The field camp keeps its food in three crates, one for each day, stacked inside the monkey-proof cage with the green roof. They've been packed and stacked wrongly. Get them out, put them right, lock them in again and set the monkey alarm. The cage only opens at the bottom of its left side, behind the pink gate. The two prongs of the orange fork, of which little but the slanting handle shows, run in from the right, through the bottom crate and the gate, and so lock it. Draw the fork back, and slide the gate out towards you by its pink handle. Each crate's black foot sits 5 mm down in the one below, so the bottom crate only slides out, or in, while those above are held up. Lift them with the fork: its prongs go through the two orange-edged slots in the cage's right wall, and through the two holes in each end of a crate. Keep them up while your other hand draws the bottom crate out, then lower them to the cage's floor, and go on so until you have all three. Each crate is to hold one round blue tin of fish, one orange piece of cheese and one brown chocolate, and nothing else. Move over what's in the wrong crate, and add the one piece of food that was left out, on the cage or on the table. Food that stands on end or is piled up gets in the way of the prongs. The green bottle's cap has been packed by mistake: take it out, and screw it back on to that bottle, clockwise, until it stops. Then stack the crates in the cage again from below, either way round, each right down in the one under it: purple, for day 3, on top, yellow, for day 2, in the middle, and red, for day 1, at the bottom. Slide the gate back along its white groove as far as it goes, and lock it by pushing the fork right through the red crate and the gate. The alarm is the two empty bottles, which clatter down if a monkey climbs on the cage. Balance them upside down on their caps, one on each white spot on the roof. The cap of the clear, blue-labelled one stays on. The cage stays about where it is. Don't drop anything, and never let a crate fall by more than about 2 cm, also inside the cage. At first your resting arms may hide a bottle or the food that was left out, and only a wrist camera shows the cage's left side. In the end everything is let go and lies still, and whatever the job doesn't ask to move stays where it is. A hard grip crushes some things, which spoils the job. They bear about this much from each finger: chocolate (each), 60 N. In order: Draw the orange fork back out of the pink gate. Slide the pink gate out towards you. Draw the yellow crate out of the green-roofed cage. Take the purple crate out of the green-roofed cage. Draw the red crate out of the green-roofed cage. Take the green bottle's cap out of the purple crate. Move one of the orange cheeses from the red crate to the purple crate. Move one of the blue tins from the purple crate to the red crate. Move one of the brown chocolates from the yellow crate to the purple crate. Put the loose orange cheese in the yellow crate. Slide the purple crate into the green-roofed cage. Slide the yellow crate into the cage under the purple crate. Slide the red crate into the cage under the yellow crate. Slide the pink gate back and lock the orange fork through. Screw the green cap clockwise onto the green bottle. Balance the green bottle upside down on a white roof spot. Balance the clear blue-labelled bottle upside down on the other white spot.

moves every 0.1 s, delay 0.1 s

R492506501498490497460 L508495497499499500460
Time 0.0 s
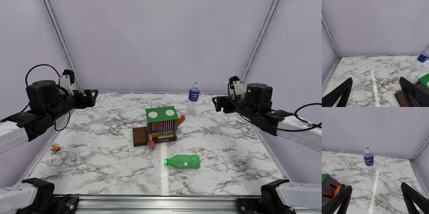C540 R571602389476534591597504524095 L423588382521520596597486481094

R483512501497480494460 L515489494498498501460
R473519502495468490475 L533498486495495502460
R464522502494459487500 L545503481494491503484
R457518501494452487500 L550514478494487503490
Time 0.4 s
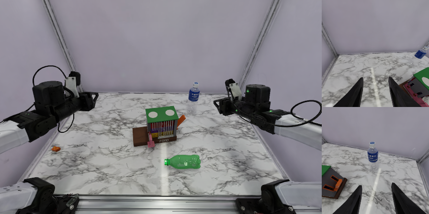C540 R568611389462544581591501542055 L435591377525525594597488478042

R453511500496448487500 L546524479492482504500
R453510497497446488500 L540527481493478504500
R454513494496445488500 L539524482495476503500
R457517491495445488500 L539522482496476501500
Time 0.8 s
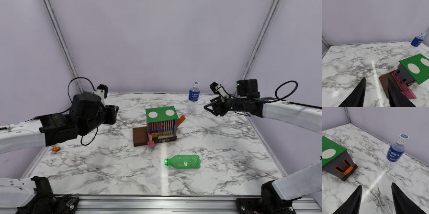C540 R556617392436556553562496579055 L456604369517539590599494484041

R459519488494445488500 L540522481497476501500
R460521484493446489500 L540524481497477501500
R462522480491446489500 L541526479497479502500
R465519475491452491500 L540530479496480502500
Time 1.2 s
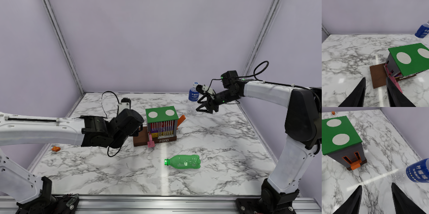C540 R546624396428568517518495598055 L475616362503548588600497498041

R472515472490458492500 L539531478496481503500
R485506469491472496500 L531531481498483503500
R493496473493483499500 L522530483499486504500
R498492476494491501500 L508523489501489504500
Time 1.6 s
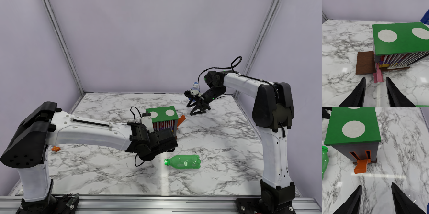C540 R540630394433574491487499599055 L491631355491556582599500511041

R497490483496494502500 L502515494503492504500
R496489488497496503500 L498502498504494502500
R495488491498497503500 L498494500505496502500
R495489492498498503500 L499489501505498502500
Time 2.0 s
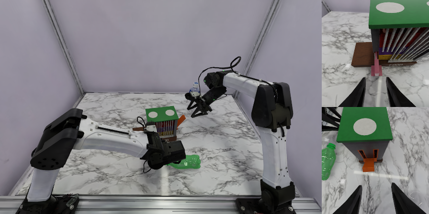C540 R541630391434574487483502599055 L492637354485557581598501517041

R495492494499498503500 L500488501505499502500
R496495496 L499489501505500503500
R498496499 L499489501505500503500
R499497500 L499490502505500503500
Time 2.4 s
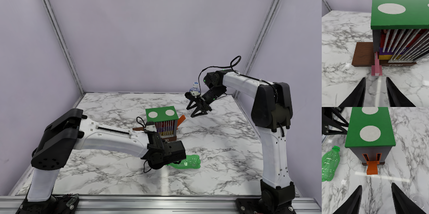C540 R539628389432572485481503598055 L492636353485557581598500518041

R500498501 L499492502504500502500
L499496502503499502500
L498499501
hold
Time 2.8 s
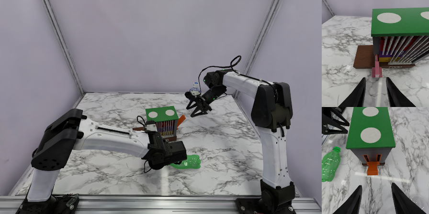C540 R539628389432572485481503598055 L492634354483553583598502518041

hold
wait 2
R495504500501501500500 L500507506
R489507498502502500500 L499514512500501500500
R483513495 L498519516
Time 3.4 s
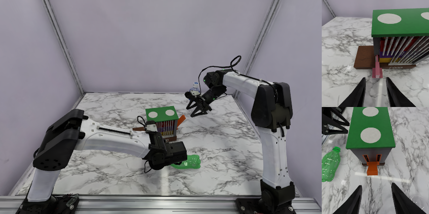C540 R538628390432572485481502598055 L492634354484553583598501518041

R480517491 L497525518
R481517494 L495524520
R484517497502503500500 L495521520
R487516500501503500500 L495518517
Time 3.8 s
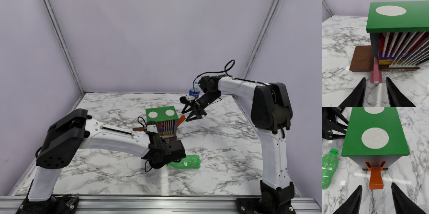C540 R532634386432571484480503598055 L492639359484552584598502518041

R490515502501503499500 L496515514
R492513502 L496514512
R495514501 L496513509
R497515499498502498500 L496511505
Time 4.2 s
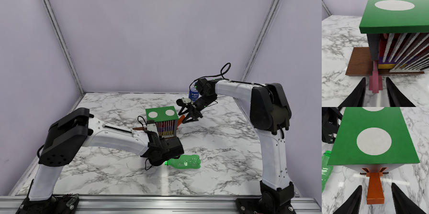C540 R528637386431571486481501598055 L492641362484552584598501518041

R497515499498502498500 L496510502
R496515499498502498500 L497508500
R496517498498502497500 L497508499
R498515497498501497500 L497508500
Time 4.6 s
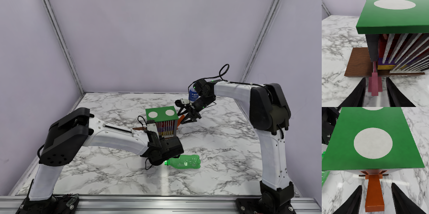C540 R527637386430570486481500598055 L492641362485552584598501518041

R501513496498500497500 L496508500
R504512497498500497500 L496507501
R504513498498501496500 L496507501
R504513498498501496500 L496507501
R504512498498501496500 L496507500
R504512498498501496500 L497507499
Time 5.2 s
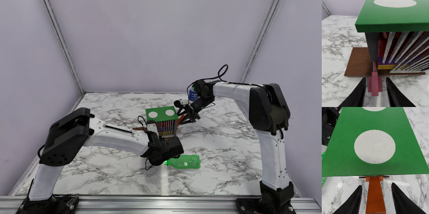C540 R526637385430570486480500598055 L492642362484552584598501518041

R504512498498501497500 L497506500
R503511498498500497500 L499504500
R502508499 L500502500
R501505500
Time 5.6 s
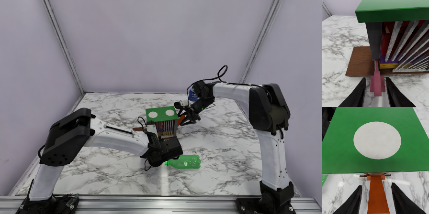C540 R527639385432572486481501598055 L491643362484552584598503517041

R500505500
R500504500
R500502500
hold
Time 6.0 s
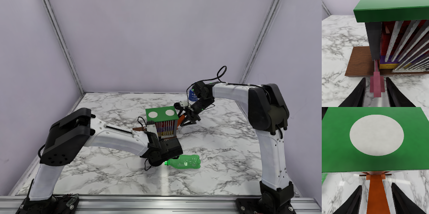C540 R527641385433572485481502598055 L491643362484552584598503517041

R499498501
R499497501
R499497501
R499497501
R499497501
R499497501
R499497501
R499497501500500501460 L500499500500500499460
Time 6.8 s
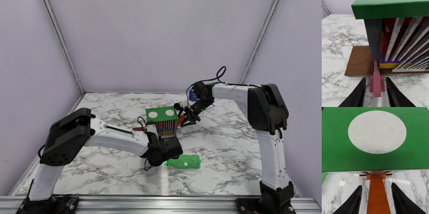C540 R527641385433572485481502598055 L491643362484553583598503517041

R499497501500500501460 L500499500500500499460
R499497501500500501460 L500499500500500499477
R499498501500500501475 L500499500500500500492
R499498501500500501475 L499499500500500500492
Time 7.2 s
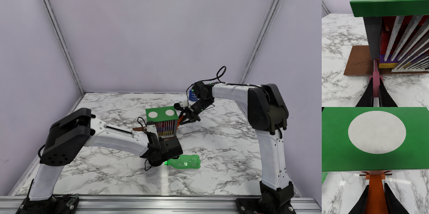C540 R527641385433573485481502598026 L491643362485553583598502517010

R499498501500500501474 L499499500500500500492
hold
hold
hold
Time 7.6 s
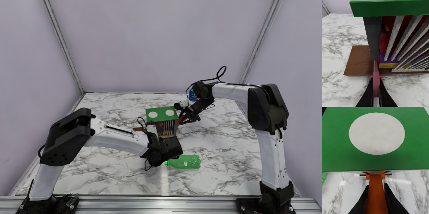C540 R527641385433573485481503598026 L491643362485553583599501517010

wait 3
R504497501
R508496502500500500490
R517496504
R523497504
R529498506
R533499507
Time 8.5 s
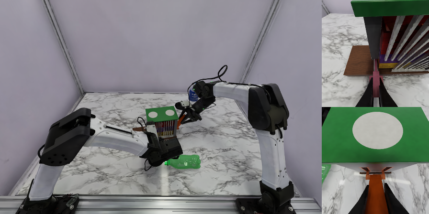C540 R531640386433573485480502598026 L491643362485553583599501517010

R531499506
R530499504
R530500504
R530499505
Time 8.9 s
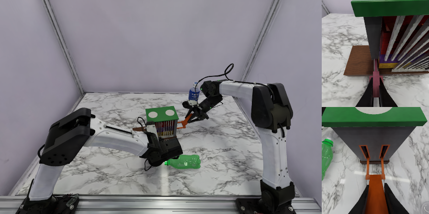C540 R540640388434573485480502598026 L491643362485553583599501517010

R532499506
R533499506
R525499504
R523499503
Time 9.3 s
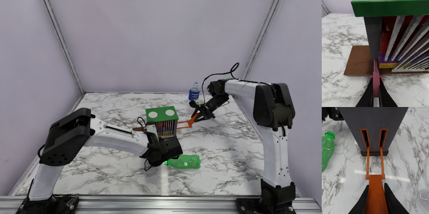C540 R549641390434573485480502598026 L491643362485553583599501517010

R520499503
R520500503
R519500502
R517500501
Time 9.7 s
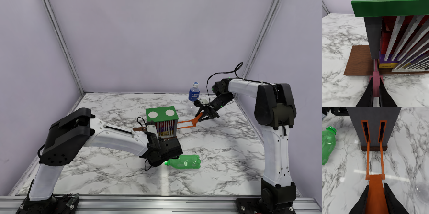C540 R553641391433573485479501598026 L491643362485553583599501517010

R515500501
R514500501
R514500501
R514500500
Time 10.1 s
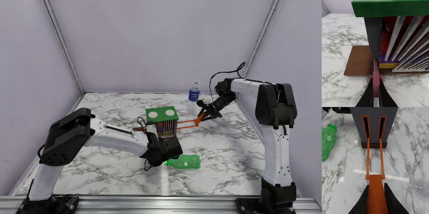C540 R556641392433573485479501598026 L491643362485553583598501517010

R512500500
R510500499
R507500499
R506500498
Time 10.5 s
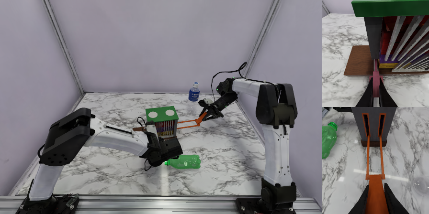C540 R558641392433573485478500598026 L491643362485553583598501517010

R505500498
R505500498
R505500498
R503500498
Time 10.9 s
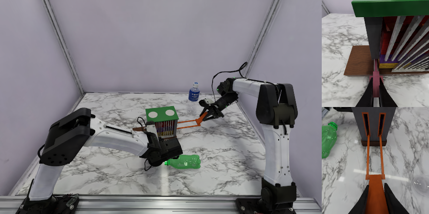C540 R559641392433573485479501598026 L491643362485553583598502517010

R501500498
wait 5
R500494499 L503498489
R500488499 L505496478500499499491
R501482500 L507496468
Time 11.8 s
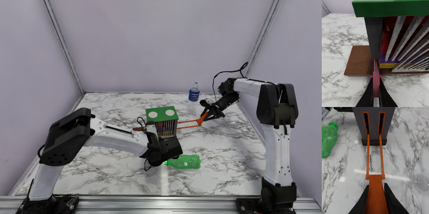C540 R560640391433572484480503598026 L491643361485553583598501518010

R501477502 L507496461
R501476501 L507497461
R502477500 L507497463
R502484500 L506498467503498500491
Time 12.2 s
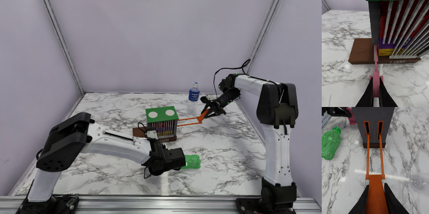C540 R560635392433572484480503598026 L493643350486556582599500517010

R502489500 L506499471504498501491
R502494500 L504500476505498502491
R501496500 L503501486505498502491
R501496501 L502503489505498503491
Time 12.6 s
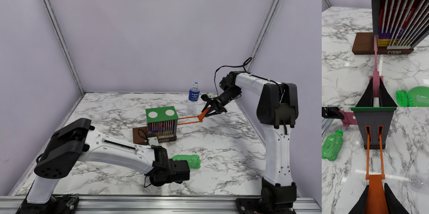C540 R560633392433572483480504598026 L494641341486557581598499518010

R501496502 L503503491505499503491
R501496502 L505503490505500502491
R500497501 L506503488505501502491
L506503489505501502491
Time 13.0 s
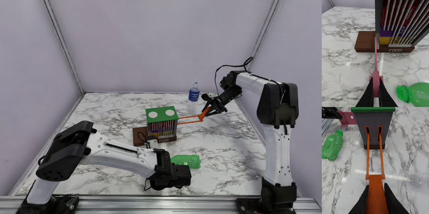C540 R560632392433572484480503598026 L494641339484556581598500519010

L506505494504501503491
L505506500504501503491
L505506502504501503491
L505506502504501503491
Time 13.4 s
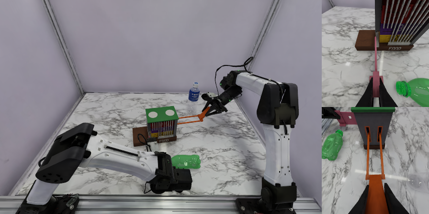C540 R560632392433572484480503598026 L494641337484556581598500519010

L505506500504501502491
L505506500504501502491
L505506500504501502491
L505506501504501502491
L505504501504501502491
L505500501503501501491
L504496500
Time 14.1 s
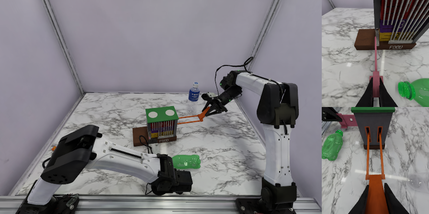C540 R560632392433572484480503598026 L495644338483554582598503519010

L502495500
L500497499
hold
hold
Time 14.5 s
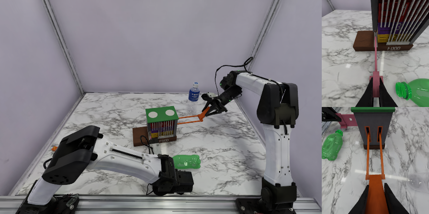C540 R560632392433572484480503598026 L496643338484553583598502518010

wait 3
R498498499 L501500493500502500491
R496497499 L502501486500505500491
R493498498 L506504477500516500491
R491497498 L507508471500526500491
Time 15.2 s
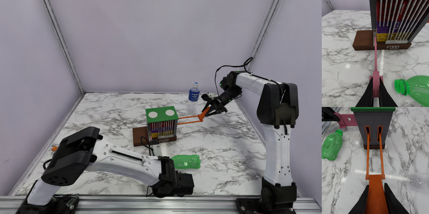C540 R560632392433572484480502598026 L496644335487553584599502514010

R488498498 L508510476499527499491
R485498497500501501490 L516507483499523496491
R487499498 L521507493499514493491
R491499499 L516512498500508495491
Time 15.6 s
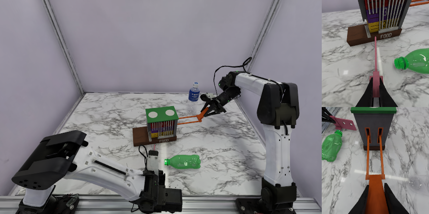C540 R558633391432572484479502598026 L496648328505554584599504491010

R495497501 L509510500500505497491
R496498501 L505507500500503498491
R496498500 L503506500
R496498500 L501505500
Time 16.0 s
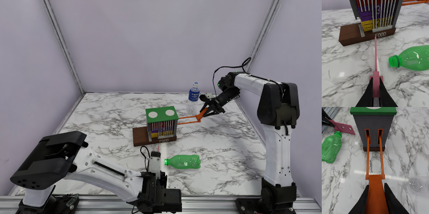C540 R557633391432572485480501598026 L498649328509553584599502488010

R496498500 L500505500
R497498500 L500505500
R498498501 L500505500
L500503500
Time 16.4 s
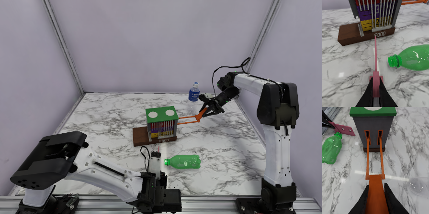C540 R556632391432572485481502598026 L498650328510553584599502487010

L500502500
hold
hold
hold
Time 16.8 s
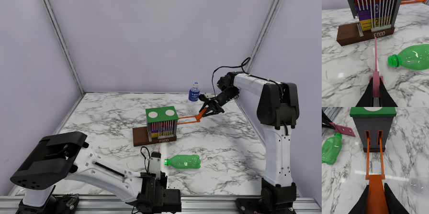C540 R556632391432572485481503598026 L498650328510553584599502487010

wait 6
R492499499
R484498498
R476498496
R472499494
R472501493
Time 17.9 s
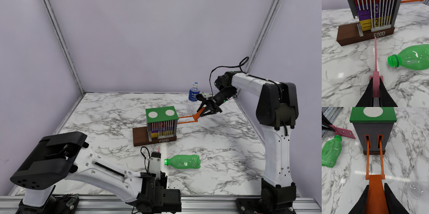C540 R551631390432572485480502598026 L498650328510553584599502487010

R473502493499501499490
R481502495
R483502495
R486502495
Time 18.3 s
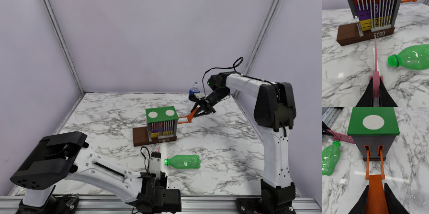C540 R543631389432572485480502598026 L498650328510553584599502487010

R486502495
R487502496
R489502496
R491502496
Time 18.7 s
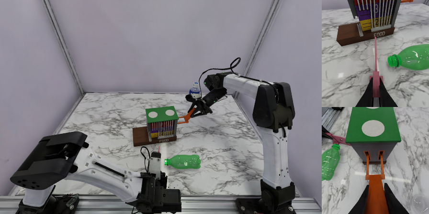C540 R540631388433572485481503598026 L498650328510553584599502487010

R491502496
R490502496
R489501496
R492502497
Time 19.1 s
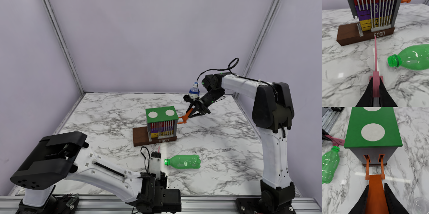C540 R537631387433572485481503598026 L498650328510553584599502487010

R496502498
R499502498
R500502498
R500502498
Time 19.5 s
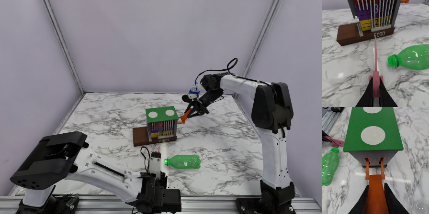C540 R536631387433572485481503598026 L498650328510553584599502487010

R500502498
R500501499
R499501499
R500502499
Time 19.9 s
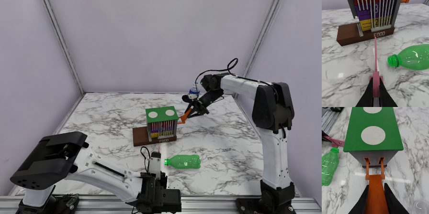C540 R536631387432572485481503598026 L498650328510553584599502487010

hold
hold
hold
hold
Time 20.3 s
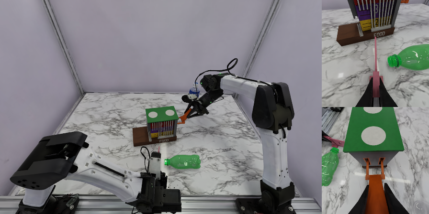C540 R536631387432572485481502598026 L498650328510553584599502487010

R498501499
R495501498
R491501497
R488501497
R487501498
R489501499
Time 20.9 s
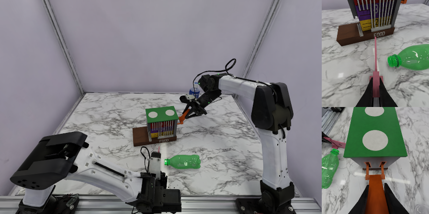C540 R532631386433572485480502598026 L498650328510553584599502487010

R490501499
R491501499
R491501499
R491501499
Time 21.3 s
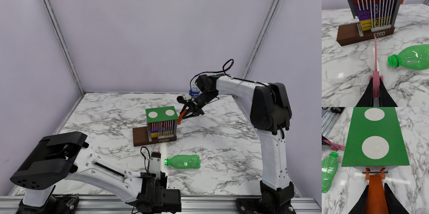C540 R529631385433572485480502598026 L498650328510553584599502487010

R493501499
R495501500
R498502500
hold
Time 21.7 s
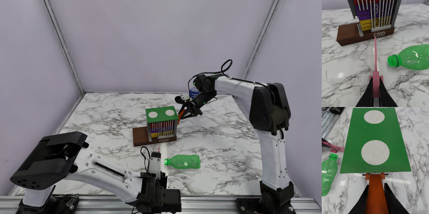C540 R528631385433573485481502598026 L498650328510553584599502487010

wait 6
R501496501
R502491501
R503487501
R503482501
R503483502
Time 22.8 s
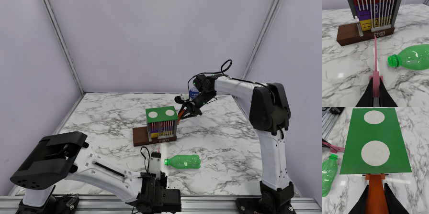C540 R527631385433573485481503598026 L498650328510553584599502487010

R502485502
R501487502
R501487502
R501487502
R501487502
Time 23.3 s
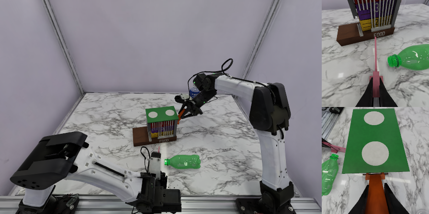C540 R528630385434574485481503598026 L498650328510553584599502487010

R501488502
R500492501
R499496500
R498498500
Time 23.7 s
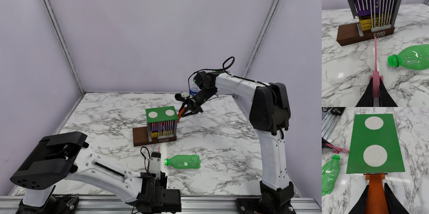C540 R528627385434574485481503598026 L498650328510553584599502487010

R498498500
R498498500
R498498500
R498498500
hold
R499499499
R499499499
R499499499
R499499499
R499499499 L500501500499500500540
R499499499 L500500500499500500540
R499499499 L500499501500500500540
L504493502503500498540
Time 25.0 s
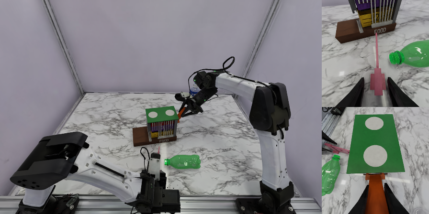C540 R528627385434573485481503598026 L497652327510556582599503486051

L504492503504500498540
L504492503504500498529
L503492504504500499508
L503492503504500499500
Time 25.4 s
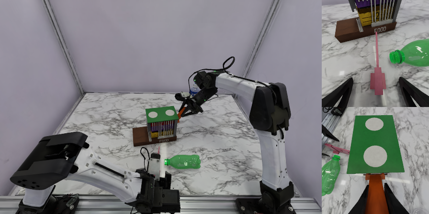C540 R528627385433573485481502598026 L497652327510556582599503486094

L503492503504500499500
L503493502503500499500
L503494502
L503496501
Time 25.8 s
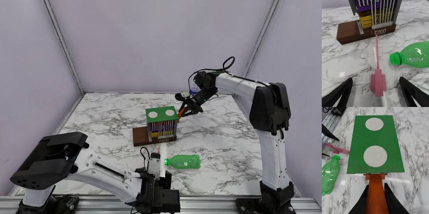C540 R528627385433573485481502598026 L497651327510554584599503486094

L503497500
L503488497
L502479493
L500469491
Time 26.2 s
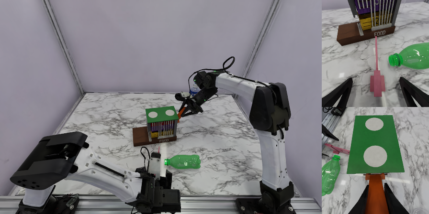C540 R528627385433573485481502598026 L499649327510553584599502486094

L497461488
L489452493501505497500
L483446501502511496500
L470460524505523494500
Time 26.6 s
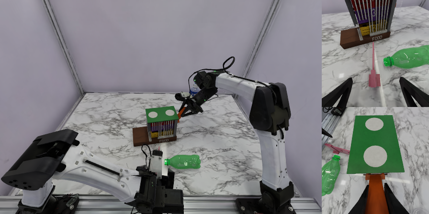C540 R528627385433573485481502598026 L498638325514553584598501483094

L464478543508534493500
L466496559510543491500
L481499563510551488500
L488498562511561484500
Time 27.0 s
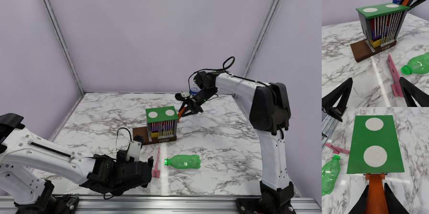C540 R528627385433573485481502598026 L481636340530549582593502464094

L484493563514569481500
L484482561518575477500
L487474555522582474500
L490477550524584474500
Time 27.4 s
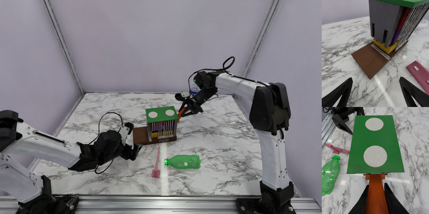C540 R528627385433573485481502598026 L472641361556546569580495440094

L482487549524584476500
L490490538523573478500
L503485528522563477500
L506480513521553479500
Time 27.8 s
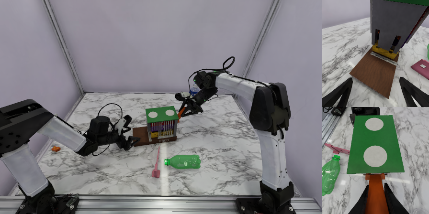C540 R528627385433573485481502598026 L469644375580538547553492416094

L506482496518543483500
L510480479514533487500
L513476472511525490500
L514478475508519492500
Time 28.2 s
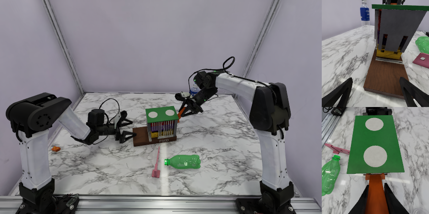C540 R528627385433573485481502598026 L467644380592526530531497405094

L511483480505515493500
L509485483504513494500
L508487485503511495500
L506490488502509496500
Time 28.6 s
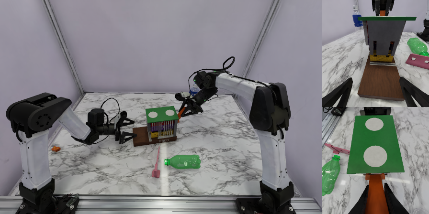C540 R528627385433573485481502598026 L469642377595522523524500403094

L504493491501506497500
L502495494500504498500
L500498497
hold
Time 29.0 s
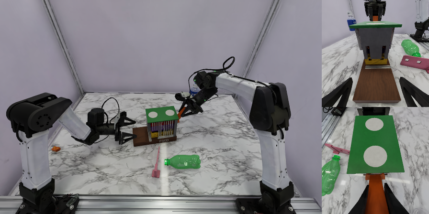C540 R528627385433573485481502598026 L470640375597519518518501402094

hold
L499501502
L499500502
L499501502
L499501502
L499501502
L499500502
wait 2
L508504504
L517507505
L526510507
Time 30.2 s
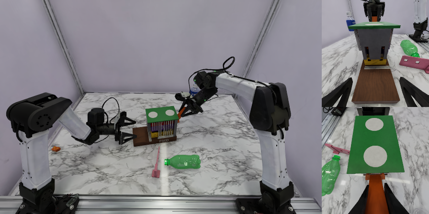C540 R528627385433573485481502598026 L471639376597518518518502402094

L531517507500499501500
L530519507
L528516508
L526513508499497501500
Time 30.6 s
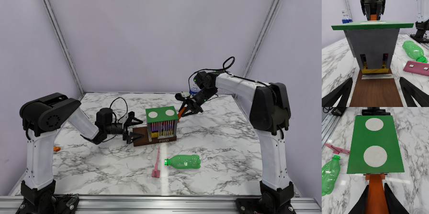C540 R528627385433573485481502598026 L481642377597519516516502401094

L523513507498497501500
L518515505497497502500
L514515504497498502500
L511514504497498502500
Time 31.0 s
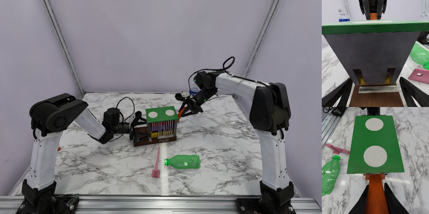C540 R528627385433573485481502598026 L488642378597518517517502401094

L510514503497498502500
L510516502497498502500
L508516500496499502500
L506514501498499501500
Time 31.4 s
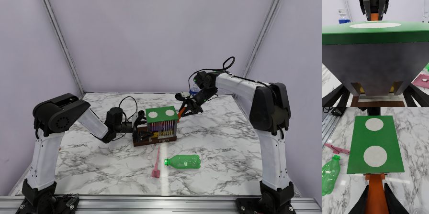C540 R528627385433573485481502598026 L491642379597518517517502402094

L503510501500499500500
L502509501
L502509500
L502509500
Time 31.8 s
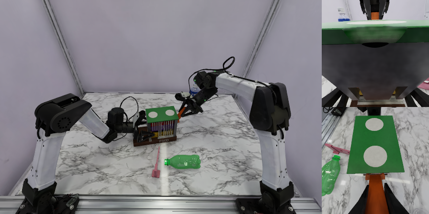C540 R528627385433573485481502598026 L491642380597518518518502402094

L502509500
L502509500
L502509500
L501508500
L501505500
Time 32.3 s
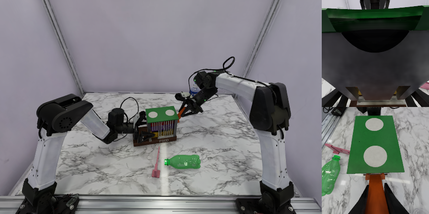C540 R528627385433573485481502598026 L492644380597519518518501402094

hold
hold
hold
hold
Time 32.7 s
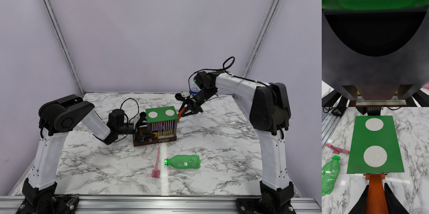C540 R528627385433573485481502598026 L492644380597518518518502402094

L500500499499500501467
L500500499499500501467
L500500500499500501477
L500500500499500501485
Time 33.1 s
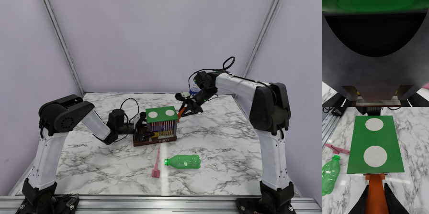C540 R528627385433573485481502598026 L492644380597518518518502402076

L500500500499500501485
L499501500499500501485
L499501499
hold
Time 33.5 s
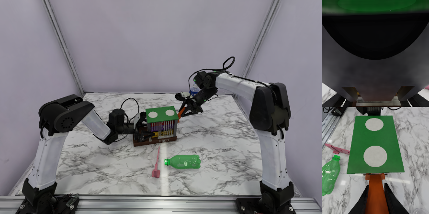C540 R528627385433573485481502598026 L492644380597518518518502402076

L494496497502501500490
L489492495505503499490
L481493494505503499490
L475494491505503499490
L465495489504502498490
L459495487504502498490
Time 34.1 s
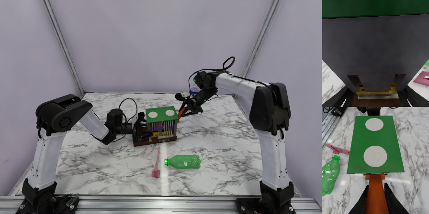C540 R528627385433573485481502598026 L487644379597519518518503402076

L456495486504502498490
L456494486505503498490
L456497485503503499490
L457499484502503499490
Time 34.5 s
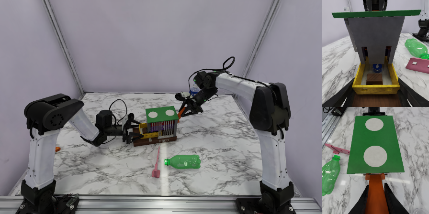C540 R528627385433573485481502598026 L475644377596519519519502402076

L468499486502503499490
L472498486502504499490
L476498485502505499490
L475498483502505499490
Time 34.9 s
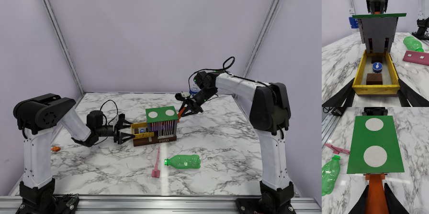C540 R528627385433573485481502598026 L466644376596519520520502402076

L479498485502504499490
L483498485502504499490
L486498485502505499490
L486498485501505498490
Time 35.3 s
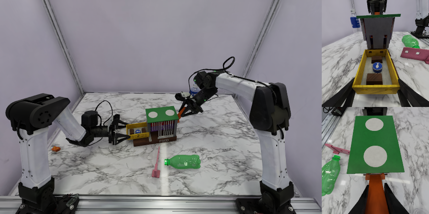C540 R528627385433573485481502598026 L461644375596519520520503402076

L485498485501504498490
L487498485501504498490
L492500488500503499490
L496501492499502499490
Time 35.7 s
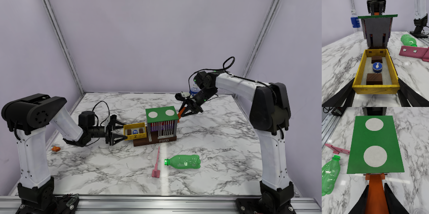C540 R528627385433573485481502598026 L458644374596519520520503402076

L498501493
L498501493
L498501493
L498501493
L498501493
L498501493
L498501493
L499501494
L499501495
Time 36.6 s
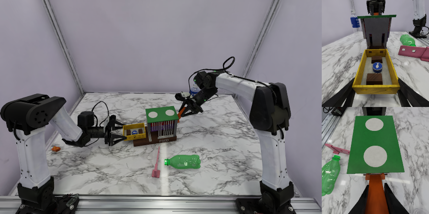C540 R528627385433573485481502598026 L457644373596518519519502402076

L500501497
hold
hold
hold
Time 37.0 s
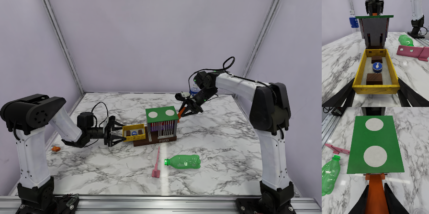C540 R528627385433573485481502598026 L457644372597518518518502402076

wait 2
R500505500 L496492500499499500490
R500509500 L492484499
R501514500 L482478500499488500490
R501518500 L474472502501478500490
R503520502 L469472505502470500490
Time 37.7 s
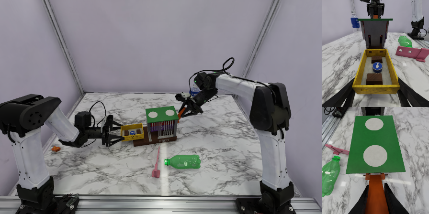C540 R527629385431571484481503598026 L453641370595519523524499403076

R504522502 L467472514503464500490
R504522503502500497490 L465472520504461500490
R504524502502500497490 L462472522504458500490
R504525502502500497490 L460475522504457500490
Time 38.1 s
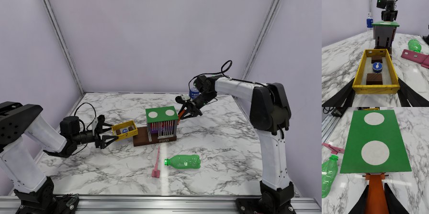C540 R527632385430570484481503598026 L445637368584521549551498414076

R505526502502500496490 L458477522505456500490
R505526503502500496490 L457482522504456500490
R505526503502500496490 L457486519503456499490
R505523503501500496490 L455490517503455499490
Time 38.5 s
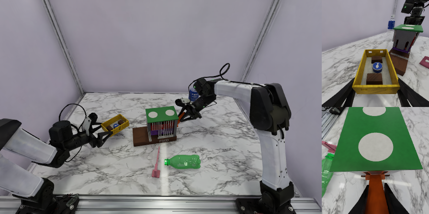C540 R527636385430570485481502598026 L436633370562521576577501436076

R505520502501500496490 L452492516503454499490
R505517502500500495490 L450494515503454499490
R504517501500500495490 L447493514504453499490
R504517501500500495490 L446494512505452498490
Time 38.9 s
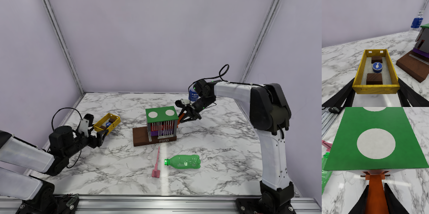C540 R527637385430570485481502598026 L428635372532525591594502466076

R505516501500500495490 L446495510506452498490
R505516502500500495490 L445499508506452498490
R505516502500500495490 L444498507508452498490
R504515501500500495490 L445495507511451498490
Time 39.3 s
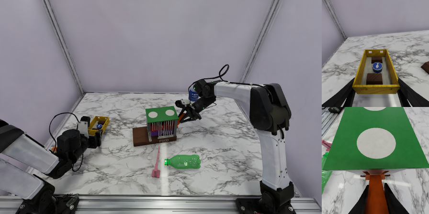C540 R527637385430570485481501598026 L417642372497530595600507501076

R504514501500500496490 L448492507514452497490
R504512501499501496490 L453491509516452497490
R503507501 L455492508517453497490
R502503501 L463496506516461497490
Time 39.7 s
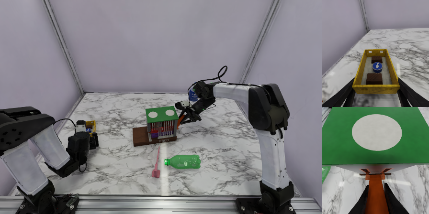C540 R528640385431571485480502598026 L405649374462529588592510537076

R502502501 L471502502514469498490
R502503501 L479505498512478499490
R501502501 L484508496509484500490
R501502501 L487505495506488502490
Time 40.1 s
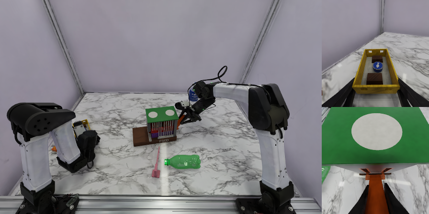C540 R528640385432572485480502598026 L401651376448523582584502554076

L488503494503490503490
L489502494501491503490
L489502495499492503490
L489502494499492503490
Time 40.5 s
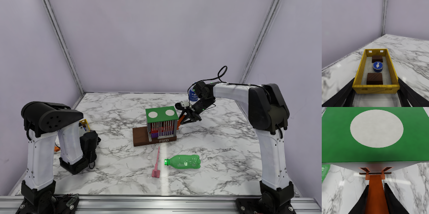C540 R528641385432572485480502598026 L401652376447520582584500555076

L490502494499492503490
L490502495499492503490
L490502495499493503490
L492502495498495503490
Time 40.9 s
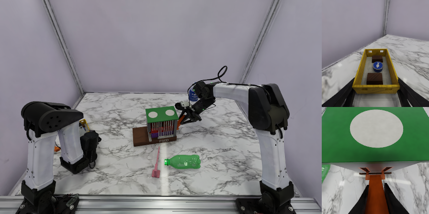C540 R528641385432572485480502598026 L400652376443520580582500558076

L494502495498497503490
L496502496498498502490
L497502497
L499502498
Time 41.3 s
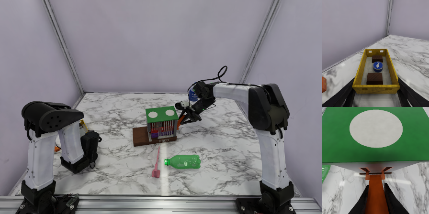C540 R528641385432572485481502598026 L399652375440519578580501561076

L499501499
hold
hold
R504497501 L500501499499501500520
R508494502 L500501499499501500520
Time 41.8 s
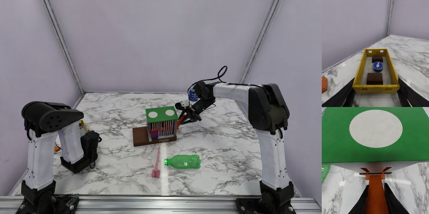C540 R528641385432572485481502598026 L399652374440519578579502561077

R517494504 L501491498500501500517
R525494506 L507476501504501498500
R533494507 L510462499504502498500
R535494507 L512451497505502497500
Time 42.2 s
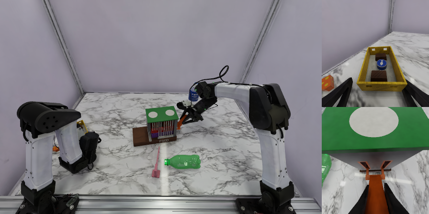C540 R533641386432572485483504598026 L397650373439522576579507562094

R533494507503497501490 L522450496505510498500
R533495507504497500490 L531456494502518499500
R534495508504496500490 L542473497500531501500
R535496509504497500490 L553484503499541501500
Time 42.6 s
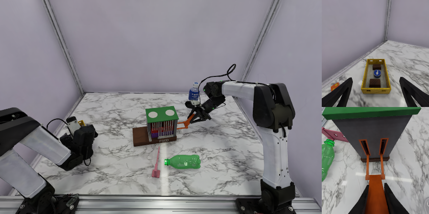C540 R543641388432572485483505598026 L402636370447519583584501554094

R537496509504496500490 L562490509499549501500
R538497509504497500490 L570487513502554499500
R537497509504497500490 L576478515506557495500
R535497508504497500490 L578473514509559493500
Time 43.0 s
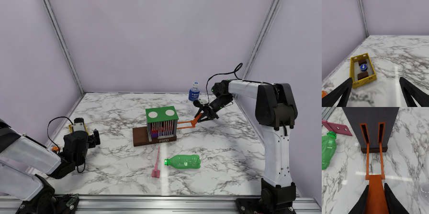C540 R554641390431571485483505598026 L414640370483528594598508516094

R524497507504496500490 L580471511510560493500
R515496505505496499490 L582470508511561493500
R507495503505496499490 L584472504511562493500
R504495502504497499490 L585468504513563492500
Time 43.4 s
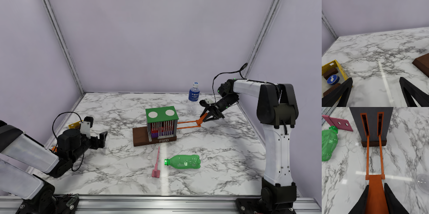C540 R559642391431571484482505598026 L428643372527534590596502471094

R504495502504497499490 L585462506516563491500
R504495502504498499490 L584459504517564490500
R503495502503498499490 L581462499517564490500
R502496501 L577467495516563491500
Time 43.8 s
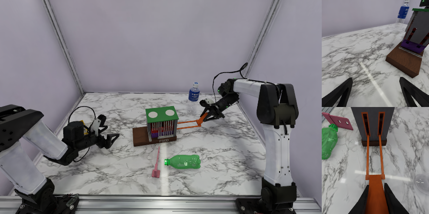C540 R559641391432572485481503598026 L446643376569531566570495429094

R502496501 L572478490514558492500
R501497500 L568486488512553493500
L557490487511539494500
L549491487511528494500
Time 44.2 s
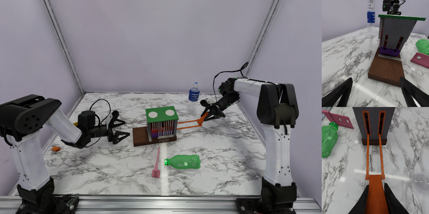C540 R560641392433572485480502598026 L462644379591526532535494406094

R499498500 L534486487511518494500
R499498500 L522481492511513494500
R498499500 L516473498513510494500
R499498500 L514470500514510493500
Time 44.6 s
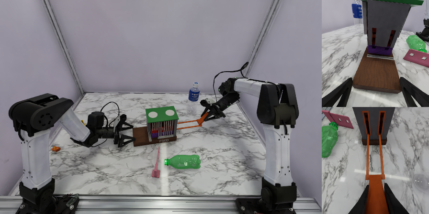C540 R560641392433572485480502598026 L467648376593527524527491404094

L514470500514509493500
L514471499513509493500
R499499500 L512474499512508494500
L509479498510507495500
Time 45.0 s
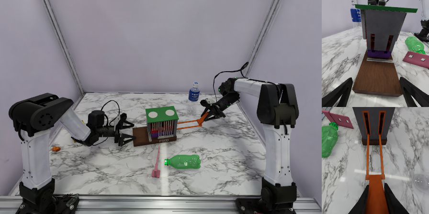C540 R560641392433572485480502598026 L469644376595523521522496403094

L505485498507504497500
L502491499505502498500
L501495500
L500497501
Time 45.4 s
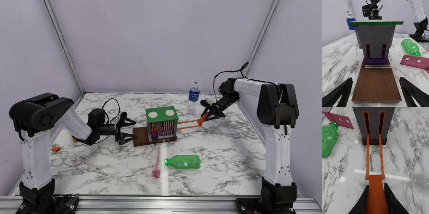C540 R560641392433572485480502598026 L470641375597518518518501402094

L499498501
hold
hold
L499502501
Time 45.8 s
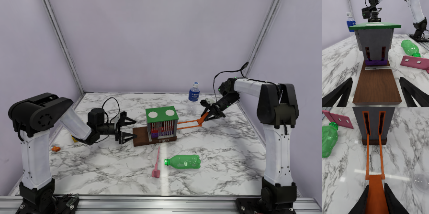C540 R560641392433572485480502598026 L470640375597518518518503402094

L499504501
L499504501
L499504500
L499504500
L499504501
R499490500 L499504500
R499481500502501501490 L499504500
R499475501 L499503501
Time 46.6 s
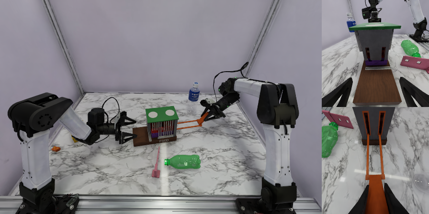C540 R560641392433572485480502598026 L470640375597518518518502402094

R499470501 L499503501
R499466501 L499503501
R500466500 L500502501
R500476498500501501490
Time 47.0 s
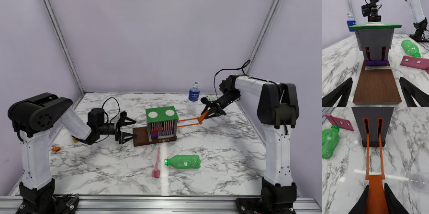C540 R560636392433572485480501598026 L470640375597518518518502402094

R500485498499501501490
R500489499
R500490500
R500491500
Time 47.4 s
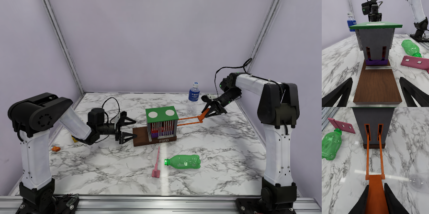C540 R560634392432572485480502598026 L470640376597518519519502402094

R500491501
R500492501
R500492501
R500494501
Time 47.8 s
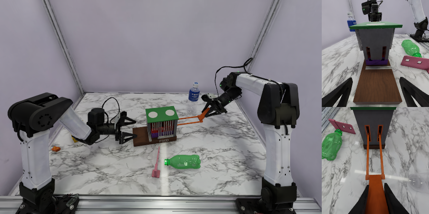C540 R560633392432572485480502598026 L470640376597518519519502402094

R500496500
R500497500
R500498500
R500498500
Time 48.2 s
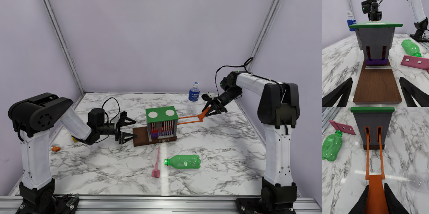C540 R560632392432572485481502598026 L470640376597518519519502402094

hold
hold
hold
hold
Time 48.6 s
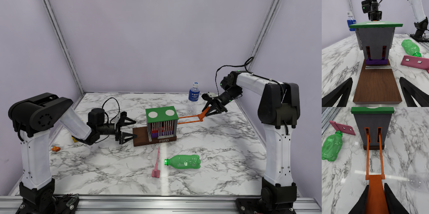C540 R560632392432572485481502598026 L470640376597518519519502402094

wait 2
R498501500
R496501499
R493501498
R490501498
R491502498
R489503499
R487505499
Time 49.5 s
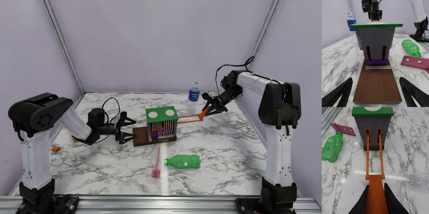C540 R560630392432572486482502598026 L470640376597518519519502402094

R487506499
R489507499
R492507499
R493507499
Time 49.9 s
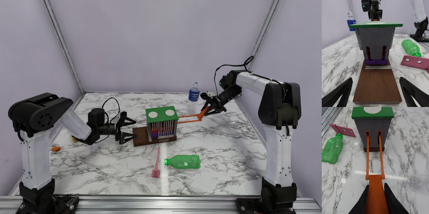C540 R558630391432572486482503598026 L470640376597518519519502402094

R493507499
R493507500
R493506500
R494506500
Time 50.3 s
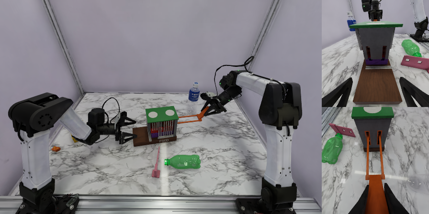C540 R558630391432572486482502598026 L470640376597518519519502402094

R494506500
R494505500
R494505500
R494505500
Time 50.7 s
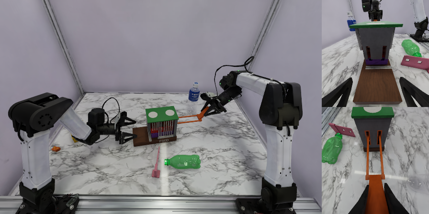C540 R557631391432572486482502598026 L470640376597518519519502402094

R496503500
R504502501
R508502501
R507503501
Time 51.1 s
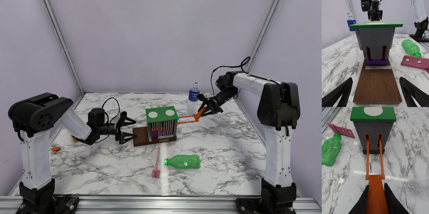C540 R554631391432572486480500598026 L470640376597518519519502402094

R506502500
R506502500
R505502500
R503503500
R501502500
R499502500
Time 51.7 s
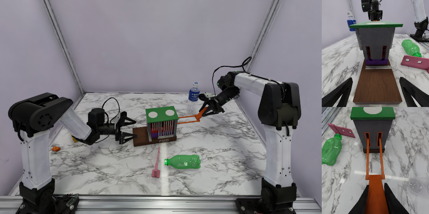C540 R556631391432571486482502598026 L470640376597518519519502402094

hold
hold
hold
hold
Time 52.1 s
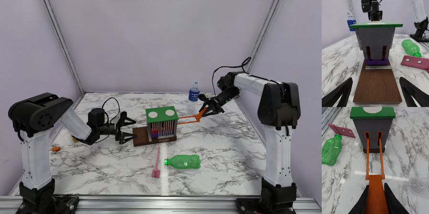C540 R556632391431571486482502598026 L470640376597518519519502402094

hold
R492500499
R484499497
R477499496
R471499495
R468499493
R470497494
R479496495
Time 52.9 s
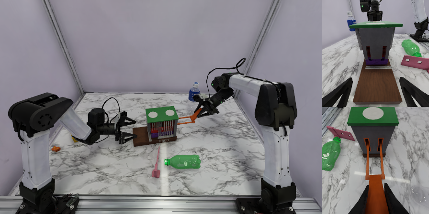C540 R547633390431571484480502598026 L470640376597518519519502402094

R482495496501502498490
R484494495501502497490
R484494495502502497490
R487494495502502497490
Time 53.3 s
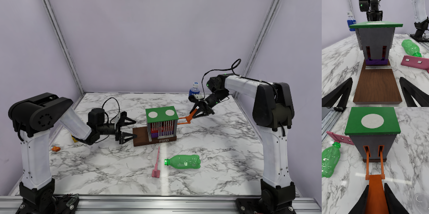C540 R542633389430570483480504598026 L470640376597518519519502402094

R489494496503502497490
R491494496503502496490
R491494496503501496490
R489494496504501496490
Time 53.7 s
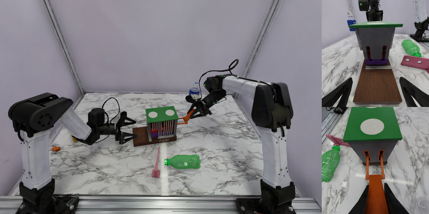C540 R539633388430570483481505598026 L470640376597518519519502402094

R490494497504501496490
R494495497503501496490
R497495498503501496490
R499495498503502496490
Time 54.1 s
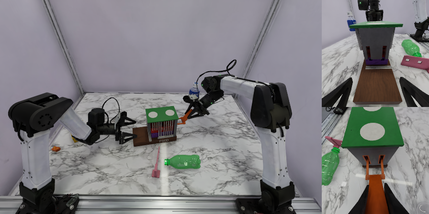C540 R537633388430570483480505598026 L470640376597518519519502402094

R499495498503501496490
R499495498503501496490
R499495498504501496490
R500495498504501497490
R500496499503501497490
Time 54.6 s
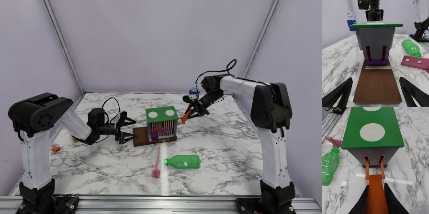C540 R536632387432571484481504598026 L470640376597518519519502402094

R501497500
R501498501
R501498501
R501498501
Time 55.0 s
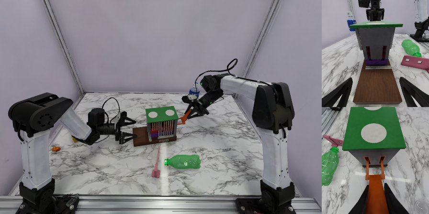C540 R536632387433573485482503598026 L470640376597518519519502402094

R501498501
R501498501
R501498501
R501498501
R501498501
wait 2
R497499500
R494499499
R490499498
R486499498
R483499497
R482499497
R484499497
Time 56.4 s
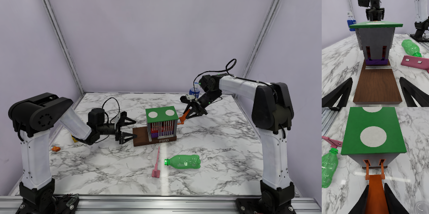C540 R533632386433573485482503598026 L470640376597518519519502402094

R486499498
R487499499
R487499499
R488500499
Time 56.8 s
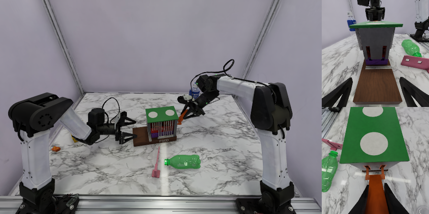C540 R531632386433573486482503598026 L470640376597518519519502402094

R490500499
R492500499
R494500499
R495500500
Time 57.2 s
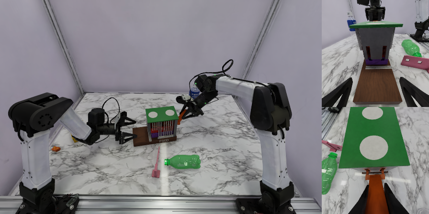C540 R529632386433573486482503598026 L470640376597518519519502402094

R495500500
R496500500
R498500500
hold
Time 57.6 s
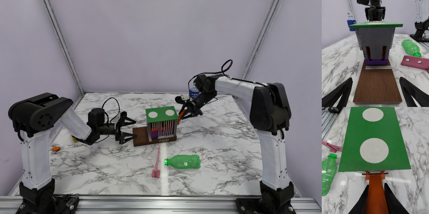C540 R528632385433573486482503598026 L470640376597518519519502402094

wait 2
R501496500
R502492500500500501490
R502488500
R503484500
R503484500
R503487500
R503491500
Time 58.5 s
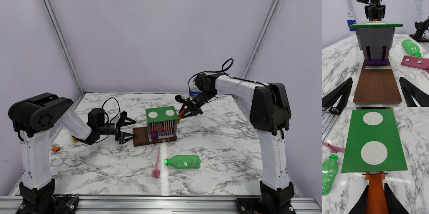C540 R528630385433573486482503598026 L470640376597518519519502402094

R503491500
R502491501
R501492501
R500493500
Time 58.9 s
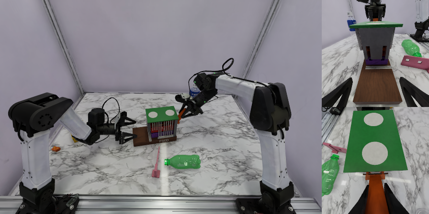C540 R528629385433573485482503598026 L470640376597518519519502402094

R500495500
R500497499
R500497500
R500497500
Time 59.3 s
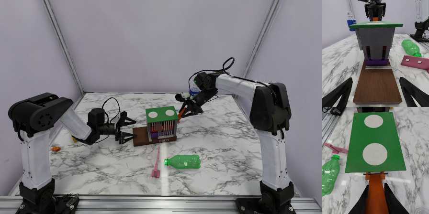C540 R528628385433573485482503598026 L470640376597518519519502402094

R500498500
hold
hold
hold
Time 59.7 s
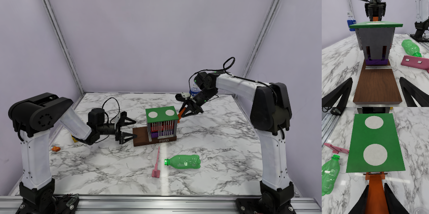C540 R528628385433573486481502598026 L470640376597518519519502402094

L508503501
L516506503
L525509505
L528510508
L528507510500497500500
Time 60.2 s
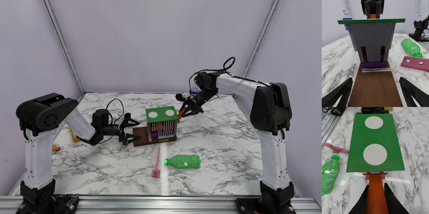C540 R528628385433573485481502598026 L477644375597519515515501401094

L527504512499496500500
L524502512499496501500
L521502511498496501500
L515505509497496502500
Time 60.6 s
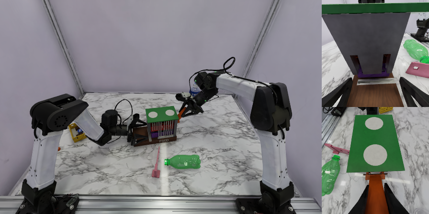C540 R528627385433572485481502598026 L486644377597519515515502401094

L512507507496496502500
L509508506496496502500
L508506506497496501500
L508504507498497501500
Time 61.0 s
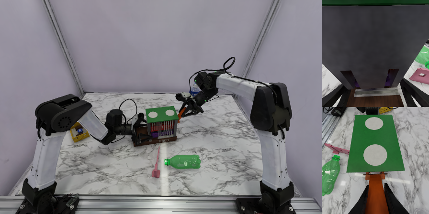C540 R528627385433572485481502598026 L490645378597520515516501401094

L506503506498497501500
L504499506500497500500
L502497506501497499500
L500498505
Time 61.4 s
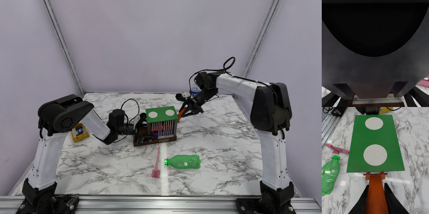C540 R528627385433572485481502598026 L492645378597520516516501401094

L500498505
L500498505
L500497505
L500497504
L500497504
L500497504
L500498503
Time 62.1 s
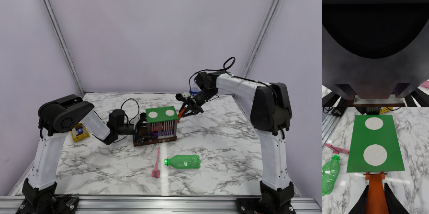C540 R528627385433572485481502598026 L492645379596519518518501402094

L500499502
hold
hold
hold
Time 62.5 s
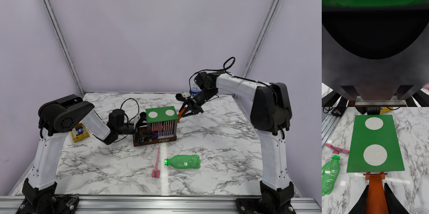C540 R528627385433572485481502598026 L492644379596519518519501402094

L500500500500500500467
L500500500500500500467
L500500500500500500477
L500501500500500500486
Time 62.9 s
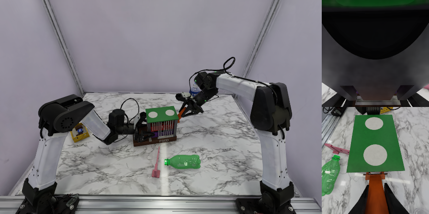C540 R528627385433572485481502598026 L492644379596519518519501402076

L500501500500500500486
L500501500500500500486
L500500500
hold
L495496498503502499490
L489492496506503498490
L482492494506503499490
L476493491505503499490
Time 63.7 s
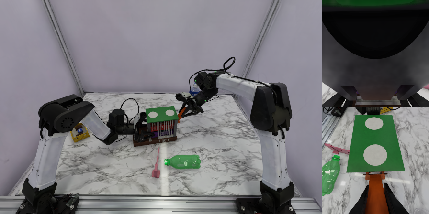C540 R528627385433572485481502598026 L491644380597518519518502402076

L466494488504503499490
L459495486503502500490
L455495485503502500490
L454495485503502500490
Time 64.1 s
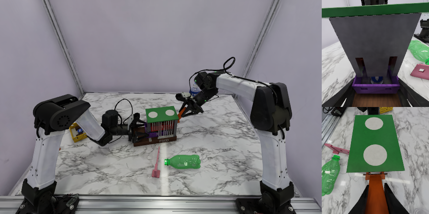C540 R528627385433572485481502598026 L481644378597517519518503402076

L455497484501503500490
L455499483500503501490
L467499485500503501490
L471499484500503501490
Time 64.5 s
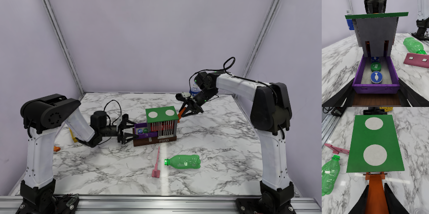C540 R528627385433572485481502598026 L469644377596517520520504402076

L476499482500504501490
L475499481499505500490
L479499482499504500490
L482499483499504500490
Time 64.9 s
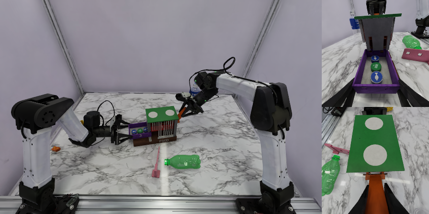C540 R528627385433572485481502598026 L462644376596517521520504402076

L485498482499504500490
L486498483498504500490
L486498484498504500490
L487498484499504500490
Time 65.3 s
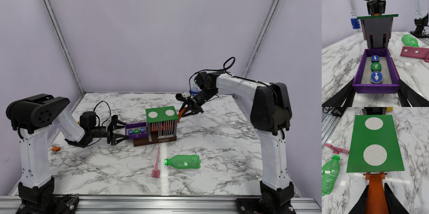C540 R528627385433572485481502598026 L459644375596518520520505402076

L491500486498503500490
L495502489496502500490
L498502490496502500490
L498502490496502500490
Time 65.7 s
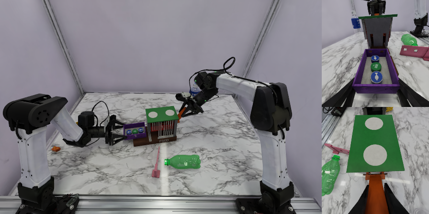C540 R528627385433572485481502598026 L457644375596518520520505402076

L498502490496502500490
L498502490496502500490
L498502490496502500490
L498502490496502500490
L498502490496502500490
L499502491497502500490
L499501494
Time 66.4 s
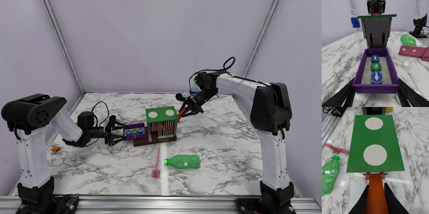C540 R528627385433572485481502598026 L457645373596519519519502402076

L500501496
L500501498
hold
hold
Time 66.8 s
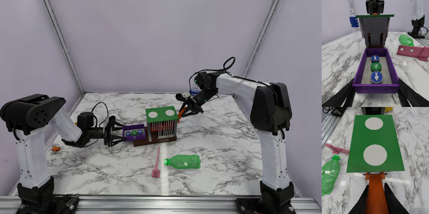C540 R528627385433572485481502598026 L457645373597519518518501402076

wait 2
R500505500 L497493499
R500509500 L493486499
R500513500 L489477496
R500515500 L486469496
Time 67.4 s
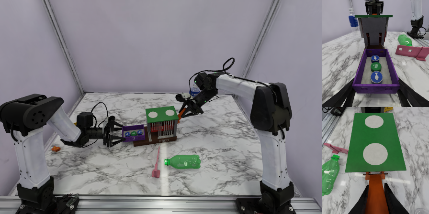C540 R528629385433572485481502598026 L455643371596520518518499402076

R500515501 L483471480503504499490
R500515501 L481478464503508499490
R500515501 L488493448501513499490
R500517501 L498503441500516499490
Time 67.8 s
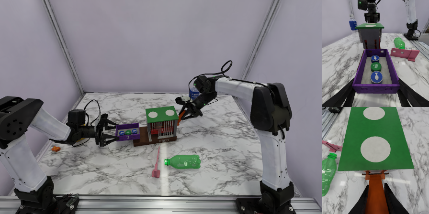C540 R528633385432572486481502598026 L449636363597520515515501401076

R500518501 L517513444500518499490
R500519501 L530518450500517499490
R500520501 L541520461502516498490
R501521501 L545521476504513497490
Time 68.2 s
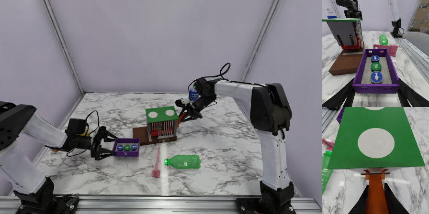C540 R528637385432572486481501598026 L456643344598521496497495400076

R500517501 L533518496506506497490
R500514501 L522514509509500497490
R500511501 L511508517510497497490
R501511501 L507508518510496497490
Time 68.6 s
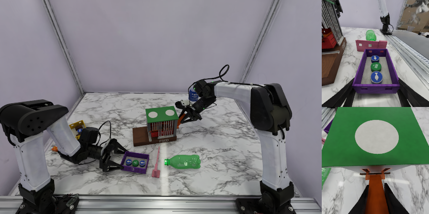C540 R528638385432572487481500598026 L463651339597520487488493401076

R501511501 L505505516508496498490
R501511500 L505503515506496499490
R501511500 L504502514503495501490
R501511500 L503502514502495501490
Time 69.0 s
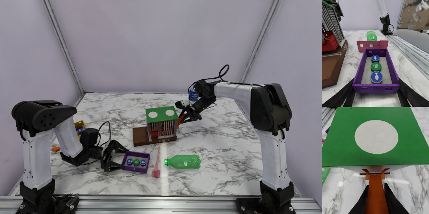C540 R528639385432572487481500598026 L463652340598518487487498401076

R501509500 L503502514502495501490
R501506500 L503502514503495501490
R501502500 L503502513503496501490
L503502511502496501490
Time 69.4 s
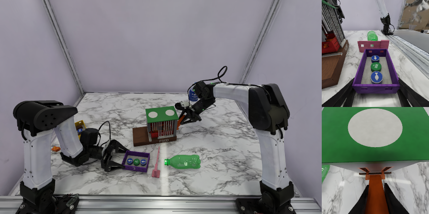C540 R528641385432572486481502598026 L464652341598518488488499401076

L503501509501497501490
L502501505
L501501503
hold
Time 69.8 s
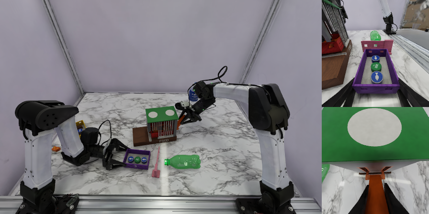C540 R528641385432572486481502598026 L464652343598518491491500400076

hold
L500501498
L500501497
L500501497
L500501497
L499501497
L499501498
L499501498
R504497500 L500501498499500500520
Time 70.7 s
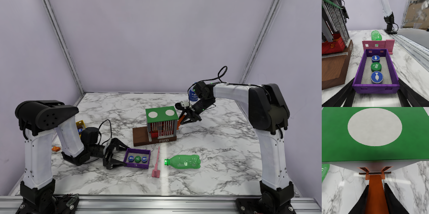C540 R528641385432572486481502598026 L464652343598519492492501400076

R508494501 L500501498499500500520
R517494504 L498493499500500500517
R524494506 L496481499
R529494507 L493467501
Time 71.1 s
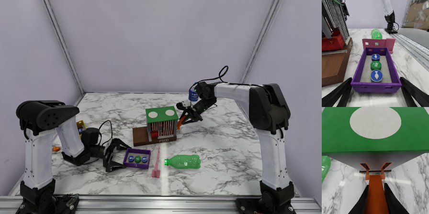C540 R532641386432572485481503598026 L464653343598520492493496400094

R530494508 L490456502504502498500
R530494507 L487452505503501498500
R530494507 L486453507
R531495508 L492465525499497498500
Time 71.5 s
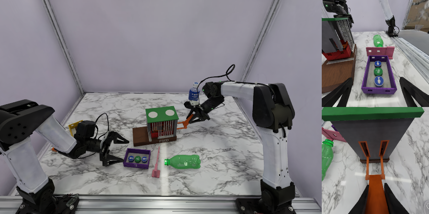C540 R542641388432572485483504598026 L462639346598521496495502400094

R532496508 L498477541498492498500
R534496508 L504494556498487498500
R535497508 L509504568499483498500
R534497508 L515506568504483498500
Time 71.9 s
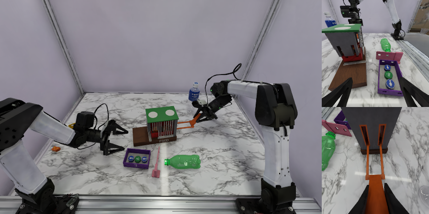C540 R552641390431571485483504598026 L462638359598522503504496400094

R532497508503498500490 L519502563507484497500
R521496506503498499490 L522496544509489496500
R512495504503498499490 L524492528510494496500
R504494502502499499490 L517488516509497496500
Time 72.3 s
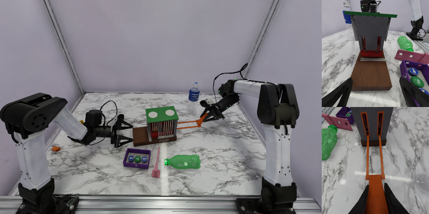C540 R560642391430570485482503598026 L468644373596524515517494402094

R501494501 L510485512509498496500
R500495501 L503483511509498496500
R500495501 L502484509508499496500
R500495501 L502485507508500496500
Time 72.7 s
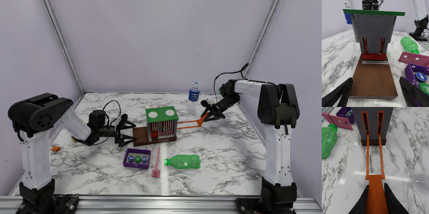C540 R560641392430570486482502598026 L470644374596523517519496402094

R501496501 L502486507507500496500
R500498500 L502487506507500497500
L501490504505500498500
L500494502503500499500
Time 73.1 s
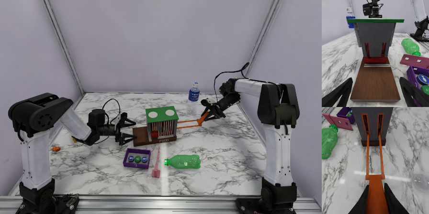C540 R560641392431571485482502598026 L470641375596520519519500402094

L500497501
hold
hold
hold
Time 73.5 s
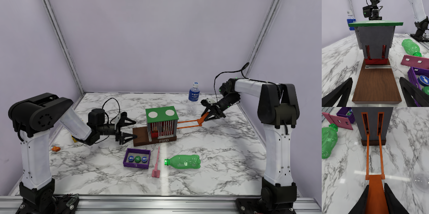C540 R561641392431571486481502598026 L470641376596519519519502402094

hold
L508502501
L517505503
L525508505
L531513505
L530514505
L528512507497498501500
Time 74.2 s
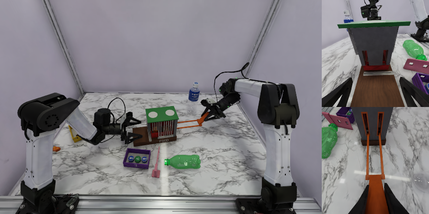C540 R561641392431571486481502598026 L479643377597519517517502401094

L525510507497498501500
L522509506497498501500
L517510504496498502500
L514511502496498502500
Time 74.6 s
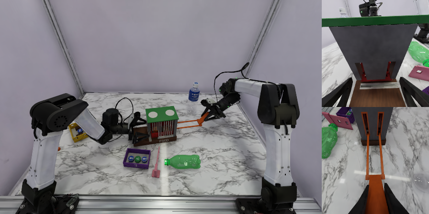C540 R561641392431571486481502598026 L487643378597518517517502401094

L512511502496498502500
L510512502496498502500
L510512501496498502500
L508511501496498502500
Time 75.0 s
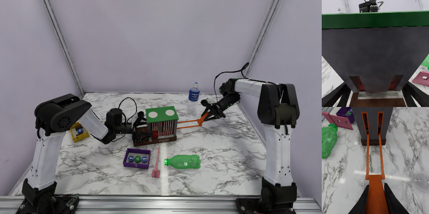C540 R561641392431571486482502598026 L490643379597518517517502402094

L506507501498499502500
L503504501499499501500
L501505500
L501506499
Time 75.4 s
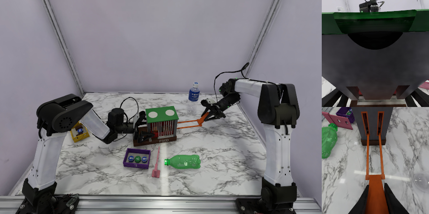C540 R561641392431571486482502598026 L491643380597518518518502402094

L501506499
L501506499
L501506499
L501506499
L501506499
L501506499
L500505499
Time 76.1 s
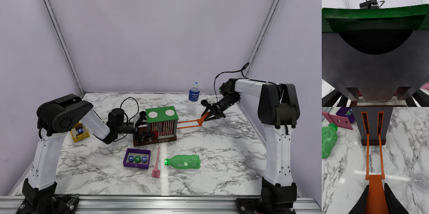C540 R561641392431571486482502598026 L492644380597519518518502402094

L500503500
hold
hold
hold
L500500500500500500467
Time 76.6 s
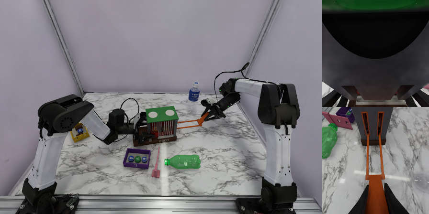C540 R561641392431571486482502598026 L492644380596519518519501402094

L500500500500500500467
L500500500500500500477
L500499500501500500486
L500499500501500500486
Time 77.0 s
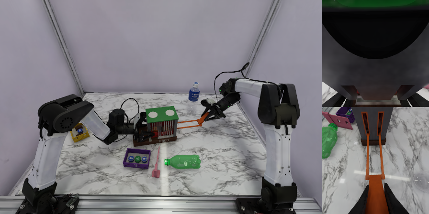C540 R561641392431571486482502598026 L492644380596519518518501402076

L500500500501500500486
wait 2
L495495498503501499490
L490491496506503498490
L481491494506503498490
L475492491506503498490
L464493489505502498490
L458493487503502499490
L456493486503502499490
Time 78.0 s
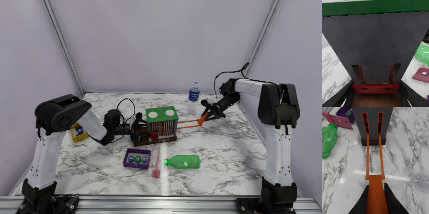C540 R561641392431571486482502598026 L484644378597518519518504402076

L455494486503503499490
L456496485502503500490
L456498484500503500490
L468498486
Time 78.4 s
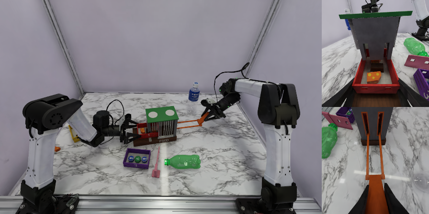C540 R561641392431571486482502598026 L472644376597518519519503402076

L471498486
L475497484500504500490
L474497482500504500490
L479497484500504500490
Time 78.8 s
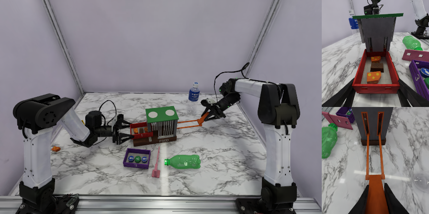C540 R561641392431571486482502598026 L464644376596518520520504402076

L483497484500504499490
L486497484500505499490
L486497484500504499490
L485497485499504499490
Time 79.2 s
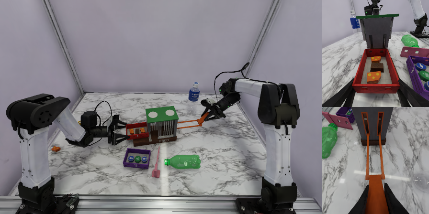C540 R561641392431571486482502598026 L460644375596518520520504402076

L487497485499504499490
L492498488498503499490
L496500491497501500490
L498500491497501500490
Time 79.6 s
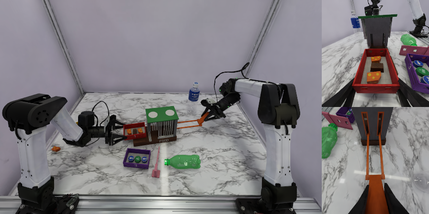C540 R561641392431571486482502598026 L457644375596518520519504402076

L498500491497501500490
L497500492497501500490
L497500492497501500490
L497500492497501500490
L498500492497501500490
L498500493
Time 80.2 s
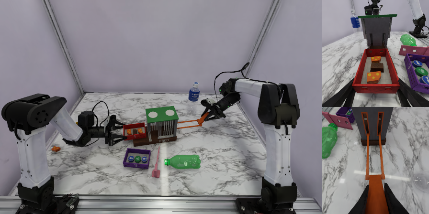C540 R561641392431571486482502598026 L457644374596519519519502402076

L499500495
L499500497
L499500498
hold
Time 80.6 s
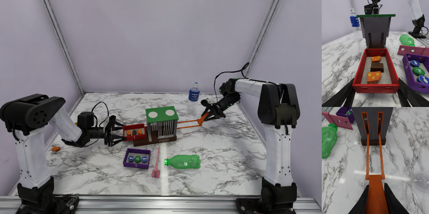C540 R561641392431571486482502598026 L457645373596519519519501402076

hold
hold
hold
hold
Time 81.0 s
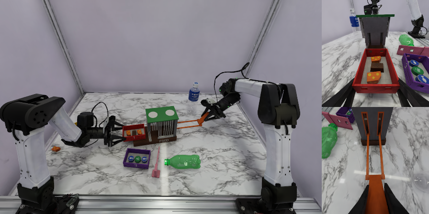C540 R561641392431571486482502598026 L457645372596519518519501402076

hold
L496491500
L492483500500498500490
L487482504500488500490
L484482510502478499490
L482489516502469500490
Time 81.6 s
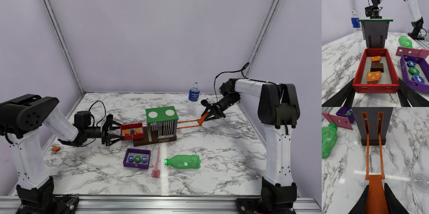C540 R561641392431571486482502598026 L454641370595520523524499403076

L480490525502462500490
L479485532505459500490
L478480535507457500490
L476482535508456499490
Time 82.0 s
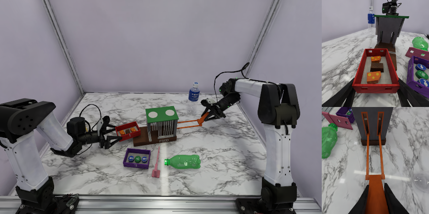C540 R561641392431571486482502598026 L449643372583524550552497415076

L473483535508455499490
L470484535508454498490
L467484535508453498490
L464486533507452498490
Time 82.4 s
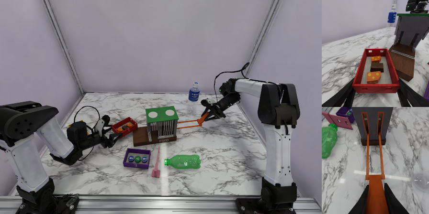C540 R561641392431571486482502598026 L446643377562526574577500436076

L463488531507451498490
L462489528507451498490
L462490527508451497490
L462489528509451497490
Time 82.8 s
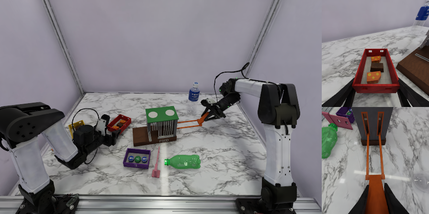C540 R561641392431571486482502598026 L440646381531528591594504467076

L463488529510451497490
L463491526509451496490
L463495522508451497490
L467503515507458497490
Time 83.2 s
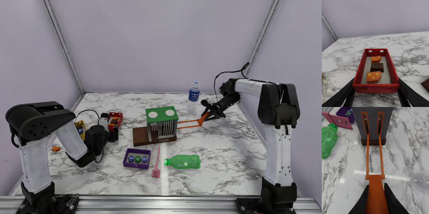C540 R561641392431571486482502598026 L434647388495525597600505504076

L471510510507465498490
L478514504506475498490
L484513502507482498490
L489506501506488499490
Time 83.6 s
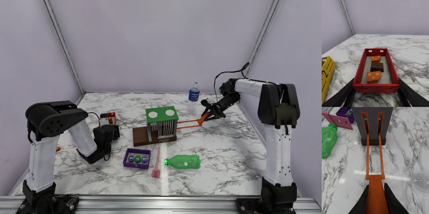C540 R561641392431571486482502598026 L430651391475523594597503525076

L489504499504490500490
L490502499502491501490
L490502499502491502490
L490502498502491502490
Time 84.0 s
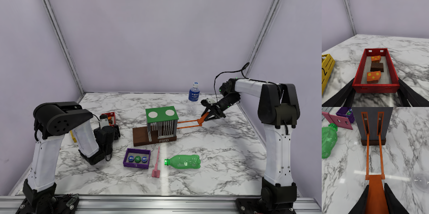C540 R561641392431571486482502598026 L430652391474522594597501526076

L490502499502491502490
L491502498501492502490
L492501498501494502490
L493501498500495502490
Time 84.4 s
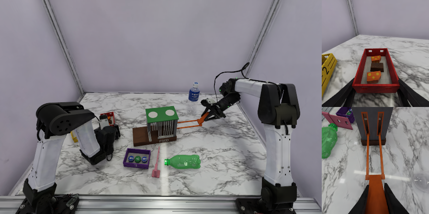C540 R561641392431571486482502598026 L428652391470520593595501531076

L495501498500497502490
L497501499
hold
hold
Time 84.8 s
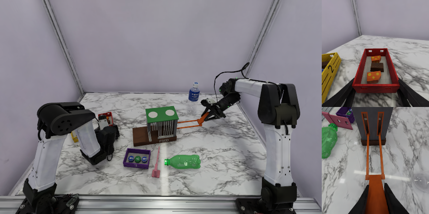C540 R561641392431571486482502598026 L427652390466519592594501534076

hold
hold
L501501500499501501520
L501501500499501501520
L501501500499501501517
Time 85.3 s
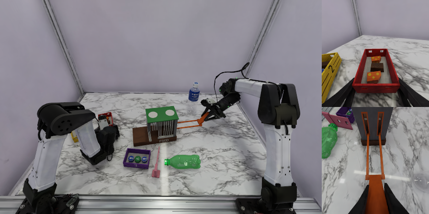C540 R561641392431571486482502598026 L427653390466520592594504534093

L502496501
L503495502502501498500
L502495501502501498500
L503485499502501498500
L503475497502501498500
L503462493
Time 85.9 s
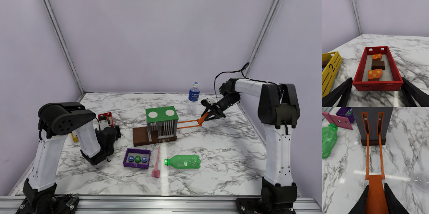C540 R561641392431571486482502598026 L427653390466521592594505534094

L504453490502501498500
L510456481495507503500
L515464474488513508500
L522482468479522516500
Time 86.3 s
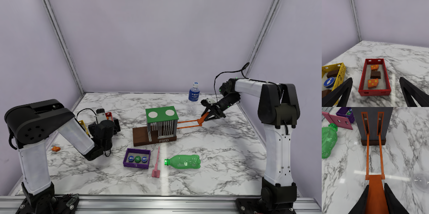C540 R561641392431571486482502598026 L430635387470519594595503530094

L528498466472530520500
L532514465467535525500
L534523462464538527500
L537523462464539527500
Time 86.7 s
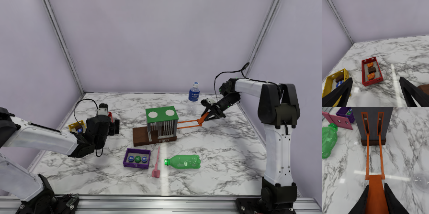C540 R561641392431571486482502598026 L437630378490536593597524501094

L540516463466540525500
L541512463467540523500
L539512460467540523500
L538513458467540522500
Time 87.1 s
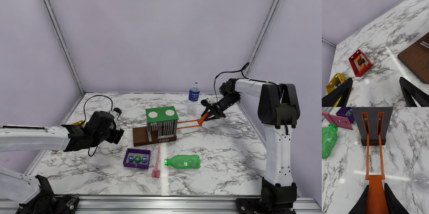C540 R561641392431571486482502598026 L448632370510561578582540459094

L537513456467539522500
L535516455466539522500
L533518453466539523500
L531517453466539522500
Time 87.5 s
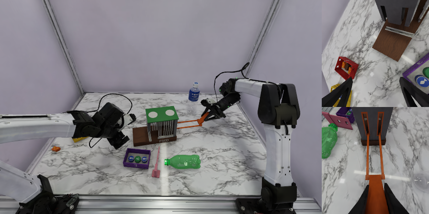C540 R561641392431571486482502598026 L460634362517583553552538423094

L530515452466538522500
L529514452467538521500
L526514451467537521500
L519511455470532518500
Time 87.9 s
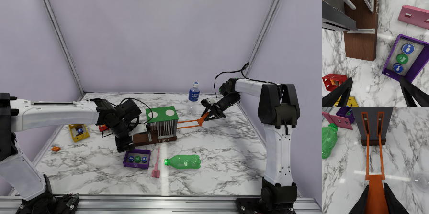C540 R561641392431571486482502598026 L471638353511597523514521403094

L513508460474526516500
L504503469481517510500
L499500477487509506500
L496498482491504503500
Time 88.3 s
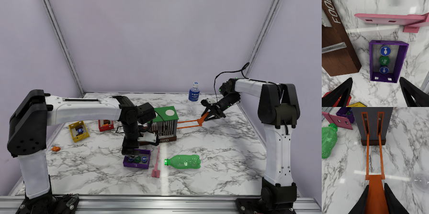C540 R561641392431571486482502598026 L475641346501600505491505401094

L498497487493502501500
L501496489494501500500
L502496490495500499500
L503497492496500499500
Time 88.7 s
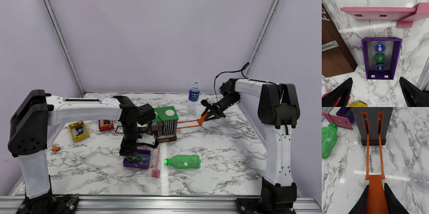C540 R561641392431571486482502598026 L474641345499600502490502401094

L502499494497500499500
L501499497
hold
hold
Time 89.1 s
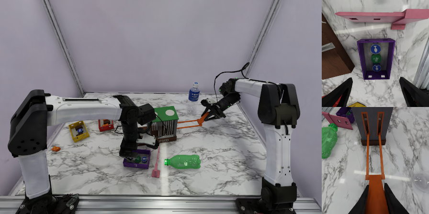C540 R561641392431571486482502598026 L475641343500600499489499401094

hold
hold
hold
L500500501500499500460
L500500501500499500460
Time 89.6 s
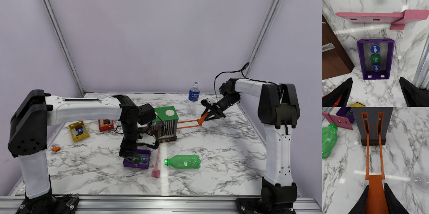C540 R561641392431571486482502598026 L475640343500600499489499401081

L500501501500499500460
L500501501500500500485
L500501501500500500491
hold
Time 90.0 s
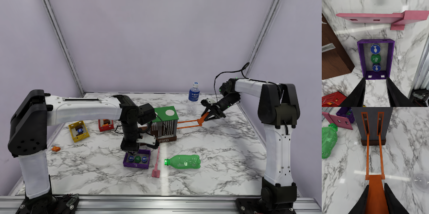C540 R561641392431571486482502598026 L475640343500600499489499401041

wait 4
L506509501
L511516501501500499500
L511517501
L510518500
L507517498
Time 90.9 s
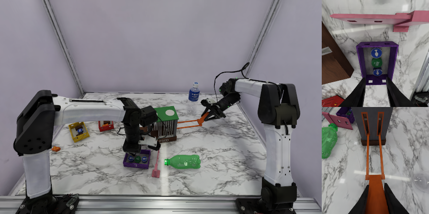C540 R561641392431571486482502598026 L477644343500600499489499401041

L505518497
L501518496
L498518495
L497517495
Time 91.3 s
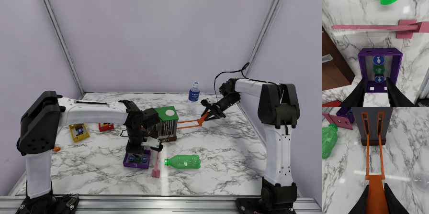C540 R561641392431571486482502598026 L479647344502600500489500401041

L496517495
L496518495
L494513494
L493508493499500503500
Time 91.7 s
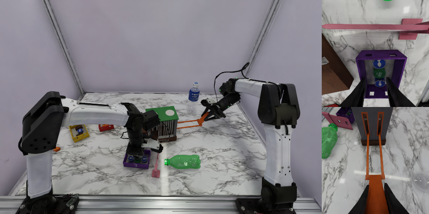C540 R561641392431571486482502598026 L479650344502600500489500401041

L493505493
L494505494
L494505494
L494505495
L494505495
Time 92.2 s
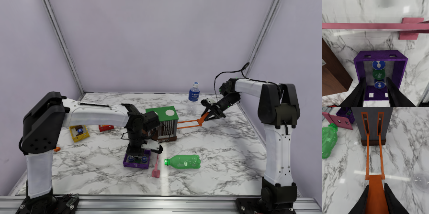C540 R561641392431571486482502598026 L479651343501600499489500401041

L496503497
L498500499
hold
hold
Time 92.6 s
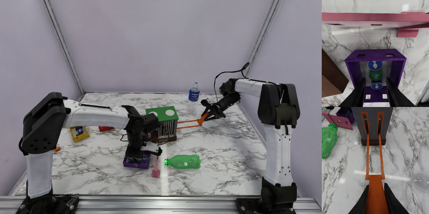C540 R561641392431571486482502598026 L478652342500600498489498401041

hold
L500502501
L500505501
L500507501
L501509501
L502509501
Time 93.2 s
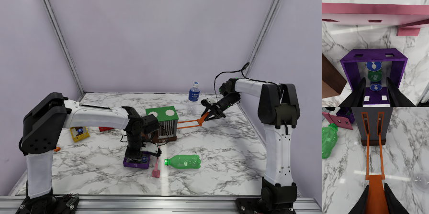C540 R561641392431571486482502598026 L477653342499600498489498401041

L502511501
L502509501
L501507501
L501506501
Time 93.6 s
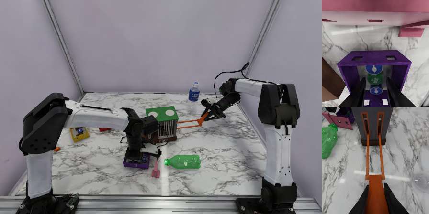C540 R561641392431571486482502598026 L478655342501600499489499401041

L500506501
L500506500
L500506500
L499505500
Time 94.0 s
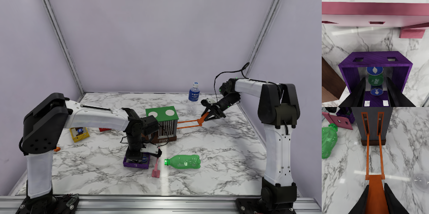C540 R561641392431571486482502598026 L478655342500600499489499401041

L499503500
hold
hold
hold
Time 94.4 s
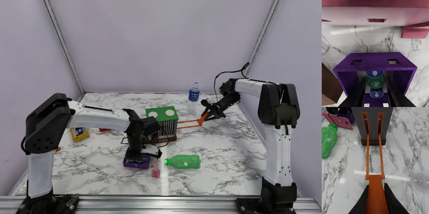C540 R561641392431571486482502598026 L478656342500600499489499401041

L500500500500500500483
L500500500500500500483
L500500500500500500488
L500500500500500500495
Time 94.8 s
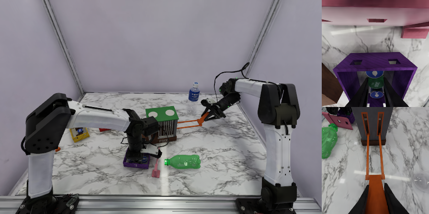C540 R561641392431571486482502598026 L478656342500600499489499401029

L500500500500500500495
L500500500500500500495
L500500500500500500505
hold
L500489500
L500479500
L501465501
L503452502
L512436498501501497500
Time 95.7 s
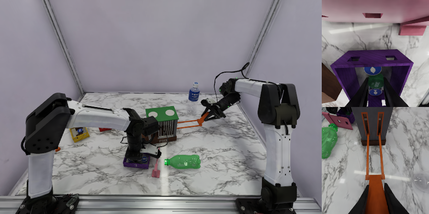C540 R561641392431571486482502598026 L477653342498600497489497401029

L517425492502502497500
L527419481501503498500
L532418471501504499500
L539439461499504501500
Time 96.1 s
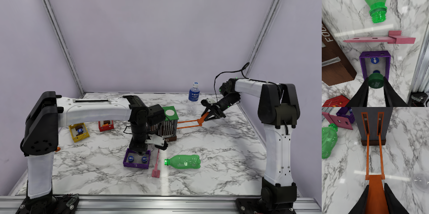C540 R561641392431571486482502598026 L488632339504600501485501401029

L541467455498503504500
L537509455496502507500
L535534459497502507500
L531549468498501505500
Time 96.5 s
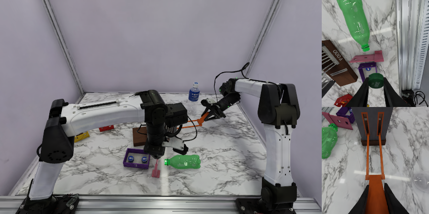C540 R561641392431571486482502598026 L502629325500600499477499403029

L534553476
L533552485501499497500
L528551489501499496500
L518542495501499496500
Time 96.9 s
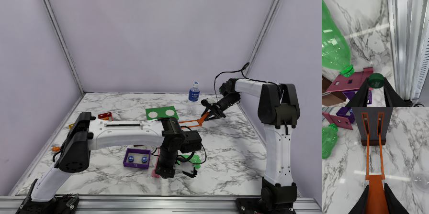C540 R561641392431571486482502598026 L510647317496600498476497403029

L513533500501499495500
L510523502501499495500
L510517503501499495500
L509509503501499496500
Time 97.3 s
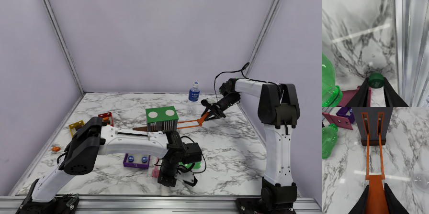C540 R561641392431571486482502598026 L511657317497600498476497403029

L507506502
L504503501
L503501501
hold
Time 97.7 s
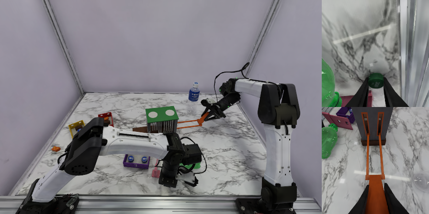C540 R561641392431571486482502598026 L512658317499600499476498403029

hold
L501499501500499500514
L501498501500500500514
L501486501500500500511
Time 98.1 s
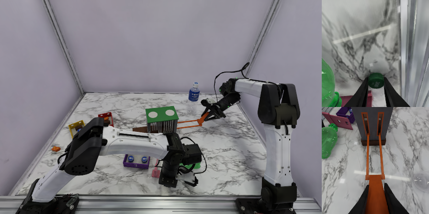C540 R561641392431571486482502598026 L512658317499600498477498403041

L501474501
L498450506500496498500
L493429510500492498500
L476422523500482499500
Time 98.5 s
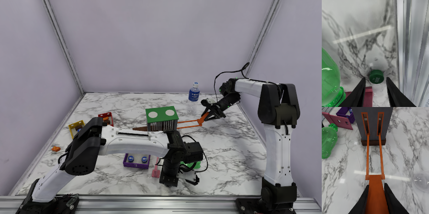C540 R561641392431571486482502598026 L513652317499600498478498402042

L461417534500473499500
L444426547500462499500
L436435553501455499500
L432451553500452499500
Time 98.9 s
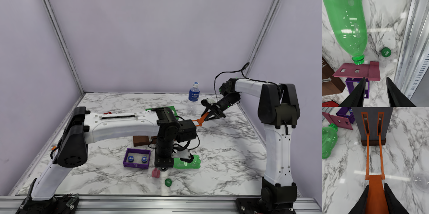C540 R561641392431571486482502598026 L503634331501600499509499400042

L430465550499451501500
L433475549499451501500
L435479549500451500500
L436480548501451499500
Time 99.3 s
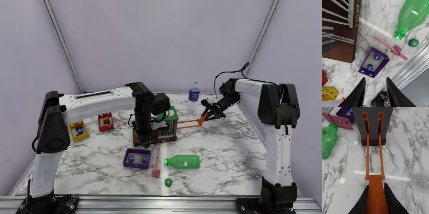C540 R561641392431571486482502598026 L483628350499600498555499417042

L436479548501451499500
L437478548502451498500
L437479548501451499500
L438481547501451499500
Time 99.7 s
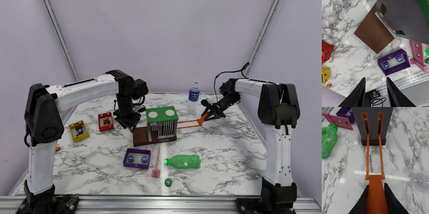C540 R561641392431571486482502598026 L463626368499600498589500454042

L439480547502452499500
L442486550502452499500
L442496550501452500500
L443509549499452500500
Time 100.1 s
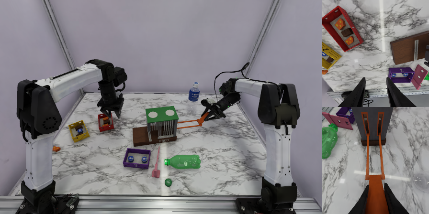C540 R561641392431571486482502598026 L443623385501600500600499501042

L443517548499453500500
L456528537500462500500
L468536528501471500500
L483534518503482500500
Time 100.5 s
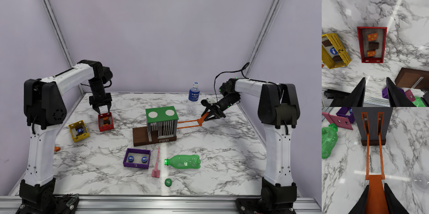C540 R561641392431571486482502598026 L425633397500600498590501543042

L492531513503489500500
L496519510503494500500
L497508509503496500500
L498500506502498500500
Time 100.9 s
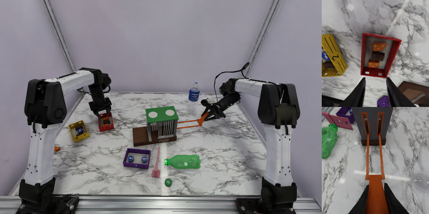C540 R561641392431571486482502598026 L424641399500600498587501550042

L497498503
L497498502
L497498502
L497498502
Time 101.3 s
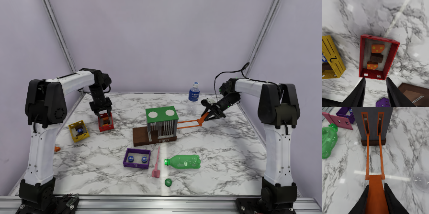C540 R561641392431571486482502598026 L424641400500600498586500550042

L497497502
L497497502
L498497502
L499497501
L500497501
L500498501
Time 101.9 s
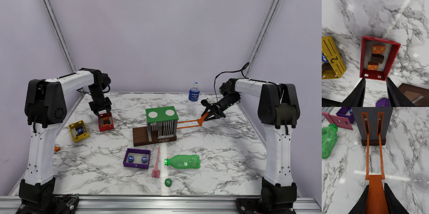C540 R561641392431571486482502598026 L424641400500600499586500551042

L500498500
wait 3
L497502507501502500500
L494504515502504500500
L490509523502504499500
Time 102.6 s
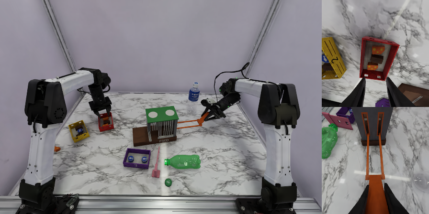C540 R561641392431571486482502598026 L424641402500600501586499551042

L488514525500504500500
L489515519499504500500
L493516512499504500500
L496515505499504500500
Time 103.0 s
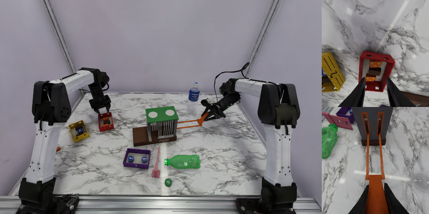C540 R561641392431571486482502598026 L420645409501600501587499550042

L498513505499503500500
L498512505
L498513503
L498512502
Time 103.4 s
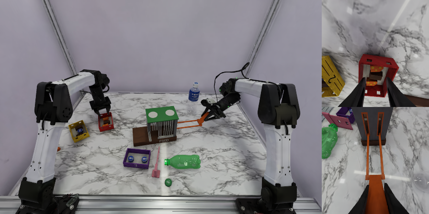C540 R561641392431571486482502598026 L420648409500600499587500549042

L499510502
L499513500
L498515497499502500500
L498513496
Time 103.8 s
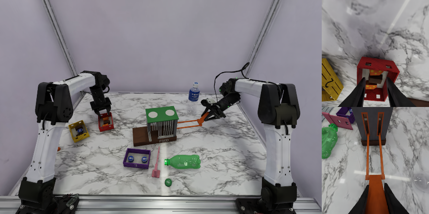C540 R561641392431571486482502598026 L420650410500600500587500549042

L499509498499500500500
L499507498499499500500
L499506498
L499506498
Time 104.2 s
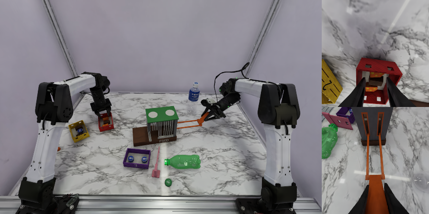C540 R561641392431571486482502598026 L420650410500600500587500549042

L499506498
L499506498
L499506499
L499506498
L499506498
L499506498
L499504498
L500502499
hold
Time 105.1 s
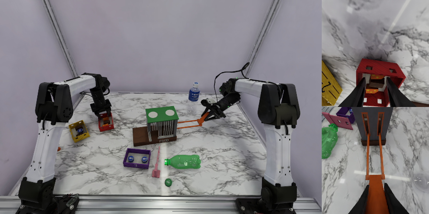C540 R561641392431571486482502598026 L419652409500600499587500549042

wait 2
L501503500
L501506500
L501509500
L501510500
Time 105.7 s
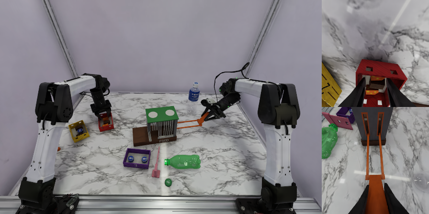C540 R561641392431571486482502598026 L419653409500600499587501549042

L501510501
L502511501
L502511501
L501508501
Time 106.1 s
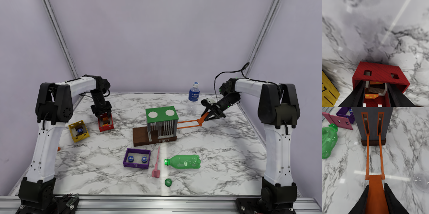C540 R561641392431571486482502598026 L419656409500600499587500549042

L501503501
hold
hold
hold
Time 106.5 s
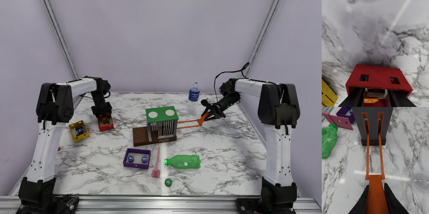C540 R561641392431571486482502598026 L419657409500600499587500549042

hold
L501499500500500500484
L501499500500500500484
L501499500500500500489
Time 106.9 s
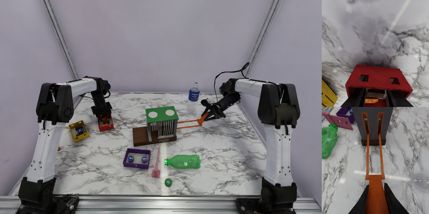C540 R561641392431571486482502598026 L419657409500600499587500549031

L501499500500500500495
L501499500500500500495
L501499500500500500495
L501499501501500500505
hold
L500489501
L499478500
L499465500
L500452502
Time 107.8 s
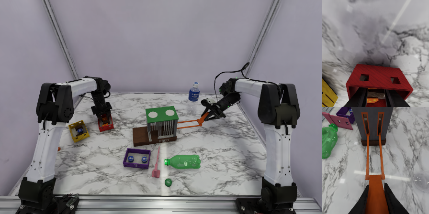C540 R561641392431571486482502598026 L419655409500600498587501550031

L498444491502504500500
L496443476500507500500
L503454453499520500500
L512459440500531500500
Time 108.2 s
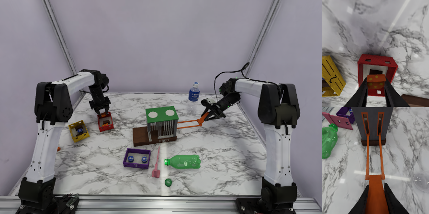C540 R561641392431571486482502598026 L419644406500600498588501547031

L523469436501542499500
L535476447505548498500
L541485456506551497500
L540491459505551497500
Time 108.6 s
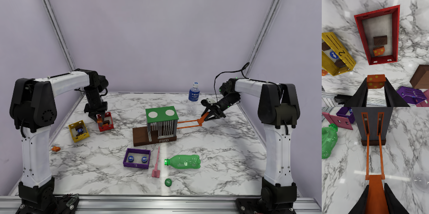C540 R561641392431571486482502598026 L427638385499600495600501509031

L539492461505551497500
L539491462505551497500
L540491461504551497500
L540491461504551496500
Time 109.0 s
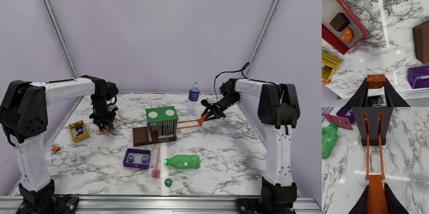C540 R561641392431571486482502598026 L440638370498600496593500462031

L539492460503550497500
L538493459503550497500
L540493460503550496500
L540495460502550496500
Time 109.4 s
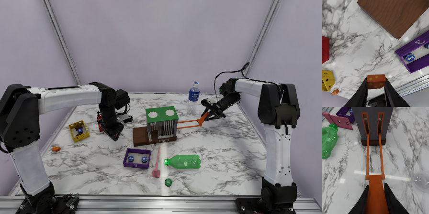C540 R561641392431571486482502598026 L453638356498600496564499423031

L541496462502550496500
L542497463502550496500
L544499470501547497500
L544503477501545497500
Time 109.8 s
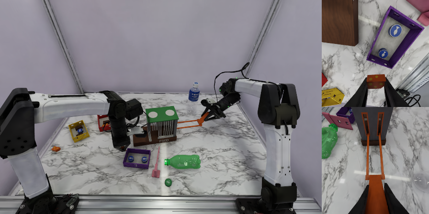C540 R561641392431571486482502598026 L465639343498600498522498402031

L539505494501535497500
L535506507501526497500
L524500511501516496500
L516496509502510496500
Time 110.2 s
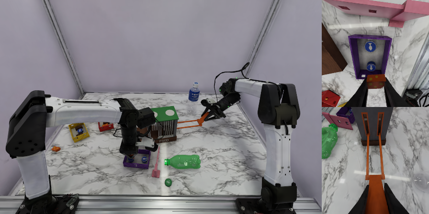C540 R561641392431571486482502598026 L475643341497600497494497400031

L510493505502506496500
L508492504501504497500
L507492504501503497500
L507492504501503497500
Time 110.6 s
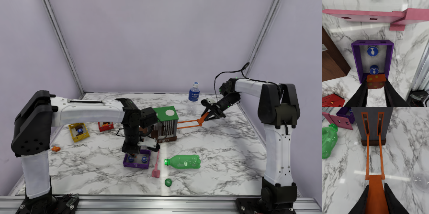C540 R561641392431571486482502598026 L476643341498600498490498400031

L506493502501502498500
L503496501
L501498500
hold
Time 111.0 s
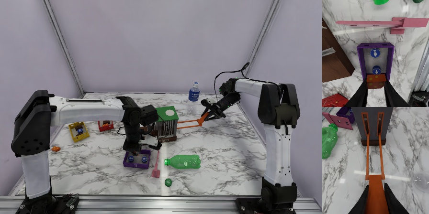C540 R561641392431571486482502598026 L477641342501600500489500401031

L499500498
L499500498
hold
hold
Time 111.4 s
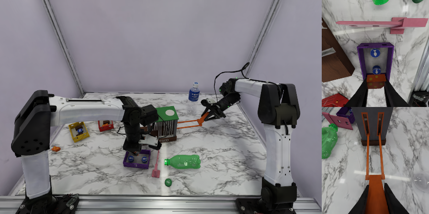C540 R561641392431571486482502598026 L477641342500600499488499401031

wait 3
L500509499
L499518499499499501500
L499518499
L497524499
L497526498
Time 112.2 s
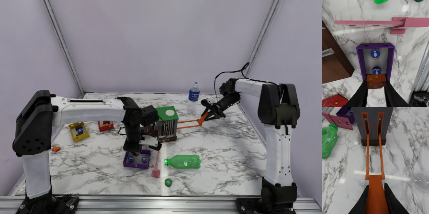C540 R561641392431571486482502598026 L477643342500600499488499401031

L497525498
L497520498
L497518499
L497517499
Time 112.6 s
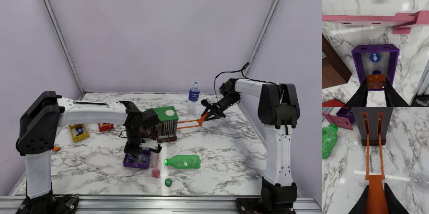C540 R561641392431571486482502598026 L477647342499600499488498401031

L497519498
L496519497
L497515498500499500500
L499510500
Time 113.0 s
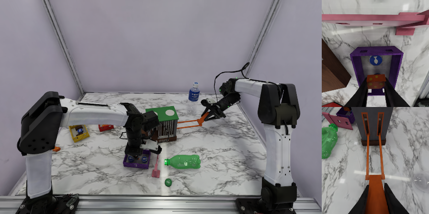C540 R561641392431571486482502598026 L477650343499600499488499401031

L499507500
L499507499
L498507499
L498507499
L498507499
L498507499
L498506498
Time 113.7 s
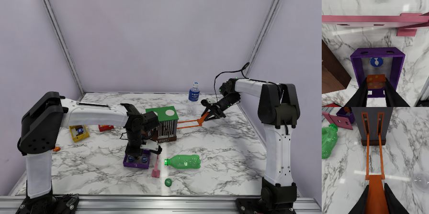C540 R561641392431571486482502598026 L478650343501600499489500401031

L497506498
L497504498
L498502499
hold
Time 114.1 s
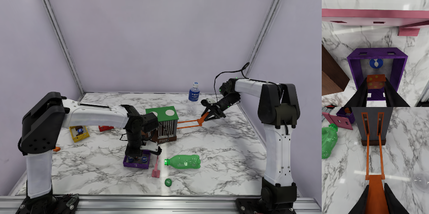C540 R561641392431571486482502598026 L477652343500600499489499401031

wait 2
L500503500
L500506500
L500508500
L500510500
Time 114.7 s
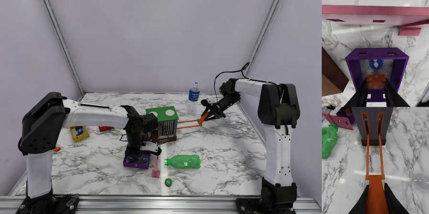C540 R561641392431571486482502598026 L477653343499600499490499401031

L500510500
L501510501
L502506501
L502504501
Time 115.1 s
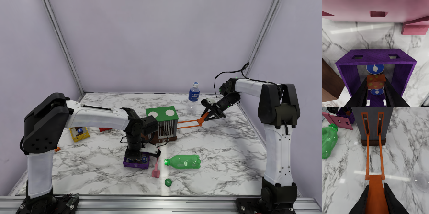C540 R561641392431571486482502598026 L477656342499600499490498401031

L501501501
hold
hold
hold
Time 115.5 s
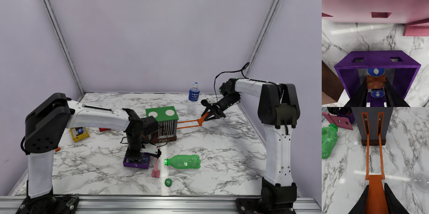C540 R561641392431571486482502598026 L477656343500600499490499401031

L501500500500501500514
L500500500500501500508
L500500500500501500505
hold
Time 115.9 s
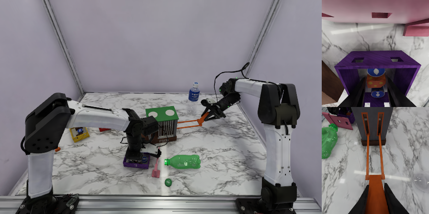C540 R561641392431571486482502598026 L477656343500600499490499401040

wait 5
L500489500
L500479500
L500465501
L501452502
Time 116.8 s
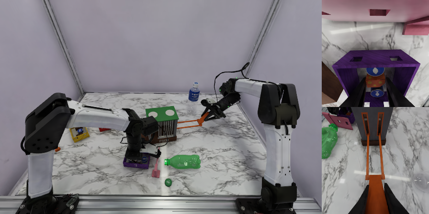C540 R561641392431571486482502598026 L476655342498600498489497401039

L498449504502500497500
L491451504502500497500
L489463502
L493473503
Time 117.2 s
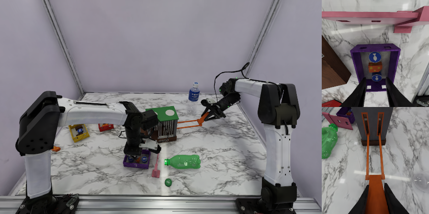C540 R561641392431571486482502598026 L475646343499600498489498401039

L498481503
L502483503
L503483503502500497500
L503483504502500497500
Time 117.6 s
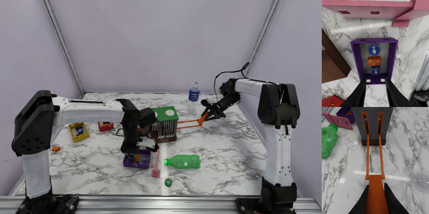C540 R561641392431571486482502598026 L474645342498600497489497401039

L503485504502500497500
L502488503
L500493501
hold
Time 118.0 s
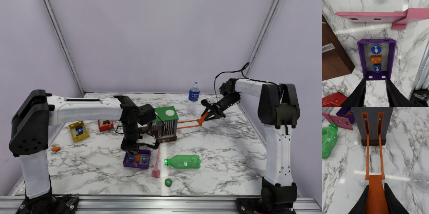C540 R561641392431571486482502598026 L475640343500600499489499401039

hold
L500502500
L500502500
L500502500
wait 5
L511508500500499500500
L523514500501498499500
L532519498
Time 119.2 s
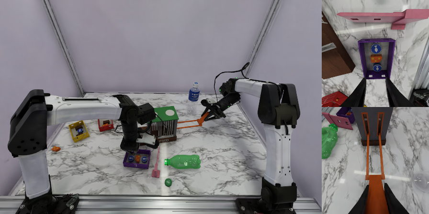C540 R561641392431571486482502598026 L475640343500600499489499401039

L537523497
L530518496
L523519498
L517519499
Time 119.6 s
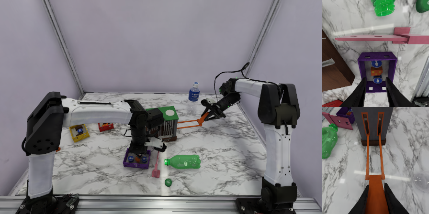C540 R561641392431571486482502598026 L483646343501600499489500401039

L514518499
L511520498
L507519497499498501500
L504519497
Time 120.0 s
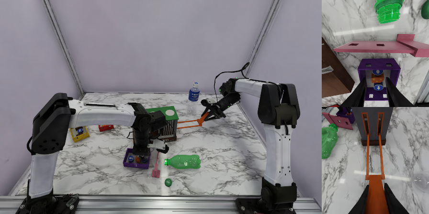C540 R561641392431571486482502598026 L486649343502600500490500401039

L501521495498499502500
L500519495498499503500
L496513495498500503500
L494508495498501503500
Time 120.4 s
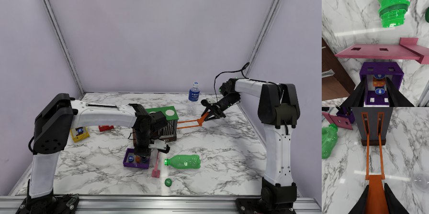C540 R561641392431571486482502598026 L487650344502600501490501400039

L494507495498501503500
L494507495498501503500
L496507495498501503500
L496507495498501503500
L497507494498501502500
L497507494499501502500
L496507495499501502500
L496506496
L498505498
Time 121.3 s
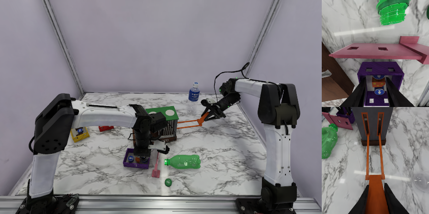C540 R561641392431571486482502598026 L485651343501600500490500400039

L500503499
L500502499
L500502499
hold
hold
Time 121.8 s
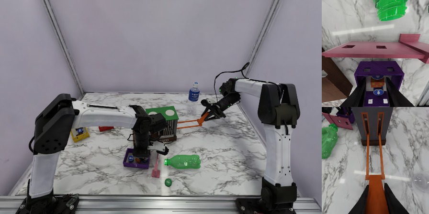C540 R561641392431571486482502598026 L485651343500600499490499401039

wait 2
L500504500
L500507500
L500509500
L501510501
L502510501
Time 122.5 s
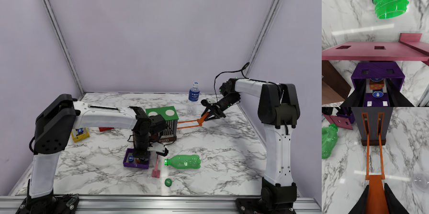C540 R561641392431571486482502598026 L485653342500600499490499401039

L502510502
L502508501
L502505501
L502502501
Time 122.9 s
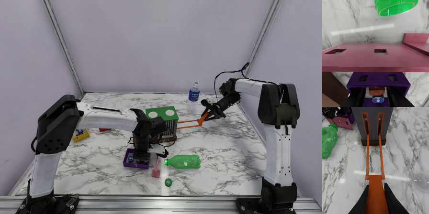C540 R561641392431571486482502598026 L485656342500600499490499401039

L502501501
L501501501
hold
hold
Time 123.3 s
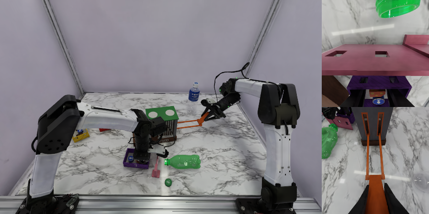C540 R561641392431571486482502598026 L485656342500600499490499401039

hold
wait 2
L500499500500500501483
L500499500500500500483
L500499500500500500489
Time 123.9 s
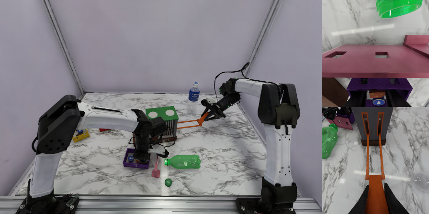C540 R561641392431571486482502598026 L485656342500600499490499401027

L501499501500500500495
L500499501500500500495
L500499501500500500495
L501499501500500500505
hold
L501488501
L501476501
L501462501
L501452501
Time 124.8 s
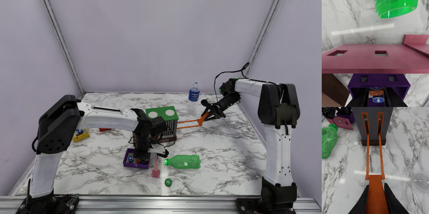C540 R561641392431571486482502598026 L486654343499600499490499401027

L496439504500496499500
L489428506500493499500
L473430519500480499500
L457437531501467499500
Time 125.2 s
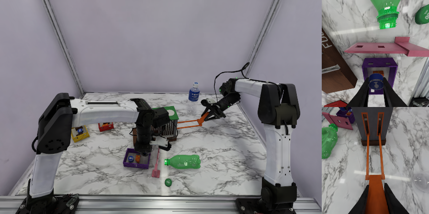C540 R561641392431571486482502598026 L487640345500600499492499400027

L442454541500455500500
L439467545500450500500
L443476544500449500500
L448480544502449499500
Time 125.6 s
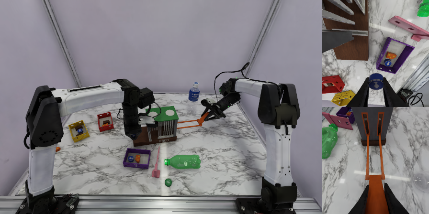C540 R561641392431571486482502598026 L472631358501600496533496406027

L442485552503446501500
L443488552503446501500
L448490549503448501500
L450494548502449501500
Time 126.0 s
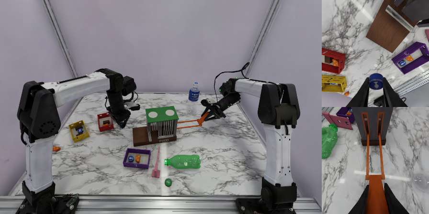C540 R561641392431571486482502598026 L453628376502600499576497436027

L449499547501449502500
L448500547500448502500
L447502547500448502500
L447505547501448502500
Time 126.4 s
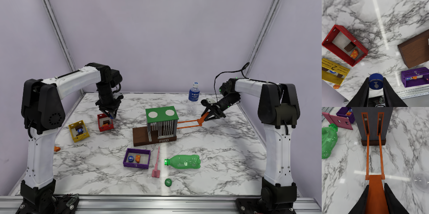C540 R561641392431571486482502598026 L438630392502600499598498480027

L452515540500453502500
L457523534500457502500
L471525522500469502500
L482523517502478501500
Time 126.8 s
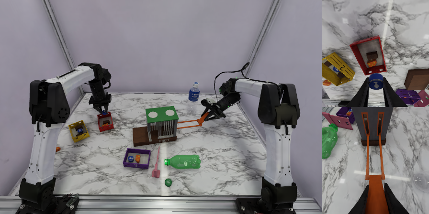C540 R561641392431571486482502598026 L423639402501600495598500521027

L491511513504487501500
L493504508504492501500
L495501504502495501500
L496501501501496502500
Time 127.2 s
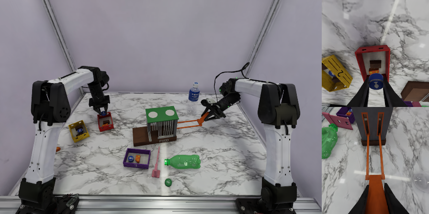C540 R561641392431571486482502598026 L422641405502600499595499530027

L496500500501497502500
L496500500501497502500
L495500500
L497498500
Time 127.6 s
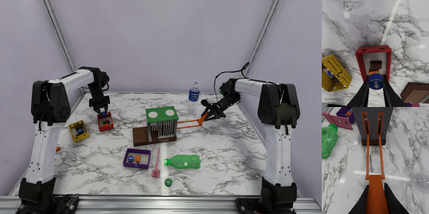C540 R561641392431571486482502598026 L421642405501600498595500532027

L498496501
L498496501
L499496500
L500496500
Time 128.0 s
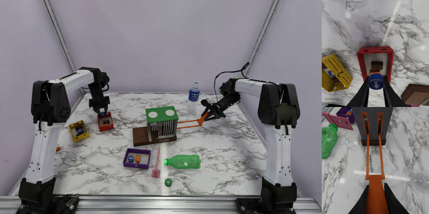C540 R561641392431571486482502598026 L421642405500600499595501532027

L500496500
L500496500
L500496500
L497500508501499499500
L494504516502498499500
L495503516502498499500
L495511518502498499500
L496521513
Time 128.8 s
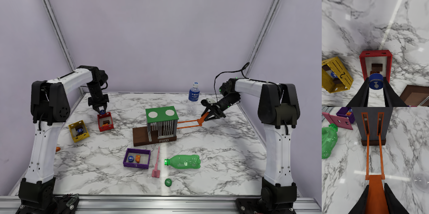C540 R561641392431571486482502598026 L419640409500600503594499534027

L498526511498498500500
L498524511
L499521509
L499519507
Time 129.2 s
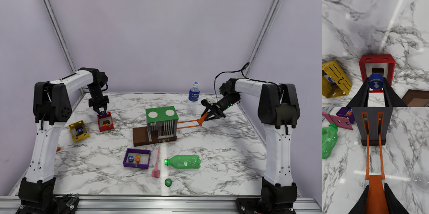C540 R561641392431571486482502598026 L419645410500600501594500535027

L499518506
L499521503498499500500
L499523500496500500500
L499522499496500500500
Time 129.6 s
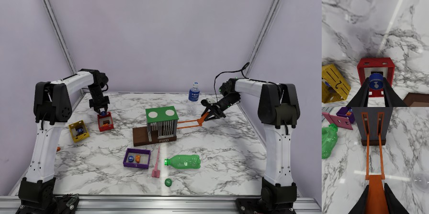C540 R561641392431571486482502598026 L419646411500600503593499535027

L499521499496500500500
L499521498496500500500
L499519498496500500500
L499518499496500500500
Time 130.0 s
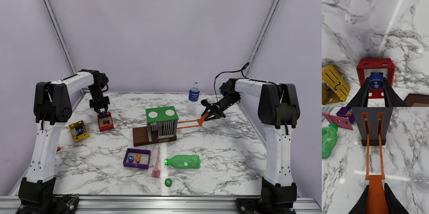C540 R561641392431571486482502598026 L419647411500600503593499535027

L499517499496500500500
L499517499496500500500
L499515499497500500500
L499509500
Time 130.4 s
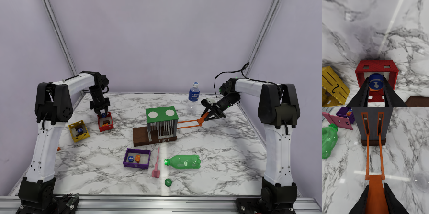C540 R561641392431571486482502598026 L418651410500600499593500536027

hold
hold
hold
L501498499
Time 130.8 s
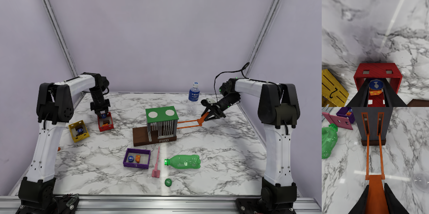C540 R561641392431571486482502598026 L418652411500600499593500536027

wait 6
L501498500
L501498500
L501502500
L501505501
L502507501
L502507502
L502508503
L502509502
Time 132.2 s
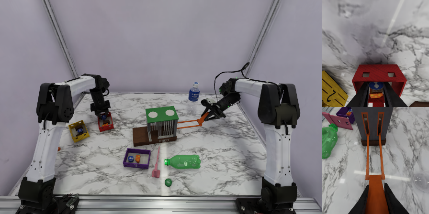C540 R561641392431571486482502598026 L418654410500600498593501536027

L502506503
L502504503
L502502502
L502502502
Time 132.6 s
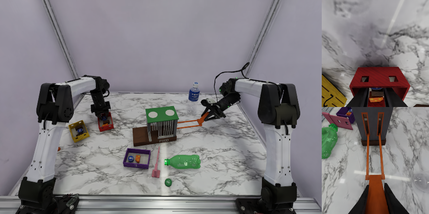C540 R561641392431571486482502598026 L418655410500600499593500536027

L502502501
L502502501
L502502501
L502501500
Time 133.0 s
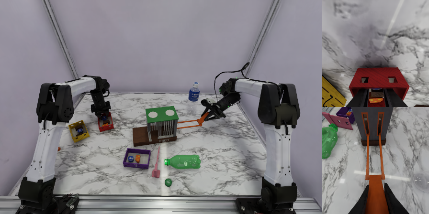C540 R561641392431571486482502598026 L418656411500600500593500536027

hold
hold
L500501500499499500514
L500501500499499500508
L500501500500500500505
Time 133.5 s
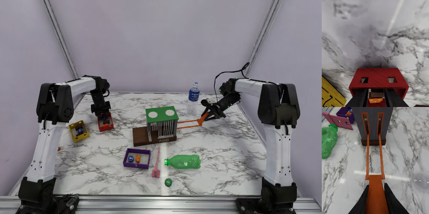C540 R561641392431571486482502598026 L418656411500600500593500536038

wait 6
L499494500
L499486500
L499477500
L500467501
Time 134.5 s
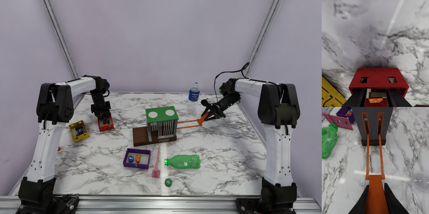C540 R561641392431571486482502598026 L418654411500600500593500536035

L500465501
L500469498
L499479495
L499486495
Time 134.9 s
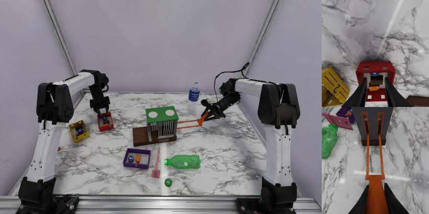C540 R561641392431571486482502598026 L418647412500600502593499536035

L499491496
L500491498
L500492500
L500492501
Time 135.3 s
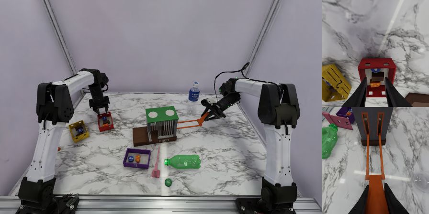C540 R561641392431571486482502598026 L418646411500600500593500536035

L500493501
L500496500
hold
hold
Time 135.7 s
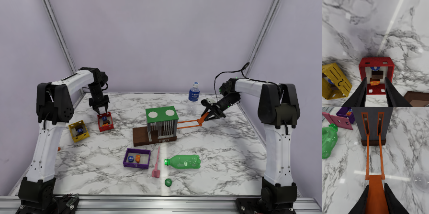C540 R561641392431571486482502598026 L418645411500600500593500536035

hold
hold
L494498491500498500500
L488497483500496500500
L476495465500491500500
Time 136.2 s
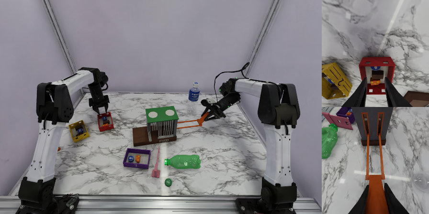C540 R561641392431571486482502598026 L418646409500600497593501536035

L466487456503488500500
L459480451506484500500
L458479453509483500500
L462485458508485500500
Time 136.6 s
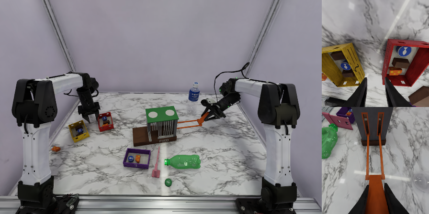C540 R561641392431571486482502598026 L406643391500600495588502547035

L467492461506486500500
L475497471505489500500
L481499478504491500500
L489500489503495501500
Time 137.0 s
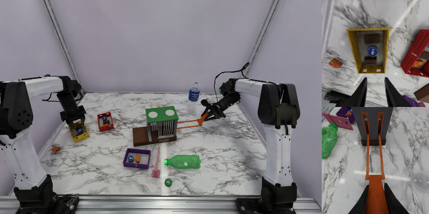C540 R561641392431571486482502598026 L397640378501600497582501558035

L495500496503497501500
L498501499502498500500
L498502498
L498502498
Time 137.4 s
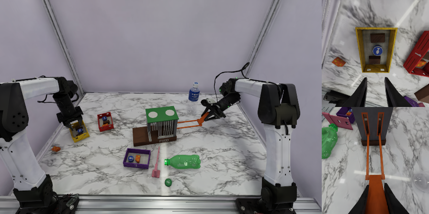C540 R561641392431571486482502598026 L396640378501600498581500559035

L498502498
L499501498
hold
hold
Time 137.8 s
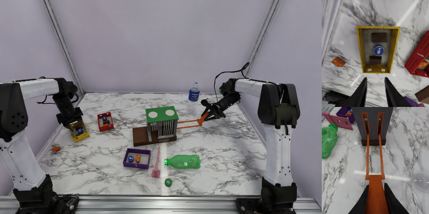C540 R561641392431571486482502598026 L395641377501600499580500560035

hold
hold
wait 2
L498511501497502505507
L496519502494504508507
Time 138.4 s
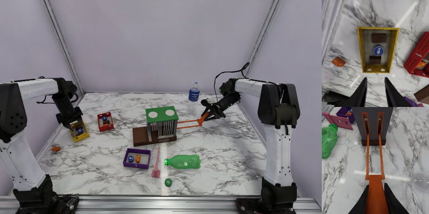C540 R561641392431571486482502598026 L395640377501600500580500560037

L495520502494504509506
L494525501493504509500
L496524502495504508500
L496523502496504507500
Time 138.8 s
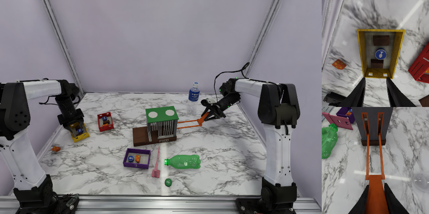C540 R561641392431571486482502598026 L394645378496600497581505559042

L497520500496503506500
L497519500496503505500
L497517499497503504500
L498518499497503504500
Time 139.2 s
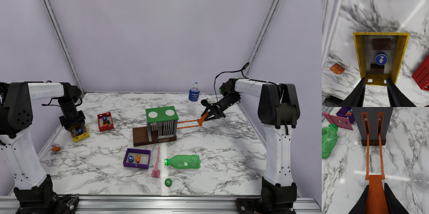C540 R561641392431571486482502598026 L394648379494600496581507558042

L498519498496503503500
L499513500497502502500
L500509500498501500500
L500506500
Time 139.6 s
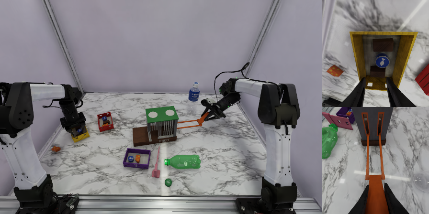C540 R561641392431571486482502598026 L394650379494600496581507558042

L500506499
L501506499
L502506499
L502506498
L502506499
L501506499
L500506499
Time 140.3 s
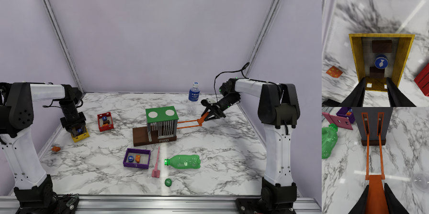C540 R561641392431571486482502598026 L394650379494600496581507558042

L500504499
hold
hold
hold
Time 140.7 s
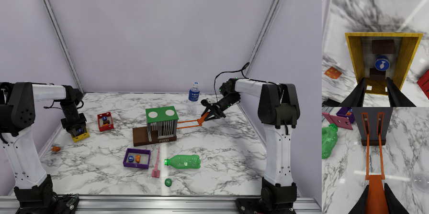C540 R561641392431571486482502598026 L394652379494600495581508558042

hold
L500503500
L499506500
L499508500
L499511499
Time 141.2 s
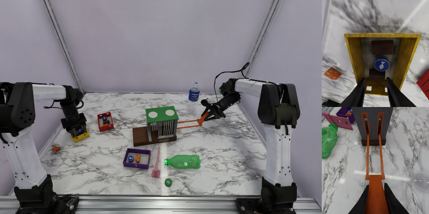C540 R561641392431571486482502598026 L394652379494600495581508558042

L499512498
L499513498
L499509499
L499506499
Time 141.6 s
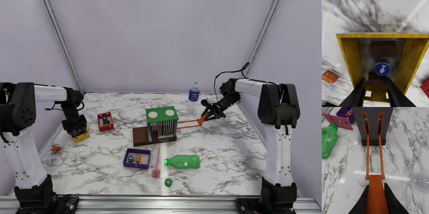C540 R561641392431571486482502598026 L394655378494600495581508557042

L499503500
L499503499
L499503498
L499503498
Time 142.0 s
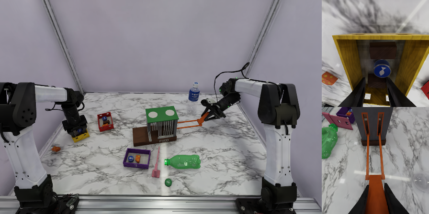C540 R561641392431571486482502598026 L394655379494600495582508557042

L500502498
hold
hold
hold
L499501500500500500488
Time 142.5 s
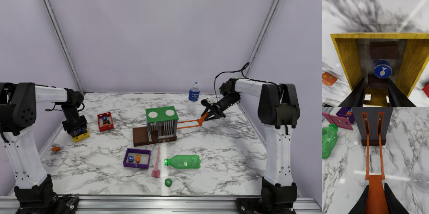C540 R561641392431571486482502598026 L394656379494600495582508557042

L499501500500500500488
L500500500500500500491
L500500500500500500495
L500500499500500500495
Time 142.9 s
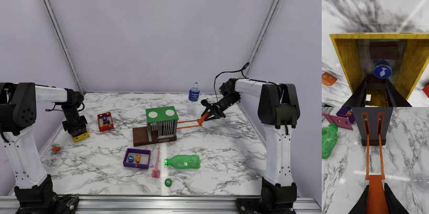C540 R561641392431571486482502598026 L394656379494600495582508557035

L500500500500500500495
L500500500500500500505
hold
L500489500
L502478501
L503465501
L503451503
L508438504502504500500
L514429501503508500500
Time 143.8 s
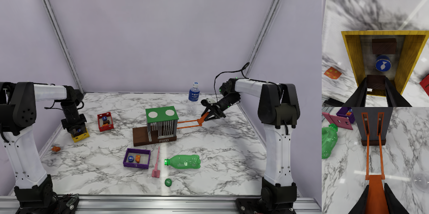C540 R561641392431571486482502598026 L394650379494600493582509557035

L532438489502522499500
L546450480501534499500
L555466472499543498500
L557476471499546498500
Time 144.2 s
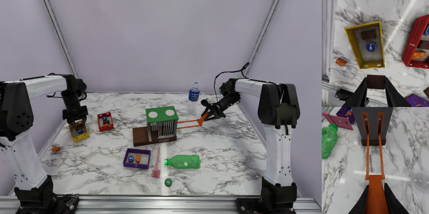C540 R561641392431571486482502598026 L406636377493600497594508534035

L555485469498547498500
L554489470498547497500
L555490471499548497500
L555490473499548496500
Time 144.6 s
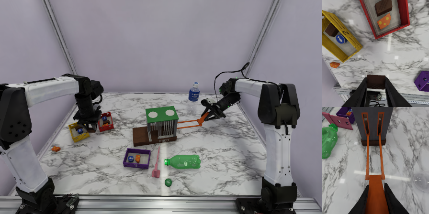C540 R561641392431571486482502598026 L425634368492600497599507486035

L556490473500548495500
L556491474500548495500
L556491474500548495500
L557491475500548494500
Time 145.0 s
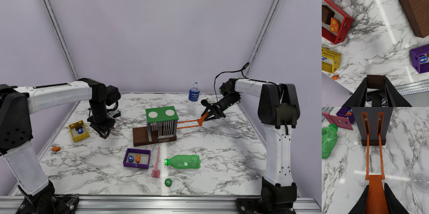C540 R561641392431571486482502598026 L442635360492600498581506441035

L559492477500547494500
L561493480500547493500
L564495483500548493500
L565497482499548493500
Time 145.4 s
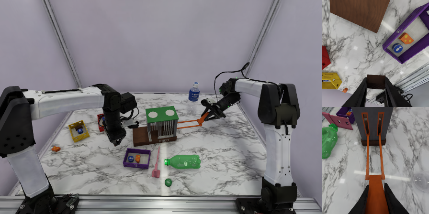C540 R561641392431571486482502598026 L459635350493600499545502411035

L563501482499546493500
L561504483499544493500
L548508487499535493500
L536510492499526493500
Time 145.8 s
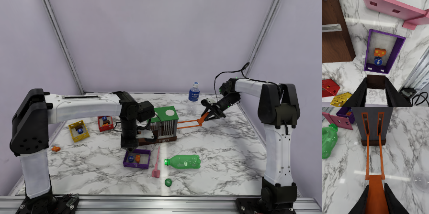C540 R561641392431571486482502598026 L475640343495600499503499400035

L523504498500515494500
L517497500500508494500
L512495501500504495500
L510494500500502496500
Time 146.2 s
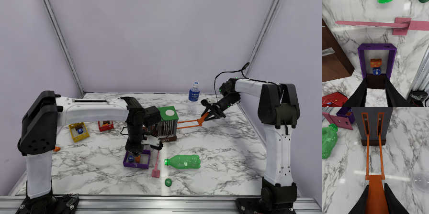C540 R561641392431571486482502598026 L478642343496600500491499400035

L510494500500502496500
L509494500500501496500
L509494500500501496500
L508494500500501497500
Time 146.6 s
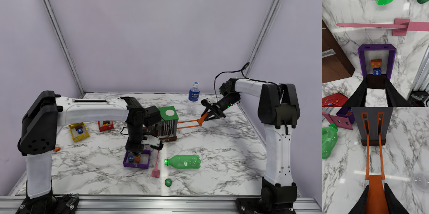C540 R561641392431571486482502598026 L479642343498600499490499400035

L506495500
L503497499
hold
hold
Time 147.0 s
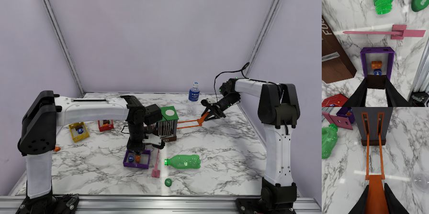C540 R561641392431571486482502598026 L481640343500600500489500401035

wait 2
L507505500500498499500
L515509500501497499500
L514509500500497499500
L513513499500497499500
L508513500500497499500
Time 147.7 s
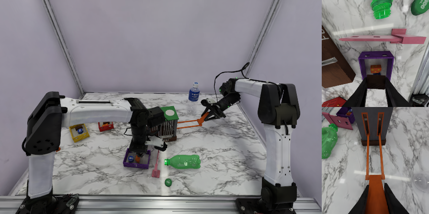C540 R561641392431571486482502598026 L484643342500600499489499401035

L506513500501497499500
L505515498
L502514498500497501500
L498515497499497502500
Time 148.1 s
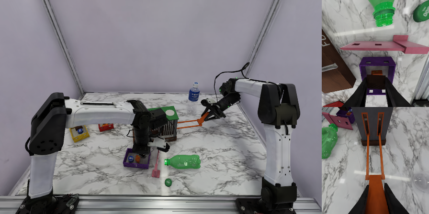C540 R561641392431571486482502598026 L487645342502600500489501401035

L495517498499497503500
L494517498499497503500
L493518498499497503500
L494516498499498502500
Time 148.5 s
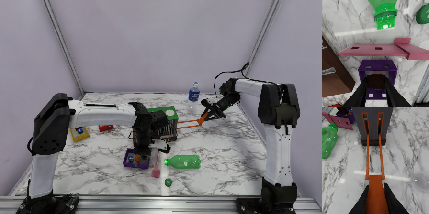C540 R561641392431571486482502598026 L487648342502600500490500401035

L494514498499499502500
L494511498499501502500
L494509498
L493509497499501503500
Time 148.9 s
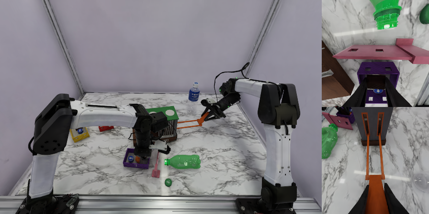C540 R561641392431571486482502598026 L487649342502600500489501401035

L493509497499500503500
L493509497499500503500
L493508497
L495505498
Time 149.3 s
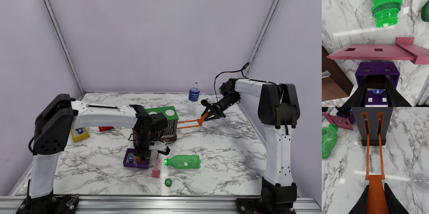C540 R561641392431571486482502598026 L486651342500600499489499401035

L498501500
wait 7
L501502500
L501505500
L501508500
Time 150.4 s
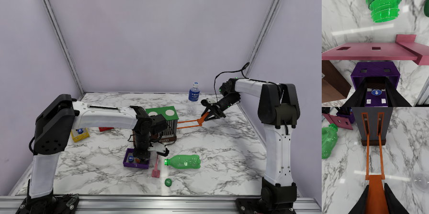C540 R561641392431571486482502598026 L485651341500600499489499401035

L500511500
L498513499
L498514499
L498510499
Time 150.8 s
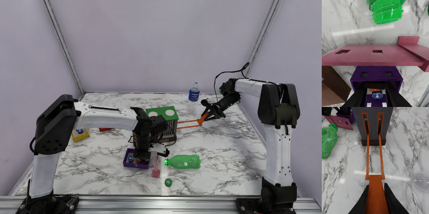C540 R561641392431571486482502598026 L486654341500600499489499401035

L499507500
L499505499
L498504499
L498504499
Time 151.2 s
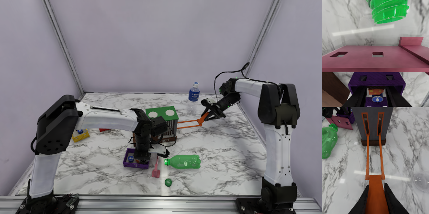C540 R561641392431571486482502598026 L486655342501600500489500401035

L498504499
L498503499
L498502499
L499501499
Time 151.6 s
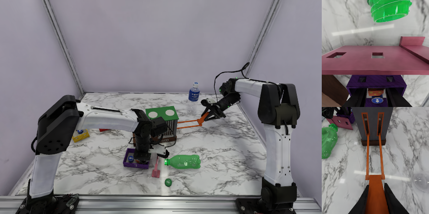C540 R561641392431571486482502598026 L486655341500600499489499401035

hold
hold
L499501500500500500514
L499501500500500500508
L499501500499500500505
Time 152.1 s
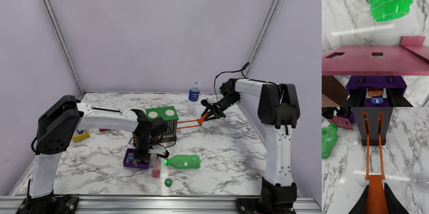C540 R561641392431571486482502598026 L485656341499600499489499401046

L501498501
L502498501
L502498502
L502498502
L502498502
L502498502
L502487502
L503477501
L503464501
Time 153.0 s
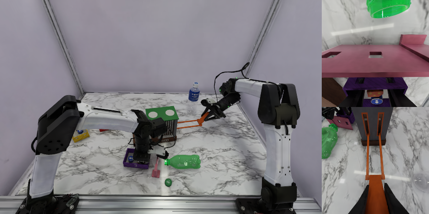C540 R561641392431571486482502598026 L485655341500600499488499401043

L501454500
L494446499500499500500
L488440498500497500500
L467444499500491500500
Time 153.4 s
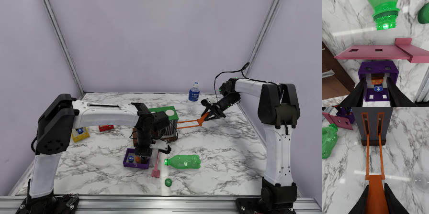C540 R561641392431571486482502598026 L487645342500600499488499401043

L447449502500484500500
L426467505500477500500
L414486504499473501500
L412501502499471502500
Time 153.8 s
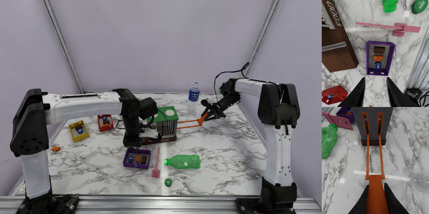C540 R561641392431571486482502598026 L470634345501600500505500400043

L418507505500471501500
L423507508502471499500
L424506510503472498500
L423506510503472498500
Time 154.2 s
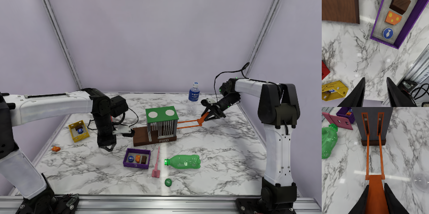C540 R561641392431571486482502598026 L443637347499600497535498406043

L424507509503473499500
L424509508502475499500
L424510507502476500500
L423510507502477500500
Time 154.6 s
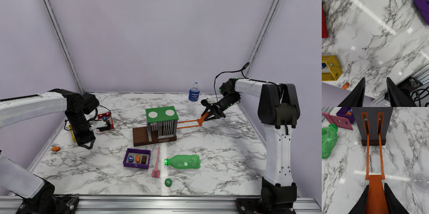C540 R561641392431571486482502598026 L417639351500600497563498422043

L424510507502478500500
L424510507502479500500
L425511507502479501500
L432513506500481501500
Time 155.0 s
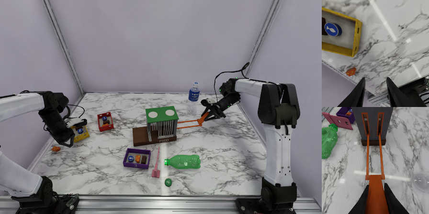C540 R561641392431571486482502598026 L392641354502600499583498444043

L438511507500483501500
L452505510502488501500
L460500512504491502500
L476498509504496502500
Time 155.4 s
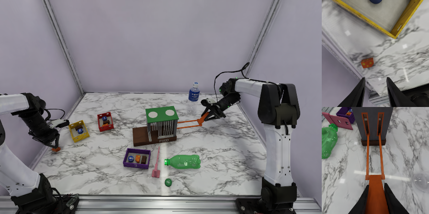C540 R561641392431571486482502598026 L375646355503600498592497460043

L487497506502498502500
L495497505
L496496504
L497496503
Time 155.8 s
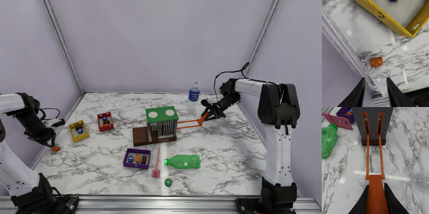C540 R561641392431571486482502598026 L372646356503600499592497461043

L497496503
L497496502
L497497501
L499498500
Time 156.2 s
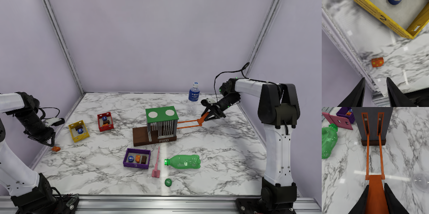C540 R561641392431571486482502598026 L372645357502600500592499461043

hold
hold
hold
L503507501500495500508
L505515502500489500508
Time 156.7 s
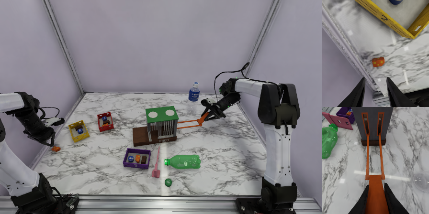C540 R561641392431571486482502598026 L372645357501600500592499462044

L507523503500486500506
L509530502500485500500
L508533498498489499500
L506530497499492499500
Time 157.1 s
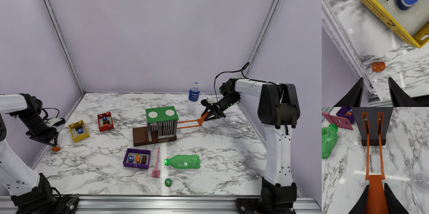C540 R561641392431571486482502598026 L373650358501600501596499472050

L503526498499495499500
L504525497
L504521496
L505517495
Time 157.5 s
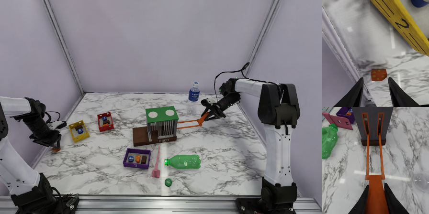C540 R561641392431571486482502598026 L373655359500600501597500476050

L505512495
L505510494
L505510493
L506510492
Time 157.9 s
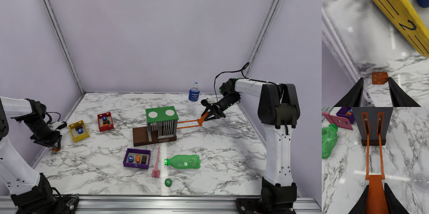C540 R561641392431571486482502598026 L372656359500600502597500476050

L505509493
L504505496
L502502499
hold
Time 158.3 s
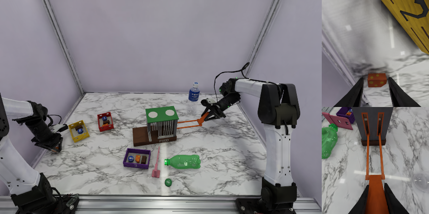C540 R561641392431571486482502598026 L373658357501600499597499477050

hold
hold
L500499500500501500475
L500500500500501500475
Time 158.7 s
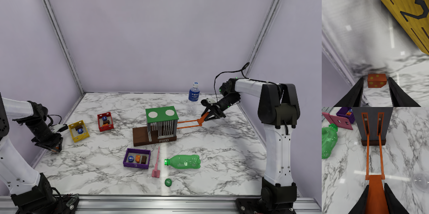C540 R561641392431571486482502598026 L373658357501600500597499477042

L500500500500500500483
L500499500500500500494
L500499500500500500494
L500499500500500500495
L500500500500500500505
hold
L500490500
L500481500
L506467507501494501500
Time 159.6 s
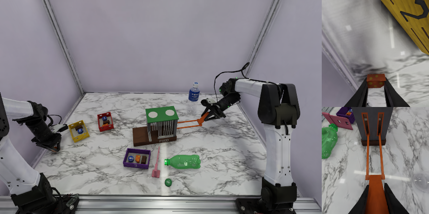C540 R561641392431571486482502598026 L374658357502600499597498477031

L511454515502487501500
L520450528503475502500
L528454531502465501500
L534465529500457500500
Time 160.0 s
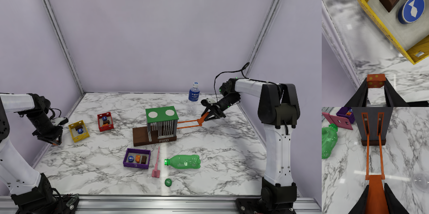C540 R561641392431571486482502598026 L379647364500600502600500490031

L536474528499453499500
L534486527498451499500
L532492527498451499500
L525496523498457499500
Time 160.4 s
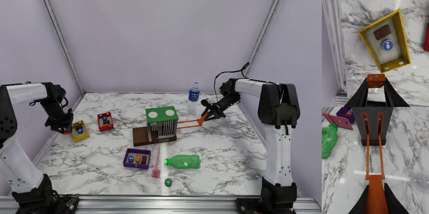C540 R561641392431571486482502598026 L390642373500600501596500528031

L519496520499464499500
L510495513500475499500
L504494508501484500500
L501493504501491500500
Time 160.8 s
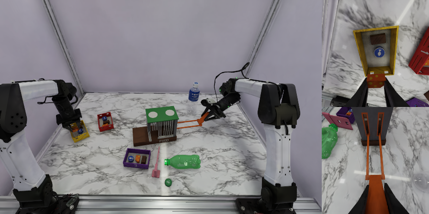C540 R561641392431571486482502598026 L394642377500600499585501553031

L500493504501494500500
L501493504501497499500
L501493505
L501494505
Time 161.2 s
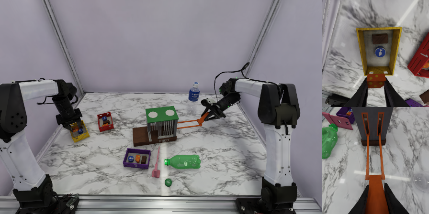C540 R561641392431571486482502598026 L394642377500600499583501556031

L500496503
hold
hold
hold
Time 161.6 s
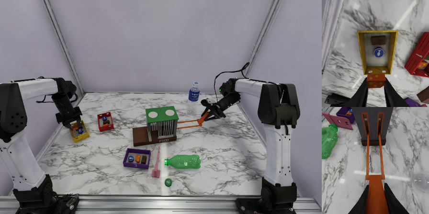C540 R561641392431571486482502598026 L394640378500600500582500557031

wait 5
L500509502501500500500
L501517504502500500500
L501518504
L501523501
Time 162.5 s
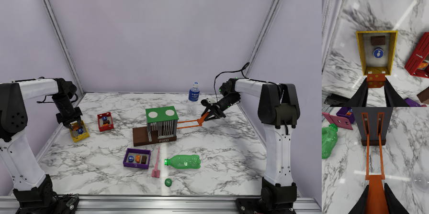C540 R561641392431571486482502598026 L394642379500600501582499557031

L501523498
L501523497
L502519497
L501517498
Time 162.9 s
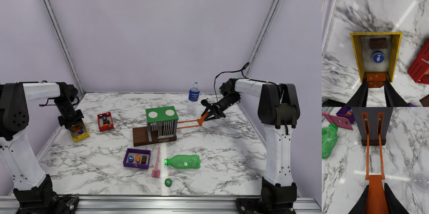C540 R561641392431571486482502598026 L394647379500600501582499557031

L501516498
L502517497
L502517495
L502512494
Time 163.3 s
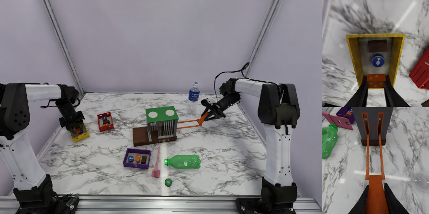C540 R561641392431571486482502598026 L394650380500600502582499557031

L502507492498500500500
L502505493
L502505493
L502505494
L502505494
L502505494
L502505494
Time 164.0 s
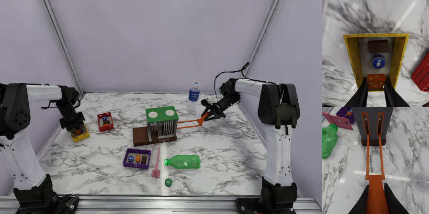C540 R561641392431571486482502598026 L394650379500600501582499557031

L502504496
L501501499
hold
hold
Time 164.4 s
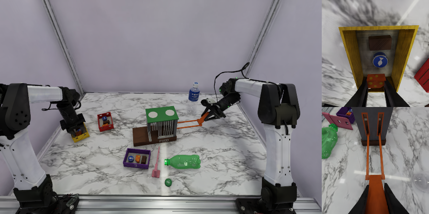C540 R561641392431571486482502598026 L395652378500600500582500557031

hold
L500503500
L500506500
L500508500
L500508501
L500509502
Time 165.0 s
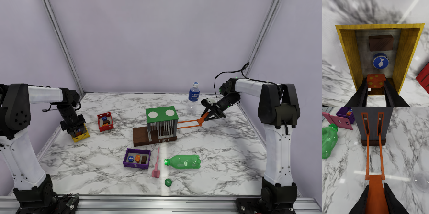C540 R561641392431571486482502598026 L395653377500600500582500557031

L500511501
L500510501
L500508500
L500505501
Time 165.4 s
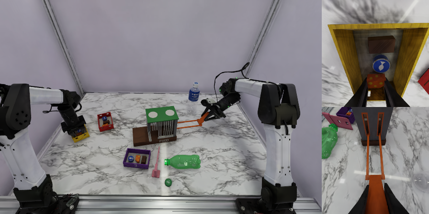C540 R561641392431571486482502598026 L395655378500600500582500557031

L500503501
L500503500
L500503500
L500503500
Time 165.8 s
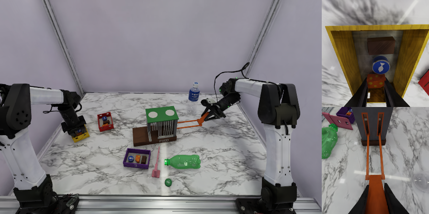C540 R561641392431571486482502598026 L395655378500600500582500557031

hold
hold
hold
hold
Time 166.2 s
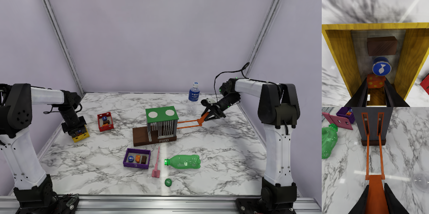C540 R561641392431571486482502598026 L395656378500600500582500557031

L500499501500501500514
L500499501500501500508
L500499501500501500505
hold
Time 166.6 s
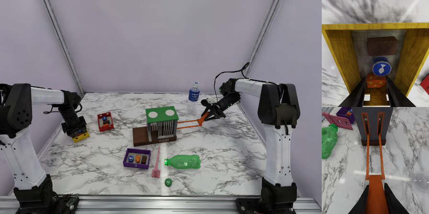C540 R561641392431571486482502598026 L395656378500600500582500557039

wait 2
L500499501
L500498502
L500498502
L500491502
L500484502
L500474502
L500467500
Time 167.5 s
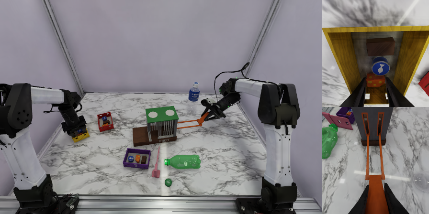C540 R561641392431571486482502598026 L395654379500600500582500557039

L500466498
L500467496
L500474495
L500481495
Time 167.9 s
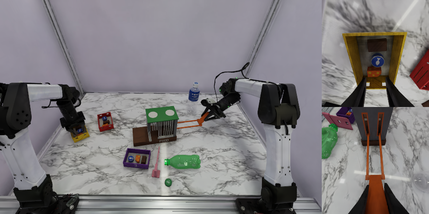C540 R561641392431571486482502598026 L395648379500600499583500556039

L500486496
L500488497
L500488499
L500489500
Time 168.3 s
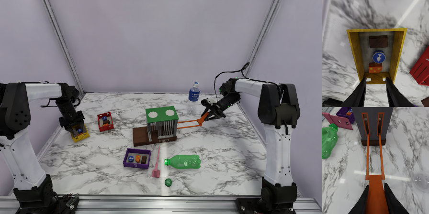C540 R561641392431571486482502598026 L395647378500600498583501556039

L499491501
L499496500
hold
L499502499
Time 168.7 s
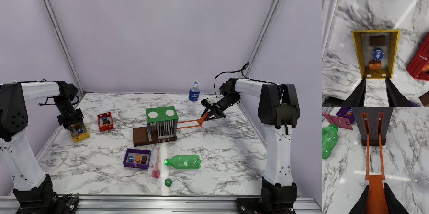C540 R561641392431571486482502598026 L395644378500600500583499556039

L500502500
L500502500
L499502500
L500502500
L500502500
L500502500
L500502500
L500502500
L506492497504504498540
L512482494508510496540
L525479488516520491540
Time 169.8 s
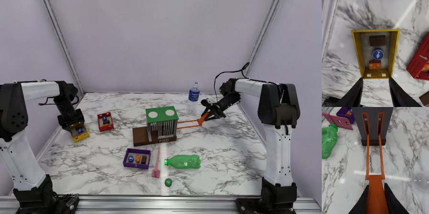C540 R561641392431571486482502598026 L396643378501600502584498555077

L537480482522529487518
L546487480527536484512
L549492484529539482500
L550496489531540482500
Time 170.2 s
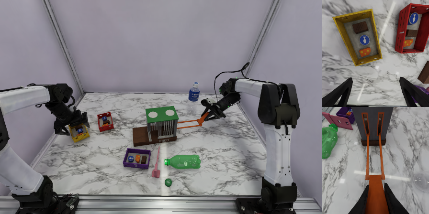C540 R561641392431571486482502598026 L406637369517596520594478528094

L551496492532541481500
L553495492534542481500
L554494492535542480500
L555492490535543480500
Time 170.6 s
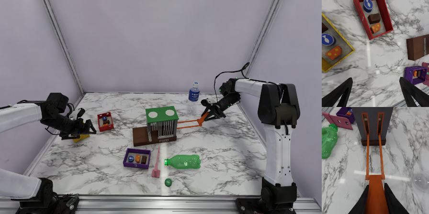C540 R561641392431571486482502598026 L418637363542584534591460486094

L555491489536543480500
L555489487536543479500
L555488485537543478500
L554487483537543478500
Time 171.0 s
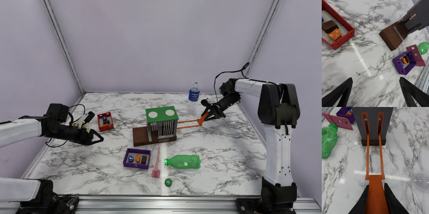C540 R561641392431571486482502598026 L432637357568565534570456444094

L554487482538543477500
L553490479537543477500
L551492477537542477500
L549494476537541477500
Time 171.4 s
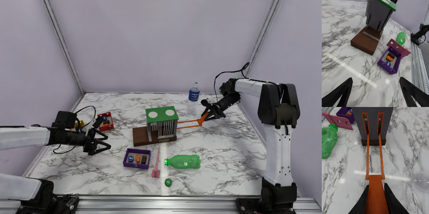C540 R561641392431571486482502598026 L446638352588543518534467412094

L547496475537541476500
L537501479532533479500
L526506482527526482500
L514501488520516487500
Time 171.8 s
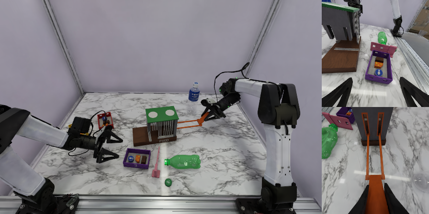C540 R561641392431571486482502598026 L458642347596526497500487401094

L507496491514511490500
L503492491509507493500
L502494490505506494500
L501496490503505496500
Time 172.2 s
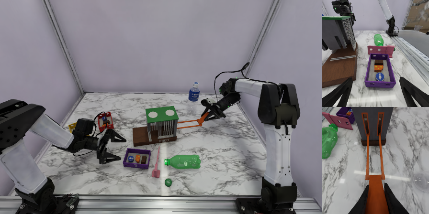C540 R561641392431571486482502598026 L459641347597522494494499400094

L501498490502504496500
L500500490500503497500
L500501492499502498500
L500501497
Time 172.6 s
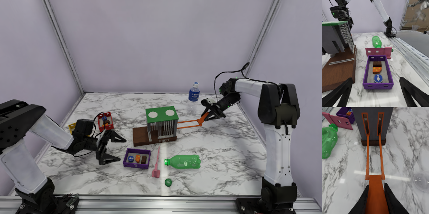C540 R561641392431571486482502598026 L459641344598519491490502400094

hold
hold
hold
hold
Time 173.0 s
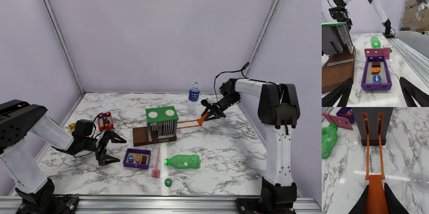C540 R561641392431571486482502598026 L460641344598518490490502401094

hold
L502504501
L503507501
L504510501
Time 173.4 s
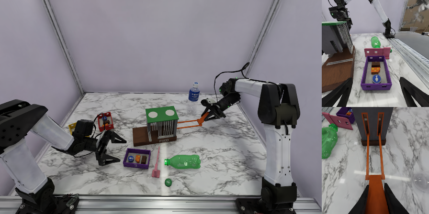C540 R561641392431571486482502598026 L460642344598518490490500401094

L503508501
L503507502
L503506503
L504508503502498501500
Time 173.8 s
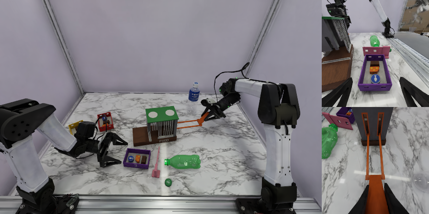C540 R561641392431571486482502598026 L461644343598517489489499401094

L503508503502498502500
L502505504502498502500
L501503505503497502500
L500502506503497502500
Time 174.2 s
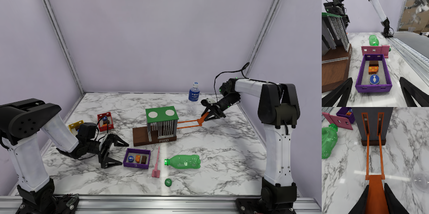C540 R561641392431571486482502598026 L462645343598517487487498401094

L500502506503497502500
L500503505502497502500
L500502505502497501500
L500501504
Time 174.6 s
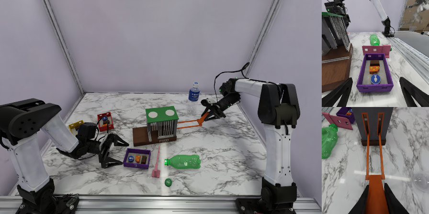C540 R561641392431571486482502598026 L462646344598518489489500401094

L500501502
hold
L499502499
hold
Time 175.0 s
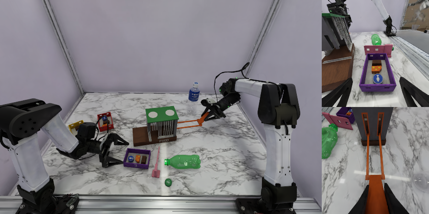C540 R561641392431571486482502598026 L462646344598519491491501400094

hold
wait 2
L503504499
L505508499
L506510498
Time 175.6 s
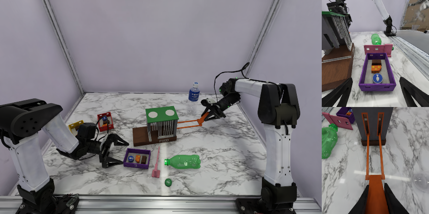C540 R561641392431571486482502598026 L462647344598519491490500400094

L505506500
L505503502
L505502503503500500500
L506505502
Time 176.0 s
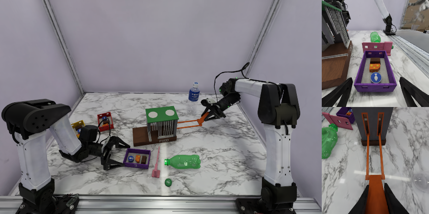C540 R561641392431571486482502598026 L463650343598519490490499401094

L506506502
L506504503
L504502504
L503498505503499499500
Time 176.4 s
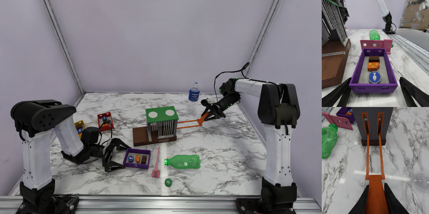C540 R561641392431571486482502598026 L464652342597520489490498401094

L503497505503499499500
L502498504
L502498503
L502499502
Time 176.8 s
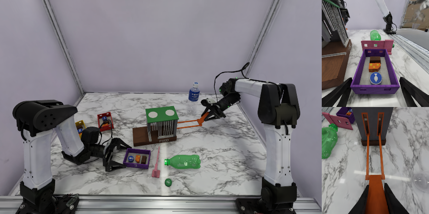C540 R561641392431571486482502598026 L465652343598519490490500400094

L501499502
L501499502
hold
hold
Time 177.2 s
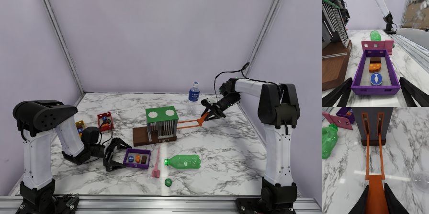C540 R561641392431571486482502598026 L465652343598519491490500400094

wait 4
L500500501500500500467
L500500500500500500467
L500500500500500500477
L500500500500500500485
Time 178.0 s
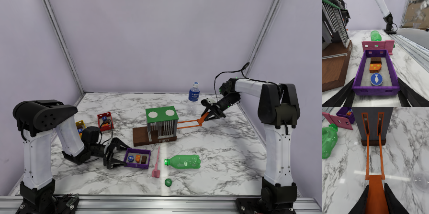C540 R561641392431571486482502598026 L465651344598519491490501400076

L500500500500500500486
L500500500500500500485
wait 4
L500490500
L500480500
L494468509500497500490
L489459517501494499490
L477465532501487499490
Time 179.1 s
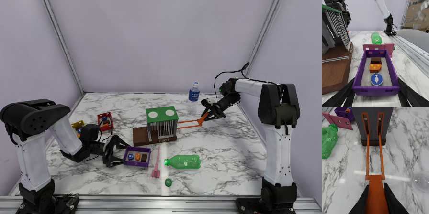C540 R561641392431571486482502598026 L465644345598519493492501400076

L467475544499482500490
L461484551498478500490
L460485553498477500490
L476488546500481499490
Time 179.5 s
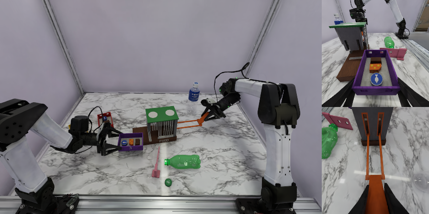C540 R561641392431571486482502598026 L454639359597519514514501401076

L492491541501485499490
L509496528502491499490
L519501519503495499490
L516499511504498499490
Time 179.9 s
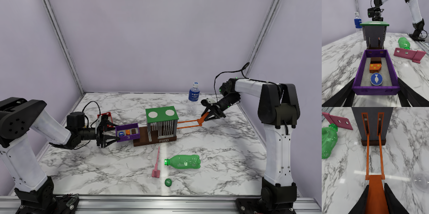C540 R561641392431571486482502598026 L453640368594521525526498403076

L509493509505498498490
L502489510506498498490
L501488509506498498490
L500489508506499498490
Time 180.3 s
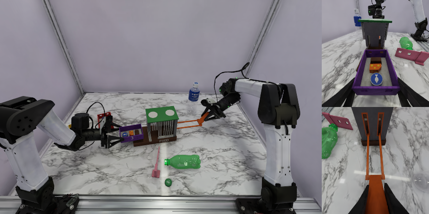C540 R561641392431571486482502598026 L455641369594521526527497404076

L500490507506499498490
L500491506505500498490
L501494503503500499490
L500498501
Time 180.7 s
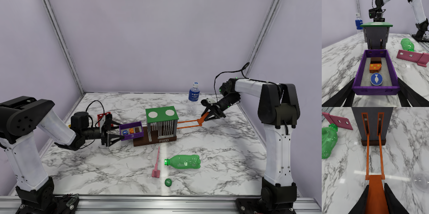C540 R561641392431571486482502598026 L455638370594518527527501404076

hold
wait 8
L502506499
L503512499
L504516500
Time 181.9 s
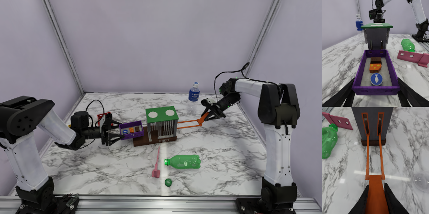C540 R561641392431571486482502598026 L455639370594519527527501404076

L504518501
L507510502
L508504503503499500490
L509500504
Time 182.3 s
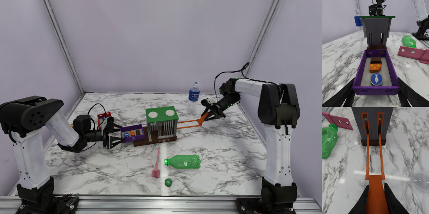C540 R561641392431571486482502598026 L456644370595519526527500404076

L509500504
L509500505
L509500505
L510500506
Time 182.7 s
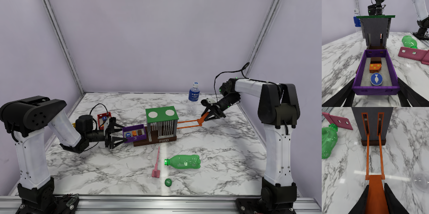C540 R561641392431571486482502598026 L459644371595519526527501404076

L510500506
L509500506
L509499506
L509499506
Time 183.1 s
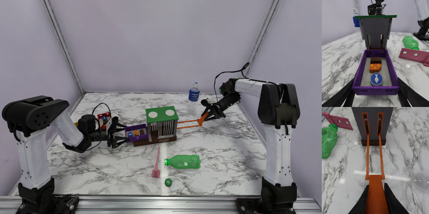C540 R561641392431571486482502598026 L461644371595519526527501404076

L510499506
L507500505
L504500504
L502500503
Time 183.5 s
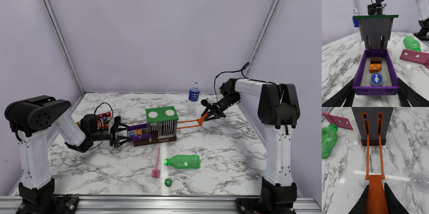C540 R561641392431571486482502598026 L463644372594519526527501404076

L502499503
L502499503
L502499503
L501499503
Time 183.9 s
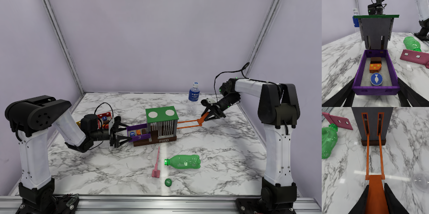C540 R561641392431571486482502598026 L463644372594520527527501404076

L501500503
L500500502
hold
hold
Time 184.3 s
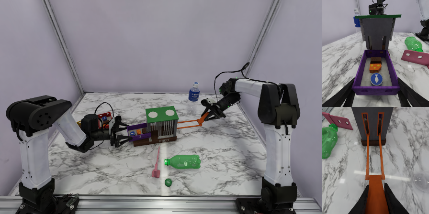C540 R561641392431571486482502598026 L464644373594519528528501404076

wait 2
L504499501
L508498502
L513498503
L515499504
L515501504
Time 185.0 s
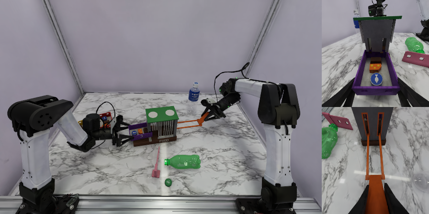C540 R561641392431571486482502598026 L467643373594519527527502404076

L514501504
L512501504
L511500503
L508500503
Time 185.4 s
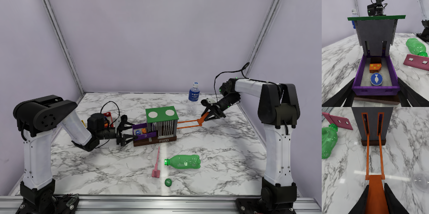C540 R561641392431571486482502598026 L471643374594519527527502404076

L507501503
L507501500499500499490
L508501498
L507500497499501500490
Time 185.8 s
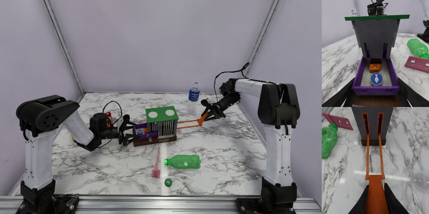C540 R561641392431571486482502598026 L473644374594519527528501404076

L507498499
L506498502500502500490
L506498504
L506500504499502500490
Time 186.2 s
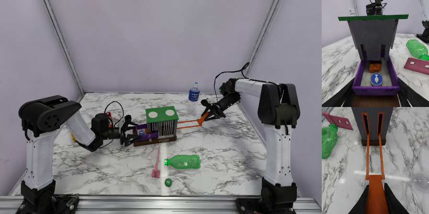C540 R561641392431571486482502598026 L476643375595518526526502404076

L505502502
L503502501
hold
hold
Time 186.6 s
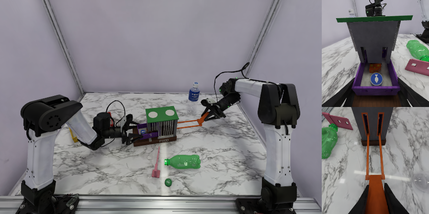C540 R561641392431571486482502598026 L477643375595518525525502403076

hold
L504503502499502500490
L509504504499503500490
L512504506499504500490
L513504507499504501490
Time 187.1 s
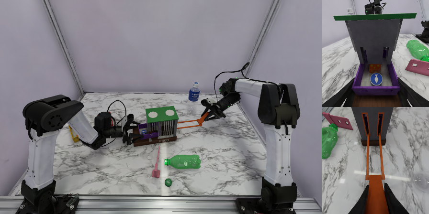C540 R561641392431571486482502598026 L479644376596518523523502403076

L515504506499503501490
L516505506500503501490
L518505506
L517506505
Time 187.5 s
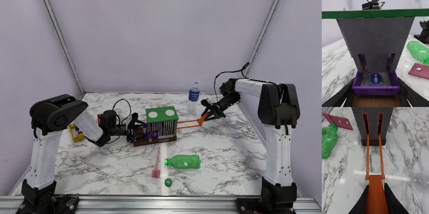C540 R561641392431571486482502598026 L484644378597517519519502402076

L513506503
L510506502
L508506502
L509506502
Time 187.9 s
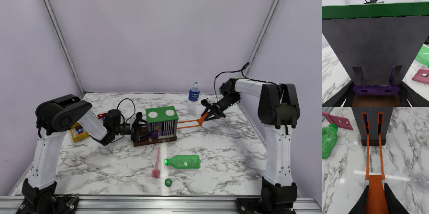C540 R561641392431571486482502598026 L488644379597517518518503402076

L509506502
L509504502
L508502502498499502490
L505502502498499502490
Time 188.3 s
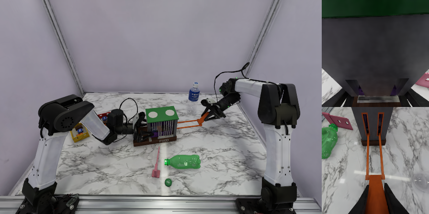C540 R561641392431571486482502598026 L491644380597517518518503402076

L503503501
L501502501
L500502500
L500502500
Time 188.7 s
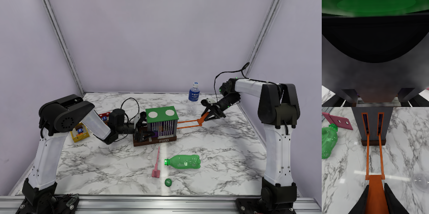C540 R561641392431571486482502598026 L492644380597518518518502402076

L500502500
L500502500
L500502500
L500502500
L500502500
L499502500
L499502500
L499502500
R499500500 L499502500
R497500500 L499502500
R495500499 L499502500
R494500499 L499502500
R491500498 L499502500
R489501497 L499502500
R487501497
R487500497500500501490
R490499497
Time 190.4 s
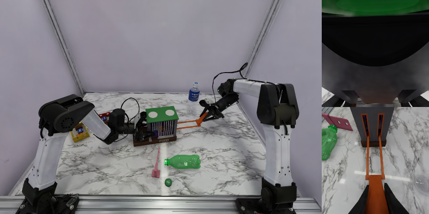C540 R558641391431571485482503598026 L492644380597519518518502402076

R493498498
R494498498
R494498498
R494498498
R494498498
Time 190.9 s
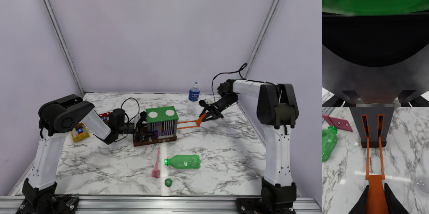C540 R558641391431571485482503598026 L492644380596519518519501402076

R494498499
R495498499
R498498500
R502498500
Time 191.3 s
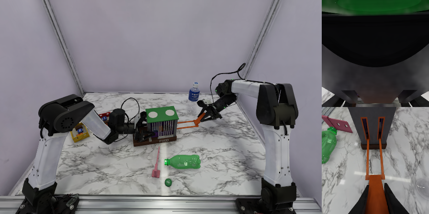C540 R555641391431570485481502598026 L492644380596519519519501402076

R505498500
R505498500
R505498500
R503498499
R502498499
R502498500
R502499500
hold
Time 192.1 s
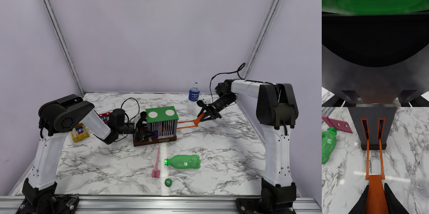C540 R555641391431571486481502598026 L492644380596519519519501402076

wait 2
R494500498
R486500497
R478500495
R473499495
R467499494
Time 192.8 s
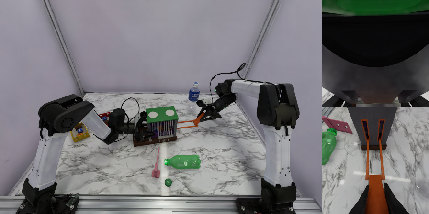C540 R553641390431571486482501598026 L492644380596519518519501402076

R466500494
R475501496
R478502496
R480501496
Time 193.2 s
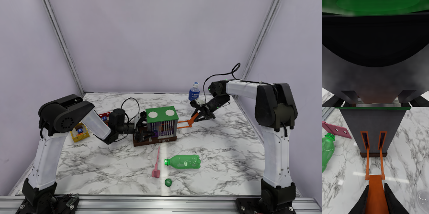C540 R546640389431571486481501598026 L492644380596519518518502402076

R480501495
R481500496499500499490
R483500496
R485501497
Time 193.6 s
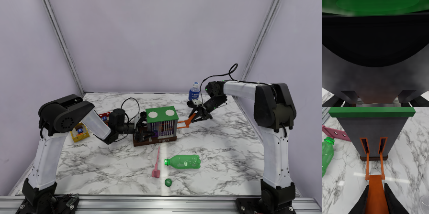C540 R542640388431571486482502598026 L492644380596519518518502402076

R485501497
R484501497
R484501497
R487501497
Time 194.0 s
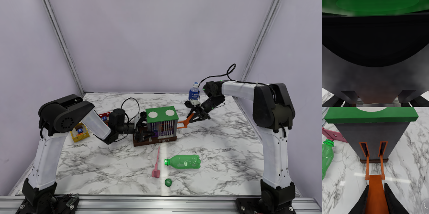C540 R539640388431571486482502598026 L492644380596519518518502402076

R490501498
R493501498
R494501498
R494501498
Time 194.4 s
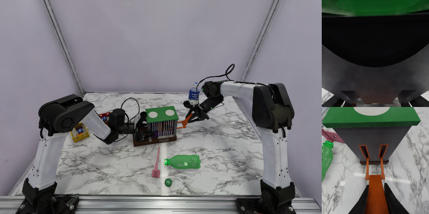C540 R538640388431571486482503598026 L492644380596519518518502402076

R494501498
R494501498
R496501499
R498501499
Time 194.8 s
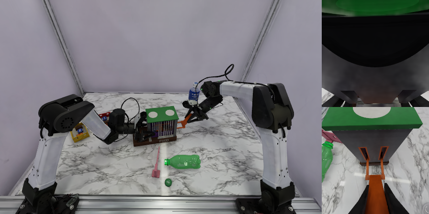C540 R537640387432571486482502598026 L492644380596519518518502402076

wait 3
R498501499
R495501498
R490501498
R486500497
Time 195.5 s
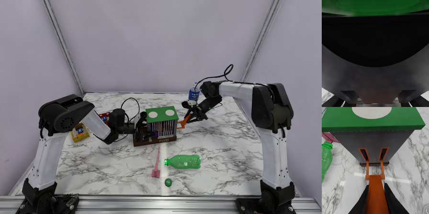C540 R536640387432572486482503598026 L492644380596519518518502402076

R485499497
R487499498
R490500500
R491500500
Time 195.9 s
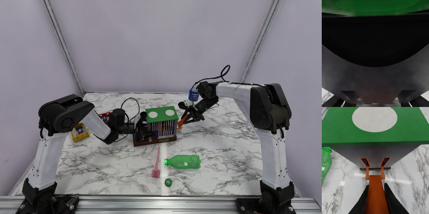C540 R531640386432572485481503598026 L492644380596519518518502402076

R491500500
R490500499
R492500499
R495500500
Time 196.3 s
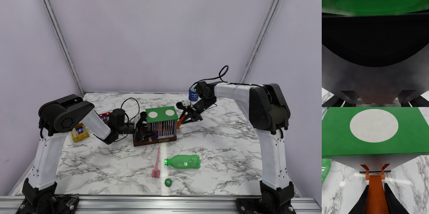C540 R529640385432572485481503598026 L492644380596519519518502402076

R498500501
hold
hold
hold
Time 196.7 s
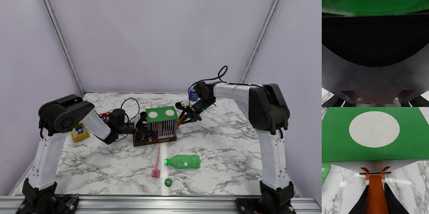C540 R529640385432572485482503598026 L492644380596519519518502402076

L500501500499500500520
L500501500499500500520
L500500500499500500518
L504491502503501497500
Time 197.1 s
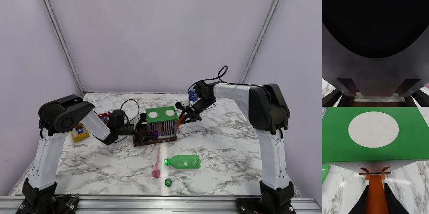C540 R528640385432572486482503598026 L491647379596522519520499402093

L505490502503501497500
L505490502503501497500
L504490502503501497500
L504491502503501497500
L494492499503502497500
L484494495504504498500
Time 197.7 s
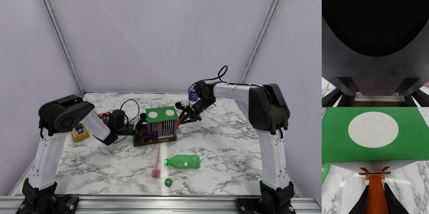C540 R528640385432572486482502598026 L491647379596521519520500402094

L475494494504503498500
L468494490503504499500
L465491490502503499500
L466489489
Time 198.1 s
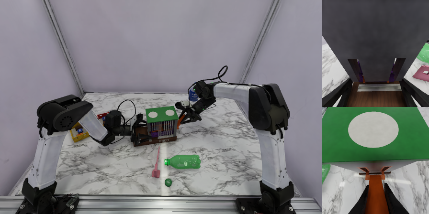C540 R528640385432572486482502598026 L485647379596520519519501402094

L471487488502503500500
L481486488503504499500
L485483489504504498500
L487482490504504498500
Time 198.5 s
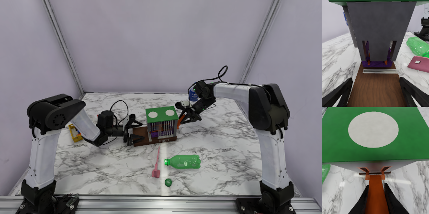C540 R528640385432572486482502598026 L478647377596521519520500402094

L486482491504504498500
L487481492504503498500
L489482492504504498500
L493484494503502499500
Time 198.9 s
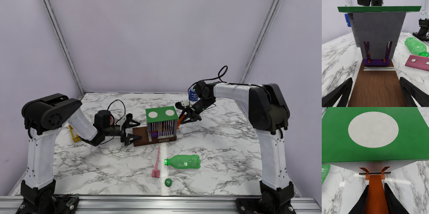C540 R528640385432572486482502598026 L475645377596520519519500402094

L497485497502501499500
L499485498
L499486498
L498486498502501498500
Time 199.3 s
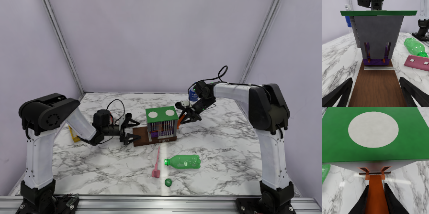C540 R528640385432572486482502598026 L474645377596521519519499402094

L498486499503501498500
L498485499503501498500
L499487498503501498500
L498491498
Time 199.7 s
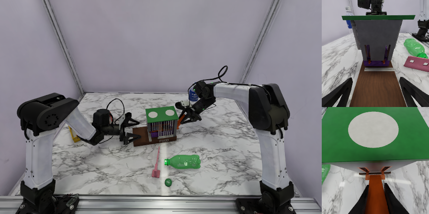C540 R528640385432572486482502598026 L475641377596519519519502402094

L498498497
L498503497
L499502498
hold
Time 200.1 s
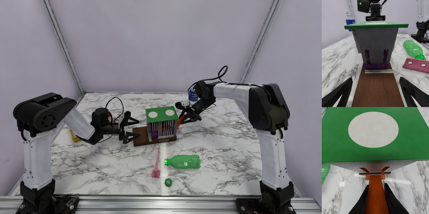C540 R528640385432572486482502598026 L474641376596519519519502402094

hold
hold
R500497500 L488499500500491500500
R500495500 L476497499500482500500
R502494500500500501490 L460494500500468500500
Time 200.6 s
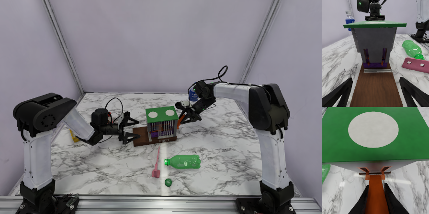C540 R528640385432572486482502598026 L472643374596520521522499402094

R505493501 L450485506503458500500
R505493501 L444481512506451500500
R504493501 L440480516506447499500
R502493500 L437484518506445499500
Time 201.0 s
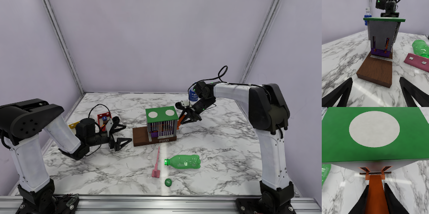C540 R529640385432572485482503598026 L457641370581523554556499417094

R502493500 L433486517505444499500
R502493500 L432488514505444499500
R502493500 L429488512505443500500
R501493500 L426490510505442500500
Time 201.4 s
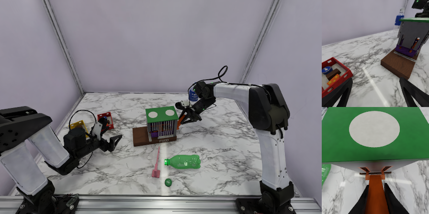C540 R529640385432572485482503598026 L441640370547523585587501451094

R501493501 L424493507504441500500
R501493501 L421498503503441500500
R501494501 L419504498501441501500
R500496501 L419508494501441501500
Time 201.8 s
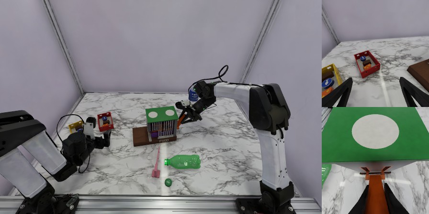C540 R529639385432572485481502598026 L424638372502520598600501498094

R500497501 L421509491500442502500
R500497501 L434507492501450502500
R499497501 L446505493501458503500
R499497501 L462504493500471504500
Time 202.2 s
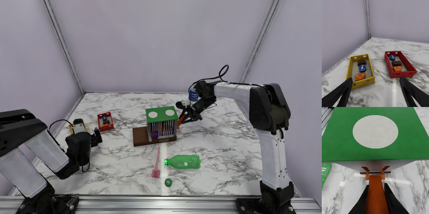C540 R529639385432572485481502598026 L408640371460520589591499541094

R499498500 L474504493499480504500
R499498500 L485502495499487504500
L491500498499491504500
L493498500500492504500
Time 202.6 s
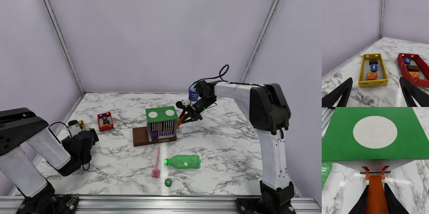C540 R529639385432572485481502598026 L403642369450521584586500551094

L494498500500493504500
L495498500500494503500
L496500498499496503500
L497500498499498502500
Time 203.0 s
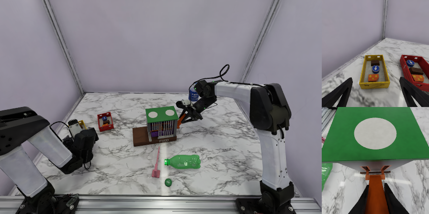C540 R529638385432572485481502598026 L402641370445520581583502556094

hold
hold
hold
hold
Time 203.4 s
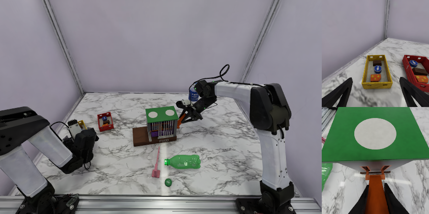C540 R529638385432571485481502598026 L401641369444520580582503557094

R499495500 L500505503
R499490500 L498510505500500500500
R499485500 L497513507
R499480500 L496512509502499499500
R500479499 L500502509504500497500
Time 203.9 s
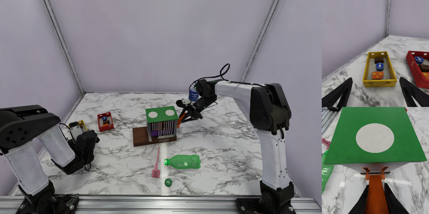C540 R529636385431571485481503598026 L399647370441521578581507559094

R500481499 L503497509505502496500
R501484499 L504493507505502497500
R501490500 L504495505504503497500
R501492500 L504497504502503498500
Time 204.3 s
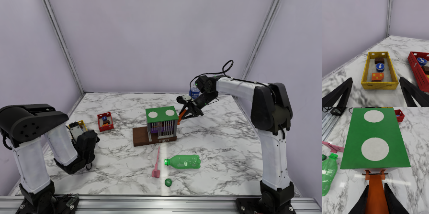C540 R529631385431571485481502598026 L399646371441519578580504559094

R501491500 L503498504501502498500
R501490500 L502499503
R501490500 L502500502
R501492500 L502499502
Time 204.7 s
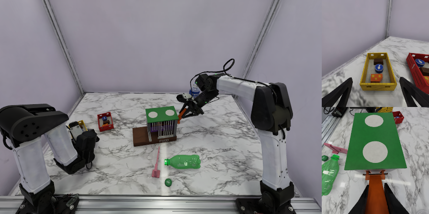C540 R529629385431571485481503598026 L399646371442520579581503559094

R501495500 L502499501
R501497500
R501497501
R501498501
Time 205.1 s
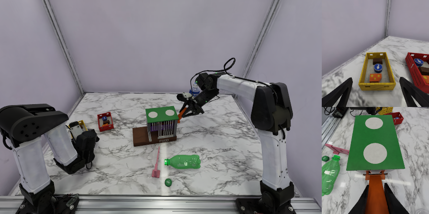C540 R529628385431571485481503598026 L400646372443520580582502558094

R500498501
hold
hold
hold
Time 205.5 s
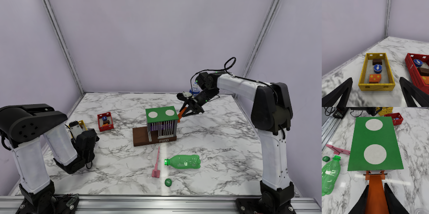C540 R529627385431571485481503598026 L400646372443520580582502558094

hold
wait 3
L498504502
L497508504
R501502501 L496511505
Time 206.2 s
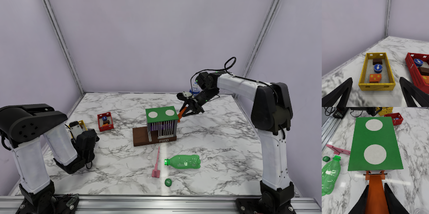C540 R529627385431571485481503598026 L400646372443520580581502558094

R501502501 L497510504
R501502501 L498507505
L499505506
R500502500 L498507506
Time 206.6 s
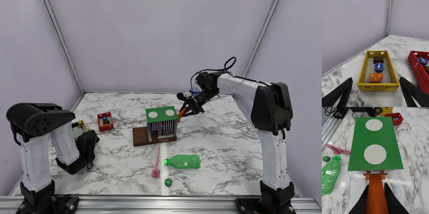C540 R529627385431571485481503598026 L399649373442520579581502559094

L497509505
L498507504
L500504503
L500501502
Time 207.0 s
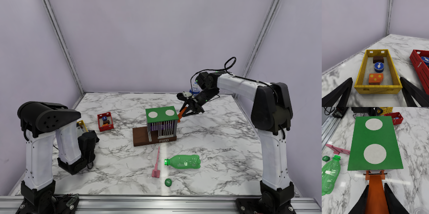C540 R529627385431571485481503598026 L398652374442520579581503559094

hold
hold
L500502501
L500503500
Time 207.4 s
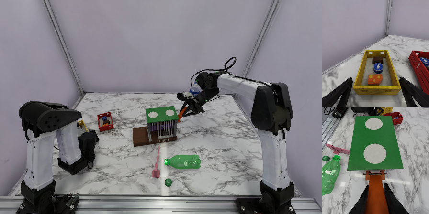C540 R529627385431571485481502598026 L398651374443520579581501558094

L500503500
hold
hold
hold
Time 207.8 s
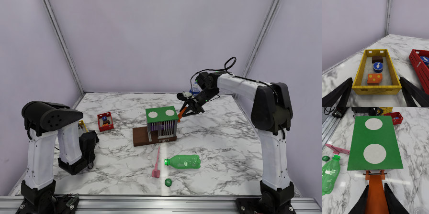C540 R529627385431571485481502598026 L398652374443520580582502558094

hold
hold
L499500499500500500467
L499500499500500500467
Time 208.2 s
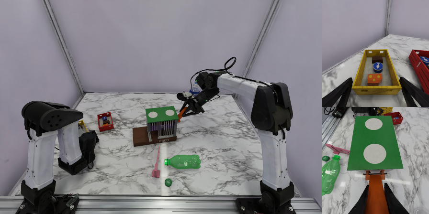C540 R529627385431571485481502598026 L398652374443520580582502558083

L500500499500500500477
L499500499500500501486
L499500499500500501486
L499500499500500501486
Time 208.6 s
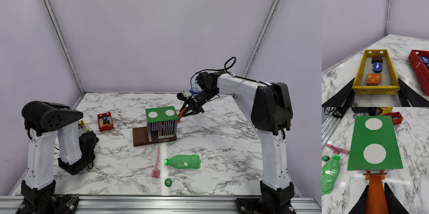C540 R529627385431571485481502598026 L398652375443519580582502558076

hold
hold
hold
hold
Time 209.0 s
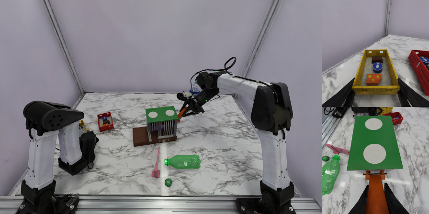C540 R529627386431571485481502598026 L398652375443519580582502557076

L500490499
L501479499500501500490
L511463499500512500490
L521451498500522499490
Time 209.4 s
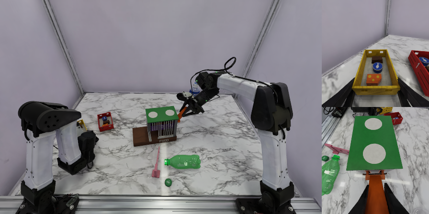C540 R529627386431571486481502598026 L398647375445519581583502556076

L529451498499531501490
L534456499497535502490
L538467499494538505490
L541477498492540506490
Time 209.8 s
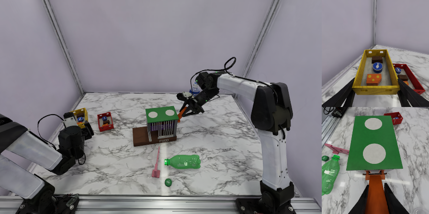C540 R529627386431571486481502598026 L405626374469512594595495532076

L543487497490542507490
L545495497490542507490
L548497497491543506490
L551492498494544503490
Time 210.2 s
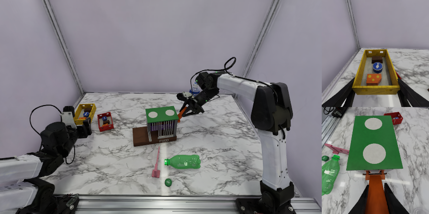C540 R529627386431571486481502598026 L412623372500518598600502499076

L553485498498545501490
L553480498502546499490
L554481496504546498490
L553483495505546497490
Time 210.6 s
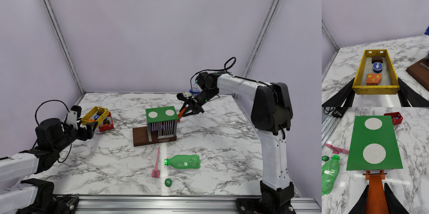C540 R529627386431571486481502598026 L421625372535526590593501464076

L553485494507546497490
L551483494510546496490
L549486494512546496490
L547490493513546495490
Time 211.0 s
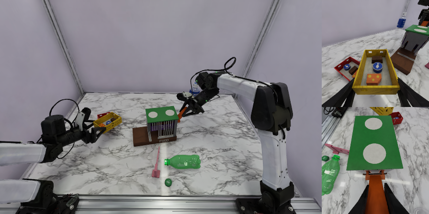C540 R529627385431571485481502598026 L432631371566529569573494432076

L546496493514545495490
L544501492514545494490
L545501494514538495490
L545501495513531495490
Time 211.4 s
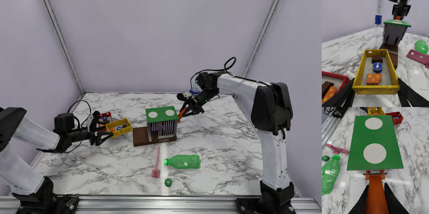C540 R529627385431571485481502598026 L442639371587526543546493411076

L544496495512522495490
L539493498511515495490
L526487501509509496490
L516483503508506496490
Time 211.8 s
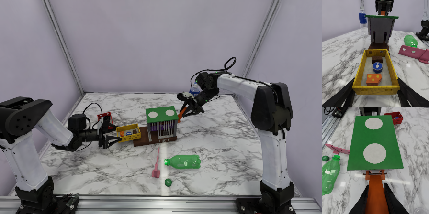C540 R529627385431571485481502598026 L453643370593523529530498405076

L509482505506503497490
L506485504504503497490
L506486504503503497490
L506486503503502497490
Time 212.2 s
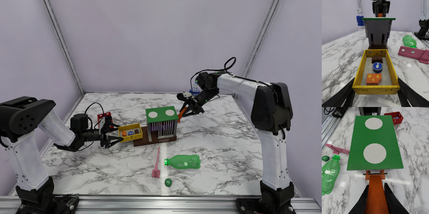C540 R529627385431571485481502598026 L453642370593522529530500405076

L506487502503502497490
L505491499502502498490
L503494498
L502495499
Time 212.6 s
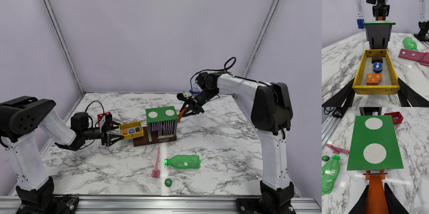C540 R529627385431571485481502598026 L455640371594519529529501404076

L501496499
L500497499
L500498499
hold
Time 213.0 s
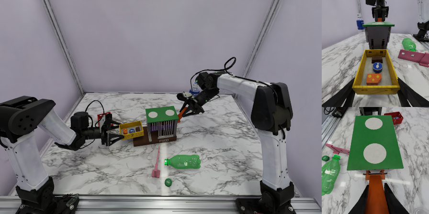C540 R529627385431571485481502598026 L455639371594519528528502404076

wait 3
L501506500
L503510500500500501490
L505516499
L506522499
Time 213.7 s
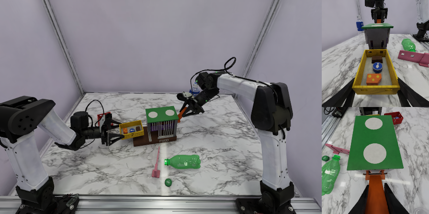C540 R529627385431571485481502598026 L456638371595517527527504404076

L506522500497499502490
L506517502497499502490
L506511505498498502490
L505509507499497502490
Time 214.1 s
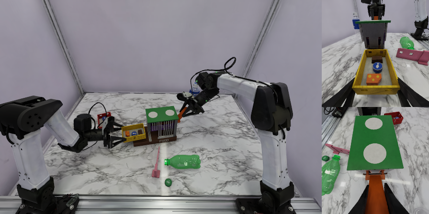C540 R529627385431571485481502598026 L458641369595518524524503403076

L505511506498496502490
L505513506497496502490
L506513506496496502490
L507512508496496502490
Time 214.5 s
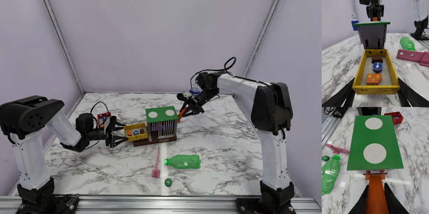C540 R529627385431571485481502598026 L461641370595518524523504403076

L505511508496495502490
L506511508497495502490
L509511508497496502490
L511510509497496502490
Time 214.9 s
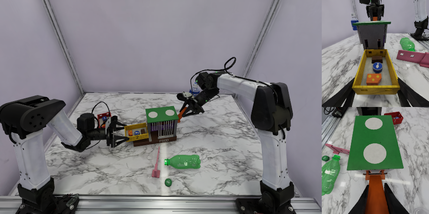C540 R529627385431571485481502598026 L461641370596518524524503403076

L511510509498496502490
L511510509498496502490
L511510509499496502490
L511510509499496502490
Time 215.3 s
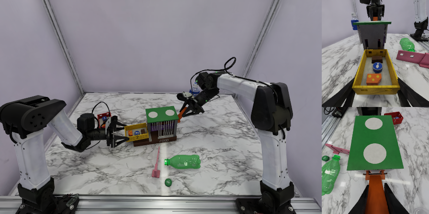C540 R529627385431571485481502598026 L461641370596517524524502403076

L510510509499496502490
L510509509499496503490
L510509509499496503490
L510509509499496503490
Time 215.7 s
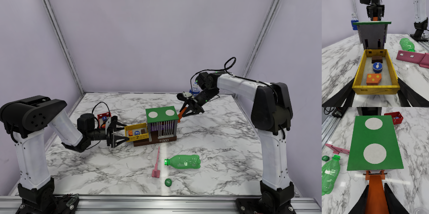C540 R529627385431571485481502598026 L461641370596517524524502403076

L510509509499496503490
L510509509499496503490
L510509509499496503490
L510509509499496503490
L510509509499496503490
L503509507499496503490
L496508505499496502490
L486502502499496502490
L477496500499496502490
L472491498499496502490
L469488494498497502490
L480499489495499502490
L489511487492501503490
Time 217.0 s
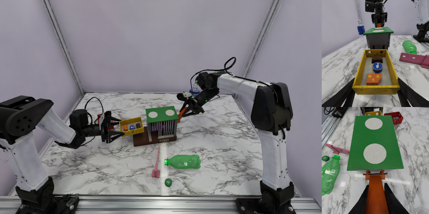C540 R529627385431571485481502598026 L454632372595515529528509404076

L495520488491501503490
L495522489491500503490
L496518491492500502490
L496517491493499502490
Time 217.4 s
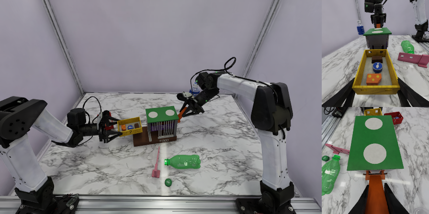C540 R529627385431571485481502598026 L453634371595516527526506404076

L497515493494499501490
L497511496496499501490
L498506500
L498504501
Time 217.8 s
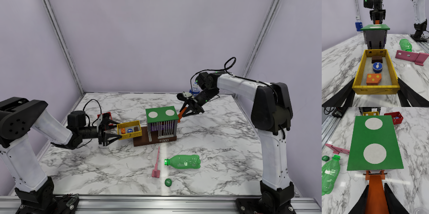C540 R529627385431571485481502598026 L453636369595519526526502404076

L499502501
hold
hold
hold
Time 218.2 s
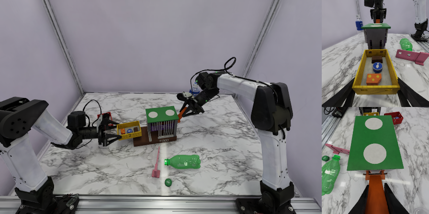C540 R529627385431571485481502598026 L452637369595519527527501404076

hold
L503501501
L506502501
L508503502
L509501504
L510499504
L508497505
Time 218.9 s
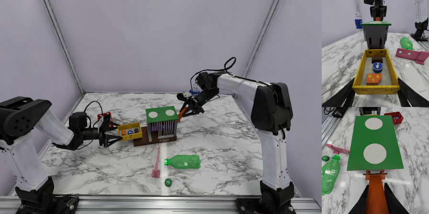C540 R529627385431571485481502598026 L454639369595520526526500404076

L506495505
L504494506
L504494505
L504494505
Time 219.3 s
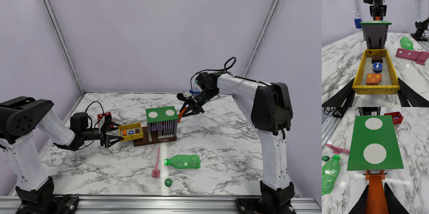C540 R529627385431571485481502598026 L454640369594520526527500404076

L504495505
L503495504
L502496504
L501496504
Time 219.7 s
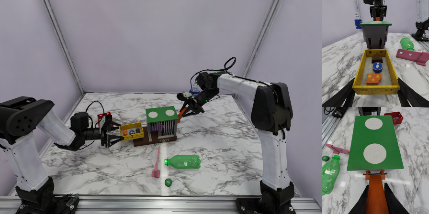C540 R529627385431571485481502598026 L455639369594520527527501404076

L501497503
L500498503
L500498502
L500498502
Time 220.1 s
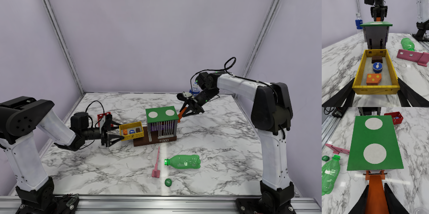C540 R529627385431571485481502598026 L455639370594519527528502404076

hold
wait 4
L501505500
L503511500
L504515501
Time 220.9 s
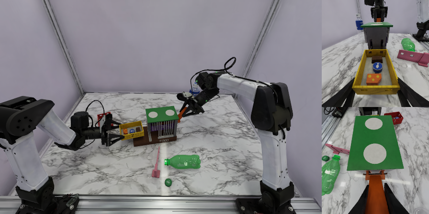C540 R529627385431571485481502598026 L455639370594519528528502404076

L505517500500500501490
L507510502
L508504503
L508501503
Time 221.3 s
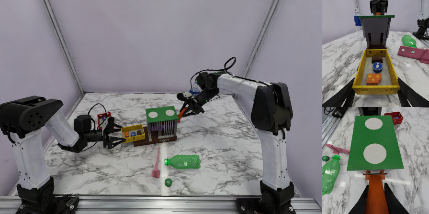C540 R529627385431571485481502598026 L457644370594520527527501404076

L508501503
L507501503
L508501503
L509501503
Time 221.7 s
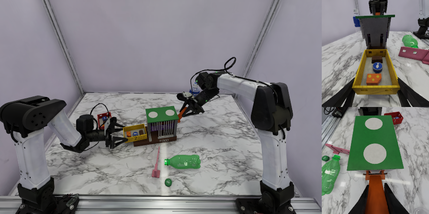C540 R529627385431571485481502598026 L459644371594520526527502404076

L509501503
L508501504
L508501504
L508500504
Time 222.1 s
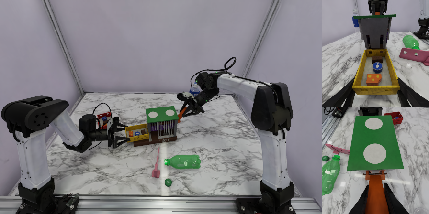C540 R529627385431571485481502598026 L462644372594520526526502404076

L509500503
L506500503
L503501502
L501501502
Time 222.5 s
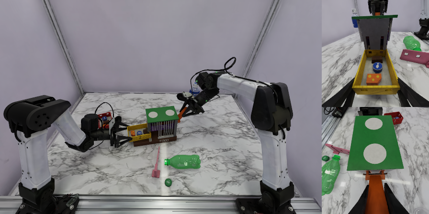C540 R529627385431571485481502598026 L464644372594520526526502404076

hold
hold
hold
hold
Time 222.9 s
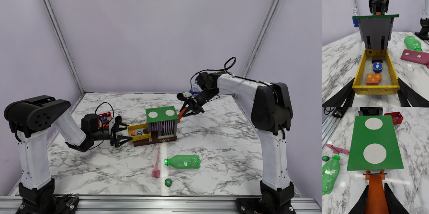C540 R529627385431571485481502598026 L464644372594520527527502404076

hold
L504499501
L507498502
L512498504
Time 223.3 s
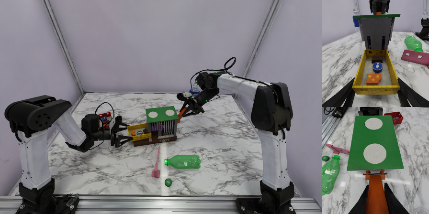C540 R529627385431571485481502598026 L465644372594520527528502404076

L515499505
L515500505
L514501504
L511500504
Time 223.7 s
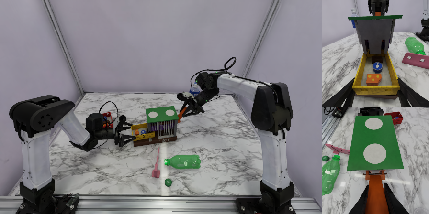C540 R529627385431571485481502598026 L470644373594520526527502404076

L510499505
L508499505
L507500504
L507501500499500500490
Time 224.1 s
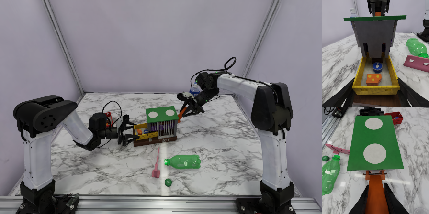C540 R529627385431571485481502598026 L473643374594520527527503404076

L507501498
L506501497
L506499500500501500490
L506499502500502499490
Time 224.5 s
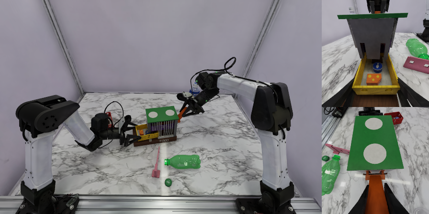C540 R529627385431571485481502598026 L475644374594520527527501404076

L507499503
L507499503500503500490
L505499501
L503498500
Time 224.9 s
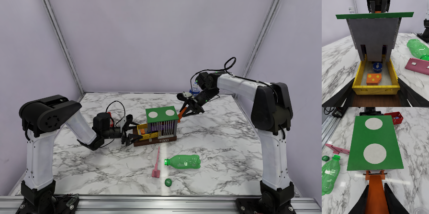C540 R529627385431571485481502598026 L477643375595520526526502403076

hold
hold
hold
hold
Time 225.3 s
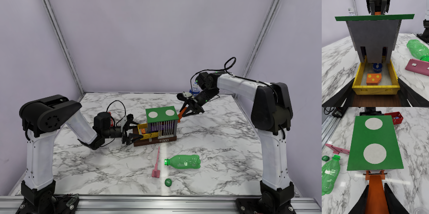C540 R529627385431571485481502598026 L477643375595520526526502403076

hold
hold
L500499498
hold
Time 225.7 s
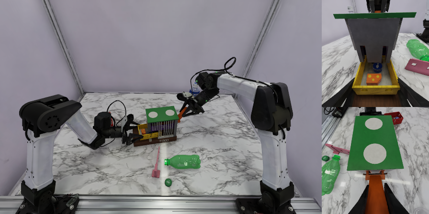C540 R529627385431571485481502598026 L477644375595520525525501403076

hold
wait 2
L504500501500502499490
L509501503
L513502506500504499490
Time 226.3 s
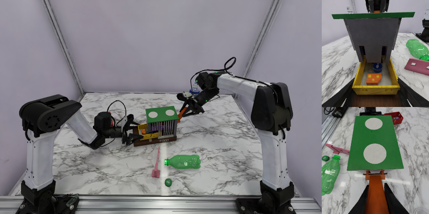C540 R529627385431571485481502598026 L478643375595520524524502403076

L515506507499504500490
L517509506499503501490
L518511505499502501490
L520511505
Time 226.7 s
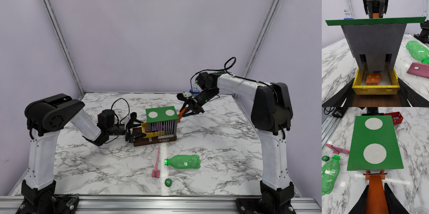C540 R529627385431571485481502598026 L482643378596518519519503402076

L520510505
L514509504
L512508504498498502490
L511508503497498502490
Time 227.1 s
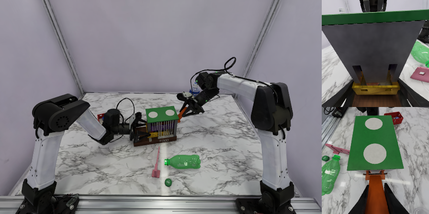C540 R529627385431571485481502598026 L487643378597518518517504402076

L512509504497498501490
L512509503497498501490
L511508503497497501490
L511505503497497501490
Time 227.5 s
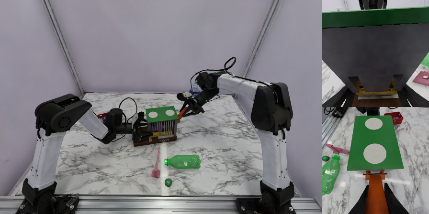C540 R529627385431571485481502598026 L490643379597518517517504401076

L509504503497497501490
L507504502498498501490
L504506502497498501490
L502506501497497501490
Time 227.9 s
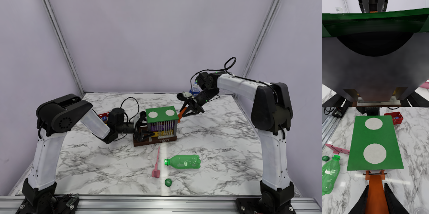C540 R529627385431571485481502598026 L492643379597519517517503402076

L502506502498497501490
L502506502498497501490
L502506502498498501490
L501505502
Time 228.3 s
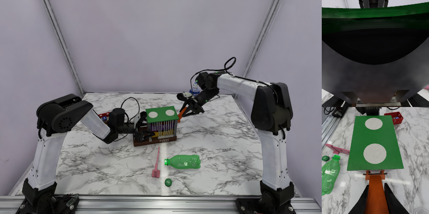C540 R529627385431571485481502598026 L492643379597519518517503402076

L501505501
L501505501
L501504501
L501505501
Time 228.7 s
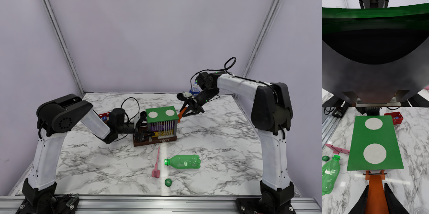C540 R529627385431571485481502598026 L492643379597519518518502402076

L501505501
L501505501
L501505501
L501504501
L501505501
L501505501499499501520
L501504501499499501520
L501504501499499501517
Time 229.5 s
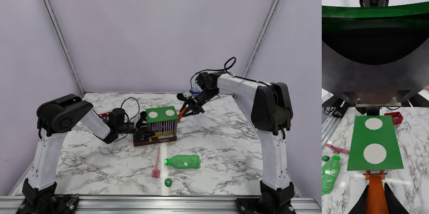C540 R529627385431571485481502598026 L493644379596519518518502402093

L498503501
L497502501
L497502501
L497502501
L497502501
L488497498503501499500
L479492494505502498500
L472493491505503498500
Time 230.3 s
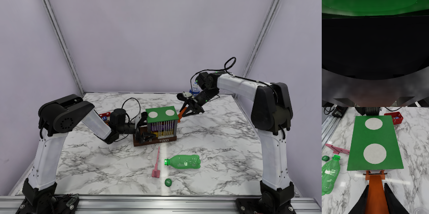C540 R529627385431571485481502598026 L492645380596520518519502402094

L467491490506503498500
L469482488506504497500
L472480486505505497500
L477480485504506497500
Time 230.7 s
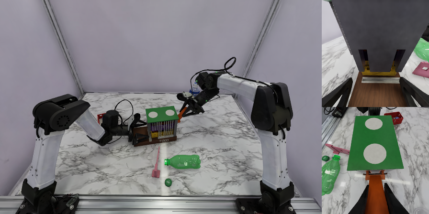C540 R529627385431571485481502598026 L482646379595521521521500402094

L484482486504506497500
L487484486504506498500
L488485485504506498500
L488485486503505498500
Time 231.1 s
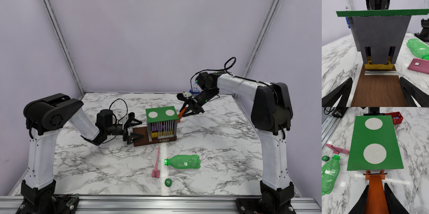C540 R529627385431571485481502598026 L477644378596520520520501402094

L488486487503505498500
L490487488503505499500
L495491490501504499500
L499494493500502499500
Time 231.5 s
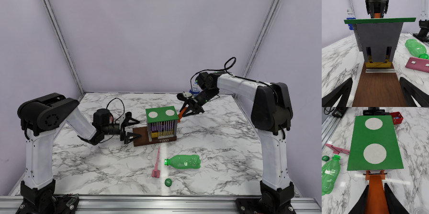C540 R529627385431571485481502598026 L475642378596520520520502402094

L500495493
L500495493
L499495494
L499495494
L499495494
L500495493
L500495494
L500494496
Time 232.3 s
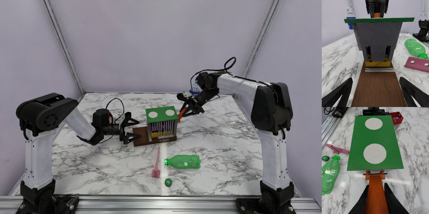C540 R529627385431571485481502598026 L474643377596520520520501402094

L500494498
L501496498
L501498498
hold
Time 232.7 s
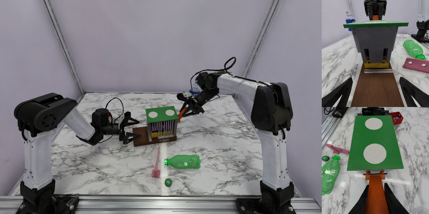C540 R529627385431571485481502598026 L474641376596519519519502402094

hold
hold
hold
R500504500 L491500503499490500500
R500507500 L482501506499480500500
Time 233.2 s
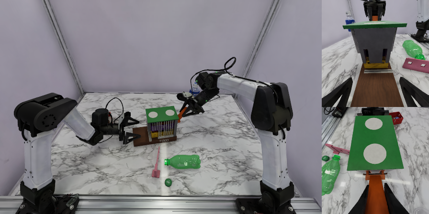C540 R529627385431571485481502598026 L474641376596518519519502402094

R499510500 L469500511499467500500
R499513500 L462497519501457500500
R499514500 L457493526503450500500
R499515500 L455492529504447500500
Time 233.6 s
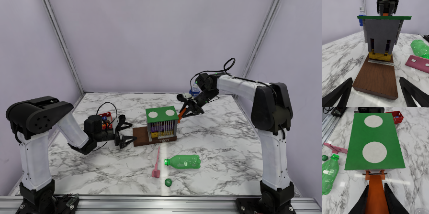C540 R529629386431571486481502598026 L465643374586522546547498412094

R499513500 L453491530505445499500
R499509500 L448491530505444499500
R499506501 L444491529504442499500
R500506500 L440491527504441499500
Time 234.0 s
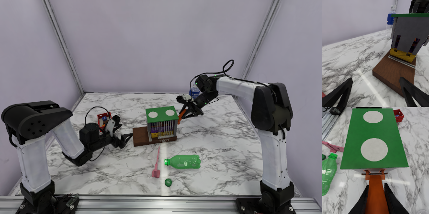C540 R529631386431571486481501598026 L455644378557523579581501441094

R500506500 L438490525504440499500
R500506500 L434495521503440500500
R500506500 L433498518502440501500
R500505500 L436498517502441501500
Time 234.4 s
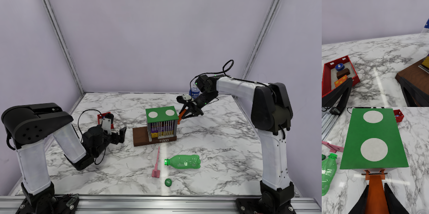C540 R529631386431571486481501598026 L443642383514521597599502486094

R500505500 L445497513502448501500
R501504500 L451500508500455502500
R501504500 L463504501499468503500
R501504500 L475505498498478504500
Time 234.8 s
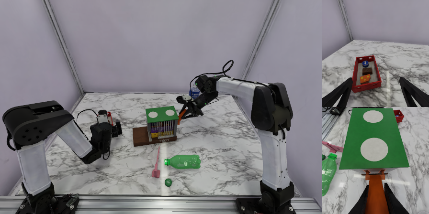C540 R529632386431571486481501598026 L432640387475520595597499525094

R501503500 L483503497499486504500
R501503500 L489501499500490504500
R501503500 L493499501500493503500
R501503500 L495498502501494503500
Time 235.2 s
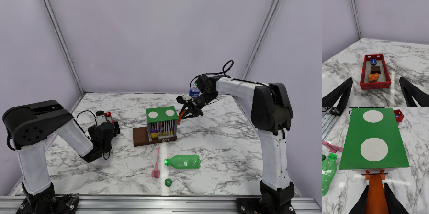C540 R529632386431571486482502598026 L428641386468521593595501533094

R501503500 L496499501500495503500
R501503500 L497500500500496502500
R501503500 L498503499499498502500
R501503500 L499504499
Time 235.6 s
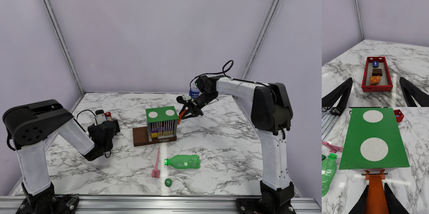C540 R529632386431571486482502598026 L428640387463519591593501537094

R500503500 L500504500
R500502501 L501503500
R500502501
hold
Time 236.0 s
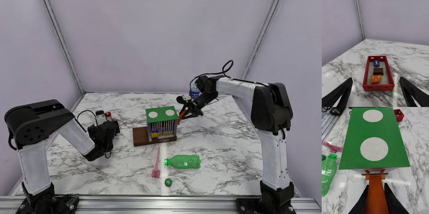C540 R529632386431571485482503598026 L427641387463519591593503537094

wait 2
R504497501 L501505502
R508494502 L502510504
R518494504 L502514505
R525494504 L502513507501500499500
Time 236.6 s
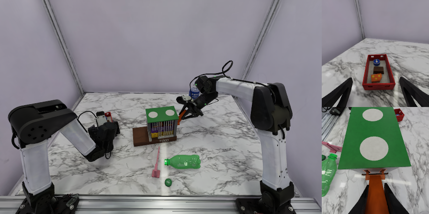C540 R529632386431571485482502598026 L427645387463521590593505537094

R533494507 L502505507502500498500
R536494508 L502498506503500497500
R535495506 L502495504503500497500
R533495506502498500490 L501494503503500498500
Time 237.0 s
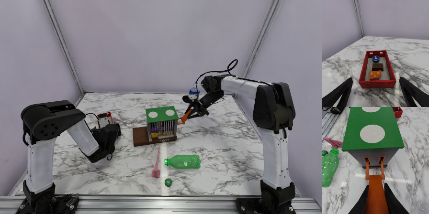C540 R538632387431571485483504598026 L428647388463521590593505537094

R535496506502497500490 L500495503503500498500
R537496508503498500490 L500495503502500498500
R529496506503498500490 L500497502
R527496505503498499490 L500498502
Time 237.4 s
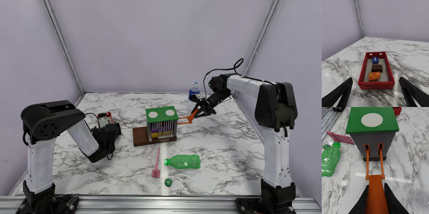C540 R548632389430570485483504598026 L428646388463520591593503537094

R524496505503498499490 L501499501
R523496505503498499490
R522496504
R520496504
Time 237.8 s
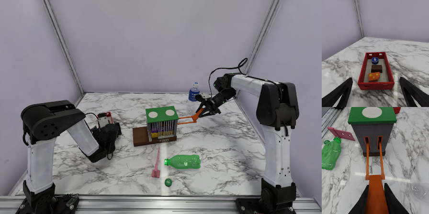C540 R553633390430570485482503598026 L428646388463520591593503537094

R518496503
R516496503
R516496503
R516496503
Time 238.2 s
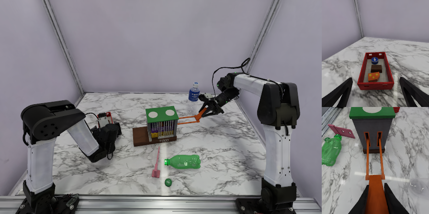C540 R556633391430570485482502598026 L428646388463520591593503537094

R515497503
R513496502
R510496501
R507495501
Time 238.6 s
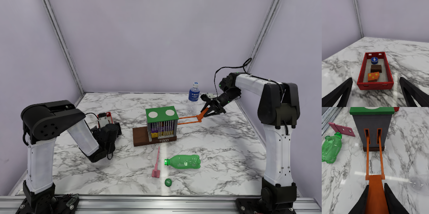C540 R559633392431571485482502598026 L429646388464520591593503537094

R505495501
R504494500
R504493500
R503493500
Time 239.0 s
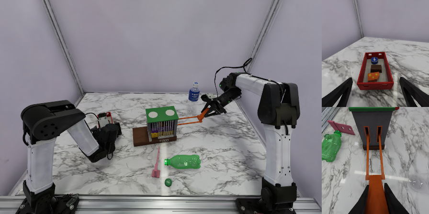C540 R559633392431571485481502598026 L429646388464520591593503537094

R503494500
R501496499
R500498499
hold
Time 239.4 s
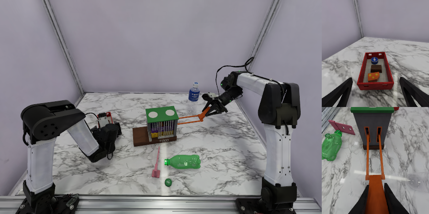C540 R560632392431571486481501598026 L429646388463520591593503537094

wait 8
R499507500 L498506503
R499514502501500501490 L497511506
R499514502 L497512506
R499518502 L498517506
R499518502 L499519505
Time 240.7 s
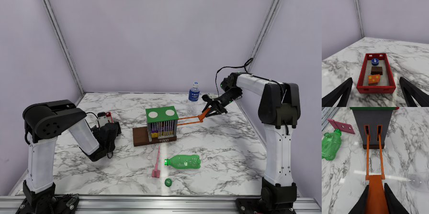C540 R560634392431571486481501598026 L427648390463520591593502538094

R499519501 L500517505
R499518501 L500513504
R499517501 L501508501
R499516501 L501506500
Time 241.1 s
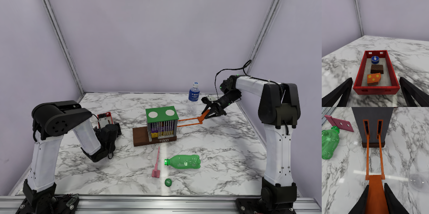C540 R560637392431571486481500598026 L427650391463520591593502538094

R499516501 L501506500
R499512500498501501490 L501507500
R499508498 L500507499
R499507498 L500507499
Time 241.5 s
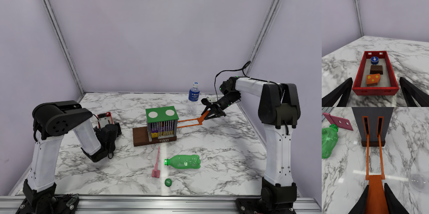C540 R560639392431571487481500598026 L427651391463520591593502537094

R499507498 L500504499
R499507498
R499507498
R499507498
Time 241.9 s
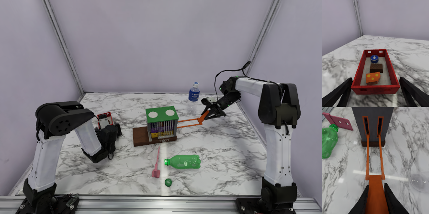C540 R560639392431571486481500598026 L427652391463520591593502537094

R499506499
R499504500
R499502501
R499502500
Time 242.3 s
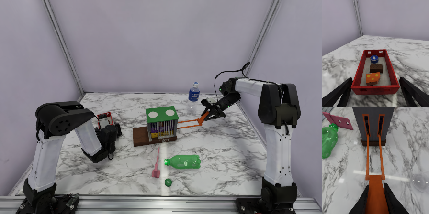C540 R560640392431571486481500598026 L427652391463519591593502537094

R500502500
hold
hold
hold
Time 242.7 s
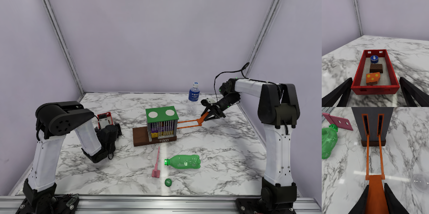C540 R560641392431571486481501598026 L427652391463519591593502537094

hold
hold
R498500499 L500501499500500500467
R495500499 L500501499500500500467
R492500499 L500501499500500500477
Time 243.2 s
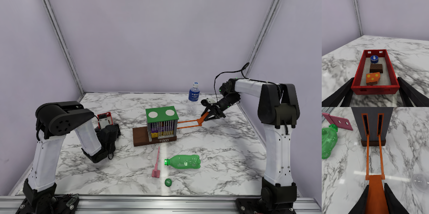C540 R560641392431571486482502598026 L427652391463519591593502537076

R489500498499500500490 L500501499500500500486
R488499499 L499501500500500500486
R486499499 L499501500500500500486
R486498499 L500491500
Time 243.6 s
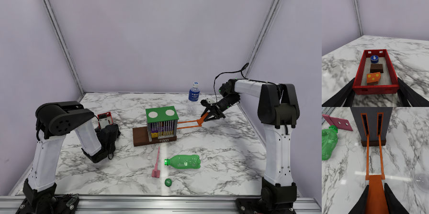C540 R559641391431570485483504598026 L427652391463519591593502537076

R489498500 L500481499
R492497501 L505475495500510500490
R494497501503499500490 L510469492500519500490
R494497501503499500490 L515471490502528499490
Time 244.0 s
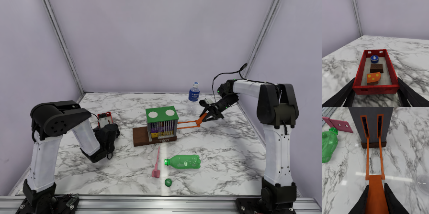C540 R558641391430570485483505598026 L427649389469522592595505531076

R494497501503499500490 L520473492504533498490
R495497502503499500490 L524474493505536497490
R496496502503499499490 L528472493506538496490
R498497501503499499490 L531467493508540495490
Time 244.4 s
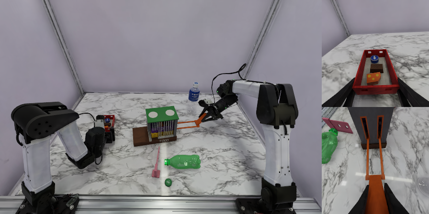C540 R556642391430569484483505598026 L429649384496528596600506502076

R500497501 L533465492509541494490
R502497502 L534466490509542494490
R503497501 L535465488510542495490
R503497500 L536465486510543495490
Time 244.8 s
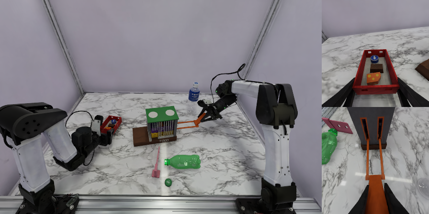C540 R556642391430569484482504598026 L432647381528529591595502470076

R503497501 L535465483510544495490
R503497501 L534468480509544496490
R502497501 L533472478508544497490
R502498501 L533474478507545497490
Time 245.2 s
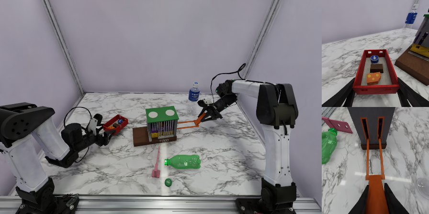C540 R556641391430570485482503598026 L437643377559525577580498439076

R501498501 L532473479508545497490
R501499501 L530472480508545497490
L528474477508544497490
L532482480507538498490
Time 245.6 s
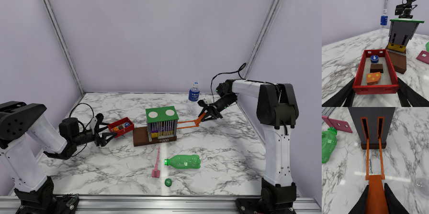C540 R556641391430570485482503598026 L444639373583523551552498415076

L536490483505532498490
L535496489504522498490
L534501493503515498490
L523498496503509498490
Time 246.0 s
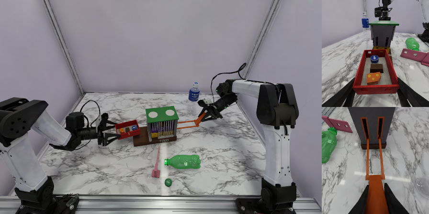C540 R556641391430570485482503598026 L452641370593522531532498405076

L513490502505505497490
L506483507507503497490
L505483507507502497490
L504485507506502497490
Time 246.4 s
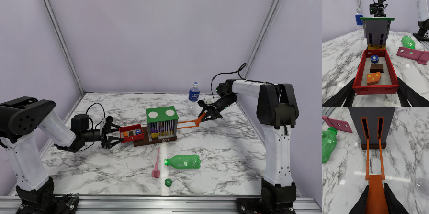C540 R556641391430570485482503598026 L454642369593522528529498404076

L504485506505502498490
L504487505505502498490
L503491502503502498490
L502494498502502499490
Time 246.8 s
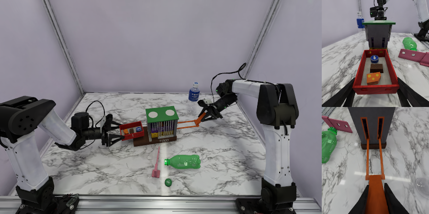C540 R556641391430570485482503598026 L455639371594520529529501404076

L502496497
L501497498
L501498498
L500498499
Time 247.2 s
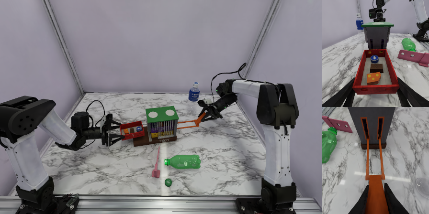C540 R556641391430570485482503598026 L455639370594519527528501404076

hold
hold
hold
hold
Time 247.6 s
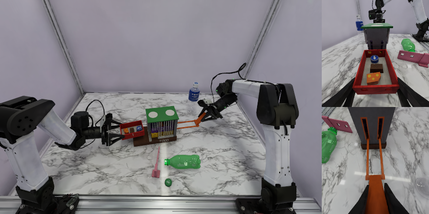C540 R556641391430570485482503598026 L455638371594518528528503404076

L500502500
L500502500
hold
hold
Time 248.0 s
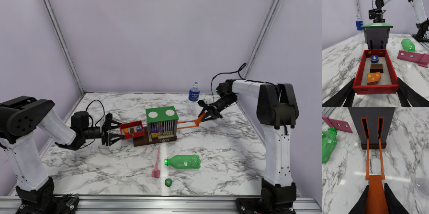C540 R556641391430570485482503598026 L455638370594519527528502404076

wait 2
R492500499
R484499497
R477499496
R470499494
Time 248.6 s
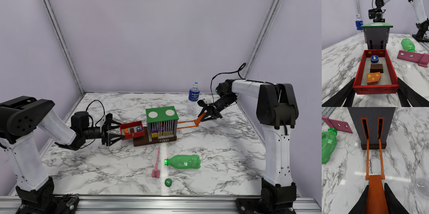C540 R554641391431570485482503598026 L455638370594519527527502404076

R468499492
R470500492
R480503494
R482502494
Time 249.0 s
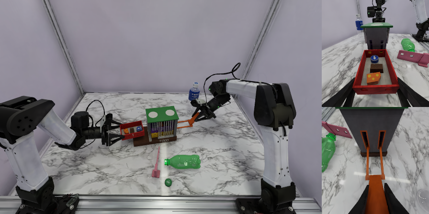C540 R546640389431571485481502598026 L455638370594519527527502404076

R483502494499502500490
R483502494
R484502495
R486502496
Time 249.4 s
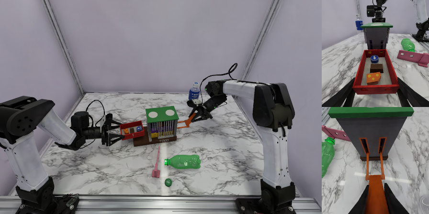C540 R541640388431571485481503598026 L455638370594519527527502404076

R488502496
R488502496
R487502496
R487502496
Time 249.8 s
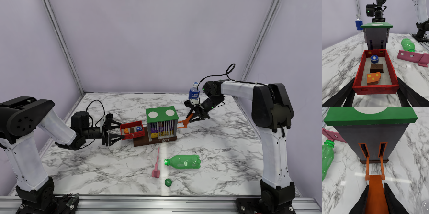C540 R539640388431571485482504598026 L455638370594519527527502404076

R491502496
R494502497
R496502497
R497502498
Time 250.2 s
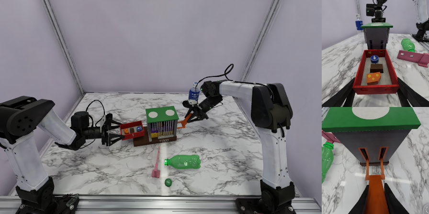C540 R537640388431571485482504598026 L456638370594519527527502404076

R497502498
R497502498
R497502498
R497501498
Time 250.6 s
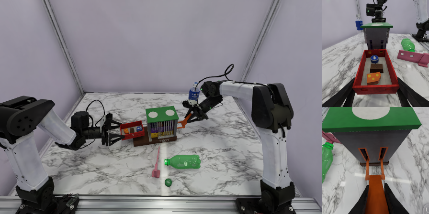C540 R537640387431571486483503598026 L456638370594519527527502404076

R499502499
hold
hold
hold
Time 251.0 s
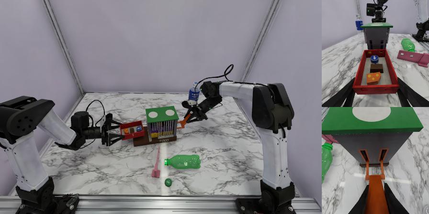C540 R536640387431571486483502598026 L456638370594519527527502404076

R498501499
R495501498
R491501497
R487501497
R486501497
R487501497
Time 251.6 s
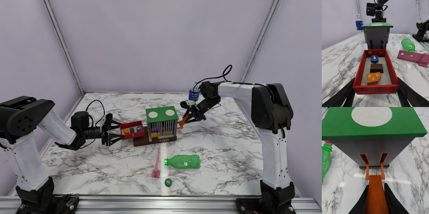C540 R533640387431571486482502598026 L455638370594519527528502404076

R490501497
R491501497
R491501497
R491502497
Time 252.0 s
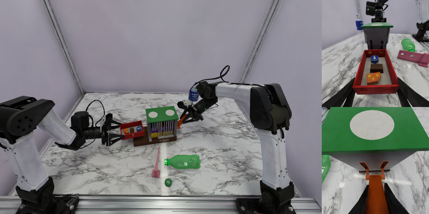C540 R530640386431571486483502598026 L455638370594519527528502404076

R492501498
R495501498
R498501499
hold
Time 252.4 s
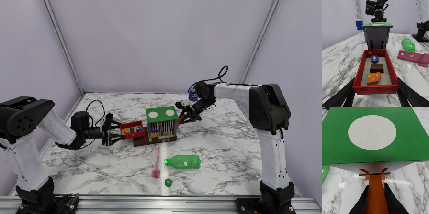C540 R528640386431571486483502598026 L455638370594519527528502404076

hold
R500498499
R500496499
R503494499
R505493499500499500490
R505493499
R505493500
R504493501
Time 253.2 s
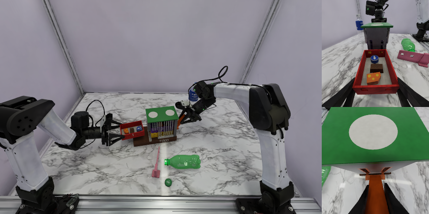C540 R528640385431571485483503598026 L455638370594519527528502404076

R504492501
R503492501
R504493501
R502492501
R501493501
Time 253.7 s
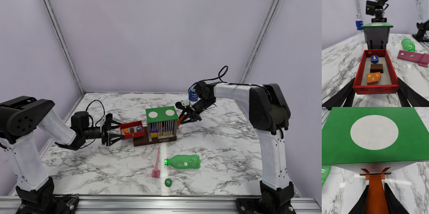C540 R528640385431571485482503598026 L455638370594519527528502404076

R501494501
R500494500
R500495500
R500496500
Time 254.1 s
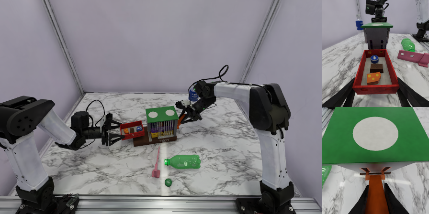C540 R529639385432571485481502598026 L455638370594519527528502404076

R500496500
R499496500
R499497500
R499497500
R499497500
R499497500
R499498500
hold
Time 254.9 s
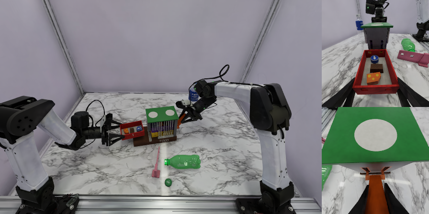C540 R529638385431571486481502598026 L455638370594519527528502404076

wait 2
R498494500
R499488500
R499483500
R499481500
R499481499
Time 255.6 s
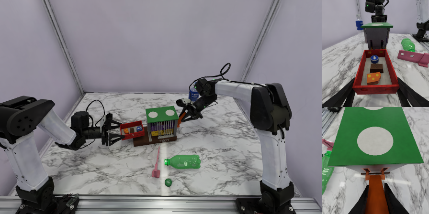C540 R529635385431571485481502598026 L455638370594519527528502404076

R499482499
R499483499
R499483499
R499488500
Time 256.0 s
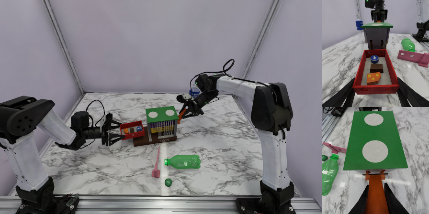C540 R529629385431571485481502598026 L455638370594519527528502404076

R499494499
hold
hold
hold
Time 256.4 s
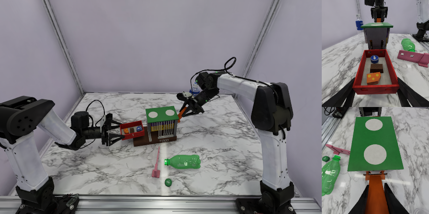C540 R529627385431571485481502598026 L455638370594519527528502404076

L501505500
L502511500500501500490
L503515500
L504517499500502501490
L506509500
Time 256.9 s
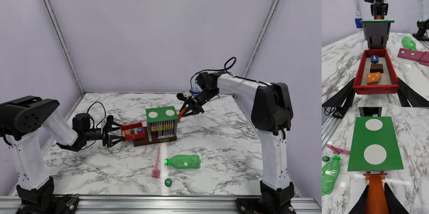C540 R529627385431571485481502598026 L456643370594520526527500404076

L507503502
L507501502
L507501502
L507500502
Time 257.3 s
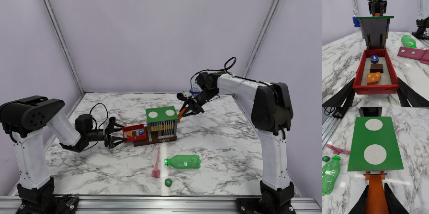C540 R529627385431571485481502598026 L458644370595519525525502403076

L507500503
L508500504
L508500504
L507501503
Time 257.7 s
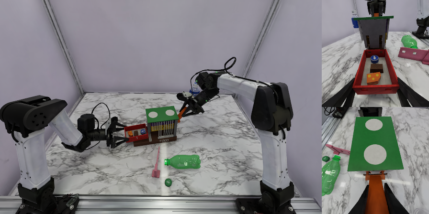C540 R529627385431571485481502598026 L461643371595519525525504403076

L508500503
L508500504
L507500505
L505500504
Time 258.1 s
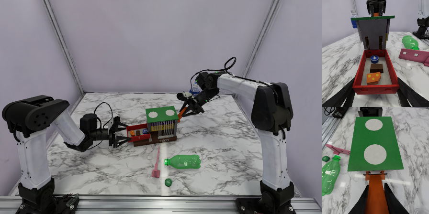C540 R529627385431571485481502598026 L463643371595519525524504403076

L501501503
L500501502
hold
hold
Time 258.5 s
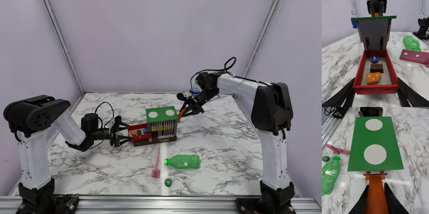C540 R529627385431571485481502598026 L464643372595520525525503403076

hold
L504499502
L508498503
L513498503
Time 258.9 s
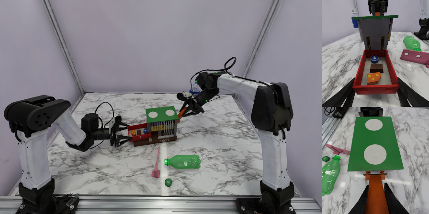C540 R529627385431571485481502598026 L465643373595520526526503403076

L515499504
L515501504
L514501504
L512500504
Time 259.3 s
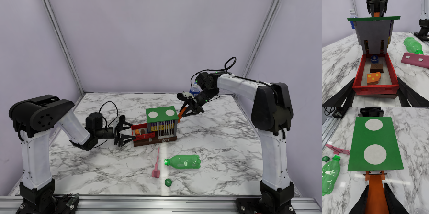C540 R529627385431571485481502598026 L470643373595520525525502403076

L510499504
L508499504
L507500504
L507500501500500499490
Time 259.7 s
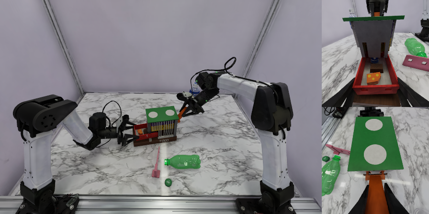C540 R529627385431571485481502598026 L473643374595520525525502403076

L508499498
L507499497
L506498499501501500490
L506498502
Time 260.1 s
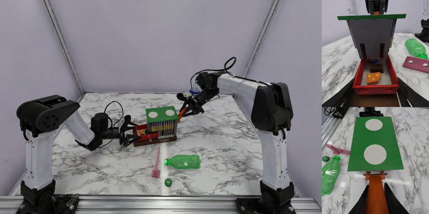C540 R529627385431571485481502598026 L475644374595519525525502403076

L507499502501503500490
L507500503
L505503501
L503503499
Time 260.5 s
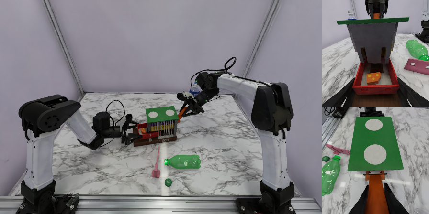C540 R529627385431571485481502598026 L477643375595518524524503403076

L501502498
L500503498
L500502498
L500502498
L500502498
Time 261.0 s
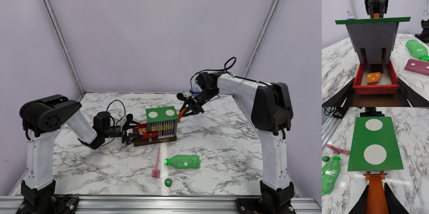C540 R529627385431571485481502598026 L477643375595519524524503403076

L500501498
hold
hold
L500499499
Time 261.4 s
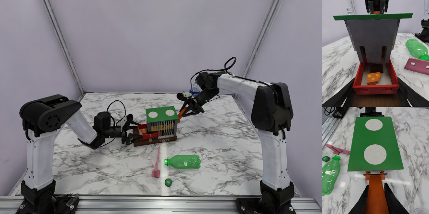C540 R529627385431571485481502598026 L477644375595520523524502403076

hold
hold
hold
L505500502500502500490
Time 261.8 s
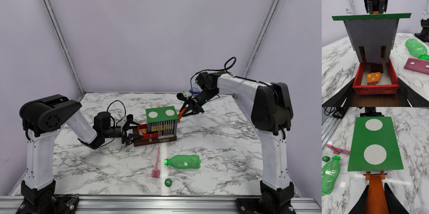C540 R529627385431571485481502598026 L477644375595520523523502403076

L509501504
L513502506500504500490
L514507505499504500490
L516508505498503501490
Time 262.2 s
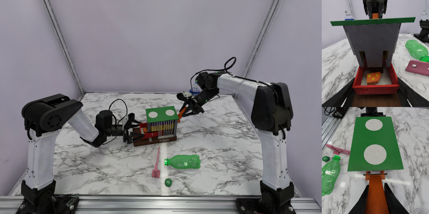C540 R529627385431571485481502598026 L480643377596518520520504402076

L517509505498502501490
L519508504
L519507504
L513507504
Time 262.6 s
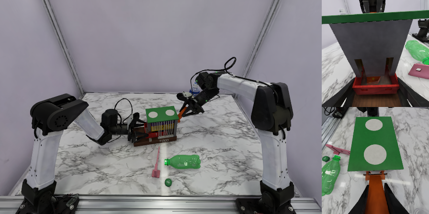C540 R529627385431571485481502598026 L486644378597518516516504401076

L511506503497498501490
L510506503497498501490
L511506503497498501490
L511506503497498501490
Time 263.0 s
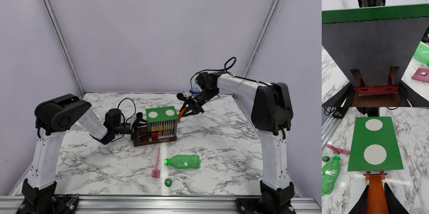C540 R529627385431571485481502598026 L489644379597518516515505401076

L510504502497497501490
L510502502497497501490
L508502502497497501490
L505503502497498501490
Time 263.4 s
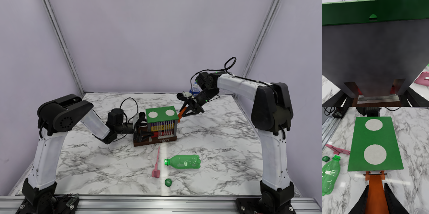C540 R529627385431571485481502598026 L492643379597518516516505401076

L503503501497498501490
L502504501497498501490
L502504501497498501490
L502504501497498501490
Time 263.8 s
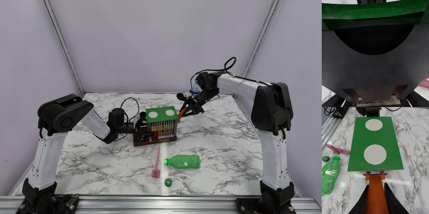C540 R529627385431571485481502598026 L492643379597518516516505401076

L501503501497498501490
L501503501498498501490
L501503501
L501502501
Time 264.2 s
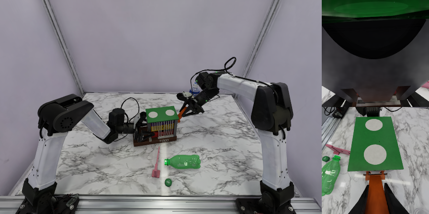C540 R529627385431571485481502598026 L492644379597519517516503401076

hold
hold
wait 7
L501502500499500500520
L501501500499499500520
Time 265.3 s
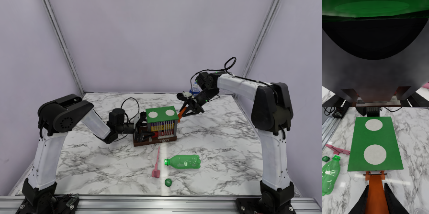C540 R529627385431571485481502598026 L492644379597519517517503401077

L501501500500500500517
L496502501
L494503502
L494503502
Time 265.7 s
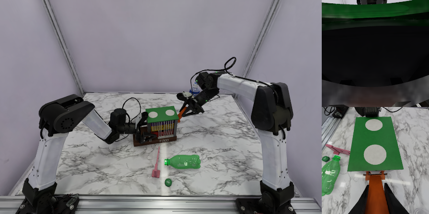C540 R529627385431571485481502598026 L494643379597518516516503401094

L495503500
L496503500
L487499498502500500500
L478493495505502499500
L471493491505502499500
L470488489505502498500
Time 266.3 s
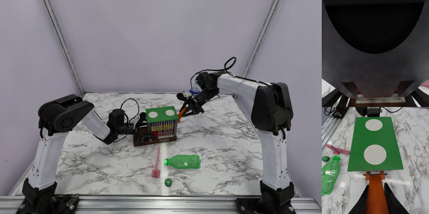C540 R529627385431571485481502598026 L488647379596521518518501402094

L472480488506503497500
L475480486504504497500
L479479487504504497500
L486480488504504497500
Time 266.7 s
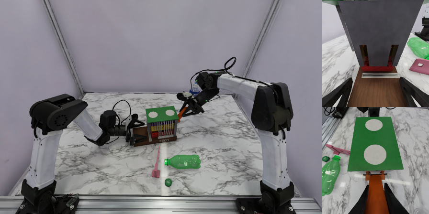C540 R529627385431571485481502598026 L479646378596521520520500402094

L489481488505505498500
L491482489505505498500
L490483490504504498500
L490484490503504498500
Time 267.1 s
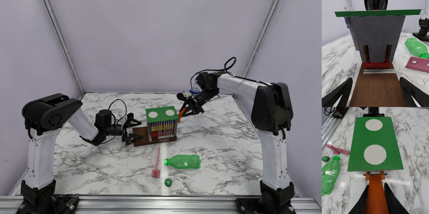C540 R529627385431571485481502598026 L476644377596520519519502402094

L492486489502504499500
L497489492501503499500
L501491494500501499500
L502493495
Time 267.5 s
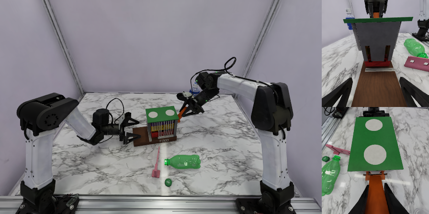C540 R529627385431571485481502598026 L474643377596519519519502402094

L502493495
L501493496
L501493496
L501493496
L501493496
L500493497
L501494498
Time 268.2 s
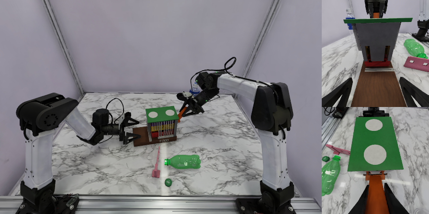C540 R529627385431571485481502598026 L474642377596519519519502402094

L501496498
hold
hold
hold
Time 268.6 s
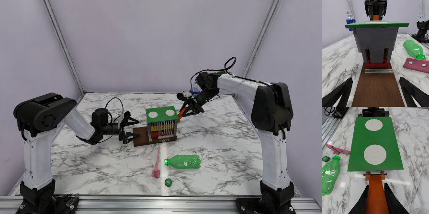C540 R529627385431571485481502598026 L474641376596519519519502402094

hold
hold
R500504500 L504497490499494501460
R500507501 L508495481497488503460
R500511501 L515492463495476505460
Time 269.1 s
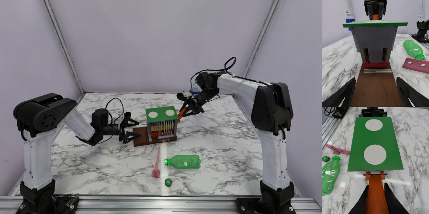C540 R529627385431571485481502598026 L475642372596521521521500402055

R499515501 L519487456494466506485
R499518500 L519488453493456508491
R500519499 L516491458492449509500
R501516500 L509501465490442510500
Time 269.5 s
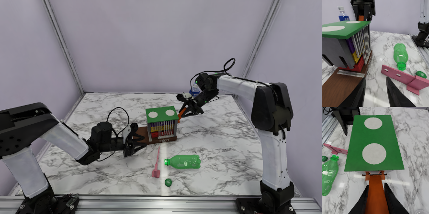C540 R528629386430570486481501598026 L488634348589526537539497408041

R501513500 L502514465487437514500
R501511499 L500522459486433516500
R501510499 L503515452488431516500
R501510500 L501510452492432515500
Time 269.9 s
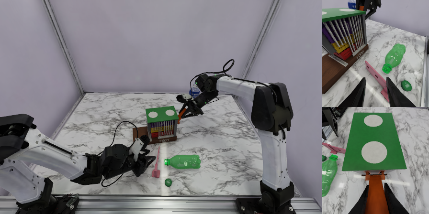C540 R528630386430570486481501598026 L497636332568542560570489429041

R502509500 L491517455495435517500
R502509500 L478523465499442520500
R501508499 L475519469502449519500
R501507499 L476508476506461516500
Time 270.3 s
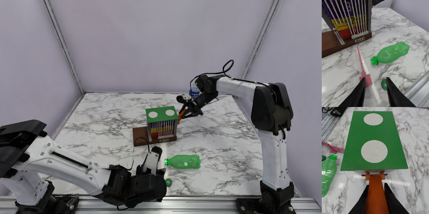C540 R528631386430570486481501598026 L503641322536557574592490463041

R501505499 L476501482508471513500
R502505500 L473497495510479511500
R502505500 L471495508511486510500
R502504500 L476494514511492509500
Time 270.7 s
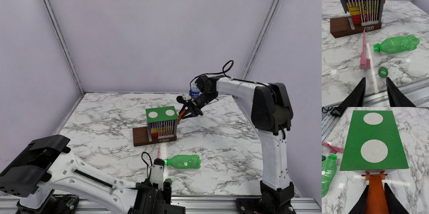C540 R528631386430570486481501598026 L501643313518560578598494482041

R501504500 L485494514510495508500
R501504500 L491494512509497507500
R501504500 L493494512509498506500
R502504500 L495495511508499505500
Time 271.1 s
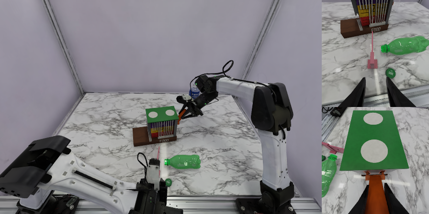C540 R528631386430570486481501598026 L498642314513558581599497486041

R502504500 L496496509507499504500
R501504500 L498497506504500503500
R501504499 L500498503
R501504500
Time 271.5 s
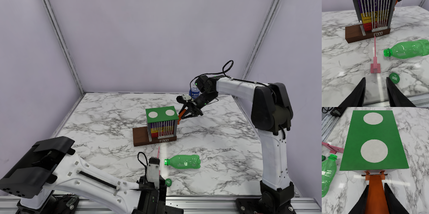C540 R528631386430570486481502598026 L497641317510553584599501487041

R502503500
R502502500
hold
hold
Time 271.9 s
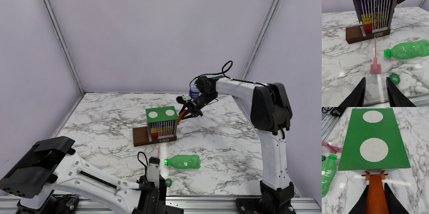C540 R528632386430570485482502598026 L497641317510553584599502487041

hold
R505497501 L501506507
R509494501 L502512516500500500500
R518494503 L501517522
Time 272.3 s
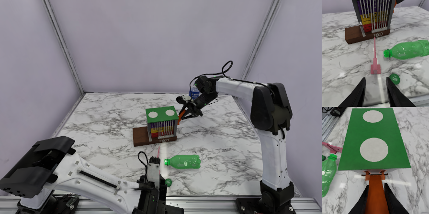C540 R528632386430570485482502598026 L498641318511553584599501486041

R526494505 L498521525
R533494507 L498522521
R535494508 L500521518
R534495508503499499490 L501520515
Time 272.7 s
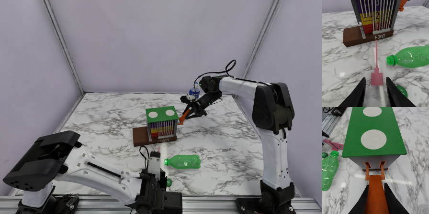C540 R536632387430570485483504599026 L498645326509553584599502488041

R532495507503498500490 L501520514
R533496507503497500490 L499516507
R534497508503497500490 L499512500499501500500
R525497506503497500490 L498510496
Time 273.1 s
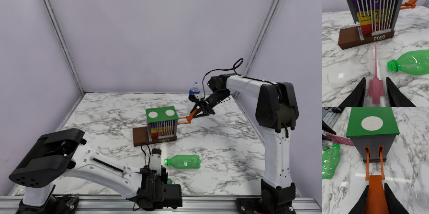C540 R546632389430570485483504599026 L499647330510552585599502487041

R523497506503498500490 L496510495
R521497506503498500490 L496509496
R521498506503498500490 L496510497
R519498505503498500490 L495510497
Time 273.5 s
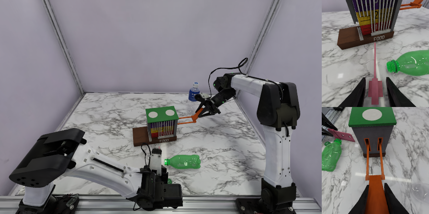C540 R552632390430570485483504598026 L499647330510552585599501487041

R517498505503498500490 L496509497
R515498505 L496509497
R514498504 L497507497
R513498504 L499505497
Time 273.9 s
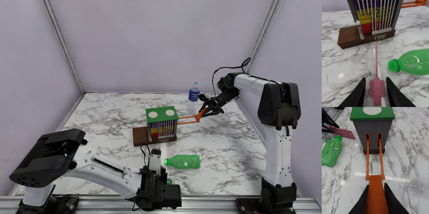C540 R556632391430570485482503598026 L498649330510552585599502487041

R514498504 L500503498
R513498504 L501502498
R510497503 L500501498
R507496502 L500501498
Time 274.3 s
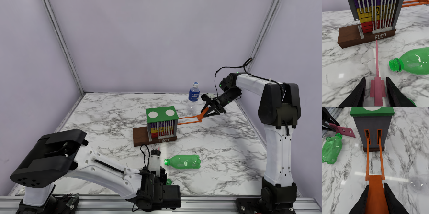C540 R559633391430570485482503598026 L498649330510552585599502487041

R504495502 L500501498
R503495502
R503495502
R502496501
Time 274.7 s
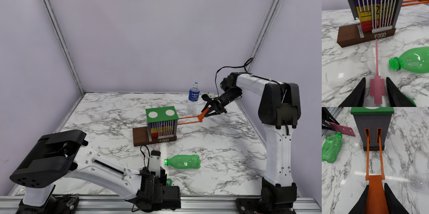C540 R559632392430570485481502598026 L498650329510553584599502487041

R502498500
hold
hold
hold
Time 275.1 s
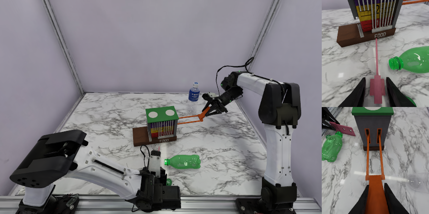C540 R560632392430570486481501598026 L498650329510553584599502487041

hold
hold
R500508501 L500499501500500500460
R499516503501500500490 L500499501500500500460
R500521503 L501499500500500500476
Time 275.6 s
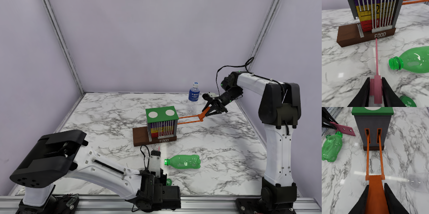C540 R560632392430570486481501598026 L498650329510553584599502487009

R500527502 L501499500500500500492
R500529502 L501499501500500500492
R500528502 L501499501500500500492
R500519501499500501490
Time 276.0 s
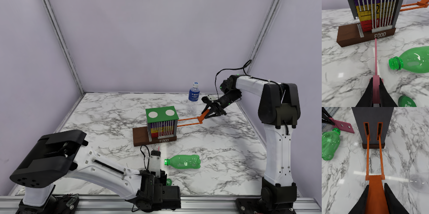C540 R560638392430570486481501598026 L498650329510553584599502487010

R500511499
R500507499 L501492500
R500504498 L501484500
R499503498 L500475503500497500492
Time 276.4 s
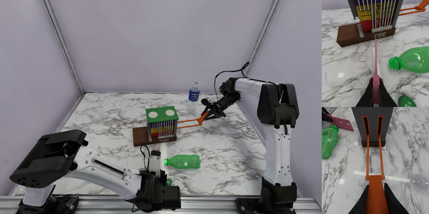C540 R560640392430570485481501598026 L498650329510553584599503487010

R499503498 L501466505500495499492
R499503498 L499462516501484497492
R499503498 L495463524502475497492
R499503498 L490475531502473498492
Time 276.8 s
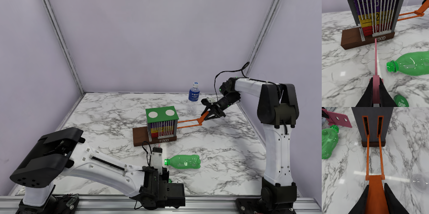C540 R560640392430570485481501598026 L501640331504554584600499496010

R499502499 L481492533502475502492
L475505526502484506492
L480506521502491505492
L490501513502496502492
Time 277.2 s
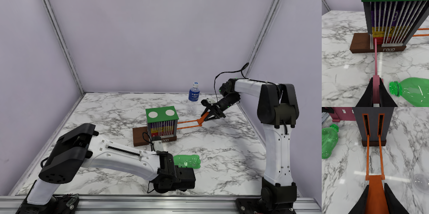C540 R560641392430570485481502598026 L497641340486554583599501516010

L495498508502498501492
L496498504
L497498503
L497498503
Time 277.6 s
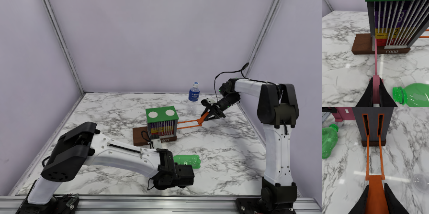C540 R560641392430570485481501598026 L497641341485554583599501517010

L497498503
L497498503
L497498503
L497498503
L498498503
L498498502
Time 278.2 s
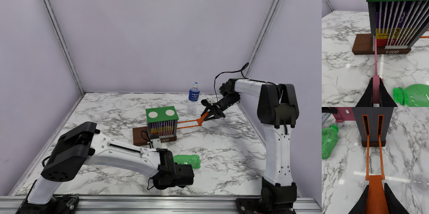C540 R560641392430570485481501598026 L496641341484554583598501518010

L499498502
hold
hold
hold
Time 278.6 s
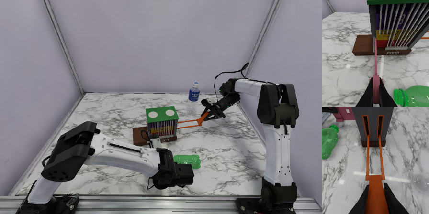C540 R560641392430570485481501598026 L496640342484553584598502518010

hold
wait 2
R498500499 L498503502499500500492
R496500499 L496504504498500499492
R496500499 L496504504
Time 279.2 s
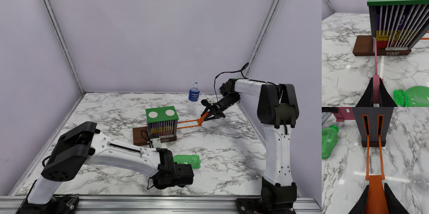C540 R560641392430570485481502598026 L495641342483552584598503518010

R493499499500500500490 L499504503498500498492
R491498499 L504502501498501496491
R491498500 L505501500498501496491
R490498500501501501490 L505504499498501496491
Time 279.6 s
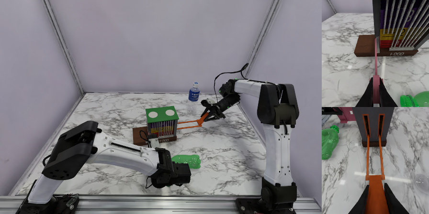C540 R560641391429569485482503598026 L493643344482551584598504519010

R488497500 L505506498497500496491
R488497500 L505506498497500496491
R489495501 L505506498496500496491
R492494501503499498490 L505506498496500496491
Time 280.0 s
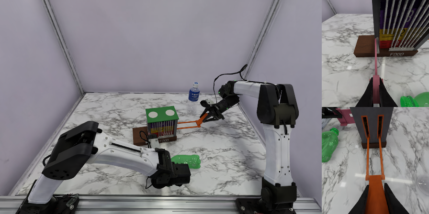C540 R558642391428567484483504598026 L494643344482551584598504519010

R494494501503499498490 L505506498496500496491
R495494501503499498490 L504506497496501497491
R495494501503499498490 L504506497496501497491
R495494501503499498490 L504506497496501497491
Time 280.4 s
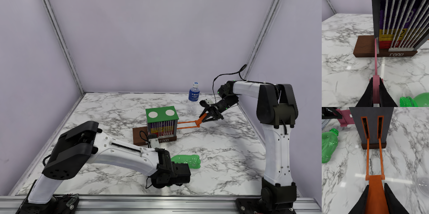C540 R557642391428567484482504598026 L494643344483550585598503518010

R497495502503499498490 L504505496496500497491
R500495502503500498490 L503505496495500497491
R503497503 L503505496495500497491
R503499502 L503504496496500497491
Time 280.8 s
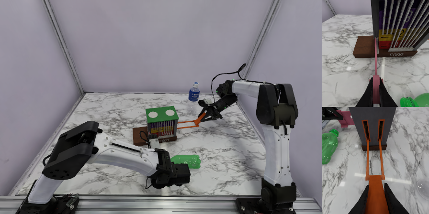C540 R556641391429569485482502598026 L494643344483550585598504518010

R502501501 L503504496496499497491
R502502501 L502504496496499498491
R502502501 L502504496497500498491
R502501501 L502504496497500498491
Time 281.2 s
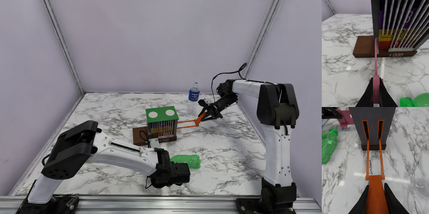C540 R556640391429569485482502598026 L494643344483551585598503518010

R501501501 L502504496497500498491
R501501501 L502504497
L501504498
L501505498
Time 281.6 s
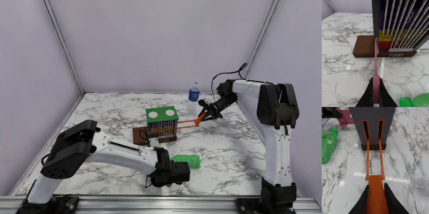C540 R556640391429569485482502598026 L494643345483552584598502518010

L501504498
L501504498
R492501499 L502498497
R484501497 L503492495
R477500496 L504486494
R471499494 L505480493
R468497494 L504485494499501500491
R469497494 L501490497
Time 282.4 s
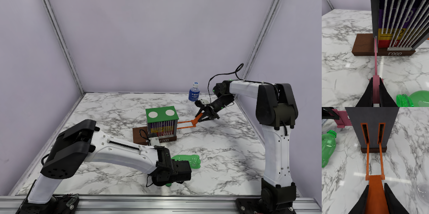C540 R550641390430570486481501598026 L495642343484557581598500519010

R478498496 L499489500504502502491
R481498496 L498488501505501503491
R483498496499501500490 L498488500505501503491
R483498495 L498488501505501503491
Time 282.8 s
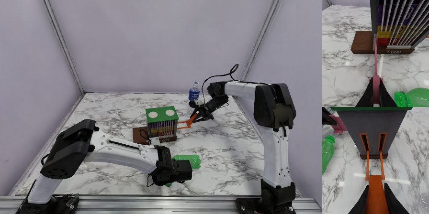C540 R544641389430570485482503598026 L496643343484557580598500519010

R484497496 L498488501505502503491
R486498496 L498488500505502503491
R488498497 L498488501505501503491
R488498497 L498489501505501502491
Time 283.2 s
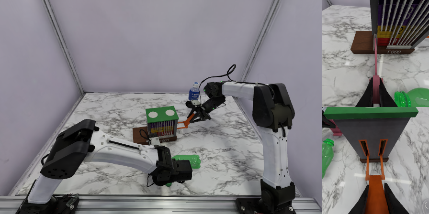C540 R540641388430570485482503598026 L496643343484557580598500519010

R486498496 L498489501505501502491
R486498496 L498490502504501502491
R489498497 L498490504504500501491
R493498498 L497488508505500501491
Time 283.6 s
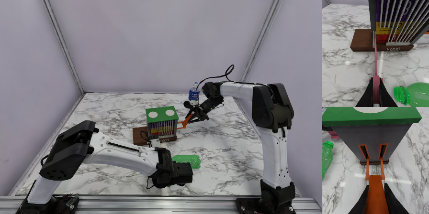C540 R537641387430570485482503598026 L496643341486559580598501517010

R496498498 L497488509506499501491
R496498498 L498488509506499501491
R496498498 L498489507506500500491
R496498498 L500490506505500499491
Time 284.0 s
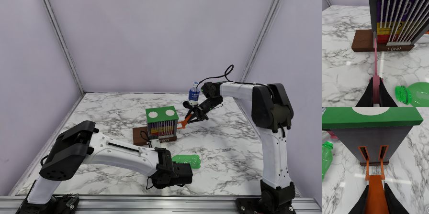C540 R537641387430570485483503598026 L495642341484557581598502517010

R496498499 L501492505504500499491
R497498499 L501496504
R498498499 L501500503
L501502502
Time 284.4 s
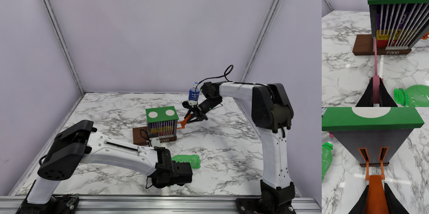C540 R536641387430570486482503598026 L495640342485554583599501517010

L501502501
L501503500
L501503499
L501503499
L501502499
L501503499
L501502499
L501502499
L499504501
L498506503498500500491
L498509503
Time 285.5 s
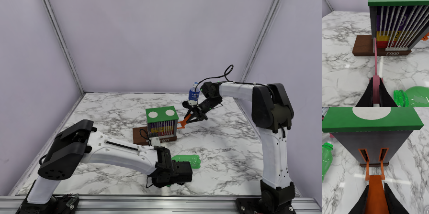C540 R536640387430570486482502598026 L496640342486554583598499517010

L496512503
L495515501498500502491
L494517499498500503491
L492517498498500504491
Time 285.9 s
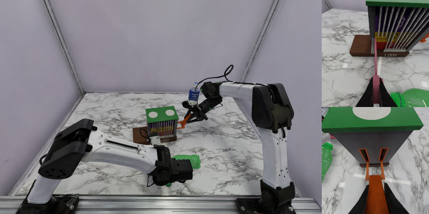C540 R536640387430570486482502598026 L497640344487554583598496518010

L492516498497500505491
L491516498497500505491
L491515498497500505491
L491515498497500506491
L491516498497500506491
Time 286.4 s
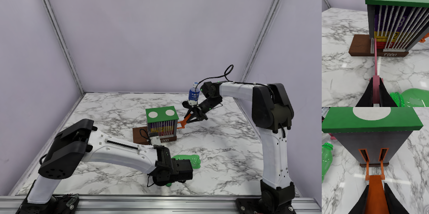C540 R536640387430570486482502598026 L497640344487554583598496518010

L492514498497500505491
L493512498498500504491
L496509499498500503491
L498507498
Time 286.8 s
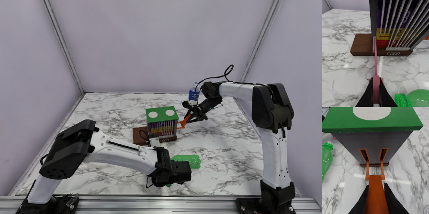C540 R536640387430570486482502598026 L496642344486554583598499518010

L498506498
L498506498
L498506498
L498506498
L498506498
L498506498
L498505498
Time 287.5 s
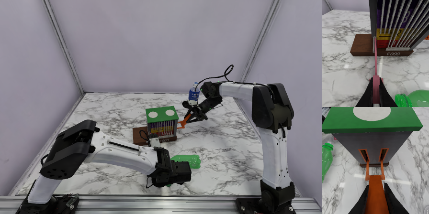C540 R536640387430570486482502598026 L495643344485553583598500518010

L498505498
L499504498
L499504498
L498504499
L499504498
L499504498
L499504498
L499504499
L499504498
L499504499
L499504499
L499498497
L499492496
L499486496497500501491
L499480495497500501491
L500483496
L501484499
L501487500
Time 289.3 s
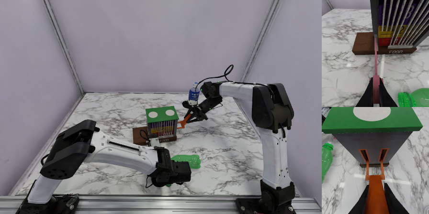C540 R536640387430570486482502598026 L494643343484556581598503518010

L501487500
L501487500
L501487500
L501487500
L501487500
L501487500
L501488500
L501488500
L501489501
L502490502
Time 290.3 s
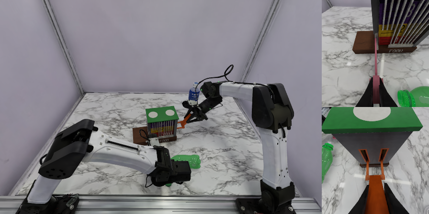C540 R536640387430570486482502598026 L494643342484558580598502518010

L502490503503500499492
L502491503503500500492
L502491503504500500492
L502492503504500500492
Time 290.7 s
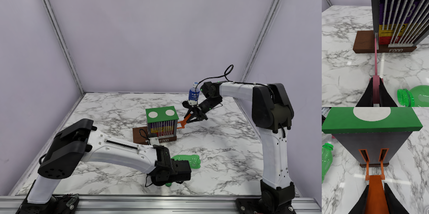C540 R536640387430570486482502598026 L494642342484559579598503518010

L502494504504500499492
L502495504504500499492
L503495504504500498492
L506496504504500496491
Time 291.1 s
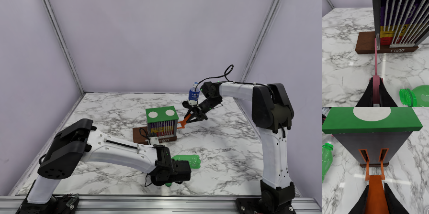C540 R536640387430570486482502598026 L493641342482558580598506518010

L506498503503500496491
L506499503502500496491
L506500501501500496491
L504501501500500497491
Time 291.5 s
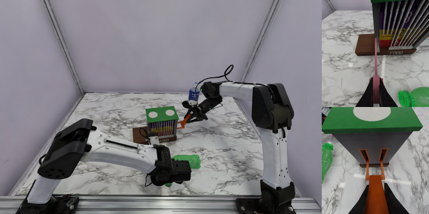C540 R536640387430570486482502598026 L494640343483556581598504518010

L503501500
hold
hold
hold
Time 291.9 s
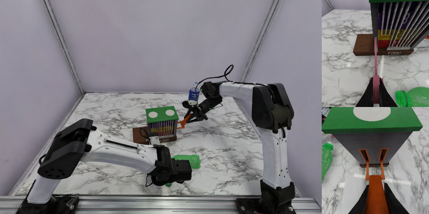C540 R536640387430570486482502598026 L495640343484556581598502518010

hold
L499503501
L500506502500500499491
L500508502
L499511502
L496513501
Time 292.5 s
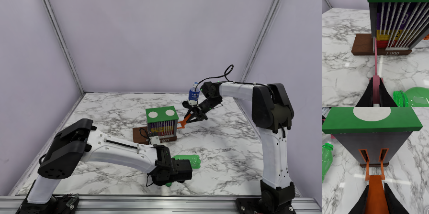C540 R536640387430570486482502598026 L496640343486556582598498518010

L494515501
L493514500499500504491
L492513500499500504491
L493512500499500504491
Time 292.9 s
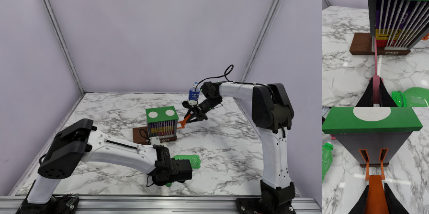C540 R536640387430570486482502598026 L497641343487556582598497518010

L492512500499500505491
L492511500499500505491
L492511500499500505491
L493511500499500505491
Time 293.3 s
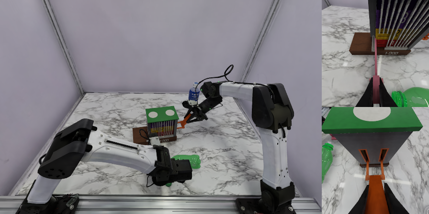C540 R536640387430570486482502598026 L496642343486556582598497518010

L495509500499500504491
L495508500499500503491
L496508500499500503491
L496508500499500503491
L496507500498500503491
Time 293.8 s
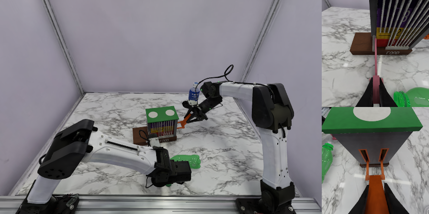C540 R536640387430570486482502598026 L496642343487555582598498518010

L496507500498500503491
L496507500498499503491
L496506500
L496506500
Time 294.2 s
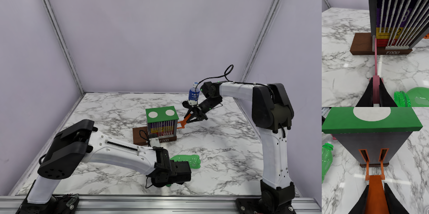C540 R536640387430570486482502598026 L496642343487555583599499517010

L497506500
L497506500
L496506500
L496506500
L497506500
L496506500
L496506501
L497500500498499502491
L497493499498499502491
L497487499498499502491
L497481498498498502492
L498484498
L504488497
L508493496500500495492
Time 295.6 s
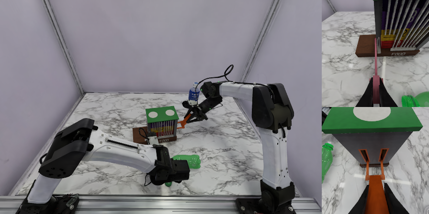C540 R536640387430570486482502598026 L492641344481555582598506519010

L509493496500501494492
L509493496500501494492
L509493496500501494492
L510492496500500494491
L510492496500500494491
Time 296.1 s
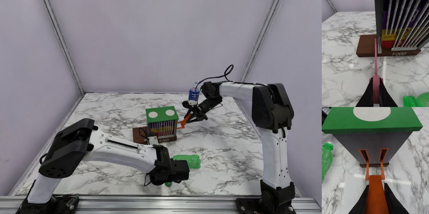C540 R536640387430570486482502598026 L492642344481555581598506519010

L510492496500501494491
L509492497500501495491
L509492498500500495491
L507492499500500496491
L506492499500500496491
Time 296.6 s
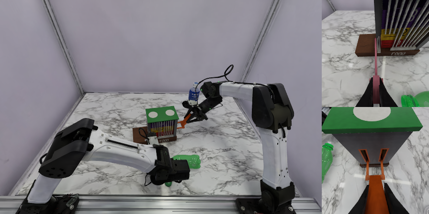C540 R536640387430570486482502598026 L494641344482556581598503519010

L501496499
L500497498
L500497499
L500497499
L499497499
L499497499
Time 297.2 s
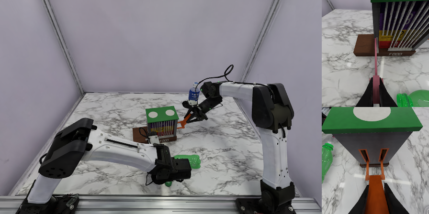C540 R536640387430570486482502598026 L494640344483556581598502519010

L499498500
hold
L498502500
L498503500
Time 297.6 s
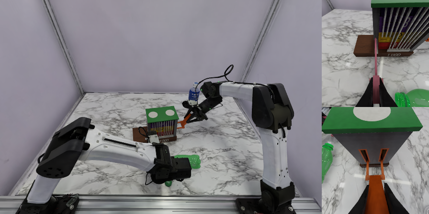C540 R536640387430570486482502598026 L494639344484556581598501519010

L498503500
L499506500
L500509499500501501491
L500511499
L499514499
L499512499
L499513500
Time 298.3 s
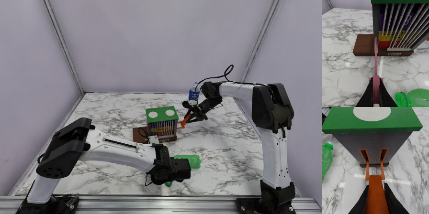C540 R536640387430570486482502598026 L494641343485556581598500519010

L500514500
L499514500
L499513500
L498512500
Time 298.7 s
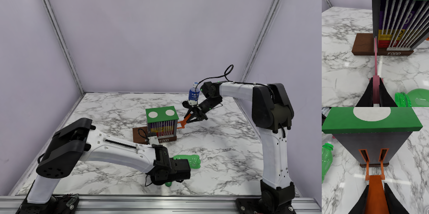C540 R536640387430570486482502598026 L495641343486556581598498519010

L498511500500501503491
L498511500500501503491
L498511500500501504491
L499509500500501503491
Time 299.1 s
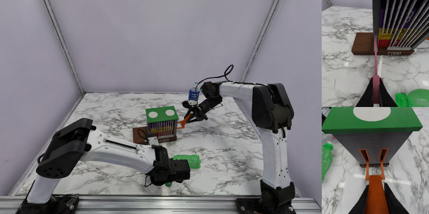C540 R536640387430570486482502598026 L494642343486556581598498519010

L499508500500501503491
L499507500
L499505500
L499504500
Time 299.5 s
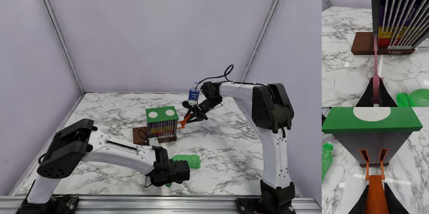C540 R536640387430570486482502598026 L495643343486556582598499518010

L499504500
L499504500
L499503500
L499503500
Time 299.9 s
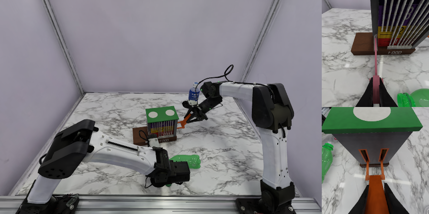C540 R536640387430570486482502598026 L495643343485555582599500517010

L499503500
L499503499
L499503499
L499503499
L499503499
L499503499
L499502499
L499502499
L499502503
L499502507498499500491
L499501511
L499500514
L497500521
L496499526
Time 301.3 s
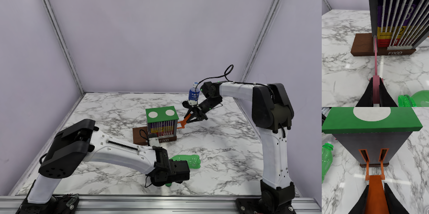C540 R536640387430570486482502598026 L494643346485554583599502517010

L495498530
L495497532497500499491
L495497531496500498491
L496497529496500498491
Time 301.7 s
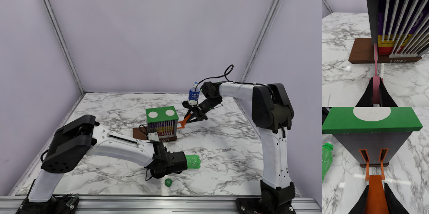C540 R536640387430570486482502598026 L493644352484554583599503517010

L495497530497499498491
L496498525
L500500500500500500491
L500500500
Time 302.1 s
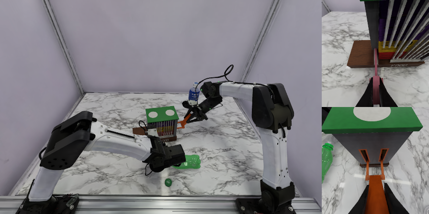C540 R536640387430570486482502598026 L492643356484555582599503517010

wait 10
L499500503
L499500506
L499500507
L498500510
L498500513
L498500514
L498500514
L498500513
L498500513
L498500513
L498500513
L498500514
L498500514
L498500513
L498500513
L498500513
L498500514
L498500513
L498500513
L498499510
L499498507
L499498507
L499498504499500499492
L500497501
L500497500
L501496498498499498492
L501496495498499497492
L502495494498499497492
L502495495499499497492
L502495495499499497492
L501495496
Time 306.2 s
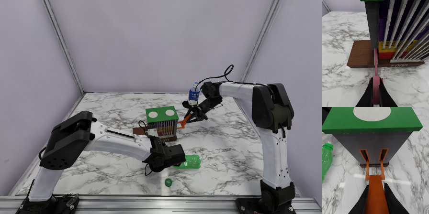C540 R536640387430570486482502598026 L492643356484555582598502517010

L501495497
L501495497
L501495497
L501495497
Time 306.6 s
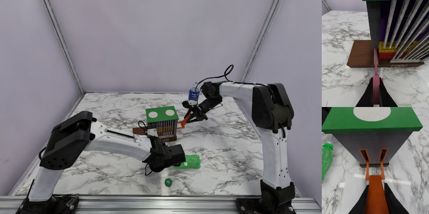C540 R536640387430570486482502598026 L492643356484555582598501518010

L500495498
L500495498
L500496499
L500496499
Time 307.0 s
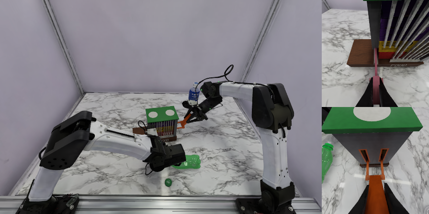C540 R536640387430570486482502598026 L493643355484556581598501519010

L500496499
L500496499
L500496499
L500496499
L500497500
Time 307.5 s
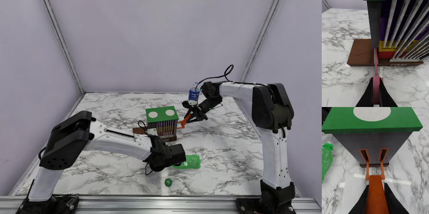C540 R536640387430570486482502598026 L493643355484557581598501518010

L500497501
L500497502
L500497502
L500498502
L500498502
L500498502
L500498502
L500498502
L500498501
L499498505
L499498508
L499498508
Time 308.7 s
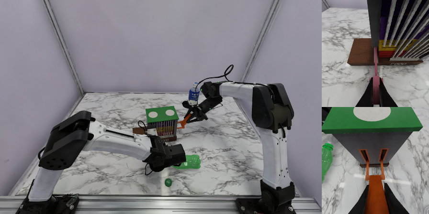C540 R536640387430570486482502598026 L493643355485557580598501518010

L499499509
L499499512
L499499512
L499499514
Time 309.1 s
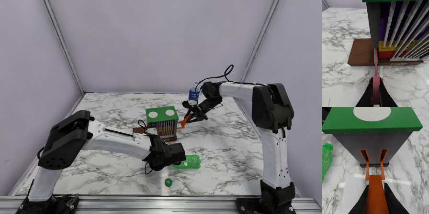C540 R536640387430570486482502598026 L492643356485558580598502518010

L499500515
L499500514
L499500512
L499500509
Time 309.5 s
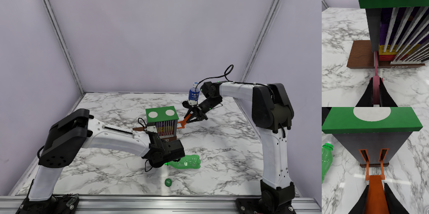C540 R536640387430570486482502598026 L492643358485559580598502518010

L500500507
L499500507
L499500506
L500500505
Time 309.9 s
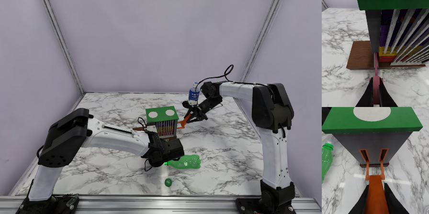C540 R536640387430570486482502598026 L492643359485558580598501517010

L500500504
L500499502
hold
hold
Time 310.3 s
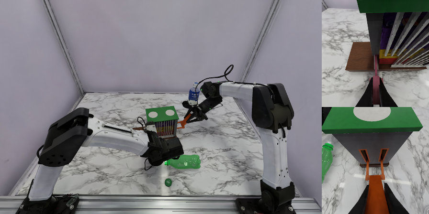C540 R536640387430570486482502598026 L492643359485558580598501518010

hold
L500499503
L499500506
L499500509
L498499511
L498499511
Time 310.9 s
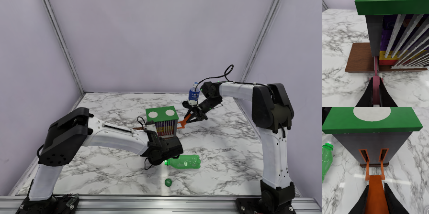C540 R536640387430570486482502598026 L491643361485557581598501518010

L499499510
L499499510
L499499510
L499500508
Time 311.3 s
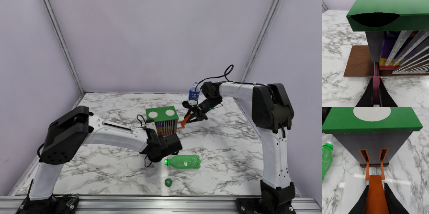C540 R536640387430570486482502598026 L491643364485557581598502518010

L499500506
L499500506
L499499506
L499499506
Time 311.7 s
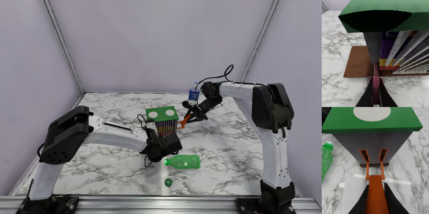C540 R536640387430570486482502598026 L491643364485557581599502517010

L499499506
L499499506
L500499506
L500499506
L500499505
L500499505
L500499505
L500499505
R498500499 L500499505
R495501499 L500499505
R492501498 L500499505
R488501497 L500499505
R484501496 L500499505
R483501496 L500499505
R484501496 L500499505
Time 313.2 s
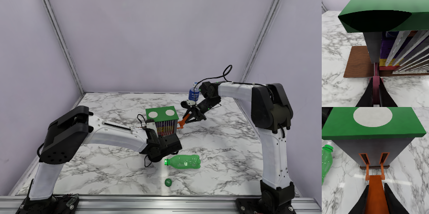C540 R533640386430570485481502598026 L491643364485557581599502517010

R486501498 L500499505
R488501498 L500499505
R488502499 L500499505
R488502498 L500499505
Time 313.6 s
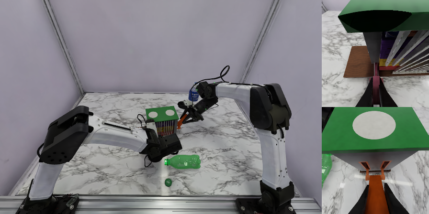C540 R530640386430570485482503598026 L491643364485557581599502517010

R488501498 L500499505
R490502499 L500499505
R493502499 L500499505
R495502500 L500499505
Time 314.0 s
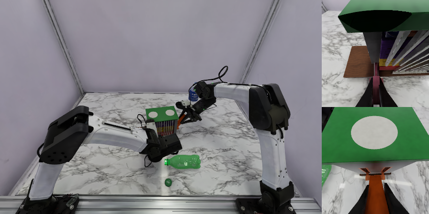C540 R528640385430570485482503598026 L491643364485557581599502517010

R496502500 L500499505
R496502500 L500499505
R496502500 L500499505
R497502500 L500499506
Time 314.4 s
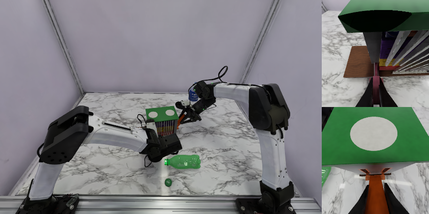C540 R528640385430570485482503598026 L491643364485557581599502517010

R498502499 L500499506
R499502499 L500499505
L500499505
L500499505
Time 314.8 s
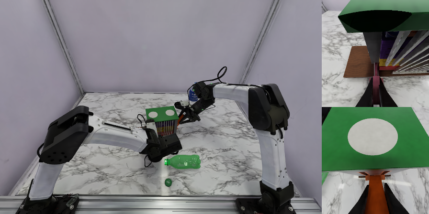C540 R527640385430570486482502598026 L491643364485557581599502517010

L500499505
L500499505
L500499505500499499540
L500499505500499499540
L500499505500499499537
L504500496499501500506
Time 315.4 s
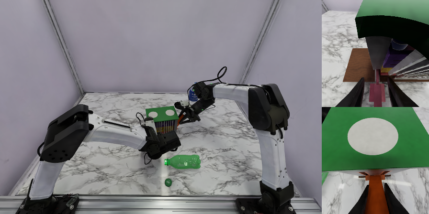C540 R527640385430570486482502598026 L489643368483556581598501520049

L506501491
L506501491
L505501492
L504501494
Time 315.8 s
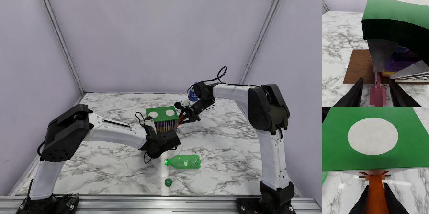C540 R527640385430570486482502598026 L490643367484556581598501519052

L503496489
L503490483
L505485476
L506480472
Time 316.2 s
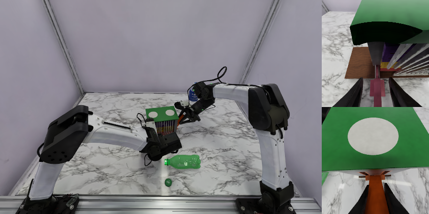C540 R527640385430570485482503598026 L491642362484557581599503517052

L504479473
L501478476
L497482486501497499500
L495486494502497499500
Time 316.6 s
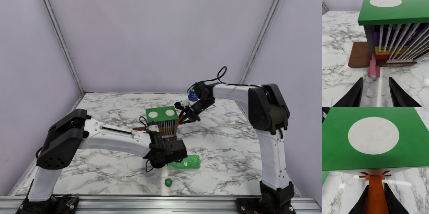C540 R527640385430570485482503598026 L494638354486558580599502516052

L494490500502498499500
L496490502502498499500
L497490503502498498500
L497490503502498498500
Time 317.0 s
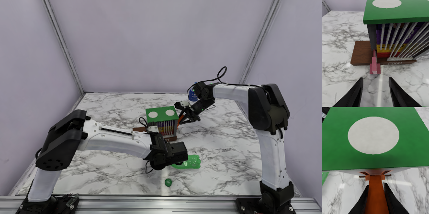C540 R527640385430570485482503598026 L493638353484558580599503517052

L498490503502499498500
L499492503
L500495502
hold
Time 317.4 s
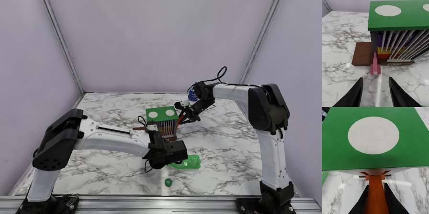C540 R527640385430570485482503598026 L493635353485557581598501517052

hold
L500502501
L500502500
L500503500
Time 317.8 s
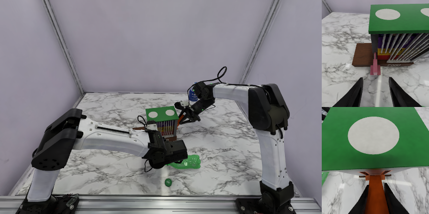C540 R527640385430570485482503598026 L493635353485557581598501518052

L500503500
L500503500
L500503500
L500503500
L500503500
R500499500500500500534 L500493504499507503540
R500499500500500500534 L501483507497513505540
R500499500500500500532 L501468514495525507529
L502453520493533508505
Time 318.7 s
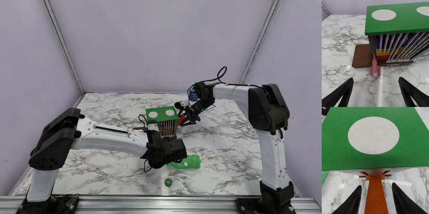C540 R527640385430570485482503598059 L493632355489557582599506509092

R509492502 L506451522491540509500
R517484503 L512454522490545510500
R526474505 L517469518489550512500
R531464508 L518481515488552514500
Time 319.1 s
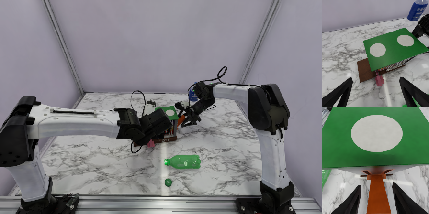C540 R529640384431570484482505598059 L490614364511561578597512478094

R535458510503499501500 L519488513488554514500
R535456506502498501500 L521488511489555512500
R524454490501499498500 L524484510489554509500
R515454476500501494500 L525482508490554506500
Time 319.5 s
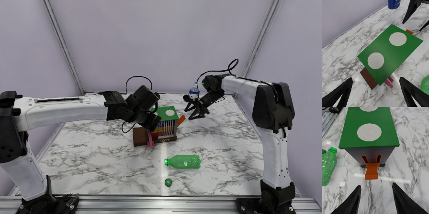C540 R539629389431571487484502599059 L490611372529572563577521440094

R497471451499505487500 L523491503491547506500
R483488435499509479500 L521505498490542506500
R473511423497512474500 L518512490491531505500
R469523429498515472500 L516509488492522501500
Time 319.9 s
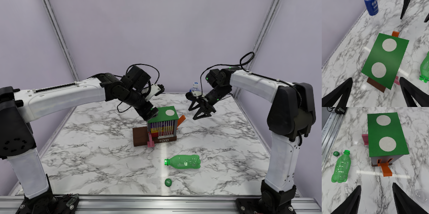C540 R536620369441579486485506599059 L492607376541578547551523417094

R473531441500519471500 L514503488495514498500
R476535448502522470500 L513499492496510496500
R476534449503523471500 L513497495497507495500
R476532448504524471500 L513496496497506494500
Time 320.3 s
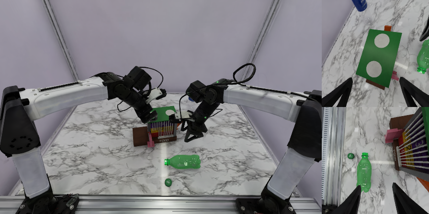C540 R525628344464593488495511599059 L493609374542581541544522413094

R477532448505524472500 L512497497497505495500
R478535447505524472500 L510499498498504496500
R483542454504523473500 L507500499498502497500
R484543463504522475500 L504501500
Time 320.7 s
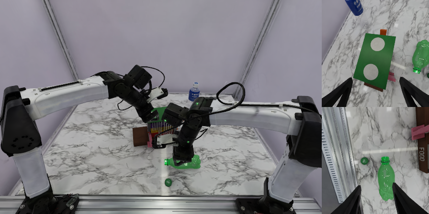C540 R516637322487599493509509599059 L495608373547580537541518410094

R490536480505519482500 L502499501
R493530492506515488500 L501498502
R498519502505511493500 L501499502
R498512507505507496500
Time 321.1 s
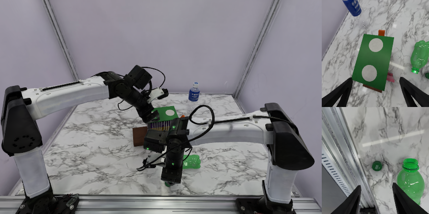C540 R513645315500600494522506597059 L496608373548580537540517410094

R498509507505504497500
R498509507504502497500
R499509506504502497500
R499509506504501497500
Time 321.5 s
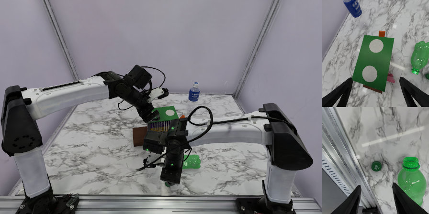C540 R513646315500600495525505597059 L496608373548579537540517410094

R498507505504501497500
R498504504503500498500
R497500502
R497497502
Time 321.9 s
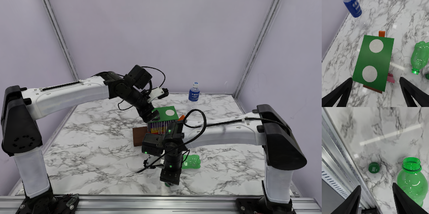C540 R514648316504600498526501597059 L496608373548579537541517410094

R498497501
R499498500
hold
hold
R498507499499500501488
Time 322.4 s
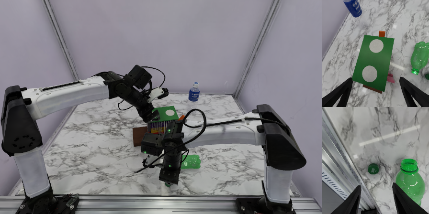C540 R513648317503600499526501597059 L496608373548579537541517410094

R496515498499500501488
R496523497499500501492
R498530496
R503533495
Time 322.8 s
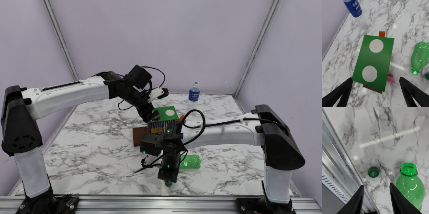C540 R511651317500600499526501597048 L496608373548579537541517410094

R505531495498500497500
R505527496
R505526496
R507521496
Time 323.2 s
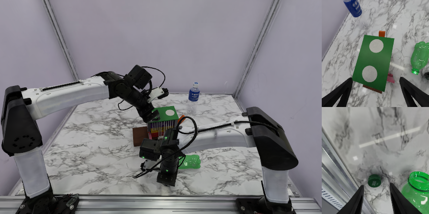C540 R510657317501600499526501597048 L496608373548579537541517410094

R508517496498500497500
R508512496498500497500
R509510496498500497500
R509510495498500497500
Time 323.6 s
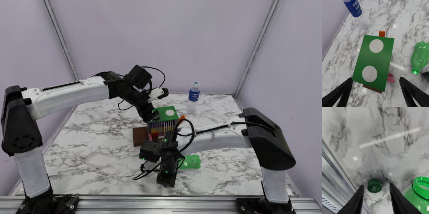C540 R510658317500600499526501597048 L496608373548579537541517410094

R510510495498500497500
R509509496498500497500
R506506497
R502503498
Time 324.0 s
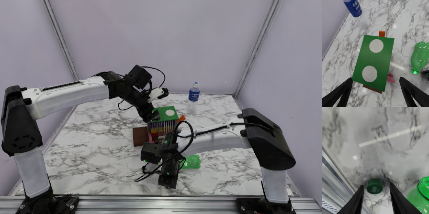C540 R512660316503600499526501597048 L496608373548579537541517410094

hold
hold
hold
hold
R500500500500501500474
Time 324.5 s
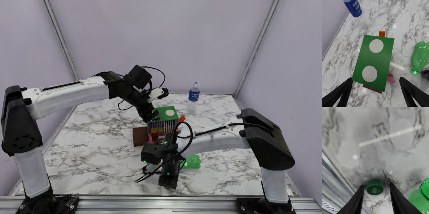C540 R512661316503600498525501597048 L496608373548579537541517410094

R500500500500501500474
R500500500500500500484
R500500500500500500494
R500500500500500500494
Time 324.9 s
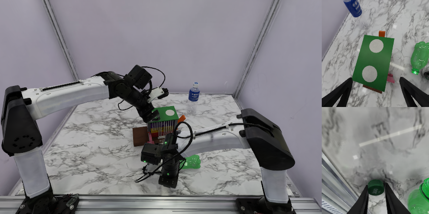C540 R512661316503600498526501597029 L496608373548579537541517410094

R500500500500500500494
R500500500500500500504
hold
R500488500
R500477500
R504456508504497500500
R507436516507495500500
R517424534516488501500
R529419550523482500500
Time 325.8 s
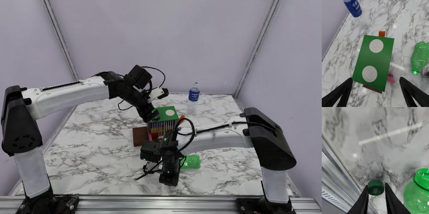C540 R513652317505600500523498597029 L496608373548579537541517410094

R542424562529477497500
R548430571533476494500
R550437574535474492500
R553443573536473490500
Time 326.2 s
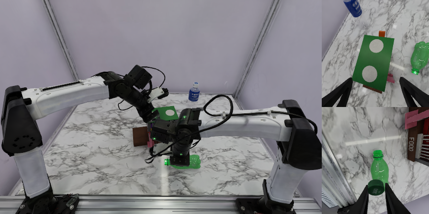C540 R524633334502596526504474596029 L496608373548579537541517410094

R552444573537472490500
R548442575538472491500
R544439576539471493500 L505500491499503502500
R541437576539471493500 L512500483497505505500
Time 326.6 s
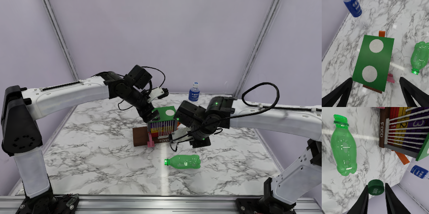C540 R541621353499585552479449583029 L496608373548580537541517410094

R539438576540471492500 L524504466493510509500
R536437576541470492500 L535505451491514513500
R530443570539471493500 L539516439489517515500
R524446564538471494500 L535527435487517518500
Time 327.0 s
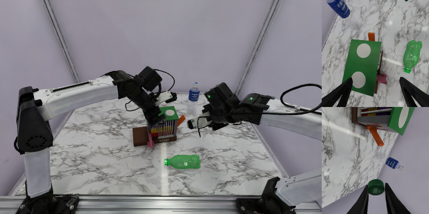C540 R557611374490567574459430558029 L507609363545585526528514405094

R513460549532475495500 L528541439486515519500
R505471537528478497500 L524547443486514519500
R496475522521484499500 L519546450488512516500
R493474513517489500500 L516541456489511513500
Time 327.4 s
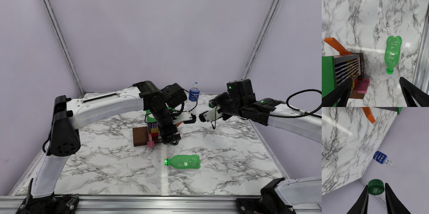C540 R563609386478554581447424536029 L519624347532594511512508401094

R494470509514493502500 L511528465491509509500
R498473508511497502500 L509518473493507506500
R501478507509499502500 L504507482495504503500
R503479506508500502500 L501500487496503501500
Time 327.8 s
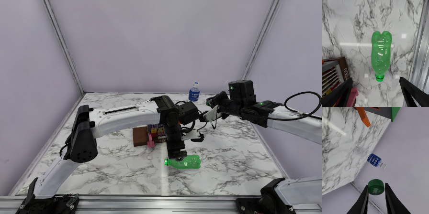C540 R560607387473549583445422529029 L523634339524597504505503400094

R503481505507500502500 L499496490496502500500
R503485503505500501500 L499495492497502500500
R501489501504500501500 L499495492497502500500
R500494501 L499495492497502500500
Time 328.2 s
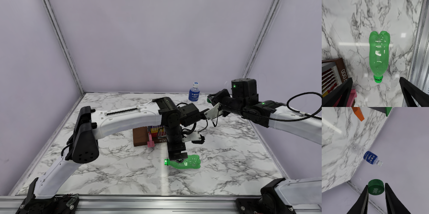C540 R561602388472544585446419524029 L523634339523597503504502400094

R500498501 L499496493497502500500
L500497495
L500498496
L500499498
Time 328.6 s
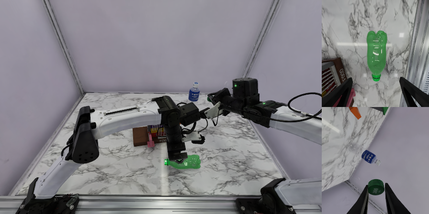C540 R561602388472543586446419523029 L522632337524597500503500400094

L500502499
L500503500
L500502501
L500503501
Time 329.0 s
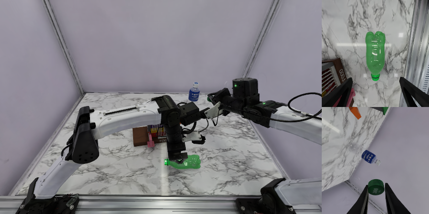C540 R561602388472543586446419523029 L523632337524597500503499400094

L500502501
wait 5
L504509502501500499500
L508519504501501498500
L509528504
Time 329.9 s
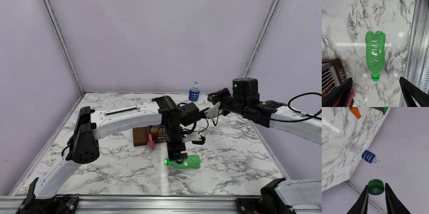C540 R561602388472543586446419523029 L523633337525597500502500400094

L508535503
L507535503
L508533502
L508530502
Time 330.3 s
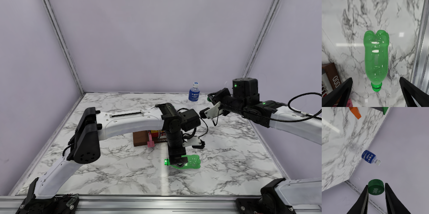C540 R561602388472543586446419523029 L524643338524597500502499400094

L507527501
L506523500
L504520500
L503517500
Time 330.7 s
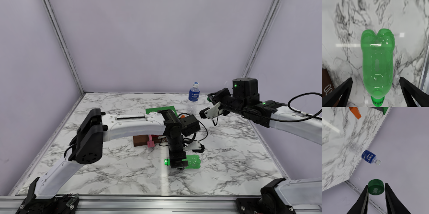C540 R561602388472543586446419523029 L526649338525597500502500400094

L502516500
L502516500
L501515499
L498512498500501502500
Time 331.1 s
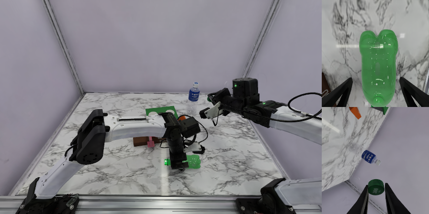C540 R561602388472543586446419523029 L527651338526597501502500400094

L495508497
L495506497
L495505498
L495505498
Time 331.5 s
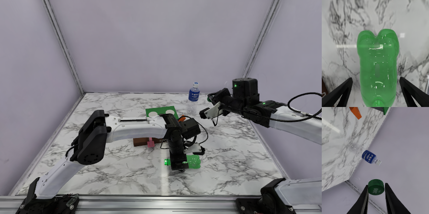C540 R561602388472543586446419523029 L527652338525597500501500400094

L495505498
L495505498
L496503499
hold
L501497501
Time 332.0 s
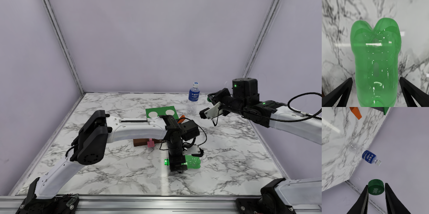C540 R561602388472543586446419523029 L525654337523597499501499400094

L502496502
L502496502
L501496501
L501496501
L501496501
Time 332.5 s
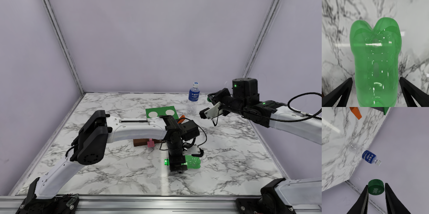C540 R561602388472543586446419523029 L525654337523597500501499400094

L501497500
L501497500
L501497500
L500497500500500500460
L501497500500500500460
L501497500500500500460
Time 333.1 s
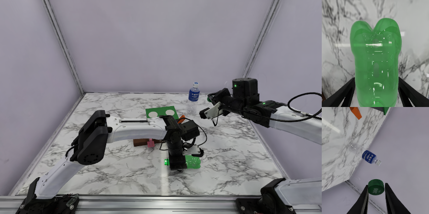C540 R561602388472543586446419523029 L525654337523597500501499400057

L501497500500500500479
L501497500500500500484
L501497500500500500485
L501497500500500500485
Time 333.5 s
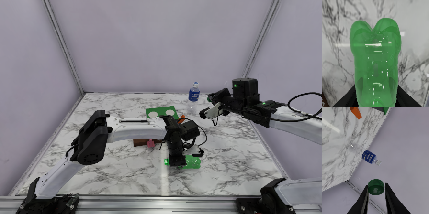C540 R561602388472543586446419523029 L525654337523597499501499400052

L501497500
hold
hold
hold
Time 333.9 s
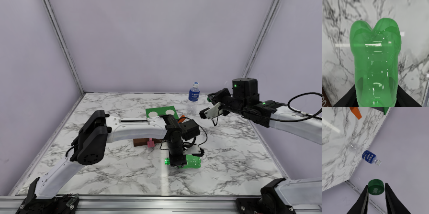C540 R561602388472543586446419523029 L526653337523597499500499400052

L500490501
L500478501
L499467489497495500490
L495463477494491501490
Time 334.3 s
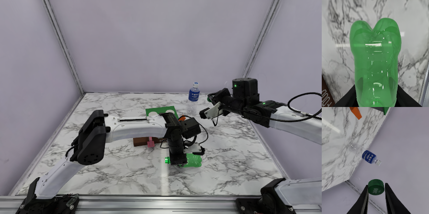C540 R561602388472543586446419523029 L527648337525597500501500400052

L484471470486479503490
L478475469480468503490
L475477476475459502490
L471484481471455503490
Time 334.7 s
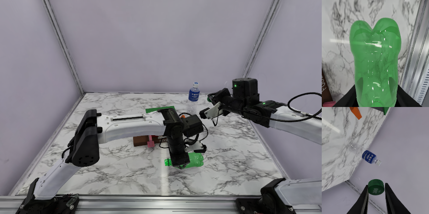C540 R561602388472543586446419523029 L524639330524597494520489403052

R491499490499497497500 L471490487469453504490
R482499480498494493500 L471493491468451505490
R464498461497489487500 L473492494469451504490
R451493447497484483500 L476489493469451503490
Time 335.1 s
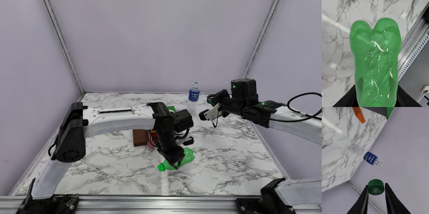C540 R557605385471548583441423524029 L514637328525595480560469426052

R445487437497482480500 L479486493469452501490
R449487435497483478500 L481485494469452500490
R453492435497484476500 L481486495469452500490
R455501436495485474500 L482487496469452501490
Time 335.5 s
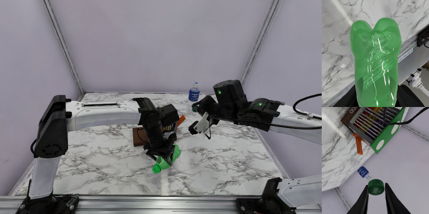C540 R535599364460555573425434508029 L506633327534589470585457468052

R457508438495485471500 L483488497469453501490
R458508438495485471500 L484488499469453501490
R459505438495486472500 L483489501469453500490
R459503437496486473500 L482489503468453500490
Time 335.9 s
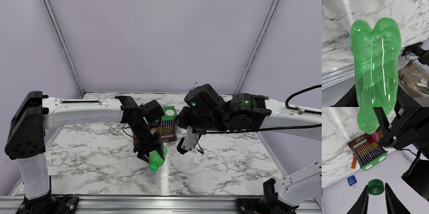C540 R515600345460569561411456492029 L498629327547582467589457518052

R464503442496487475500 L482488510469454500490
R471505446496488475500 L483488516469455500490
R484505459497492479500 L488492523474464500490
R491504468498494482500 L491498525479473500490
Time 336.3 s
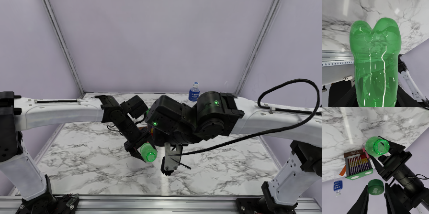C540 R498599328465578552406473478029 L491625332560575472571467562052

R504504480499497487500 L496502516485484500490
R510502489500499491500 L498505507489492500490
R512501494500500494500 L501507500492497499490
R510499495501501496500 L501507498493498499490
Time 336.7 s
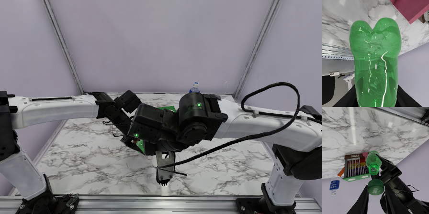C540 R497600324471582550405482475029 L489623336563573474562472573052

R507498496 L501507498494499499490
R506497496 L501508499495499499490
R504497497 L500509499495499500490
R503498498 L499510499496499501490
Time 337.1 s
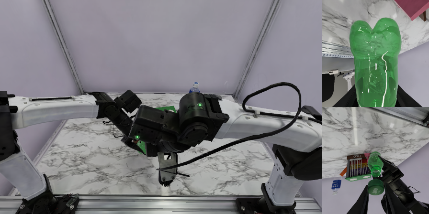C540 R499600323473583550404483476029 L490623336565571472561473574052

R502499500 L498509499497499502490
L498506499
hold
hold
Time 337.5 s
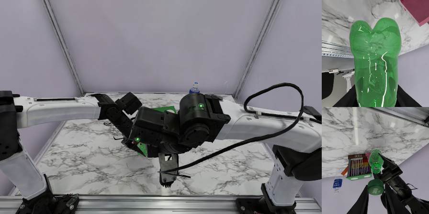C540 R499600323474582551404484476029 L490626336564571471561476575052

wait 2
R498504502
R497508505
R496511506500499501500
R496513506
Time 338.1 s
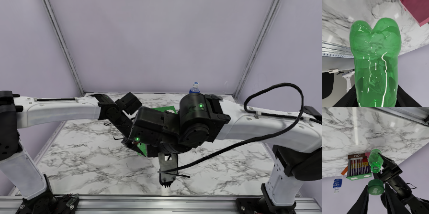C540 R499601323473582551404483476029 L490626336564571471561476575052

R497512506
R496508506
R497508507500499502500
R498509508
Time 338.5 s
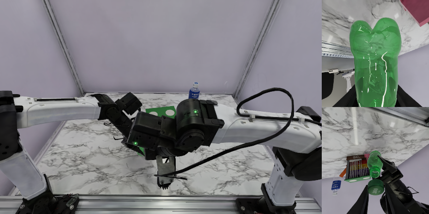C540 R497604323473582551404483476029 L490626336564571471561476575052

R499508509
R500503508
R501500506
R502500505
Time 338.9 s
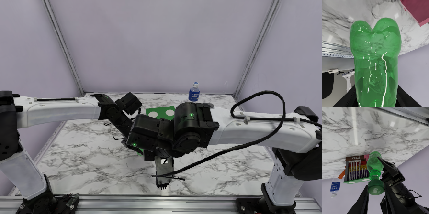C540 R496606324473581551404483476029 L490626336564571471561476575052

R502500504
R503500504
R503499503
R502497501
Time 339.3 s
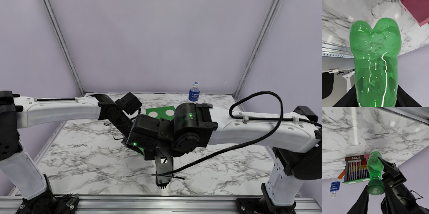C540 R497607325473581551404484476029 L490626336564571471561476575052

R501497499
hold
hold
R499503499
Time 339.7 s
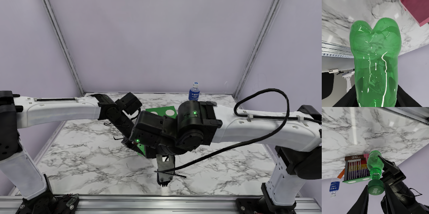C540 R497606325471581551405482475029 L490626336564571471561476575052

R499502500
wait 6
R498504503501500500500
R496506506
R495508507
R495510508501500500500
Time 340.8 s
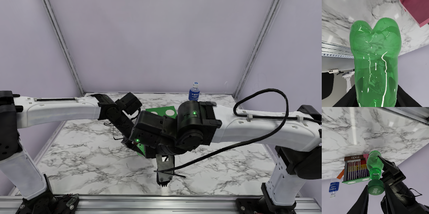C540 R497606326471581551405481475029 L490626336564571471561476576052

R495511506
R495512504
R495512504
R495512504
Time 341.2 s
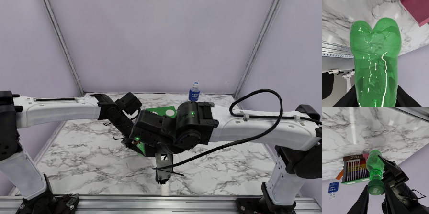C540 R496607328470580551405480476029 L490625336564571471561476576052

R495513505
R495513504
R496512503
R497512502
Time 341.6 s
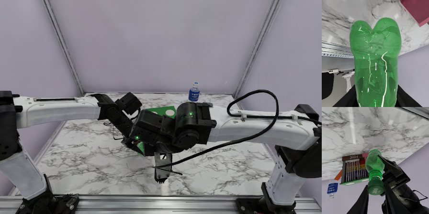C540 R495608329470580552405480476029 L490625336564571471561476576052

R497511501
R498510500
R498510500
R498510500
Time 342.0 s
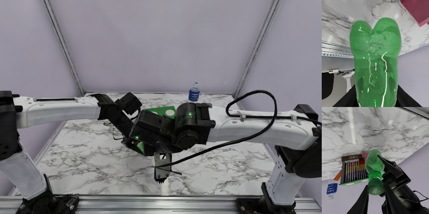C540 R495609329470580552405480475029 L490625336564571471561476576052

R498509500
R499506500
R500502500
hold
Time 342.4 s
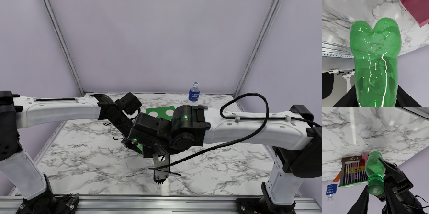C540 R495611329471581551405482475029 L490626336564571471561476576052

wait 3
R500501500
R499502501
R499503502
R499504502
R499503502 L501498500
R499503502 L502498500
R499502502497507505500 L502497500
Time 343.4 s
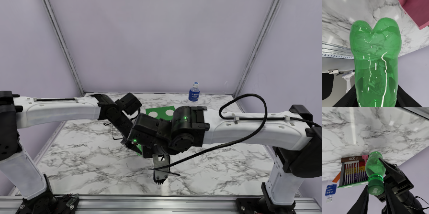C540 R494612329471581551405482475029 L489626336563572472561477576052

R500502501494514509500 L502497500
R500502501492520513500 L503497499
R500502501490525516500 L503497499
R500502501489527517500 L503497499
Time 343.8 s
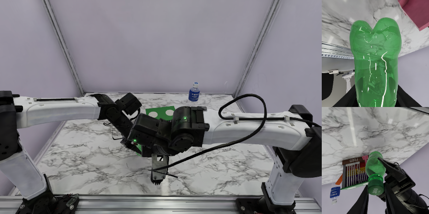C540 R494612329471581551404474487029 L489626336563573472561477576052

R501501501488528518500 L504496500
R501501501488529518500 L504496500
R501500500488529518500 L503496500
R501500499488529518500 L503497500
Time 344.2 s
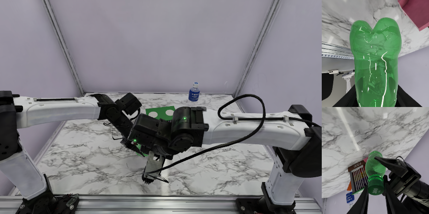C540 R494613329471581551410459513029 L489626336563572471561477576052

R501500499488528518500 L502497500
R501500500488528518500 L502498501
R501500500488528518500 L502498502
R501500499488529519500 L501499502
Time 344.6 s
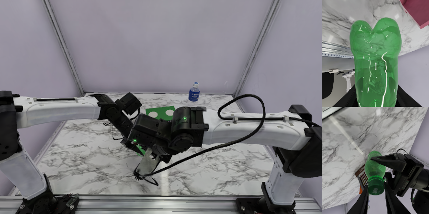C540 R495613329472581551422449537029 L489626336564571471561477576052

R500500499488529519500 L501499501
R500500499488529519500 L501499502
R500500499488529519500 L502499501
R500499499490522515500 L501499501
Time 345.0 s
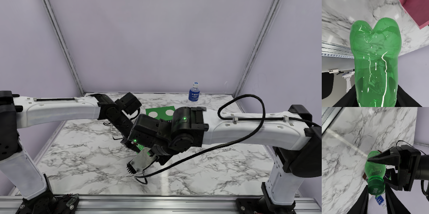C540 R495613329472582551443443559029 L489626336564571471561477576052

R500499499493515510500
R500499499496509507500 L501499501
R500499499497506505500 L501499501
R500499499498504504500
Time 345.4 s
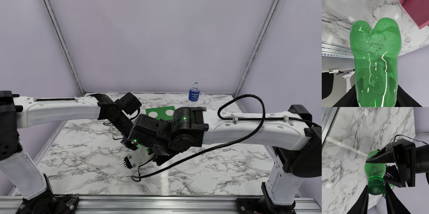C540 R495614328472582550453443567029 L489626336564571471561476576052

R500499499498503503500
R500499499498502502500
hold
hold
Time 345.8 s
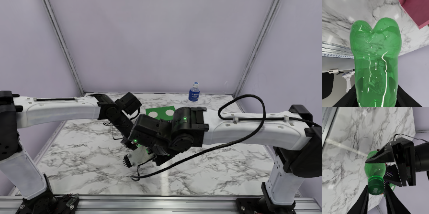C540 R495614328472582550456442569029 L489626336564571471561476576052

hold
R500499500495512508500
R500499500490524515500
R500499500486534522500
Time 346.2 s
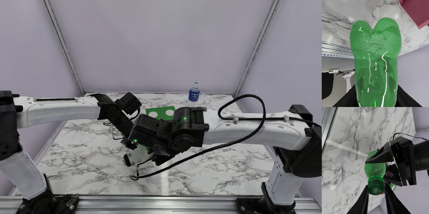C540 R495614328472582550464442574029 L489626336564571471561476576052

R499499499484540525500
R499499499483542527500
R499499499483544528500
R498498499487532521500
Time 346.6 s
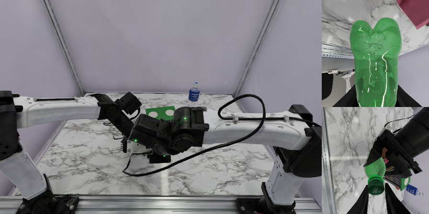C540 R494614328472582549508451587029 L489626337564571472560476576052

R498498499492521514500
R498499499496511508500
R498499499498505504500
R498499499499502503500
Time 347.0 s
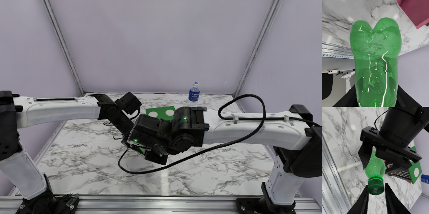C540 R494614327471583549527458587029 L489626336564571472560476576052

R498499499
R498499499
R498498500
R499498500
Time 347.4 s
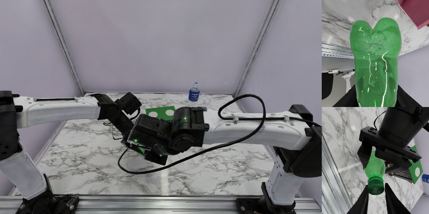C540 R494614327471583548528459587029 L489626336564572472560476576052

R499498500
R499498500
R499498500
R499498500
R499498501496513508500
R499499501491525515500
R499498501486537523500
R499498502483544527500 L501499503
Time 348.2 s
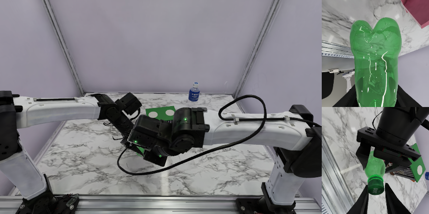C540 R494614326470583548540466585029 L489626335563572470561477576052

R499498504482549530490 L501499504
R498497504482551531490 L501499504
R498497504487539524490 L501499503
R498497505491527517504 L501500503
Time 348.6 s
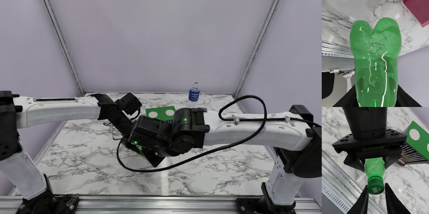C540 R493614325470583546574490566029 L489626335563572470562477575052

R498497506495518511500 L501500502
R498497506497513508500 L501500502
R498497507498510506500 L501500502
R498497507499508505500 L501500502
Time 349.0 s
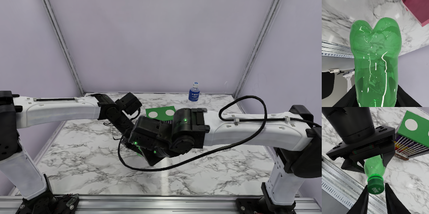C540 R493614325470583546581497559029 L489626335563571470562477575052

R498497506500507504500 L501500502
R498497506500505503500
R498497506501503502500
R498497506
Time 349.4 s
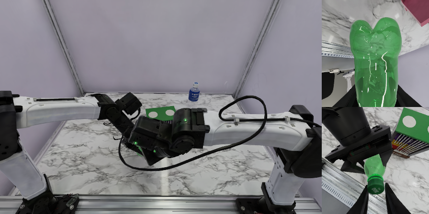C540 R493614325470583547584501554029 L489625335564571471561476575052

R498497505
R498497504
R498497503 L499501498
R497498502 L498502498
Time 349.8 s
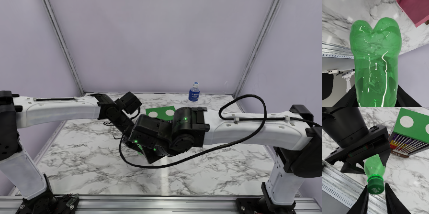C540 R493614327470583547585501552029 L490625337565571472560475576052

R497499501 L498502498
R497499500 L497502498
R497499500 L498502497
R497499500 L498502497
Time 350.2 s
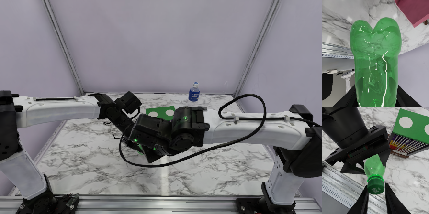C540 R493614327470583548585501552029 L490625337565571473560474576052

R497499500 L498502497
R498499499 L498502497
R498499499 L498502497
R498499499 L498502497
R498499499 L498502497
R498500499 L498502497
R498499499501499500521 L498503497
R498500499501499500521 L498502497
R500500498500499500516 L498503497
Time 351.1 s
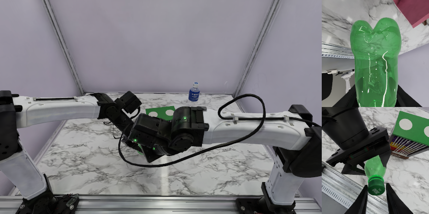C540 R490612328467580549585503552048 L490625337565571472560475576052

R509504496499499496500 L497504498
R511505495498499495500 L497504498
R511505495498499495500 L497504498
R514498491498499495500 L497504498
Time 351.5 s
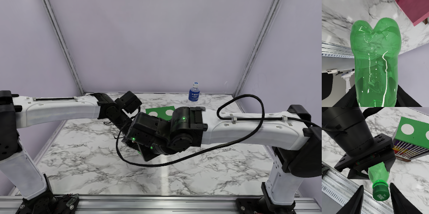C540 R490612328466580550585503553049 L490625337565571472560475576052

R516490487498500496500 L497504499
R518477482498500497500 L497503499
R518464477 L498503499
R516461477 L498503499
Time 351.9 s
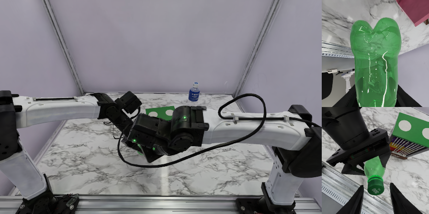C540 R493610325470582548584499554049 L490625336565571472560475576052

R518466480 L499503500
R518477488 L499503500
R515485494 L499503500
R511489497 L499503500
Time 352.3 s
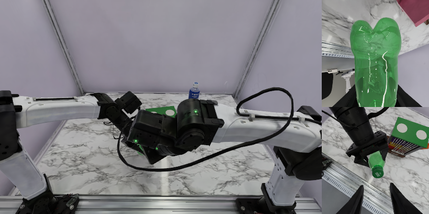C540 R495604321470583548584499555049 L490625336565571472560476576052

R508489497 L499503500
R507488497500502503500 L499502500
R506488497500502503500 L499502500
R505488498500502503500
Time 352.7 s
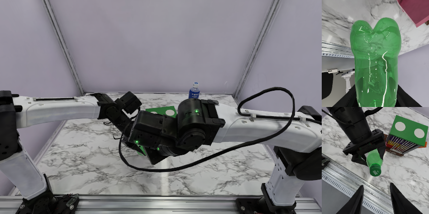C540 R496604321471583548584499554049 L490625336564571472560476576052

R503491499
R501496500
hold
R500503500
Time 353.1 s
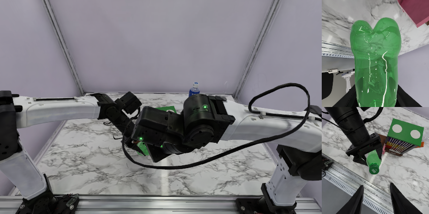C540 R497600320469582548585501552049 L490625336564571471560476576052

R499503499
R499503500
R499503500
R499503500
R499503500
R499503500
R499503500
R499503500
R505504510502500500540 L487500501502501500490
R511505519504500501540 L474498503505501500490
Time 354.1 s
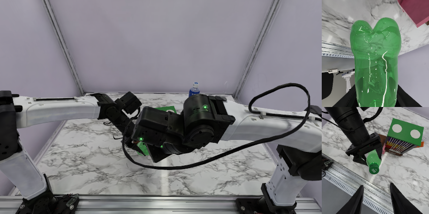C540 R497601320469582548585501552063 L489625336564571471561476576052

R523509539507502503530 L457494507513502501490
R532505555510502506506 L446484513521503500490
R537500570513503509500 L452476520532505499490
R534497574516502511500 L461476523539507501490
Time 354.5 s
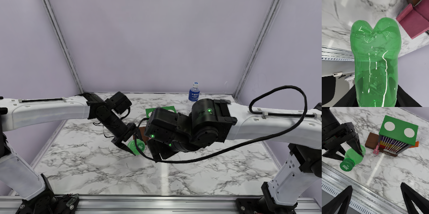C540 R508607332472580553587498549093 L476623339564574480561466571052

R530500572517501511500 L473481526542508504490
R527504572517500510500 L479484529543507505490
R526506572517499510500 L484484533544506505490
R525505571517498511500 L487481536546506504490
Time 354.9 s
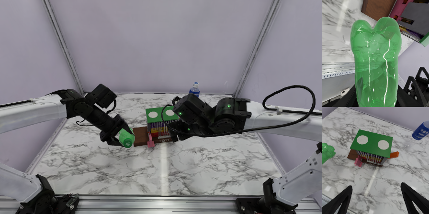C540 R522611355472570565590496542093 L469618343562579503567445550052

R524505569517497511500 L493476539549505503490
R523503568517496512500 L498473541550505502490
R522503568518495512500 L501470541550505502490
R522504569519495512500 L503467543551505501490
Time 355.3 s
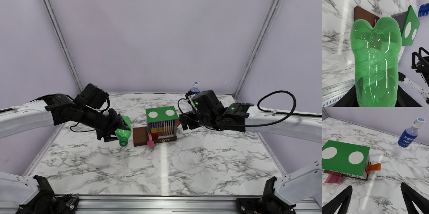C540 R535617376472561574593497537093 L466614350560575528572434521052

R521506569519495511500 L503464543552505500490
R520510569519494510500 L504461542552505500490
R522513568519494509500 L504457542553505499490
R524512566519494509500 L506452542554505498490
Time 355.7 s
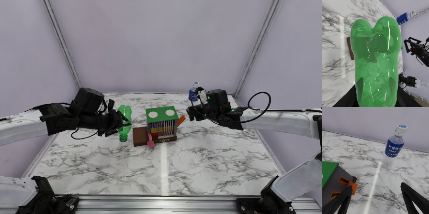C540 R547624397472549582594499533093 L466611357562561550575435488052

R521507560519494509500 L506450541554505498490
R518504554519494509500 L506446541554504497490
R510497541518494507500 L507442541555504496490
R506490534517494506500 L508441541555503495490
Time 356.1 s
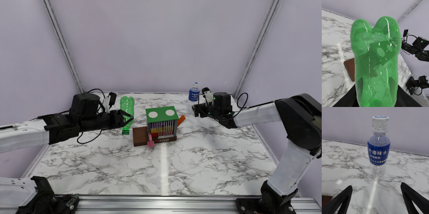C540 R557634413472541587595501531093 L468606364567538564573447456052

R499480523515494505500 L512444539555504496490
R496474516513494504500 L516444534555505496490
R495476511511495503500 L525440530555506495490
R495481508509495502500 L534437526555506494490
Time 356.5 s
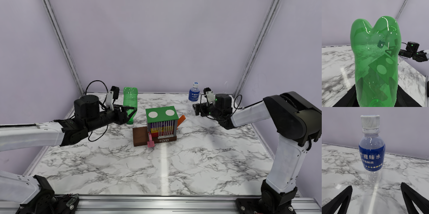C540 R558633417469534589595502532093 L472602375570513570570472435052

R497484507507496502500 L546439519548505493490
R497486506506496502500 L556437514542504491490
R498488505505497502500 L551440508533503489490
R499493504504498501500 L539451504526501488490
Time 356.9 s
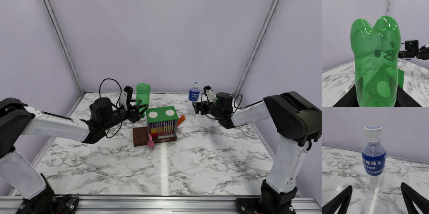C540 R557629419466529589594502535093 L489600380577495564564495423052

R499498502 L519470505518497489490
L511483507513495490490
L505486506510495490490
L502486504509496490490
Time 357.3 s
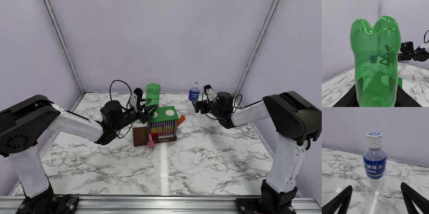C540 R556629419465527590593502536093 L494602381577487562563500422052

L500486504507496492490
L499486504506496493490
L499486504504496495490
L499486504504496495490
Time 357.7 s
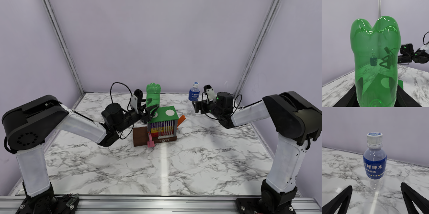C540 R556629419465527590593502536093 L495602381577483562563501422052

L499486504504496495490
L499486504504496495490
L499487503503497495490
L499487503503498496490
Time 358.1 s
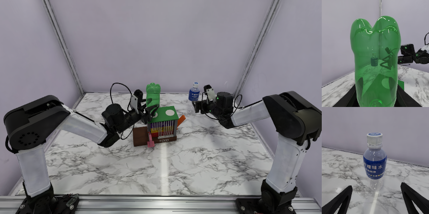C540 R556629419465527590593502536093 L494602381575481563565501424052

L499487502503499496490
L500488501502500497490
L500492500
L500497499
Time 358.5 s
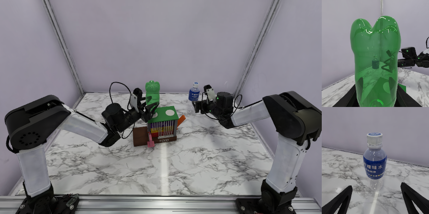C540 R556629419465527590593502536093 L494599382574478564566501425052

hold
hold
R498503507
R495506514
R493513521498500499500
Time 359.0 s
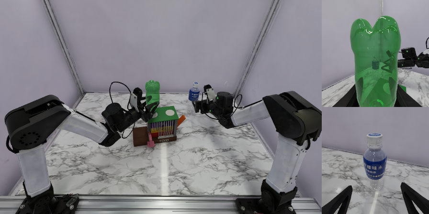C540 R556628421465526590593501536093 L494599382574478564566501425052

R492522523496500498500
R492522522495500498500
R492518521496500498500
R492512521 L500502499
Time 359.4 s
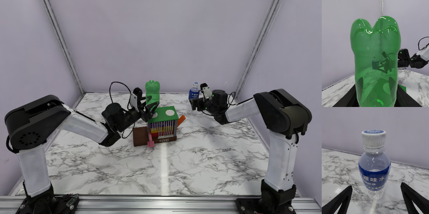C540 R553632429465529589593502536093 L494599382574478564566501425052

R492510519 L500505499
R493510514 L500506499
R494512511 L500508499
R495512508 L500509499
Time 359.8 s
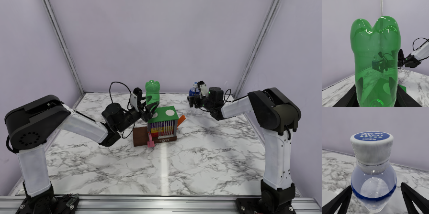C540 R551632435465528589593502536093 L494599382574478564566501425052

R495511508 L500511499
R495510507 L500514499
R496510505 L500515500
R497506503500500499500 L500519500499500501490
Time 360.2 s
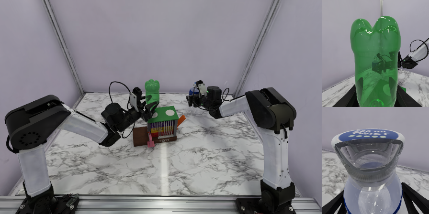C540 R550633437465529589593502536093 L494598382573476564566501425052

R498503501501500500500 L500521500
R498502501 L500522500
R498502501 L500520499
R498502500 L499517499
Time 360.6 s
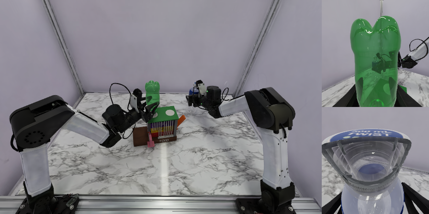C540 R550633438465529589593502536093 L494600382573475563566501425052

R498502500 L499515498
R498502500 L499516499
R498502500 L499517499498500502490
L499517499498500503490
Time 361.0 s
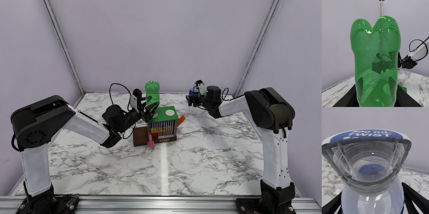C540 R550633438465528589593502536093 L494599382573474563566501425052

L499516499498500503490
L500511499
L500506499
L501506500
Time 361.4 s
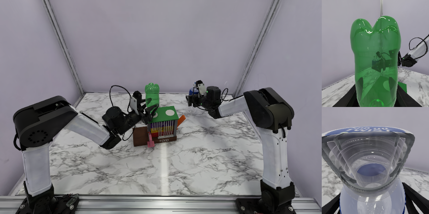C540 R550633438465528589593501536093 L494602381573476563566501425052

L501506500
L501506500
L501505500
L501505500
L501505500
L501505500
L501505500
L501505500
R500501500500500500460 L501501500498500502540
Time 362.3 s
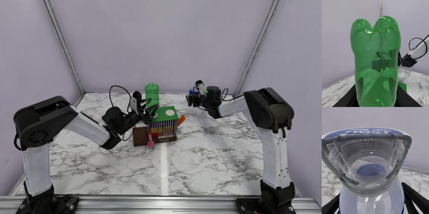C540 R550633438465528590593501536093 L494602381573475563566501425052

R500501500500500500460 L501497500498500503540
R500501500500500500464 L501497500498500502536
R500501500500500500488 L500487500501500499506
R500501500500500500491 L498478499504500496500
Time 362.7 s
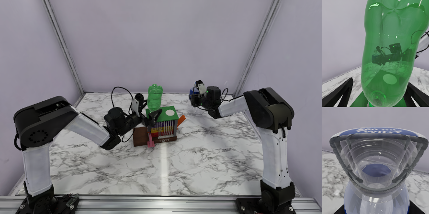C540 R550633438465528590593501536053 L495608382575484565566501425094

R500501500500500500491 L498475498505500495500
R500490500500500500491 L492474493504501497500
R500478500 L487474488502502499500
R503471493498495494490 L480475482500502501500
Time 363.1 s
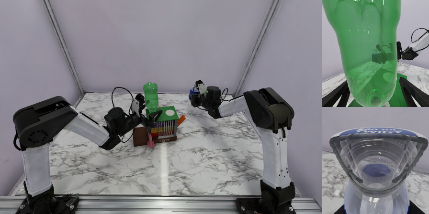C540 R550633438465528590593501536053 L494608381575487565565501424094

R507464487496491489490 L476475481500502501500
R511469477494485482490 L472480477498501504500
R514475472494480478490 L468486475495500506500
R516487468493477475490 L468489477494500507500
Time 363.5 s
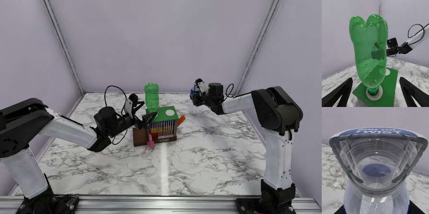C540 R553629434462538585589491544053 L487605372577493563564501423094

R514500465491474473490 L471490481495499507500
R512506461489473473490 L482494492497498504500
R511505460489472473490 L491500499499497503500
R512500460490472473490 L496502504
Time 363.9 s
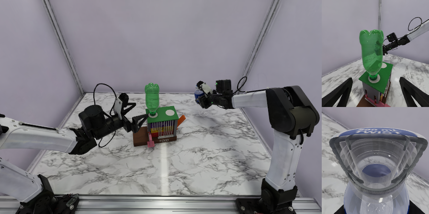C540 R560634425458557571573475563053 L480602367577500564564501423094

R513497459491472474490 L497499504
R514497458491472474490 L497495505
R515499456490472474490 L497494505502498498500
R516501456489473474490 L497493505502498498500
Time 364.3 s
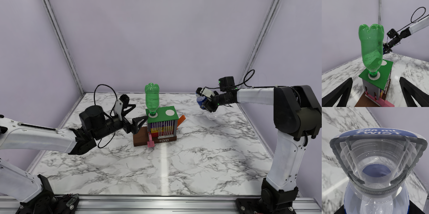C540 R565638416461574555548466581053 L480603367577501564564501423094

R517501455489473473490 L497493505502498498500
R519501455489474473490 L498493504502498498500
R522503455488475472490 L498493504502498498500
R522503455488475472490 L498493503502499498500
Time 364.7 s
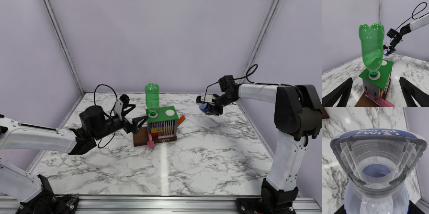C540 R570641407470587538518466592053 L480603367577501564564501423094

R522503455488475471490 L499493503
R523505455487475471490 L500495501
R521505455487475471490 L501496500
R520505455487474471490 L502497499
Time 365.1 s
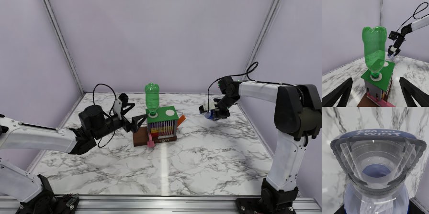C540 R578644398489596525489474596053 L479602368576499565565501424094

R520505455487475471490 L502498499
R522507454486475471490 L502498500
R524510452485476470490 L501499500
R521517457486482476490 L501498500
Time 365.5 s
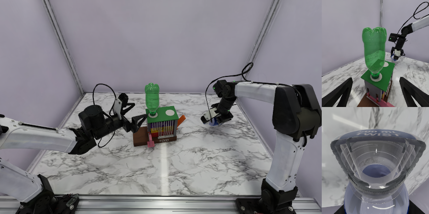C540 R582647391509598518462487591053 L479602368576499565565501424094

R518521464489487482490 L502498499
R513519474492492489490 L501498499
R508518480494496493490 L501498500
R504513486496497496490 L501498500
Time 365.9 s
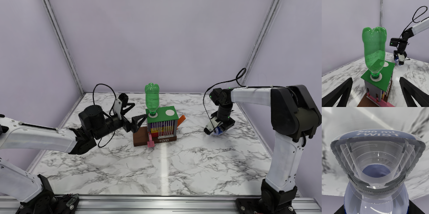C540 R586653385520597512452499588053 L479602368576499565565501424094

R502514487496498498490 L501498499
R502512485495498498490 L501498500
R502509484494499498490 L501498500
R502507484493499498490
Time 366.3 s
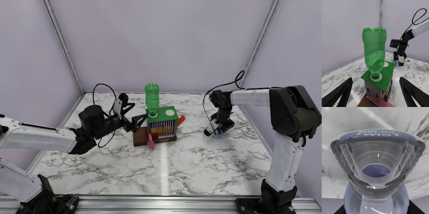C540 R586655386520597515451497587053 L480602368576499565565501424094

R502506484493499497490
R502506483493499497490
R502505483493499497490
R502504485494499498490
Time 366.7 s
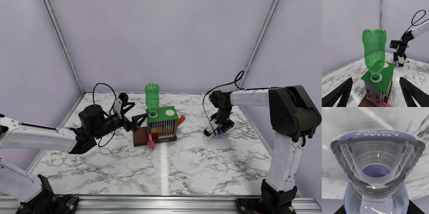C540 R586655385521597515451497587053 L480601368576499565565501424094

R502504486494500498490
R503503489496500499490
R502501493
R501500497
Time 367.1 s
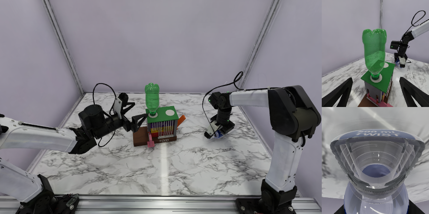C540 R586656382522597510450502587053 L480601368576499565565501424094

hold
R499498502
R499498502
R499498502
R499498502
R499498502
R499498502
R499498502
R499498502
R499498502501500500540
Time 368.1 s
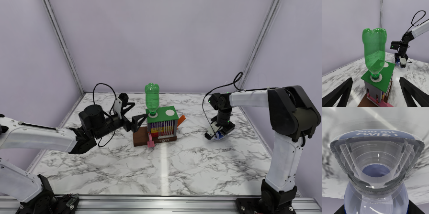C540 R587657381522597509450503587053 L480602368576499565565501424094

R499498502501500500540
R499498502501500501532
R499498502
R499498502
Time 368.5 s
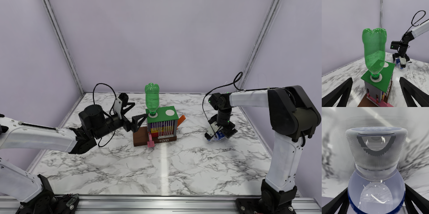C540 R587657381522597509450503587093 L480602368576499565565501424094

R499498502
R499498502
R499498502
R499498502
R500498502
R500498502
R500498502
R499491501
R499483501
R498475500
R498471499
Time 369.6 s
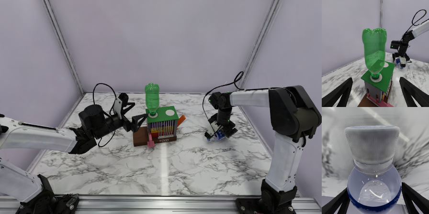C540 R586653383522597511450501587093 L480602368576499565565501424094

R497466495
R497463491497500499500
R496459490496504499500
R497457488497508499500
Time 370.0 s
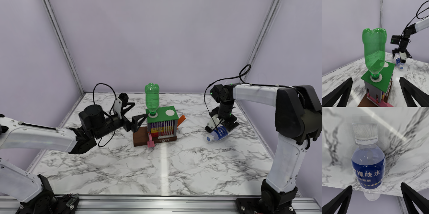C540 R585642384521597514450499586093 L480601368576499565565501424094

R499470488497522500500
R501484486498534501500
R503496486498544501500
R503504488499549502500
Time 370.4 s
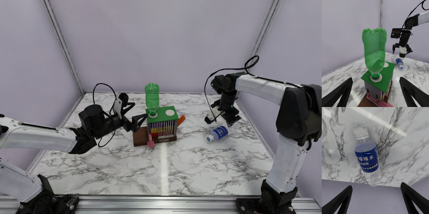C540 R584632383521597512471495595093 L480601368576499565565501424094

R502508491499552502500
R502512493499553502500
R502513494499554502500
R503512494499555502500
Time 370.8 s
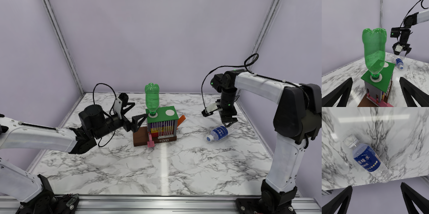C540 R583632382522597506516491598093 L480601368576499565565501424094

R503511495499555502500
R503511495500555502500
R505511495500556502500
R506511495499556503500
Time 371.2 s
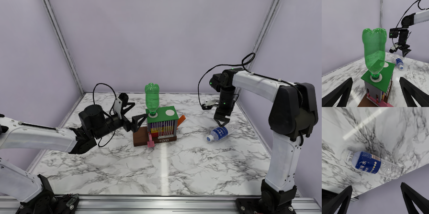C540 R582632381519598500559489580093 L480601368576499565565501424094

R505511497500556503500
R504511498500556503500
R503512497499556502500
R503511497499556502500
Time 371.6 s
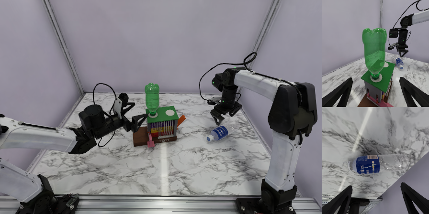C540 R582632381513599496590490541093 L480601368576499565565501424094

R503511498499556502500
R504511498500556502500
R504511499500556503500
R504511499500555503500
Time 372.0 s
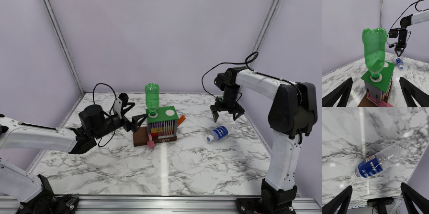C540 R581633382507600494600493494093 L480601368576499565565501424094

R504511499501556503500
R503511499501555503500
R503511497501555502500
R503507498502554502500
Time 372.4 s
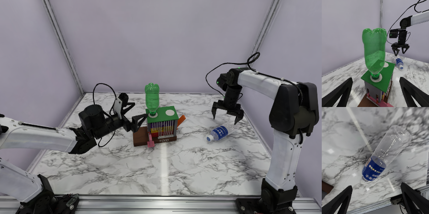C540 R581635383501600495585496448093 L480601368576499565565501424094

R504504498502548502500
R505503499502543502500
R505504498501530501500
R505506498500520500500
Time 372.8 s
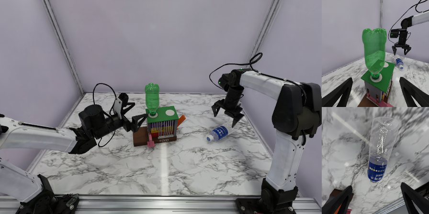C540 R581634384497600499559501419093 L480601368576499565565501424094

R504506497499511500500
R504506496498507500500
R504506496498505500500
R505505495498504499500
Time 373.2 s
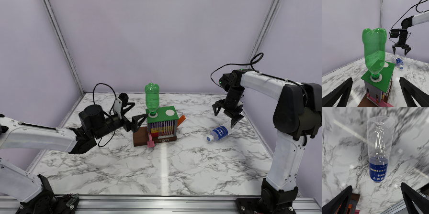C540 R581635384497600500553501415093 L480601368576499565565501424094

R505505496498503499500
R504502498
R502500499
hold
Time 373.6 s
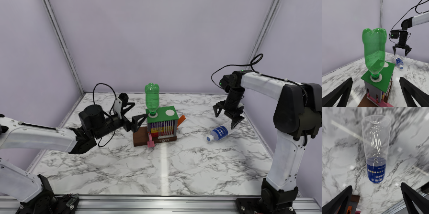C540 R582636384497600498550500414093 L480601368576499565565501424094

hold
hold
R497509497
R493518495500498499500
R492527493
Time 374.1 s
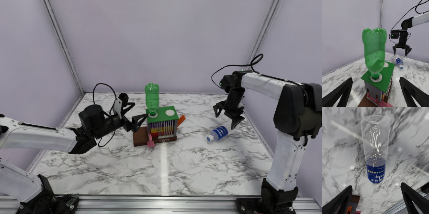C540 R582638382497600497550499413093 L480601368576499565565501424094

R492530497
R491532501502498499500
R491531504503498499500
R493523506503498499500
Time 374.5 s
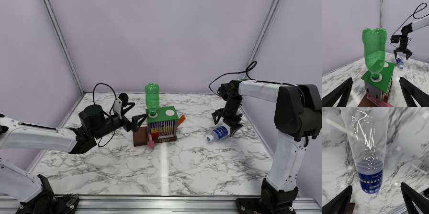C540 R581647379498600495550497414093 L480601368576499565565501424094

R494524506502498499500
R495523506
R495525503
R496525502
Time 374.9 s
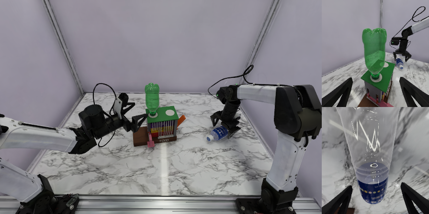C540 R581651380497600499550500414093 L480601368576499565565501424094

R496524501
R496524501498499498500
R496524500498499498500
R496522500497498498500
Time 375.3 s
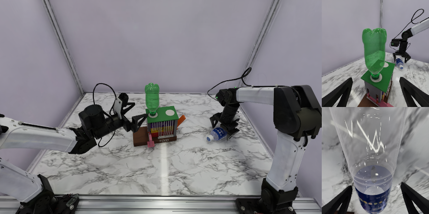C540 R581654381497600500550501413093 L480601368576499565565501424094

R498516500498499498500
R499511501
R499509501
R499509500
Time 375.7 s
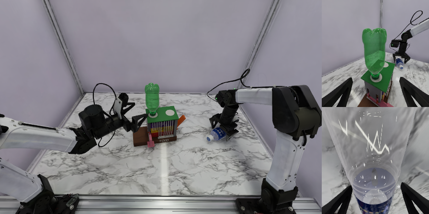C540 R581655381497600500550502413093 L480601368576499565565501424094

R499509500
R499509500
R499509500
R499509500
R499509500
R498506501
R498501502
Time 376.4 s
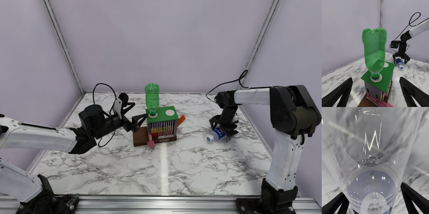C540 R581658380499600497550498413093 L480601368576499565565501424094

R497498503
R498497503
R499497503
R500498502
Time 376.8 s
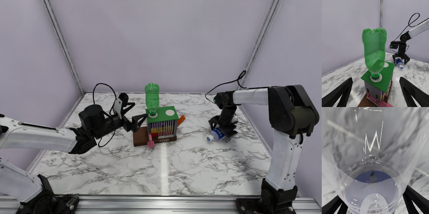C540 R581658380499600497551498414093 L480601368576499565565501424094

R500498501
hold
hold
R500499501501500500460
R500499501501500500460
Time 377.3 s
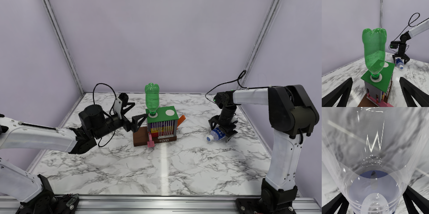C540 R581658381499600498551498414080 L480601368576499565565501424094

R500499501501500500464
R500499500501500500488
R500499501501500500491
R500499500501500500492
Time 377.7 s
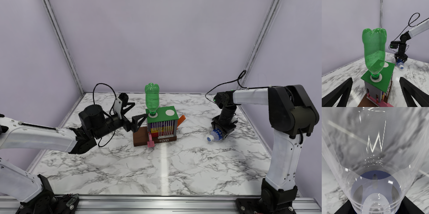C540 R581658381499600498551499414053 L480601368576499565565501424094

R500499500501500500492
hold
hold
R500499498
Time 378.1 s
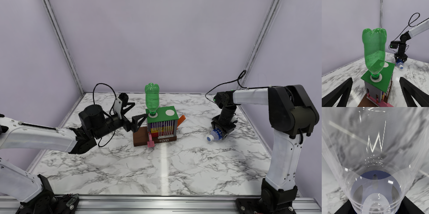C540 R581658381499600499551499414053 L480601368576499565565501424094

R500499498
R500488498
R500477498
R493460499506494501490
R484445502513488502490
R476435504519483503490
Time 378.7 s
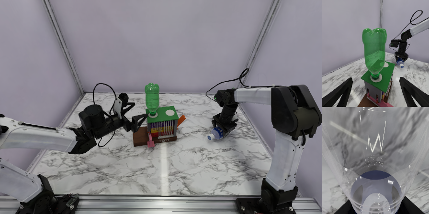C540 R579651381498600503553503415052 L480601368576499565565501424094

R472432505522479503490
R472436505523477502490
R472440507524476501490
R471441508525475501490
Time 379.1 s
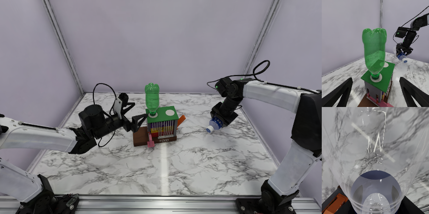C540 R570631380492597525569523431052 L480601368576499565565501424094

R468440512528474502490
R466440515530473502490
R464440517532473503490
R463443517533472503490
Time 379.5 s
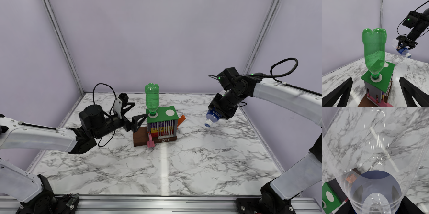C540 R561614380481587545582539458052 L480601368576499565565501424094

R462446518533472503490
R460452516533471503490
R458458514533470503490
R456462513533470504490
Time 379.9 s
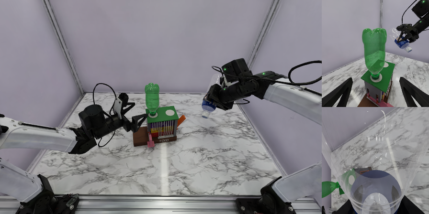C540 R552600382466571562587548493052 L480601368576499565565501424094

R455461513534469505490
R454460513535469505490
R453460512536468506490
R452463510537468506490
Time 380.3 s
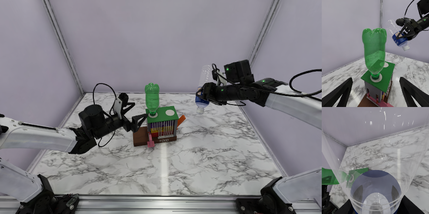C540 R542593384448554566584548527052 L480601368576499565565501424094

R452465508538467506490
R451469507539467507490
R451474506539467507490
R451482506538467506490
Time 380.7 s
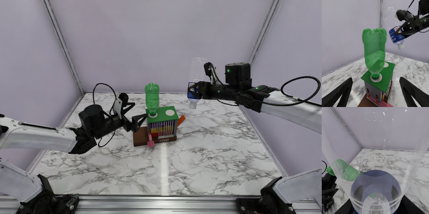C540 R531587385428531562569538561052 L480601368576499565565501424094

R453487504538467505490
R454488501538467506490
R456490499538468506490
R462498496531475506490
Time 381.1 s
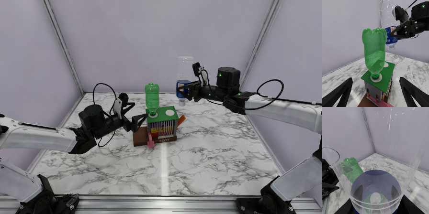C540 R518588387412514546548520586052 L480601368576499565565501424094

R468504493524482505490
R475505491518488505490
R481510491513492504490
R488518495509495503490
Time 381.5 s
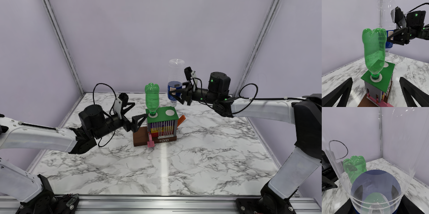C540 R511591386407505536536508593052 L480601368576499565565501424094

R493523499506496501490
R496518500505497501490
R496510501505497501490
R497504500505497501490
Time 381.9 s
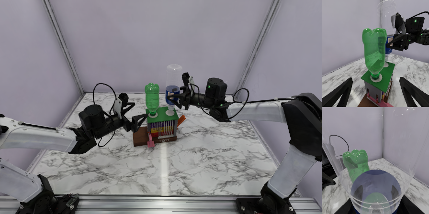C540 R510595385406504535535506593052 L480601368576499565565501424094

R497504500505497501490
R497506500504497501490
R497506500504497501490
R497506500502498500490
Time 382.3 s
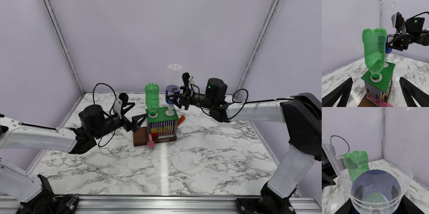C540 R509595386406502534534504594052 L480601368576499565565501424094

R499505499
hold
hold
hold
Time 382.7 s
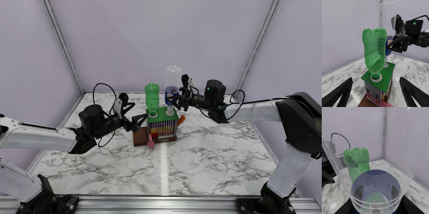C540 R509597385406502533533503594052 L480601368576499565565501424094

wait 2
R500503501
R500506501
R500509500
R500511501
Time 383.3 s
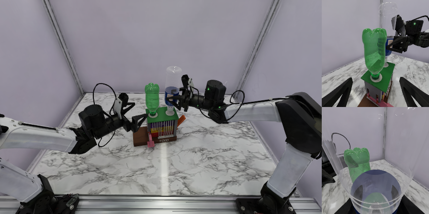C540 R509597385406502533533503594052 L480601368576499565565501424094

R500509501
R499509502
R499508501
R500507501
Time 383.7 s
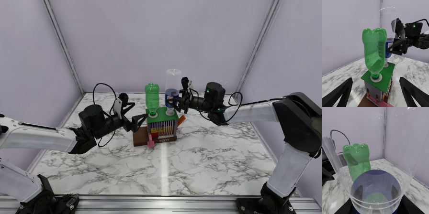C540 R509600385406502533533503594052 L480601368576499565565501424094

R500506501
R500503501
R499501502
R499501502
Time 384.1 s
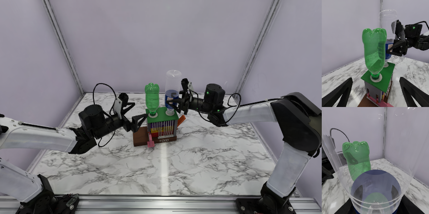C540 R509601385406502533533503594052 L480601368576499565565501424094

R499501502
hold
hold
hold
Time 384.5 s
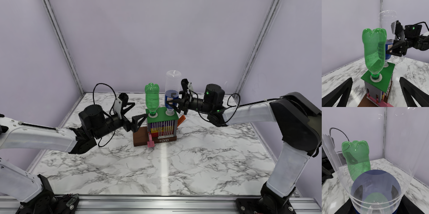C540 R509601385406502533533503594052 L480601368576499565565501424094

R500501500
R500503500
R500503500
R500503500
R500503500
R500503500
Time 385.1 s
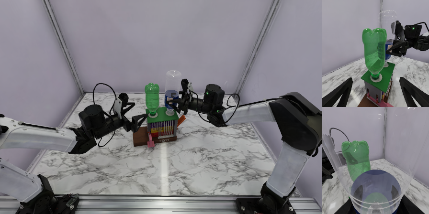C540 R509601385406502533533503594052 L480601368576499565565501424094

R500503499
R500503499
R500503499
R500503499
R500503499
R500503500
R500503500
R500503500
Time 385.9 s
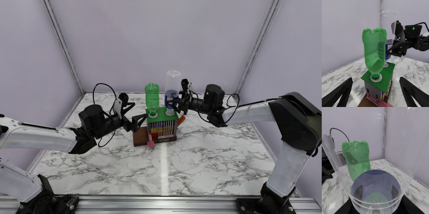C540 R509601385406501533533502594052 L480601368576499565565501424094

R500503500
R500497499500500500540
R501491498501500501540
R501491498501500501532
R501490498
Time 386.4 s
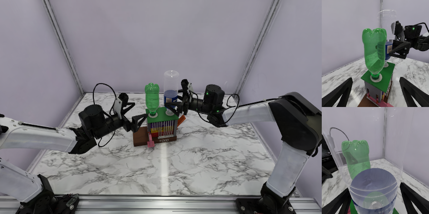C540 R509602385406502533533503594092 L480601368576499565565501424094

R501489499
R501489498
R509489495502498501500
R517489492502497501500
R525489490
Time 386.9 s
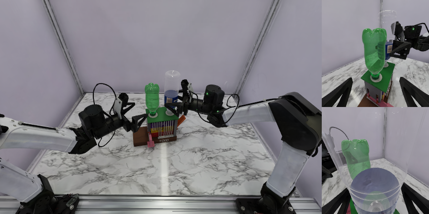C540 R509603384405503531531504595093 L480601368576499565565501424094

R530484489503499501500
R535479489504500502500
R534479489504500502500
R530483489504499501500
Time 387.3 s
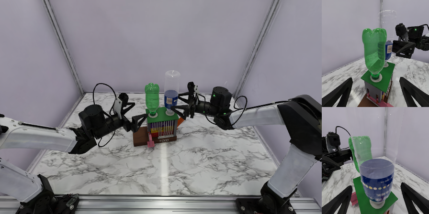C540 R518603380405503531531504595093 L480601368576499565565501424094

R522486492503499501500
R518488493503499501500
R516489494503499500500
R517489495503500500500
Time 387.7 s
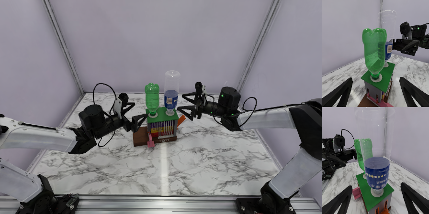C540 R523602378405504530530505595093 L480601368576499565565501424094

R516487496504500501500
R515488495504500501500
R510492498503501500500
R506493501503502500500
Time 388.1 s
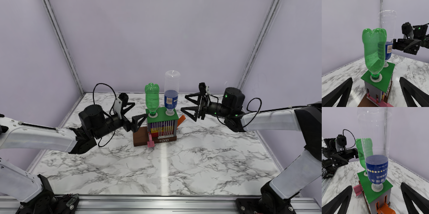C540 R526602377405504530530506595093 L480601368576499565565501424094

R504493503503502500500
R504492503503502500500
R504492502503502500500
R504492502504501501500
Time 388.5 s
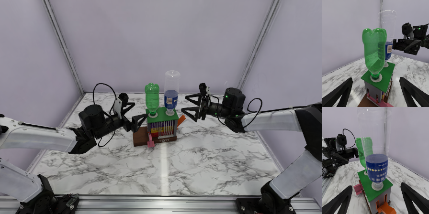C540 R526603377405505530530506595093 L480601368576499565565501424094

R504491502504501501500
R504491502504501501500
R504491502504501501500
R504491502504501501500
R503491501503501501500
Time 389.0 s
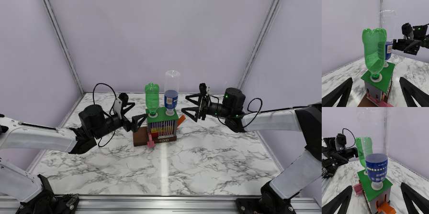C540 R527603378405504531531505595093 L480601368576499565565501424094

R501492500503501501500
R500494500
R500497500
hold
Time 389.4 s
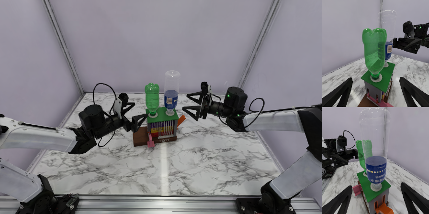C540 R527600377405503531531503595093 L480601368576499565565501424094

hold
hold
hold
hold
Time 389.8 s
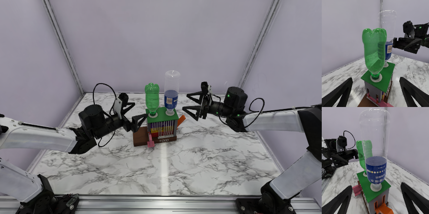C540 R527600377405503531531503595093 L480601368576499565565501424094

hold
hold
hold
hold
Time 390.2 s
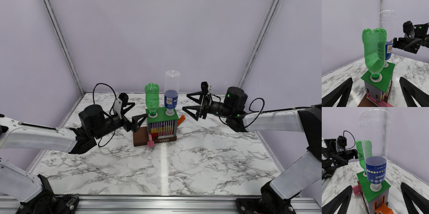C540 R527600378405503532532503595093 L480601368576499565565501424094

hold
hold
hold
hold
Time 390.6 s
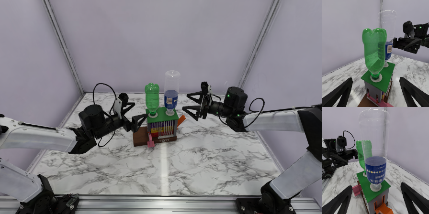C540 R527600378405503532532503595093 L480601368576499565565501424094

done
